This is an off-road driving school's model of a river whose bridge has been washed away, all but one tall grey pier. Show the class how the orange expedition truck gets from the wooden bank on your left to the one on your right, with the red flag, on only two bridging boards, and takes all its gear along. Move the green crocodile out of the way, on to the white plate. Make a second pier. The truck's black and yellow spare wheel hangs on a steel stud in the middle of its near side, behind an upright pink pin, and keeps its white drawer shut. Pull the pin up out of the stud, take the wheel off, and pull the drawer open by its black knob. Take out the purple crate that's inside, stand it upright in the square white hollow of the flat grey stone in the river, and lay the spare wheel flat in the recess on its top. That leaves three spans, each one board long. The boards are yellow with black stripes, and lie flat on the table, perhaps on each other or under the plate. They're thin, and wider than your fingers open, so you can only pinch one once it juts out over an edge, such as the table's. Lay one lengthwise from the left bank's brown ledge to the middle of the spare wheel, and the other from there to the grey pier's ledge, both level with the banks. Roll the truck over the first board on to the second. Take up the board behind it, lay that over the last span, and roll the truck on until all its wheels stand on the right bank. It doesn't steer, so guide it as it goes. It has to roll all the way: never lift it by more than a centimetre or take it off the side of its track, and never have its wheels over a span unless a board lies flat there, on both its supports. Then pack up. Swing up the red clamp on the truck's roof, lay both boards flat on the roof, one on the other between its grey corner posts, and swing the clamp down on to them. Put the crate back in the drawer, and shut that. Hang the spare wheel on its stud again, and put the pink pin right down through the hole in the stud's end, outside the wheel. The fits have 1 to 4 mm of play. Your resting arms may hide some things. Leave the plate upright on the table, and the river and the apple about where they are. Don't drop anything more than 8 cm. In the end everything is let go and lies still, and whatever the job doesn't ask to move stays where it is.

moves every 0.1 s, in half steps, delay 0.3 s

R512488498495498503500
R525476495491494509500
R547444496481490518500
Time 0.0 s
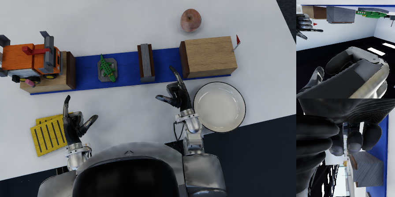C576 R518657303407482533469490406090e542653223 L459655282563488577424509564090e467643200

R563422500473486523500
R531412524464490513460
R494414548457496502460
R455446552465500487481
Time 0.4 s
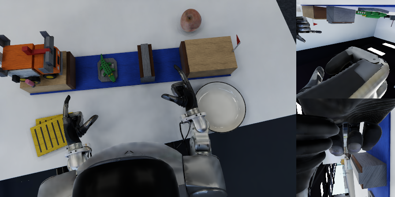C576 R524650302407479530474479406090e547652225 L459655282563488577424509564090e467643200

R442484543469504478500
R438508538475506472500
R433518535480506469500
R431528531484504466500
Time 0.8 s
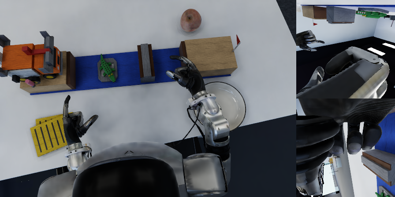C576 R520638311406487533474463411049e552652239 L459655282563488577424509564090e467643200

R436532526488504466500
R440538526491506464500
R436540526493506463500
R442536522495504465500e466486546
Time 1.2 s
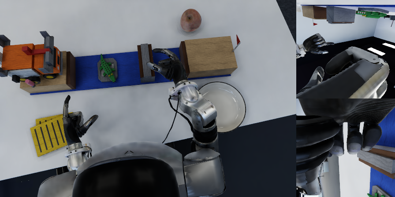C576 R507640317406506535466461414049e546653253 L459655282563488577424509564090e467643200

R443540521495504463500e468484540
R439546516497504463500
R444542513498502467500
R448544513501504466500
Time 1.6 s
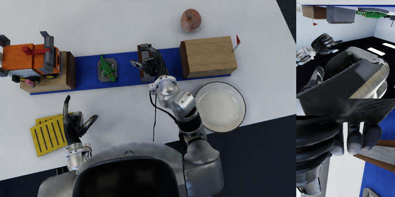C576 R497646320411526537456467417049e538651261 L459655282563488577424509564090e467643200

R446544515503504464500
R448538513502504468500
R452542514505506464500
R454542514505506466500
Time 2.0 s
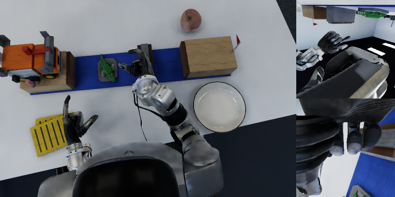C576 R486654321417543536450474417049e531649265 L459655282563488577424509564090e467643200

R456542512504506468500
R476526511505504478500
R480520511504504482500
R480514511506504483500
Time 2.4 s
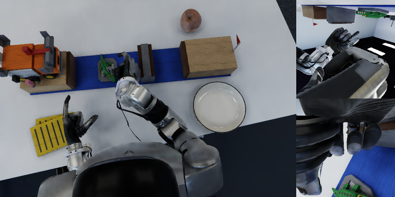C576 R477662322427557538445484418049e523647266 L459655282563488577424509564090e467643200

R476512511506504485500
R483510510506502487500
R485506508506502489500
R487504508506502489500
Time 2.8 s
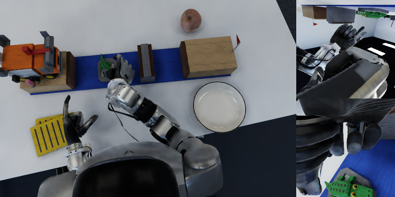C576 R473666323434564539442490419049e518645267 L459655282563488577424509564090e467643200

R485502508505502491500
R487500508505502491500
R487500508505500491500
R491498509505500495500
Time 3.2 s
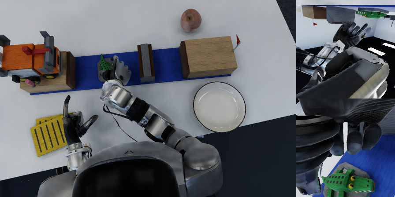C576 R471669323438568540441493420049e514643267 L459655282563488577424509564090e467643200

R495494509505500497500
R495490505
R495486505
R495486505
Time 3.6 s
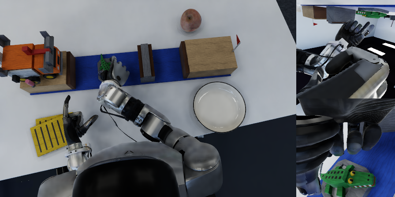C576 R470671323441570540440496420049e512641267 L459655282563488577424509564090e467643200

R495486505
R495488505
R497494504
hold
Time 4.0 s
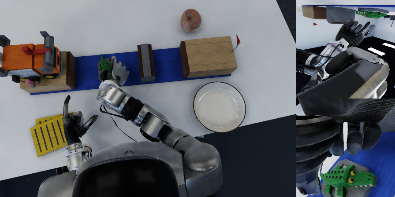C576 R470670324441570541440496420049e512641267 L459655282563488577424509564090e467643200

hold
hold
hold
R502510500
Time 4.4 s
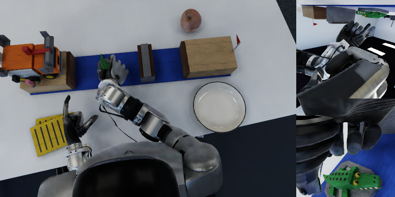C576 R469669324441569541440497420049e511640268 L459655282563488577424509564090e467643200

R502520500
R502526500
R502528498
R502524498
R500520498
R498518498
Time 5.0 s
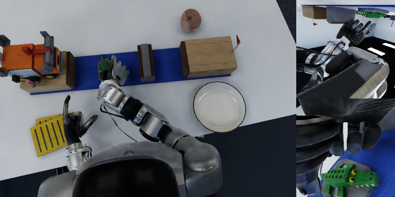C576 R470672324441569542440497420049e511641267 L459655282563488577424509564090e467643200

R499520496
R498520498
R498514498
R500508498
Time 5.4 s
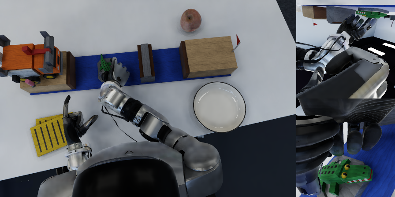C576 R470675324441569542440497420049e511641267 L459655282563488577424509564090e467643200

hold
hold
hold
R498500498502500500460
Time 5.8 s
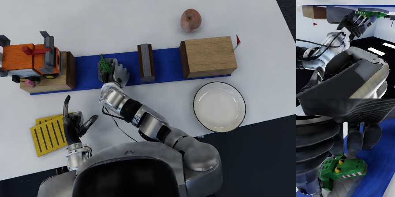C576 R470677324441569542440497420049e510641267 L459655282563488577424509564090e467643200

R500502498502500500460
R506508499499500496477
R510508501499502496478
R510508501499502496478
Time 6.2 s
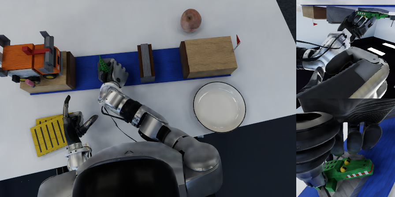C576 R468676324439568542441497419025e510641267 L459655282563488577424509564090e467643200

R510506501498502498478
R508506501
R508506501
R508506501
R506506501
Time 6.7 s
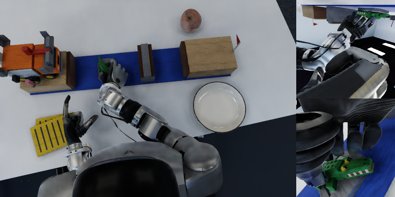C576 R468676324439568542441497419025e510641267 L459655282563488577424509564090e467643200

R508506501
R506506501
R506504501
R506506501
R506490501
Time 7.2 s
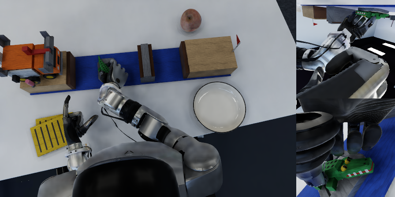C576 R468676324439568542441497419025e511641267 L459655282563488577424509564090e467643200

R506474501
R520448499500496502490
R534430501505494507490
R551408493505482521490
R553392483504472531490
R575392480503472537490
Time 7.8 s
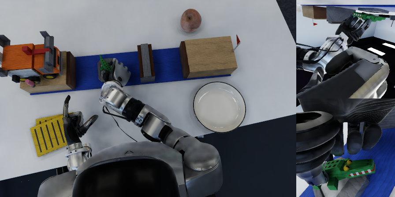C576 R475672325442570541440498420024e517643268 L459655282563488577424509564090e467643200

R574396476499474540490
R572416477497480536490
R565430481498486532490
R561442484498490528490
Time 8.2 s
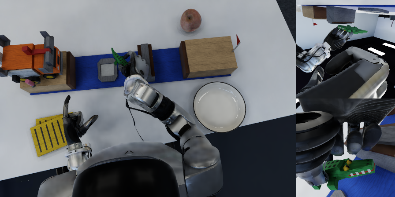C576 R488659324430562535450492414024e532646269 L459655282563488577424509564090e467643200

R540456489499494522490
R544462488497496520500
R554468485495498522500
R500500500500500500500
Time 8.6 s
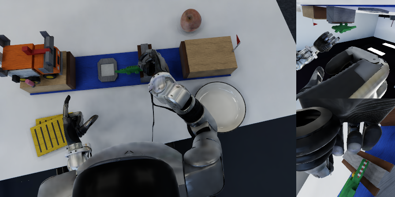C576 R502649321419552528458483411000e547645267 L459655282563488577424509564090e467643200

R500500500500500500500
R494502501
R522496501
R498488500501498506500
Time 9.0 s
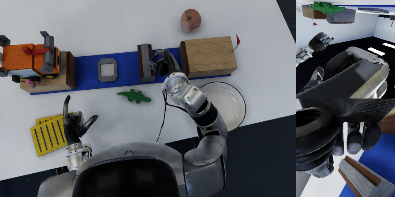C576 R504649319417549525460478411000e552645265 L459655282563488577424509564090e467643200

R496490499
R498490502
R498490502
R496490501
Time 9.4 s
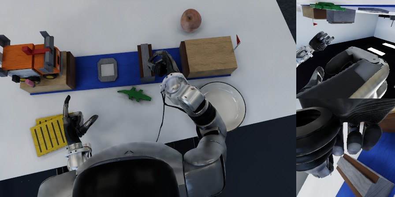C576 R507650319418551526458478412000e551645265 L459655282563488577424509564090e467643200

R498492502
R498496502
hold
hold
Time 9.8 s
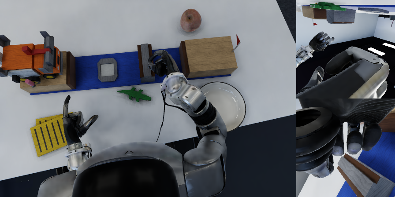C576 R507649319417550526459478412000e551645265 L459655282563488577424509564090e467643200

hold
hold
R500508488505498497500
R497516477509494493500
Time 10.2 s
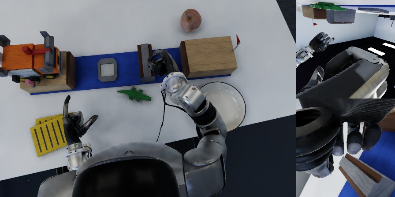C576 R507648319417549526459478412000e552645264 L459655282563488577424509564090e467643200

R496530455516488488540
R496538441521486483540
R492534442518486484532
R490534442517486482511
R494540443513488478506e524492475
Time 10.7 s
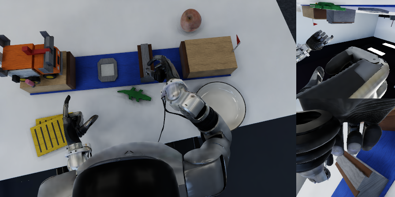C576 R507654312419553524463485408033e556645260 L459655282563488577424509564090e467643200

R496546439510490473500
R495530459506494485500
R493534475502498482500
R496538485499500480500
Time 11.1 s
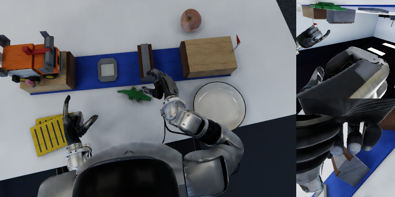C576 R505660303424561523469497405042e560645254 L459655282563488577424509564090e467643200

R496542485497500475500
R502538488497500477500
R501528492500500484500
R500524498498502484500
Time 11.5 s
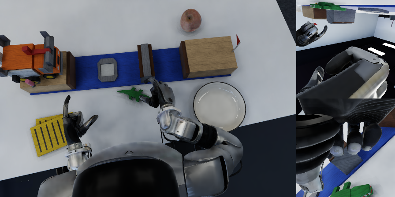C576 R503665299430568521471500404042e559646254 L459655282563488577424509564090e467643200

R498520500498502484500
R498520502496502483500e481504520
R502522502496500481500e485500520
R498524500494500483500
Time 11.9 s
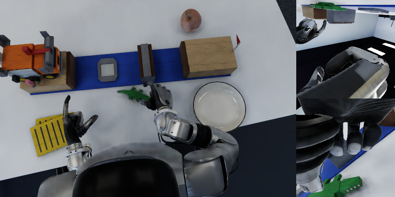C576 R502669299436574521472502404042e556647256 L459655282563488577424509564090e467643200

R498522498494500485500
R502516498495502489500
R504510499497500494500
R503506496
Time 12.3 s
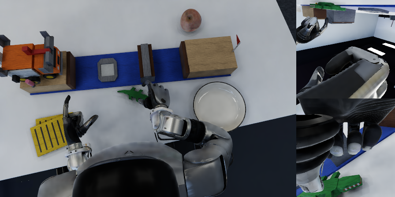C576 R501671299443580519472503404042e553648258 L459655282563488577424509564090e467643200

R502504498
R503504496
R503504496
R502504498
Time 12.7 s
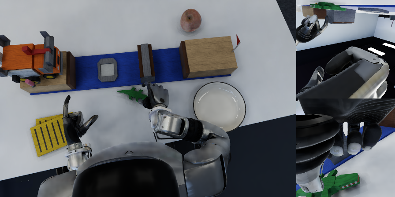C576 R502672300445581519472503404042e552648259 L459655282563488577424509564090e467643200

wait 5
R500502500501502496500
R500506500499502494500
R500510502499502490500
R500514502497500490500
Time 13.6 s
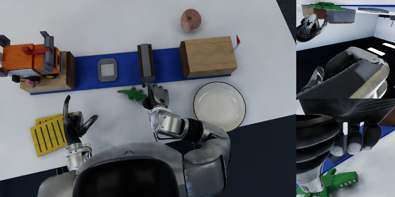C576 R502673299445582518472502404042e552648259 L459655282563488577424509564090e467643200

R497516504499500492500
R495516503
R495514503
R494508503
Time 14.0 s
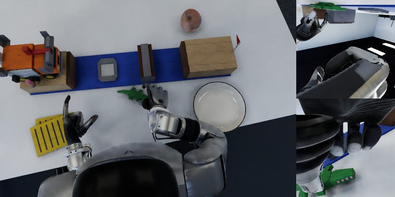C576 R502676299450585516472502404042e550649259 L459655282563488577424509564090e467643200

R495508503
R497512504e504492513
R498510502e504490515
R496506499
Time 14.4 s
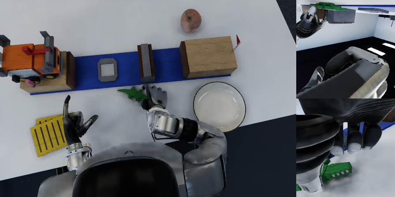C576 R502678299451586516472502404042e550649260 L459655282563488577424509564090e467643200

R494502497
hold
hold
R498496502500500500460
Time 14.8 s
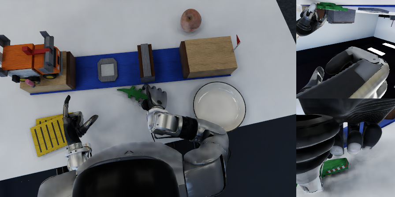C576 R502680299451585517472503404042e551648261 L459655282563488577424509564090e467643200

R498498502500500500460
R498500500500500500478
hold
hold
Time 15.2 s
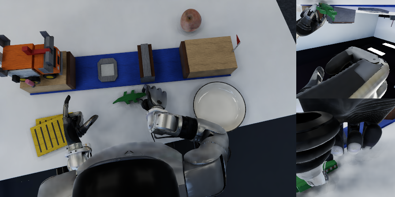C576 R501680299451586517472502404000e551648261 L459655282563488577424509564090e467643200

hold
hold
hold
hold
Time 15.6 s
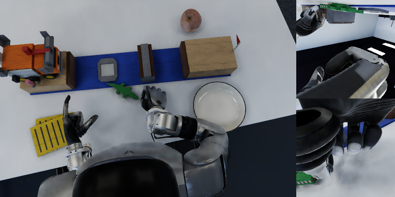C576 R501680299451586517472502404000e551648261 L459655282563488577424509564090e467643200

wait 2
R500488500500500500538
R500476500500500500538
R490468503500502500525
R477470503498506502505
R462482509500514502500
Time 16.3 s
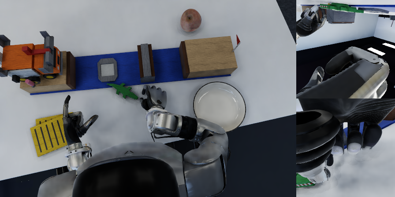C576 R502678300451585518471504404031e549648261 L459655282563488577424509564090e467643200

R458496514500518500500
R472506510498514498500
R477508509496512497500
R475506509498512500500
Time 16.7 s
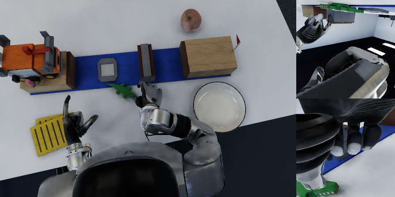C576 R495673301450584522465504406034e542650262 L459655282563488577424509564090e467643200

R465504507498510502500
R481504506500508500500
R485502506500506500500
R485502506500506500500
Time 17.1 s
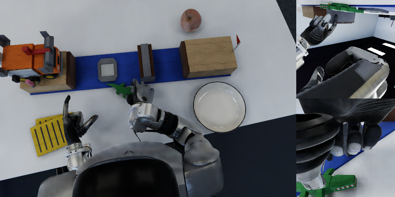C576 R490674303452584525458503409034e534651262 L459655282563488577424509564090e467643200

R479500505500506502500e469504488
R481500506e470504486
R483500504502506500500
R487504504
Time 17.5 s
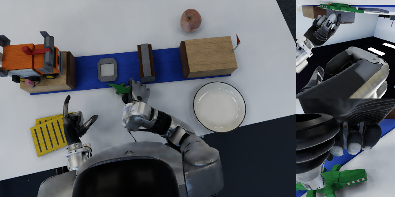C576 R487674304452584527454503411034e529651261 L459655282563488577424509564090e467643200

R486504500498504500500
R490504499
R492500497
R496498497
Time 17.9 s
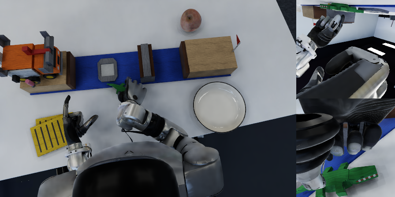C576 R485674305454583530451504413034e525651260 L459655282563488577424509564090e467643200

R494498497
R494498497
R494498497
R496498497
R496500497
hold
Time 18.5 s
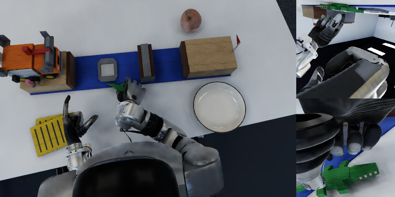C576 R485675305454584529450503413034e524651260 L459655282563488577424509564090e467643200

hold
hold
hold
R502504498500500500505
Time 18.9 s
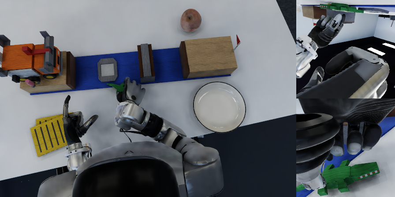C576 R484675305454584529451503413034e524651260 L459655282563488577424509564090e467643200

R505508497500500500505
R506516497
R508522497
R506524497
R506524497
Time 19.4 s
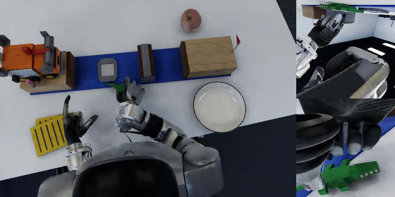C576 R484675305453583530451503413036e525651260 L459655282563488577424509564090e467643200

R504520499
R506522499
R506522497
R506514499
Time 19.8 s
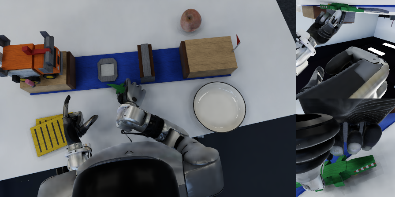C576 R484678305452582530451504413037e526652259 L459655282563488577424509564090e467643200

R506510499
R506508501500502498489
R504506503498502498489
R502506502498502498494
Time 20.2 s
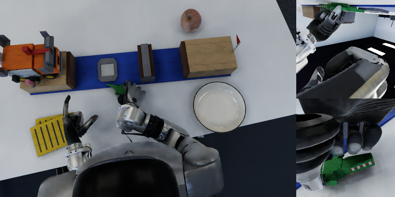C576 R484680304453583529451503413037e526652259 L459655282563488577424509564090e467643200

R502506502
R504506501
R504506501
R504506501498500498490
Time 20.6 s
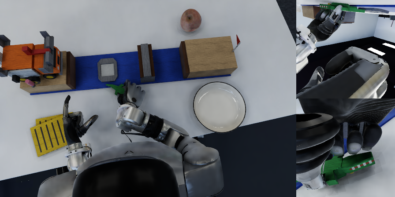C576 R484680305453583530451503413033e526652260 L459655282563488577424509564090e467643200

R504506501
R504506499
R504506499
R504506499
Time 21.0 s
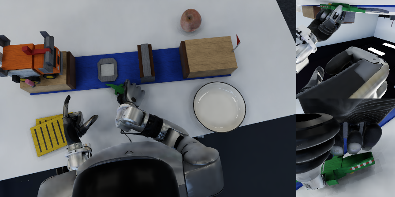C576 R484680305453583530451503413033e526651260 L459655282563488577424509564090e467643200

R504504499
R504504499
R504504499
R504504499
R504504499
R502504498
R502504498
R502504498
R502504498
R502504498
R504504499
R504504499
R502504498
R504498499
R505492497
R509484495
R509476493
R513472494
R515470494
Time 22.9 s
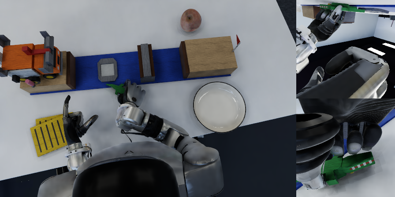C576 R485679305455584529451503413033e526652259 L459655282563488577424509564090e467643200

R508478497
R502484500
R497488504
R495490503
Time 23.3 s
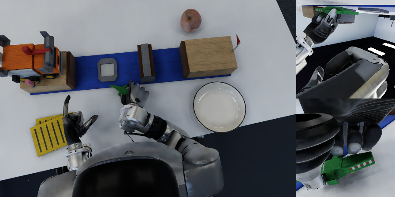C576 R488677303455585528451502413033e527652258 L459655282563488577424509564090e467643200

R495490503
R495490503
R494490501
R496494501
R496496501
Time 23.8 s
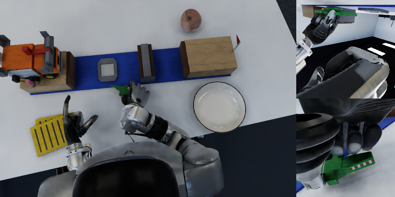C576 R488676303455584528451503413033e527652258 L459655282563488577424509564090e467643200

hold
hold
hold
hold
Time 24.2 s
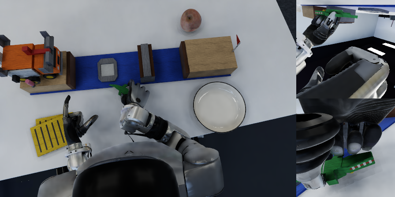C576 R488675303454584529451503413033e528653258 L459655282563488577424509564090e467643200

R506498497502500502490
R513496492503502506490
R529490482508504513490
R542486473512504518490
R557478469515506522490
R563472468517508524490
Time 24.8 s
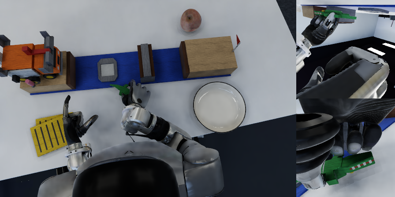C576 R489675302452582531450503414033e530653256 L459655282563488577424509564090e467643200

R568470473515514522490
R571468481514520518490e557496437
R552474491510516514490e531498450
R559476500509520507490
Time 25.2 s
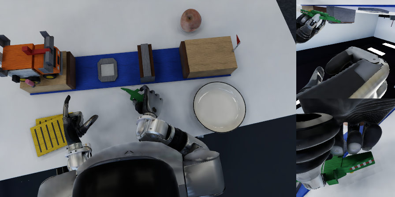C576 R502672296445573540445504417033e542655248 L459655282563488577424509564090e467643200

R570478501510524503490
R561484498506520503490
R557484500504520501490
R559484500502520500490
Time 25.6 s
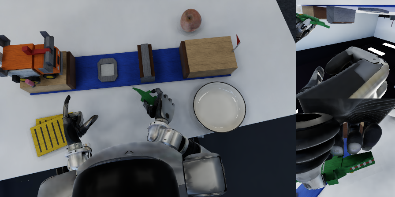C576 R511669295445567550435503424033e549654240 L459655282563488577424509564090e467643200

R569488495500522498490
R571490496498522498490
R569490495498522498490
R569490495496522497490
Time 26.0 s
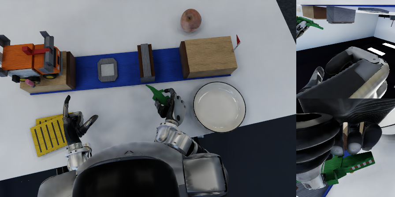C576 R521666295451565558426504433033e552653235 L459655282563488577424509564090e467643200

R569492495495520495490
R567494495493520495490
R568496493493520495490
R566492493493520495490
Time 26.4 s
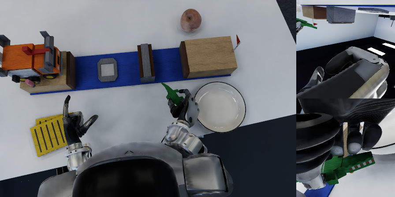C576 R532664294459566563418504443033e554651231 L459655282563488577424509564090e467643200

R566492491493520495490
R566494491493518495490
R568496491493518493490
R566496491491518493490
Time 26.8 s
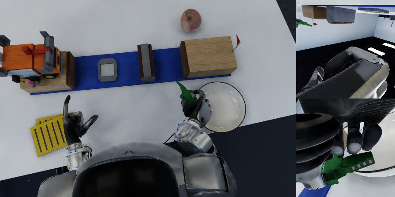C576 R543664294468570563412503453033e556650230 L459655282563488577424509564090e467643200

R568504487489520492490
R567512483487518494490
R559514484489516494490
R548512486491512495490
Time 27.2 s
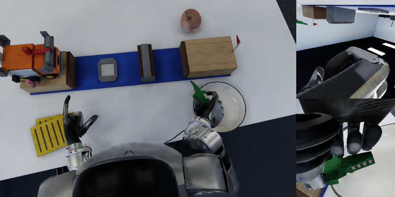C576 R552663293476573564408503461033e558649229 L459655282563488577424509564090e467643200

R542512488493510495490e530474490
R538512487491510495490e532472490
R532510490492510497490
R526510489494508499490
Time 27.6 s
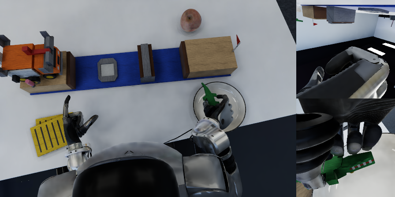C576 R561665291483577561405504469033e560647227 L459655282563488577424509564090e467643200

R525506491496506497490
R525504491497506495490
R527504492497506495490
R529504492495506493490
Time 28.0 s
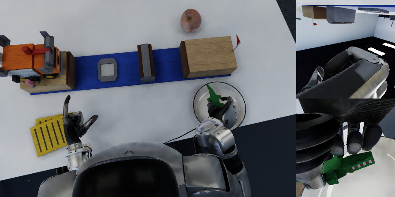C576 R564667289484579560404502472033e563644227 L459655282563488577424509564090e467643200

R525504493495506493490
R519502494497504495490
R515500494e512486498
R513500494e512486498
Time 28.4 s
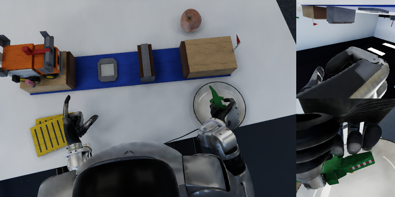C576 R567667289486580559403502474033e564643226 L459655282563488577424509564090e467643200

R511500493
R509502493
R509500495
R506500497
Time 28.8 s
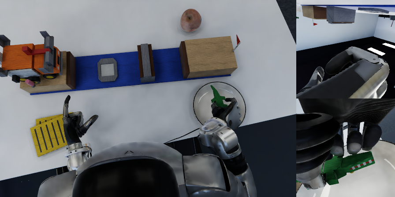C576 R567667289487579559403503475033e565642226 L459655282563488577424509564090e467643200

R504500499
hold
hold
hold
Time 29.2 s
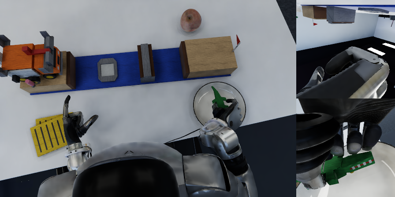C576 R568667288488580558403504475033e565642226 L459655282563488577424509564090e467643200

R500512500496500499490
R502524500492500497490
R500534500490500497490
R500530502494500497490
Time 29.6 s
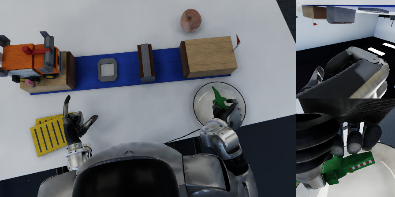C576 R569668288488581558403503476033e565642226 L459655282563488577424509564090e467643200

R498526502
R498518502
R498516502
R500516502
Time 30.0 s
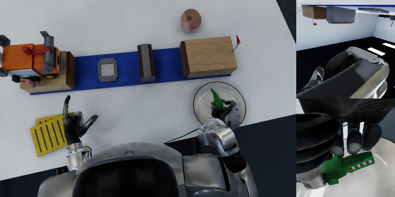C576 R569673288490583555403504476033e565642226 L459655282563488577424509564090e467643200

R500518502
R500518500
R498514500
R498506500
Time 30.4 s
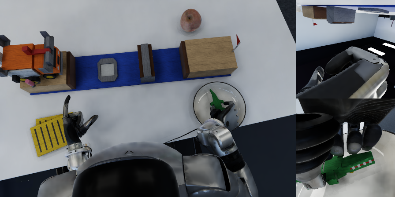C576 R569676288490583555403504476033e566642226 L459655282563488577424509564090e467643200

hold
hold
hold
hold
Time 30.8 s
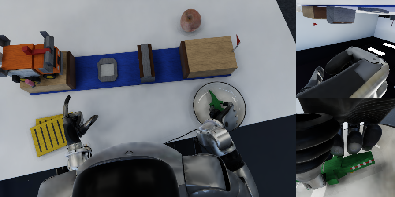C576 R569677288490583555403504476033e566642226 L459655282563488577424509564090e467643200

R498500502498498500522 L488498502500494502500
R498500502498498500522 L475498507498490502500
R498500502500498500514 L448494513497478504460
L429490519495468505460
L440492514497472506461
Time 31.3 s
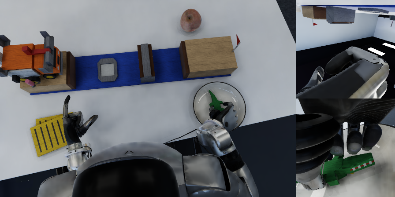C576 R569677288490584554403504476047e566642226 L457655282561489578422509562090e466644200

R500488500 L438492514495472505481
R500476500e492508499 L429492515495468505492
R502476500e492508501 L438492512495472505500
R502470500 L434494511495470505500
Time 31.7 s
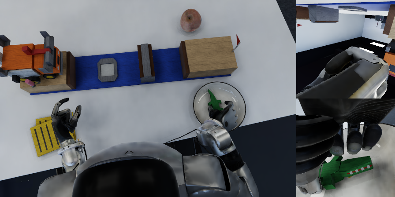C576 R568677288489583554403504475048e565642226 L448654285549492587413508549028e466646203

R502462502504500503500 L425492514495468507500
R500466502 L436492512495472505500
R500468502510502503500 L434494511495470505500
R499470504516502504500 L427492516495466507500
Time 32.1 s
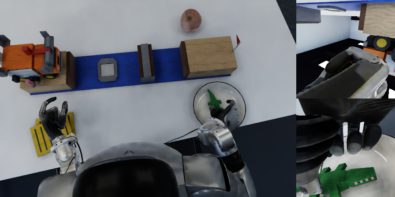C576 R569672288489583555403504475048e565643226 L436652288533495594406506533028e465648207

R499474504516502504500e512484489 L435492515495472507500
R499474506516500504500e516480488 L433498517491470507500
R499474506517500506500 L428496523491468507500
R499478506515500506500 L434496523493470507500
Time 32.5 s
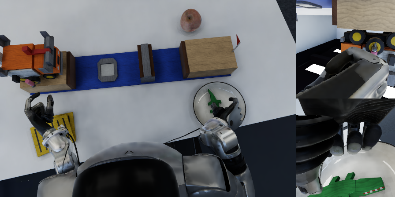C576 R569667289488579560403504475048e565642225 L426650292516498599401504517028e462651214

R501482506516492512500 L458502509493482505500
R501486504518486519500 L480504499495492503500
R493484507521480525500 L492498499
R483480518524476530500 L494496501
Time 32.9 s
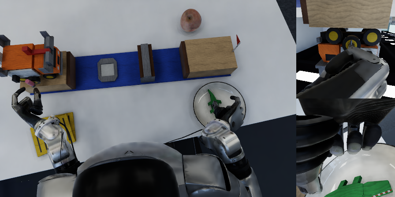C576 R568664290483574566403502474048e567638222 L416650295502502600400502502028e460652221

R473480523524474530500 L494494501
R467480524524474530500 L494496501
R456480524522474529500 L496496501
R450480524520474529500e504494501
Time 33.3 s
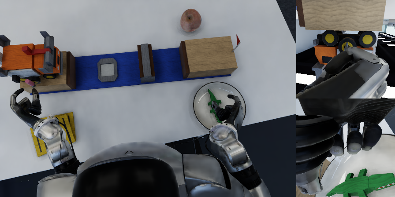C576 R565662290463562569409489460048e569631217 L416650295501502600400501501028e459653221

R445482521520474529500e503500506
R440482522520474529500
R439484522520474529500
R439484520520474529500
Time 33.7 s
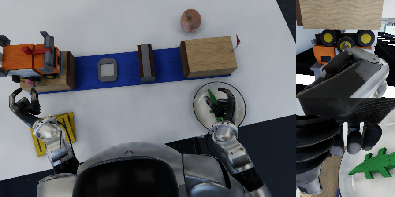C576 R556659295442545568419480444048e569631216 L415650295501502600400500501028e459653221

R460492511513484520500
R466492510512484518500
R468492510512484516500
R466492512514484516500
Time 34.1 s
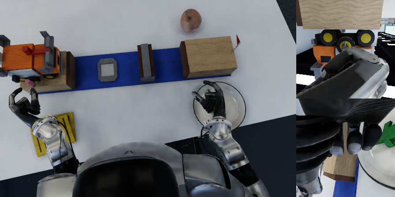C576 R546657299426527562433475431048e569633218 L415650295501502600400500501028e459653221

R479496507509490511500
R483496506509490511500
R483496506509490511500
R483496506511490512500
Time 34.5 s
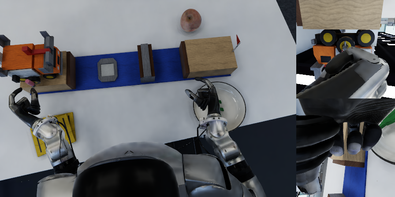C576 R541655300419517557441474424048e568636219 L415650295501502600400500501028e459653221

R485496506509490511500
R487496504509490509500
R485496506514486516500
R485498504519480523500
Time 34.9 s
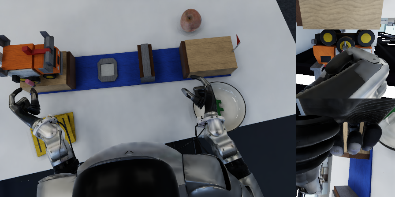C576 R538655301415509552448475419048e567638221 L415650295501502600400500501028e459653221

R492500503516486518500
R498500500507492509500
hold
hold
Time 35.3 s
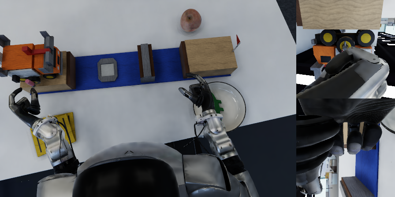C576 R535655303410496544458477412048e565640222 L415650295501502600400500501028e459653221

hold
hold
hold
hold
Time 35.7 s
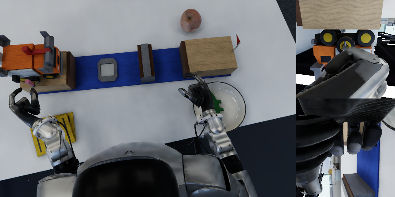C576 R535655302409495542460477411048e565641222 L415650295501502600400500501028e459653222

L501500508
L500500516
L499504522
L499508520
L502508518
L502506516
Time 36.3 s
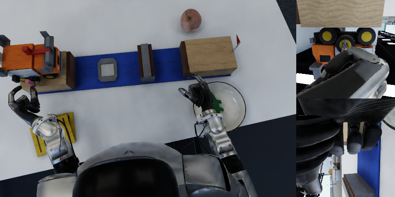C576 R535654302410495542460477411048e565641222 L415649297501501600400500501028e458653223

L502506516
L502506516
L502506516
L503504510
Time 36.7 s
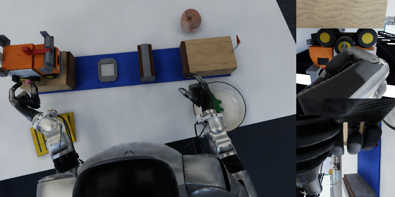C576 R535654302410495542460477411048e565641222 L415649300500501600400500500028e458653226

L503504506
L504504503
L504504503
L504502503500502500472
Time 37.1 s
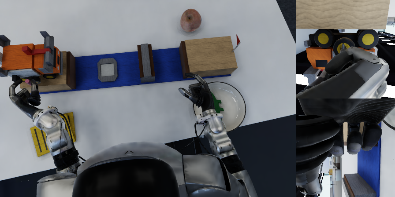C576 R535654302410495542460477411048e565641222 L414649302500502600400500500028e457653228

L504504503500502498472
L502502502500500498491
L502502502500500498491
L502502502500500498491
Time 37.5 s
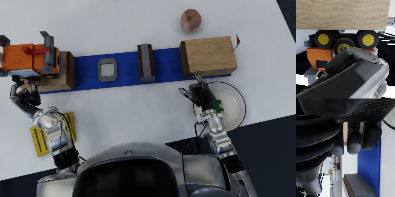C576 R535654302410495542460477411048e565641222 L415650302500502600400500500012e457653228

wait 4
L502494500
L500486500
L500476500
L500464500
L500464500
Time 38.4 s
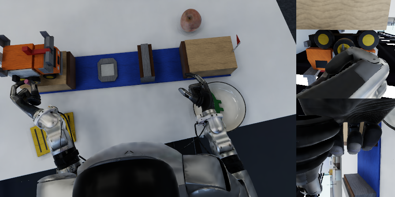C576 R535654302410495542460477411048e565641222 L415650302500503600400501500012e457653228

L498468500
L498478500
L496486497
L497490477
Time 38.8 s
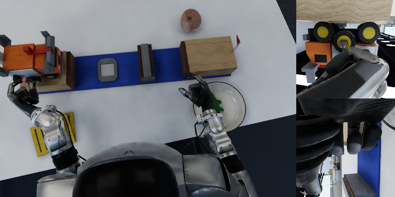C576 R535654302410495542460477411048e565641222 L415645303500502600400502500012e457653229

L499490462
L522492457496508514491
L547490464491518523491
L565490483488526531491
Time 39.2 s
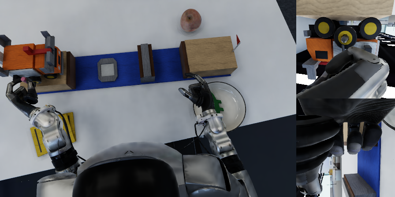C576 R535654302410495542460477411048e565641222 L415644300500503600400501500012e457653226

L569490499489530535491
L566496505489532535491
L566502505489532537491
L564504505489532535491
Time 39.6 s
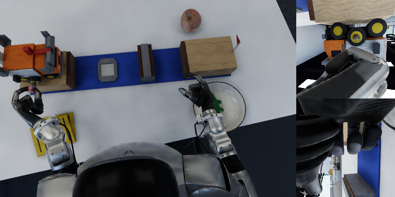C576 R535654302410495542460477411048e565641222 L425644296512511599402489514012e457651218

L562506504489532535491
L556510502489532535491
L554512501491532535491
L552514501491532535491
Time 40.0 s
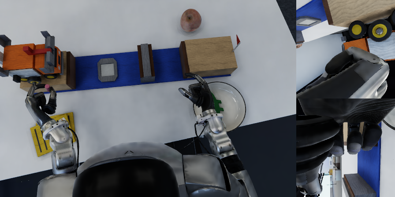C576 R535654302410495542460477411048e565641222 L436646297528522593410472534012e454649213

L552516501491532533491
L551518499491532533491
L549518499493532533491
L546516500493534533491
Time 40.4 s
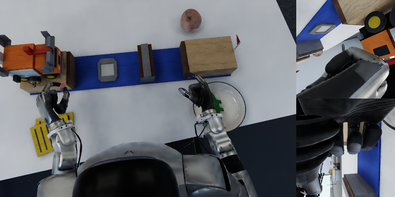C576 R535654302410495542460477411048e565641222 L446648297541533585426458552012e449647212

L546516500495534534491
L544516500495534534491
L542518500495534534491
L540518499496534532491
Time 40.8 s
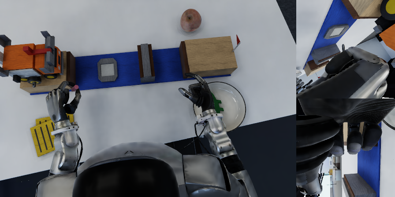C576 R535654302410495542460477411048e565641222 L454651298550545574447448567012e444645212

L540520499494534531491
L541520497494534531491
L539520497496536532491
L537520497496536532491
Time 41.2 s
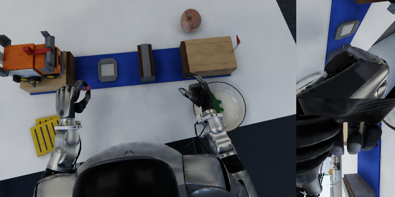C576 R535654302410495542460477411048e565641222 L462655298555557561472443577012e439644215

L534522499496536532491
L534522499496534532491
L533522498496534532491
L533522496496534532491
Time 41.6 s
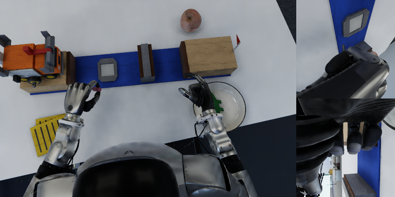C576 R535654302410495542460477411048e565641222 L469657297556567549497443582012e436642220

L531522496496534532491
L531522498498534532491
L529522498498536532491
L529522498496536532491
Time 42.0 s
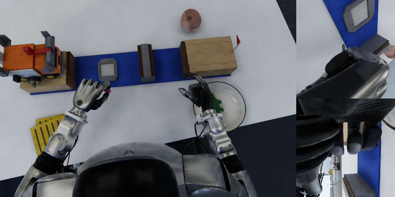C576 R535654302410495542460477411048e565641222 L477661297551579534528447580012e433641227

L527522498496534530491
L527520498496534530491
L527520498496534530491
L527520498496534530491
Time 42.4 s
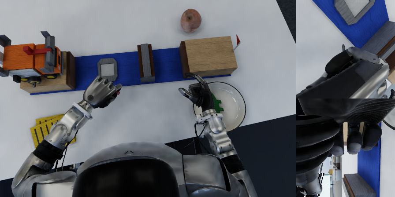C576 R535654302410495542460477411048e565641222 L483665296542588521554456572012e432640235

L524520499496534530491
L524520499496534528491
L522520499498534528491
L522520499498534528491
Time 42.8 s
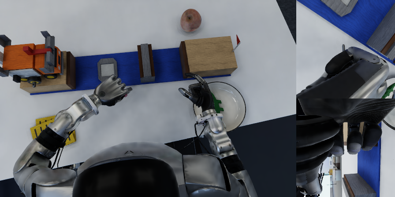C576 R535654302410495542460477411048e565641222 L489669295530595511576470558012e433638244

L520518501498534530491
L520516503496534528491
L520516503496534528491
L514522504497526522491
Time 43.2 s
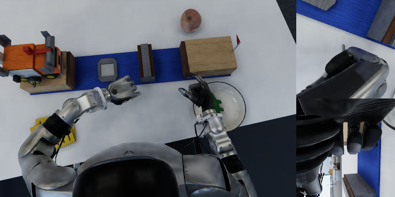C576 R535654302410495542460477411048e565641222 L493672294515599504591485539012e436636253

L508524503498518516491
L501520506501510510491
L501512510
L498508512
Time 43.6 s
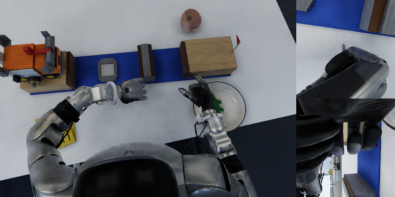C576 R535654302410495542460477411048e565641222 L497677293500600500598500522012e441634261

L500506514
L500506512
L500508512
L498504512
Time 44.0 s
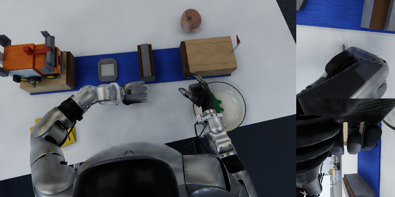C576 R535654302410495542460477411048e565641222 L497680293497600500598503519012e443634262

L500498512
L499496510
L497496510
L497496510
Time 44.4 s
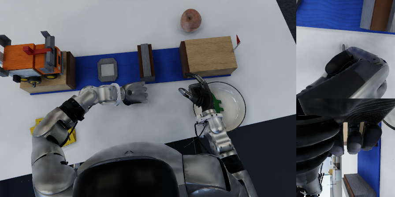C576 R535654302410495542460477411048e565641222 L497682294499600501598501518012e444635262

L497496510
L497496510
L497496508
L499496506
L500496502
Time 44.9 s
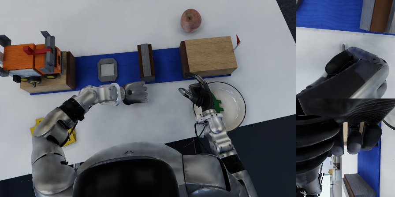C576 R535654302410495542460477411048e565641222 L497682294499600501598501519012e444635262

L502496502
L502496500
hold
hold
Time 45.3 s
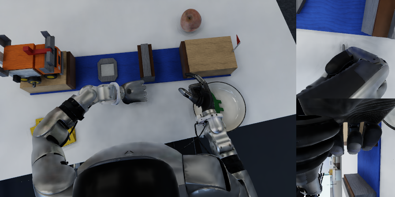C576 R535654302410495542460477411048e565641222 L496681295498600501598502520012e444635262

hold
hold
L500498500498500500515
L500498500500500500515
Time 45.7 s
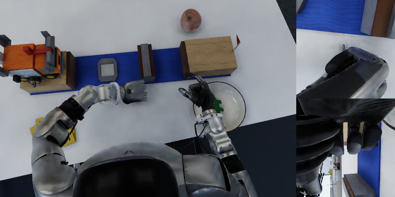C576 R535654302410495542460477411048e565641222 L497681295499600501598501520012e444635262

L500498502500500500511
hold
hold
hold
L500482500
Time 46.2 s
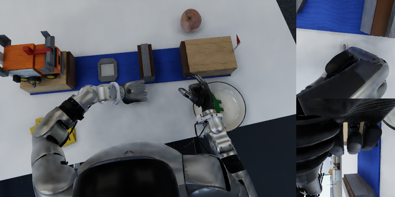C576 R535654302410495542460477411048e565641222 L497681295499600501598501520020e443634262

L500466500
L500442498500498498500
L500432498
L490446497502488486500
L480466495503478476500
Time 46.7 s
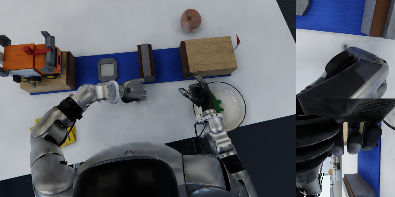C576 R535654302410495542460477411048e565641222 L496676295498600501598502521020e442634261

L468482496504468470500
L468482500509466467500
L465482503511466467500
L463484505511466467500
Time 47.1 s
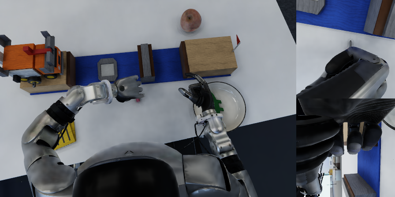C576 R535654302410495542460477411048e565641222 L492670294508600502594492532020e436634256

L461484505511466467500
L459486505509464467500
L459486505509464467500
L459486505509466467500
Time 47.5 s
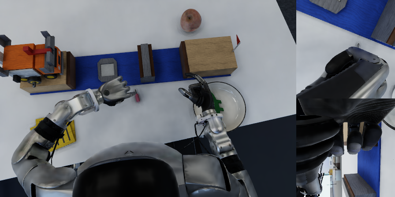C576 R535654302410495542460477411048e565641222 L486669294526596509582473550020e431636245

L457486502509466467536
L456486500509466467536
L454488500509466467519
L454488500507466467500
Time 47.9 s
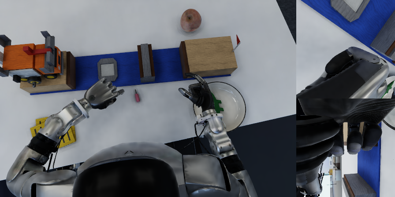C576 R535654302410495542460477411048e565641222 L479667294542589520563456564037e430637235

L452490498507466467500
L452490496505464466500
L454490494505466466500
L454490494505466466500
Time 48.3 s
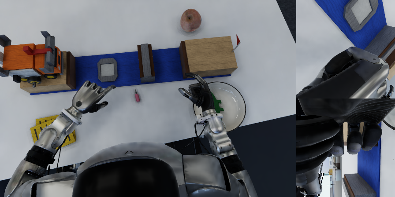C576 R535654302410495542460477411049e565641222 L472665294553578533539443572054e430638227

L452492494505466466500
L453494492505464466500
L453494490505464466500
L453494488505466466500
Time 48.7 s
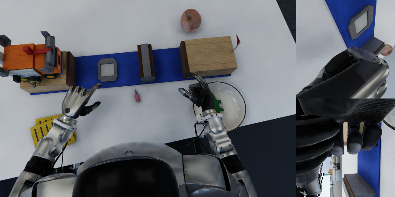C576 R535654302410495542460477411049e565641222 L464663294559565548511435575054e432639221

L453494488505466466500
L453494488505466466500
L454494486503466466500
L454496486503466466500
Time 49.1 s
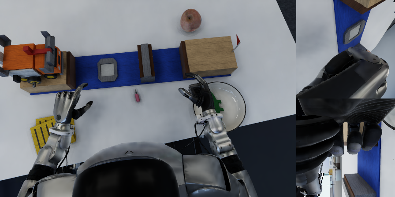C576 R535654302410495542460477411049e565641222 L457661294559553561485433573054e434640217

L454496486503466466500
L455496486505466466500
L454498486503466466500
L455498486503468466500
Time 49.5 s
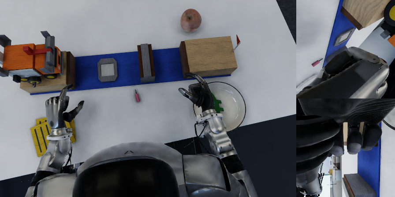C576 R535654302410495542460477411049e565641222 L449659293555538574458436564054e437641213

L455498488503468466500
L457498488503466466500
L457500488503466466500
L457502490503466466500
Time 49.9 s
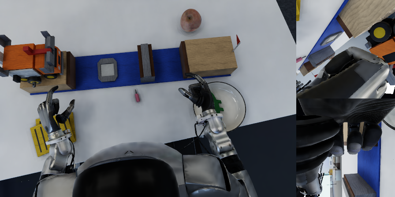C576 R535654302410495542460477411049e565641222 L440657292544524587431447549054e442643211

L457504492503468466500
L456504496503468466500
L458504500505468466500
L457504502505466466500
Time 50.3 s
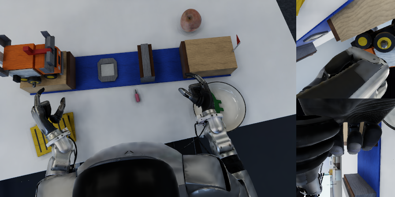C576 R535654302410495542460477411049e565641222 L432656292528513595413462531054e446645211

L461508507502468468500
L467510508502474472500
L475512507501480478500
L479512503498484484500
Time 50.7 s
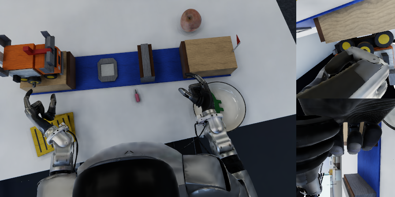C576 R535654302410495542460477411049e565641222 L424655294510505599403480511054e449648214

L485512504498488488500
L489512505497490490500
L491512505499490490500
L491512505499490490500
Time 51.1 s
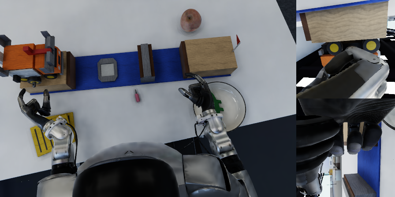C576 R535654302410495542460477411049e565641222 L419656296500502600400492500054e451650218

L491510505499492490500
L496510501497494494500
L500508498
L505508497
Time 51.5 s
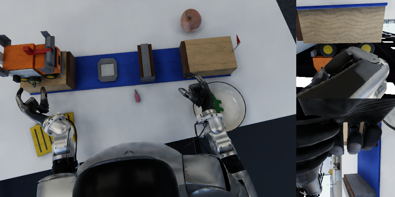C576 R535654302410495542460477411049e565641222 L416656297493501600400499493054e451651221

L506504499
L506504499
L506504499
L506504499
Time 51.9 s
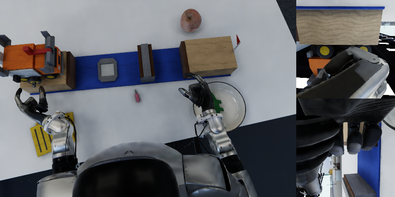C576 R535654302410495542460477411049e565641222 L415657297491502600400501491054e452651222

L506502499
L504500499
hold
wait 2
L501500508
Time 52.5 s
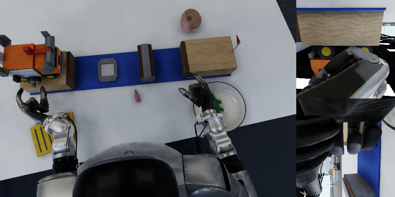C576 R535654302410495542460477411049e565641222 L416657297492502600400500492055e452651223

L500500518
L499502524
L499504524
L499504520
L500504518
L500502516
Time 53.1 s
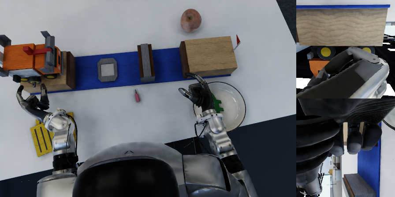C576 R535654302410495542460477411049e565641222 L416657301492502600400500492055e451651225

L500502518500498500500
L500500518
L500502512
L501500506
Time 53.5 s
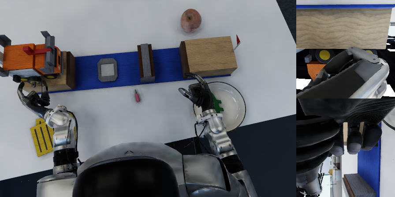C576 R535654302410495542460477411049e565641222 L416657303492502600400500492055e451652227

hold
L501498504
L501498504502500498460
L501498504502500498460
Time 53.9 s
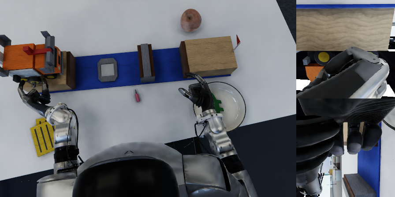C576 R535654302410495542460477411049e565641222 L416658304491503600400500491055e451652229

L500498502500500500464
L500498502500500500464
L500498502500500500464
hold
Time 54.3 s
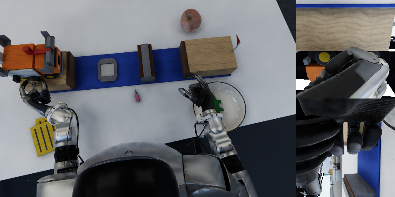C576 R535654302410495542460477411049e565641222 L416658305491502600400500491039e451652229

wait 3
L501498492
L502498484
L504498472
L502498468
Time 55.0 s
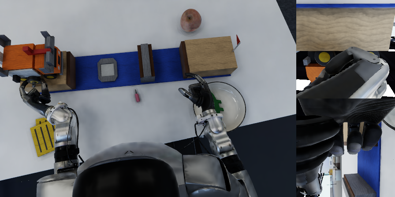C576 R535654302410495542460477411049e565641222 L416658305491503600400500491039e451652229

L505498466
L505498466
L504498470
L503498474
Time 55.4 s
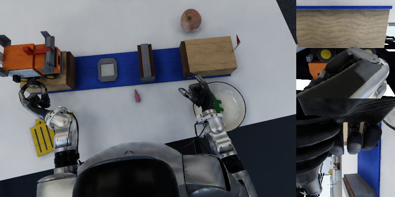C576 R535654302410495542460477411049e565641222 L417658300490503600400500490039e452652225

L502500484
L501502490
L505504493497506504490
L512508489495510507490
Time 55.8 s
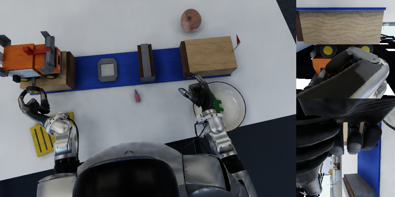C576 R535654302410495542460477411049e565641222 L417657296490502600400500490039e453651221

L522510487489518519490
L530510484484526526490
L534510484482532532490
L536510487482534532490
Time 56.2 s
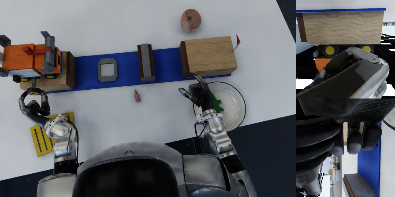C576 R535654302410495542460477411049e565641222 L419658295495504600400496496039e452650218

L536510491484534532490
L534514490484532530490
L532516490482532530490
L530518490480532530490
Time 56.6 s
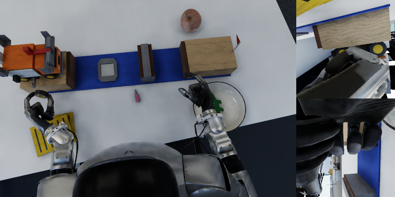C576 R535654302410495542460477411049e565641222 L424659293513515598404478516039e448647213

L527516492480532532490
L527516494482532532490
L525518493482532532490
L523518493480532532490
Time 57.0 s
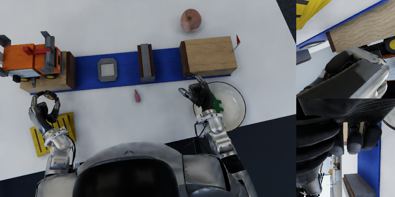C576 R535654302410495542460477411049e565641222 L430661292528528592415464537039e444644211

L523518493480532532490
L521518495480532530490
L523516497482532530490
L520514499482532530490
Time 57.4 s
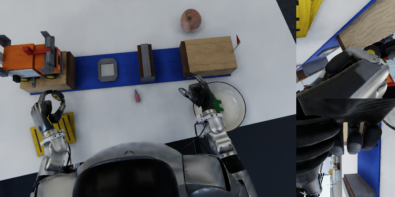C576 R535654302410495542460477411049e565641222 L435663292539544581432454557039e439641211

L519516496482530532490
L516514498482530532490
L516514500482532532490
L516514500482532532490
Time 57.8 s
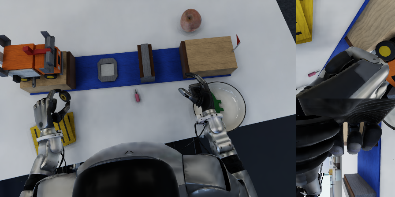C576 R535654302410495542460477411049e565641222 L439665292544559567454450574039e434637212

L516514498482530532490
L514514498482530532490
L514512500484530532490
L512512502484530532490
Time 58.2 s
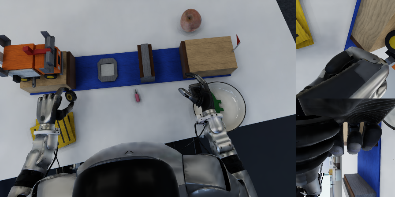C576 R535654302410495542460477411049e565641222 L442666293544572554477451584039e430634215

L514514500484530532490
L512514500482532532490
L512514500482532532490
L512514500482530532490
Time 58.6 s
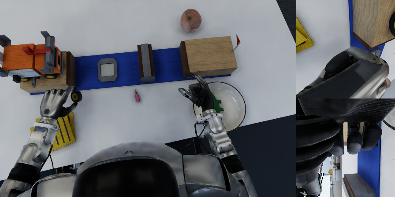C576 R535654302410495542460477411049e565641222 L446668294537585537506458591039e426631220

L510516499481530534490
L510514499483530534490
L510512499484530532490
L508514497482530532490
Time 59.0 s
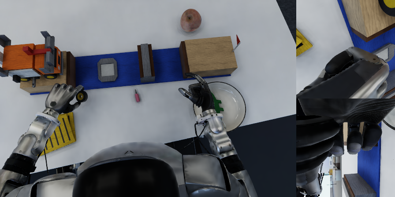C576 R535654302410495542460477411049e565641222 L450670294526594521531471591039e424629225

L508514499482530532490
L506516499482530532490
L502524498485520524490
L500530498490512517490
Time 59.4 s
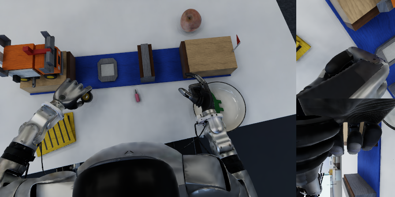C576 R535654302410495542460477411049e565641222 L453671295511599509553487584039e423627232

L496528499492506511490
L492522503497502506490
L490518503
L491516505
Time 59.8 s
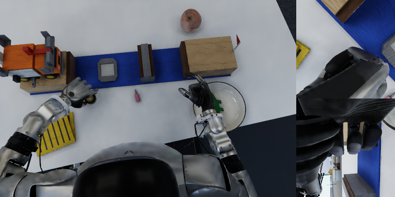C576 R535654302410495542460477411049e565641222 L455675294500600501564499577039e423628237

L491516505
L492516503
L491512505
L494506503
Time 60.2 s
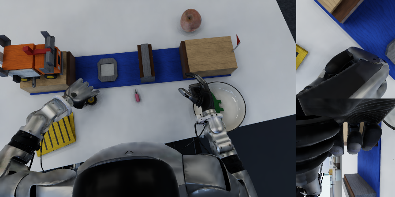C576 R535654302410495542460477411049e565641222 L455678294499600500565501576039e424629238

L492502503
L492498503
L492498503
L492498503
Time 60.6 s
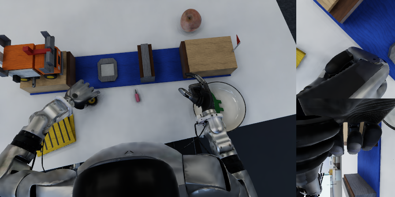C576 R535654302410495542460477411049e565641222 L455680294499600500565501576039e425630238

L492498503
L494500503
L496500501
hold
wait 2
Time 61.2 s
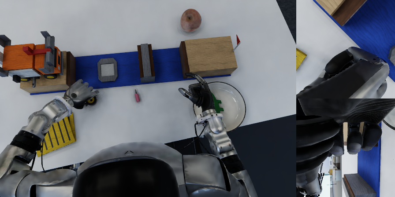C576 R535654302410495542460477411049e565641222 L454680295499600501564500577039e425630238

L500500500500500500524
L500500500500500500524
L502500500500500500519
L500500500500500500505
hold
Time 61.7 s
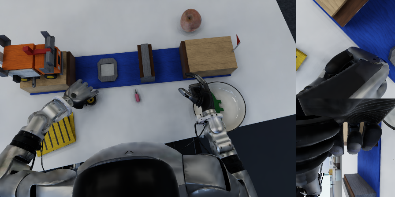C576 R535654302410495542460477411049e565641222 L454680295499600501563500577054e425630238

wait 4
L500482500
L500466500
L502444500
L504432501
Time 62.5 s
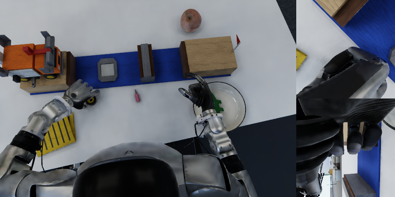C576 R535654302410495542460477411049e565641222 L454679295498600501563501577057e424629237

L498446500508488489500
L494462497513480480500
L488476498518470472500
L483476504522468473500
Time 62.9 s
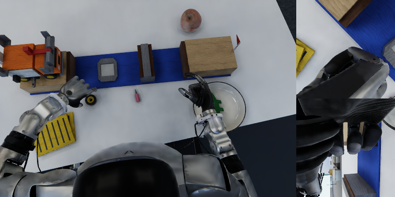C576 R535654302410495542460477411049e565641222 L453670294499600501562500578057e422626235

L481478506522466471500
L479476505522466471500
L479478503522466471500
L480478501522468471500
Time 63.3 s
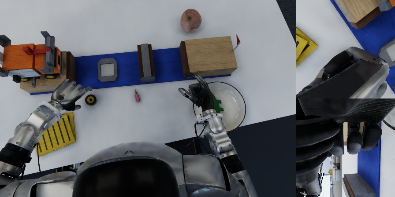C576 R535654302410495542460477411049e565641222 L451668293514598511545483588057e422626227

L478478501520468470473
L478478501520468470473
L478480501520466470488
L478482499520466470500
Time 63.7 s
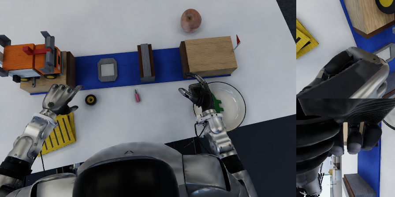C576 R535654302410495542460477411049e565641222 L447666292527593526523467592046e424627220

L476482499518466470500
L474482498518468470500
L474482498518468468500
L472484496518468468500
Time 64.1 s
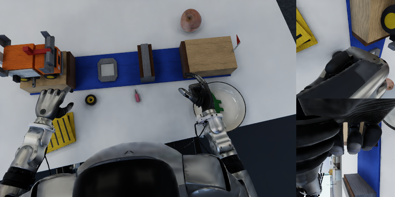C576 R535654302410495542460477411049e565641222 L443663292536583542497456590031e427630215

L470486496516468470500
L470486496516468470500
L470488496516468470500
L470490496516468468500
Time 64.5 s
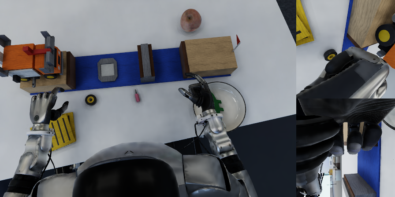C576 R535654302410495542460477411049e565641222 L439660292541570558471449581031e430633211

L468490496516468468500
L468490496516468468500
L468490498516468470500
L468490498516468470500
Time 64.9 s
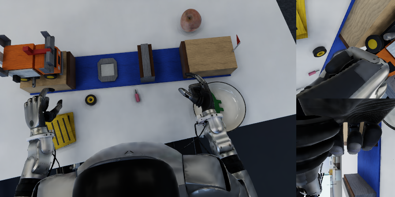C576 R535654302410495542460477411049e565641222 L434657292540555573447449568031e435636209

L468492500516468470500
L467490502516468468500
L466490501516470468500
L466490501516470468500
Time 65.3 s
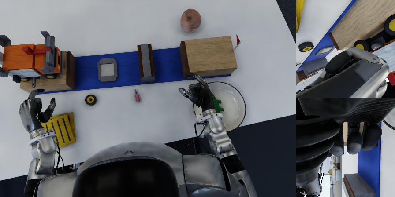C576 R535654302410495542460477411049e565641222 L428655292534540585426455550031e439640209

L465488503518470470500
L465492505516470470500
L463492507516470468500
L462494509516470468500
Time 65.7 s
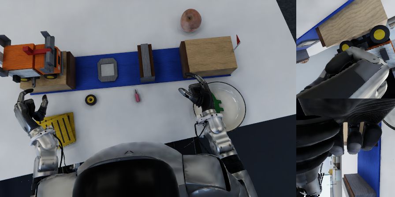C576 R535654302410495542460477411049e565641222 L421653293523525594411466530031e443644211

L464496509514470470500
L469498508512476473500
L475500507509480479500
L481502506508484483500
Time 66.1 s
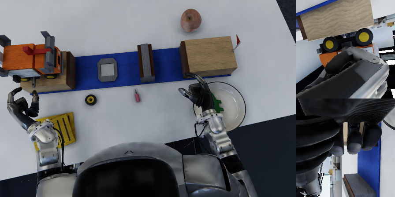C576 R535654302410495542460477411049e565641222 L414650295508511599402481510032e446648216

L487502506506488487500
L489502507506490489500
L491500507506492489500
L491502507506492489500
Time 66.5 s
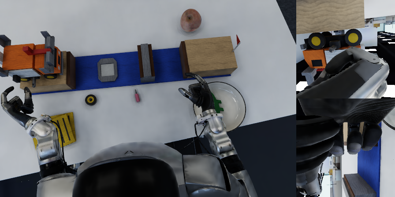C576 R535654302410495542460477411049e565641222 L409650296497505600400493498032e448650220

L493500507503492490500
L499502506501496494500
L505502505
L510502503
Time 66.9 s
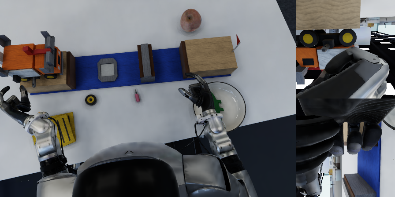C576 R535654302410495542460477411049e565641222 L406649297492502600400498492032e448650223

L509500505
L509500505
L509500505
L507498505
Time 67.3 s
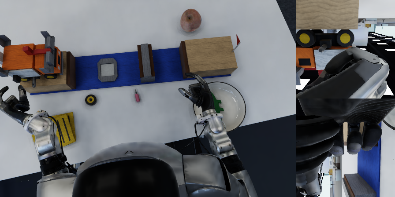C576 R535654302410495542460477411049e565641222 L405650297490503599401500490032e448650224

L504498503
hold
hold
hold
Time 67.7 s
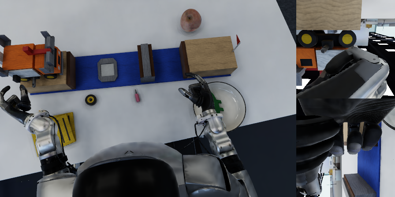C576 R535654302410495542460477411049e565641222 L406650297491503600400501491032e448650224

L499498508
L498498516
L497502522
L496506518
L494506515
L494506513
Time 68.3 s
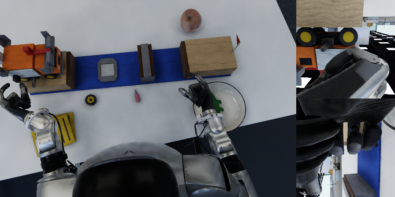C576 R535654302410495542460477411049e565641222 L406649300491501600400500491032e448650226

L494506513
L496504516
L496502514
L497502508
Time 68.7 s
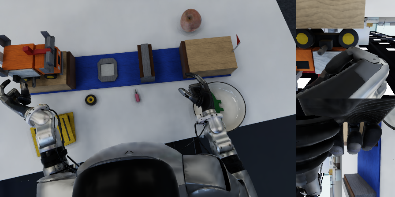C576 R535654302410495542460477411049e565641222 L406649303491502600400501491032e448650229

hold
hold
hold
L498498500500500500468
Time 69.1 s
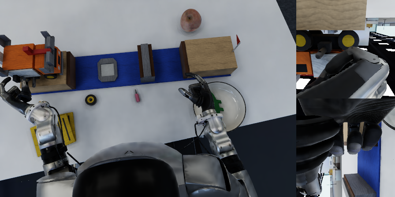C576 R535654302410495542460477411049e565641222 L406650304491502600400501491032e447650231

L498498500500500500468
L500500500500500500492
L500500502502500500492
L500500500500500500492
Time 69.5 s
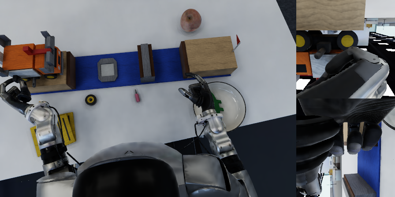C576 R535654302410495542460477411049e565641222 L405650304491503600400500491011e447650231

hold
hold
hold
hold
L500500498
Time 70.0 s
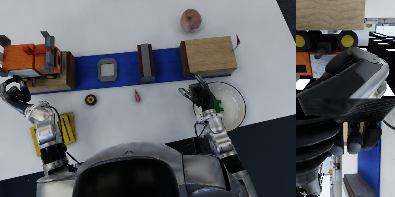C576 R535654302410495542460477411049e565641222 L405650304491503600400500491011e447650230

L501500494
L502500486
L501500478
L502498470
L503498464
L503498460
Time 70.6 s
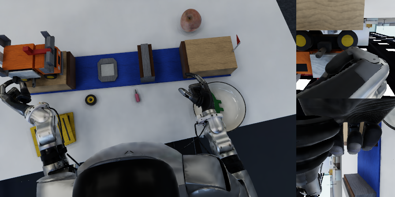C576 R535654302410495542460477411049e565641222 L406650302491503600400500491011e448650228

L503498460
L502498472
L501498476
L501500476
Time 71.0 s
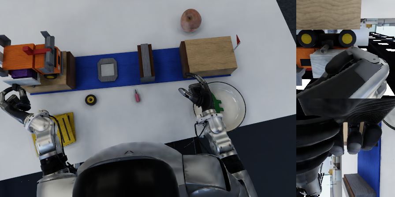C576 R535654302410495542460477411049e565641222 L406650296491503600400500491011e449650223

L502500474
L500500482
L500498484
L500500482
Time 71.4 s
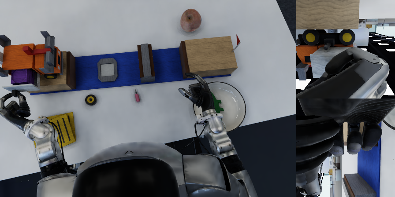C576 R535654302410495542460477411049e565641222 L407650291491503600400500491011e450650219

L501500480
L500500484
L500498488
L499498492
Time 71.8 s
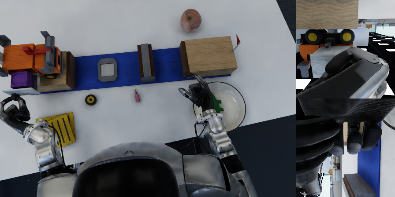C576 R535654302410495542460477411049e565641222 L407650289491503600400500491011e450649216

L499500494
L499500496
L499500496
L499500496
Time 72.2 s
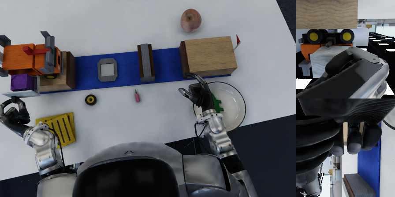C576 R535654302410495542460477411049e565641222 L407650288491503600400500491011e451649215

hold
hold
hold
hold
L498498500502500498523
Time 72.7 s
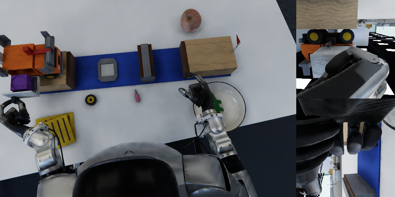C576 R535654302410495542460477411049e565641222 L407650287491503600400500491011e451649214

L498498500502500498523
L500500500500500500516
L500506500498500500505
L500506500
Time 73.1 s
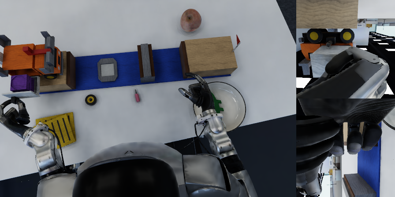C576 R535654302410495542460477411049e565641222 L407649287491501600400501491026e451649214

L500504500
L500502500
L502502502
hold
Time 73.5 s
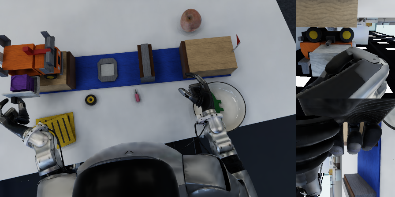C576 R535654302410495542460477411049e565641222 L407649287491501600400501491028e451649214

L502502486
L502500470
L504494456500502502500
L505490450499502504500
L504480468494506515500
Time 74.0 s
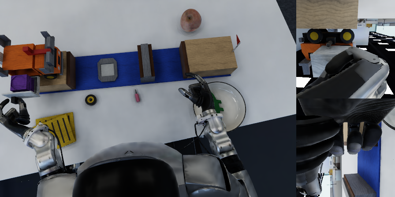C576 R535654302410495542460477411049e565641222 L407651285491503600400501491028e452648212

L504470488488508527500
L504466501483512536500
L506470501479512539500
L508474501479512539500
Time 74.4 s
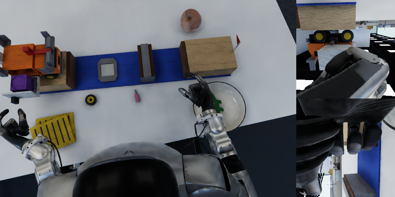C576 R535654302410495542460477411050e565641222 L408648279494506600400493494028e452646206

L508472503479514539500
L508474503479514539500
L506474503479514539500
L506476503479514539500
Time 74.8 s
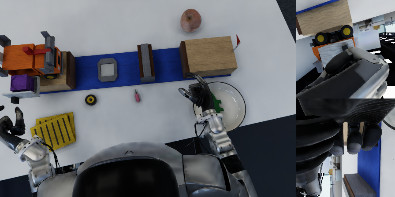C576 R535654302410495542460477411050e565641222 L410643280499518598405470504028e448642204

L506476503479514539500
L505476505479516539532
L503476505480516540532
L501476506480516540517
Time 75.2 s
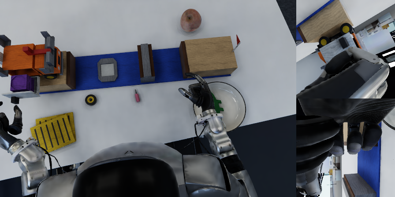C576 R535654302410495542460477411050e565641222 L411640281503531595415451519028e443638202

L503476506482516540500
L501478508482518540500
L501478508482520540500
L499480510482520540500
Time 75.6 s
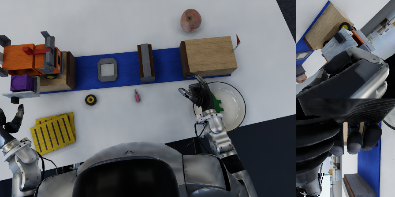C576 R535654302410495542460477411050e565641222 L413637283505543590431436534059e438632201

L497480510482520540500
L494482511485520538500
L494482511485520538500
L494482513485522538500
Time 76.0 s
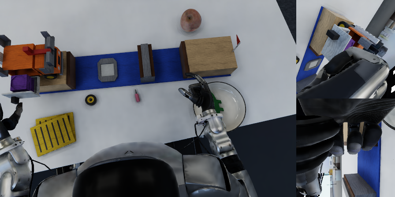C576 R535654302410495542460477411050e565641222 L414634285506554584452428550059e433626201

L492482513485522538500
L490484515485524536500
L490484517485522536500
L487486518487524537500
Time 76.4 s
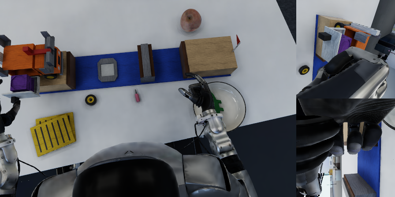C576 R535654302410495542460477411050e565641222 L415632287505563577477425563059e428620203

L487484518487524537500
L485484518489526535500
L487482518489526535500
L485484520489526533500
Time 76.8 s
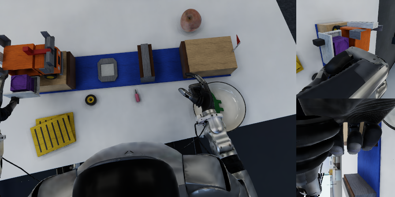C576 R535654302410495542460477411050e565641222 L415632290502572569504431572059e424614208

L485490520489526533500
L483492518490526531500
L484494516488526531500
L484496514488526531500
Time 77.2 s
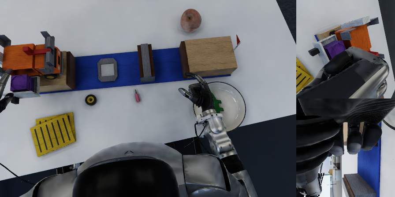C576 R535654302410495542460477411050e565641222 L414631293499578563531441574059e421607215

L484500514488526533500
L483508510486526532500
L481514506484526532500
L480520501482524532500
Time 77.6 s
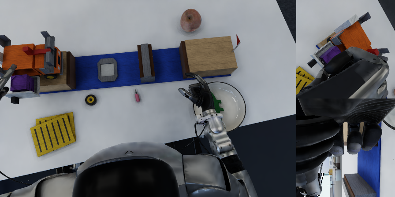C576 R535654302410495542460477411050e565641222 L414630297495581559555454569059e419603223

L480522499482524532500
L482520498484524532500
L484518498486526532500
L486516496486526532500
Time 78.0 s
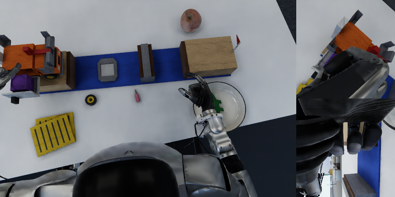C576 R535654302410495542460477411050e565641222 L413632299489584554575472560059e418603231

L488514496488524533500
L489508494493516523500
L492506497495514520500
L498502502499518520500
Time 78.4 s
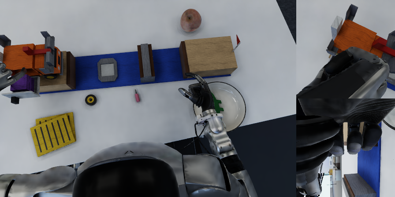C576 R535654302410495542460477411050e565641222 L411635299481585549588493547059e418604237

L500500502499518520500
L498496502500510512500
L497488506503504505500e502486502
L497484508506500499500e502486500
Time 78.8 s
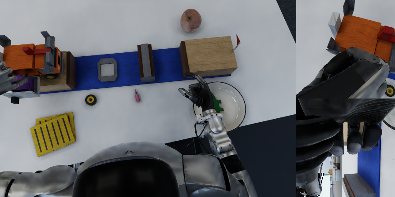C576 R535654302410495542460477411050e565641222 L410639298475585547593507537059e419603239

L497486506506498497500
L495488503506496497500
L495482505506496497500
L495486503506498499500
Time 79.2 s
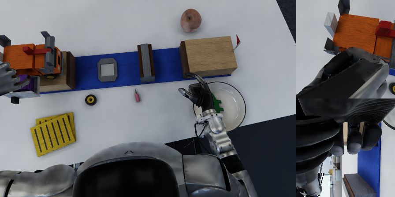C576 R535654302410495542460477411050e565641222 L411639298474585546594510534059e419602239

L497490504
L502494502
hold
hold
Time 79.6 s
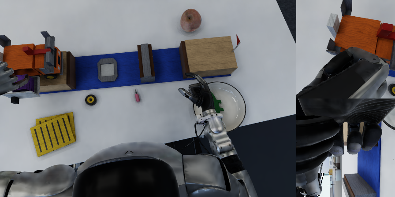C576 R535654302410495542460477411050e565641222 L410638299474584548593509535059e419602239

hold
hold
L500508502
L499518506
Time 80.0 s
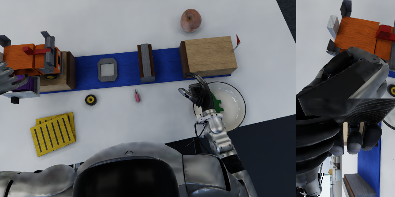C576 R535654302410495542460477411050e565641222 L410637299474583549593508535059e419602239

L499528506
L497534506
L496530501
L496526501
L496524499e501496506
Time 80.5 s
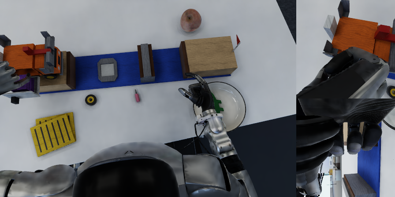C576 R535654302410495542460477411050e565641222 L411640300475583550594507535059e419603240

L498524502e501494508
L498518500
L496522497
L498520500
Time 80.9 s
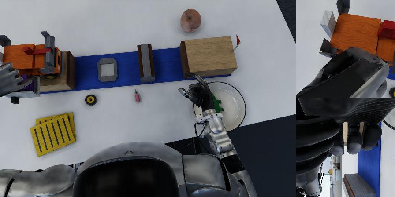C576 R535654302410495542460477411050e565641222 L411643301475583550594508534059e419604241

L500516502
L500514500
L498508498
L498508498
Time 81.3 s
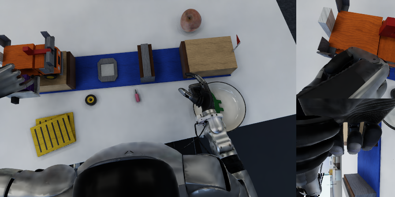C576 R535654302410495542460477411050e565641222 L410645301475583550593508535059e419604241

L498508498
L498508498496498499460
L500506498498500500460
L500504498498500500460
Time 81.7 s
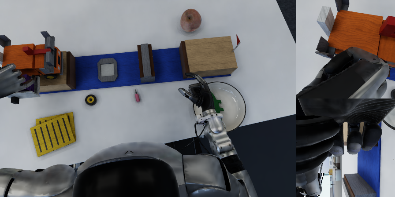C576 R535654302410495542460477411050e565641222 L410645301475583550593508535059e419604241

L500504498498500500460
L500504498498500500460
L500504498
L500504498
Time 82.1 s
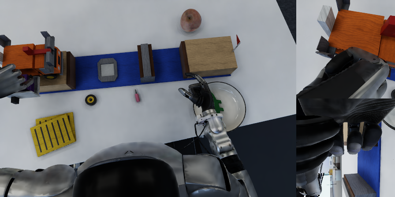C576 R535654302410495542460477411050e565641222 L410646301474583549593508535049e419604241

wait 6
L502496498
L504488499
L506476499
L506466501
L506454503
L506448503
L505442507508500499490
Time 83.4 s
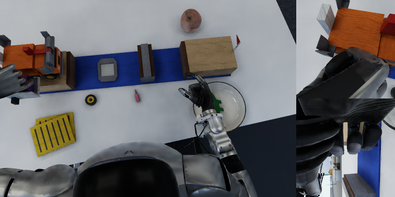C576 R535654302410495542460477411050e565641222 L411644300474584547593509535049e419603241

L505440507508500499490
L501444506506500499490
L501448504
L500466502
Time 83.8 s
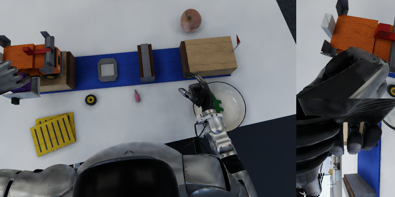C576 R535654302410495542460477411050e565641222 L412638300474584547593509536049e419600241

L500480502
L505482497504496501490
L509478491502494500490
L522474487500490498490
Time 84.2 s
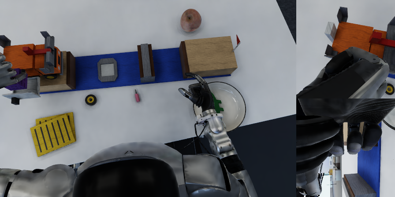C576 R535654302410495542460477411050e565641222 L412633300475585547593508536049e420598240

L528474486498490498490
L548478486491488495490
L568482493487490494490
L583494497487494494490
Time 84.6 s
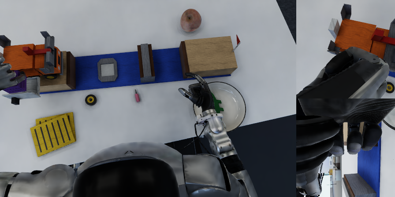C576 R535654302410495542460477411050e565641222 L414632297471586542590511541049e420596238

L589500502491498495490
L570500503495498495490
L567508511501500496490
L568518517503504496490
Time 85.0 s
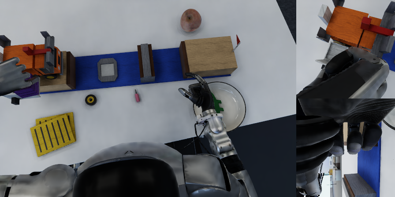C576 R535654302410495542460477411050e565641222 L425633295470590530588514545049e420595236

L576528520505506497490
L558516520505504497490
L551518527506502497490
L552524535510500497490
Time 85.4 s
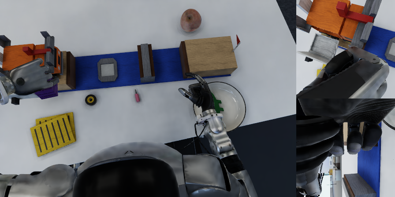C576 R535654302410495542460477411050e565641222 L437637296472592529589515542049e419597237

L561532543512502498490e503528537
L540520534510500499490
L535522541512500502490
L534528549514498502490
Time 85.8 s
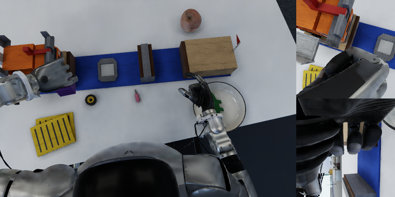C576 R535654302410495542460477411050e565641222 L447644301474592531591512541049e420602242

L542534562518498502490
L524522548516496504490
L522522549516498504490
L525524554516500504490
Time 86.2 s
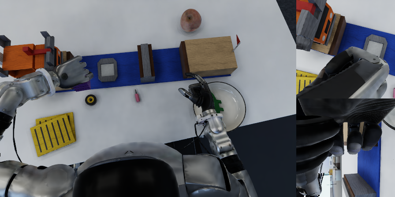C576 R535654302410495542460477411050e565641222 L455650307474590535591511539049e422608249

L538534564518504502490
L523518552516502502490
L520514549516502502490
L520510547514502502490
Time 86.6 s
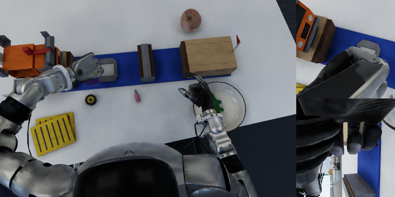C576 R535654302410495542460477411050e565641222 L461658314473588540592510539049e425614256

L526512548514504500490
L516508543512504500490
L513502536512504500490
L510492528510502499490
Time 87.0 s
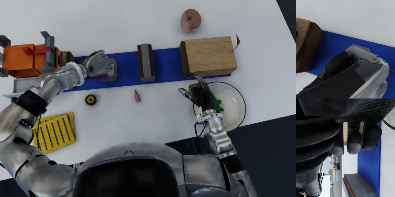C576 R535654302410495542460477411050e565641222 L465664321473586544592510537049e430619261

L507492521510500499490
L506494519508500497490
L508496517508502497490
L504500515506502499490
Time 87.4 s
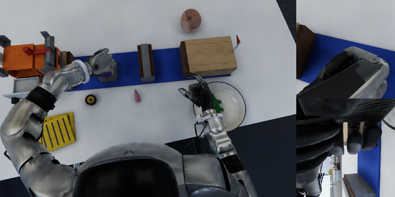C576 R535654302410495542460477411050e565641222 L466668324472585545592510537049e434621264

L506500513506500499490
L506502513506500497490
L506496513508500497490
L505490511508500497490
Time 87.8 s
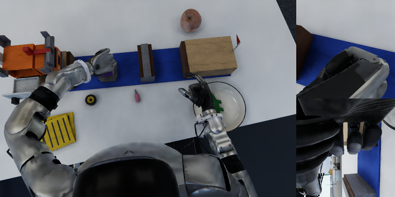C576 R535654302410495542460477411050e565641222 L466670325473584546593510536049e435622264

L505484511506502497490
L505484511506502497490
L505484511
L505482511506500499490
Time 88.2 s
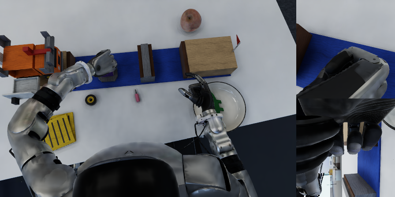C576 R535654302410495542460477411050e565641222 L467671325473584547593509536049e436623264

L505484511
L503486508
L501492506
L500496502
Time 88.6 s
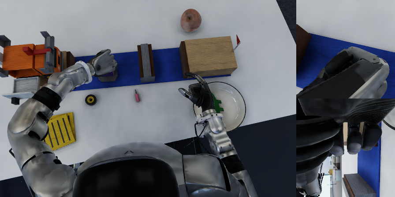C576 R535654302410495542460477411050e565641222 L467671325474584548593509536049e436623264

hold
hold
hold
hold
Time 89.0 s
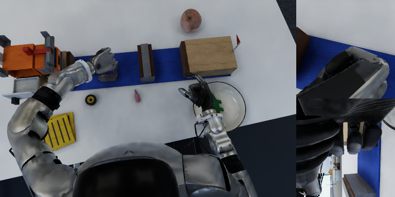C576 R535654302410495542460477411050e565641222 L467670326474583549593508536049e436623265

L498502500
L496504497
L496506497
L496506497
L499512496
L499516496
L499520496
L503520496
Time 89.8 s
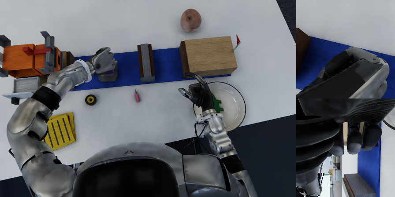C576 R535654302410495542460477411050e565641222 L467669326474583550593508536049e436623264

L501516496
L501512494
L501510494
L501510494
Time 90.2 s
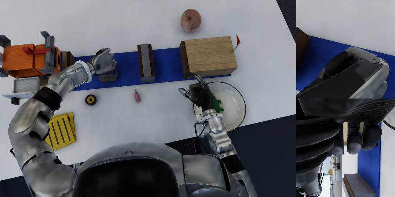C576 R535654302410495542460477411050e565641222 L466671327474583550593507537049e436624264

L501508494
L501508494
L503506496
L503504496
L500504498
hold
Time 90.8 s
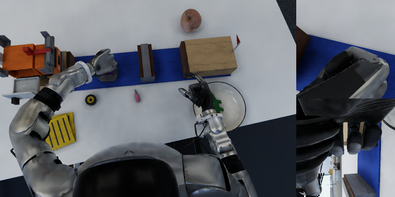C576 R535654302410495542460477411050e565641222 L466672326474583550593507536049e436624264

hold
hold
L500502500500500502518
L500502500500500502518
L500502498500500502516
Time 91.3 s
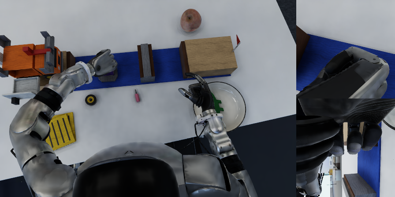C576 R535654302410495542460477411050e565641222 L467672326474583549593507536049e436624264

hold
hold
hold
hold
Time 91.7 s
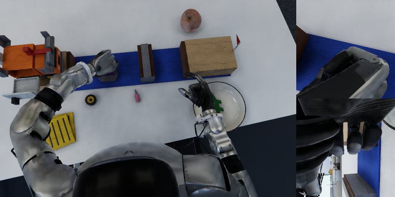C576 R535654302410495542460477411050e565641222 L467673326473583549593508536061e436624264

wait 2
L500484502
L500468502
L502446502
L506432503
L507434495499498494500
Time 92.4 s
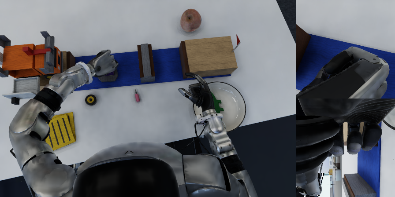C576 R535654302410495542460477411050e565641222 L466671325472583549593510537061e435623264

L506440489497494492500
L502464472490486485496
L500486458485478480500
L495504447481472475500
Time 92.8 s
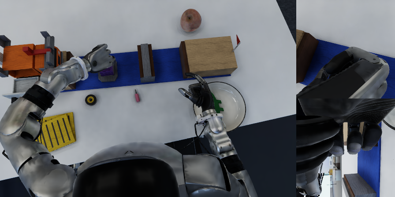C576 R535654302410495542460477411050e565641222 L465661325472583548592509539061e432619262

L493508447481470473500
L489510448481468473500
L487514448481468473500
L485520448481468475500
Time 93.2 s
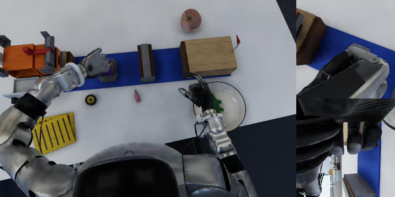C576 R535654302410495542460477411050e565641222 L463662316475591534586504552060e427620256

L481524449483468476500
L480524455483470477500
L481522463485474480500
L486518470488480482500
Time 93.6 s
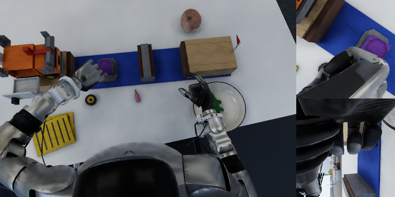C576 R535654302410495542460477411050e565641222 L460667305484597517574501567060e424622248

L492510483493488489500
L494508487495490491500
L494508487495490491500
L492512483493490491500
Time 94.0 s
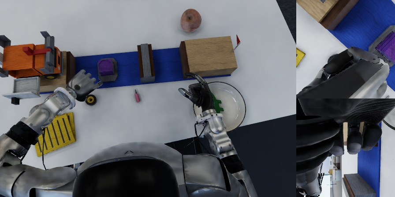C576 R535654302410495542460477411050e565641222 L457671299491599507565500576060e422623242

L494508487495492491500
L493508489495492493500
L493508489495492493500
L491510489495492493500
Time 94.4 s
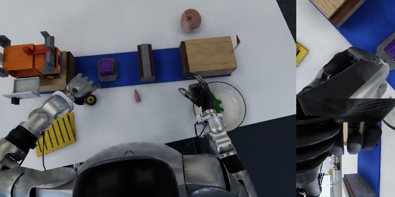C576 R535654302410495542460477411050e565641222 L456673297495600503561501579060e422623240

L493508489497492495500
L495506493498494498500
L498502498
hold
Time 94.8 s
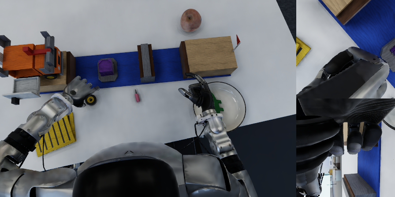C576 R535654302410495542460477411050e565641222 L455674295497600500557501582060e422623239

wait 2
L500504498
L500510498
L500514500
L500518500
L500518498
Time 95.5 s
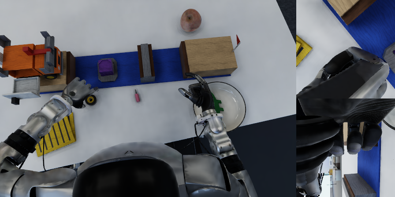C576 R535654302410495542460477411050e565641222 L454675295498600500556501583060e422623239

L501518496
L501520496
L501518496
L501518496
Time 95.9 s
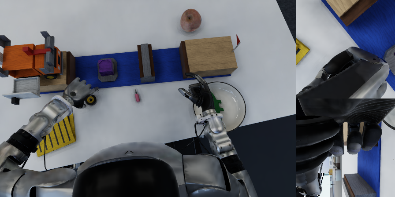C576 R535654302410495542460477411050e565641222 L454677295498600500556501583060e422625239

L501516496
L501514496
L501514496
L503512496
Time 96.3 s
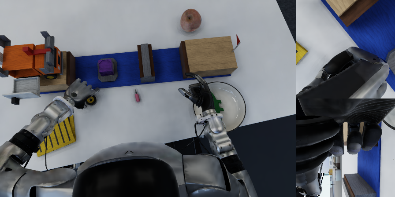C576 R535654302410495542460477411050e565641222 L454679295498600501556501583060e423626239

L503514494
L500500500
hold
L500498498
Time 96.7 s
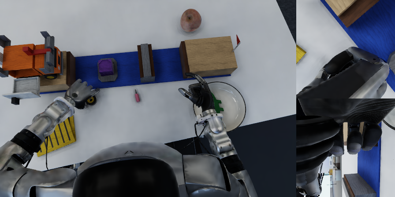C576 R535654302410495542460477411050e565641222 L454680295498600501556501583060e423626240

hold
L500496498500500500493
L502494498500500500493
L500496500500500500460
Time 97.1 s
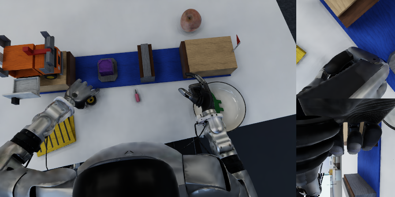C576 R535654302410495542460477411050e565641222 L454680295498600500556501583060e423626240

L500498498500500500460
L500500500500500500464
L500500500500500500464
L498500500500500500464
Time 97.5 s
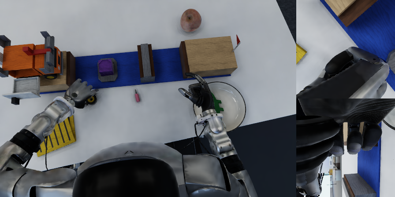C576 R535654302410495542460477411050e565641222 L454679295498600501556501583039e423626239

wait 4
L500484500
L500468500
L515450526
L529438554
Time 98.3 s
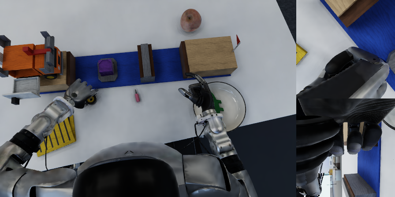C576 R535654302410495542460477411050e565641222 L454679295498600501556501583039e423625240

L537442570
L534454565
L530462563
L520472545
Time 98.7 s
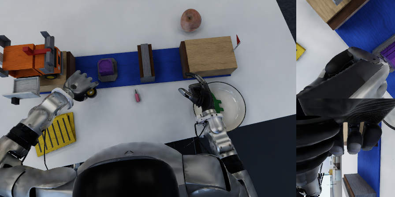C576 R535654302410495542460477411050e565641222 L457670301498600502556500583039e423623243

L520484543
L522490543
L528490548
L519494539
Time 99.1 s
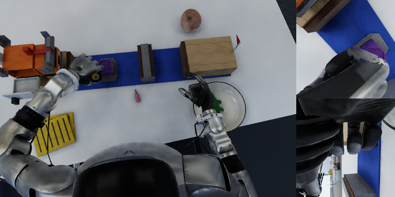C576 R535654302410495542460477411050e565641222 L462664312498600501556500583039e427624254

L516494530
L509494519
L508500517
L508504517
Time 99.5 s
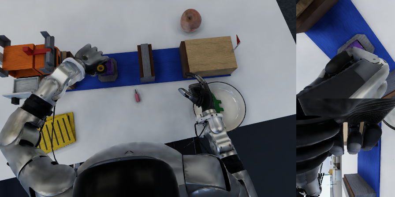C576 R535654302410495542460477411050e565641222 L466663319498600501556500583039e431624259

L507506519
L506504517
L506504517
L507504519
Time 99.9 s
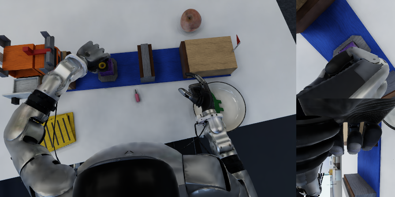C576 R535654302410495542460477411050e565641222 L467664321499600499555501583039e434624262

L506502515
L505498511
L503494506
L505494505
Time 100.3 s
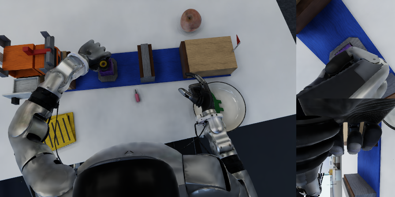C576 R535654302410495542460477411050e565641222 L467666323499600499555501583039e435624263

L507492505
L505492505
L505494505
L504496503
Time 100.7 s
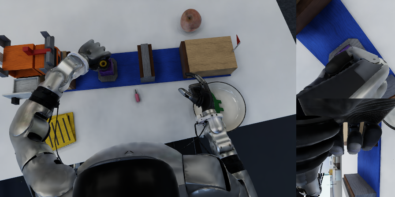C576 R535654302410495542460477411050e565641222 L467666324498600499555501583039e436624264

hold
hold
hold
L500500498498500498490
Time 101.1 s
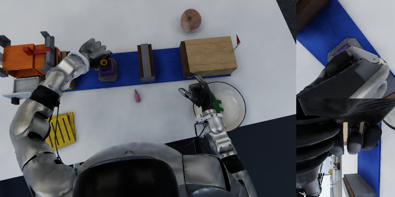C576 R535654302410495542460477411050e565641222 L467665324498600500556501583039e436624264

L500502498
L498502498
L498504498499500496490
L498504498
L498506498
L498508498
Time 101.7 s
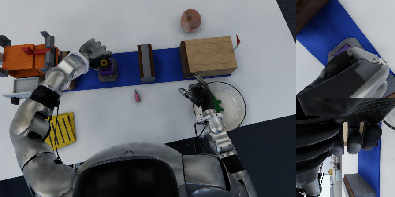C576 R535654302410495542460477411050e565641222 L467665324498600500557501582039e436624264

L498512498
L498516498
L499520496
L497516495
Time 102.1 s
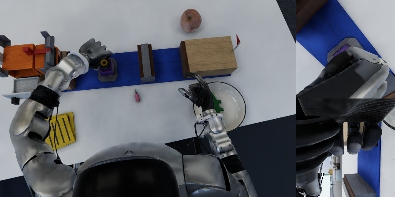C576 R535654302410495542460477411050e565641222 L467665324499600501557500582039e436624264

L497512495
L499508496
L499508496
L499506496
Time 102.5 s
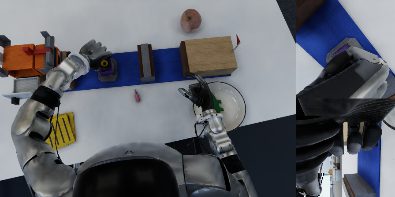C576 R535654302410495542460477411050e565641222 L467667324500600500557500582039e436624264

L498504498
hold
hold
hold
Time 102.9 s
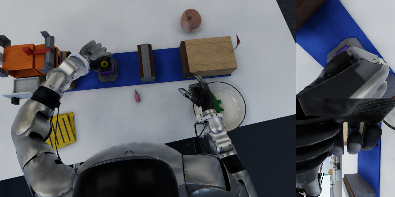C576 R535654302410495542460477411050e565641222 L467668324500600500557500582039e436625264

L500500500500500500522
L500500500500500500522
L500500500500500500519
L500500500500500500505
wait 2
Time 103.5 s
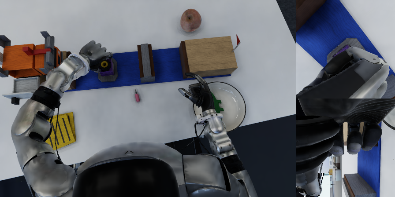C576 R535654302410495542460477411050e565641222 L467668324500600500556500583054e436625264

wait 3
L500484500
L500468500
L502444500
L503426505
L508434497501494490500
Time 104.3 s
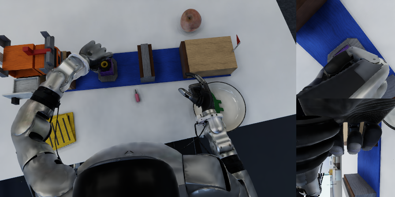C576 R535654302410495542460477411050e565641222 L467667323499600499557502582054e436624264

L512452487498488482500
L515472478494480471500
L516486472493476465500
L514492470491474460500
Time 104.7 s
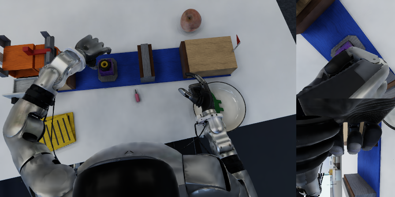C576 R535654302410495542460477411050e565641222 L468657322503600499554499584054e433622262

L512490473493474461500
L507488477493472461500
L505488478493472461500
L501488478493472461500
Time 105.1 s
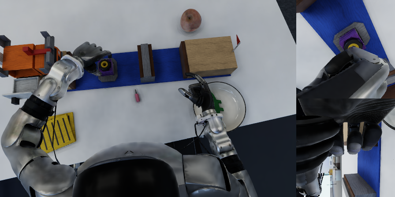C576 R535654302410495542460477411050e565641222 L470658316524597494541496591054e431626257

L497488477493474461500
L493488479493474463500
L493488481493474463500
L491488481493472463500
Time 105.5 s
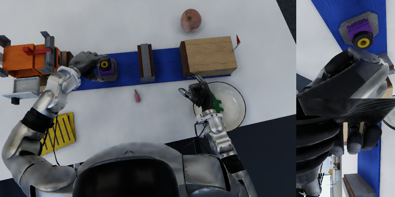C576 R535654302410495542460477411050e565641222 L471658312544589494526494596054e429630251

L489490480493472463500
L485490480491474462534
L484488482491474462534
L483488479491474462518
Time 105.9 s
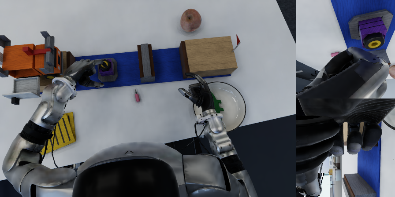C576 R535654302410495542460477411050e565641222 L469657307566575498506497600054e428634242

L483490479491474462500e512522455
L481490479491474462500e514520455
L478490481491474462500
L475490478489476464500
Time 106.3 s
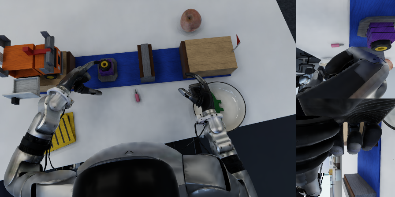C576 R535654302410495542460477411050e565641222 L466657304580559506490504599087e429637235

L475490478489476462500
L475490476487476462500
L475492474487474462500
L473492474485474462500
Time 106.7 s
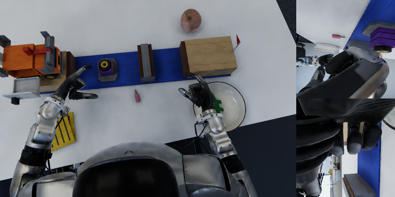C576 R535654302410495542460477411050e565641222 L461656300590541516476515596087e431639227

L473494474485476464500
L473494474485476464500
L474494470485478464500
L474494470485478462500
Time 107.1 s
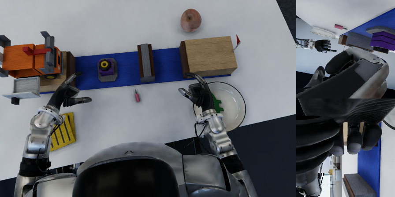C576 R535654302410495542460477411050e565641222 L457656297593525526467528590087e433640221

L472494470483478463500
L474496468483478461500
L474496466481478463500
L475498464481478463500
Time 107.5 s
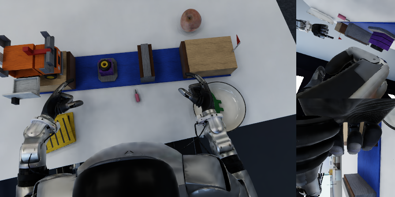C576 R535654302410495542460477411050e565641222 L450655292591506541461546580087e436641215

L473498464481478463500
L473500462481478461500
L473500462479478461500
L473502462479478463500
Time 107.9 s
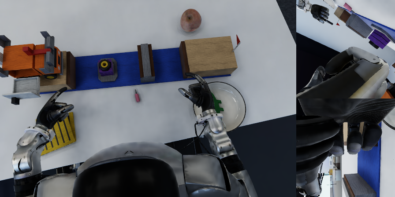C576 R535654302410495542460477411050e565641222 L445655287584492553462562569087e438640211

L473504462479478463500
L475506460477478463500
L473506460477478463500
L475506458477478463500
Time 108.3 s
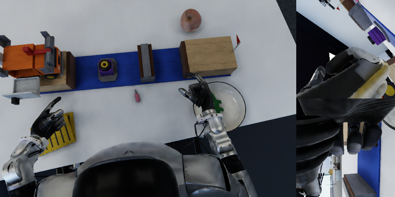C576 R535654302410495542460477411050e565641222 L440655282573482566469576556087e439639207

L473508458477478463500
L473510460477476461500
L473510460477476461500
L484506472485484474500
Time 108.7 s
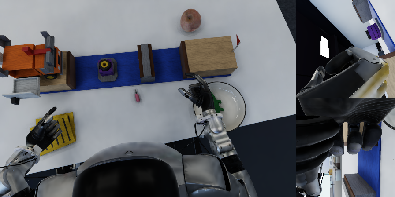C576 R535654302410495542460477411050e565641222 L434656276559477578479588542087e440639205

L485506474487486478500
L485508476487486478500
L483510476485486476500
L491506481490492483500
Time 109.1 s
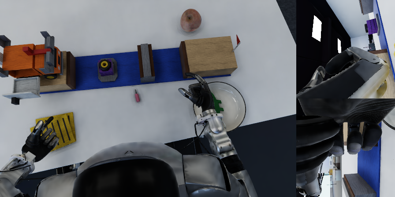C576 R535654302410495542460477411050e565641222 L430657272546476586490594532087e441638203

L492504483492492487500e492482487
L492506485491492489500e492482485
L490506485490490486500
L492508487490490485500
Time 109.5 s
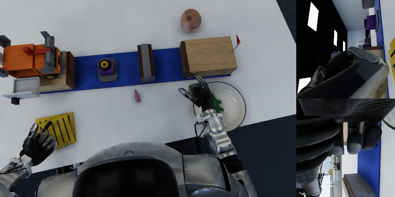C576 R535654302410495542460477411050e565641222 L427658269537477590498597525087e440637203

L490508485490490485500
L494506487492494487500
L498504488495498491500
L503502490
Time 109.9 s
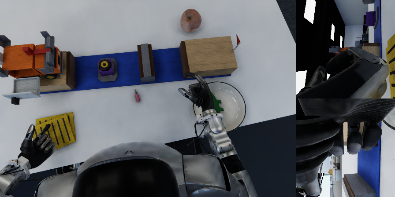C576 R535654302410495542460477411050e565641222 L425659268530479593503598521087e439635202

L503502490
L503502490
L503502492
L503502494
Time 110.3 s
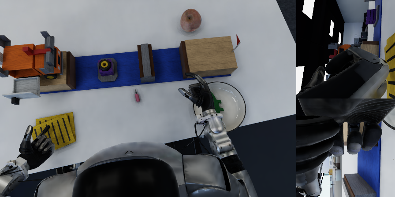C576 R535654302410495542460477411050e565641222 L424660268528480594505598520087e438635202

hold
hold
hold
hold
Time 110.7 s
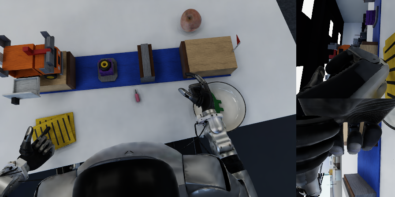C576 R535654302410495542460477411050e565641222 L424660267529480594506598519087e438634201

L500506500
L498514500
L498524500
L498528500
L498526500
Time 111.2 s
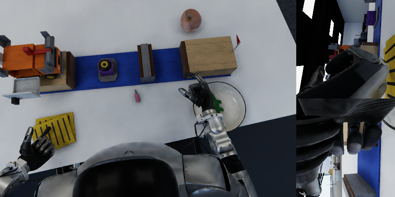C576 R535654302410495542460477411050e565641222 L424660267529480594506598519087e438634202

L498522500
L498516502
L500514500
L501514496
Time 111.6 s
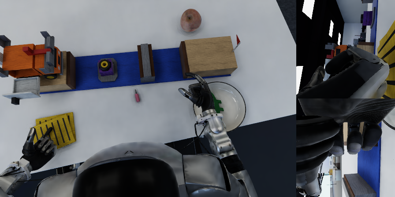C576 R535654302410495542460477411050e565641222 L424663267529479593507598520087e439636203

L501514490
L505518480494498501500
L506522471494498501500
L508522457492500503500
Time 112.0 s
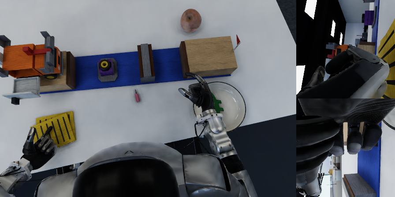C576 R535654302410495542460477411050e565641222 L424663267529477593507597522087e439636202

L511522447492500503500
L512522439490500503500
L513522435488500502500
L513522433488500502500
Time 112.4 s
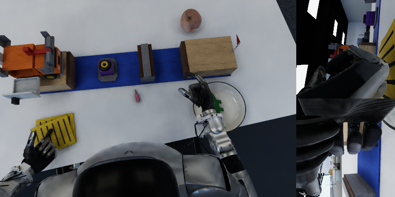C576 R535654302410495542460477411050e565641222 L425663263528475593507597525087e441634199

L513524435488500502500
L508524453488500502500
L508524457488500502500
L508524457486500500500
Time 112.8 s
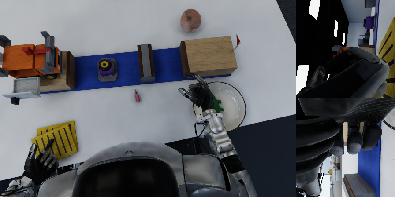C576 R535654302410495542460477411050e565641222 L427664254528474592507597525087e444631194

L510524453486498500500
L507524461486498500500
L507524465486498500500
L507524467484500500500
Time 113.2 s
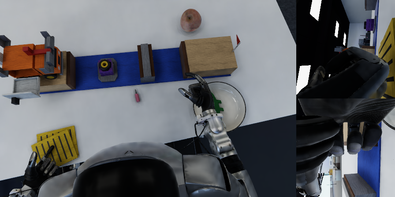C576 R535654302410495542460477411050e565641222 L428663249528473592506596526087e446628191

L507524465484500500500
L507524465484500500500
L507524467486498500500
L506524469486498502500
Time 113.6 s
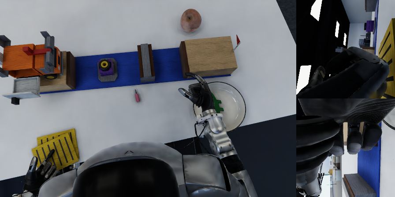C576 R535654302410495542460477411050e565641222 L429664246529473592507596526087e447627190

L506524473486498502500
L503524476484498500500
L503524478484498500500
L503524478484498500500
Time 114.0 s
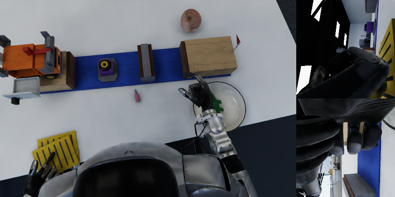C576 R535654302410495542460477411050e565641222 L429664244529473592506596527087e448626189

L503524480484498500500
L503524480484498500500
L503524480484498500500
L503524480484498500500
L503524476484498500500
L503522474484498500500
L506522469484498500500
L507522463484498500500
L507522465484500500500
L506522469486500500500
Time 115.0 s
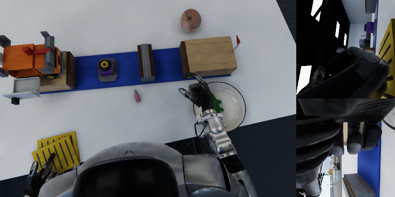C576 R535654302410495542460477411050e565641222 L429664244529473592506596526087e448625189

L503522474486498500500
L503522476486498500500
L503522478484498500500
L503522478484498500500
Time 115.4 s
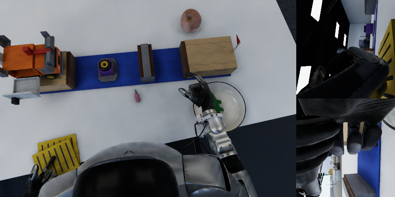C576 R535654302410495542460477411050e565641222 L430664242529473592506596526087e448624188

L502510482484498500460
L502498484484498500460
L499476494494498499463
L496466501500498502485
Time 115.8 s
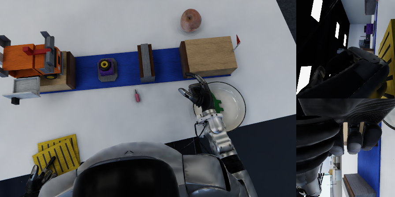C576 R535654302410495542460477411050e565641222 L430665240529478593506598521068e449624188

L496478499498498502493
L498490498
L497500495
L497502495
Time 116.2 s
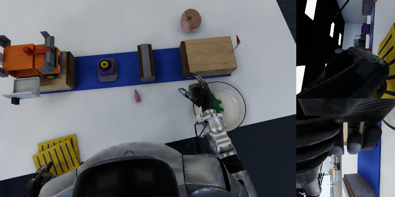C576 R535654302410495542460477411050e565641222 L430661240529479594507598520031e449622187

L499502490496492501500
L502502484494486501500
L505502478494480501500
L507502475492474501500
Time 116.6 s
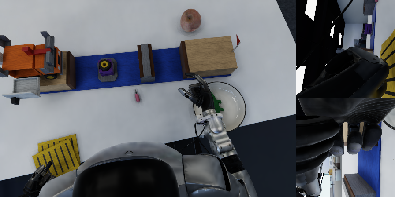C576 R535654302410495542460477411050e565641222 L430661240528480594506598519031e450621186

L510502473490472501500
L510500473490470501500
L510498473490472501500
L510500471490470501500
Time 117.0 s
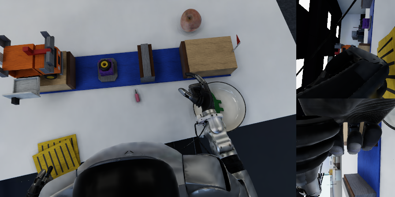C576 R535654302410495542460477411050e565641222 L432661236514484598504599515031e457620184

L510500473490472501500
L510500473490470501500
L508500473490470501500
L510500471490470501500
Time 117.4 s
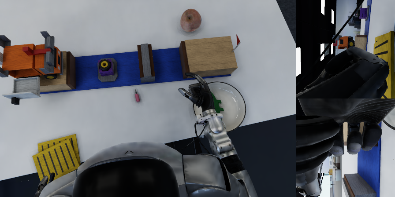C576 R535654302410495542460477411050e565641222 L434661231497490599503599510031e467619183

L508500471490472501500
L510502471490472501500
L507518481492476501500
L506536489492482501500
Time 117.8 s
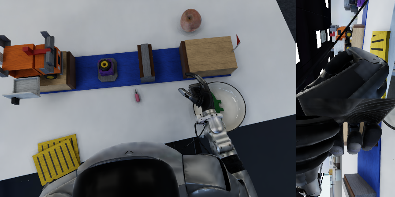C576 R535654302410495542460477411050e565641222 L436661226479495598502600505031e476618183

L503552496494492499500
L502560498494496499500
L502558500
L502552500
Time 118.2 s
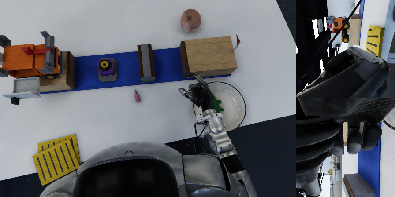C576 R535654302410495542460477411050e565641222 L436665225469498595501600503031e480619185

L502544500
L504528499
L505522497
L504522499
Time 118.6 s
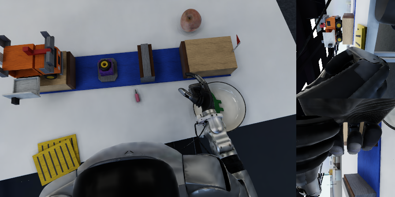C576 R535654302410495542460477411050e565641222 L436674226468498595500600502031e479624187

L504524501
L504522501
L504522499
L504522501
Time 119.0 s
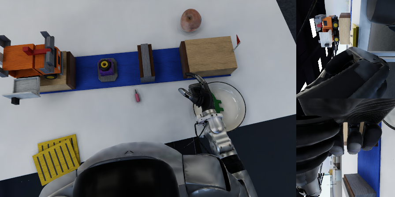C576 R535654302410495542460477411050e565641222 L436677226468499595501600502031e479626188

L504518499
L504510499
L504506499
L504504499
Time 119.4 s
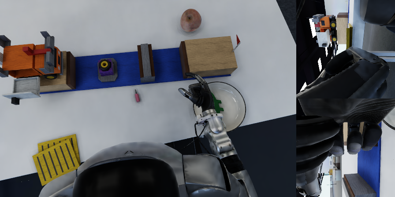C576 R535654302410495542460477411050e565641222 L436680227468499595501600502031e478628188

L504504499
L504504499
L504504501
hold
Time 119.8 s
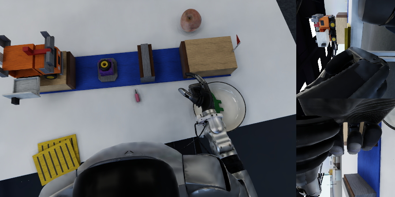C576 R535654302410495542460477411050e565641222 L436680226468499595501600501031e478628188

hold
hold
hold
hold
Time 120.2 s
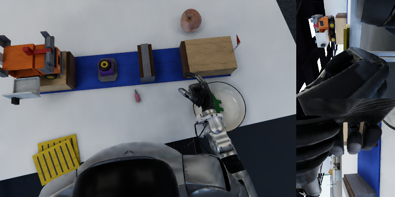C576 R535654302410495542460477411050e565641222 L436681226468499595501600501031e478628188

L495500509
L491500519
L489498525
L492496515
L492496513
L492496513
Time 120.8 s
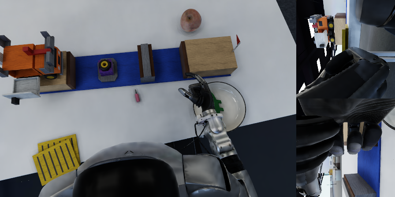C576 R535654302410495542460477411051e565641222 L435681229468500595501600500031e478629189

L492496517
L492496517
L492496517
L492496511
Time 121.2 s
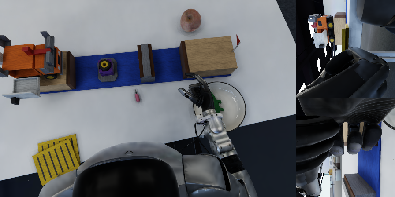C576 R535654302410495542460477411051e565641222 L434681231468500595501600500031e477631190

L495496505
L497496504
L498496502
L498496502502500500470
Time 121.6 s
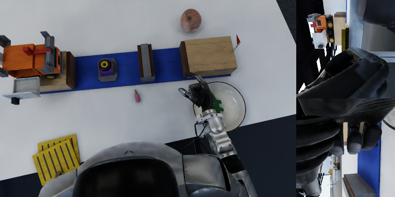C576 R535654302410495542460477411051e565641222 L434681233468500595501600500031e477632190

L497496504502500500470
L498496502502500500494
hold
hold
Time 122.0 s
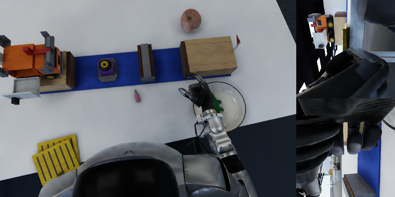C576 R535654302410495542460477411051e565641222 L433681233467499595501600501005e476632190

hold
hold
hold
hold
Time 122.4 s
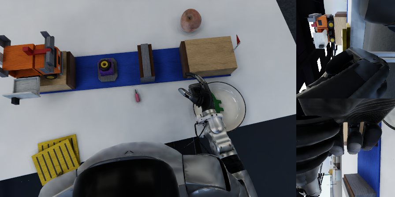C576 R535654302410495542460477411051e565641222 L433680233468499595501600501005e477631190

hold
L500484500
L500466500
L507444507500502502498
L514432516502504502498
L529440538506510503498
L541454558509516505498
L548468565509518505498
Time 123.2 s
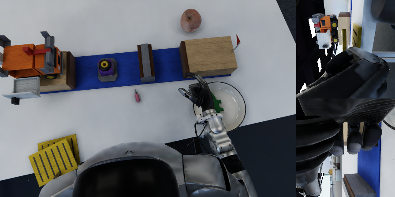C576 R535654302410495542460477411051e565641222 L434673234468499595500600501005e479629189

L547478571510520503498
L545486573508520501498
L542490578508520499498
L531494553504514499498
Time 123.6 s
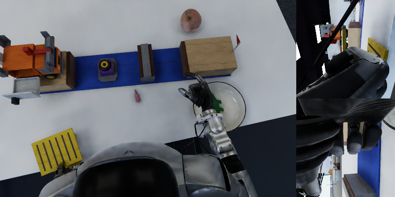C576 R535654302410495542460477411051e565641222 L441666244477493597498600507005e482629190

L529496554504512499498
Re498502500 L519496537502506498498e493510505
L525494554504510499498
Re500502500 L519496535502508498498e490510503
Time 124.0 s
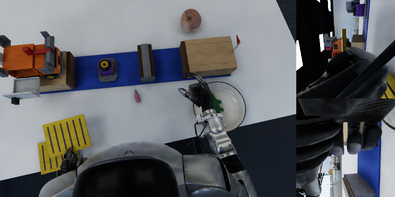C576 R535654302410495542460477411051e565641222 L446665254486490599498600509005e481633193

Re500500500 L515494526505504497498e490504501
L518496533505506497498
Re500500500 L516496530505504497498e489510505
Re500500500 L515494524504504499498e490504499
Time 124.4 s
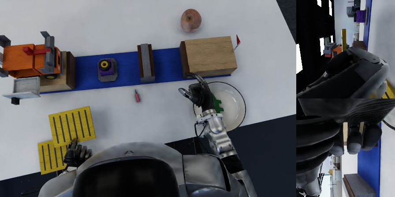C576 R535654302410495543460477411051e565641222 L448665260491489599499599511005e480635194

L519496535502506498498
Re500500500 L518496533502506498498e487514508
Re500500500 L515496524e488508502
L522498533500506498498
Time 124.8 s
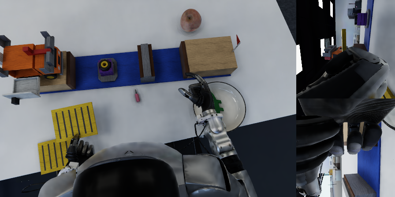C576 R535654302410495543460477411051e565641222 L450665264493489599500599511005e477636194

Re500500500 L520496533503506496498e486514510
Re500500500 L517494526504504499498e487508504
L519496527502506498498
Re500500500 L517496526e489512509
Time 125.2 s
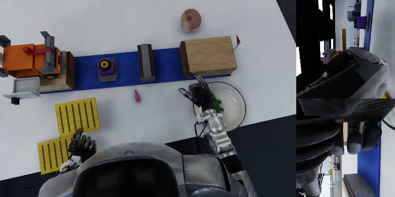C576 R535654302410495543460477411051e565641222 L452664270496487599501599513005e475638195

Re500500500 L513496520e485508504
L520498533499504496498
Re500500500 L520496533501504496498e488516516
Re500500500 L517494524e486510510
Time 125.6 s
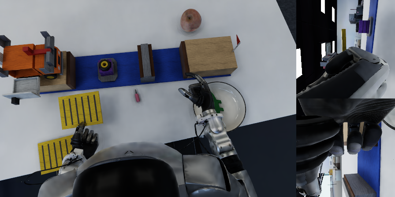C576 R535654302410495543460477411051e565641222 L453664272498487599501599513005e472641197

L524496532501506496498
Re500500500 L522494531501506496498e487516520
L522494531503506496498
Re500500500 L515498512e489504505
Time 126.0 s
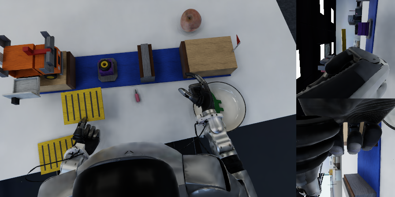C576 R535654302410495543460477411051e565641222 L455664277499488599501599512005e470643199

L520492531501504496498
Re500500500 L518492529e487514520
L524490544499504494498
Re500500500 L521494527499504496498e489514523
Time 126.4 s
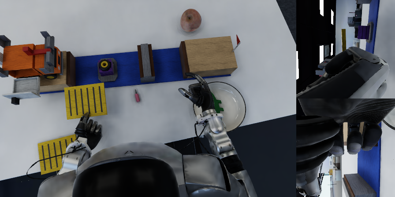C576 R535654302410495543460477411051e565641222 L457664280501489599502599511005e467645202

L523490539499504496498
L524490544496506497498
Re500500500 L519490539499504496498e490518541
L517490537497504495498
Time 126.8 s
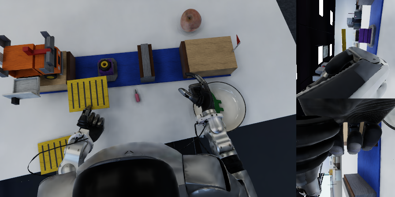C576 R535654302410495543460477411051e565641222 L458664286502491600503600509005e465648208

Re500500500 L515494524e488510527
L515486536496504497498
Re500500500 L515492524e490508529
L511486536496504497498
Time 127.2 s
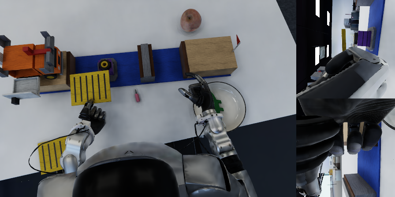C576 R535654302410495543460477411051e565641222 L460662293503492600504600507005e463651213

L507488539492502499498
L500484548492502499498
L492490545490500501498
L490494541492500499498
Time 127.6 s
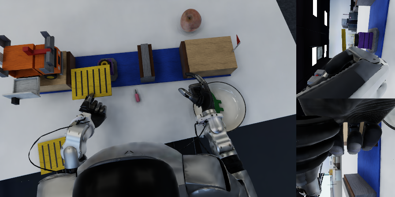C576 R535654302410495543460477411051e565641222 L460661298504497600505600503005e461652220

L489496539
L489498535498500500498
L491498533
L497496526
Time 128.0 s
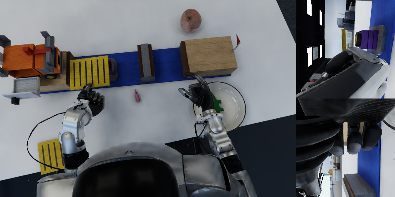C576 R535654302410495543460477411051e565641222 L457661305502502600505600498005e459653229

L499494522
L501490522
L501490524e509498525
L503490525e511498526
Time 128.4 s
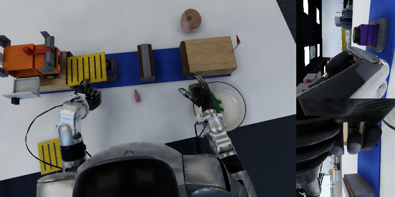C576 R535654302410495543460477411051e565641222 L455662308501505600505600495005e457653234

L501492524
L499490522503504505498
L504488517504504503498
L506486513504504503498
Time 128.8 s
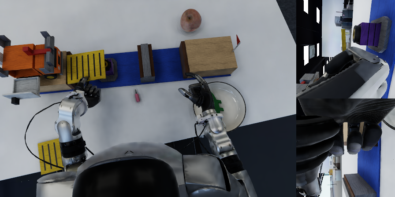C576 R535654302410495543460477411051e565641222 L454663310501504600506600496005e458653236

L509486511504504501498
L511486512506504503498
L511486512506504503498
L511484512506504503498
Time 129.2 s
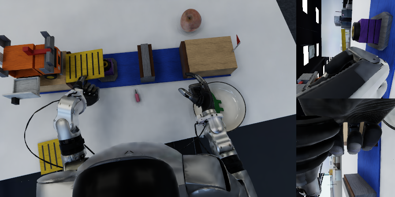C576 R535654302410495543460477411051e565641222 L453663311501505600506600495005e457652237

L509486509
L507492505
L504496503
hold
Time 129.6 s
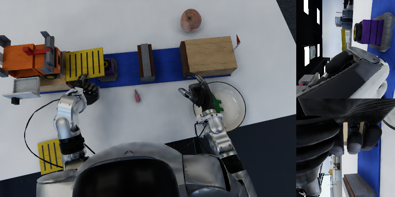C576 R535654302410495543460477411051e565641222 L453662312502503600505600497005e457652237

hold
hold
hold
L500504500
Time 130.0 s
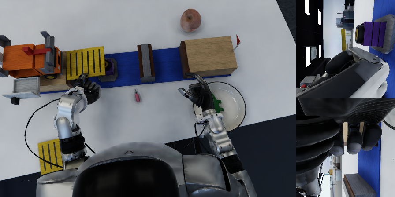C576 R535654302410495543460477411051e565641222 L454662313503503600505600497005e457652238

L498506500498500502498
L498510500497500504498
L496512499497500506498
L496512499
L498512500e512502502
L498516500e516502500
L496520499
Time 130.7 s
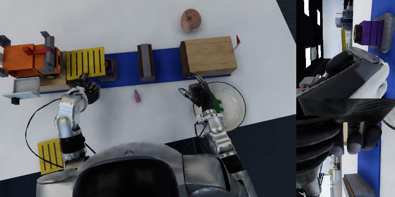C576 R535654302410495543460477411051e565641222 L454663313503504600502600496005e457652238

L492518499
L496514497
L499512496
L499508496
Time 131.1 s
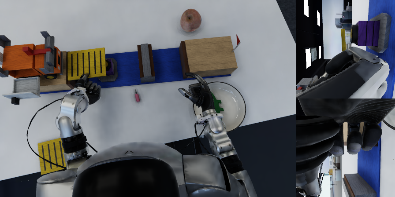C576 R535654302410495543460477411051e565641222 L454665313503503600502600497005e459653238

L496506497
L494506497
L490506497
L486504496e506500503
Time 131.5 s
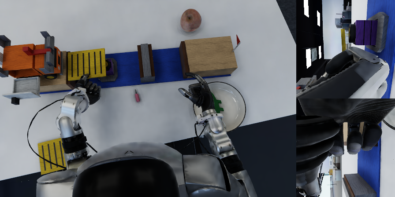C576 R535654302410495543460477411051e565641222 L454665313503504600501600496005e459653238

L490504497e510500503
L490504497
L492504497
L496504499498500502498
L498506500497500504498
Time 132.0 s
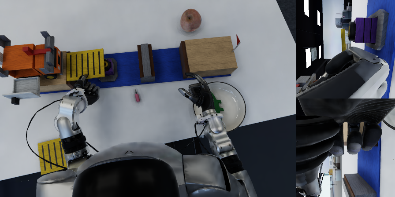C576 R535654302410495543460477411051e565641222 L452666313503503600502600497005e460653238

L498508498497500508498
Re498502500 L498506498497500506498e502500498
L498506498499500506498
L500506498499500506498
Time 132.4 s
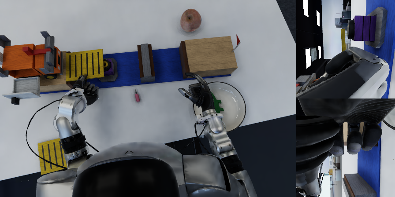C576 R535654302410495543460477411051e565641222 L452666313503504600500600496005e460653238

L500504498
L498504498
hold
hold
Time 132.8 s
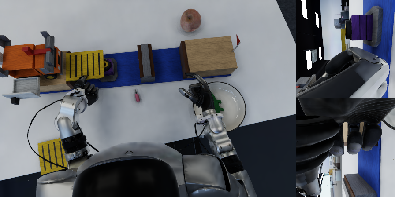C576 R535654302410495543460477411051e564641222 L452667313503505600496600495005e460653238

hold
hold
hold
hold
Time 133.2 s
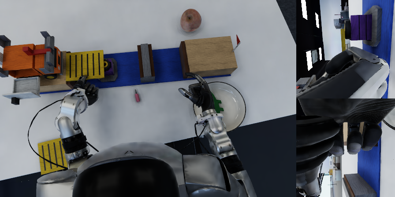C576 R535654302410495543460477411051e564641222 L452667313503505600496600495005e460653238

L500502498500498500524
L500502498500498500524
L500500500500500500516
L504498503
L504498503
hold
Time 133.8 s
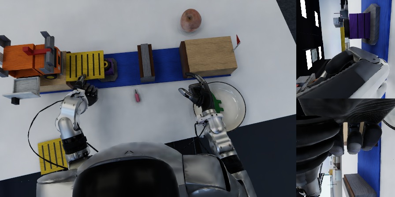C576 R535654302410495543460477411051e564641222 L451667312502505600496600495022e460653238

hold
hold
hold
L502500486
Re498502500 L502500486e498502486
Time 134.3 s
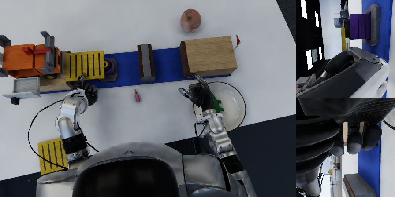C576 R535654302410495543460477411051e564641222 L451667312502505600496600495022e460653237

L503500476
L505500464
Re500500500 L502500470e502502470
L505496466
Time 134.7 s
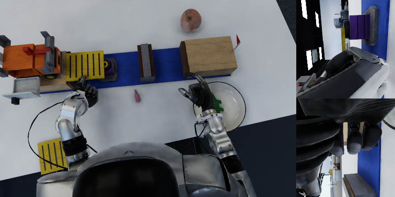C576 R535654302410495543460477411051e564641222 L452667311503504600496600496022e460653235

L500492456504502503500
L494490441506502503500
L488478438515506506540
L482472439519508509540
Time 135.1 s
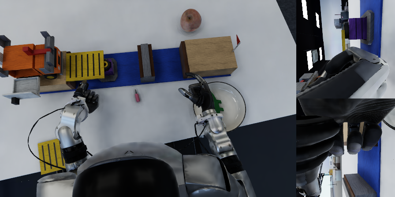C576 R535654302410495543460477411051e564641222 L452667304502505600496600495022e460653229

L477472434521508509540
L477472434521508509530
L475478432519508507518
L473480432520508505506
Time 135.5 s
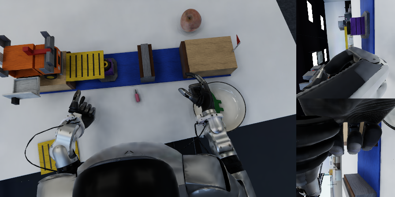C576 R535654302410495543460477411051e564641222 L450665294506498600493600502064e460652218

L471484430516510502500
L467488427512510502500
L466490427510510499500e493456447
L464494426508508497500e494458455
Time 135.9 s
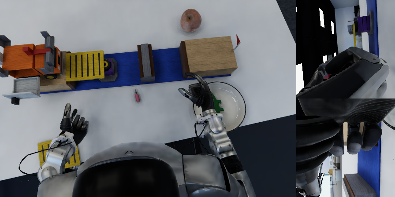C576 R535654302410495543460477411051e564641222 L446661281513486598490598515086e458645204

L460496426505510495500
L456498423501510494500
L465500447498506498500
L466502451497502495500
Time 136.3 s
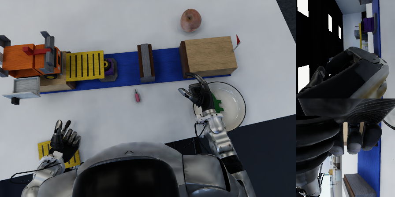C576 R535654302410495543460477411051e564641222 L442660269521479596494597522086e456639196

L468504451495504495500
L465508445493504495500
L473506460494500499500
L474506466494498499500
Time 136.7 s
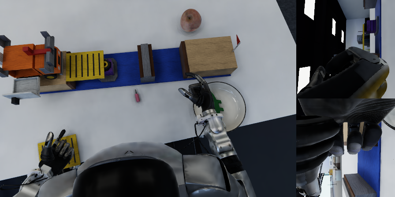C576 R535654302410495543460477411051e564641222 L438660262526477594500597523086e452634192

L476506468494500499500
L474506466492500499500e494492497
L476506467492498501500e497492495
L478504471494498501500
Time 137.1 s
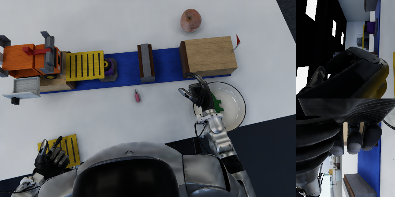C576 R535654302410495543460477411051e564641222 L435660257528477593504597523086e450631191

L480504471494498501500
L478504471492498501500
L480504471492498501500
L483504477494498501500
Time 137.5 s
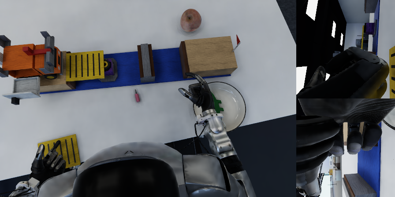C576 R535654302410495543460477411051e564641222 L433661254529477593507597522086e449630191

L484504482495496503500
L486502486495496503500
L488502486495496503500
L488502486494496503500
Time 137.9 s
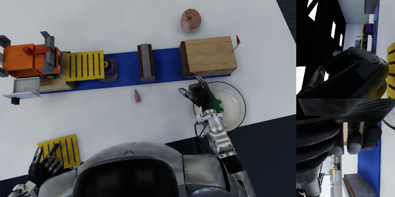C576 R535654302410495543460477411051e564641222 L432661253530478593508597521086e448629191

L489502488494496503500
L489500490495496503500
L493498495
L497500495
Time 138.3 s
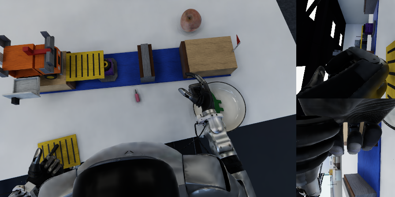C576 R535654302410495543460477411051e564641222 L431661252529479593507598519086e448629191

hold
hold
hold
hold
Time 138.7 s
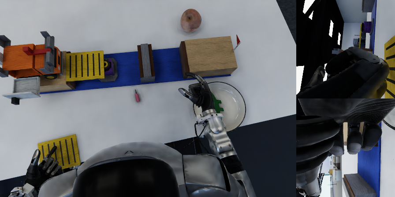C576 R535654302410495543460477411051e564641222 L431661251528480594506598519087e448629191

L500508500
L500516500
L500526500
L502528502
L502526502
L502522500
L502516500
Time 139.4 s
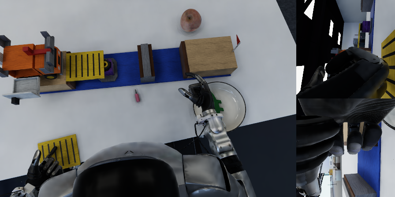C576 R535654302410495543460477411051e564641222 L430664251528480594506598519087e448629191

L504514499
L505514495
L505516493
L506520483
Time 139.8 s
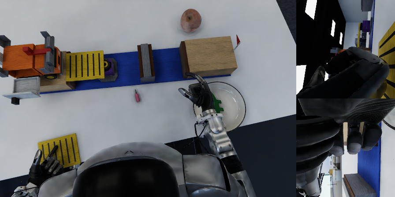C576 R535654302410495543460477411051e564641222 L430665251528477593506597522087e448630192

L509522475494500499500
L511522465492500501500
L511522461490500501500
L511522461488502500500
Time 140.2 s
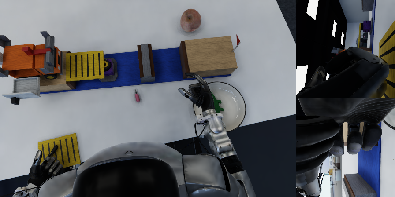C576 R535654302410495543460477411051e564641222 L430665251528475593506597524087e448630191

L510522469488502498500
L510522471486502498500
L510520471486500498500
L511520467486500498500
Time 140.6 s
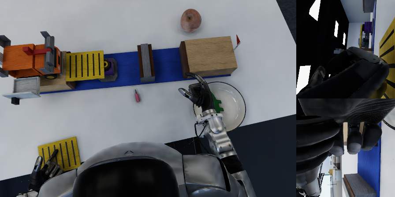C576 R535654302410495543460477411051e564641222 L431665247528474592505597526087e450628189

L510520471486500498500
L509522475486500498500
L509522477486500498500
L507520479488500498500
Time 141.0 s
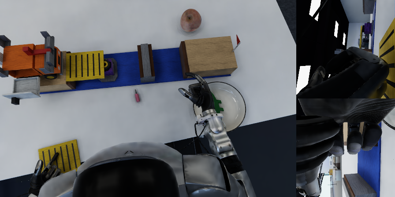C576 R535654302410495543460477411051e564641222 L432665244528474592505597525087e450627188

L507520481488500498500
L506520483486500498500
L506520483486500498500
L506520483486500498500
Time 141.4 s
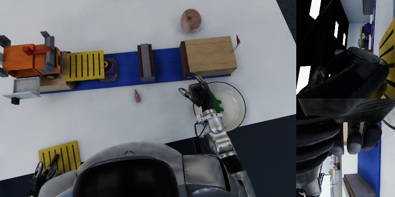C576 R535654302410495543460477411051e564641222 L432665243529474592505597526087e451626188

L506520483486500498500
L506520485486500498500
L506520485486500498500
L506510487486500498460
L506498487486500498460
L505478497496500497464
L499468506500500500485
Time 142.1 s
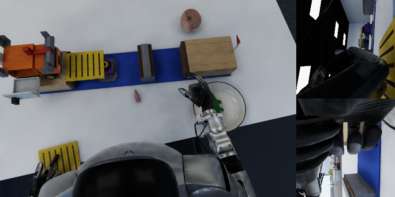C576 R535654302410495543460477411051e564641222 L432667242528479594505598521068e451626188

L499480504500500500493
L500490502
hold
hold
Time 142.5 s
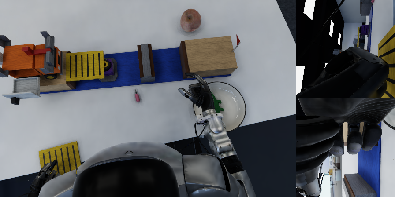C576 R535654302410495543460477411051e564641222 L432663241528480594506598519031e451624187

L507500481494498501500
L511502463488496502500
L518504440481492504500
L522504430479492505500
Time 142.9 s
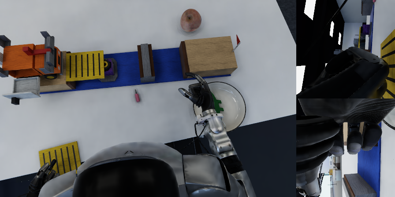C576 R535654302410495543460477411051e564641222 L433663241528481594506598518031e452622186

L517504446485494506500
L515514452487496506500
L515524450485494506500
L513544461486496502500
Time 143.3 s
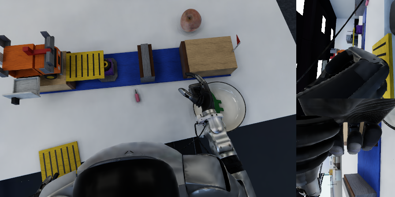C576 R535654302410495543460477411051e564641222 L436663231523491597504600508031e457618183

L506556485492498501500
L502560500
L502554500
L504546499
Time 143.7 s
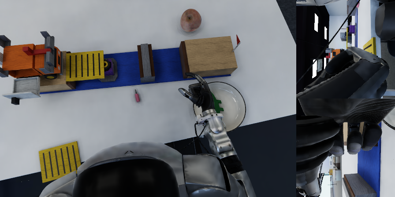C576 R535654302410495543460477411051e564641222 L437669225521498598501600502031e461617182

L505530497
L505524497
L504522499
L504524501
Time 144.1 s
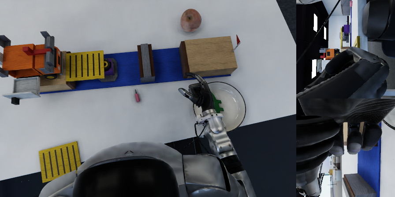C576 R535654302410495543460477411051e564641222 L437676226520498598500600502031e459622184

L506522499
L506522499
L506522499
L504520499
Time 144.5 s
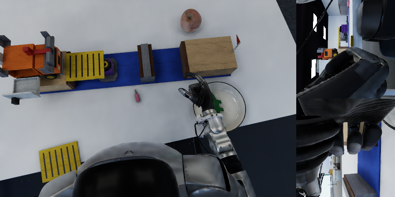C576 R535654302410495543460477411051e564641222 L437679226520499598500600501031e459624185

L504514499
L506508499
L506504499
L506504499
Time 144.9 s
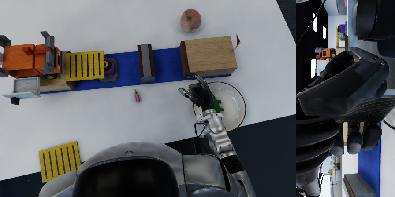C576 R535654302410495543460477411051e564641222 L437682226520499598500600501031e458626186

L506504499
L506504499
L504504499
hold
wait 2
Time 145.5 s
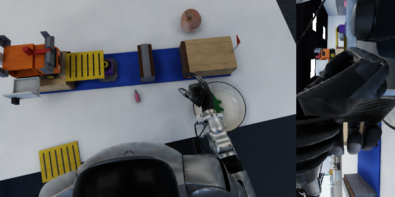C576 R535654302410495543460477411051e564641222 L437682226520499598501600501031e458626186

hold
L496500512
L495500520
L493498525
L494496517
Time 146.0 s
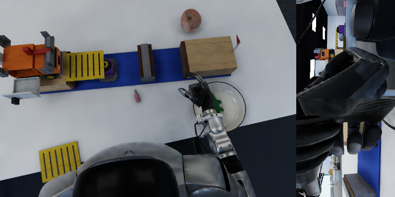C576 R535654302410495543460477411051e564641222 L437682226521499598501600501031e458626186

L494496515
L494498515
L493496519
L494496517
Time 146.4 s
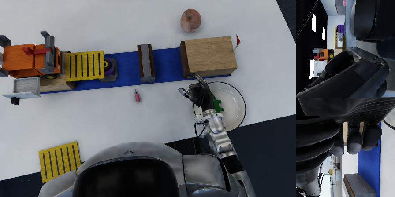C576 R535654302410495543460477411051e564641222 L437683229521500598501600500031e458628187

L494496517
L494496513
L495496507
L495496503
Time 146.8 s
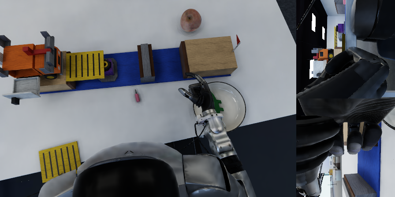C576 R535654302410495543460477411051e564641222 L436683232521500598501600500031e457629187

L497498504
L497498504502500500470
L498498502500500500470
L498498500500500500494
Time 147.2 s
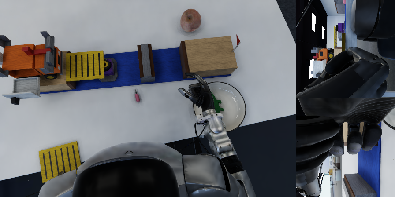C576 R535654302410495543460477411051e564641222 L436683233521500598501600500031e457629188

hold
hold
hold
hold
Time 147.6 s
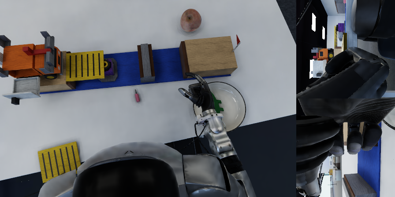C576 R535654302410495543460477411051e564641222 L436682233521499598501600500005e457629188

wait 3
L500482500
L500466500
L508446513
L515436526504500499497
L528440548508500499497
L536450559508500497497
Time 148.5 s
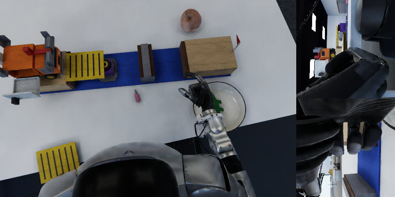C576 R535654302410495543460477411051e564641222 L436678233521500598501600500005e458627187

L543458566508500497497
L528472546506500497497
L530476548506502497497
L533478557506502499497
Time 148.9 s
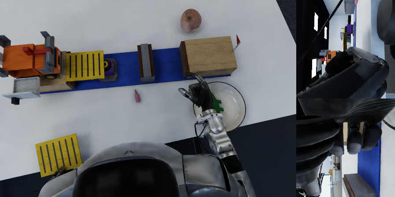C576 R535654302410495543460477411051e564641222 L441669242520496598502600503005e462627186

L545472573508502497497
L533480551506502497497
L533482553506502497497
L538484562505502497497
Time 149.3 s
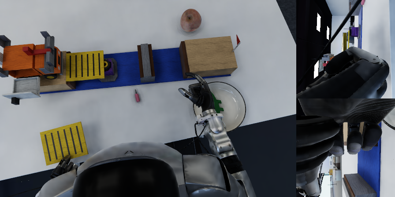C576 R535654302410495543460477411051e564641222 L446665250521494598502600506005e464631188

L548478577507504495497e487526520
L535484553505504495497e485512510
L537488553505504497497
L542488562505502497497
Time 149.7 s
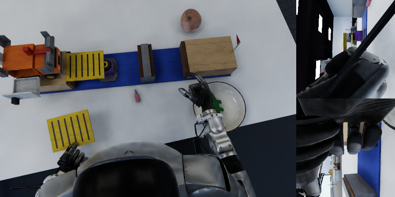C576 R535654302410495543460477411051e564641222 L451663260522492597502600508005e464635191

L548484575505504497497
L551488573503506496497e489544549
L553490574501506496497e491544555
L550494563501506496497
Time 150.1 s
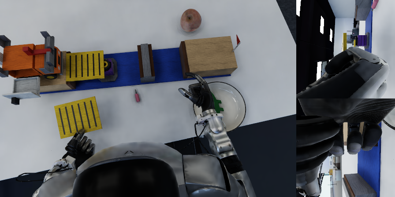C576 R535654302410495543460477411051e564641222 L457661270523490597502600509005e463640196

L550494563498506498497
L554496566498508500497
L545496555500506500497
Re498502500 L530498528e500512528
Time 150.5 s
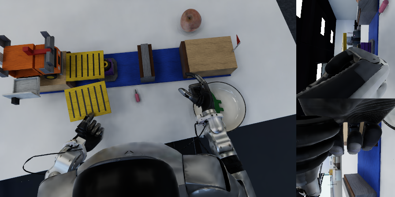C576 R535654302410495543460477411051e564641222 L463660281525491596503600509005e462647205

L536498535498506500497
Re500502500 L532492533500506500497e495512534
Re500500500 L527492524e493508523
L532496529500506500497
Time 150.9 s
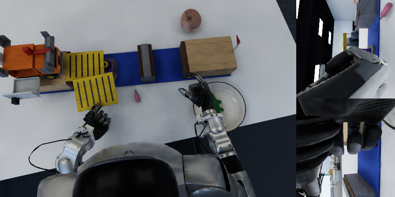C576 R535654302410494543459477412051e564642222 L468661288526493596502600507005e463650212

L532492531502506500497
Re500500500 L527490524504506499497e503506525
Re500500500 L515492506e491500507
L531488526502506502497
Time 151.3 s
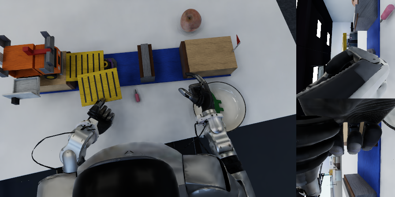C576 R535654302410495543460477411051e564642222 L471661294527493596503600506005e461652216

Re500500500 L533486527502506500497e498506532
Re500500500 L528488520502506500497e493504525
L533494527500506502497
Re500500500 L532488529504506501497e497504534
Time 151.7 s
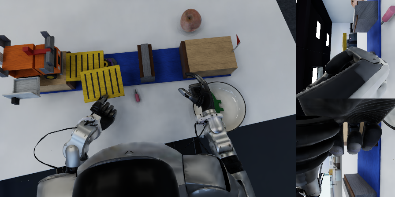C576 R535654302410495543460477411051e564642222 L473661296528494596502600505005e461652219

L545488538502508502497
L549492541497510508497
Re500500500 L546488534499508504497e512502548
L542492532497510508497
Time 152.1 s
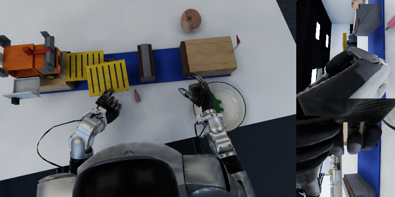C576 R535654302410495543460477411051e564642222 L476661300529497596500600503005e461653226

Re500500500 L532492520499508506497e500498532
L538488529499508508497
Re500500500 L530490518501506506497e502498531
L528486518503506505497
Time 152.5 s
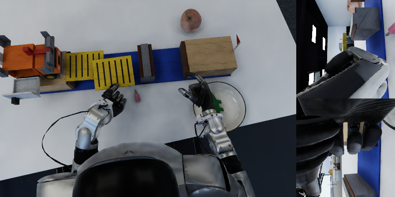C576 R535654302410495543460477411051e564642222 L481661306532501595497600500005e461653232

L519490523504506503497
L520490533504506503497
L519490535504506501497
L517488524504504499497
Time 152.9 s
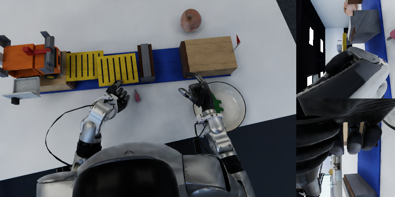C576 R535654302410495543460477411051e564642222 L483662308533504594494600498005e461653236

L515488520506504499497
L515486522506504499497
L515484526508506499497
L515484526508506499497
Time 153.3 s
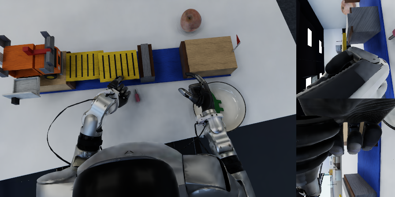C576 R535654302410495543460477411051e564642222 L483664311534506594493600496005e461652240

L515484524506506499497
L515484520506504501497e514496518
L516482516506504501497e515498512
L515480512508506501497
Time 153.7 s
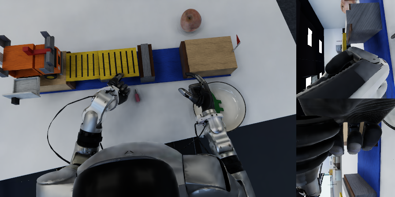C576 R535654302410495543460477411051e564642222 L483664315534505594494600497005e461652242

L511482510508506501497
L515478508508506501497
L517478508508504501497
L513482506506504501497
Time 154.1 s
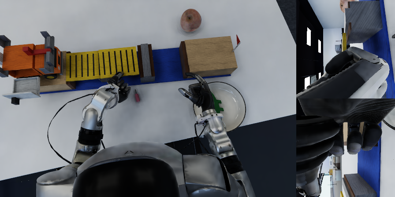C576 R535654302410495543460477411051e564642222 L483665315534506594494600496005e462652243

L510490503
L504494503
L502498500
hold
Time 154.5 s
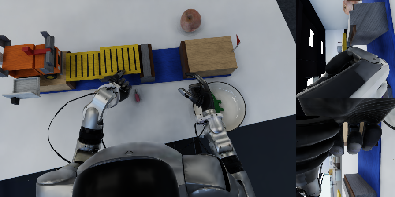C576 R535654302410495543460477411051e564642222 L485662316535503594494600499005e462651244

hold
hold
hold
hold
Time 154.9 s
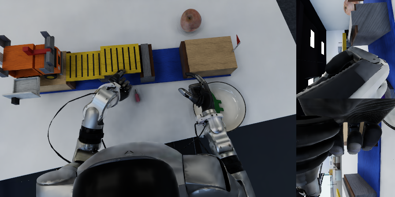C576 R535654302410495543460477411051e564642222 L485662316536503593494600500005e462651244

L500504500498500502497
Re498502500 Le495498503
L500506500494500501497
L500508502492500503497
L500508500492500501497
L500508500492498501497
L500508500
L500508500
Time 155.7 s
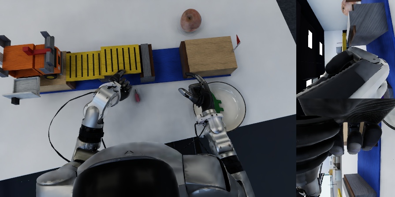C576 R535654302410495543460477411051e564642222 L485663317536506593492600496005e462651245

L500512500
L500516502
L498516500
L498514500
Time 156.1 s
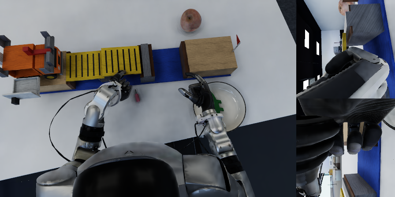C576 R535654302410495543460477411051e564642222 L485664316535508593492600494005e462651245

L496510499
L496506499
Re500500500 L496504499e496500499
L500504500
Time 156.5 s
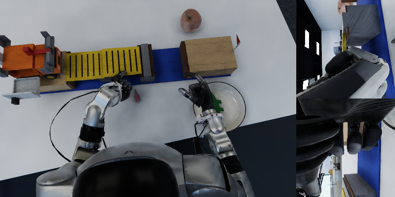C576 R535654302410495543460477411051e564642222 L485666317535508593493600494005e462651245

hold
Re500500500 L500504500e498500500
L506504501
Re500500500 L504502501e498500502
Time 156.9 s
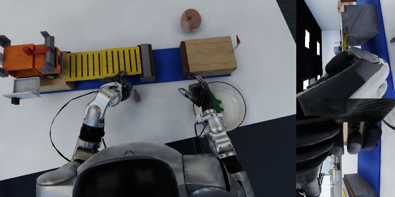C576 R535654302410495543460477411051e564642222 L485666317535508593493600494005e462651245

L508502499
L508502499
L506502499
L502502500
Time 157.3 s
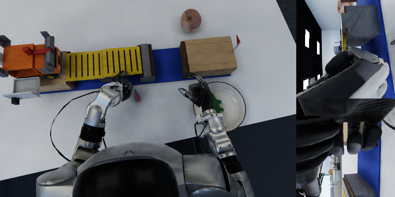C576 R535654302410495543460477411051e564642222 L486666317535508593492600494005e462651245

L502504500500502498497
L500504500501502496497
L500506500501500494497
L500506498499500492497
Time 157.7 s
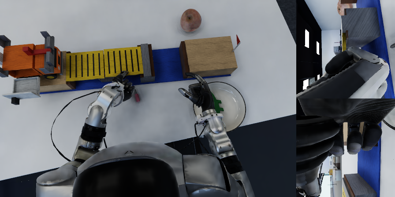C576 R535654302410495543460477411051e564642222 L487666317535508593493600494005e462651245

L500506498499500490497
L500506498499500492497
L500504498
L500504498
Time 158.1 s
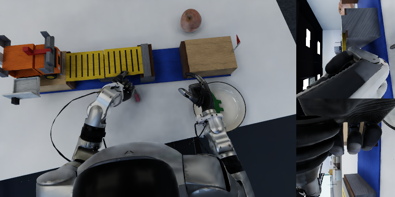C576 R535654302410495543460477411051e564642222 L487667317535506593496600495005e462651245

L500504498
L500504498
L500504498
L500504498
L501504496
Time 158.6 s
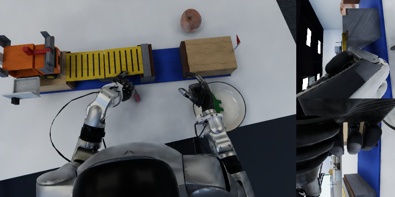C576 R535654302410495543460477411051e564642222 L487667317535505593498600495005e462651245

L501502496
L501500494
L501502494
hold
hold
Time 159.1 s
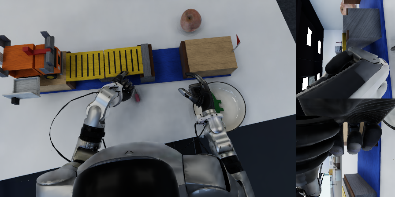C576 R535654302410495543460477411051e564642222 L487667317535505593499600496005e462651245

hold
L498502498498500502523
L500500500500500502523
L500500500500500500516
L499494504
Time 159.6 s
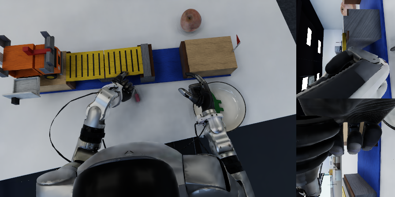C576 R535654302410495543460477411051e564642222 L487667316535506593499600494008e462651244

L499494504
L499496504
L499496504
L500496502
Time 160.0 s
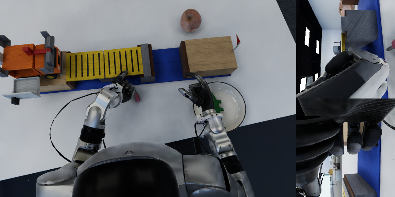C576 R535654302410495543460477411051e564642222 L487667316535506593499600494022e462651244

hold
L489498488
L479498477
L469500461
L464498455e494510453
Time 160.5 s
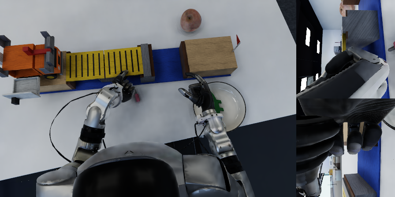C576 R535654302410495543460477411051e564642222 L487667316536505593499600495022e461652243

L462496454502500502500e495508449
L460494456
L453490461508500517500
L448488465512498530500
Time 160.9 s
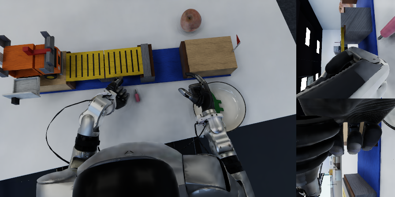C576 R535654302410495543460477411051e564642222 L481667308535506593499600494022e459653236

L440484468515496540500
L436484467516494545500
L436484467516494545500
L436484469516494547500
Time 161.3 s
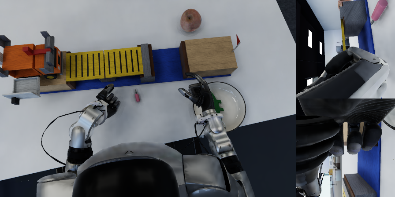C576 R535654302410495543460477411051e564642222 L472666302534506594484599500022e456653229

L437486471514492548483
L437486471514492548483
L437486471512490548493
L435486473512490548500
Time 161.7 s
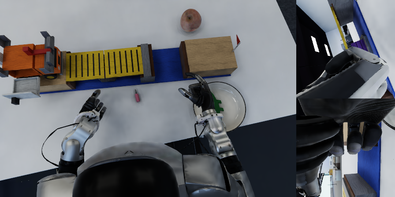C576 R535654302410495543460477411051e564642222 L461663297529506595459591507015e451651221

L439484476512490548500
L439484474512490548500
L443484476511490550500
L443484476509490550500
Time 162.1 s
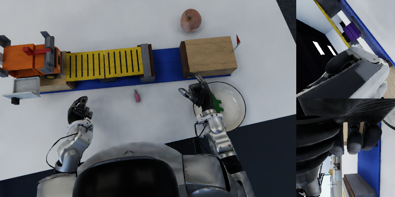C576 R535654302410495543460477411051e564642222 L452661292523506597435575511004e449648214

L444484478509490550500
L444486478507490549500
L448484479507488551500
L450484479507488551500
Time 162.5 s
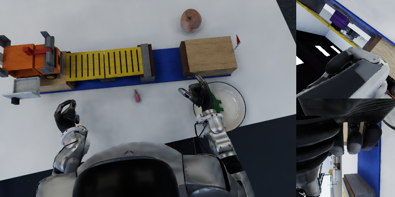C576 R535654302410495543460477411051e564642222 L443658289517505598417554511004e447645210

L452484481505488551500
L452484481505488551500
L454484484503488553500
L456484484503488553500
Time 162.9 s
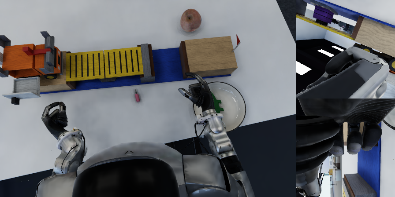C576 R535654302410495543460477411051e564642222 L436655287510504599405529508004e446644207

L457482486501488553500
L457480488501488553500
L469486490501490536500e502500500
L471486492501490534500e502502500
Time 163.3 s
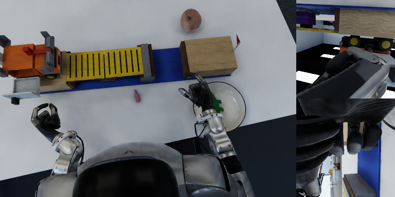C576 R535654302410495543460477411051e564642222 L429653285503504600400501503004e445643207

L473486492500490532500
L473486494497490534500
L479490493499492524500
L479492493499492522500
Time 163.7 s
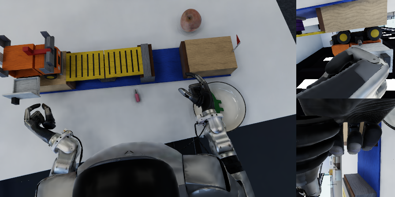C576 R535654302410495543460477411051e564642222 L426651285498503600402481498004e444643208

L479490493499492522500
L476488495498492526500
L476488495498492526500
L478490495499492524500
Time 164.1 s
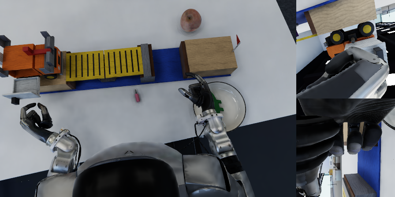C576 R535654302410495543460477411051e564642222 L423650285494502600405470495004e443643209

L485492494500494516500
L489494492499496510500
L491494493499498506500
L491496493499498506500
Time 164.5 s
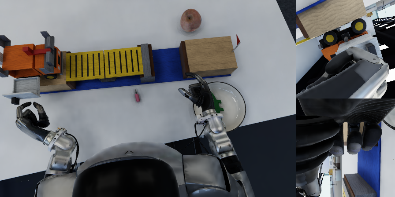C576 R535654302410495543460477411051e564642222 L421648285491502600408461492004e442644211

L493496493499498506500
L493498493499498506500
L495498493
L497500495
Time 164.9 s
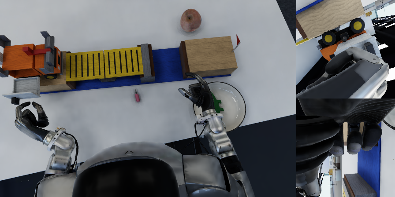C576 R535654302410495543460477411051e564642222 L421648285491501600409460492004e442643211

hold
hold
hold
L499500504
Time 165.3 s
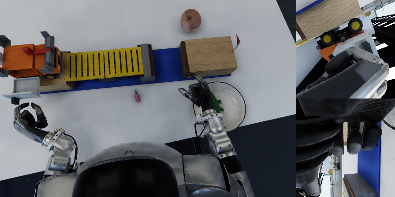C576 R535654302410495543460477411051e564642222 L420648285490501600410458492004e442643211

L499500510
L497500526
L495500538
L494502548
L493506552
L494506556
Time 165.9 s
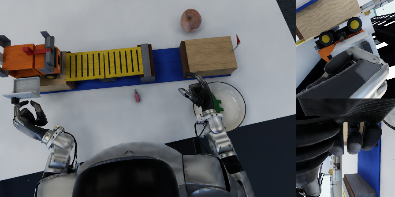C576 R535654302410495543460477411051e564642222 L420647288490500600410457491004e442644214

L495508552
L497508538
L498508532
L500506530
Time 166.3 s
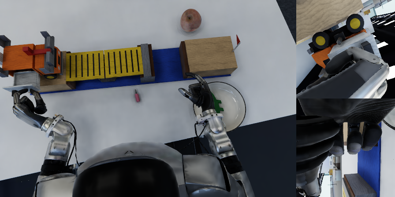C576 R535654302410495543460477411051e564642222 L418647297490500599410457491004e441646221

L502504531
L503504521
L504504517
L504502519
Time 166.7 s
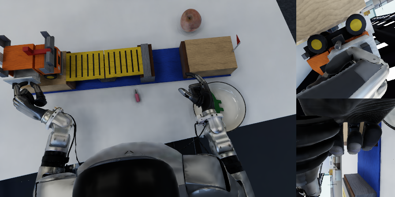C576 R535654302410495543460477411051e564642222 L417647302489501599410457491004e441647226

L504502517
L504502519
L504500519
L505498521
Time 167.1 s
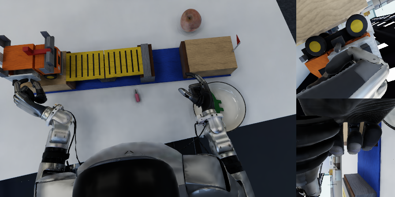C576 R535654302410495543460477411051e564642222 L417648304489502599410457491004e441647229

L506498517
L506500513
L505500509
L507498509
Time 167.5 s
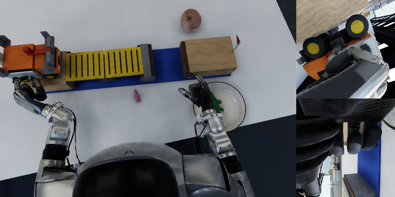C576 R535654302410495543460477411051e564642222 L417648306489502599410457491004e441647230

L507498509
L507498509
L505498507
L504498503
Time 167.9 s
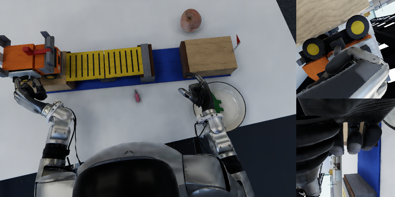C576 R535654302410495543460477411051e564642222 L417648306489502599410457491004e441647231

hold
hold
hold
hold
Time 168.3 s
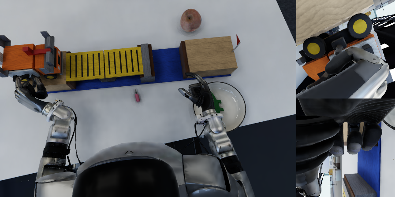C576 R535654302410495543460477411051e564642222 L417648307490502600410458492004e441647231

L502498484
L502496468
L508486455497502506500
L515474452496504514500
L527462465493510525500
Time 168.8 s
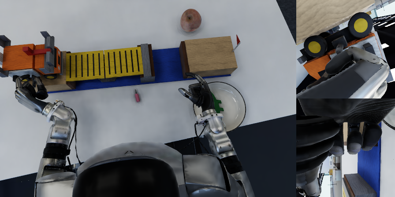C576 R535654302410495543460477411051e564642222 L418648305491502600409458493004e441647229

L537458479491516535500
L540458487490520541500
L540464489488520543500
L539466495490522543500
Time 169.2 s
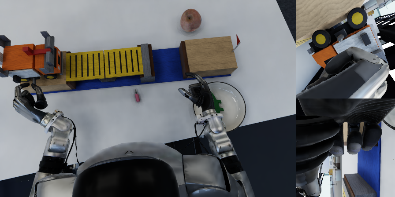C576 R535654302410495543460477411051e564642222 L422643298496505600415448499004e438644221

L537468497490522541500
L534470501490522541500
L532472502490522541500
L529476506492524541526
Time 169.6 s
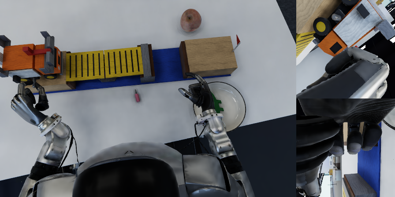C576 R535654302410495543460477411051e564642222 L429637297507512599431429513004e433639218

L529478506493524539526
L527478510493524539515
L525478511493524539500
L522478513493524539500
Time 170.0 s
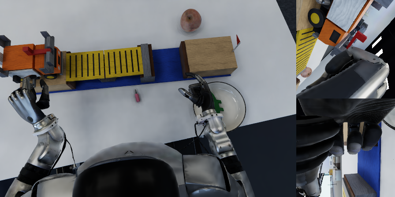C576 R535654302410495543460477411051e564642222 L434633298518520596452416526024e428633218

L520480513491526539500
L516482516491524539500
L514484518491524539500e484464514
L510484517493524539500
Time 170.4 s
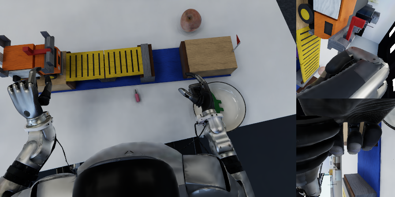C576 R535654302410495543460477411051e564642222 L439629300527530591477410536026e423626220

L508484517492524541500
L504486519490524541500
L502488518491522539500
L500492518489522539500
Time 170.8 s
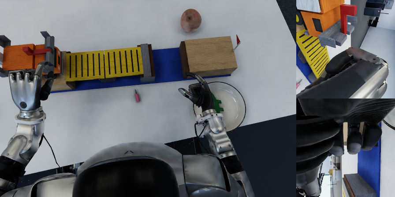C576 R535654302410495543460477411051e564642222 L442627303533542584505410544026e420620223

L498494518487522539500
L496494518487522539500
L492496517485520538500
L490500517484520540500
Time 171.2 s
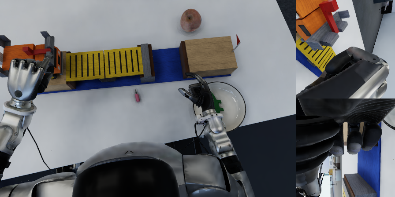C576 R535654302410495543460477411051e564642222 L444625306535555576532417546026e419613228

L486502514484520540500
L484504514484518540500
L482504512483518538500
L482506512483518538500
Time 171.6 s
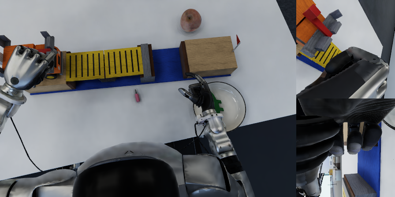C576 R535654302410495543460477411051e564642222 L445625309531568566557431545026e418609234

L479508509483518538500
L477510509483518538500
L475512507483516538500
L473512504483516538500
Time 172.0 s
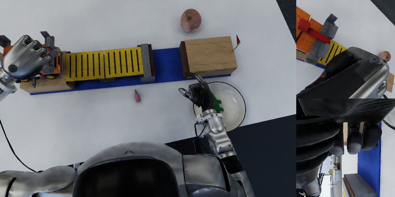C576 R535654302410495543460477411051e564642222 L444625311522580556577451540026e419607241

L471514502483516538500
L472516500485518536500
L472518498486516532500
L474514498489510523500
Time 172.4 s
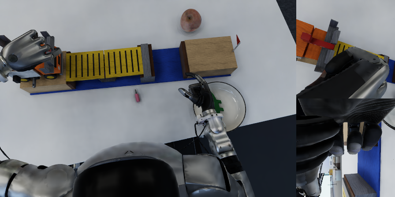C576 R535654302410495543460477411051e564642222 L442626313508588547591475532026e422603250

L478510499492508517500
L480508497494508515500
L484506498496508516500
L484506500496508518500
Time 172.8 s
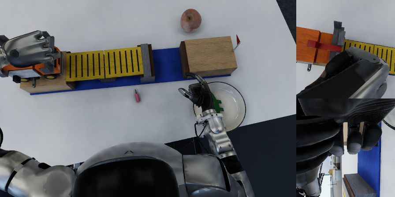C576 R535654302410495543460477411051e564642222 L438630312497592540597493524026e425600255

L490500501499506510500
L494496503
L495492503
L495488505
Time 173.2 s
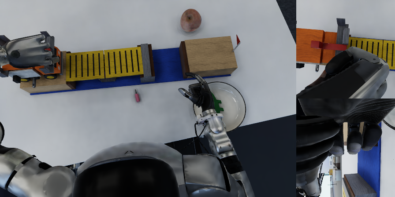C576 R535654302410495543460477411051e564642222 L436632311490593536598504518026e426599257

L497488506
L497488506
L499492504
L501492504
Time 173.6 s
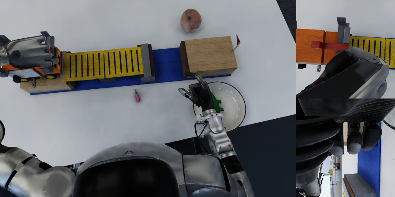C576 R535654302410495543460477411051e564642222 L435632311489593536598504518026e426598258

L502494502
L502496500
hold
hold
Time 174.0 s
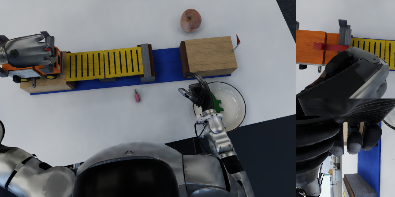C576 R535654302410495543460477411051e564642222 L435631312489592537598504519026e426598258

hold
hold
hold
hold
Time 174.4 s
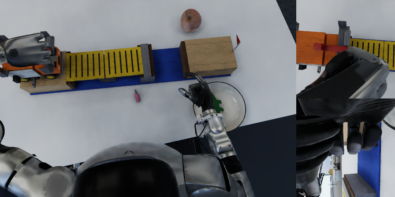C576 R535654302410495543460477411051e564642222 L435630312490592538598503519026e426598258

L500512502
L499522504
L499518506
L501514506
L501514506
L499520504
L499516506e502494502
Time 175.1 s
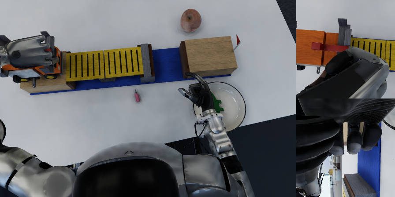C576 R535654302410495543460477411051e564642222 L435633312490592538598503519026e426599258

L499516506e502492502
L499518504
L498518502
L498508502
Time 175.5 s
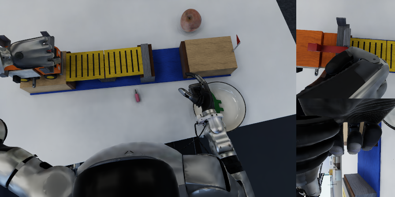C576 R535654302410495543460477411051e564642222 L436636313490592538598503518026e426600258

L498506502
hold
hold
L500502500498500500472
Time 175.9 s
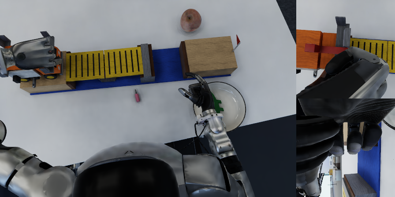C576 R535654302410495543460477411051e564642222 L435637313490592538598503518026e426600258

L500502500498500500472
L500502500500500500491
L500502500500500502491
L500500500500500502491
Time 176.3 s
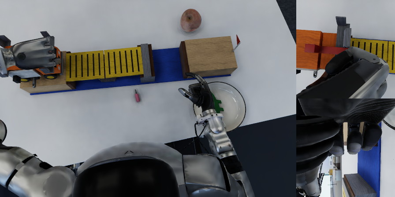C576 R535654302410495543460477411051e564642222 L435638313491592538598502519012e426600258

L498500500
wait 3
L502500500
L506500499
L516500500
L526498502
L540496501501504496491
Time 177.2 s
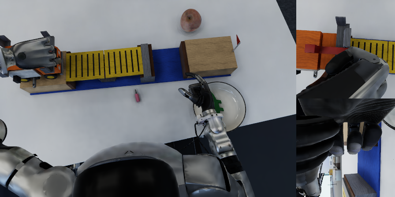C576 R535654302410495543460477411051e564642222 L436638314489592537598504519012e426600258

L550496503501504494491
L562496504501504494491
L570496505501504496491
L574496504
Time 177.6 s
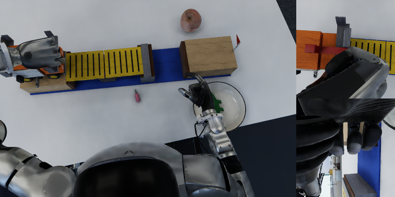C576 R535654302410495543460477411051e564642222 L440638314488592538598505519012e426600258

L574496504
L574496504
L574496504501502494490
L572494506501502494490
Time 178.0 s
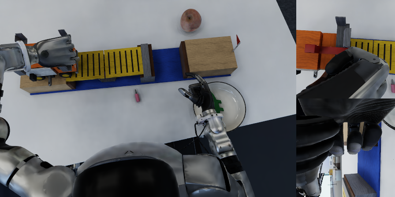C576 R535654302410495543460477411051e564642222 L451638315488592538598505518012e427602259

L572496506
L572496506
L572496504
L570496503
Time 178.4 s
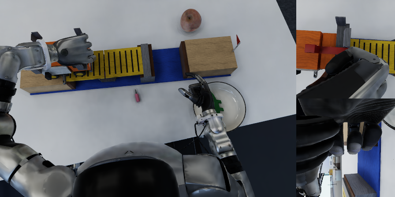C576 R535654302410495543460477411051e564642222 L462638316489592538598504518012e429604262

L570496503
L570496503
L572496504
L570496503
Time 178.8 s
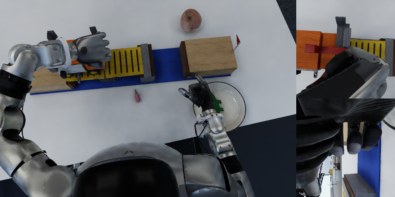C576 R535654302410495543460477411051e564642222 L474638318489592538598504518012e432605266

L570496503
L570496503
L570496503
L568496503
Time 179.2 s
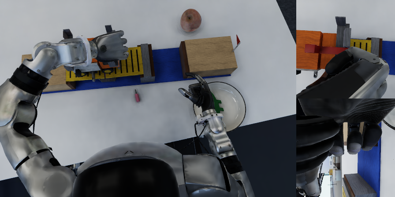C576 R535654302410495543460477411051e564642222 L485638319489592538598504518012e438607270

L562496504
L546496502
L538496501
L534496501
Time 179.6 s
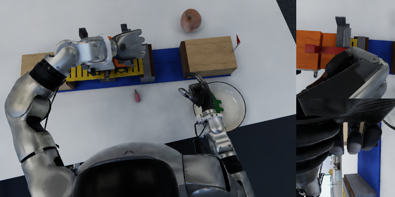C576 R535654302410495543460477411051e564642222 L496638320490592538598504518012e444607274

L536496501
L528496500
L524496499
L522496499
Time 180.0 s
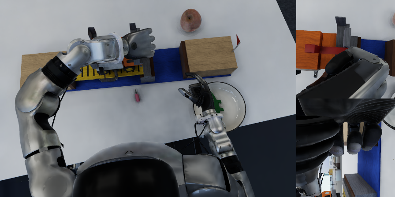C576 R535654302410495543460477411051e564642222 L502638320490592538598503518012e448607276

L526496500
L522496499
L521496497
L517496496
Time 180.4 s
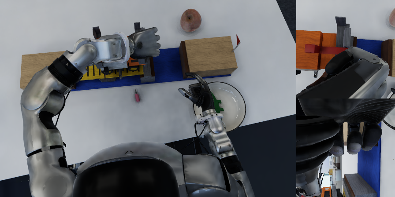C576 R535654302410495543460477411051e564642222 L505638321489592538598503519012e451607277

L515496496
L513496496
L511496495
L511496495
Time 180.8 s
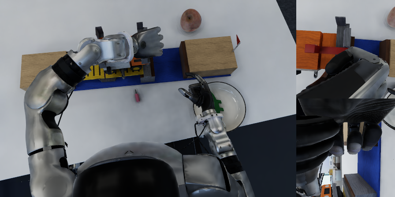C576 R535654302410495543460477411051e564642222 L506638321489592538598504519012e452607277

L508496497
L508496497
L506498499
hold
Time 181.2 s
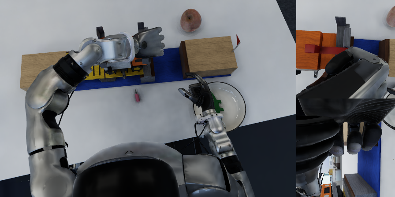C576 R535654302410495543460477411051e564642222 L507638321489592538598504519012e453607278

hold
hold
R498500500496496499500 L500498500500500498520
R498498500490492499500 L500498500500500498520
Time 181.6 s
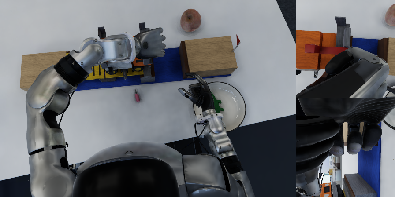C576 R535654302410495543460477411051e564642222 L507638320490592538598503517012e453607278

R491498495478484499500 L500498500500500500515
R485496492470478498500 L497500504
R476500487462474499483 L498482500
R470504484460474499483 L499468496
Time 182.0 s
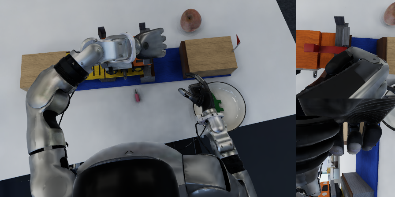C576 R534654302408498539463473411051e566640223 L508637320491592538599502517026e453607278

R464506481460474501492 L498446488
R461508477460472501500 L498434486500498498500
R459512474460472501500 L485452480494494487500
R457514472458472500500 L471474474487488476500
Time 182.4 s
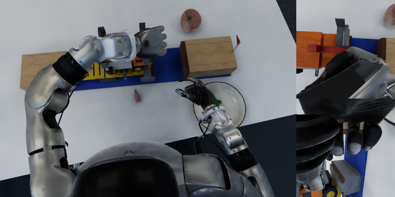C576 R529655299403507523477454414035e572634228 L508633320490592538598503517026e452605277

R456518470458472500500 L458494470481484465500
R458520470456472498500 L458500468479482463500
R460520470456474498500 L460500468479482461500
R466524471454474496500 L462500469481482461500
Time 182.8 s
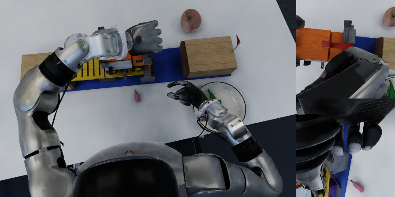C576 R521657295401510503491436424035e574631236 L503627316498595532597494524026e446606275

R470522472454474496500 L464498471481482459500
R475522476454474496500 L468496471481482459500
R486516482468484498500 L469496474481480459500
R496512487480494499500 L471496474481480461500
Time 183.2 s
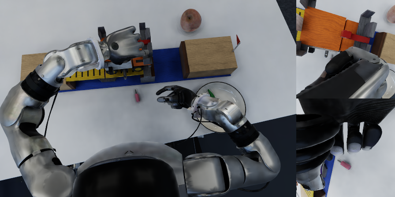C576 R514659291402510483502420440035e574631246 L495629310517597520590477537026e436612268

R501504496492500499500 L471496474481480461500
R502500502 L473496474481480461500e475534448
R501498504 L475496476479478461500e481534447
R501498506 L477494479481478461500
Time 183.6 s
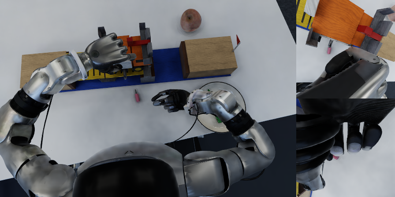C576 R512661288404508475505413452035e573631252 L490630306537592511578463551026e429618259

R501498504 L477494479481478463500
R501498504 L477498479481478463500
L479498479479478463500
L481500479479478463500
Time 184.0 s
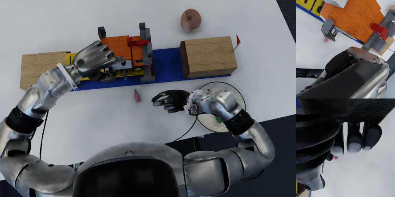C576 R512661288404508475505412452035e573631252 L485630302556583506560455566026e425623250

L482500481479478463500
L484502482479478463500
L484502482479478465500
L486504482480478467500
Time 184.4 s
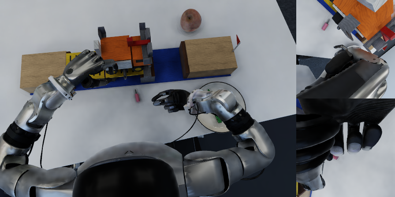C576 R512661288403508475505412452035e573631252 L482630298572569504540453579026e424627241

L491502489487486478500
L493504489485486478500
L492506487481484473500
L494508487483486477500
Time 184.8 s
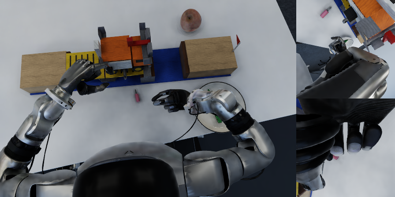C576 R512661288403508475505412452035e573631252 L480630296584554507521457588026e424629234

L493506489483484476500
L494508487481482473500
L496510487485486480500
L499506492493494491500
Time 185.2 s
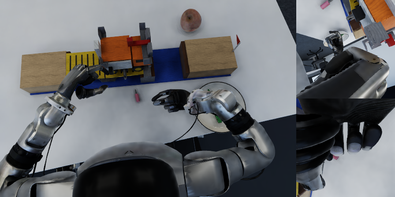C576 R512661288403508475505412452035e573631252 L479630295590543511507462592026e424631230

L501504494
L501506494
L501506494
L503508494
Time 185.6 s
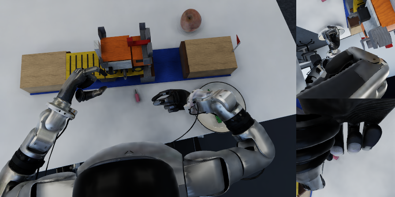C576 R512661288403508475505412452035e573631252 L478631294592536514498467594026e425632228

L503506494
L503504496
L503504496
hold
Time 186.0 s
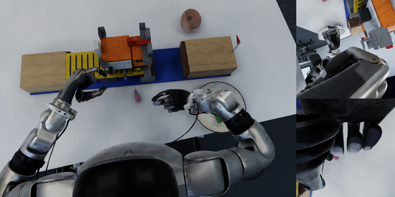C576 R512661288403508475505412452035e573631252 L478631294592535514498468595026e425632228

L497504495491492489500
L493506493483484476500
L491508493476478467500
L490506497479476465500
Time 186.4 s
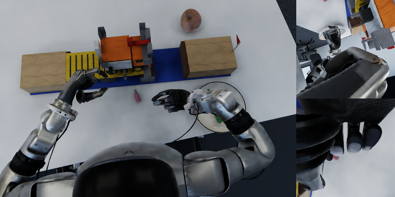C576 R512661288403508475505412452035e573631252 L478632293593535514497469595026e426633226

L490508497479476465500
L492510497477476465500
L492510497477478465500
L492512497477478465500
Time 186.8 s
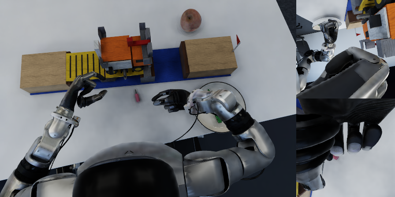C576 R512661288403508475505412452035e573631252 L476633292595518524479484596026e429635222

L492514499477478465500
L494516499474478466500
L494518501474478466500
L494520499474478466500
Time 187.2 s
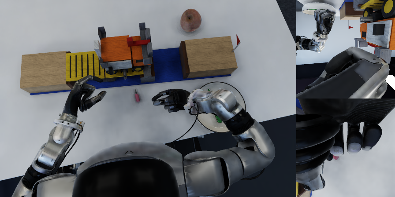C576 R512661288403508475505412452035e573631252 L475635292593501536464503593026e433639218

L494520501475478464500
L494520501475478464500
L494522501475478464500e519510494
L494524501475478464500e517510494
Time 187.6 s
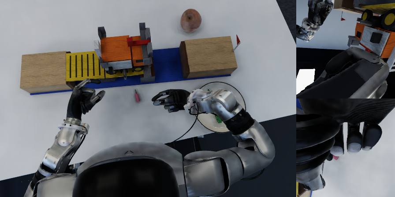C576 R512661288403508475505412452035e573631252 L473638293587491548454522586026e437642215

L495526503475480464500
L493530505475478462500
L493532505473478464500
L491532505473478464500
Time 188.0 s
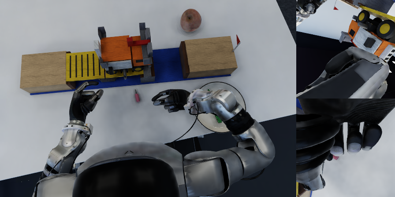C576 R512661288403508475505412452035e573631252 L470641294574480564449545573026e441645214

L491532507475478464500
L491532509475478464500
L489534509475478464500
L490534511475480462500
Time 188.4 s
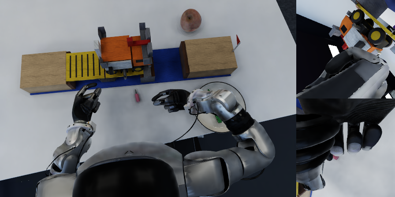C576 R512661288403508475505412452035e573631252 L468645296561477576450563560026e446647215

L490534511477480463500
L490534513477480463500
L486534514477478463500
L486534516477478463500
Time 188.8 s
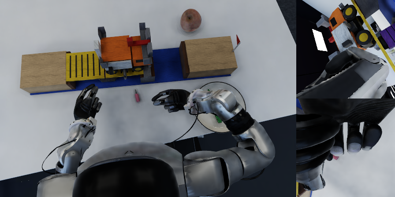C576 R512661288403508475505412452035e573631252 L464651298542478588458581540026e452650216

L484536516477478463500
L484538516477478463500
L486536516479480465500
L488532515482484467500
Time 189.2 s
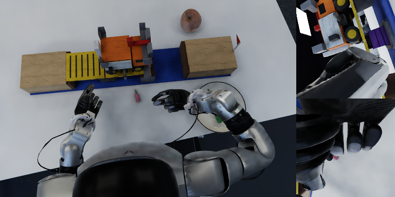C576 R512661288403508475505412452035e573631252 L460657301523483596471593523026e456652220

L492528511485488474500
L499516508490494483500
L503512506492496485500
L505510509494496485500
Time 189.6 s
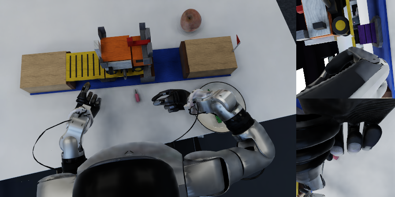C576 R512661288403508475505412452035e573631252 L455663303509492599486599509026e458653224

L505512509494494485500
L503512508494494485500
L503510508494496485500
L505510509494496485500
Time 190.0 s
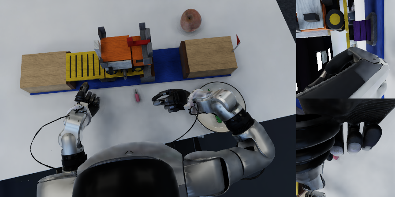C576 R512661288403508475505412452035e573631252 L454665304503496600492600504026e458653226

L509506507497500490500
L511502506499502494500
L514498504
L514496504
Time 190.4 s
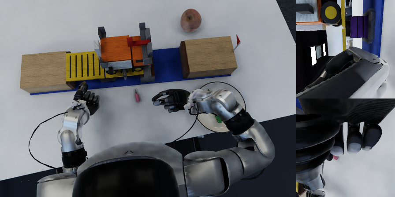C576 R512661288403508475505412452035e573631252 L452667305498500600498600500026e458653228

L514496504
L514496504
L514496504
L510498501
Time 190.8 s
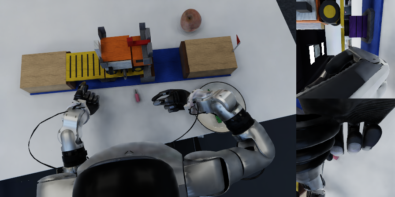C576 R512661288403508475505412452035e573631252 L452668305498501600499600499026e459653228

L506498501
hold
hold
hold
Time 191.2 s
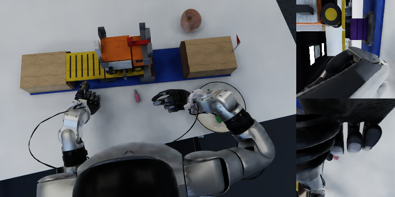C576 R512661288403508475505412452035e573631252 L453667306499500600500600500026e459653229

L498498512
L497498522
L495502525
L494506513
L491506509
L490504511
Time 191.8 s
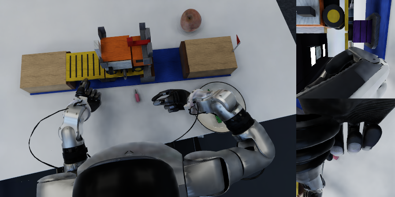C576 R512661288403508475505412452035e573631252 L454666309501499600500600501026e458653231

L492502515e510500517
L492502517e511500520
L490504515
L489506509
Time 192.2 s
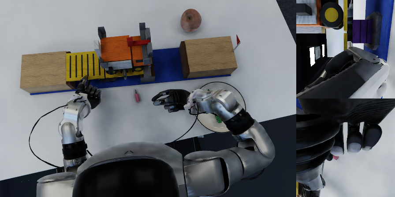C576 R512661288403508475505412452035e573631252 L453666311500499600500600501026e458653234

L494506503
L494502501
L496500501
L496500501502498502472
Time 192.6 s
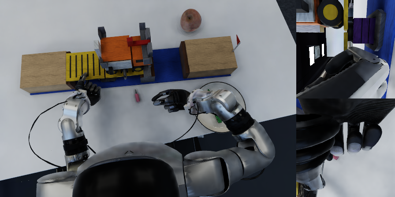C576 R512661288403508475505412452035e573631252 L453667313500500600501600500026e459653236

L496500501502498502472
L496500501500498500493
hold
hold
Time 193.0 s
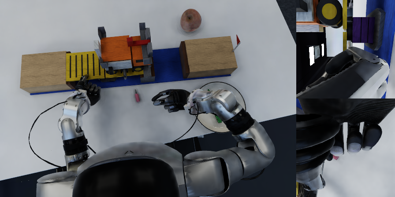C576 R512661288403508475505412452035e573631252 L453667313500500600500600500006e459653236

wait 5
L498490498
L498478498
L497476477
L496478457
L492486436
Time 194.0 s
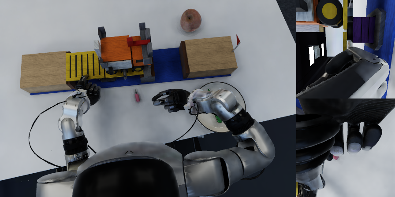C576 R512661288403508475505412452035e573631252 L453666313500501600501600499006e459653235

L497490429
L504488428508508503497
L502486426511512506497
L505484436519522511497
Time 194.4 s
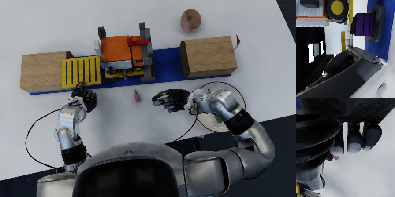C576 R512661288403508475505412452035e573631252 L450664303497502600500600498005e460653227

L509482449526532514497e491480432
L521484461526540516497e487480448
L529488466522544517497
L535490468516546518497
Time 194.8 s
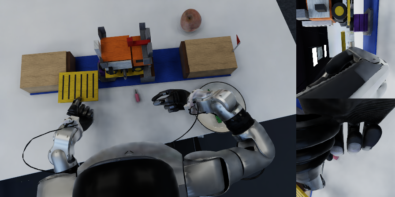C576 R512661288403508475505412452035e573631252 L449663291506495600494600506005e458651215

L538492471512546516497
L542494471510546514497
L542496471508546513497
L542496469506546513497
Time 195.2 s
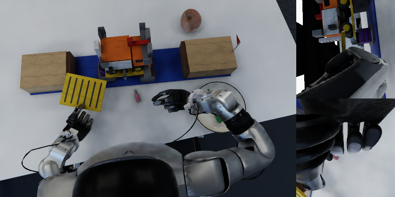C576 R512661288403508475505412452035e573631252 L454661286532486594487597519005e454647208

L542496469506546513497
L542496471506548513497
L542498471504548513497
L542500473504548513497
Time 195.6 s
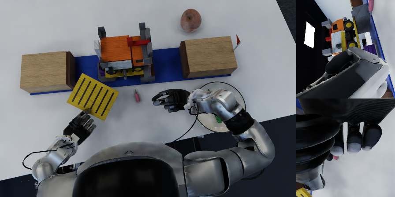C576 R512661288403508475505412452035e573631252 L460660282557485581484595528005e449645207

L541498477505546511497
L541500481504546513497
L541500483504546513497
L540502487502546512497
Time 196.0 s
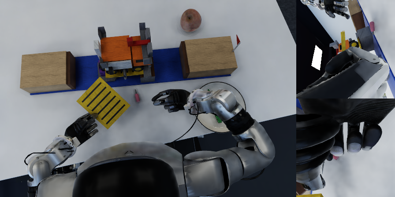C576 R512661288403508475505412452035e573631252 L467659279578488562485592536005e443643209

L540502489502546512497
L540504499500546512497
L538508505498540512497
L528510504497530510497
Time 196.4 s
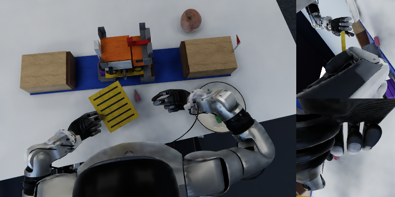C576 R512661288403508475505412452035e573631252 L474658279592493538488589545005e438642216

L520514501495522507497e483490536
L516512502495518505497e482488532
L515508506497514504497
L515504506498512502497
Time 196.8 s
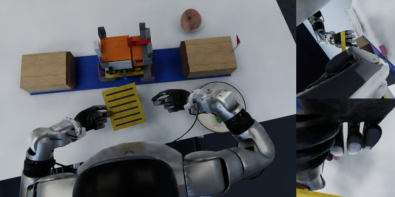C576 R512661288403508475505412452035e573631252 L479658280598500519491587548005e434642226

L513504506498512502497
L511504508497512504497
L511506508497512504497
L506506503496508501497e492490517
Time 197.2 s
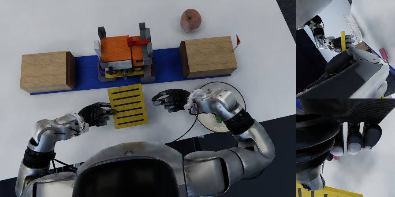C576 R512661288403508475505412452035e573631252 L482658283599503511492586550005e433641231

L502506498e491490505
L499502496
hold
hold
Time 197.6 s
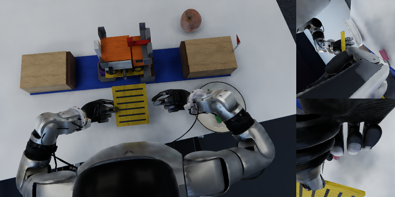C576 R512661288403508475505412452035e573631252 L483659284600505505493587549005e432640235

hold
hold
hold
R488500498
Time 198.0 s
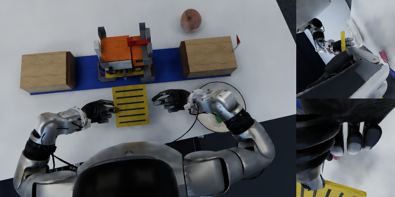C576 R512661288403508475505412452035e573631252 L483659283600504505494587549005e432640235

R476500495498502500500
R467500491494502501500
R469500488494500501500
R473500488494500501500
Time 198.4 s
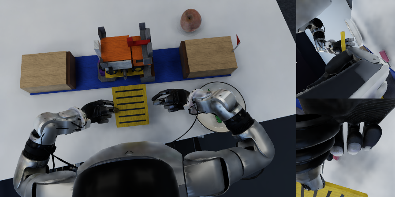C576 R511661289403509476504413451035e572632252 L483659283600504505494587549005e431640235

R479502489
R479500489
R479500491496500499500
R479500491
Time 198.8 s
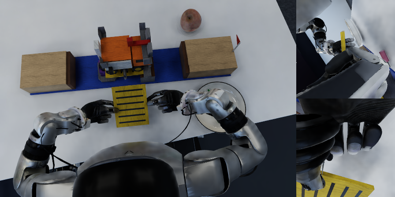C576 R506661288403508477504412453035e570635254 L483659283600504505494587549005e431640235

R479500491
R487500492
R491498493
R495498493
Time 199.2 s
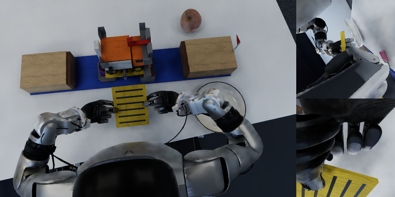C576 R504661287403508478503411454035e569636255 L483659283600504505494587549005e431640235

R497500495
R497500495498498502466
R497500495498500502466
R498500498498500500492
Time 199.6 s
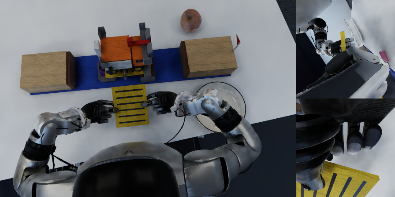C576 R503661287403508478503411455035e568636255 L483659283600504505494587549005e431640235

hold
hold
hold
hold
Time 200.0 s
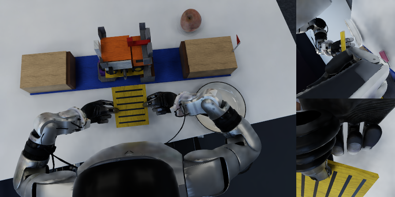C576 R502661287403508478503411455005e568636255 L483659283600504505494587549005e431640235

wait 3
L502500500500500500527
L502500500500500500527
L500500500500500500518
L500502500502500502505
hold
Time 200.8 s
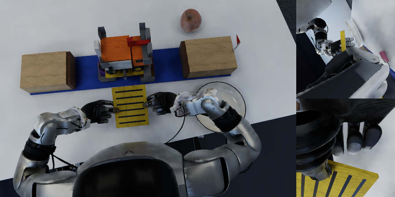C576 R502661286403508477503410456005e568636255 L483659283600504505494587549023e431640235

hold
hold
L488502498
L476500497
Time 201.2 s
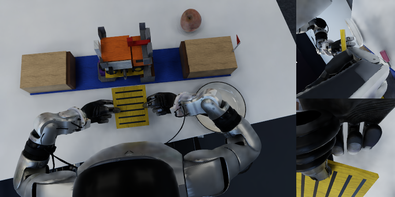C576 R502661286403508477503410456005e568636255 L483659283600504505494587549026e431639235

L478500499
L480498501
L480498501
L476500501
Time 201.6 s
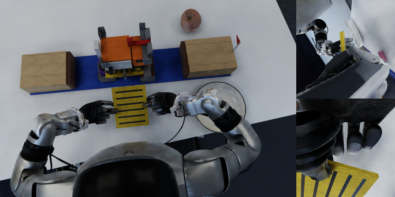C576 R502661286403508478503410456005e568636255 L481659283600505505494587549026e430638234

L478498501
L480498501
L480500501
L479500503
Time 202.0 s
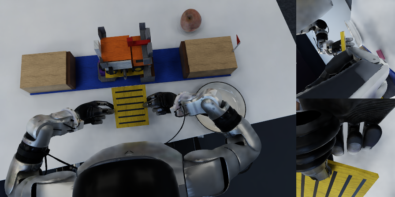C576 R502661286403508478503410456005e568636255 L478659282600504504494587549026e428636232

L484500502
L490498503
L494500503
L495500503
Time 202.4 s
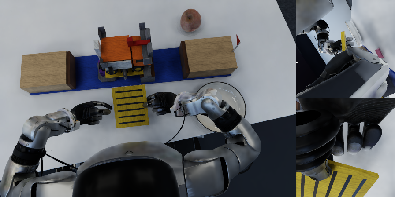C576 R502661286403508478503410456005e568636255 L475659282600504504494587549026e427635231

L495500503
L496500501
hold
hold
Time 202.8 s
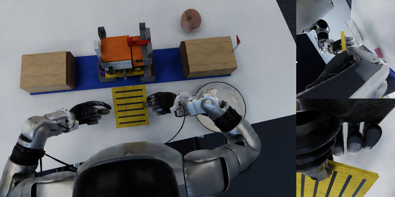C576 R502661286403508478503410456005e568636255 L475659282600504505494587549026e427635231

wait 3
R502500498502506502498 L494498499504500503500
R506500497501512506498 L488498498509502505500
R513500494503524510498 L474496497522506513500
R521498497505534511498 L466494497532510520500
R524494499506540513498 L458496498539512525500
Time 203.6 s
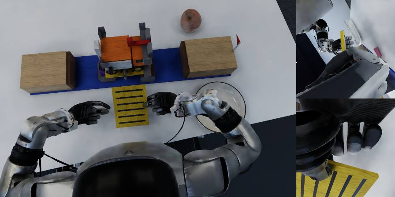C576 R503661286402506481503410456005e569637252 L473659282600505505493586550026e426633230

R526492503506540513498 L455494502541512524500
R525492505506540513498 L453498506543512524500
R525492505504540513498 L453498508543514526500
R528494504502540512498 L450500509543514528500
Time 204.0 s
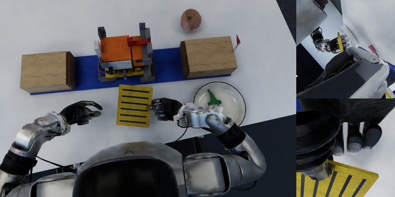C576 R507662285400499503500410456005e570638241 L466660281598518502485574565026e424629224

R530496504501538510498 L448502509543514528500
R532496504499538510498 L450504509541514528500
R532496504497538510498 L450506509541512528500
R532496502497538510498 L452506510540512530500
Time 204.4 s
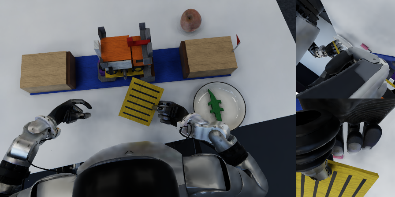C576 R511661285403492524497410456005e570638231 L459660281595530500482557580026e423625219

R532496504497536510498 L455506508540512530500
R534496505495536507498 L462506509538512531500
R536498505493536507498 L464508509536512531500
R534498505493536509498e473506464 L473506508536510531500
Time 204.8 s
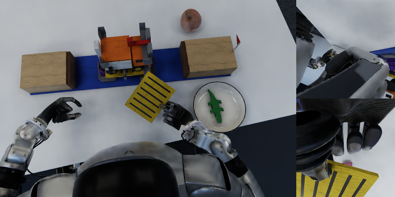C576 R518660287414486549492409459005e567638221 L450662282589546502481531593026e424625216

R533498507493536509498e472508470 L477506507536508533500
R533498509493534507498 L485502506536508533500
R533498509491534507498 L489502507534508535500
R531498510489534507498 L494500503523504523500
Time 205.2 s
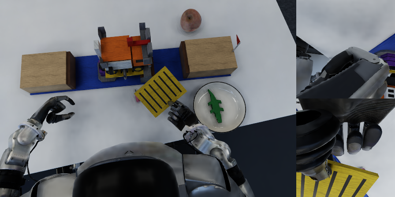C576 R525660289428484568487408464005e563639216 L445663283579561508484508598026e425626215

R529500512489534509498 L496500501513502512500
R526500516487530508498
R523500521487530508498
R519502525485528508498
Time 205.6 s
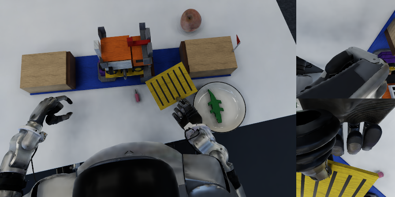C576 R531660292445485582482406471005e559642215 L444664283569570515487492599026e425627214

R514504528485528510498
R504510533480524511498
R499514538478522513498
R486518543476516515498
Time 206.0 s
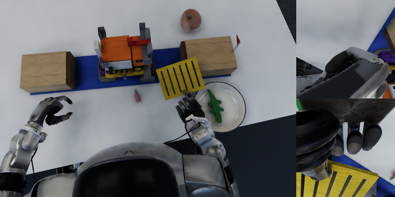C576 R536658298462487592482404479005e556646220 L444664283569570515488491599026e426627213

R478522541474510515498
R468526544476504513498
R466526540478502511498
R472524525483500508498
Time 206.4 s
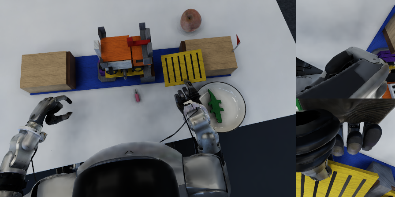C576 R535658308475494597488401490005e552652231 L444664284569570516487490599026e426627213

R475522519487498504498
R477518519492496501498
R475514521496496501498
R483510510e480504511
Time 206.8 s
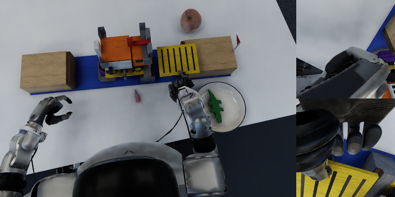C576 R532661314477501597494400499005e548654241 L444664284569570516487490599026e426627213

R483508508e481504509
R485504510
R486506512
R484506512
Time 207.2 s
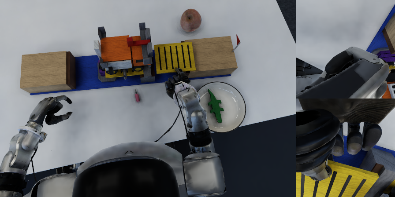C576 R530663317477502597496400501005e546655244 L444664284569570516487490599026e426627213

R482506512
R481504509
R483504504
R486500500
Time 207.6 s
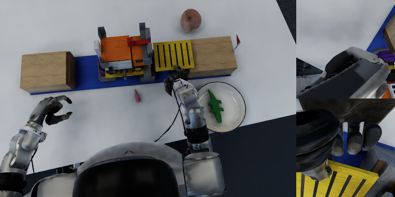C576 R529664320478502597496400502005e545655246 L444664284569570516487490599026e426627213

R488500498
R488498498
R488498498
R488498498
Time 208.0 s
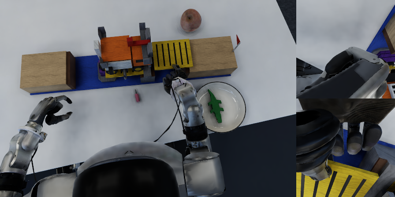C576 R528664321477503597495400502005e544655247 L444664284569570516487491599026e426627213

R490498499
R494498499
R496496501
Re490502501
hold
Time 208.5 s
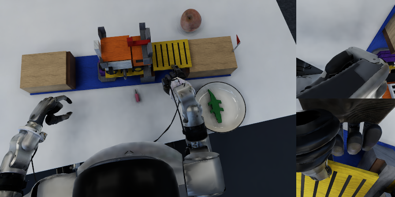C576 R527665321476503597495400502005e544655247 L444664284569570516487491599026e426627213

hold
R504502499
hold
hold
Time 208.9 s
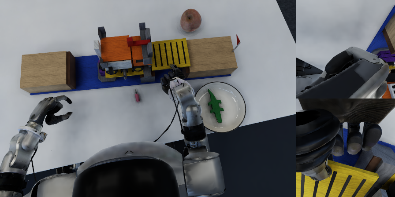C576 R526664321475502597495400501005e543655247 L444664284569570516487491599027e426627213

R502504498498500498498
R503506496497500495498
R501506496497500495498
R501506494497500495498
R499508496
R498508498
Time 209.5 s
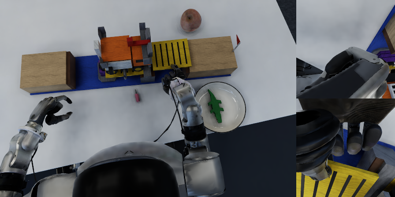C576 R527664320476504597493400502005e543655247 L444664284569570516487491599027e426627213

R498512500
R498516500
R498516500e487504494
R496514499e485504494
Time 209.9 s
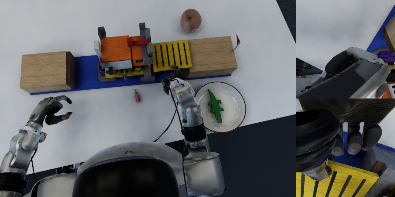C576 R527665320476504597492400503005e543655246 L444664284569570516487491599027e426627213

R498508500
R502506500
R498504500
R494504499
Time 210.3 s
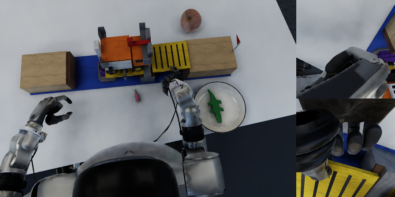C576 R527667320476505597492400503005e541656246 L444664284569570516487491599027e426627213

R490502499
R486502498
R486502498
R488502498
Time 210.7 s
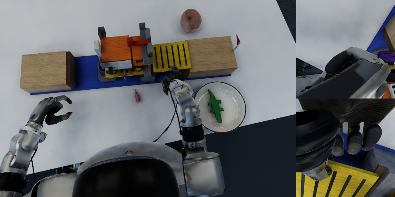C576 R527667320476505597492400503005e541656245 L444664284569570516487490599027e426627213

R492502499
R494502499500500502498
R496504497499498506498
R496504497499498508498
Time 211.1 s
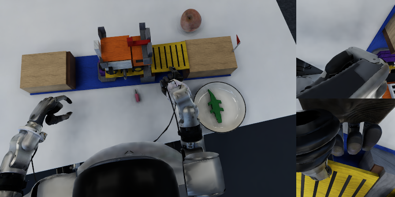C576 R526668320476505597492400503005e540656245 L444664284569570516487490599027e426627213

R496504497499498510498
R498504500499500510498e488502496
R498506500499500506498e488502498
R498506500
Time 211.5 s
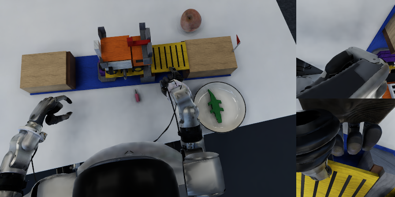C576 R526668320477504597495400503005e540656245 L444664284569570516487490599027e426627213

R498504500
R496502499
R496502499
hold
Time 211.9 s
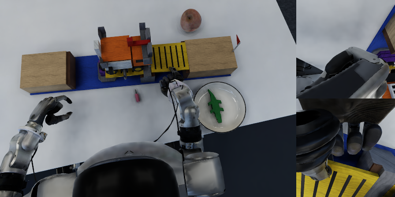C576 R526668320477504597497400503005e539656245 L444664284569570516487490599027e426627213

hold
hold
R498502498500498502524
R498500500500498502524
R500500500498500500516
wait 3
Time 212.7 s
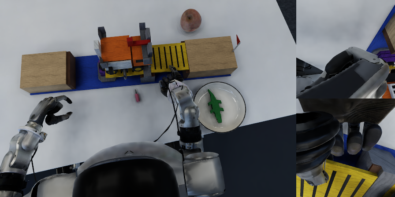C576 R525668320476504597498400503021e538656245 L444664284569570516487490599027e426627213

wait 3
R501500490
R503500480
R502498468
R500498468
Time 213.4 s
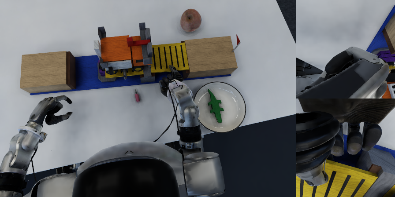C576 R525668319476505597497400504022e539656244 L444664284569570516487490599027e426627213

R500496470
R498498482
R498498484
R498500484
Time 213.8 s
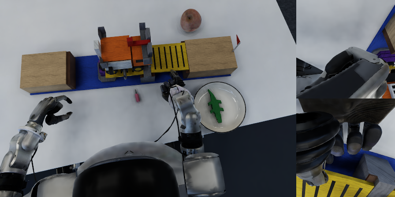C576 R527669314477505597497400504022e539656240 L444664284569570516487490599027e426627213

R501500480
R500500482
R498500482
R498498486
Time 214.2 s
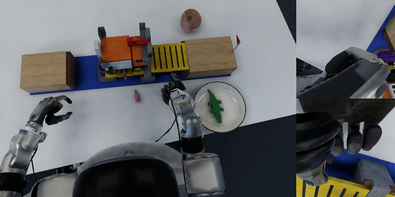C576 R527668312477505597497400504022e539656237 L444664284569570516487490599027e426627213

R499498490
R499498496
R499502496
R499502496
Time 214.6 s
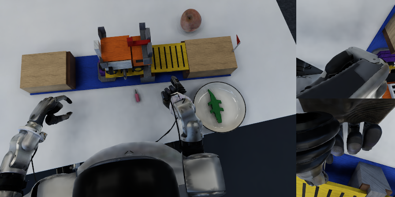C576 R527668310477505597497400504022e539656235 L444664284569570516487490599027e426627213

hold
hold
hold
hold
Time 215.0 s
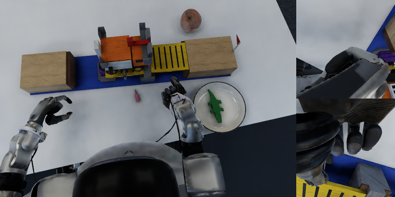C576 R527668309477505597497400504022e539656234 L444664284569570516487490599027e426627213

hold
R500498500505496497500
R498496498507492493500
R499490496513482482500
R499484496518476474500
R499480496520472468500
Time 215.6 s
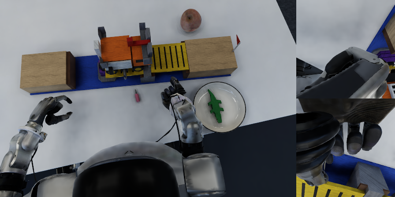C576 R526668309475503597496400502022e540656234 L444664284569570516487490599027e426627213

R497480495520472468500
R498480498519472466500
R498480500519472466500
R500478500519470466500
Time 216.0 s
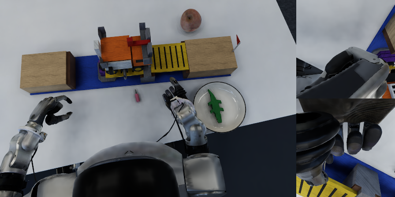C576 R526665308460498591480402490022e546655233 L444664284569570516487490599027e426627213

R500476502519470466500
R499476504519472466500
R501474508519474466500
R501474508519474466500
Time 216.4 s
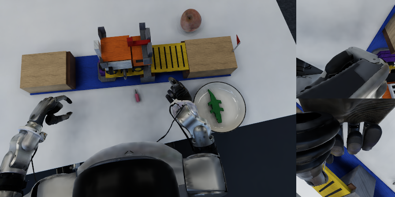C576 R525662308443499582465410474022e552653234 L444664284569570516487490599027e426627213

R501472508517472464500
R501472510517472464500
R502470512517474464500
R502470512515476464500
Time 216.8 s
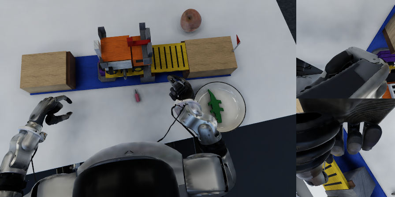C576 R525658309430503571454421458022e558649237 L444664284569570516487490599027e426627213

R502468512515476462500
R502468514515476462500
R502468514513476461500
R500466514513476463500
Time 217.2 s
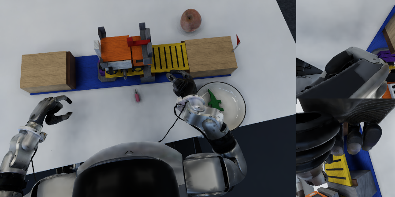C576 R524652311420514559447437443022e564645243 L444664284569570516487490599027e426627213

R500466514513476463500
R498466516513478461500
R498464518513478461500
R498464518513480461500
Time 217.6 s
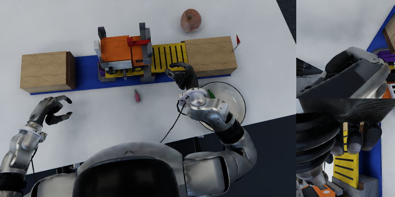C576 R523648312416526548446452431022e567640250 L444664284569570516487490599027e426627213

R502466518513482461500
R500466518513482461500
R500464518514482459500
R498466518514484459500
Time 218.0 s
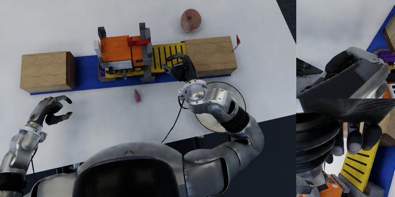C576 R519641314417543535451473417022e569632260 L444664284569570516487490599027e426627213

R498466518514484459500
R496468518514486459500e491438537
R496466518514486459500e491434535
R494470515513486461500
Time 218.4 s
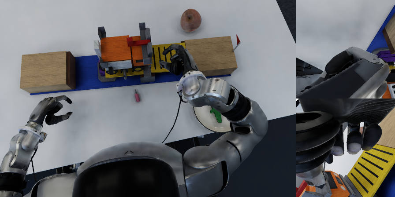C576 R516635316425560527460491409022e568623268 L444664284569570516487490599027e426627213

R490476513511484463500
R490474513517486462500
R490472515519488462500e476448525
R486476510519486462500e477446521
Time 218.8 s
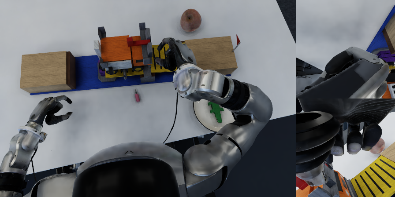C576 R513631316438575522474506404022e565614274 L444664284569570516487490599027e426627213

R487482506519486464500
R484492502519486466500
R486492502520486468500
R491488505517492478500
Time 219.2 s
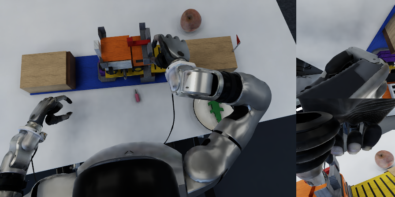C576 R509629316455586522489519403022e560607279 L444664284569570516487490599027e426627213

R493490505514494486500
R491490505514496490500
R491490505514494490500
R489490505514494490500e486472502
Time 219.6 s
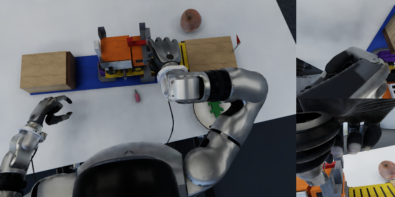C576 R507630314468592524502526404022e556603281 L444664284569570516487490599027e426627213

R491488507515496490500e488470502
R491486507511498495500
R497488510506502501500
R498478514507504507500
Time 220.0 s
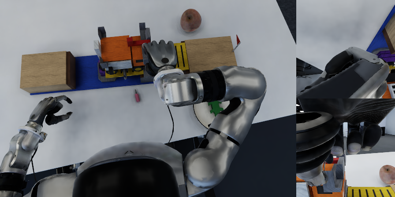C576 R505631313475593528511531406022e554600282 L444664284569570516487490599027e426627213

R498474516509504507500
R496474516509504507500
R498474516509504507500
R498478514507504507500
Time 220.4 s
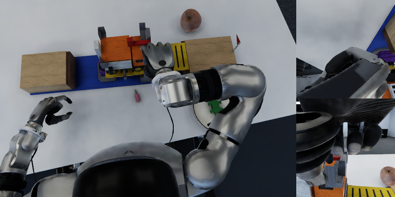C576 R505633312477594526513530405022e553598282 L444664284569570516487490599027e426627213

R497484510505502505500
R497492504
hold
hold
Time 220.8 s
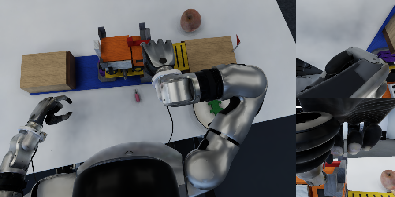C576 R505630314475592530511533406022e553598282 L444664284569570516487490599027e426627213

hold
hold
R500510502
R499520506
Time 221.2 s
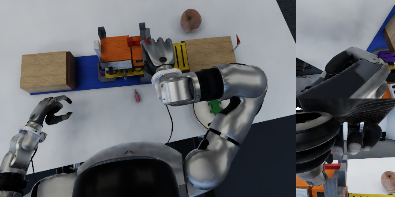C576 R504630314475592530510534406022e553598282 L444664284569570516487490599027e426627213

R499518506
R499520504e498490498
R502520502e498484498
R504524503
R506524503
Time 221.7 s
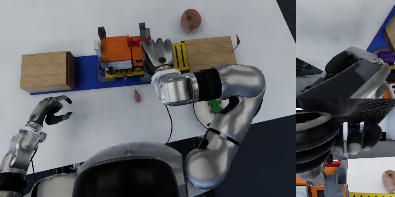C576 R504632315475592531511534407022e553599282 L444664284569570516487490599027e426627213

R501518504
R501518504
R502518502e496490499
R502510502e496486497
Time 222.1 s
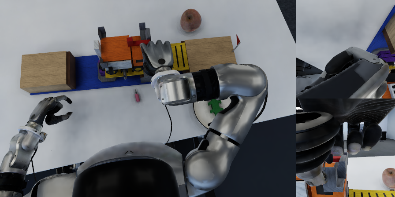C576 R504634315475592530511534406022e553597282 L444664284569570516487490599027e426627213

R502508500
R504510499
R504506501
R502504500498500500476
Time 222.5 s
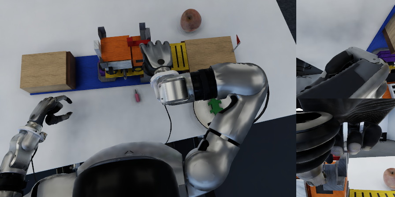C576 R504636315475592530511534407022e552596282 L444664284569570516487490599027e426627213

R502504500500500500476
R502500500500500500495
hold
hold
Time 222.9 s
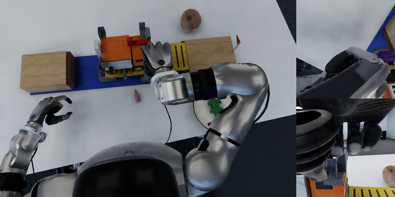C576 R504637315475592529511533406004e552596282 L444664284569570516487490599027e426627213

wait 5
R504500501
R508500501
R518500502500502500498
R526500502
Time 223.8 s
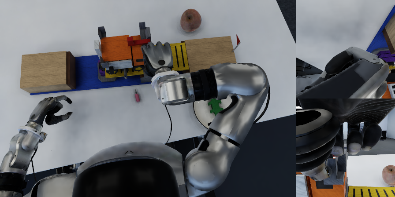C576 R504637315475592529511533406005e553596282 L444664284569570516487490599027e426627213

R540500501500502500498
R548500502
R554500503
R556500504
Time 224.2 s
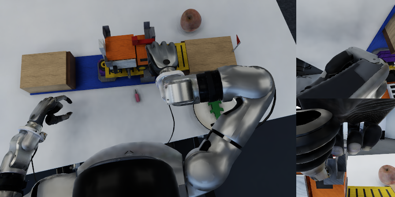C576 R509637316475592530509533406005e558596278 L444664284569570516487490599027e426627213

R556500504
R556500504
R554502503
R556502506
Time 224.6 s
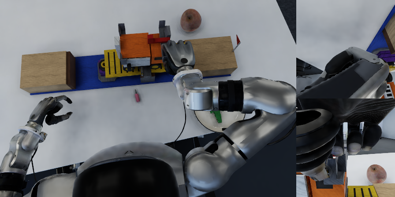C576 R521637317476592530506532406005e567595269 L444664284569570516487490599027e426627213

R554500505
R556500506
R560500506
R557500508
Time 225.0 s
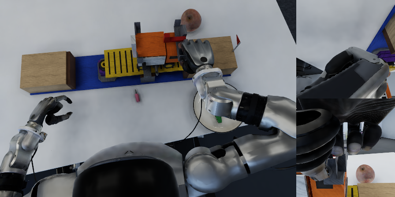C576 R532637318475592530507533406005e574596258 L444664284569570516487490599027e426627213

R559500508
R559500508
R563500509
R563500509
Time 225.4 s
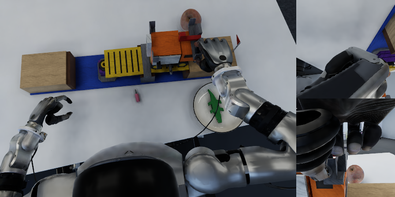C576 R544637319475592530508533406005e576597249 L444664284569570516487490599027e426627213

R565500509
R565500509
R565500509
R561500508
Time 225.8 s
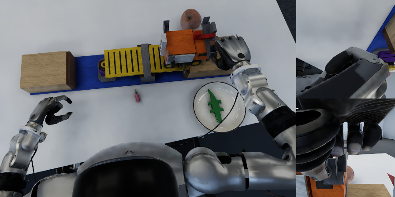C576 R555637320475592530509533406005e577598246 L444664284569570516487490599027e426627213

R544500506
R534500505
R530500504
R530502504
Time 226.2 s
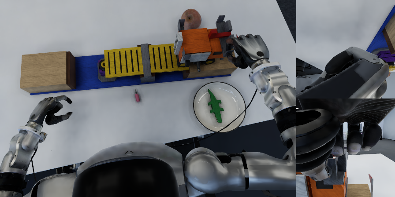C576 R566637321475592530509533406005e577598246 L444664284569570516487490599027e426627213

R524502503
R520502505
R518500504
R518502504
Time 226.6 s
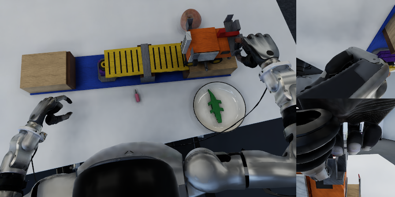C576 R571637322476592530510533406005e577598247 L444664284569570516487490599027e426627213

R516502502
R514502502
R512502504
R508502503
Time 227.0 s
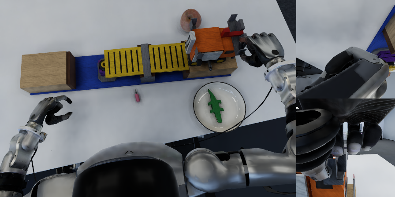C576 R574637322476592530510533406005e577598249 L444664284569570516487490599027e426627213

R506502503497504504498
hold
hold
R498502502497504504520
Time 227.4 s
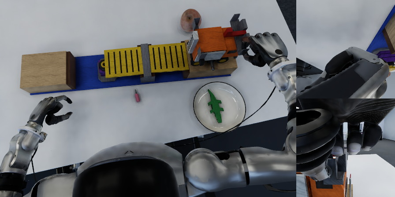C576 R575637322476592530511533406005e577598250 L444664284569570516487490599027e426627213

R498502502497504504520
R498502502500502502513
hold
hold
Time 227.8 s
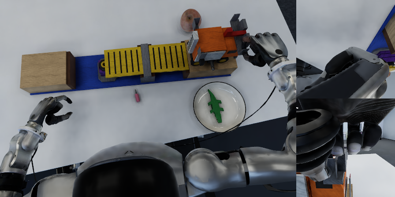C576 R575637322476593529509532406016e577598250 L444664284569570516487490599027e426627213

hold
hold
hold
hold
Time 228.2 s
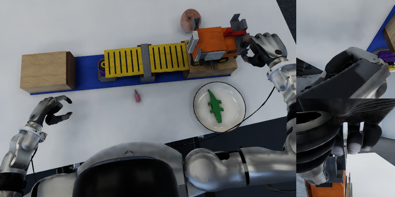C576 R575637322475592530508533406017e577598249 L444664284569570516487490599027e426627213

R501482496
R501466494
R500446488
R498438488
R481442509492510497500
R465452536484522496500
R452464554482530498500
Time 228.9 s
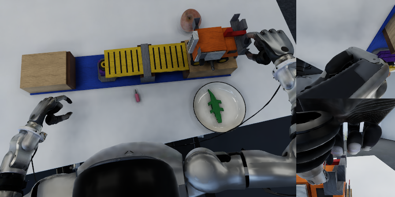C576 R576629321475592531507534406017e577597247 L444664284569570516487490599027e426627213

R449468562482534498500
R463478548486530498500
R464476546488532500500
R459476549487536504500
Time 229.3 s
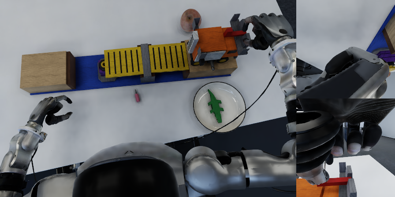C576 R569622329481595525495525403017e576596251 L444664284569570516487490599027e426627213

R462476545491530505500
R466476542493534509500
R464472544494538511500
R461474537497530510500
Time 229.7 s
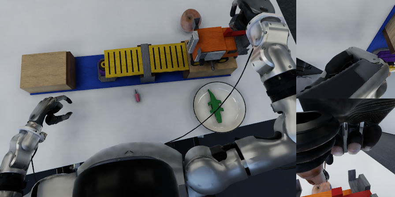C576 R559619338484597520479516404017e570592262 L444664284569570516487490599027e426627213

R463474531502534516500
R459474531505536523500
R446472529510534530540e454508542
R455476520514534534540e467516532
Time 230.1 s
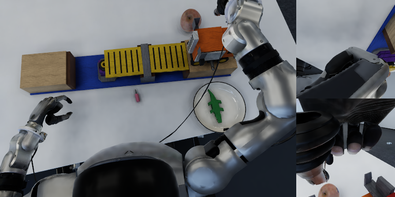C576 R553617344481596519460510409017e562590273 L444664284569570516487490599027e426627213

R463474507521528537540
R462468501525524538535
R467472489527516538524
R468470484531512539509
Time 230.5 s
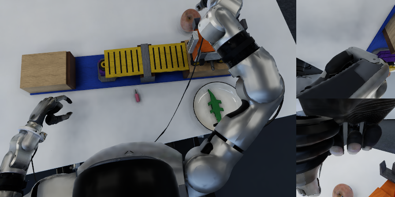C576 R543616348467590529443505418065e557593278 L444664284569570516487490599027e426627213

R473466478533508537500
R477458475537506537500
R486452472539504538500
R488452468541502538500e541538469
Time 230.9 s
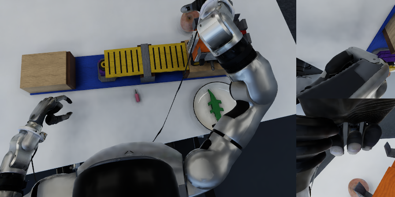C576 R538617346451576543434500425086e559601279 L444664284569570516487490599027e426627213

R493450465541500538500e546528458
R493458463539498540500
R493464463537496541500
R503458462537496541500
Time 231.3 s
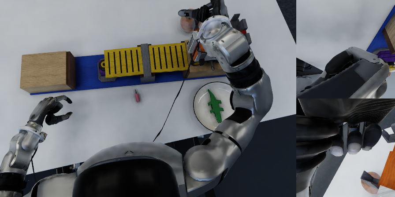C576 R538614341439555557431498428086e565611274 L444664284569570516487490599027e426627213

R511456461537496541500
R515456462537496541500
R519460462533494543500
R525462463531494542500
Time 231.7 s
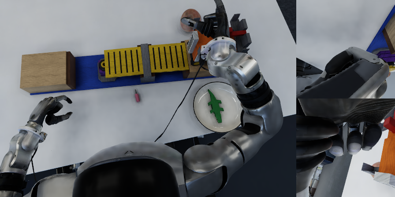C576 R539614334429530563432491427086e572618264 L444664284569570516487490599027e426627213

R531468466526496544500
R531476468524496544500
R532488472516496543500
R534496474512496542500
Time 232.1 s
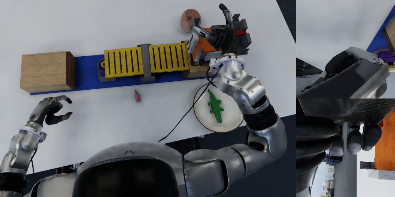C576 R544615328424502565436479426086e575625252 L444664284569570516487490599027e426627213

R531508478507496541500
R531518480502496543500
R527526481498496542500
R526532483496494542500
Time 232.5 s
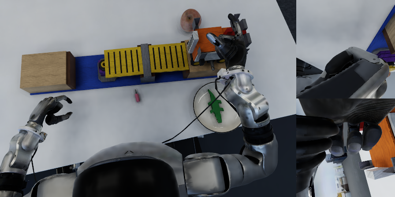C576 R551617324427478565444465425087e573633244 L444664284569570516487490599027e426627213

R520534485495494540500
R516532488495496534500
R510524489496496528500
R503512494498496514500
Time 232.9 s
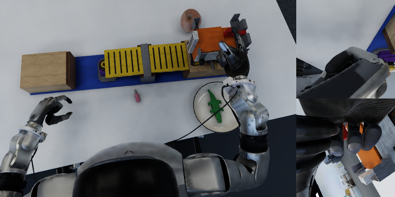C576 R556623322434463566455450426087e571638238 L444664284569570516487490599027e426627213

R499508494499496510500
R497510495499496510500
R497512494498496512500
R497510495499494510500
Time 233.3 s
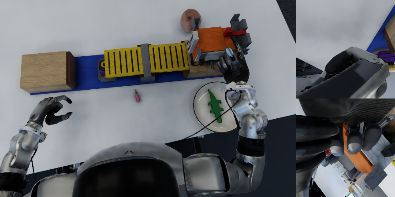C576 R559629320442455567464440428087e568641236 L444664284569570516487490599027e426627213

R495510495499494510500
R495510495499494510500
R495510493499496508500
R493504495499496504500
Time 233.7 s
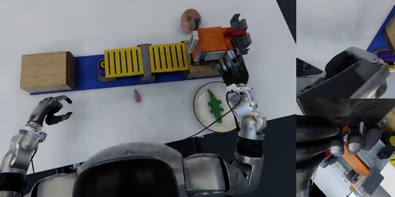C576 R561631320445451568469436430087e568642235 L444664284569570516487490599027e426627213

R490500497e494506501
R488496498e495506503
R488498498501494496500
R488498498499494494500
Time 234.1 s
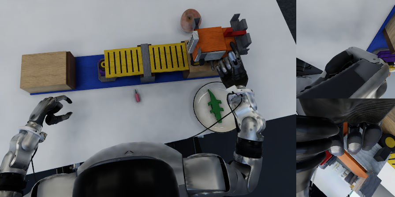C576 R562633319448449569472434430087e567642234 L444664284569570516487490599027e426627213

R488498498501496496500
R490496499
R492498499
R496498499
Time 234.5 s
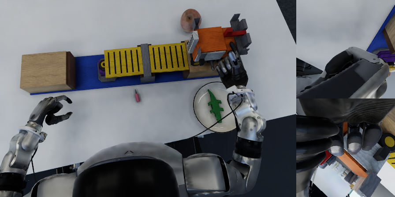C576 R561633319447450568473434430087e566643235 L444664284569570516487490599028e426627213

hold
hold
hold
hold
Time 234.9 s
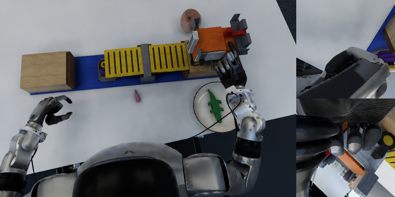C576 R560633319446450568473434430087e566643235 L444664284569570516487490599028e426627213

R500500512
R501500522
R502502531
R502504529
R501504524
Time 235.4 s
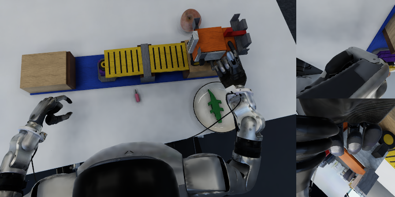C576 R560632321446449567474435429087e566643236 L444664284569570516487490599028e426627213

R499504520
R500498512
R501494508500504500500
R501486504500506502500e490510511
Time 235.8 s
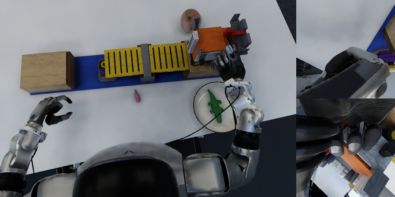C576 R559633325446449567473434429087e566643240 L444664284569570516487490599028e426627213

R499480504501506504500e486512512
R499474504501506506500
R499472504501508506500
R501470504501510508500
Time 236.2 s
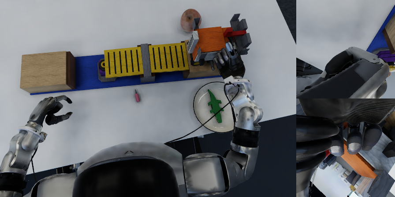C576 R560632326449450570471434431087e566644242 L444664284569570516487490599028e426627213

R502470502503510508500
R506468503503510508500
R506468503503510508500
R507470505503510508500e483512524
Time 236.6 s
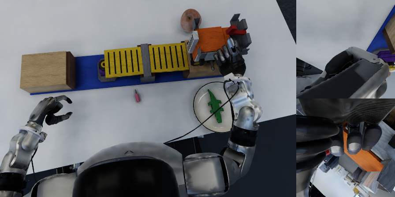C576 R560628326454449573469432433087e564645243 L444664284569570516487490599028e426627213

R509470505503510508500e478514525
R512476504501510508500
R516478504501510504500
R514480504501510508500
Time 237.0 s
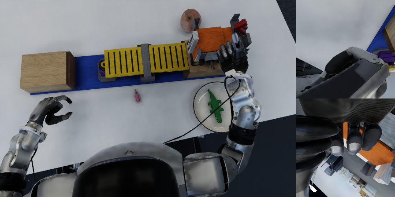C576 R561623327461446575468431434087e563645246 L444664284569570516487490599028e426627213

R515480506503510508500
R515482506503510508500
R513486506503508506500e483506524
R513488506501508508500e481508524
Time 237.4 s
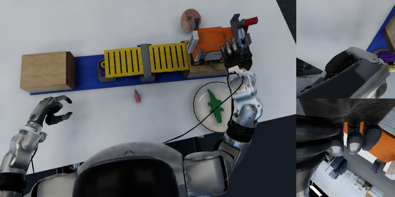C576 R565620328468446578465430437087e561646249 L444664284569570516487490599028e426627213

R513494506499506506500
R512496504
R509498505500504502500
R509496505500504502500e485502518
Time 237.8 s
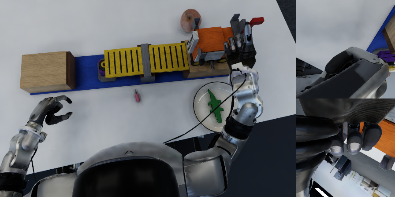C576 R567618328474443578465430438087e559647252 L444664284569570516487490599028e426627213

R505496505e486504516
R501500504
R497502504
R495500505
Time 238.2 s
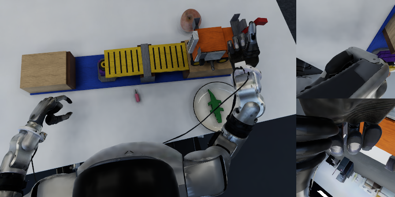C576 R569617329477443579464430439087e559647253 L444664284569570516487490599028e426627213

R494500503
R494500503
R494500503
R494500503
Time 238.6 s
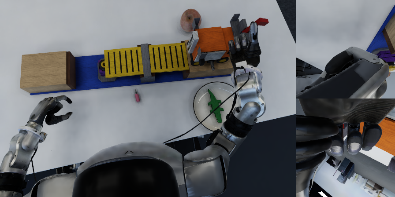C576 R570617329477444579464429439087e558647254 L444664284569570516487490599028e426627213

R496500501
hold
hold
hold
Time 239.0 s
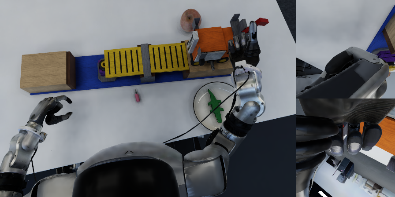C576 R569617329477444579464429439087e557647254 L444664284569570516487490599028e426627213

R497502494504504501500
R494502487508510499500
R491502477513516496500
R490500470517520494500
R486502466517520494500
R483500463517520494500
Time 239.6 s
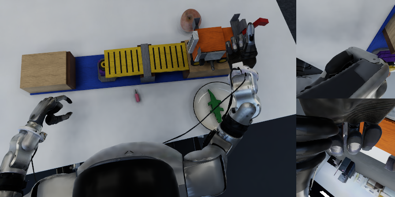C576 R568618327480441578462431438087e554650252 L444664284569570516487490599028e426627213

R470510456505512497500
R456520450492502503500
R454522451485496506500
R449532459481490509500
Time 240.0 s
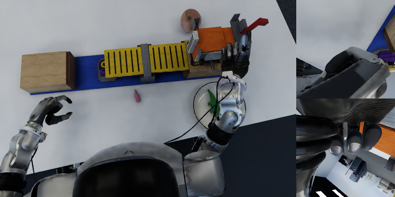C576 R565620321488436576455436438087e547654247 L444664284569570516487490599028e426627213

R449546463476488513500
R454546470476488513500
R453550475476488515460
R452558479472486516460
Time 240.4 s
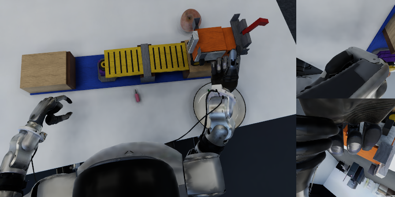C576 R559625314490443582458428445087e542656240 L444664284569570516487490599028e426627213

R458554482474488515463
R459556486474488515485
R455562490472488516493
R461558493476490515500
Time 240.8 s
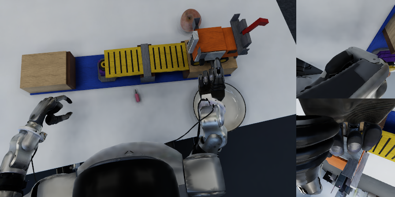C576 R551636310489457590470415456039e538656234 L444664284569570516487490599028e426627213

R456562496474490517500
R454566500470490516500
R456562500472490514500
R453560504472492514500
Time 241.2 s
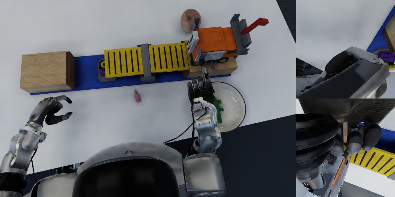C576 R546644308488468594478409466031e535656232 L444664284569570516487490599028e426627213

R447562507472492516500
R446562509472492516500
R452554510476494513500
R460544511481496509500
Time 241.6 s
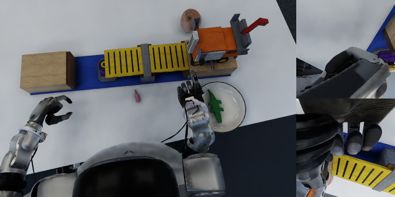C576 R537655309486484598489402482031e531656232 L444664284569570516487490599028e426627213

R466534512485498508500
R470528510487498506500
R475524507489498505500e497500506
R477520505492498503500e500500502
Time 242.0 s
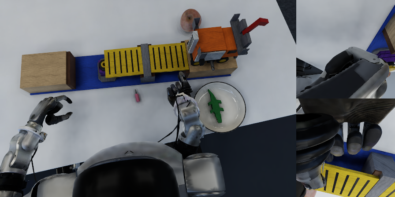C576 R531663311484495599496400494031e527656235 L444664284569570516487490599028e426627213

R479516503494498503500
R479514503495498505500
R479512503495498505500
R479512505495498505500
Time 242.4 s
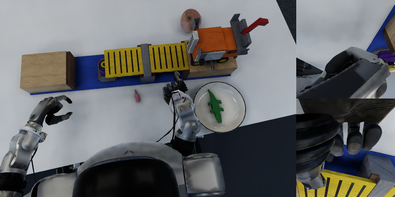C576 R529666313485499599497400499031e526656237 L444664284569570516487490599028e426627213

R483508504
R488506500
R490500499
R488498498
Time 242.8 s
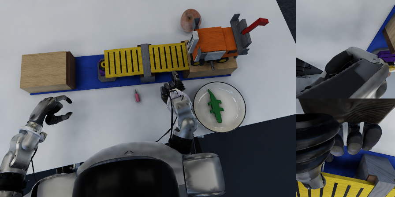C576 R527669313485502599499400502031e526656237 L444664284569570516487490599028e426627213

R490498499
R490498499
R494500499
R494500499
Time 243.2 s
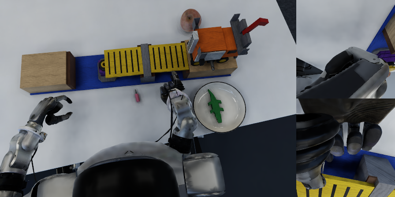C576 R526669313484502599500400502031e526656238 L444664284569570516487490599028e426627213

hold
hold
hold
hold
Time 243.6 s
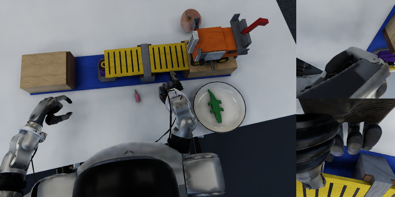C576 R525669313484502599500400502031e525656238 L444664284569570516487490599028e426627213

R499500508
R500500516
R499500524
R501502522
R501504520
R502504518
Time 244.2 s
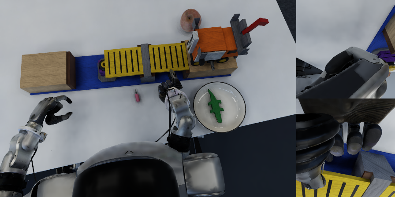C576 R525668316483501599501400501031e525656239 L444664284569570516487490599028e426627213

R502504518
R502502518
R502502516
R503500510
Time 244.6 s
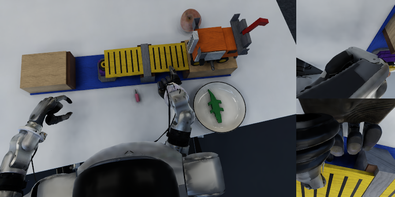C576 R524668319483502599501400502031e525656242 L444664284569570516487490599028e426627213

R503500506
R503500505
R503500505
R504498503500500498470
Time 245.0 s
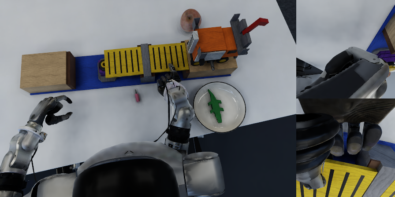C576 R524669320484502599501400502031e525656244 L444664284569570516487490599028e426627213

R504498503500500498470
R502498502500500498494
hold
hold
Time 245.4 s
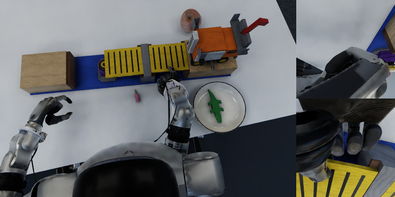C576 R525669321484502599500400502005e526656244 L444664284569570516487490599028e426627213

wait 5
R500490500
R500478500
R499476478
R498478457
R492484436
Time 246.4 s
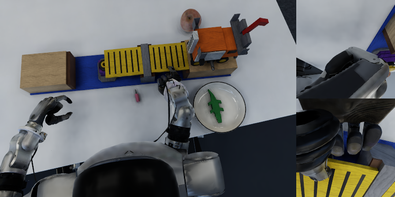C576 R525668321484503599499400503005e525656244 L444664284569570516487490599028e426627213

R489484430
R488482428508496499498
R485480429513496496498
R485474446524494483498
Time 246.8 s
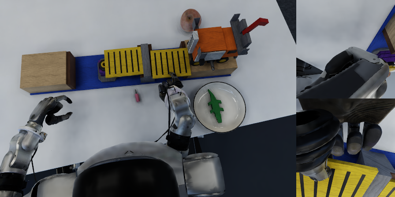C576 R525666311485504599499400504005e524655236 L444664284569570516487490599028e426627213

R487472460530492474498
R492470471533490466498
R496472473533492464498
R503474474529494462498
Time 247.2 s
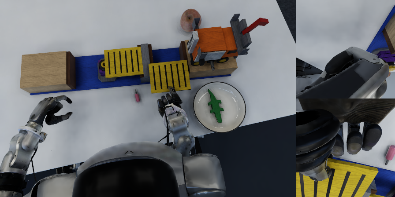C576 R524664300482497598490401495005e522652223 L444664284569570516487490599028e426627213

R509474475527496461498
R515472478526496459498
R517474478522498459498
R521474481520500456498
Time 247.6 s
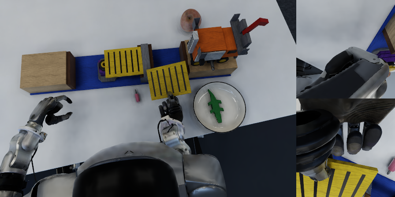C576 R524661296475486596469407478005e524648213 L444664284569570516487490599028e426627213

R525476479518500456498e530482472
R529476482518502456498e532484476
R529478482514502455498
R531478482514504455498
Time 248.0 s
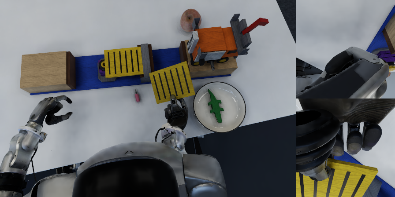C576 R528657293469482593447421467005e528645207 L444664284569570516487490599028e426627213

R533478480512504453498
R533476482510506453498
R534476484511506451498
R536474485509506451498
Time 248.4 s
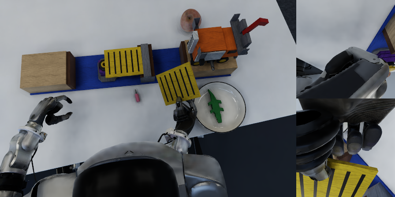C576 R533653290465482592429441462005e533643204 L444664284569570516487490599028e426627213

R538474485509506451498
R536472485509508451498
R536468487509508449498
R536470487509508449498
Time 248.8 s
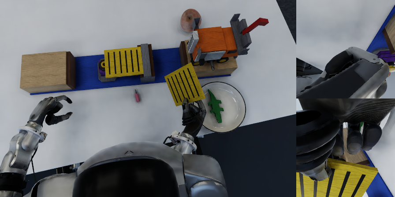C576 R537649289462486592417461460005e535641203 L444664284569570516487490599028e426627213

R536470489507508448498
R534466488507508450498
R534468490505508450498
R531466492507508448498
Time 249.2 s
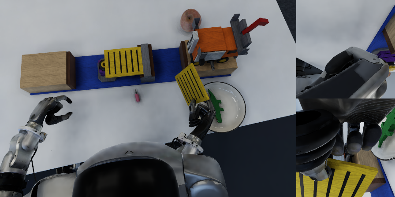C576 R543644287462492592408491461005e539640202 L444664284569570516487490599028e426627213

R531468494507510448498
R529466496507510448498
R529464498505508448498
R528464502505508446498
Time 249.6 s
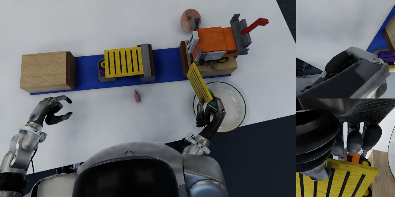C576 R548638287464499593408518465005e542639202 L444664284569570516487490599028e426627213

R528464504505508446498
R525466507505508448498
R523466507503510448498
R522468513503510448498
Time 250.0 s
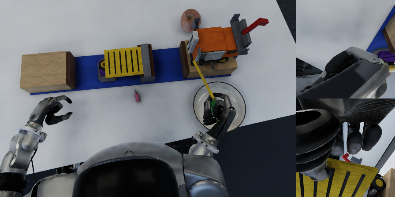C576 R551633288467505594416545469005e545639203 L444664284569570516487490599028e426627213

R522470515503508446498
R521472521501508446498e519512523
R523476523501510448498e519512525
R524480530501512448498
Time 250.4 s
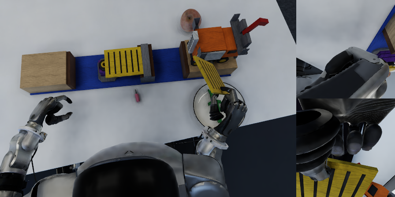C576 R554627290472510596429564473005e549640206 L444664284569570516487490599028e426627213

R522484533499510447498
R521486537499510447498
R523488541499510447498
R524490550499512447498
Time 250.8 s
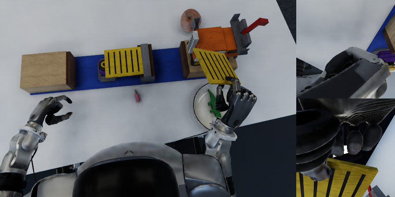C576 R556622296479515597452584476005e555643213 L444664284569570516487490599028e426627213

R525494554499512447498
R526500562499514447498
R525506566497512451498
R522506545496510467498
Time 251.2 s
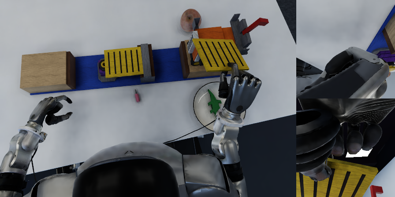C576 R557620304485519597474594478005e561644221 L444664284569570516487490599028e426627213

R521512537497508479498
R519514535500506486498
R517510539502506488498
R515508524501506490498
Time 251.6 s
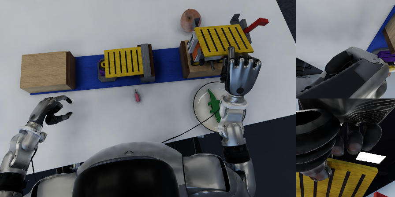C576 R558621315493523597496597477005e566643232 L444664284569570516487490599028e426627213

R516506518501506492498
R514504516501504494498
R514500516503504496498
R514500514503504496498
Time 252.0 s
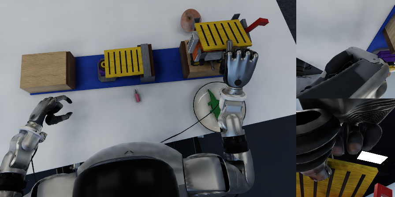C576 R559624320495524597499597476005e566644236 L444664284569570516487490599028e426627213

R514498514503504496498
R515498512503504496498
R515498512505504497498
R515498508503504496498
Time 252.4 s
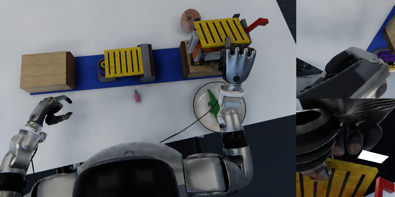C576 R559625324495524597500597476005e565644239 L444664284569570516487490599028e426627213

R514496504503504496498
R514496500
R514496498
R514494498
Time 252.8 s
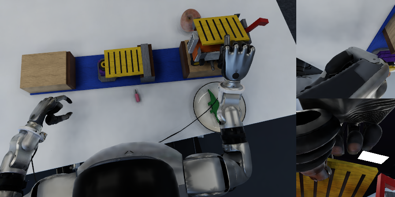C576 R559626325494523597500597477005e565644241 L444664284569570516487490599028e426627213

R514494498
R512496498
R510496499
R504496499
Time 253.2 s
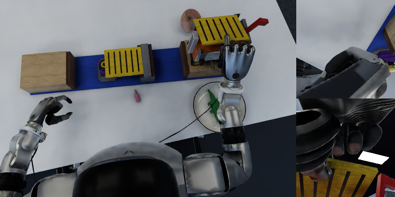C576 R559626325495523597500597477005e565644241 L444664284569570516487490599028e426627213

R502496498
R500496500
hold
hold
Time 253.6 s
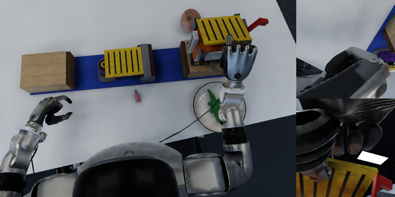C576 R561626325497523597501597477005e565644241 L444664284569570516487490599028e426627213

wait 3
R500498500504500499498
R500500500506498499498
R500502500508498499498
R500506500
R500506500504500501498
R500510500
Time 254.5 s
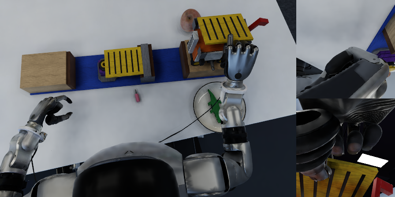C576 R561625325496520598502598480005e565644241 L444664284569570516487490599028e426627213

R498514500
R498522500
R498528500
R498530502
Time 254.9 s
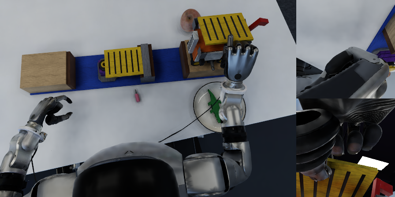C576 R561625325497517599502599483005e565644242 L444664284569570516487490599028e426627213

R498526502
R498522502
R498522500
R498522500
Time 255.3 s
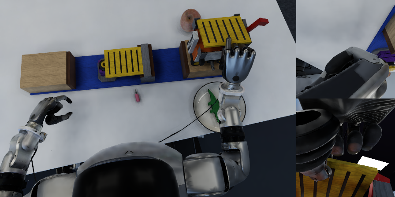C576 R561629325497517599502599483005e564645242 L444664284569570516487490599028e426627213

R498522500
R498516502
R496512501
R496508499
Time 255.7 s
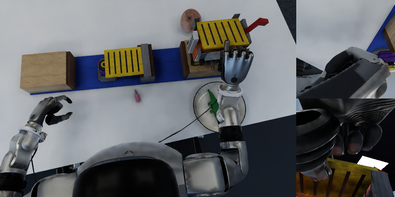C576 R561632325497517599502599483005e563646242 L444664284569570516487490599028e426627213

R496506499
R498506500
R498506500
R498506500
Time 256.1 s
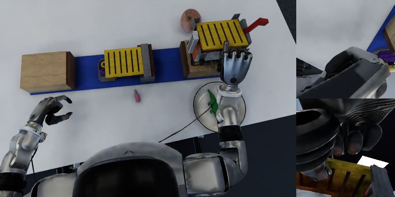C576 R561632325497517599502599483005e563646242 L444664284569570516487490599028e426627213

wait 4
R500500500500500500520
R500500500500500500520
R500500500500500500513
hold
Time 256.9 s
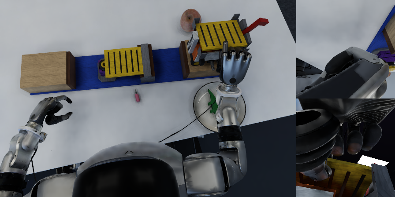C576 R561633325496517598502599483006e563646242 L444664284569570516487490599028e426627213

hold
hold
hold
hold
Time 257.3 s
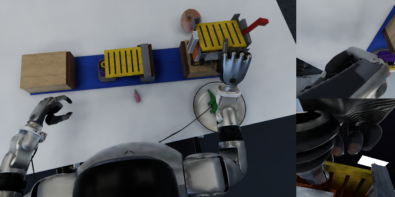C576 R561633325496517598502599483017e563646242 L444664284569570516487490599028e426627213

hold
R501502496
R501504492
R502504484
R501502480
R502498468
R505496460
R507494450501498504500
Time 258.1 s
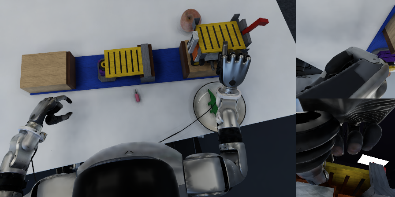C576 R561634323496518598502598482017e563646240 L444664284569570516487490599028e426627213

R508492445501496508500
R503492462497488520500
R500492482494482531500
R501496494491478539500
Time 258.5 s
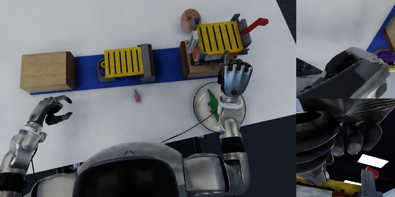C576 R562636315495520598501598480017e564645233 L444664284569570516487490599028e426627213

R503504494486478541500
R503506496484480540500
R505508497482480542500
R503506496482482542500
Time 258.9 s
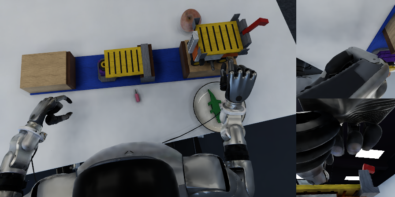C576 R562636312480522596484595475017e565643229 L444664284569570516487490599028e426627213

R503506494482484542500
R501506494480486542500
R499504494480484542500
R497502494480486542500
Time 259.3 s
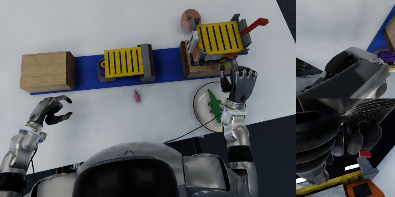C576 R562638312464525590464585462017e566642228 L444664284569570516487490599028e426627213

R497502494480488542500
R495502493480488542511
R495506493478490543511
R493506493476492543507
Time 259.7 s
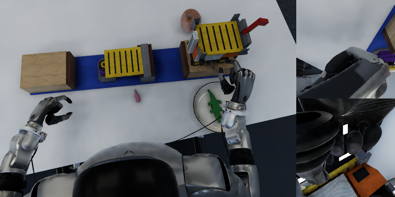C576 R562639311451525583449569449017e566641226 L444664284569570516487490599028e426627213

R491506493476492541500
R487506492474494541500
R485508490474494541500
R481508489472496541500
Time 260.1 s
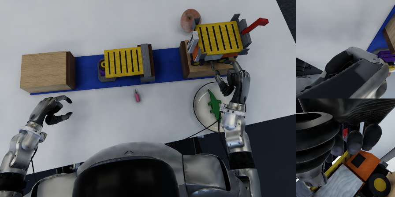C576 R560641310440523577438547437026e566640224 L444664284569570516487490599028e426627213

R479510489472496541500
R473510488472496541500
R471510488472496541500
R467512488470498540500
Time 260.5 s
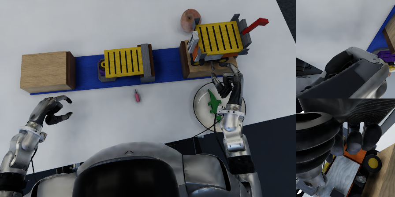C576 R557643309433519572431520430026e566639222 L444664284569570516487490599028e426627213

R463514487468498540500
R459516486469500538500
R457516486469500538500
R451516487469502538500
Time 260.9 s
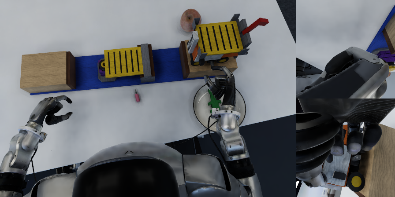C576 R551645307428513568431492428026e566639221 L444664284569570516487490599028e426627213

R447518487467502538500
R439522486467502538500
R434526483465500538500
R429526484465502538500
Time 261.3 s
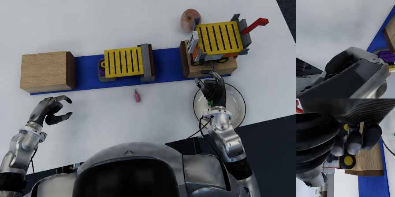C576 R544647305426508567435465433026e565641223 L444664284569570516487490599028e426627213

R425526484465502538500
R419528485465502538500
R415530486465502538500
R411532490465502538500
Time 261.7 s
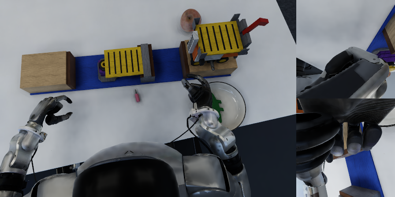C576 R533651304427504569443440444026e560646227 L444664284569570516487490599028e426627213

R410536492463502537500e446530529
R439526492474500525500e467516518
R438526494475500523500
R430526497474502527500
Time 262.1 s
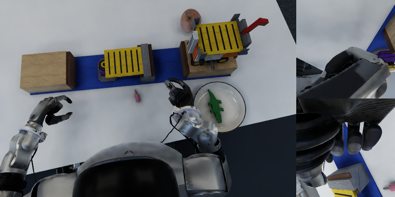C576 R519655303430501571457420459026e552652233 L444664284569570516487490599028e426627213

R437520500479502523500
R437524500477502523500
R429526504476504525500
R433522503479502523500
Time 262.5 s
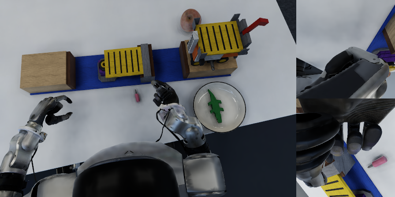C576 R509659303432500573469409471026e544655236 L444664284569570516487490599028e426627213

R439524506479502519500
R438522508481502522500
R434520509481502524500
R453512502488500515500
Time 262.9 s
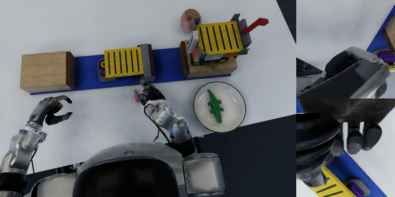C576 R501663305435501576479404484026e535657238 L444664284569570516487490599028e426627213

R459508503490498513500
R461506503492498513500
R459506505492498513500
R463504503494498511500
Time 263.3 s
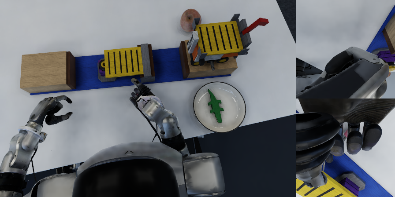C576 R494666307437502578488401493026e530657240 L444664284569570516487490599028e426627213

R466500501494498511500
R467500502495498509500
R467498502497498510500
R469498502497498510500
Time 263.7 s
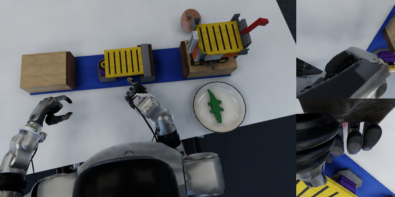C576 R490668308438503578493400499026e527656242 L444664284569570516487490599028e426627213

R472496500497498510500
R476494499499496508500
R480492495501496504500
R480490495503494505500
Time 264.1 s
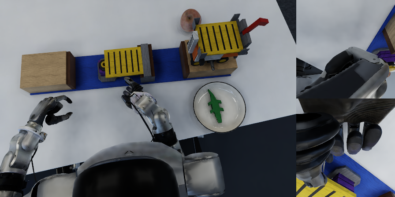C576 R487669309439504579497400503026e525656243 L444664284569570516487490599028e426627213

R480490495503494505500
R480490495503494505500
R484492496
R490494497
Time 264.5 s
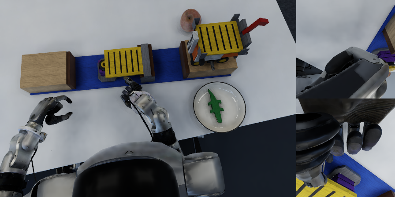C576 R487669309439503580499400503026e524656243 L444664284569570516487490599028e426627213

R494496497
R496498499
hold
hold
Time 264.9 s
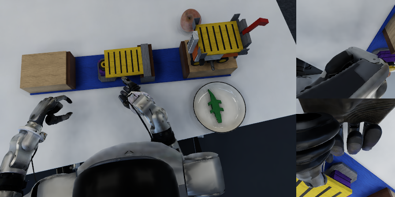C576 R485669309438502579499400502026e524656243 L444664284569570516487490599028e426627213

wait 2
R498500512
R497500522
R499502524
R500504514
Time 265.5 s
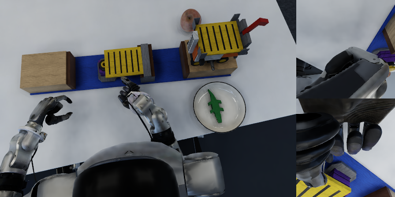C576 R484668309438501578500400501027e524656244 L444664284569570516487490599028e426627213

R500504512
R500502514
R502502518
R502502518
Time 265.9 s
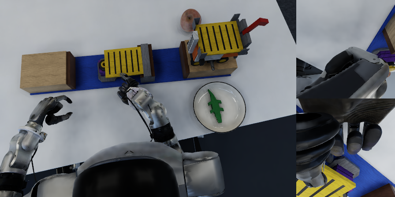C576 R484668312437501578500400501027e523655247 L444664284569570516487490599028e426627213

R502504518
R502504512
R503504506
R504502503
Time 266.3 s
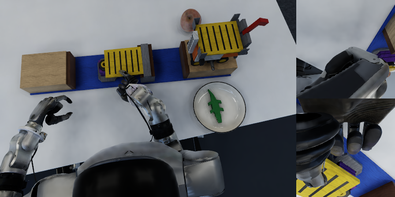C576 R483668315437501578500400501027e523655249 L444664284569570516487490599028e426627213

R504500503
R504500503500502498472
R504500503500502498472
R504500503500502498493
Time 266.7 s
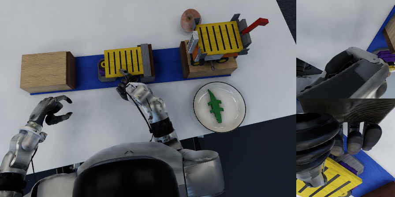C576 R483668316437501578500400502027e523654250 L444664284569570516487490599028e426627213

hold
hold
hold
hold
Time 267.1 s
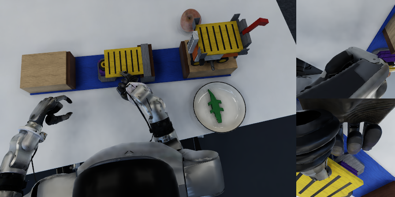C576 R483668316438502578500400502005e523654250 L444664284569570516487490599028e426627213

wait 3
R500490500
R500478498
R505474475
R511474449
R527480437512494498498
R542480441525488493498
R549482452529486492498
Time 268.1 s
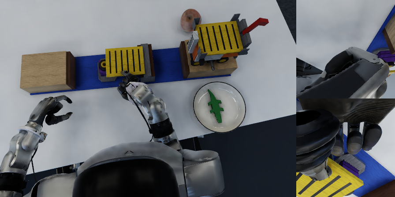C576 R486666312440504580498400503005e524655247 L444664284569570516487490599028e426627213

R550480458532486488498
R556480461532488484498
R544486472526492485498
R548486474526494483498
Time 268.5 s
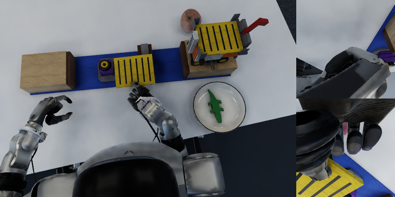C576 R495664304436497577492401489005e532656237 L444664284569570516487490599028e426627213

R554488473529496478498
R567490469531496468498
R564486474533498466498
R563484478531500464498
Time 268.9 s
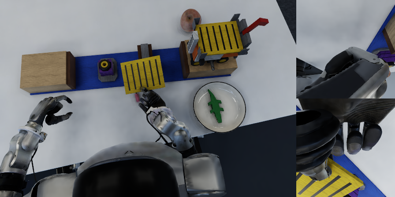C576 R505662299432492573481406472005e541655229 L444664284569570516487490599028e426627213

R563486478531502464498
R561484480529502462498
R559484482527504461498
R554482485528504459498
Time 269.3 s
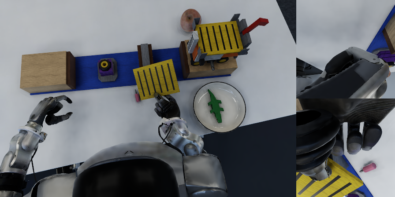C576 R516660295430493571463418456005e550650221 L444664284569570516487490599028e426627213

R554482485526506459498
R552482485524506457498
R552482485524508457498
R551482485522508455498e525462477
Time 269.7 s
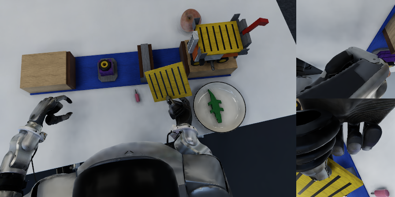C576 R525657293431498572445437445005e554644214 L444664284569570516487490599028e426627213

R549482484522508455498e525462481
R545484484518508454498
R544484486518510456498
R542482486516510454498
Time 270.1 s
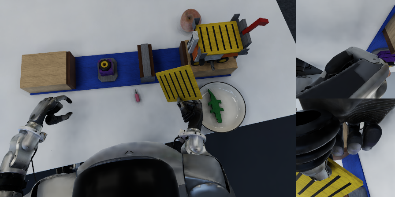C576 R533653291434504575430461440005e557639209 L444664284569570516487490599028e426627213

R544482486517512452498
R542482486515512450498
R540482487513512449498
R538480489513512449498
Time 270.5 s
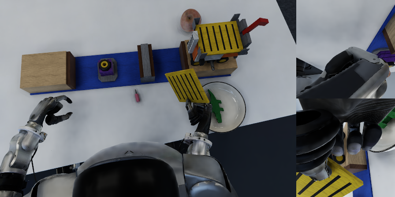C576 R540650289440510580420486442005e559635207 L444664284569570516487490599028e426627213

R538480489511512451498
R536480489511514451498
R536480489509514449498
R534478488509514449498
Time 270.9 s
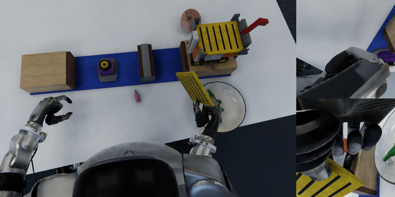C576 R545645288450517585416513447005e560632206 L444664284569570516487490599028e426627213

R534476490507514448498
R531474492507516448498
R529474494507516448498
R529474494505516448498
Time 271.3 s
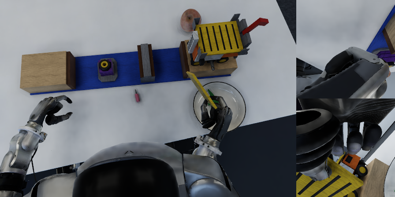C576 R550641287462522590419538456005e560631205 L444664284569570516487490599028e426627213

R529472494505516448498
R527472496503518448498
R527470498503518448498
R526470500503520448498
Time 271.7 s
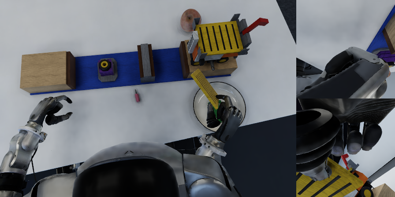C576 R554636286474526593427558464005e561630205 L444664284569570516487490599028e426627213

R526468502503520448498e496506499
R524468505501520448498e494512503
R523470507499520447498
R523470511497522447498
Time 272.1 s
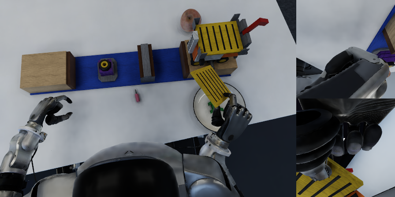C576 R557631286490527596442577472005e561630206 L444664284569570516487490599028e426627213

R524470513495524449498
R524472517493524451498
R524472519492526453498e516514532
R525476524492526455498e515516538
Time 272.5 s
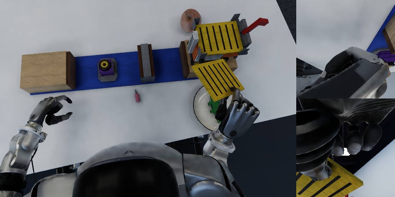C576 R559625289510526596465591479005e562634210 L444664284569570516487490599028e426627213

R525482524491526458498
R522488519491522464498
R520492515492520473498
R518494515493516479498
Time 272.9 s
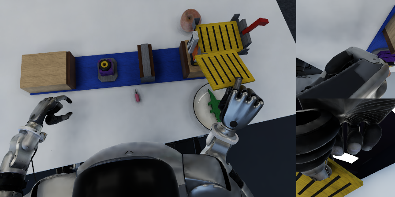C576 R561620294526526593485596478005e565637217 L444664284569570516487490599028e426627213

R516494512493514481498
R515494512494512483498
R515494510496512483498
R515494510496512483498
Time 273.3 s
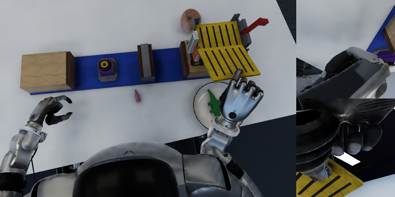C576 R562619298535526590494596474005e567638223 L444664284569570516487490599028e426627213

R515494508496512485498
R514494504497510490498
R512494500499508492498
R511496495501506494498
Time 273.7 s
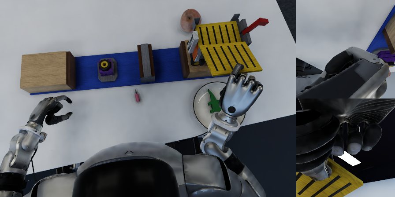C576 R563619301540527588499596471005e568639226 L444664284569570516487490599029e426627213

R511494495503504494498
R511494495503504494498
R511496495501506496498
R508496497501506496498
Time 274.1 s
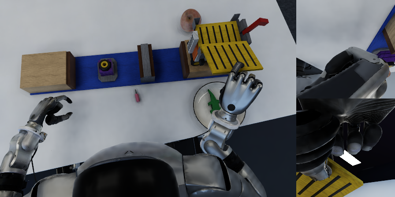C576 R563619301542526587500596471005e568639226 L444664284569570516487490599029e426627213

R505496497
R502496498
hold
hold
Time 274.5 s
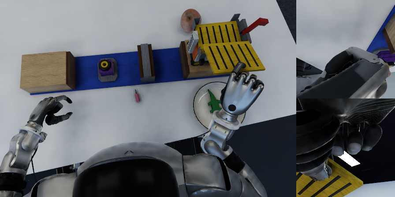C576 R564618301544526586501596471005e568638226 L444664284569570516487490599029e426627213

hold
hold
R499500506
R498502512
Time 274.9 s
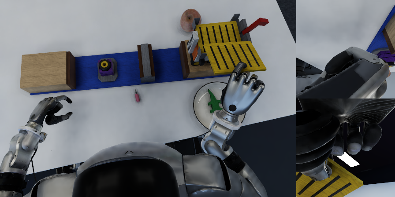C576 R565618300545525586502596471005e569638226 L444664284569570516487490599029e426627213

R498504530502498498498
R496510544
R496516556501498496498
R498518560501498496498
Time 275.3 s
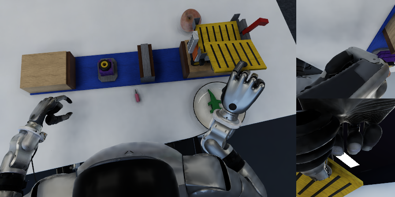C576 R564617302545523586502596473005e568639229 L444664284569570516487490599029e426627213

R497520564
R498520560498498498498
R498518544
R497518536
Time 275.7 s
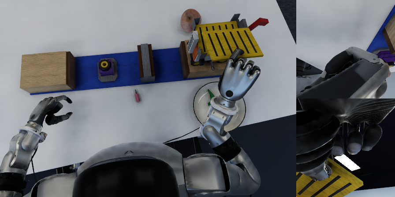C576 R564618312544520587505597475005e567642237 L444664284569570516487490599029e426627213

R498514532
R496510530500500500498
R497508520
R498506518
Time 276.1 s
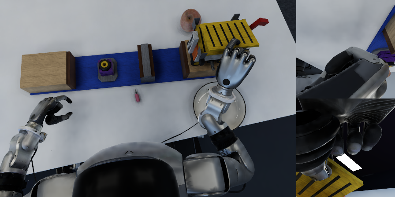C576 R563621319544520587506597475005e565644243 L444664284569570516487490599029e426627213

R498504518
R497506520
R497506520
R495506520
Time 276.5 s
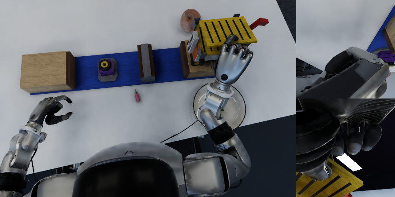C576 R563622322545520587507596474005e564645245 L444664284569570516487490599029e426627213

R496504516
R497502510
R497500506
R495498505
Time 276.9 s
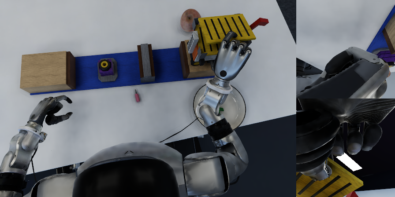C576 R563623325545520587507596474005e563645247 L444664284569570516487490599029e426627213

R497496504
R497496504
R497498504
R498496502
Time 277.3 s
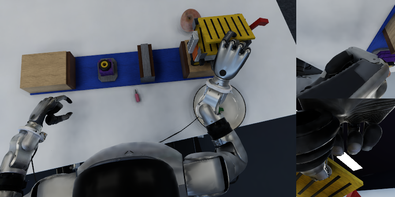C576 R563623325545520587507596474005e563645248 L444664284569570516487490599029e426627213

hold
hold
hold
R498504500
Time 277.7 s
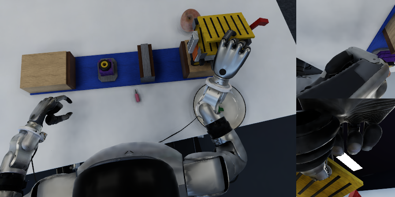C576 R563623325544520587507596475005e563645248 L444664284569570516487490599029e426627213

R498506498502500500498
R498512498
R500516498
R502522498
R502522498
R502522498
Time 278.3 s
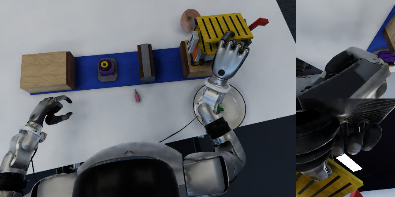C576 R562624325544519588506597476005e562646248 L444664284569570516487490599029e426627213

R500520500
R500522500
R500522500
R500516500
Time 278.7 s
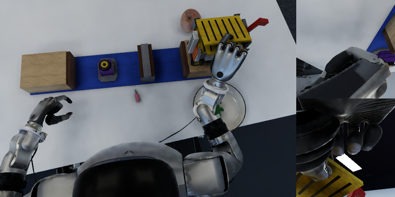C576 R563627325544519588506597476005e561647248 L444664284569570516487490599029e426627213

R500510500
R500506500
R500506498
R500506498
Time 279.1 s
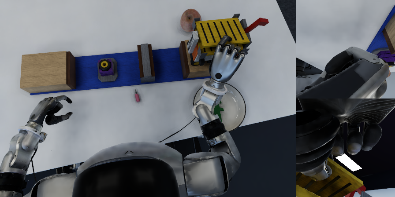C576 R563629325544519588506597476005e560648247 L444664284569570516487490599029e426627213

hold
hold
hold
R500500500500500500520 L507498509499502506500
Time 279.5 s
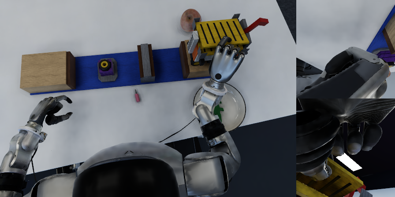C576 R563630325544519588506597476005e560648247 L444664284569570516487490599029e426627213

R500500500500500500520 L514496518499506510500
R500500500500500500513 L529492538499514524500
L537492551500520532500
R501502496 L543494558499524538528
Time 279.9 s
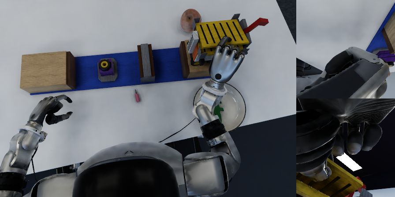C576 R563630325544519588507597476016e560648247 L445663285568572515488490599029e425627216

R501506492 L543500558499524540528
R502508488 L543502558499526540516
R502510484 L543504558499526540500
R505512480 L539506558499526540500
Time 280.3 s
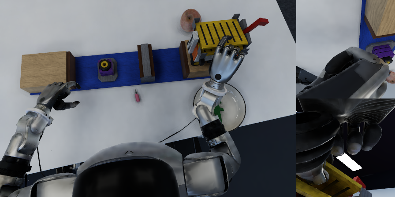C576 R563630325544519588507597475018e560648246 L452660296554584509504487599052e424629226

R505510478 L534508559499526538500
R505502460 L532510559501528538500
R508496445 L530510559501530538500
R523486453501500510500 L527512554501532538500
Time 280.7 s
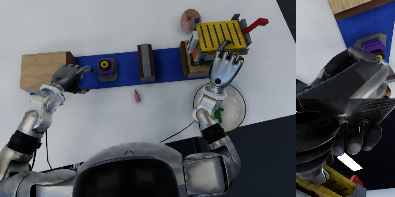C576 R563633322544520588507596475018e560648242 L460659307535594503523488597054e426629241

R539474469501502520500 L523512554503532539500
R560472490499502534500 L519514551503532537500
R573474500496502542500 L517514551503532537500
R572476506497500540540 L508510533503522525500
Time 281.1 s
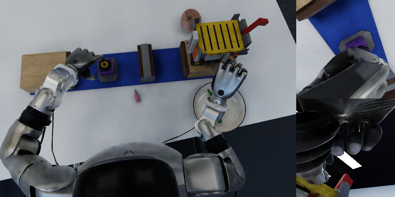C576 R567632314544523587502596474018e562647236 L465660317515599500543494590055e430627255

R566480505497498538540 L502504514500510512500
R561484508497498534540 L497498506
R559484510497498534535 L503490508
R557486512498498532523 L503490508
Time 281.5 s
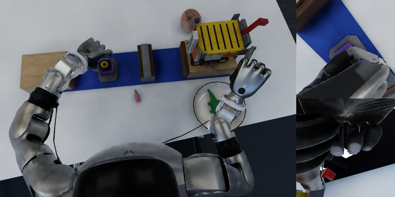C576 R579629314538534586479594472054e566643234 L467663322499600499556501583055e435625263

R555484513498498532509 L505488509
R550484519500498532500 L503490506
R548486521500498532500 L504494503
R543490524500498532500
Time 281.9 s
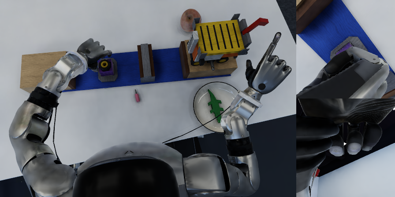C576 R588628316529542586461587470086e568641235 L467663323499600499556501583055e435624263

R539492527498496532500
R532492531498496532500
R530494532498496532500
R527496536500496532500
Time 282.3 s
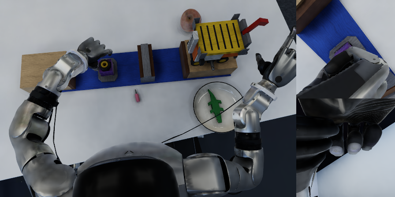C576 R595626321518547586446578469087e569639240 L467662323499600500556501583055e435624263

R523496537500496530500
R517498524499496520500
R511500522500496516500
R507498521500496512500
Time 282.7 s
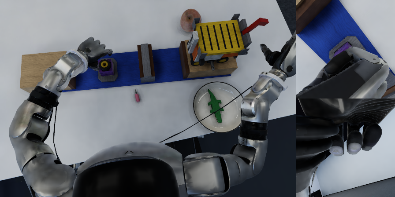C576 R599626327506549587432566467087e570638246 L467662323499600500556501583055e435624263

R505494523500496512500
R506496519501498510500
R504496517501498510500
R504496517501498510500
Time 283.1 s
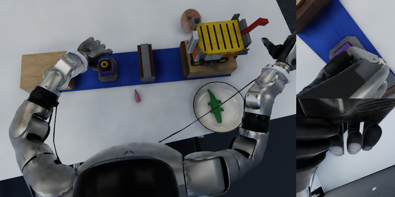C576 R600627331500550587427559466087e570637251 L467662323499600500556501583055e435624263

R504496517501496510500
R502494512501498506500
R501494506
R499492504
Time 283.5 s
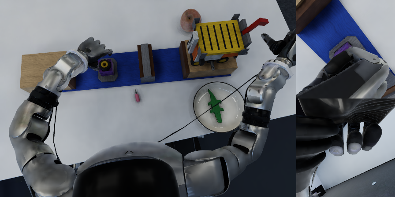C576 R601627334496549587424554465087e569636253 L467662323499600500556501583055e435624263

R502492502
R502490502
R502490500
R500488502
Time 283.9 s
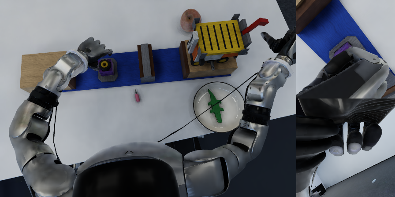C576 R601628335495549587423553465087e569636255 L467662323499600500556501583055e435624263

R500492500
R500494500
hold
hold
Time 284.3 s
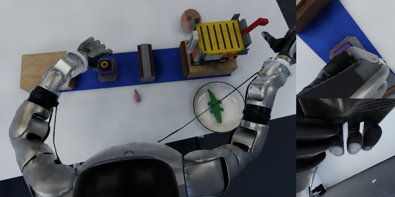C576 R601627335495549587423554465087e569635255 L467662323499600500556501583055e435624263

R497498510
R495498520
R490502529
R489508533
R481504524
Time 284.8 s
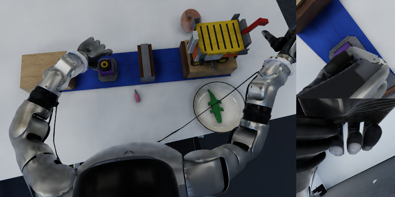C576 R600626336494548587423554465087e569635256 L467662323499600500556501583055e435624263

R472504512
R466498501
R462492499
R464494497
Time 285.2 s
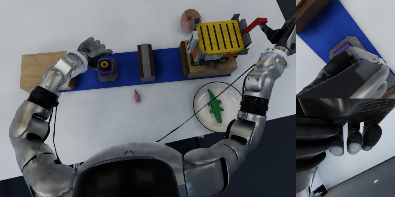C576 R598625341495548587423554466087e568634260 L467662323499600500556501583055e435624263

R464496495
R462502495
R462506495
R466514497
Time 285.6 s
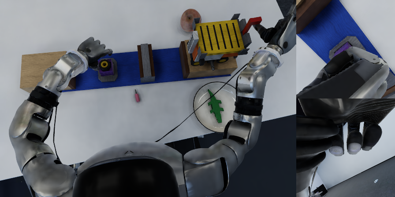C576 R592623340494548587423554465087e567636260 L467662323499600500556501583055e435624263

R470518498
R478516499
R484516498
R488518498
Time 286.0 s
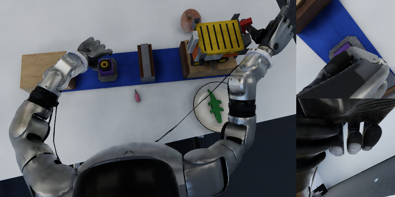C576 R586624340494548587423554465087e565637260 L467662323499600500556501583055e435624263

R488520498
R490520499
R490518499
R492518499
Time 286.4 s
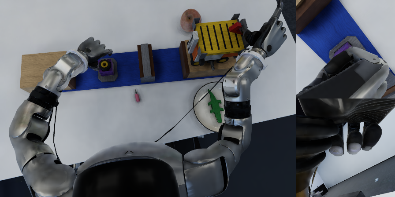C576 R584626339494548587423554465087e564639259 L467662323499600500556501583055e435624263

R494514499
R496508499
R496506499
R496506499
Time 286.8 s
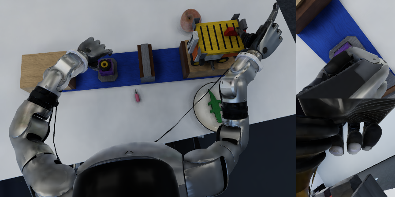C576 R583628339494548587423554465087e563640259 L467662323499600500556501583055e435624263

R498506500
R498506500
R498504500
R498504500
R498504500
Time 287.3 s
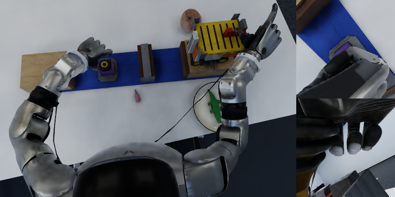C576 R583628339495548587423554465087e563640259 L467662323499600500556501583055e435624263

R500504500
R500504500
R500504500
R500504500
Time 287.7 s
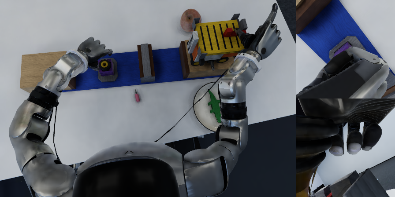C576 R582628339495548588424555466087e563640258 L467662323499600500556501583055e435624263

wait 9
R500494500 L500508500
R502484500 L500516500
R505476491 L500524500
R505468480 L503530496
R505464464 L501532496
R506462458506500497500 L501528496
R505464460508500497500 L501524496
R505464476508500497500 L501518494
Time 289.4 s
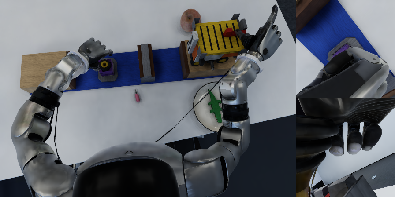C576 R583628336494552585423552463087e564640257 L467665324499600501556500583055e436625264

R505466480508500497500 L501514494
R505470480506502497500 L503512494
R503474478506502497500 L501510494
R503472480509502495500 L503510494
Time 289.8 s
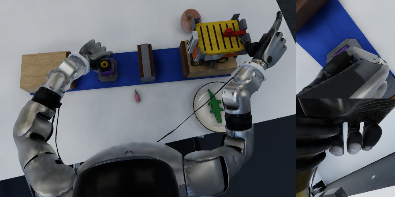C576 R583626331493551586423551463087e566641252 L467667324499600501556500583055e437626264

R505472480509500495500 L501508494
R504472482507500495500 L503506496
R504474484506500497500 L502504498
R503474490507502495500
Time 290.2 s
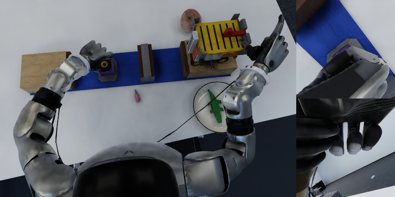C576 R584626327493551586422551463087e567641250 L467668324499600500556500583055e437626264

R503478494507502495500
R503480496507502495500
R502480498507500495500
R502478498507502495500
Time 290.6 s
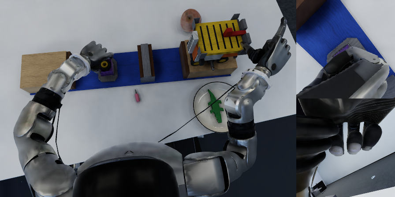C576 R584625326493551586422551463087e567641248 L467668323499600500556501583055e437626263

R502480498507502495500
R502484498505502497500
R502488500
R502492500
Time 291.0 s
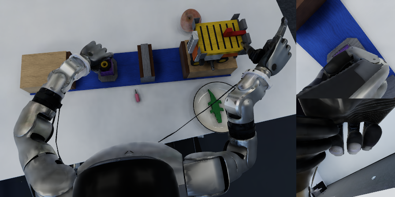C576 R584624325493550586423552464087e567641248 L467668323499600500556501583055e437626263

R502494500
hold
hold
hold
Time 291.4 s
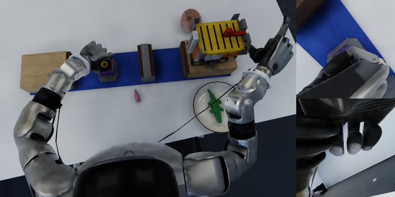C576 R584623325494549587423554465087e567640249 L467668323499600500556501583055e437626263

L500500500500500500460
L500500500500500500460
L498502500500500502464
L498500500500500502464
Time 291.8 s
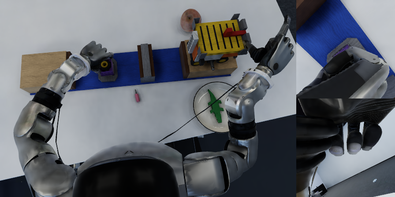C576 R584622325495549587423554465087e568640249 L468668323499600500556500583039e437626263

L498500500500500502464
hold
hold
hold
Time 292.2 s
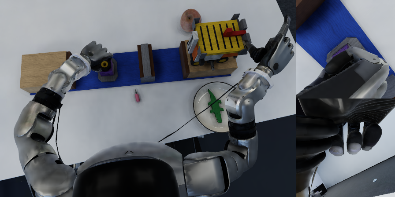C576 R584622325494549587423554465087e567641248 L468668323499600500556500583039e436626263

hold
R493506491503500505500 L498486498
R486510484507502509500 L499470496
R472520470514504516500 L508466469
R463526461517506523500 L520468444
R465524463515506520500 L526474443503502494490
R464520465516506518460 L530488442503502494490
R460526466515504520460 L527502437501500494490
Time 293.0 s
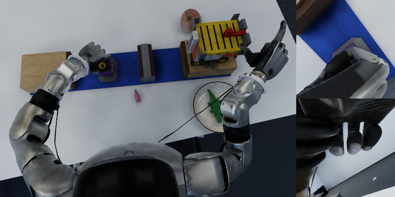C576 R580626321492543590418548470087e563645246 L467666318495600498555504583039e434626260

R454534466515504522465 L523512433
R450536469515502524487 L523520436
R443540472517502524494 L524532439
R449536477515500522500 L521532448
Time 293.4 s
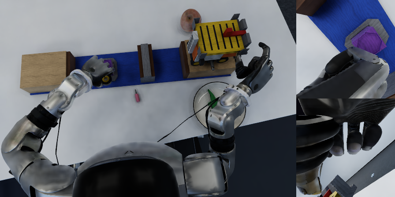C576 R575631315492533594411539478040e554652240 L471667306498600496555504583039e430629252

R442538484515500526500 L516528468
R435542489516500528500 L512528484e509524479
R442540494513500526500 L509524491e510520485
R445534501513498524500 L505522497
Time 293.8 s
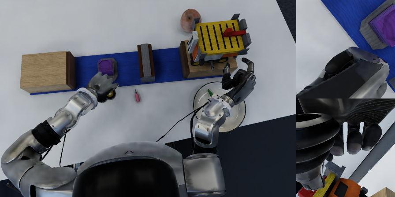C576 R568637310492524597405528485033e543656234 L473673297498600497555504583039e429633246

R449530505513498524500 L502516502
R449532507511496524500 L504520501
R455526506509496519500 L505518497
R461522507510496517500 L505512497
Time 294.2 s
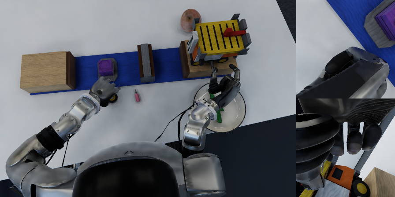C576 R561644309492515598402516489033e534656231 L474677296498600498555503583039e430635244

R465518507510496517500 L506506497
R467516508510496517500 L506502497
R469514508510496517500 L506500497
R469512508510496517500 L506500497
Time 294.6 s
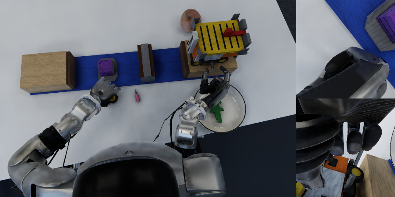C576 R557648310491510599401509491033e529656230 L474679296497600498555503583039e431636244

R469510508510496515500 L506500497
R471508506508496515500 L505500497
R475504505507496511500 L504500499
R479502503505496509500
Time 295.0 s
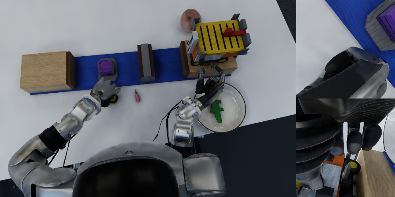C576 R554650311491505600400503491033e527656230 L474680296498600498555503583039e431636244

R481500504503494506500
R482500502503494506500
R482500502503496506500
R482500502501496506500
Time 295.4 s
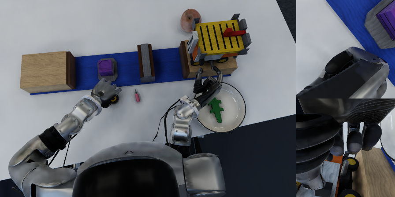C576 R554651312491503600400502491033e527656231 L474680296499600498556502583039e431636244

R486502500499496506500
R492502501
R496500499
hold
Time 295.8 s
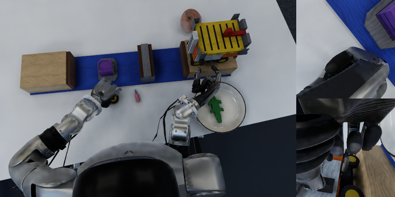C576 R552651312490502599401500490033e526656231 L474680296499600498556502583039e431636244

hold
hold
hold
R499500508 L500498500500500500524
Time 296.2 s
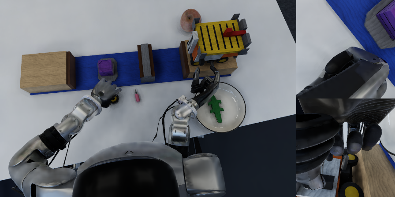C576 R551651312489502599401498489033e526656231 L475680296499600498556502583039e431636244

R498500516 L500500500500500500524
R498500526 L500500500500500500519
R500504530 L500500500500500500505
R500504528 L500484500
R501504524 L500468500
R504504515 L498448500
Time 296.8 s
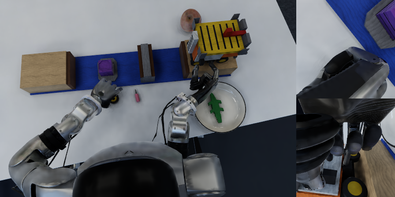C576 R550650316488501599401498488033e526656234 L475680296499600498556502583056e431636244

R503502506 L498436502
R504502503 L498446500497490490500
L496462497496482483500
R502500502500502498468 L488478496493472475500
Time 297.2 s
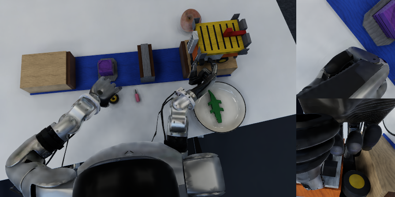C576 R550651318489502599401498489033e526656237 L474673295498600499556502583057e429635244

R502498502500502498468 L480484495494468473500
R502498500502502498492 L473484494494466469500
R502498500502500498492 L469482492494468467500
R502498500500500498492 L463482491496468467500
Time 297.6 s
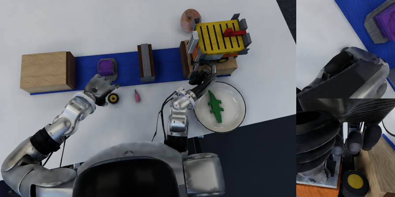C576 R550651319489502599401498489011e526656237 L473668294511599496545499589057e428634241

L461480491496470467500
L455480488499470466500
L450480485499470466500
L446480483501472464500
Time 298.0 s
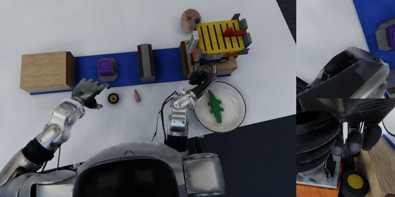C576 R550651319490502599401498490011e526656237 L467666292530595496526496596057e426633232

L442480484501474464500
L439486486503476464500
L445490487504478468500
L453492488505482475500
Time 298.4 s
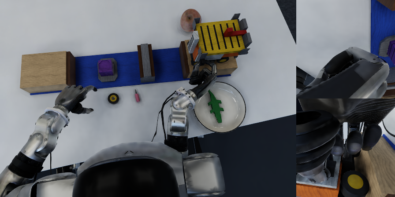C576 R550651319489502599401498489011e526656237 L458664288549587501508494599057e424629223

L461496491505486480500
L469498492504488484500
L473500492502490486500
L479502491502492488500
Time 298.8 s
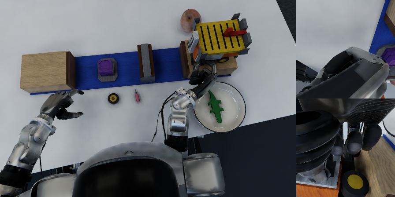C576 R551651319489502599401498489011e526656237 L450663286562578509496492600057e425627217

L479502493501492490500
L481502491501492490500
L479502491499492490500
L483502492499494492500
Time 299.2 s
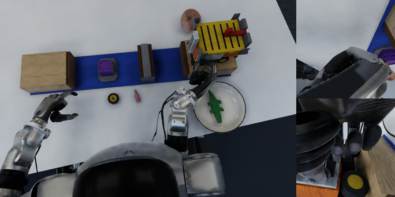C576 R551651319489502599401499489011e526656237 L447664285566574513491490599057e425627215

L487502494499496494500
L492502497
L494502497
L496500497
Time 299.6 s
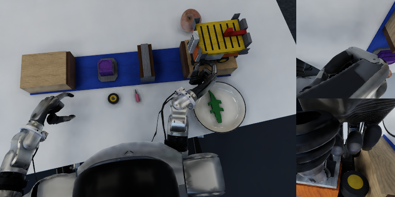C576 R551651319489502599401499489011e526656237 L445664284569571515489490599057e425627214

hold
hold
hold
hold
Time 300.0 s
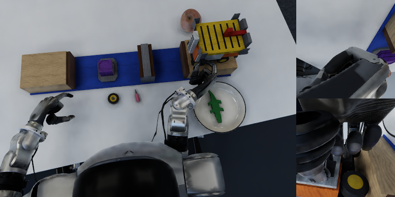C576 R551651319489502599401499489011e526656237 L444664284570570515488491599057e425627214

hold
R500500498
R499500494
R500500486
R501498480
R502498472
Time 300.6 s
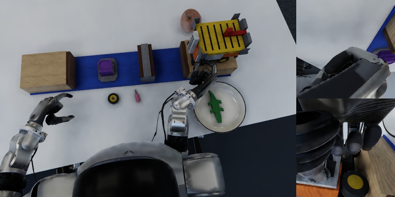C576 R551651318489502599401499489011e526656236 L444664284570570515487491599057e425627213

R505498464
R503498460
R503498460
R502498474
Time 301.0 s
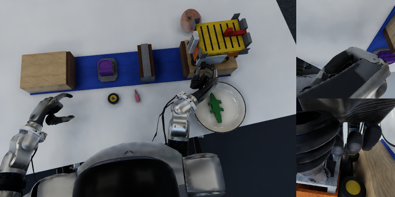C576 R551651314489502599401499489011e526656232 L444664284570570515487491599057e425627213

R501498478
R501498478
R501498476
R502498482
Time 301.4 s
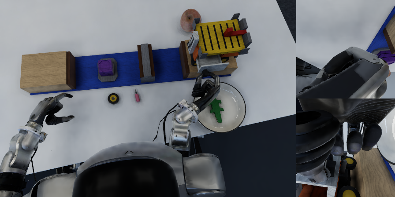C576 R552651308489503599401499489011e526655226 L444664284570570515487491599057e425627213

R502498484
R502498484
R502498482
R502498488
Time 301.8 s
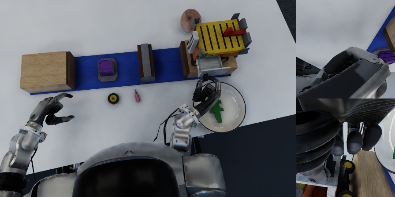C576 R552651305489503599401499489011e526654223 L444664284570570515487491599057e425627213

R501498492
R501498492
R501498494
R501498496
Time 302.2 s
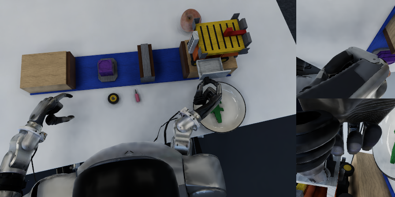C576 R553651303489503599401499489011e526653221 L444664284570570515487491599057e425627213

hold
hold
R501498496
R501498494
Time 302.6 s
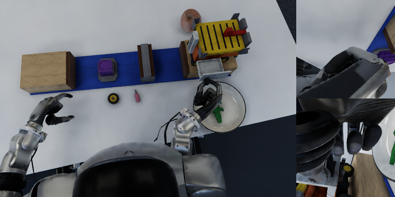C576 R553651302489503599401499489011e526653220 L444664284570570515487491599057e425627213

R501498494
R501500496
hold
hold
hold
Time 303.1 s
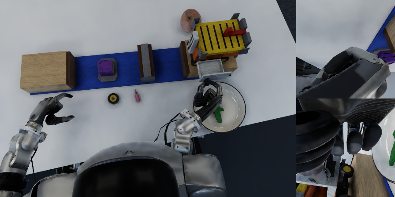C576 R553651301489503599401499489011e526652220 L444664284570570515487491599057e425627213

hold
R500500498502500500524
R500500498502500500524
R500500500500500500517
R502512500494502501505
R500512500494502501500
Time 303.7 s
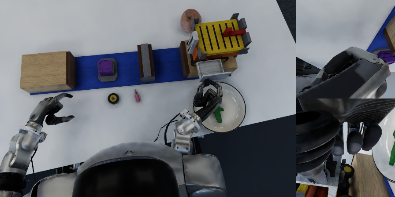C576 R553649301489499599401500489026e526652219 L444664284570570515487491599057e425627213

R500506500
R500504500
hold
hold
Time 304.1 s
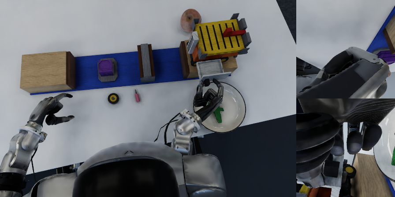C576 R553650301490501599401499490028e526652219 L444664284570570515487491599057e425627213

R502500484
R504500468
R504496454500498498500
R500492452505496497500
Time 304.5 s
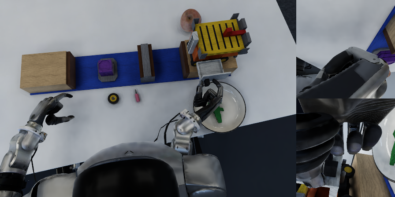C576 R553651301490502599401499490028e526651218 L444664284570570515487491599057e425627213

R493490465504488484500
R483490477504482472500
R477494489501478462500
R475500489498478457500
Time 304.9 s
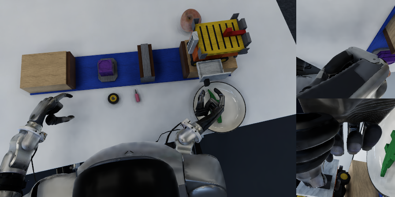C576 R554651292489503599401502489028e527648211 L444664284570570515487491599057e425627213

R475500491498478457500
R473502490498478457500
R471502492500478458500
R471502494500478456500
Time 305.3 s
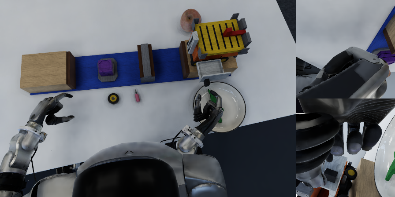C576 R549650291476508597406525475028e532646208 L444664284570570515487491599057e425627213

R470504496498478455500
R470504498498480455500
R468504500498480457536
R467504502498478457536
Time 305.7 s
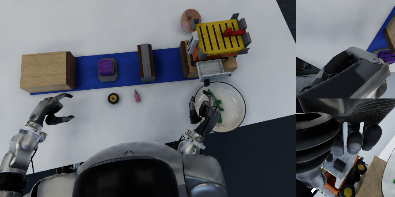C576 R544650291466515593420547463028e537645207 L444664284570570515487491599057e425627213

R465504505500478456519
R465508507498478455500
R464508509498478455500
R464508509498478457500
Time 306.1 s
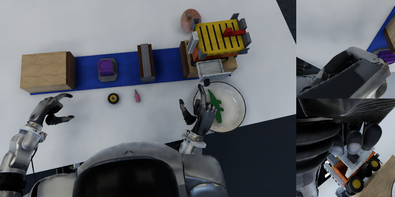C576 R537649292459525588440565454062e541645207 L444664284570570515487491599057e425627213

R462506511498478457500
R462504513498478457500
R460504515498476455500
R459506517500476456500
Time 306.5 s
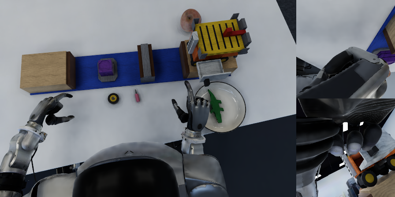C576 R530651294455536582465577446062e545646210 L444664284570570515487491599057e425627213

R459506519500478458500e508514527
R459506519500478458500e508514529
R457506518498478457500
R457508520498476455500
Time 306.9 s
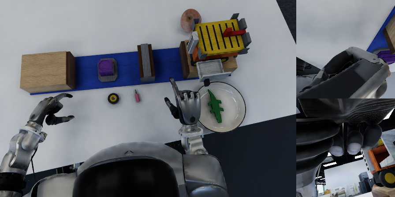C576 R522651297454549574494582443062e548648215 L444664284570570515487491599057e425627213

R455508522498476457500
R455508522500476458500
R453508522497476459500
R452510524498476457500
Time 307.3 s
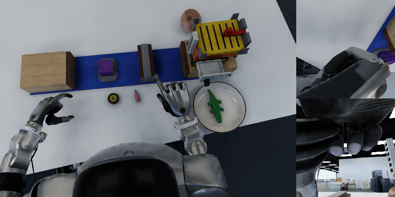C576 R513652301458560568522579443062e550650222 L444664284570570515487491599057e425627213

R452512526498478457500
R452516526496478457500
R452516526496478457500
R452516528496476457500
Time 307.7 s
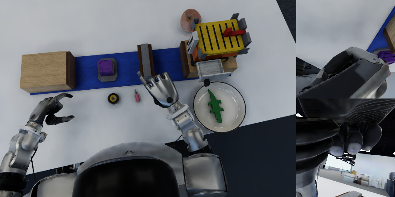C576 R503653305463570562550571450063e551653234 L444664284570570515487491599057e425627213

R452518530496476457500
R449520531496478457500
R449520533496478457500
R447518533497478459500
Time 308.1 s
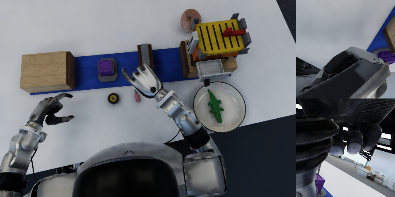C576 R492655310473578556573555459063e549652248 L444664284570570515487491599057e425627213

R449518537497478459500
R449518537497480459500
R452518540497482459500
R459516535497484465500
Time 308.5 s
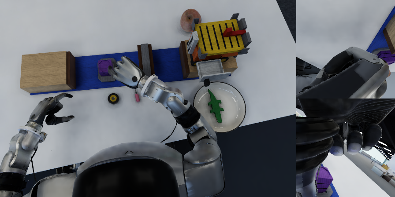C576 R483657314484583553588537469063e544649262 L444664284570570515487491599057e425627213

R467514532498488471500
R485506522498494486500
R485500520499496490500
R483494522501496492500
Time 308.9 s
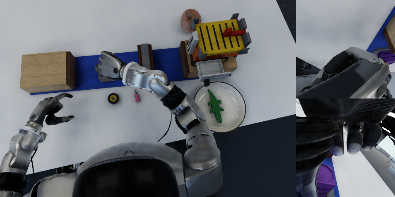C576 R473661320498586552598512482063e535642274 L444664284570570515487491599057e425627213

R481490524503494490500
R485492520501496492500
R487490518501496494500
R485488518501496496500
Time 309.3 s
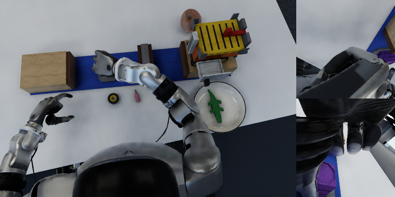C576 R470663322503586551599504487063e531638278 L444664284570570515487491599057e425627213

R485488520501496496500
R485488518501498496500
R492486515
R494484511
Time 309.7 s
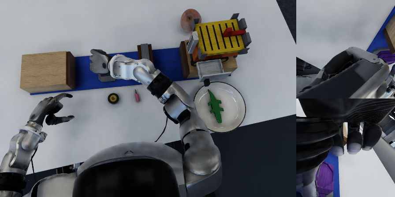C576 R468664323506586551600499490063e527634280 L444664284570570515487491599057e425627213

R497482510
R496480512
R495478509503502505500
R497480510503502505500
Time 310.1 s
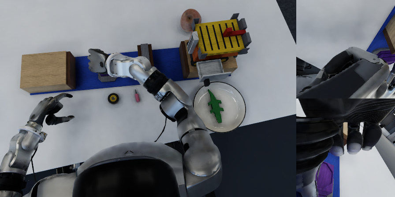C576 R467665324509586551599496491063e525633280 L444664284570570515487491599058e425627213

R497484508e505488507
R497486506e505488507
R498494502
hold
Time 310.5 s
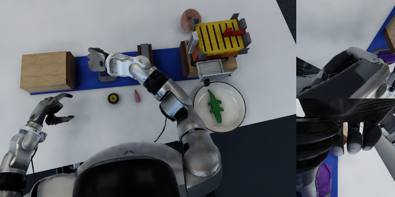C576 R467663325508585552599497490063e525632281 L444664284570570515487491599058e425627213

hold
hold
R500512500
R498524500
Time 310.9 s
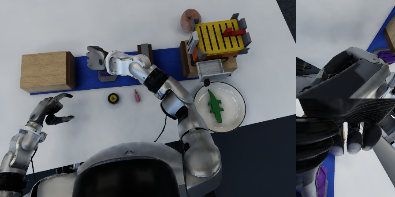C576 R467663325507585552599498490063e525631281 L444664284570570515487491599058e425627213

R500532500
R502532500
R502526500
R502520500
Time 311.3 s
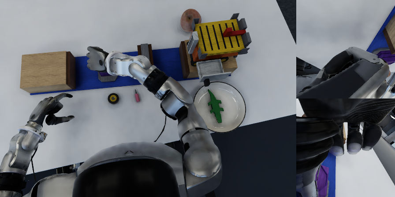C576 R466665325506585552600498490063e525631281 L444664284570570515487491599058e425627213

R500520500
R502520500
R502522500
R502518500
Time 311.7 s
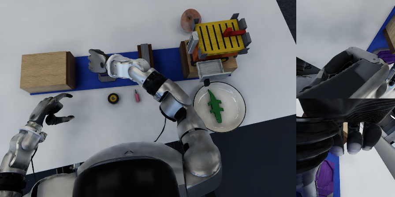C576 R466668325506585552599498490063e524633280 L444664284570570515487491599058e425627213

R502512500
R502508498
R502506498
R502506498e503494505
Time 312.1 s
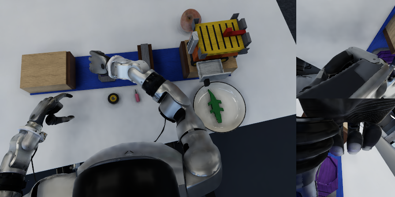C576 R466671325507585552599498490063e524633280 L444664284570570515487491599058e425627213

R500504500500500498460e503494505
R500502498500500500460
R498498500500500502460
R496498497500498502460
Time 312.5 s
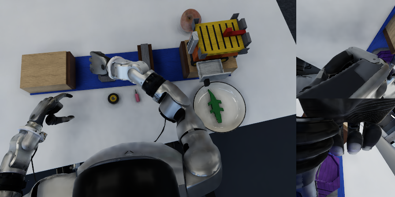C576 R467672325508585552599497490046e524633280 L444664284570570515487491599058e425627213

R496498499500498502460
hold
hold
hold
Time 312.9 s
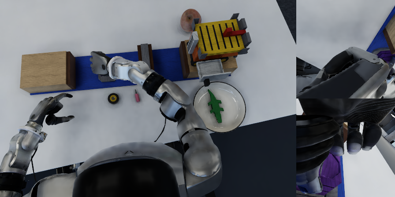C576 R467672325508585552599497490046e524632280 L444664284570570515487491599058e425627213

hold
hold
hold
R498486498
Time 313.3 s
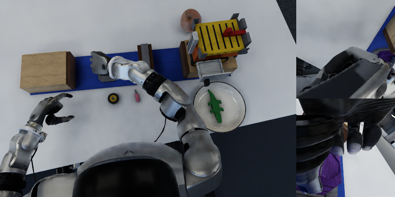C576 R467672325508585552599497490046e525632280 L444664284570570515487491599058e425627213

R498476498
R506458497
R522452499504502501490
R558438492510502503490
R580426478511500508490
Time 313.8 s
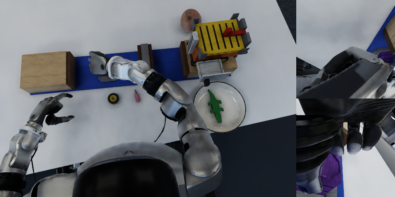C576 R466668324505585552600499492046e527632281 L444664284570570515487491599058e425627213

R586430473509498507490
R572436471505496509490
R570448475501498506490
R552462485
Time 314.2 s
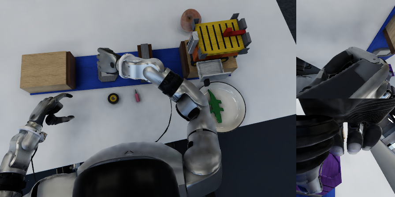C576 R476660322504583555600501491046e537633280 L444664284570570515487491599058e425627213

R555466483
R563466482500504502490
R581464483
R558468486
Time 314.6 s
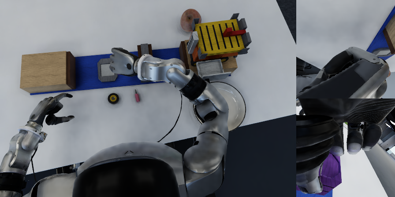C576 R487651317498583556600506494046e551632277 L444664284570570515487491599058e425627213

R558470486502502502490
R567468485
R581464483
R558470486
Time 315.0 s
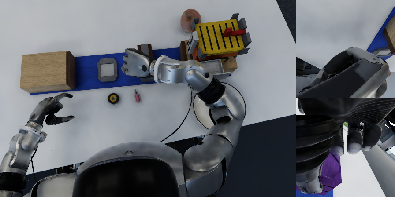C576 R497646314498583556600507494046e559629273 L444664284570570515487491599058e425627213

R558470486
R566468487
R583464485502506498490
R560470488
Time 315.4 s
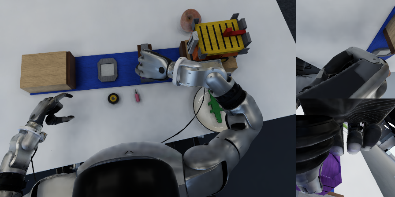C576 R507641311496583556600508494046e567625267 L444664284570570515487491599058e425627213

R562468490504506499490
R568466491504506499490
R586462489505508497490
R563468494504506499490
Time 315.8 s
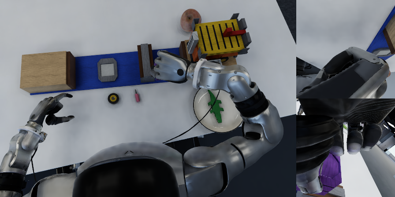C576 R518636307497583556599508494046e574619260 L444664284570570515487491599058e425627213

R567466499506506497490
R575468500506508497490
R594468503505512491490
R574472504507510493490
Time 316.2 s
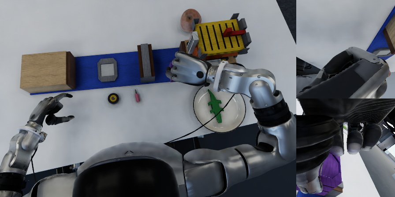C576 R528631305497582557599509493046e577614253 L444664284570570515487491599058e425627213

R575480512505512491490
R575494516501514490490
R578500519499516490490
R565504515499514492490
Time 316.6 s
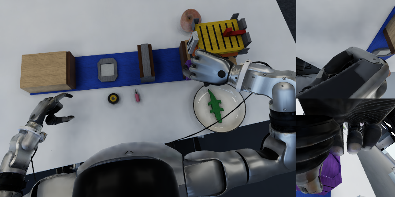C576 R539627305500581559599507491046e578613250 L444664284570570515487491599058e425627213

R554508515499512492490e503482492
R546508514497512492490e503474490
R542508516497512492490
R534506515499510494490
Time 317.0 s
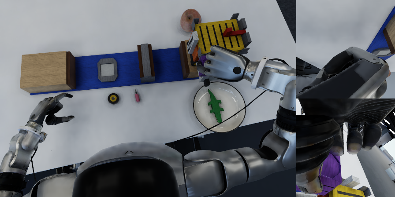C576 R548628307504580559599505487046e578613250 L444664284570570515487491599058e425627213

R533506512499510494490
R531506510499510494490
R531504510499510494490
R531504510499510492490e501478494
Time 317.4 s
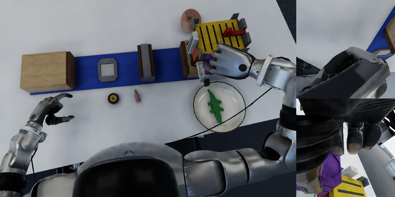C576 R552629309506581558599504484046e578611250 L444664284570570515487491599058e425627213

R531502510499510492490e501476492
R525502507499508492490
R520500505501508496490
R518498502501508494490
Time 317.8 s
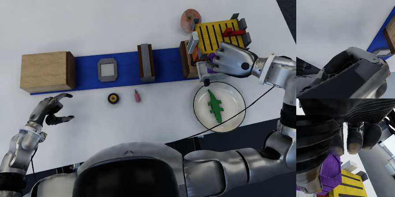C576 R555630311509581558598502482046e578610250 L444664284570570515487491599058e425627213

R518496502501508494490
R516496502501506494490
R516496502501506496490
R512498502
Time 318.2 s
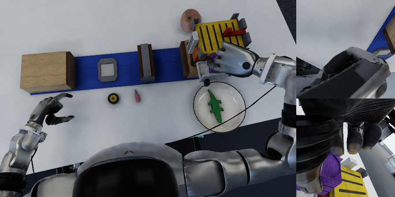C576 R555630311509581558598502482046e578609250 L444664284570570515487491599058e425627213

R508498501
R504500501
hold
hold
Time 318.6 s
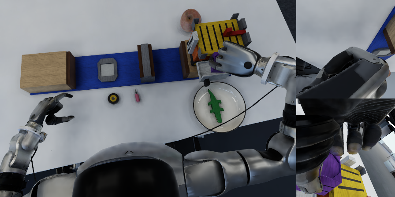C576 R557630311511581558598501480046e578609249 L444664284570570515487491599058e425627213

hold
R502500500
R500502502498498500490
R500502502496496501490
R499506504496494501490
R502508502494492501490
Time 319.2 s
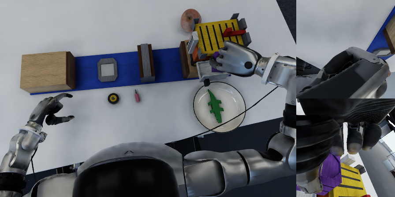C576 R557630311512581558598500479046e578608250 L444664284570570515487491599058e425627213

R502510502494492501490
R504510503494492501490
R502514500492494503490
R502514502492494503490
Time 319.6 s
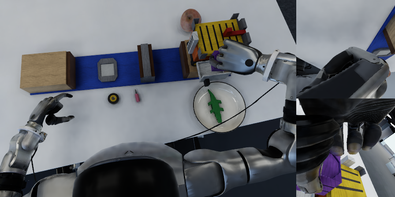C576 R557629312509581558599501484046e578607251 L444664284570570515487491599058e425627213

R500514500492492503490
R500512502492492501490
R500512500492492501490
R498512502494492503490
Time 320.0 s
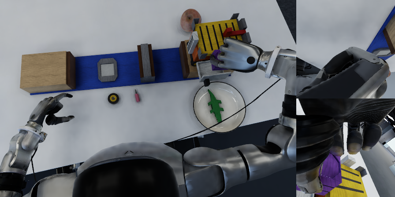C576 R557630313505583556599502488046e577607254 L444664284570570515487491599058e425627213

R500514500494492503490
R498510502494494501490e497488508
R498508502496494501490e497484506
R496508499496496501490
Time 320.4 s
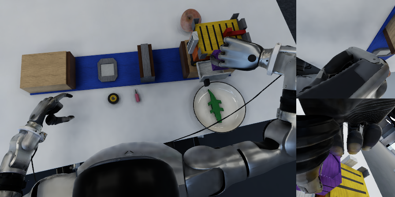C576 R557631313502584554600503492046e576606256 L444664284570570515487491599058e425627213

R496510497
R496510499
R496514501
R495522503
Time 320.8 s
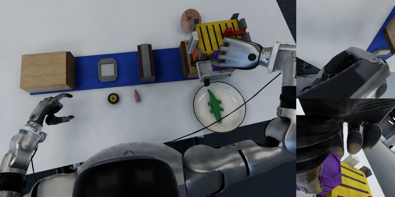C576 R557632314502585552600502494046e576605257 L444664284570570515487491599058e425627213

R495526503
R494520503
R491516505
R491514505
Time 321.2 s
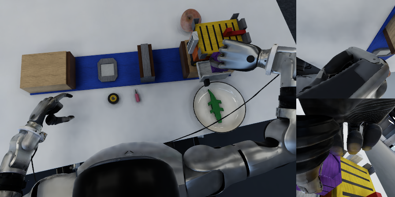C576 R558636314502586551600502493046e576606256 L444664284570570515487491599058e425627213

R494518503e500496500
R494512503e500494500
R495514503
R495518503
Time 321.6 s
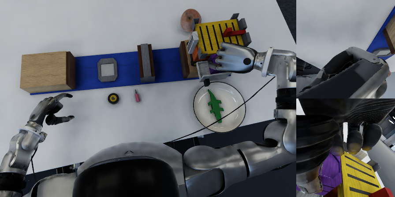C576 R557639314501585552600502494046e576607256 L444664284570570515487491599058e425627213

R495516507
R495516505
R499510504
R500504502
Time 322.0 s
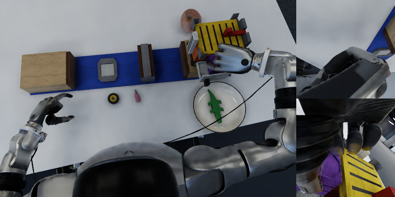C576 R557641315500585552600503495046e576607256 L444664284570570515487491599058e425627213

R498504500
R496502499
R496502501
hold
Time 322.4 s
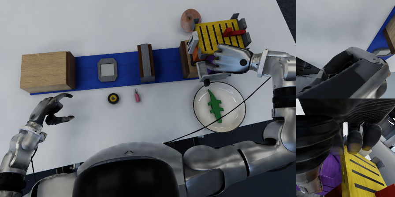C576 R557642315501585552600503494046e576607257 L444664284570570515487491599058e425627213

hold
hold
hold
R500502500
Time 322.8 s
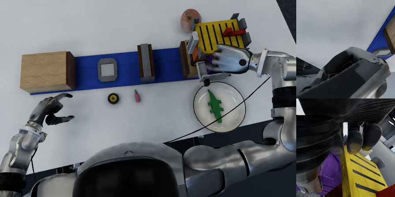C576 R557642315501585552600503495046e576608257 L444664284570570515487491599058e425627213

R502504500
R502504498
R502506498
R502508498
R500510500
R500512500
R500514500
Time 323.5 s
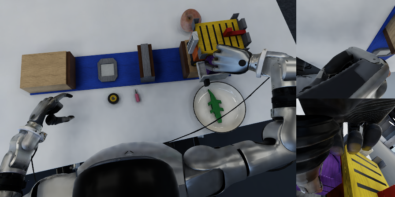C576 R557643315500585552600503495046e576608257 L444664284570570515487491599058e425627213

R500510500
R500506500
hold
hold
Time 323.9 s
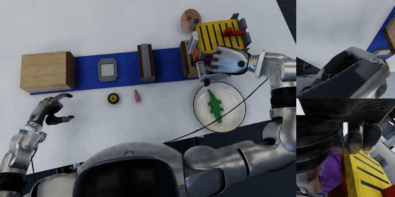C576 R557645315500585552600503495046e576608257 L444664284570570515487491599058e425627213

R500502498500500500515
R500502498500500500515
R500500500500500500514
R502500500500502500505
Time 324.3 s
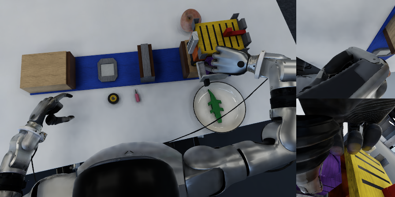C576 R557645315500585552600503495046e576609257 L444664284570570515487491599058e425627213

hold
hold
hold
hold
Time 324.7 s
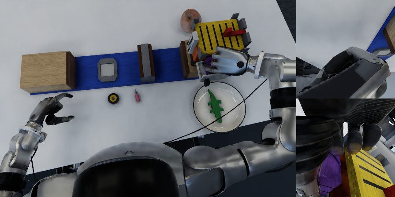C576 R557645315500585552600503494054e576609257 L444664284570570515487491599058e425627213

hold
R500486498
R501472496
R501456494
R499448494
R499454492504504503500
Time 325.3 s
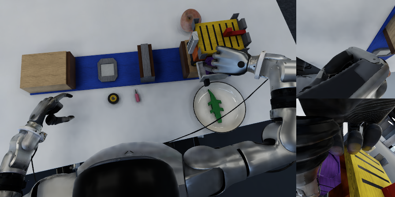C576 R557643315501585552600503494054e576608256 L444664284570570515487491599058e425627213

R502464488506510501500
R487472488506512503500
R469470492507510505500
R441482490497504506500
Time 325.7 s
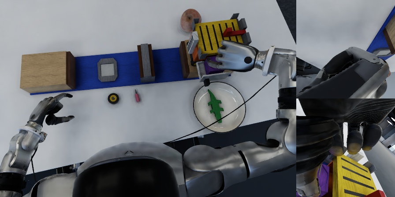C576 R558636313504585553600502490054e577604254 L444664284570570515487491599058e425627213

R423492490489498505500
R411502486481494506500
R415514485479498505500
R417522485477500503500
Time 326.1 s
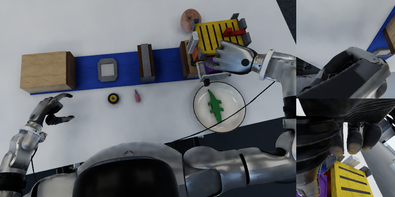C576 R553632312505584554599503486054e577601251 L444664284570570515487491599058e425627213

R415526486477500505500
R437518491483500504500
R443526492485504504500
R438534494486506502500
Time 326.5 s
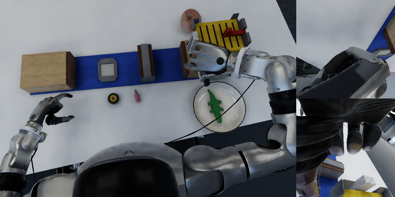C576 R536635310503590543599503486054e576605256 L444664284570570515487491599058e425627213

R422538494483506504500
R442528494488504502500
R444530494490506503500
R442538494490508503500
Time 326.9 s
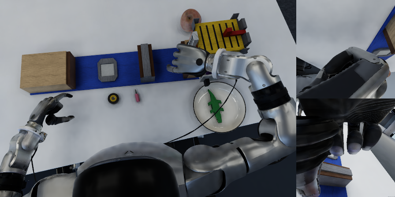C576 R527639309503593536599503484054e575609260 L444664284570570515487491599058e425627213

R426546492485508504500
R448534493490506503500
R449536491490506503500
R445540489490508503500
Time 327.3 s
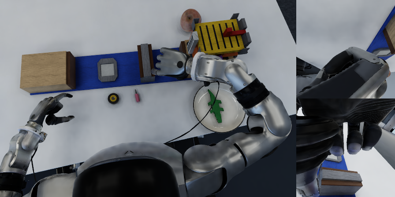C576 R516646308503596529598503479054e571616266 L444664284570570515487491599058e425627213

R431550485488508502500
R453536490492508499500
R451534487492508499500
R444538484492508501500
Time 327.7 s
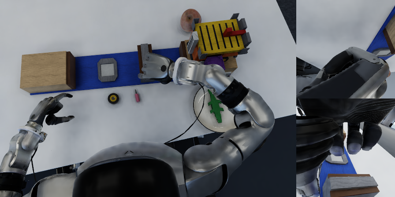C576 R506653306502598521596504474054e567622269 L444664284570570515487491599058e425627213

R428546478490508503500
R452532485494506501500
R452532485494506501500
R446536485492508501500
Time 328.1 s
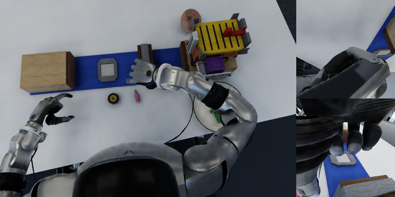C576 R496659304502599514595503468054e561629272 L444664284570570515487491599058e425627213

R430540478490506503500
R450530485494506501500
R457526488496504499500
R459522488496504499500
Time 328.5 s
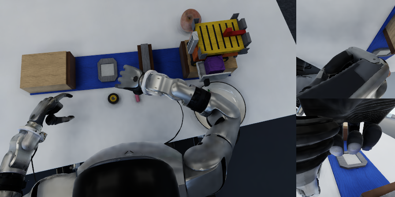C576 R487665301500600507593502464055e554635273 L444664284570570515487491599058e425627213

R459520488496502501500
R467518491
R471514492498500502500
R471508490
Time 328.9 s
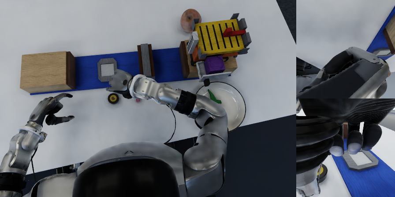C576 R481670299501600503591501459055e547639274 L444664284570570515487491599058e425627213

R473506490
R475506491500498502500
R475506489
R475504491
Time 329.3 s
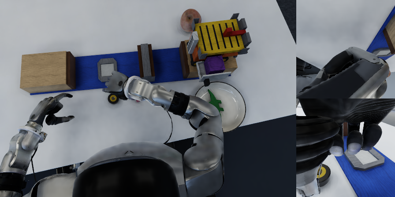C576 R478672299501600500590499457055e544640274 L444664284570570515487491599058e425627213

R479502491
R483498492
R487496492
R485494492
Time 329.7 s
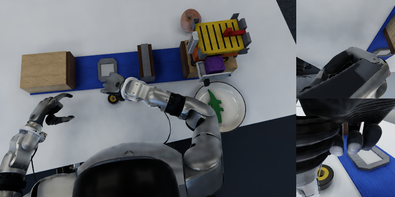C576 R476674299501600499590499456055e542641274 L444664284570570515487491599058e425627213

R485494492502496502500
R485494492
R491494495
R496496497
R496496497
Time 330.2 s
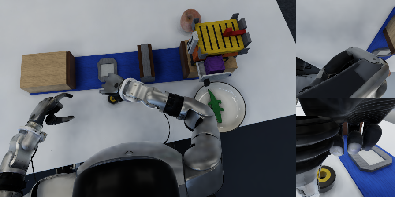C576 R475674298500600499590499457055e541641274 L444664284570570515487491599058e425627213

R496498499
R498498500
hold
hold
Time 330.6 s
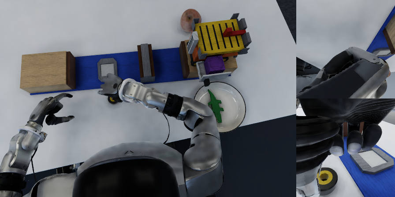C576 R474674298500600499591500458055e541641274 L444664284570570515487491599058e425627213

hold
R502504500
R502508500
R502514500
R504520501
R502520498
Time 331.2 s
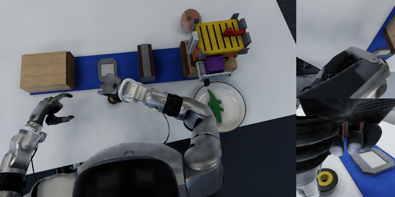C576 R474674298500600500591500458055e541641274 L444664284570570515487491599058e425627213

R502520498
R500520498
R501518496
R501518496
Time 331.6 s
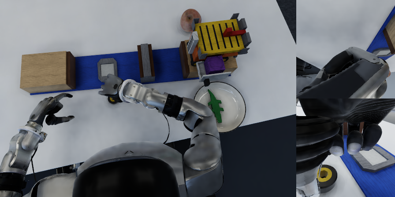C576 R474676298500600500591500458055e541642273 L444664284570570515487491599058e425627213

R500518498
R500516498
R499514496
R501514496
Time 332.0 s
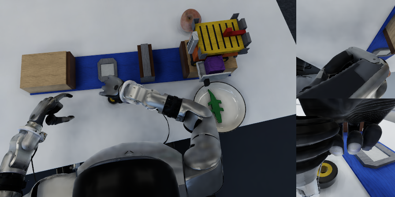C576 R474679298500600500591500458055e541642273 L444664284570570515487491599058e425627213

R501512496
R501512496
R501512496
R500500500
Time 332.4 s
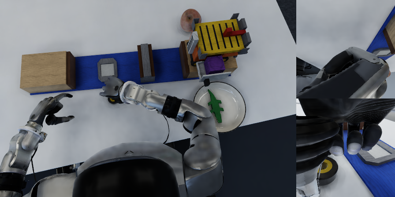C576 R474680298500600500591500458055e540643272 L444664284570570515487491599058e425627213

hold
R502500498
hold
R502500500500500500460
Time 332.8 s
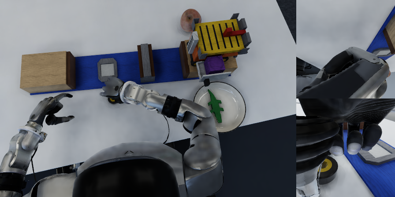C576 R474680298500600500591500458055e540643272 L444664284570570515487491599058e425627213

R500500500500500500460
R502500500500500500465
R502500498500502500465
R500500498500500500465
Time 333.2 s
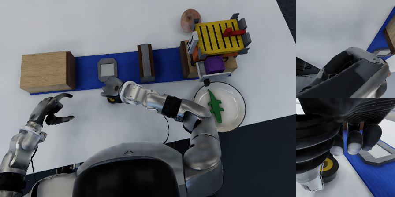C576 R474680298500600500591500458038e540643272 L444664284570570515487491599058e425627213

hold
hold
hold
hold
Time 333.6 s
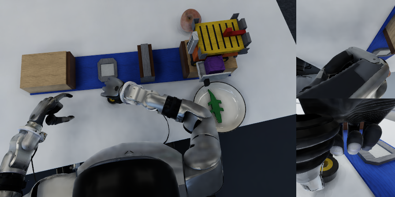C576 R474680298500600500591500458038e540643272 L444664284570570515487491599058e425627213

R500488502
R500476502
R508466501499506504490
R514462500499510510490
R534462501498522518490
R549464499497528526490
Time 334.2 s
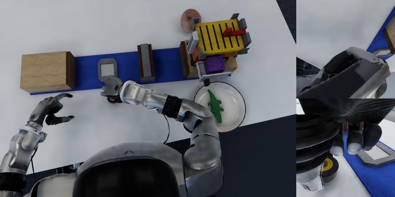C576 R475677298500600501591500458038e542643272 L444664284570570515487491599058e425627213

R557462500498534530490
R553458499502536533490
R551458499504536533490
R553460499506536533490
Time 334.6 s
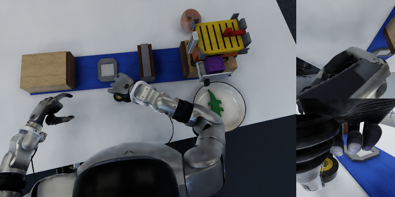C576 R484673298490599499582508443038e550644266 L444664284570570515487491599058e425627213

R555462499506536533490
R555464497508536533490
R555466493508536531490
R553466493508538529490
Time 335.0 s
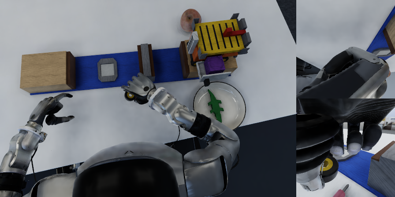C576 R494668298472596505565522427038e559645255 L444664284570570515487491599058e425627213

R554468491508538529490
R556468491510536530490
R558472490510536530490
R556472489510536530490
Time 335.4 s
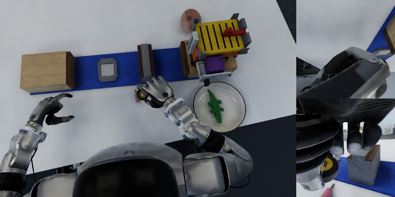C576 R505663297458589516540534415038e565643242 L444664284570570515487491599058e425627213

R556474487510536530490
R556476485510536530490e494480423
R557476483510536530490e488480424
R555476483510536530490
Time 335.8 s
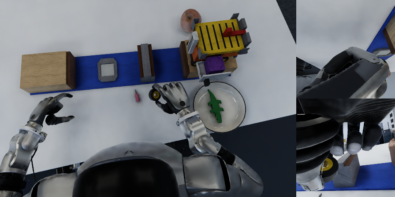C576 R516659295449580531513543411038e567640229 L444664284570570515487491599058e425627213

R555478483510534528490
R553480483510534530490
R553484483508534529490
R555488483508534531490
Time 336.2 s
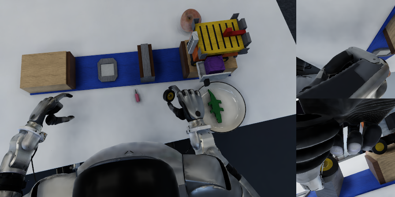C576 R527656292446569548486549414038e566636217 L444664284570570515487491599058e425627213

R555490483508534531490
R555492483508534531490
R554494485506534533490
R552494487506532533490
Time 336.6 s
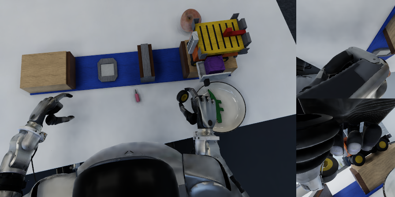C576 R537653290447555564460550423038e562634209 L444664284570570515487491599058e425627213

R552496489506532533490e467504477
R550498491508532533490e466508481
R549500495508532533490
R545500498508530533490
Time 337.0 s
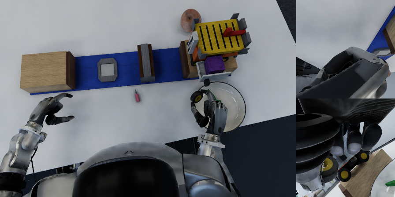C576 R547650289452541577437545437038e558634206 L444664284570570515487491599058e425627213

R542500502507530535490
R540502505507530535490
R537504511507530537490
R536508515507530537490
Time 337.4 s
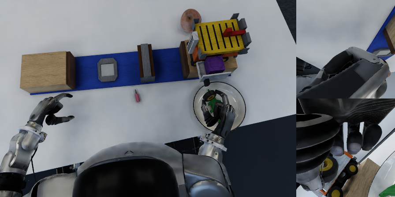C576 R555649290461526588418534454038e553637205 L444664284570570515487491599058e425627213

R528510518505526535490
R522512519504522531490
R514514514503518525490
R511514512502514518490
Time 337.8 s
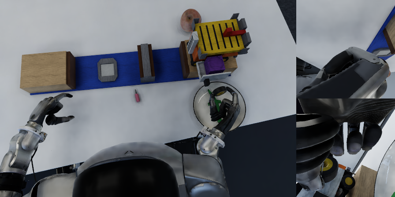C576 R562648293473511596406518472038e549643208 L444664284570570515487491599058e425627213

R505514509500510514490
R503512510500508514490
R503512510500508514490
R503512510500508514490
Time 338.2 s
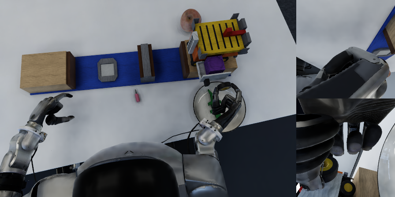C576 R565649297482504598402507481038e546647213 L444664284570570515487491599058e425627213

R501512508500508512490
R498510502499504508490
R496510497
R494508497
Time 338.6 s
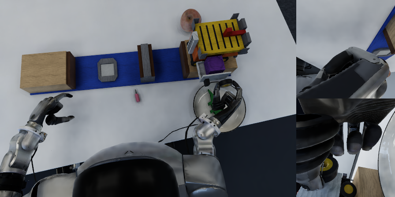C576 R566649299487500599401500487038e545650216 L444664284570570515487491599058e425627213

R494508497
R494508497
R494508497
R494506497
R494504497
hold
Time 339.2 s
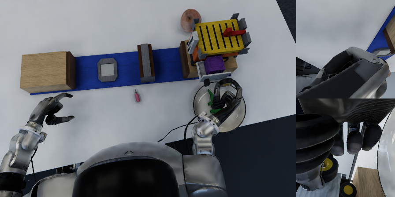C576 R566650299488500599401499488038e544650217 L444664284570570515487491599058e425627213

hold
hold
hold
R499498504
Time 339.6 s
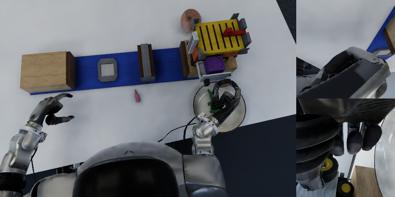C576 R565651299487501599401498487038e544650217 L444664284570570515487491599058e425627213

R499500510
R497502522
R495502534
R496504544
R496506548
R495506550
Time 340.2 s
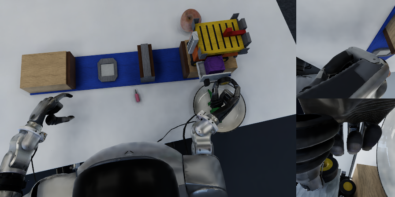C576 R565650301487500599401498487038e544651219 L444664284570570515487491599058e425627213

R496508546
R498506532
R498506526
R497502526
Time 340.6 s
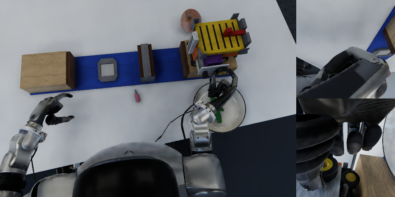C576 R563650311487500599401498487038e544654228 L444664284570570515487491599058e425627213

R496502528
R498502518
R498500516
R498498516
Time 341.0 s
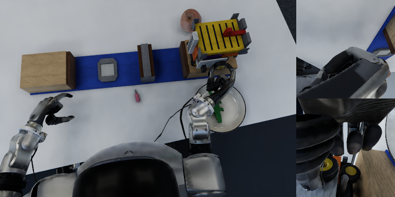C576 R563651315487501599401497487038e544655232 L444664284570570515487491599058e425627213

R498496514
R498498514
R498498516
R498498518
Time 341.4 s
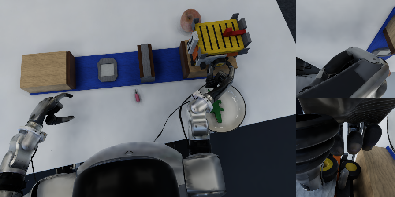C576 R563651317487501599401497487038e544655235 L444664284570570515487491599058e425627213

R498498516
R499496510
R499496506
R499496506
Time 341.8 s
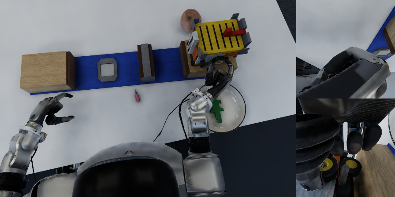C576 R562652319487501599401497488038e544656236 L444664284570570515487491599058e425627213

R499494506
R499494506
R499496504
hold
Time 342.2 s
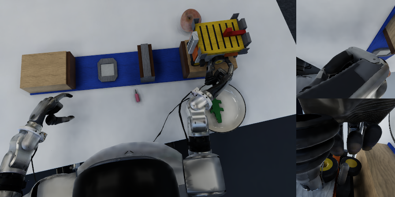C576 R562651319487502599401498487038e544656237 L444664284570570515487491599058e425627213

hold
hold
hold
R500498486
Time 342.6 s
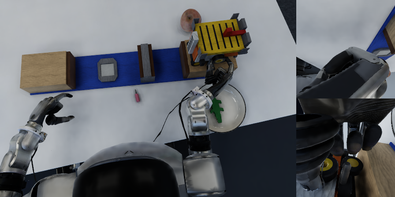C576 R562651320487502599401498487038e544656236 L444664284570570515487491599058e425627213

R500498474
R500494456
R499492447
R497490449
R496488457
R497490475
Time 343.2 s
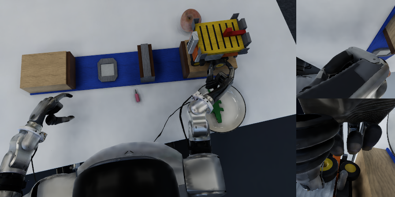C576 R563651313487503599401499487038e544655232 L444664284570570515487491599058e425627213

R500494488
R499510496
R497524495
R497534495
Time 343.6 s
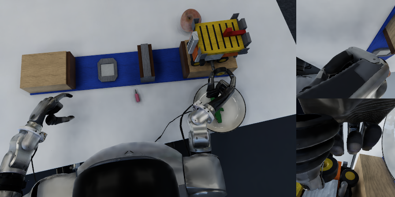C576 R562650308487501599401499487038e544654226 L444664284570570515487491599058e425627213

R497534495
R499528496
R499524496
R499520496
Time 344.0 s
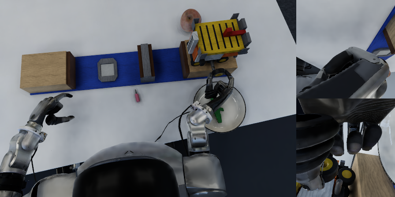C576 R562653308487501599401499487038e543654226 L444664284570570515487491599059e425627213

R498518502
R497516506
R497514510
R497510504
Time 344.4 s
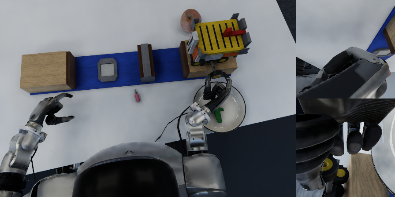C576 R561656308487501599401499487038e543654226 L444664284570570515487491599059e425627213

R498508500
R501504496
R501504496
R501504496
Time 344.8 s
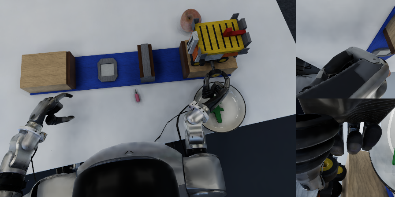C576 R561657310487501599401499487038e542655227 L444664284570570515487491599059e425627213

R501504496
R500504498
hold
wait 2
R500502502
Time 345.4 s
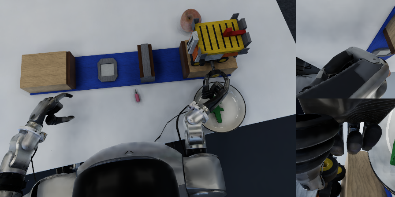C576 R561658310487501599401498487038e542655227 L444664284570570515487491599059e425627213

R499502504502502500490
R499502504
R499500506
R499498508
R498496512
R498498514
R498500514
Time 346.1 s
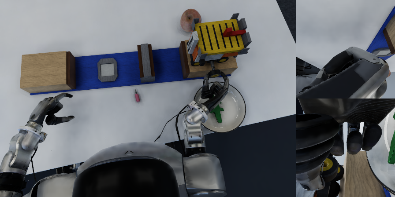C576 R561659310488501599401498488038e542655228 L444664284570570515487491599059e425627213

R500500514
R500500514
R501500510
R501500506
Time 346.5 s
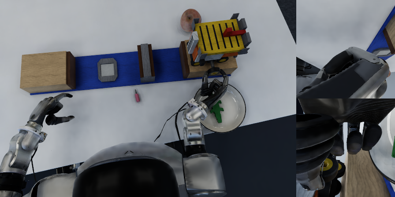C576 R560658312488500599401498488038e542655230 L444664284570570515487491599059e425627213

hold
hold
R499498504
R499498506
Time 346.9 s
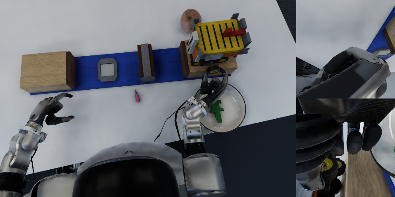C576 R560659313488500599401498488038e542656232 L444664284570570515487491599059e425627213

R499498510
R500500514
R500500518
R500500518
R498500512
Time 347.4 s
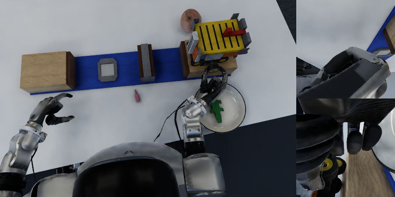C576 R560658315488500599401498488038e542656233 L444664284570570515487491599059e425627213

R501500510
R498498514
R498498512
R499498506
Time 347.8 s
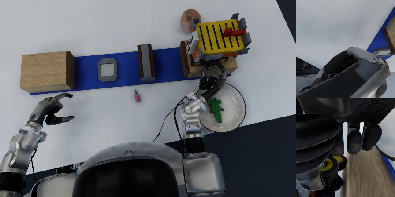C576 R560659317488500599401498488038e541656235 L444664284570570515487491599059e425627213

hold
hold
hold
R500498502500500500523
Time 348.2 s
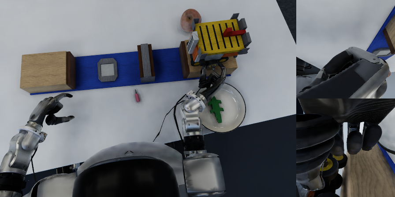C576 R559659319488501599401498488038e541656237 L444664284570570515487491599059e425627213

R500498502500500500523
R502498502500500500520
R500498500500500500505
hold
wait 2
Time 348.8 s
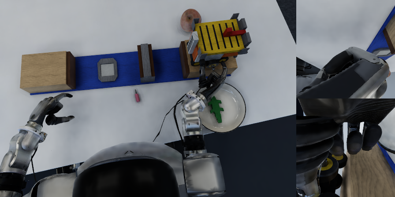C576 R560659319488501599401498488054e541656237 L444664284570570515487491599059e425627213

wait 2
R502502484
R505502466
R505498448
R506494440
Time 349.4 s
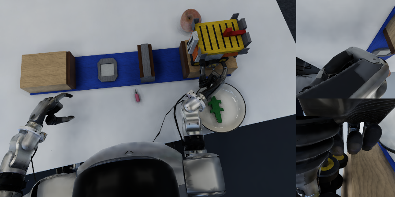C576 R560658318488501599401498488054e541656235 L444664284570570515487491599059e425627213

R489490448503492492500
R473486460502484482500
R453484475502476470500
R444484484501474466500
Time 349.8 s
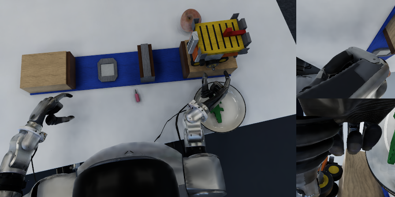C576 R561659308489503599401499489054e542654227 L444664284570570515487491599059e425627213

R439488488501472464500
R441490488499472462500
R443494488499470462500
R443496488499470462500
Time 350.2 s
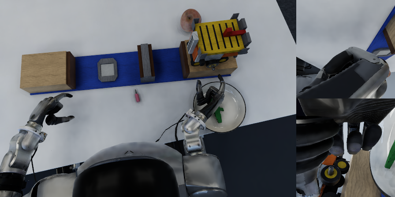C576 R553656305475506597405518474054e545652221 L444664284570570515487491599059e425627213

R445498489501470464500
R447498489501470464500
R451502489501470464474
R451504489499470464474
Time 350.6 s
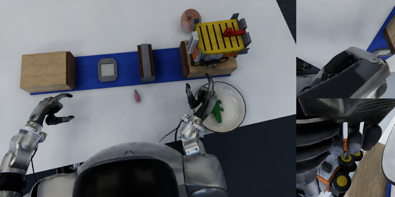C576 R543655303461513591417539459054e549650220 L444664284570570515487491599059e425627213

R453506490501470464488
R455508490501472464500
R459510490501472464500
R461510493501470464500
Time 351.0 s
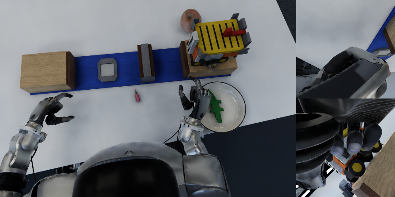C576 R535654302449522583436555446030e553649221 L444664284570570515487491599059e425627213

R465512493501470462500
R465512493501470464500
R467514493501470464500
R468514496501470464500
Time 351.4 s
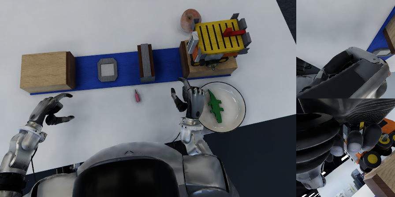C576 R527654301441532574461568438030e557647223 L444664284570570515487491599059e425627213

R470514496503470464500
R472516496503470464500
R475518495503470466500
R476518497503470466500
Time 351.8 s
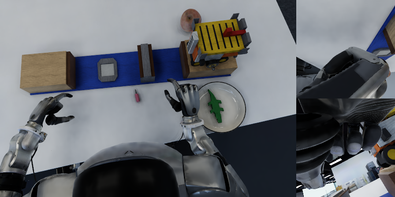C576 R521656301436544563488575435030e562645226 L444664284570570515487491599059e425627213

R478520497503470466500
R480520499503470464500
R482520498503470464500
R484520500503470464500
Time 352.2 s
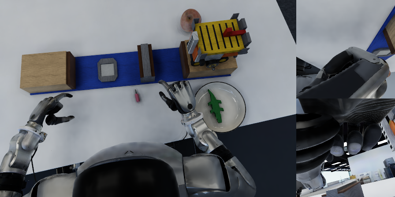C576 R516657300435554553513577437030e565643231 L444664284570570515487491599059e425627213

R486520500503470466500
R486520502503472466500
R488522500505472466500
R488522502505470464500
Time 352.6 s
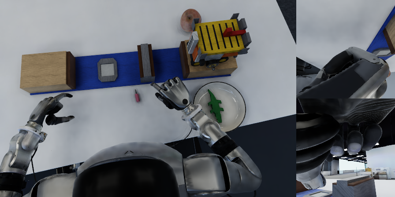C576 R511660300439567542543573447030e568641239 L444664284570570515487491599059e425627213

R490522503505470464500
R490520503505472464500
R492522503503472466500
R491520505505472466500
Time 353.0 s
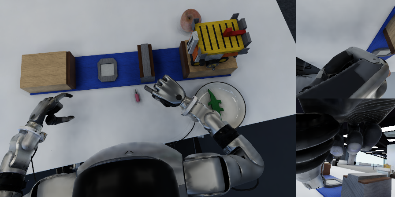C576 R506663299446578533567563461030e569639246 L444664284570570515487491599059e425627213

R491522507505472466500
R491520505505472464500
R489520507505472464500
R487518506505472466500
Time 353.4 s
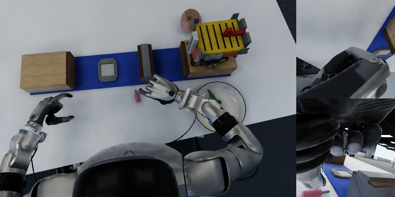C576 R503666298457586527584549478030e568637254 L444664284570570515487491599059e425627213

R485518506505472466500
R487518506505472466500
R485516508504474468500
R489514509502478472500
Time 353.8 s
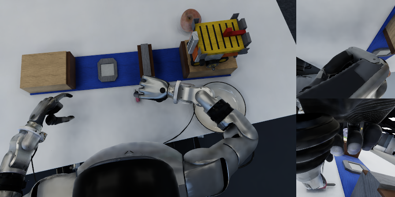C576 R500670298471593524595530497030e565635262 L444664284570570515487491599059e425627213

R491510509501482478500
R491506509503486480500
R488502511504486482500
R486500512504486482500
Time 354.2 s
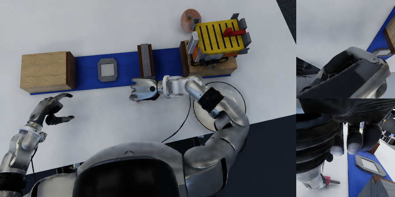C576 R497673298483596522598515513030e560634269 L444664284570570515487491599059e425627213

R488500513504490486500
R492498511501496492500
R498494512
R498490514
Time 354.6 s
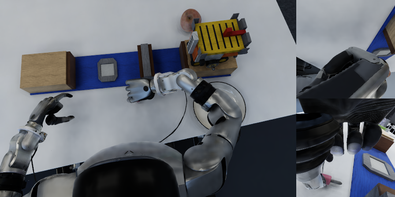C576 R495675297493597523597501525030e555633274 L444664284570570515487491599059e425627213

R496488514
R496486514
R494486513
R496488512
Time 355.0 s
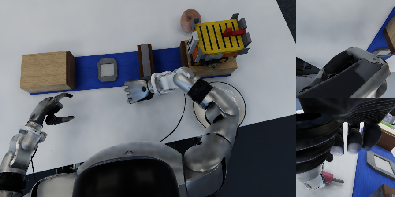C576 R495676297495597522597499526030e554633275 L444664284570570515487491599059e425627213

R497492508
R497496504
hold
hold
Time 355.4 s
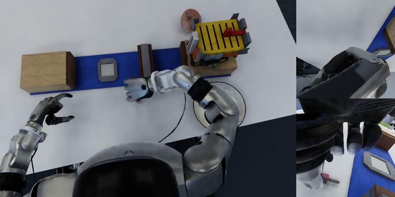C576 R495675299494597523597500525030e554632275 L444664284570570515487491599059e425627213

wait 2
R501502496
R501504494
R501508490
R504514488
R505514491
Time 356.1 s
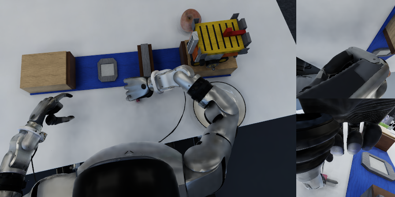C576 R494674299494597523597500525030e554632275 L444664284570570515487491599059e425627213

R507514493
R505516491
R505516491
R505518493
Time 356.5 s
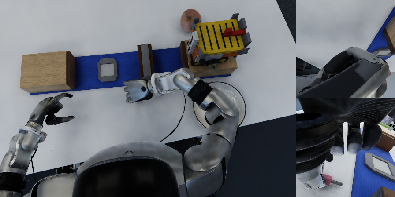C576 R494676297493597523597501524030e554633274 L444664284570570515487491599059e425627213

R505520495
R505520497
R505518497
R505516497
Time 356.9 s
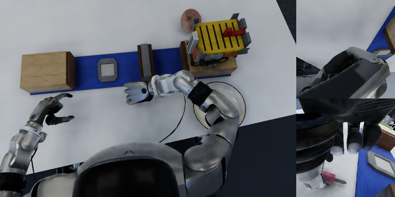C576 R495677296493597523597501525030e555634273 L444664284570570515487491599059e425627213

R503516496
R503516496
R503516496
R505516497
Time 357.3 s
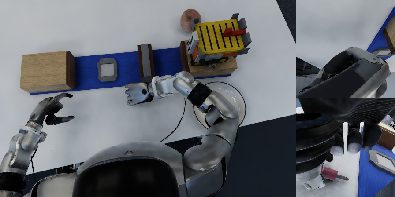C576 R495679296493597523597501524030e554635273 L444664284570570515487491599059e425627213

R503516496
R503516496
R503518494
R500500500500500500500
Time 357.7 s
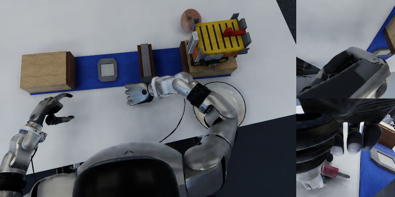C576 R495680297493597523597502525030e554635273 L444664284570570515487491599059e425627213

hold
hold
hold
hold
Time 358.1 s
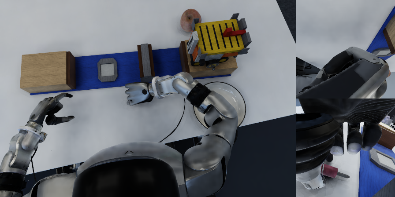C576 R495680297492597523597502525030e554635273 L444664284570570515487491599059e425627213

R500502498500500500482
R500504498500500500482
R500504498500500500480
R500504498500500500489
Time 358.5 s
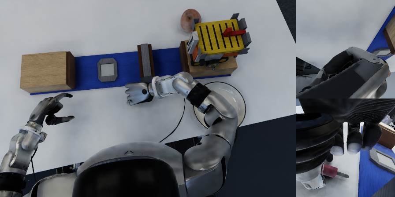C576 R495680297492597523597502524022e554635273 L444664284570570515487491599059e425627213

R500504498500500500492
R500502498500500500492
R500502498500500500492
hold
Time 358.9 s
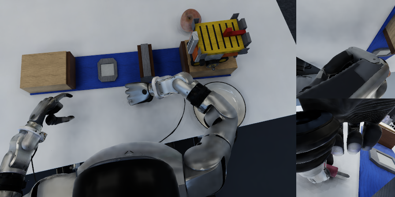C576 R495680297492597523597502524011e554635273 L444664284570570515487491599059e425627213

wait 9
R502490500
R502478500
R504468499497504504492
R499458504497510510492
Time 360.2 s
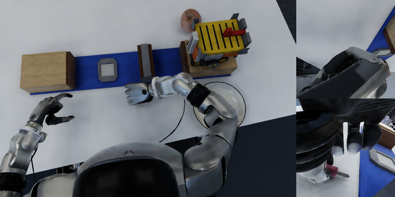C576 R494680297492597524597502524011e555635273 L444664284570570515487491599059e425627213

R503458506494522517492
R505462505489530523492
R507464507488536527492
R505460511488538529492
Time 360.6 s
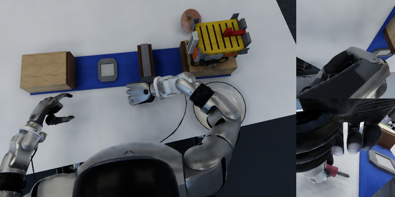C576 R496677295492597521598504520011e557635271 L444664284570570515487491599059e425627213

R506460513488540529492
R508458515488540529492
R510458515490538529492
R512458516490538529492
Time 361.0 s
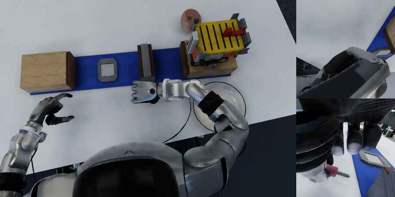C576 R499673295482597514598518497011e562636265 L444664284570570515487491599059e425627213

R514460516488538529492
R514460516488538529492
R516460516488538527492
R518460517488540527492
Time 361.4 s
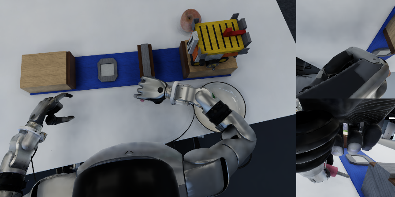C576 R501669296470595510591531473011e566637258 L444664284570570515487491599059e425627213

R520460515488540527492
R522460515488538529492
R526460514490538527492
R528460514490538529492
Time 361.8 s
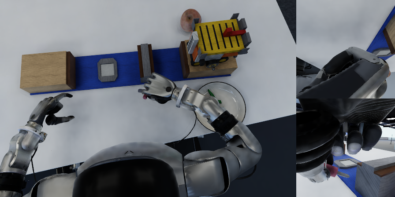C576 R504664297459591509577540450011e569638251 L444664284570570515487491599059e425627213

R531460512490538529492
R530460514490536529492
R533460512490536527492
R535462511490536527492
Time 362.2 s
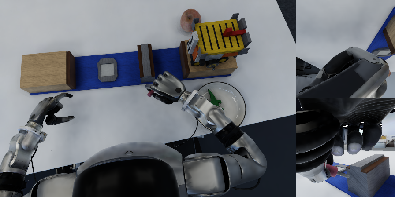C576 R510660298447584512557545431011e571637243 L444664284570570515487491599059e425627213

R539462511490538529492
R539462511490538529492
R541464512490536529492
R543466510490536529492
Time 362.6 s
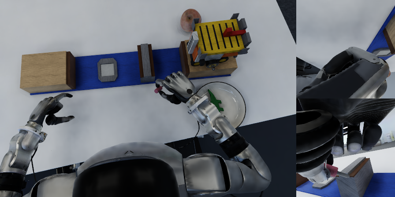C576 R516655299438577517533545417011e571637236 L444664284570570515487491599059e425627213

R547468512492536531492
R549468513492534531492
R553470513492534531492
R555472513490534531492
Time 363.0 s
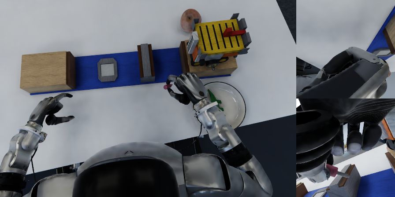C576 R524651300430567526507542409011e571636229 L444664284570570515487491599059e425627213

R556476516490534531492
R558478516490534531492
R560482518491532533492
R562484518489532533492
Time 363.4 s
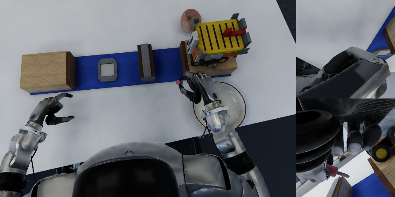C576 R533647302425555536481535408011e569637224 L444664284570570515487491599059e425627213

R564488523489532533492
R565490525489532533492e485520504
R567492527491532533492e485522510
R567494525492530531492
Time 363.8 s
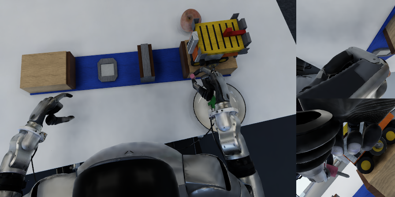C576 R543644306423543548458523412011e567639223 L444664284570570515487491599059e425627213

R548498519491520521492
R540500518494516517492
R534502517494514515492
R534502517496514516492
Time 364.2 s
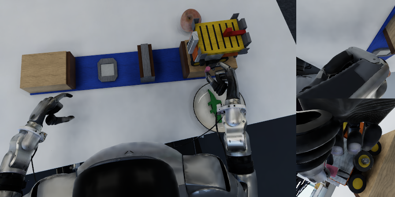C576 R553643310425530559441510420011e565642224 L444664284570570515487491599059e425627213

R529502512496512514492
R521502509497510508492
R513502510497506504492
R508504513498504502492
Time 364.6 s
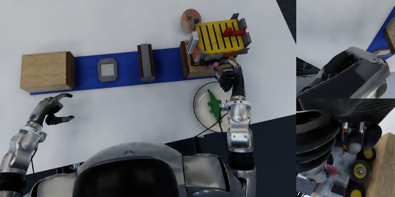C576 R558643313427525564435503424011e565643227 L444664284570570515487491599059e425627213

R508506515500504502492
R506508515498504502492
R504506515
R503504510
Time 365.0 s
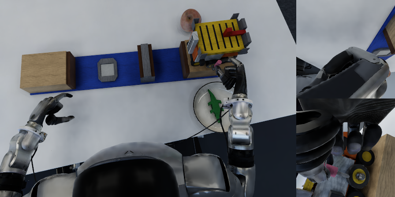C576 R560644315428524565433500426011e564644229 L444664284570570515487491599059e425627213

R503504505
hold
hold
hold
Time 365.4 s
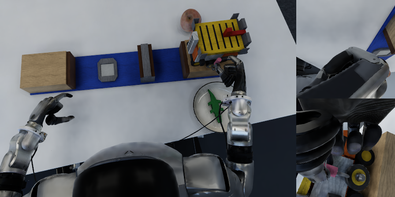C576 R560645316428523566432499427011e564644230 L444664284570570515487491599059e425627213

hold
hold
R500502500502500498492
R500504500505500497492
R500506498507500495492
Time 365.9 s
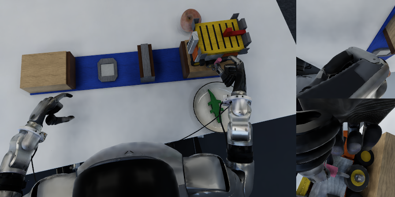C576 R560645316429523566432499427011e564644230 L444664284570570515487491599059e425627213

R500508498505500497492
R502508498505500497492
R500506498505500497492
R500506498
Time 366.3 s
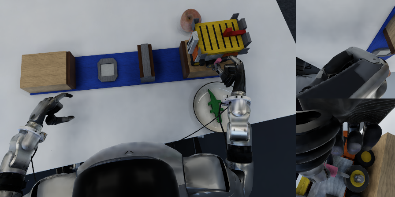C576 R560645316429523566432503427011e564644230 L444664284570570515487491599059e425627213

R500504498
hold
hold
hold
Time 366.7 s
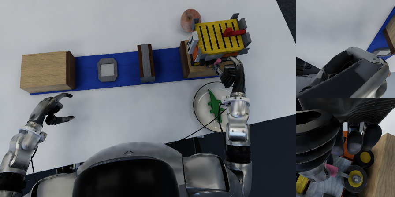C576 R560646316429523567432505426011e563645230 L444664284570570515487491599059e425627213

hold
hold
hold
hold
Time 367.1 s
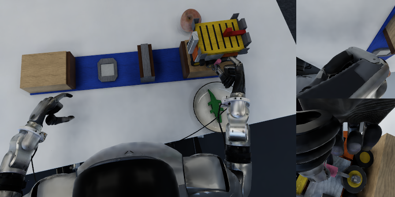C576 R561646316429523567432505427011e563645230 L444664284570570515487491599059e425627213

R500502500
R500504500
R500504500502500500492
R498504500
hold
R498504500
R500506500
R500508500
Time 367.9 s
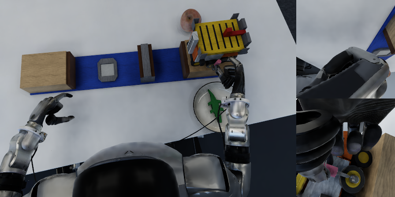C576 R561647316429522567432506427011e563645229 L444664284570570515487491599059e425627213

R500508500
R498510500
R498510502
R498514502
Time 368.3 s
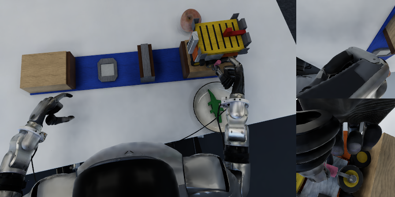C576 R561648316430522567432506427011e562646229 L444664284570570515487491599059e425627213

R500518502
R500520500
R500522500
R500516500
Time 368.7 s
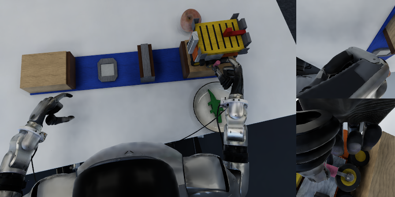C576 R561649316429521567432507427011e562646229 L444664284570570515487491599059e425627213

R500512500
R500506500
R500506500
R500506500
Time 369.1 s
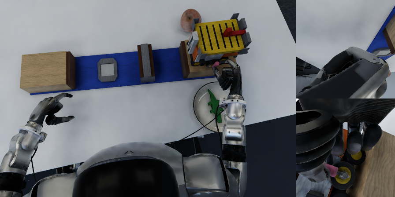C576 R561651316429521567432507427011e561647230 L444664284570570515487491599059e425627213

R500504500
hold
hold
hold
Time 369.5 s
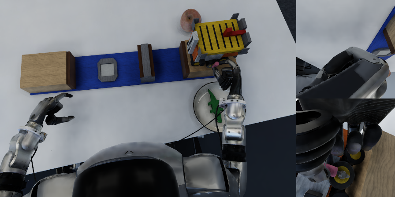C576 R561651316429522567432506427011e561647230 L444664284570570515487491599059e425627213

hold
R498500500500500500515
R498500500500500500515
R500500500500500500511
R498494500
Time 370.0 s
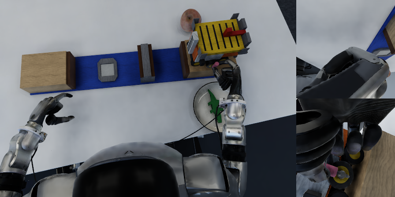C576 R561652316429522567432506427011e561647230 L444664284570570515487491599059e425627213

R498494502
R498494502
R498494502
R500494502
R500496500
R507492491
R515488482
R525486467
R528482457
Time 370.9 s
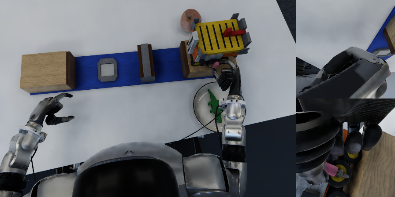C576 R561652316429522567432506427018e561646228 L444664284570570515487491599059e425627213

R525480453
R520480458
R515484466
R511490477
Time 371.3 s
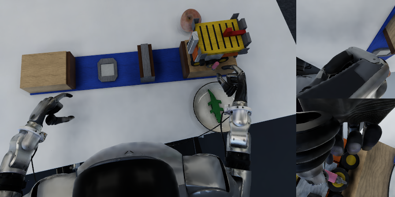C576 R565650309430523567432506427019e562644224 L444664284570570515487491599059e425627213

R509494481
R509496481
R509496479
R509496481
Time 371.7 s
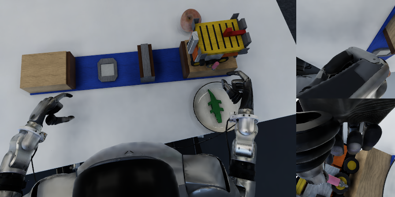C576 R566648305429522567432507427019e562642219 L444664284570570515487491599059e425627213

R509496481
R509496481
R508498483
R508500489
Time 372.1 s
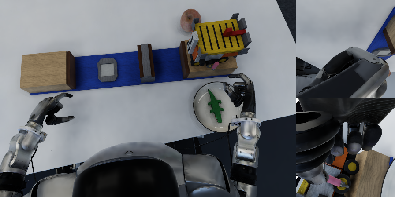C576 R567647302429522567433507427019e561641217 L444664284570570515487491599059e425627213

R507502493
R507502495
R507504495
R507504495
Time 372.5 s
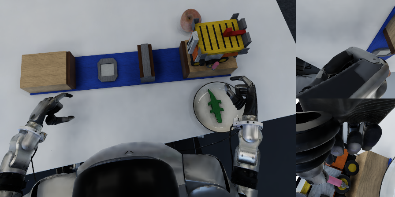C576 R567646300429522567433507426019e561641215 L444664284570570515487491599059e425627213

R506506497
R505504497
R504504499
hold
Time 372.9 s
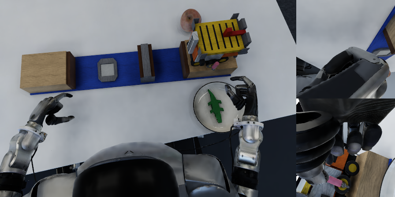C576 R568646300429522567433507426019e561640215 L444664284570570515487491599059e425627213

hold
hold
hold
hold
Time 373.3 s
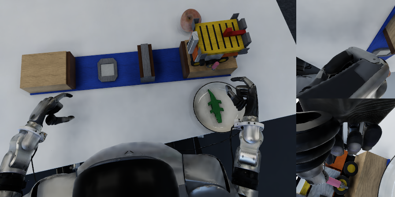C576 R568646300429522567432506427019e561640215 L444664284570570515487491599059e425627213

hold
hold
hold
hold
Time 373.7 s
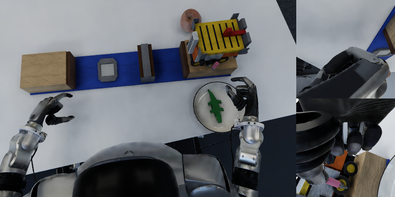C576 R568647300429522567432506427019e561640215 L444664284570570515487491599059e425627213

hold
hold
hold
hold
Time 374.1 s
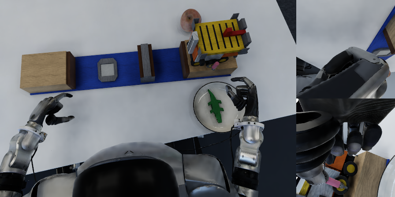C576 R568647300429522567432506427019e561640215 L444664284570570515487491599059e425627213

hold
hold
hold
hold
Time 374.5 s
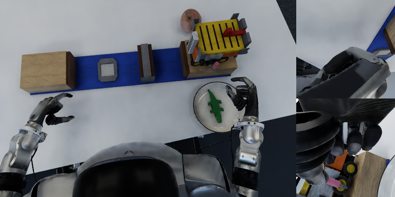C576 R568647300429522567432506427019e561640215 L444664284570570515487491599059e425627213

done
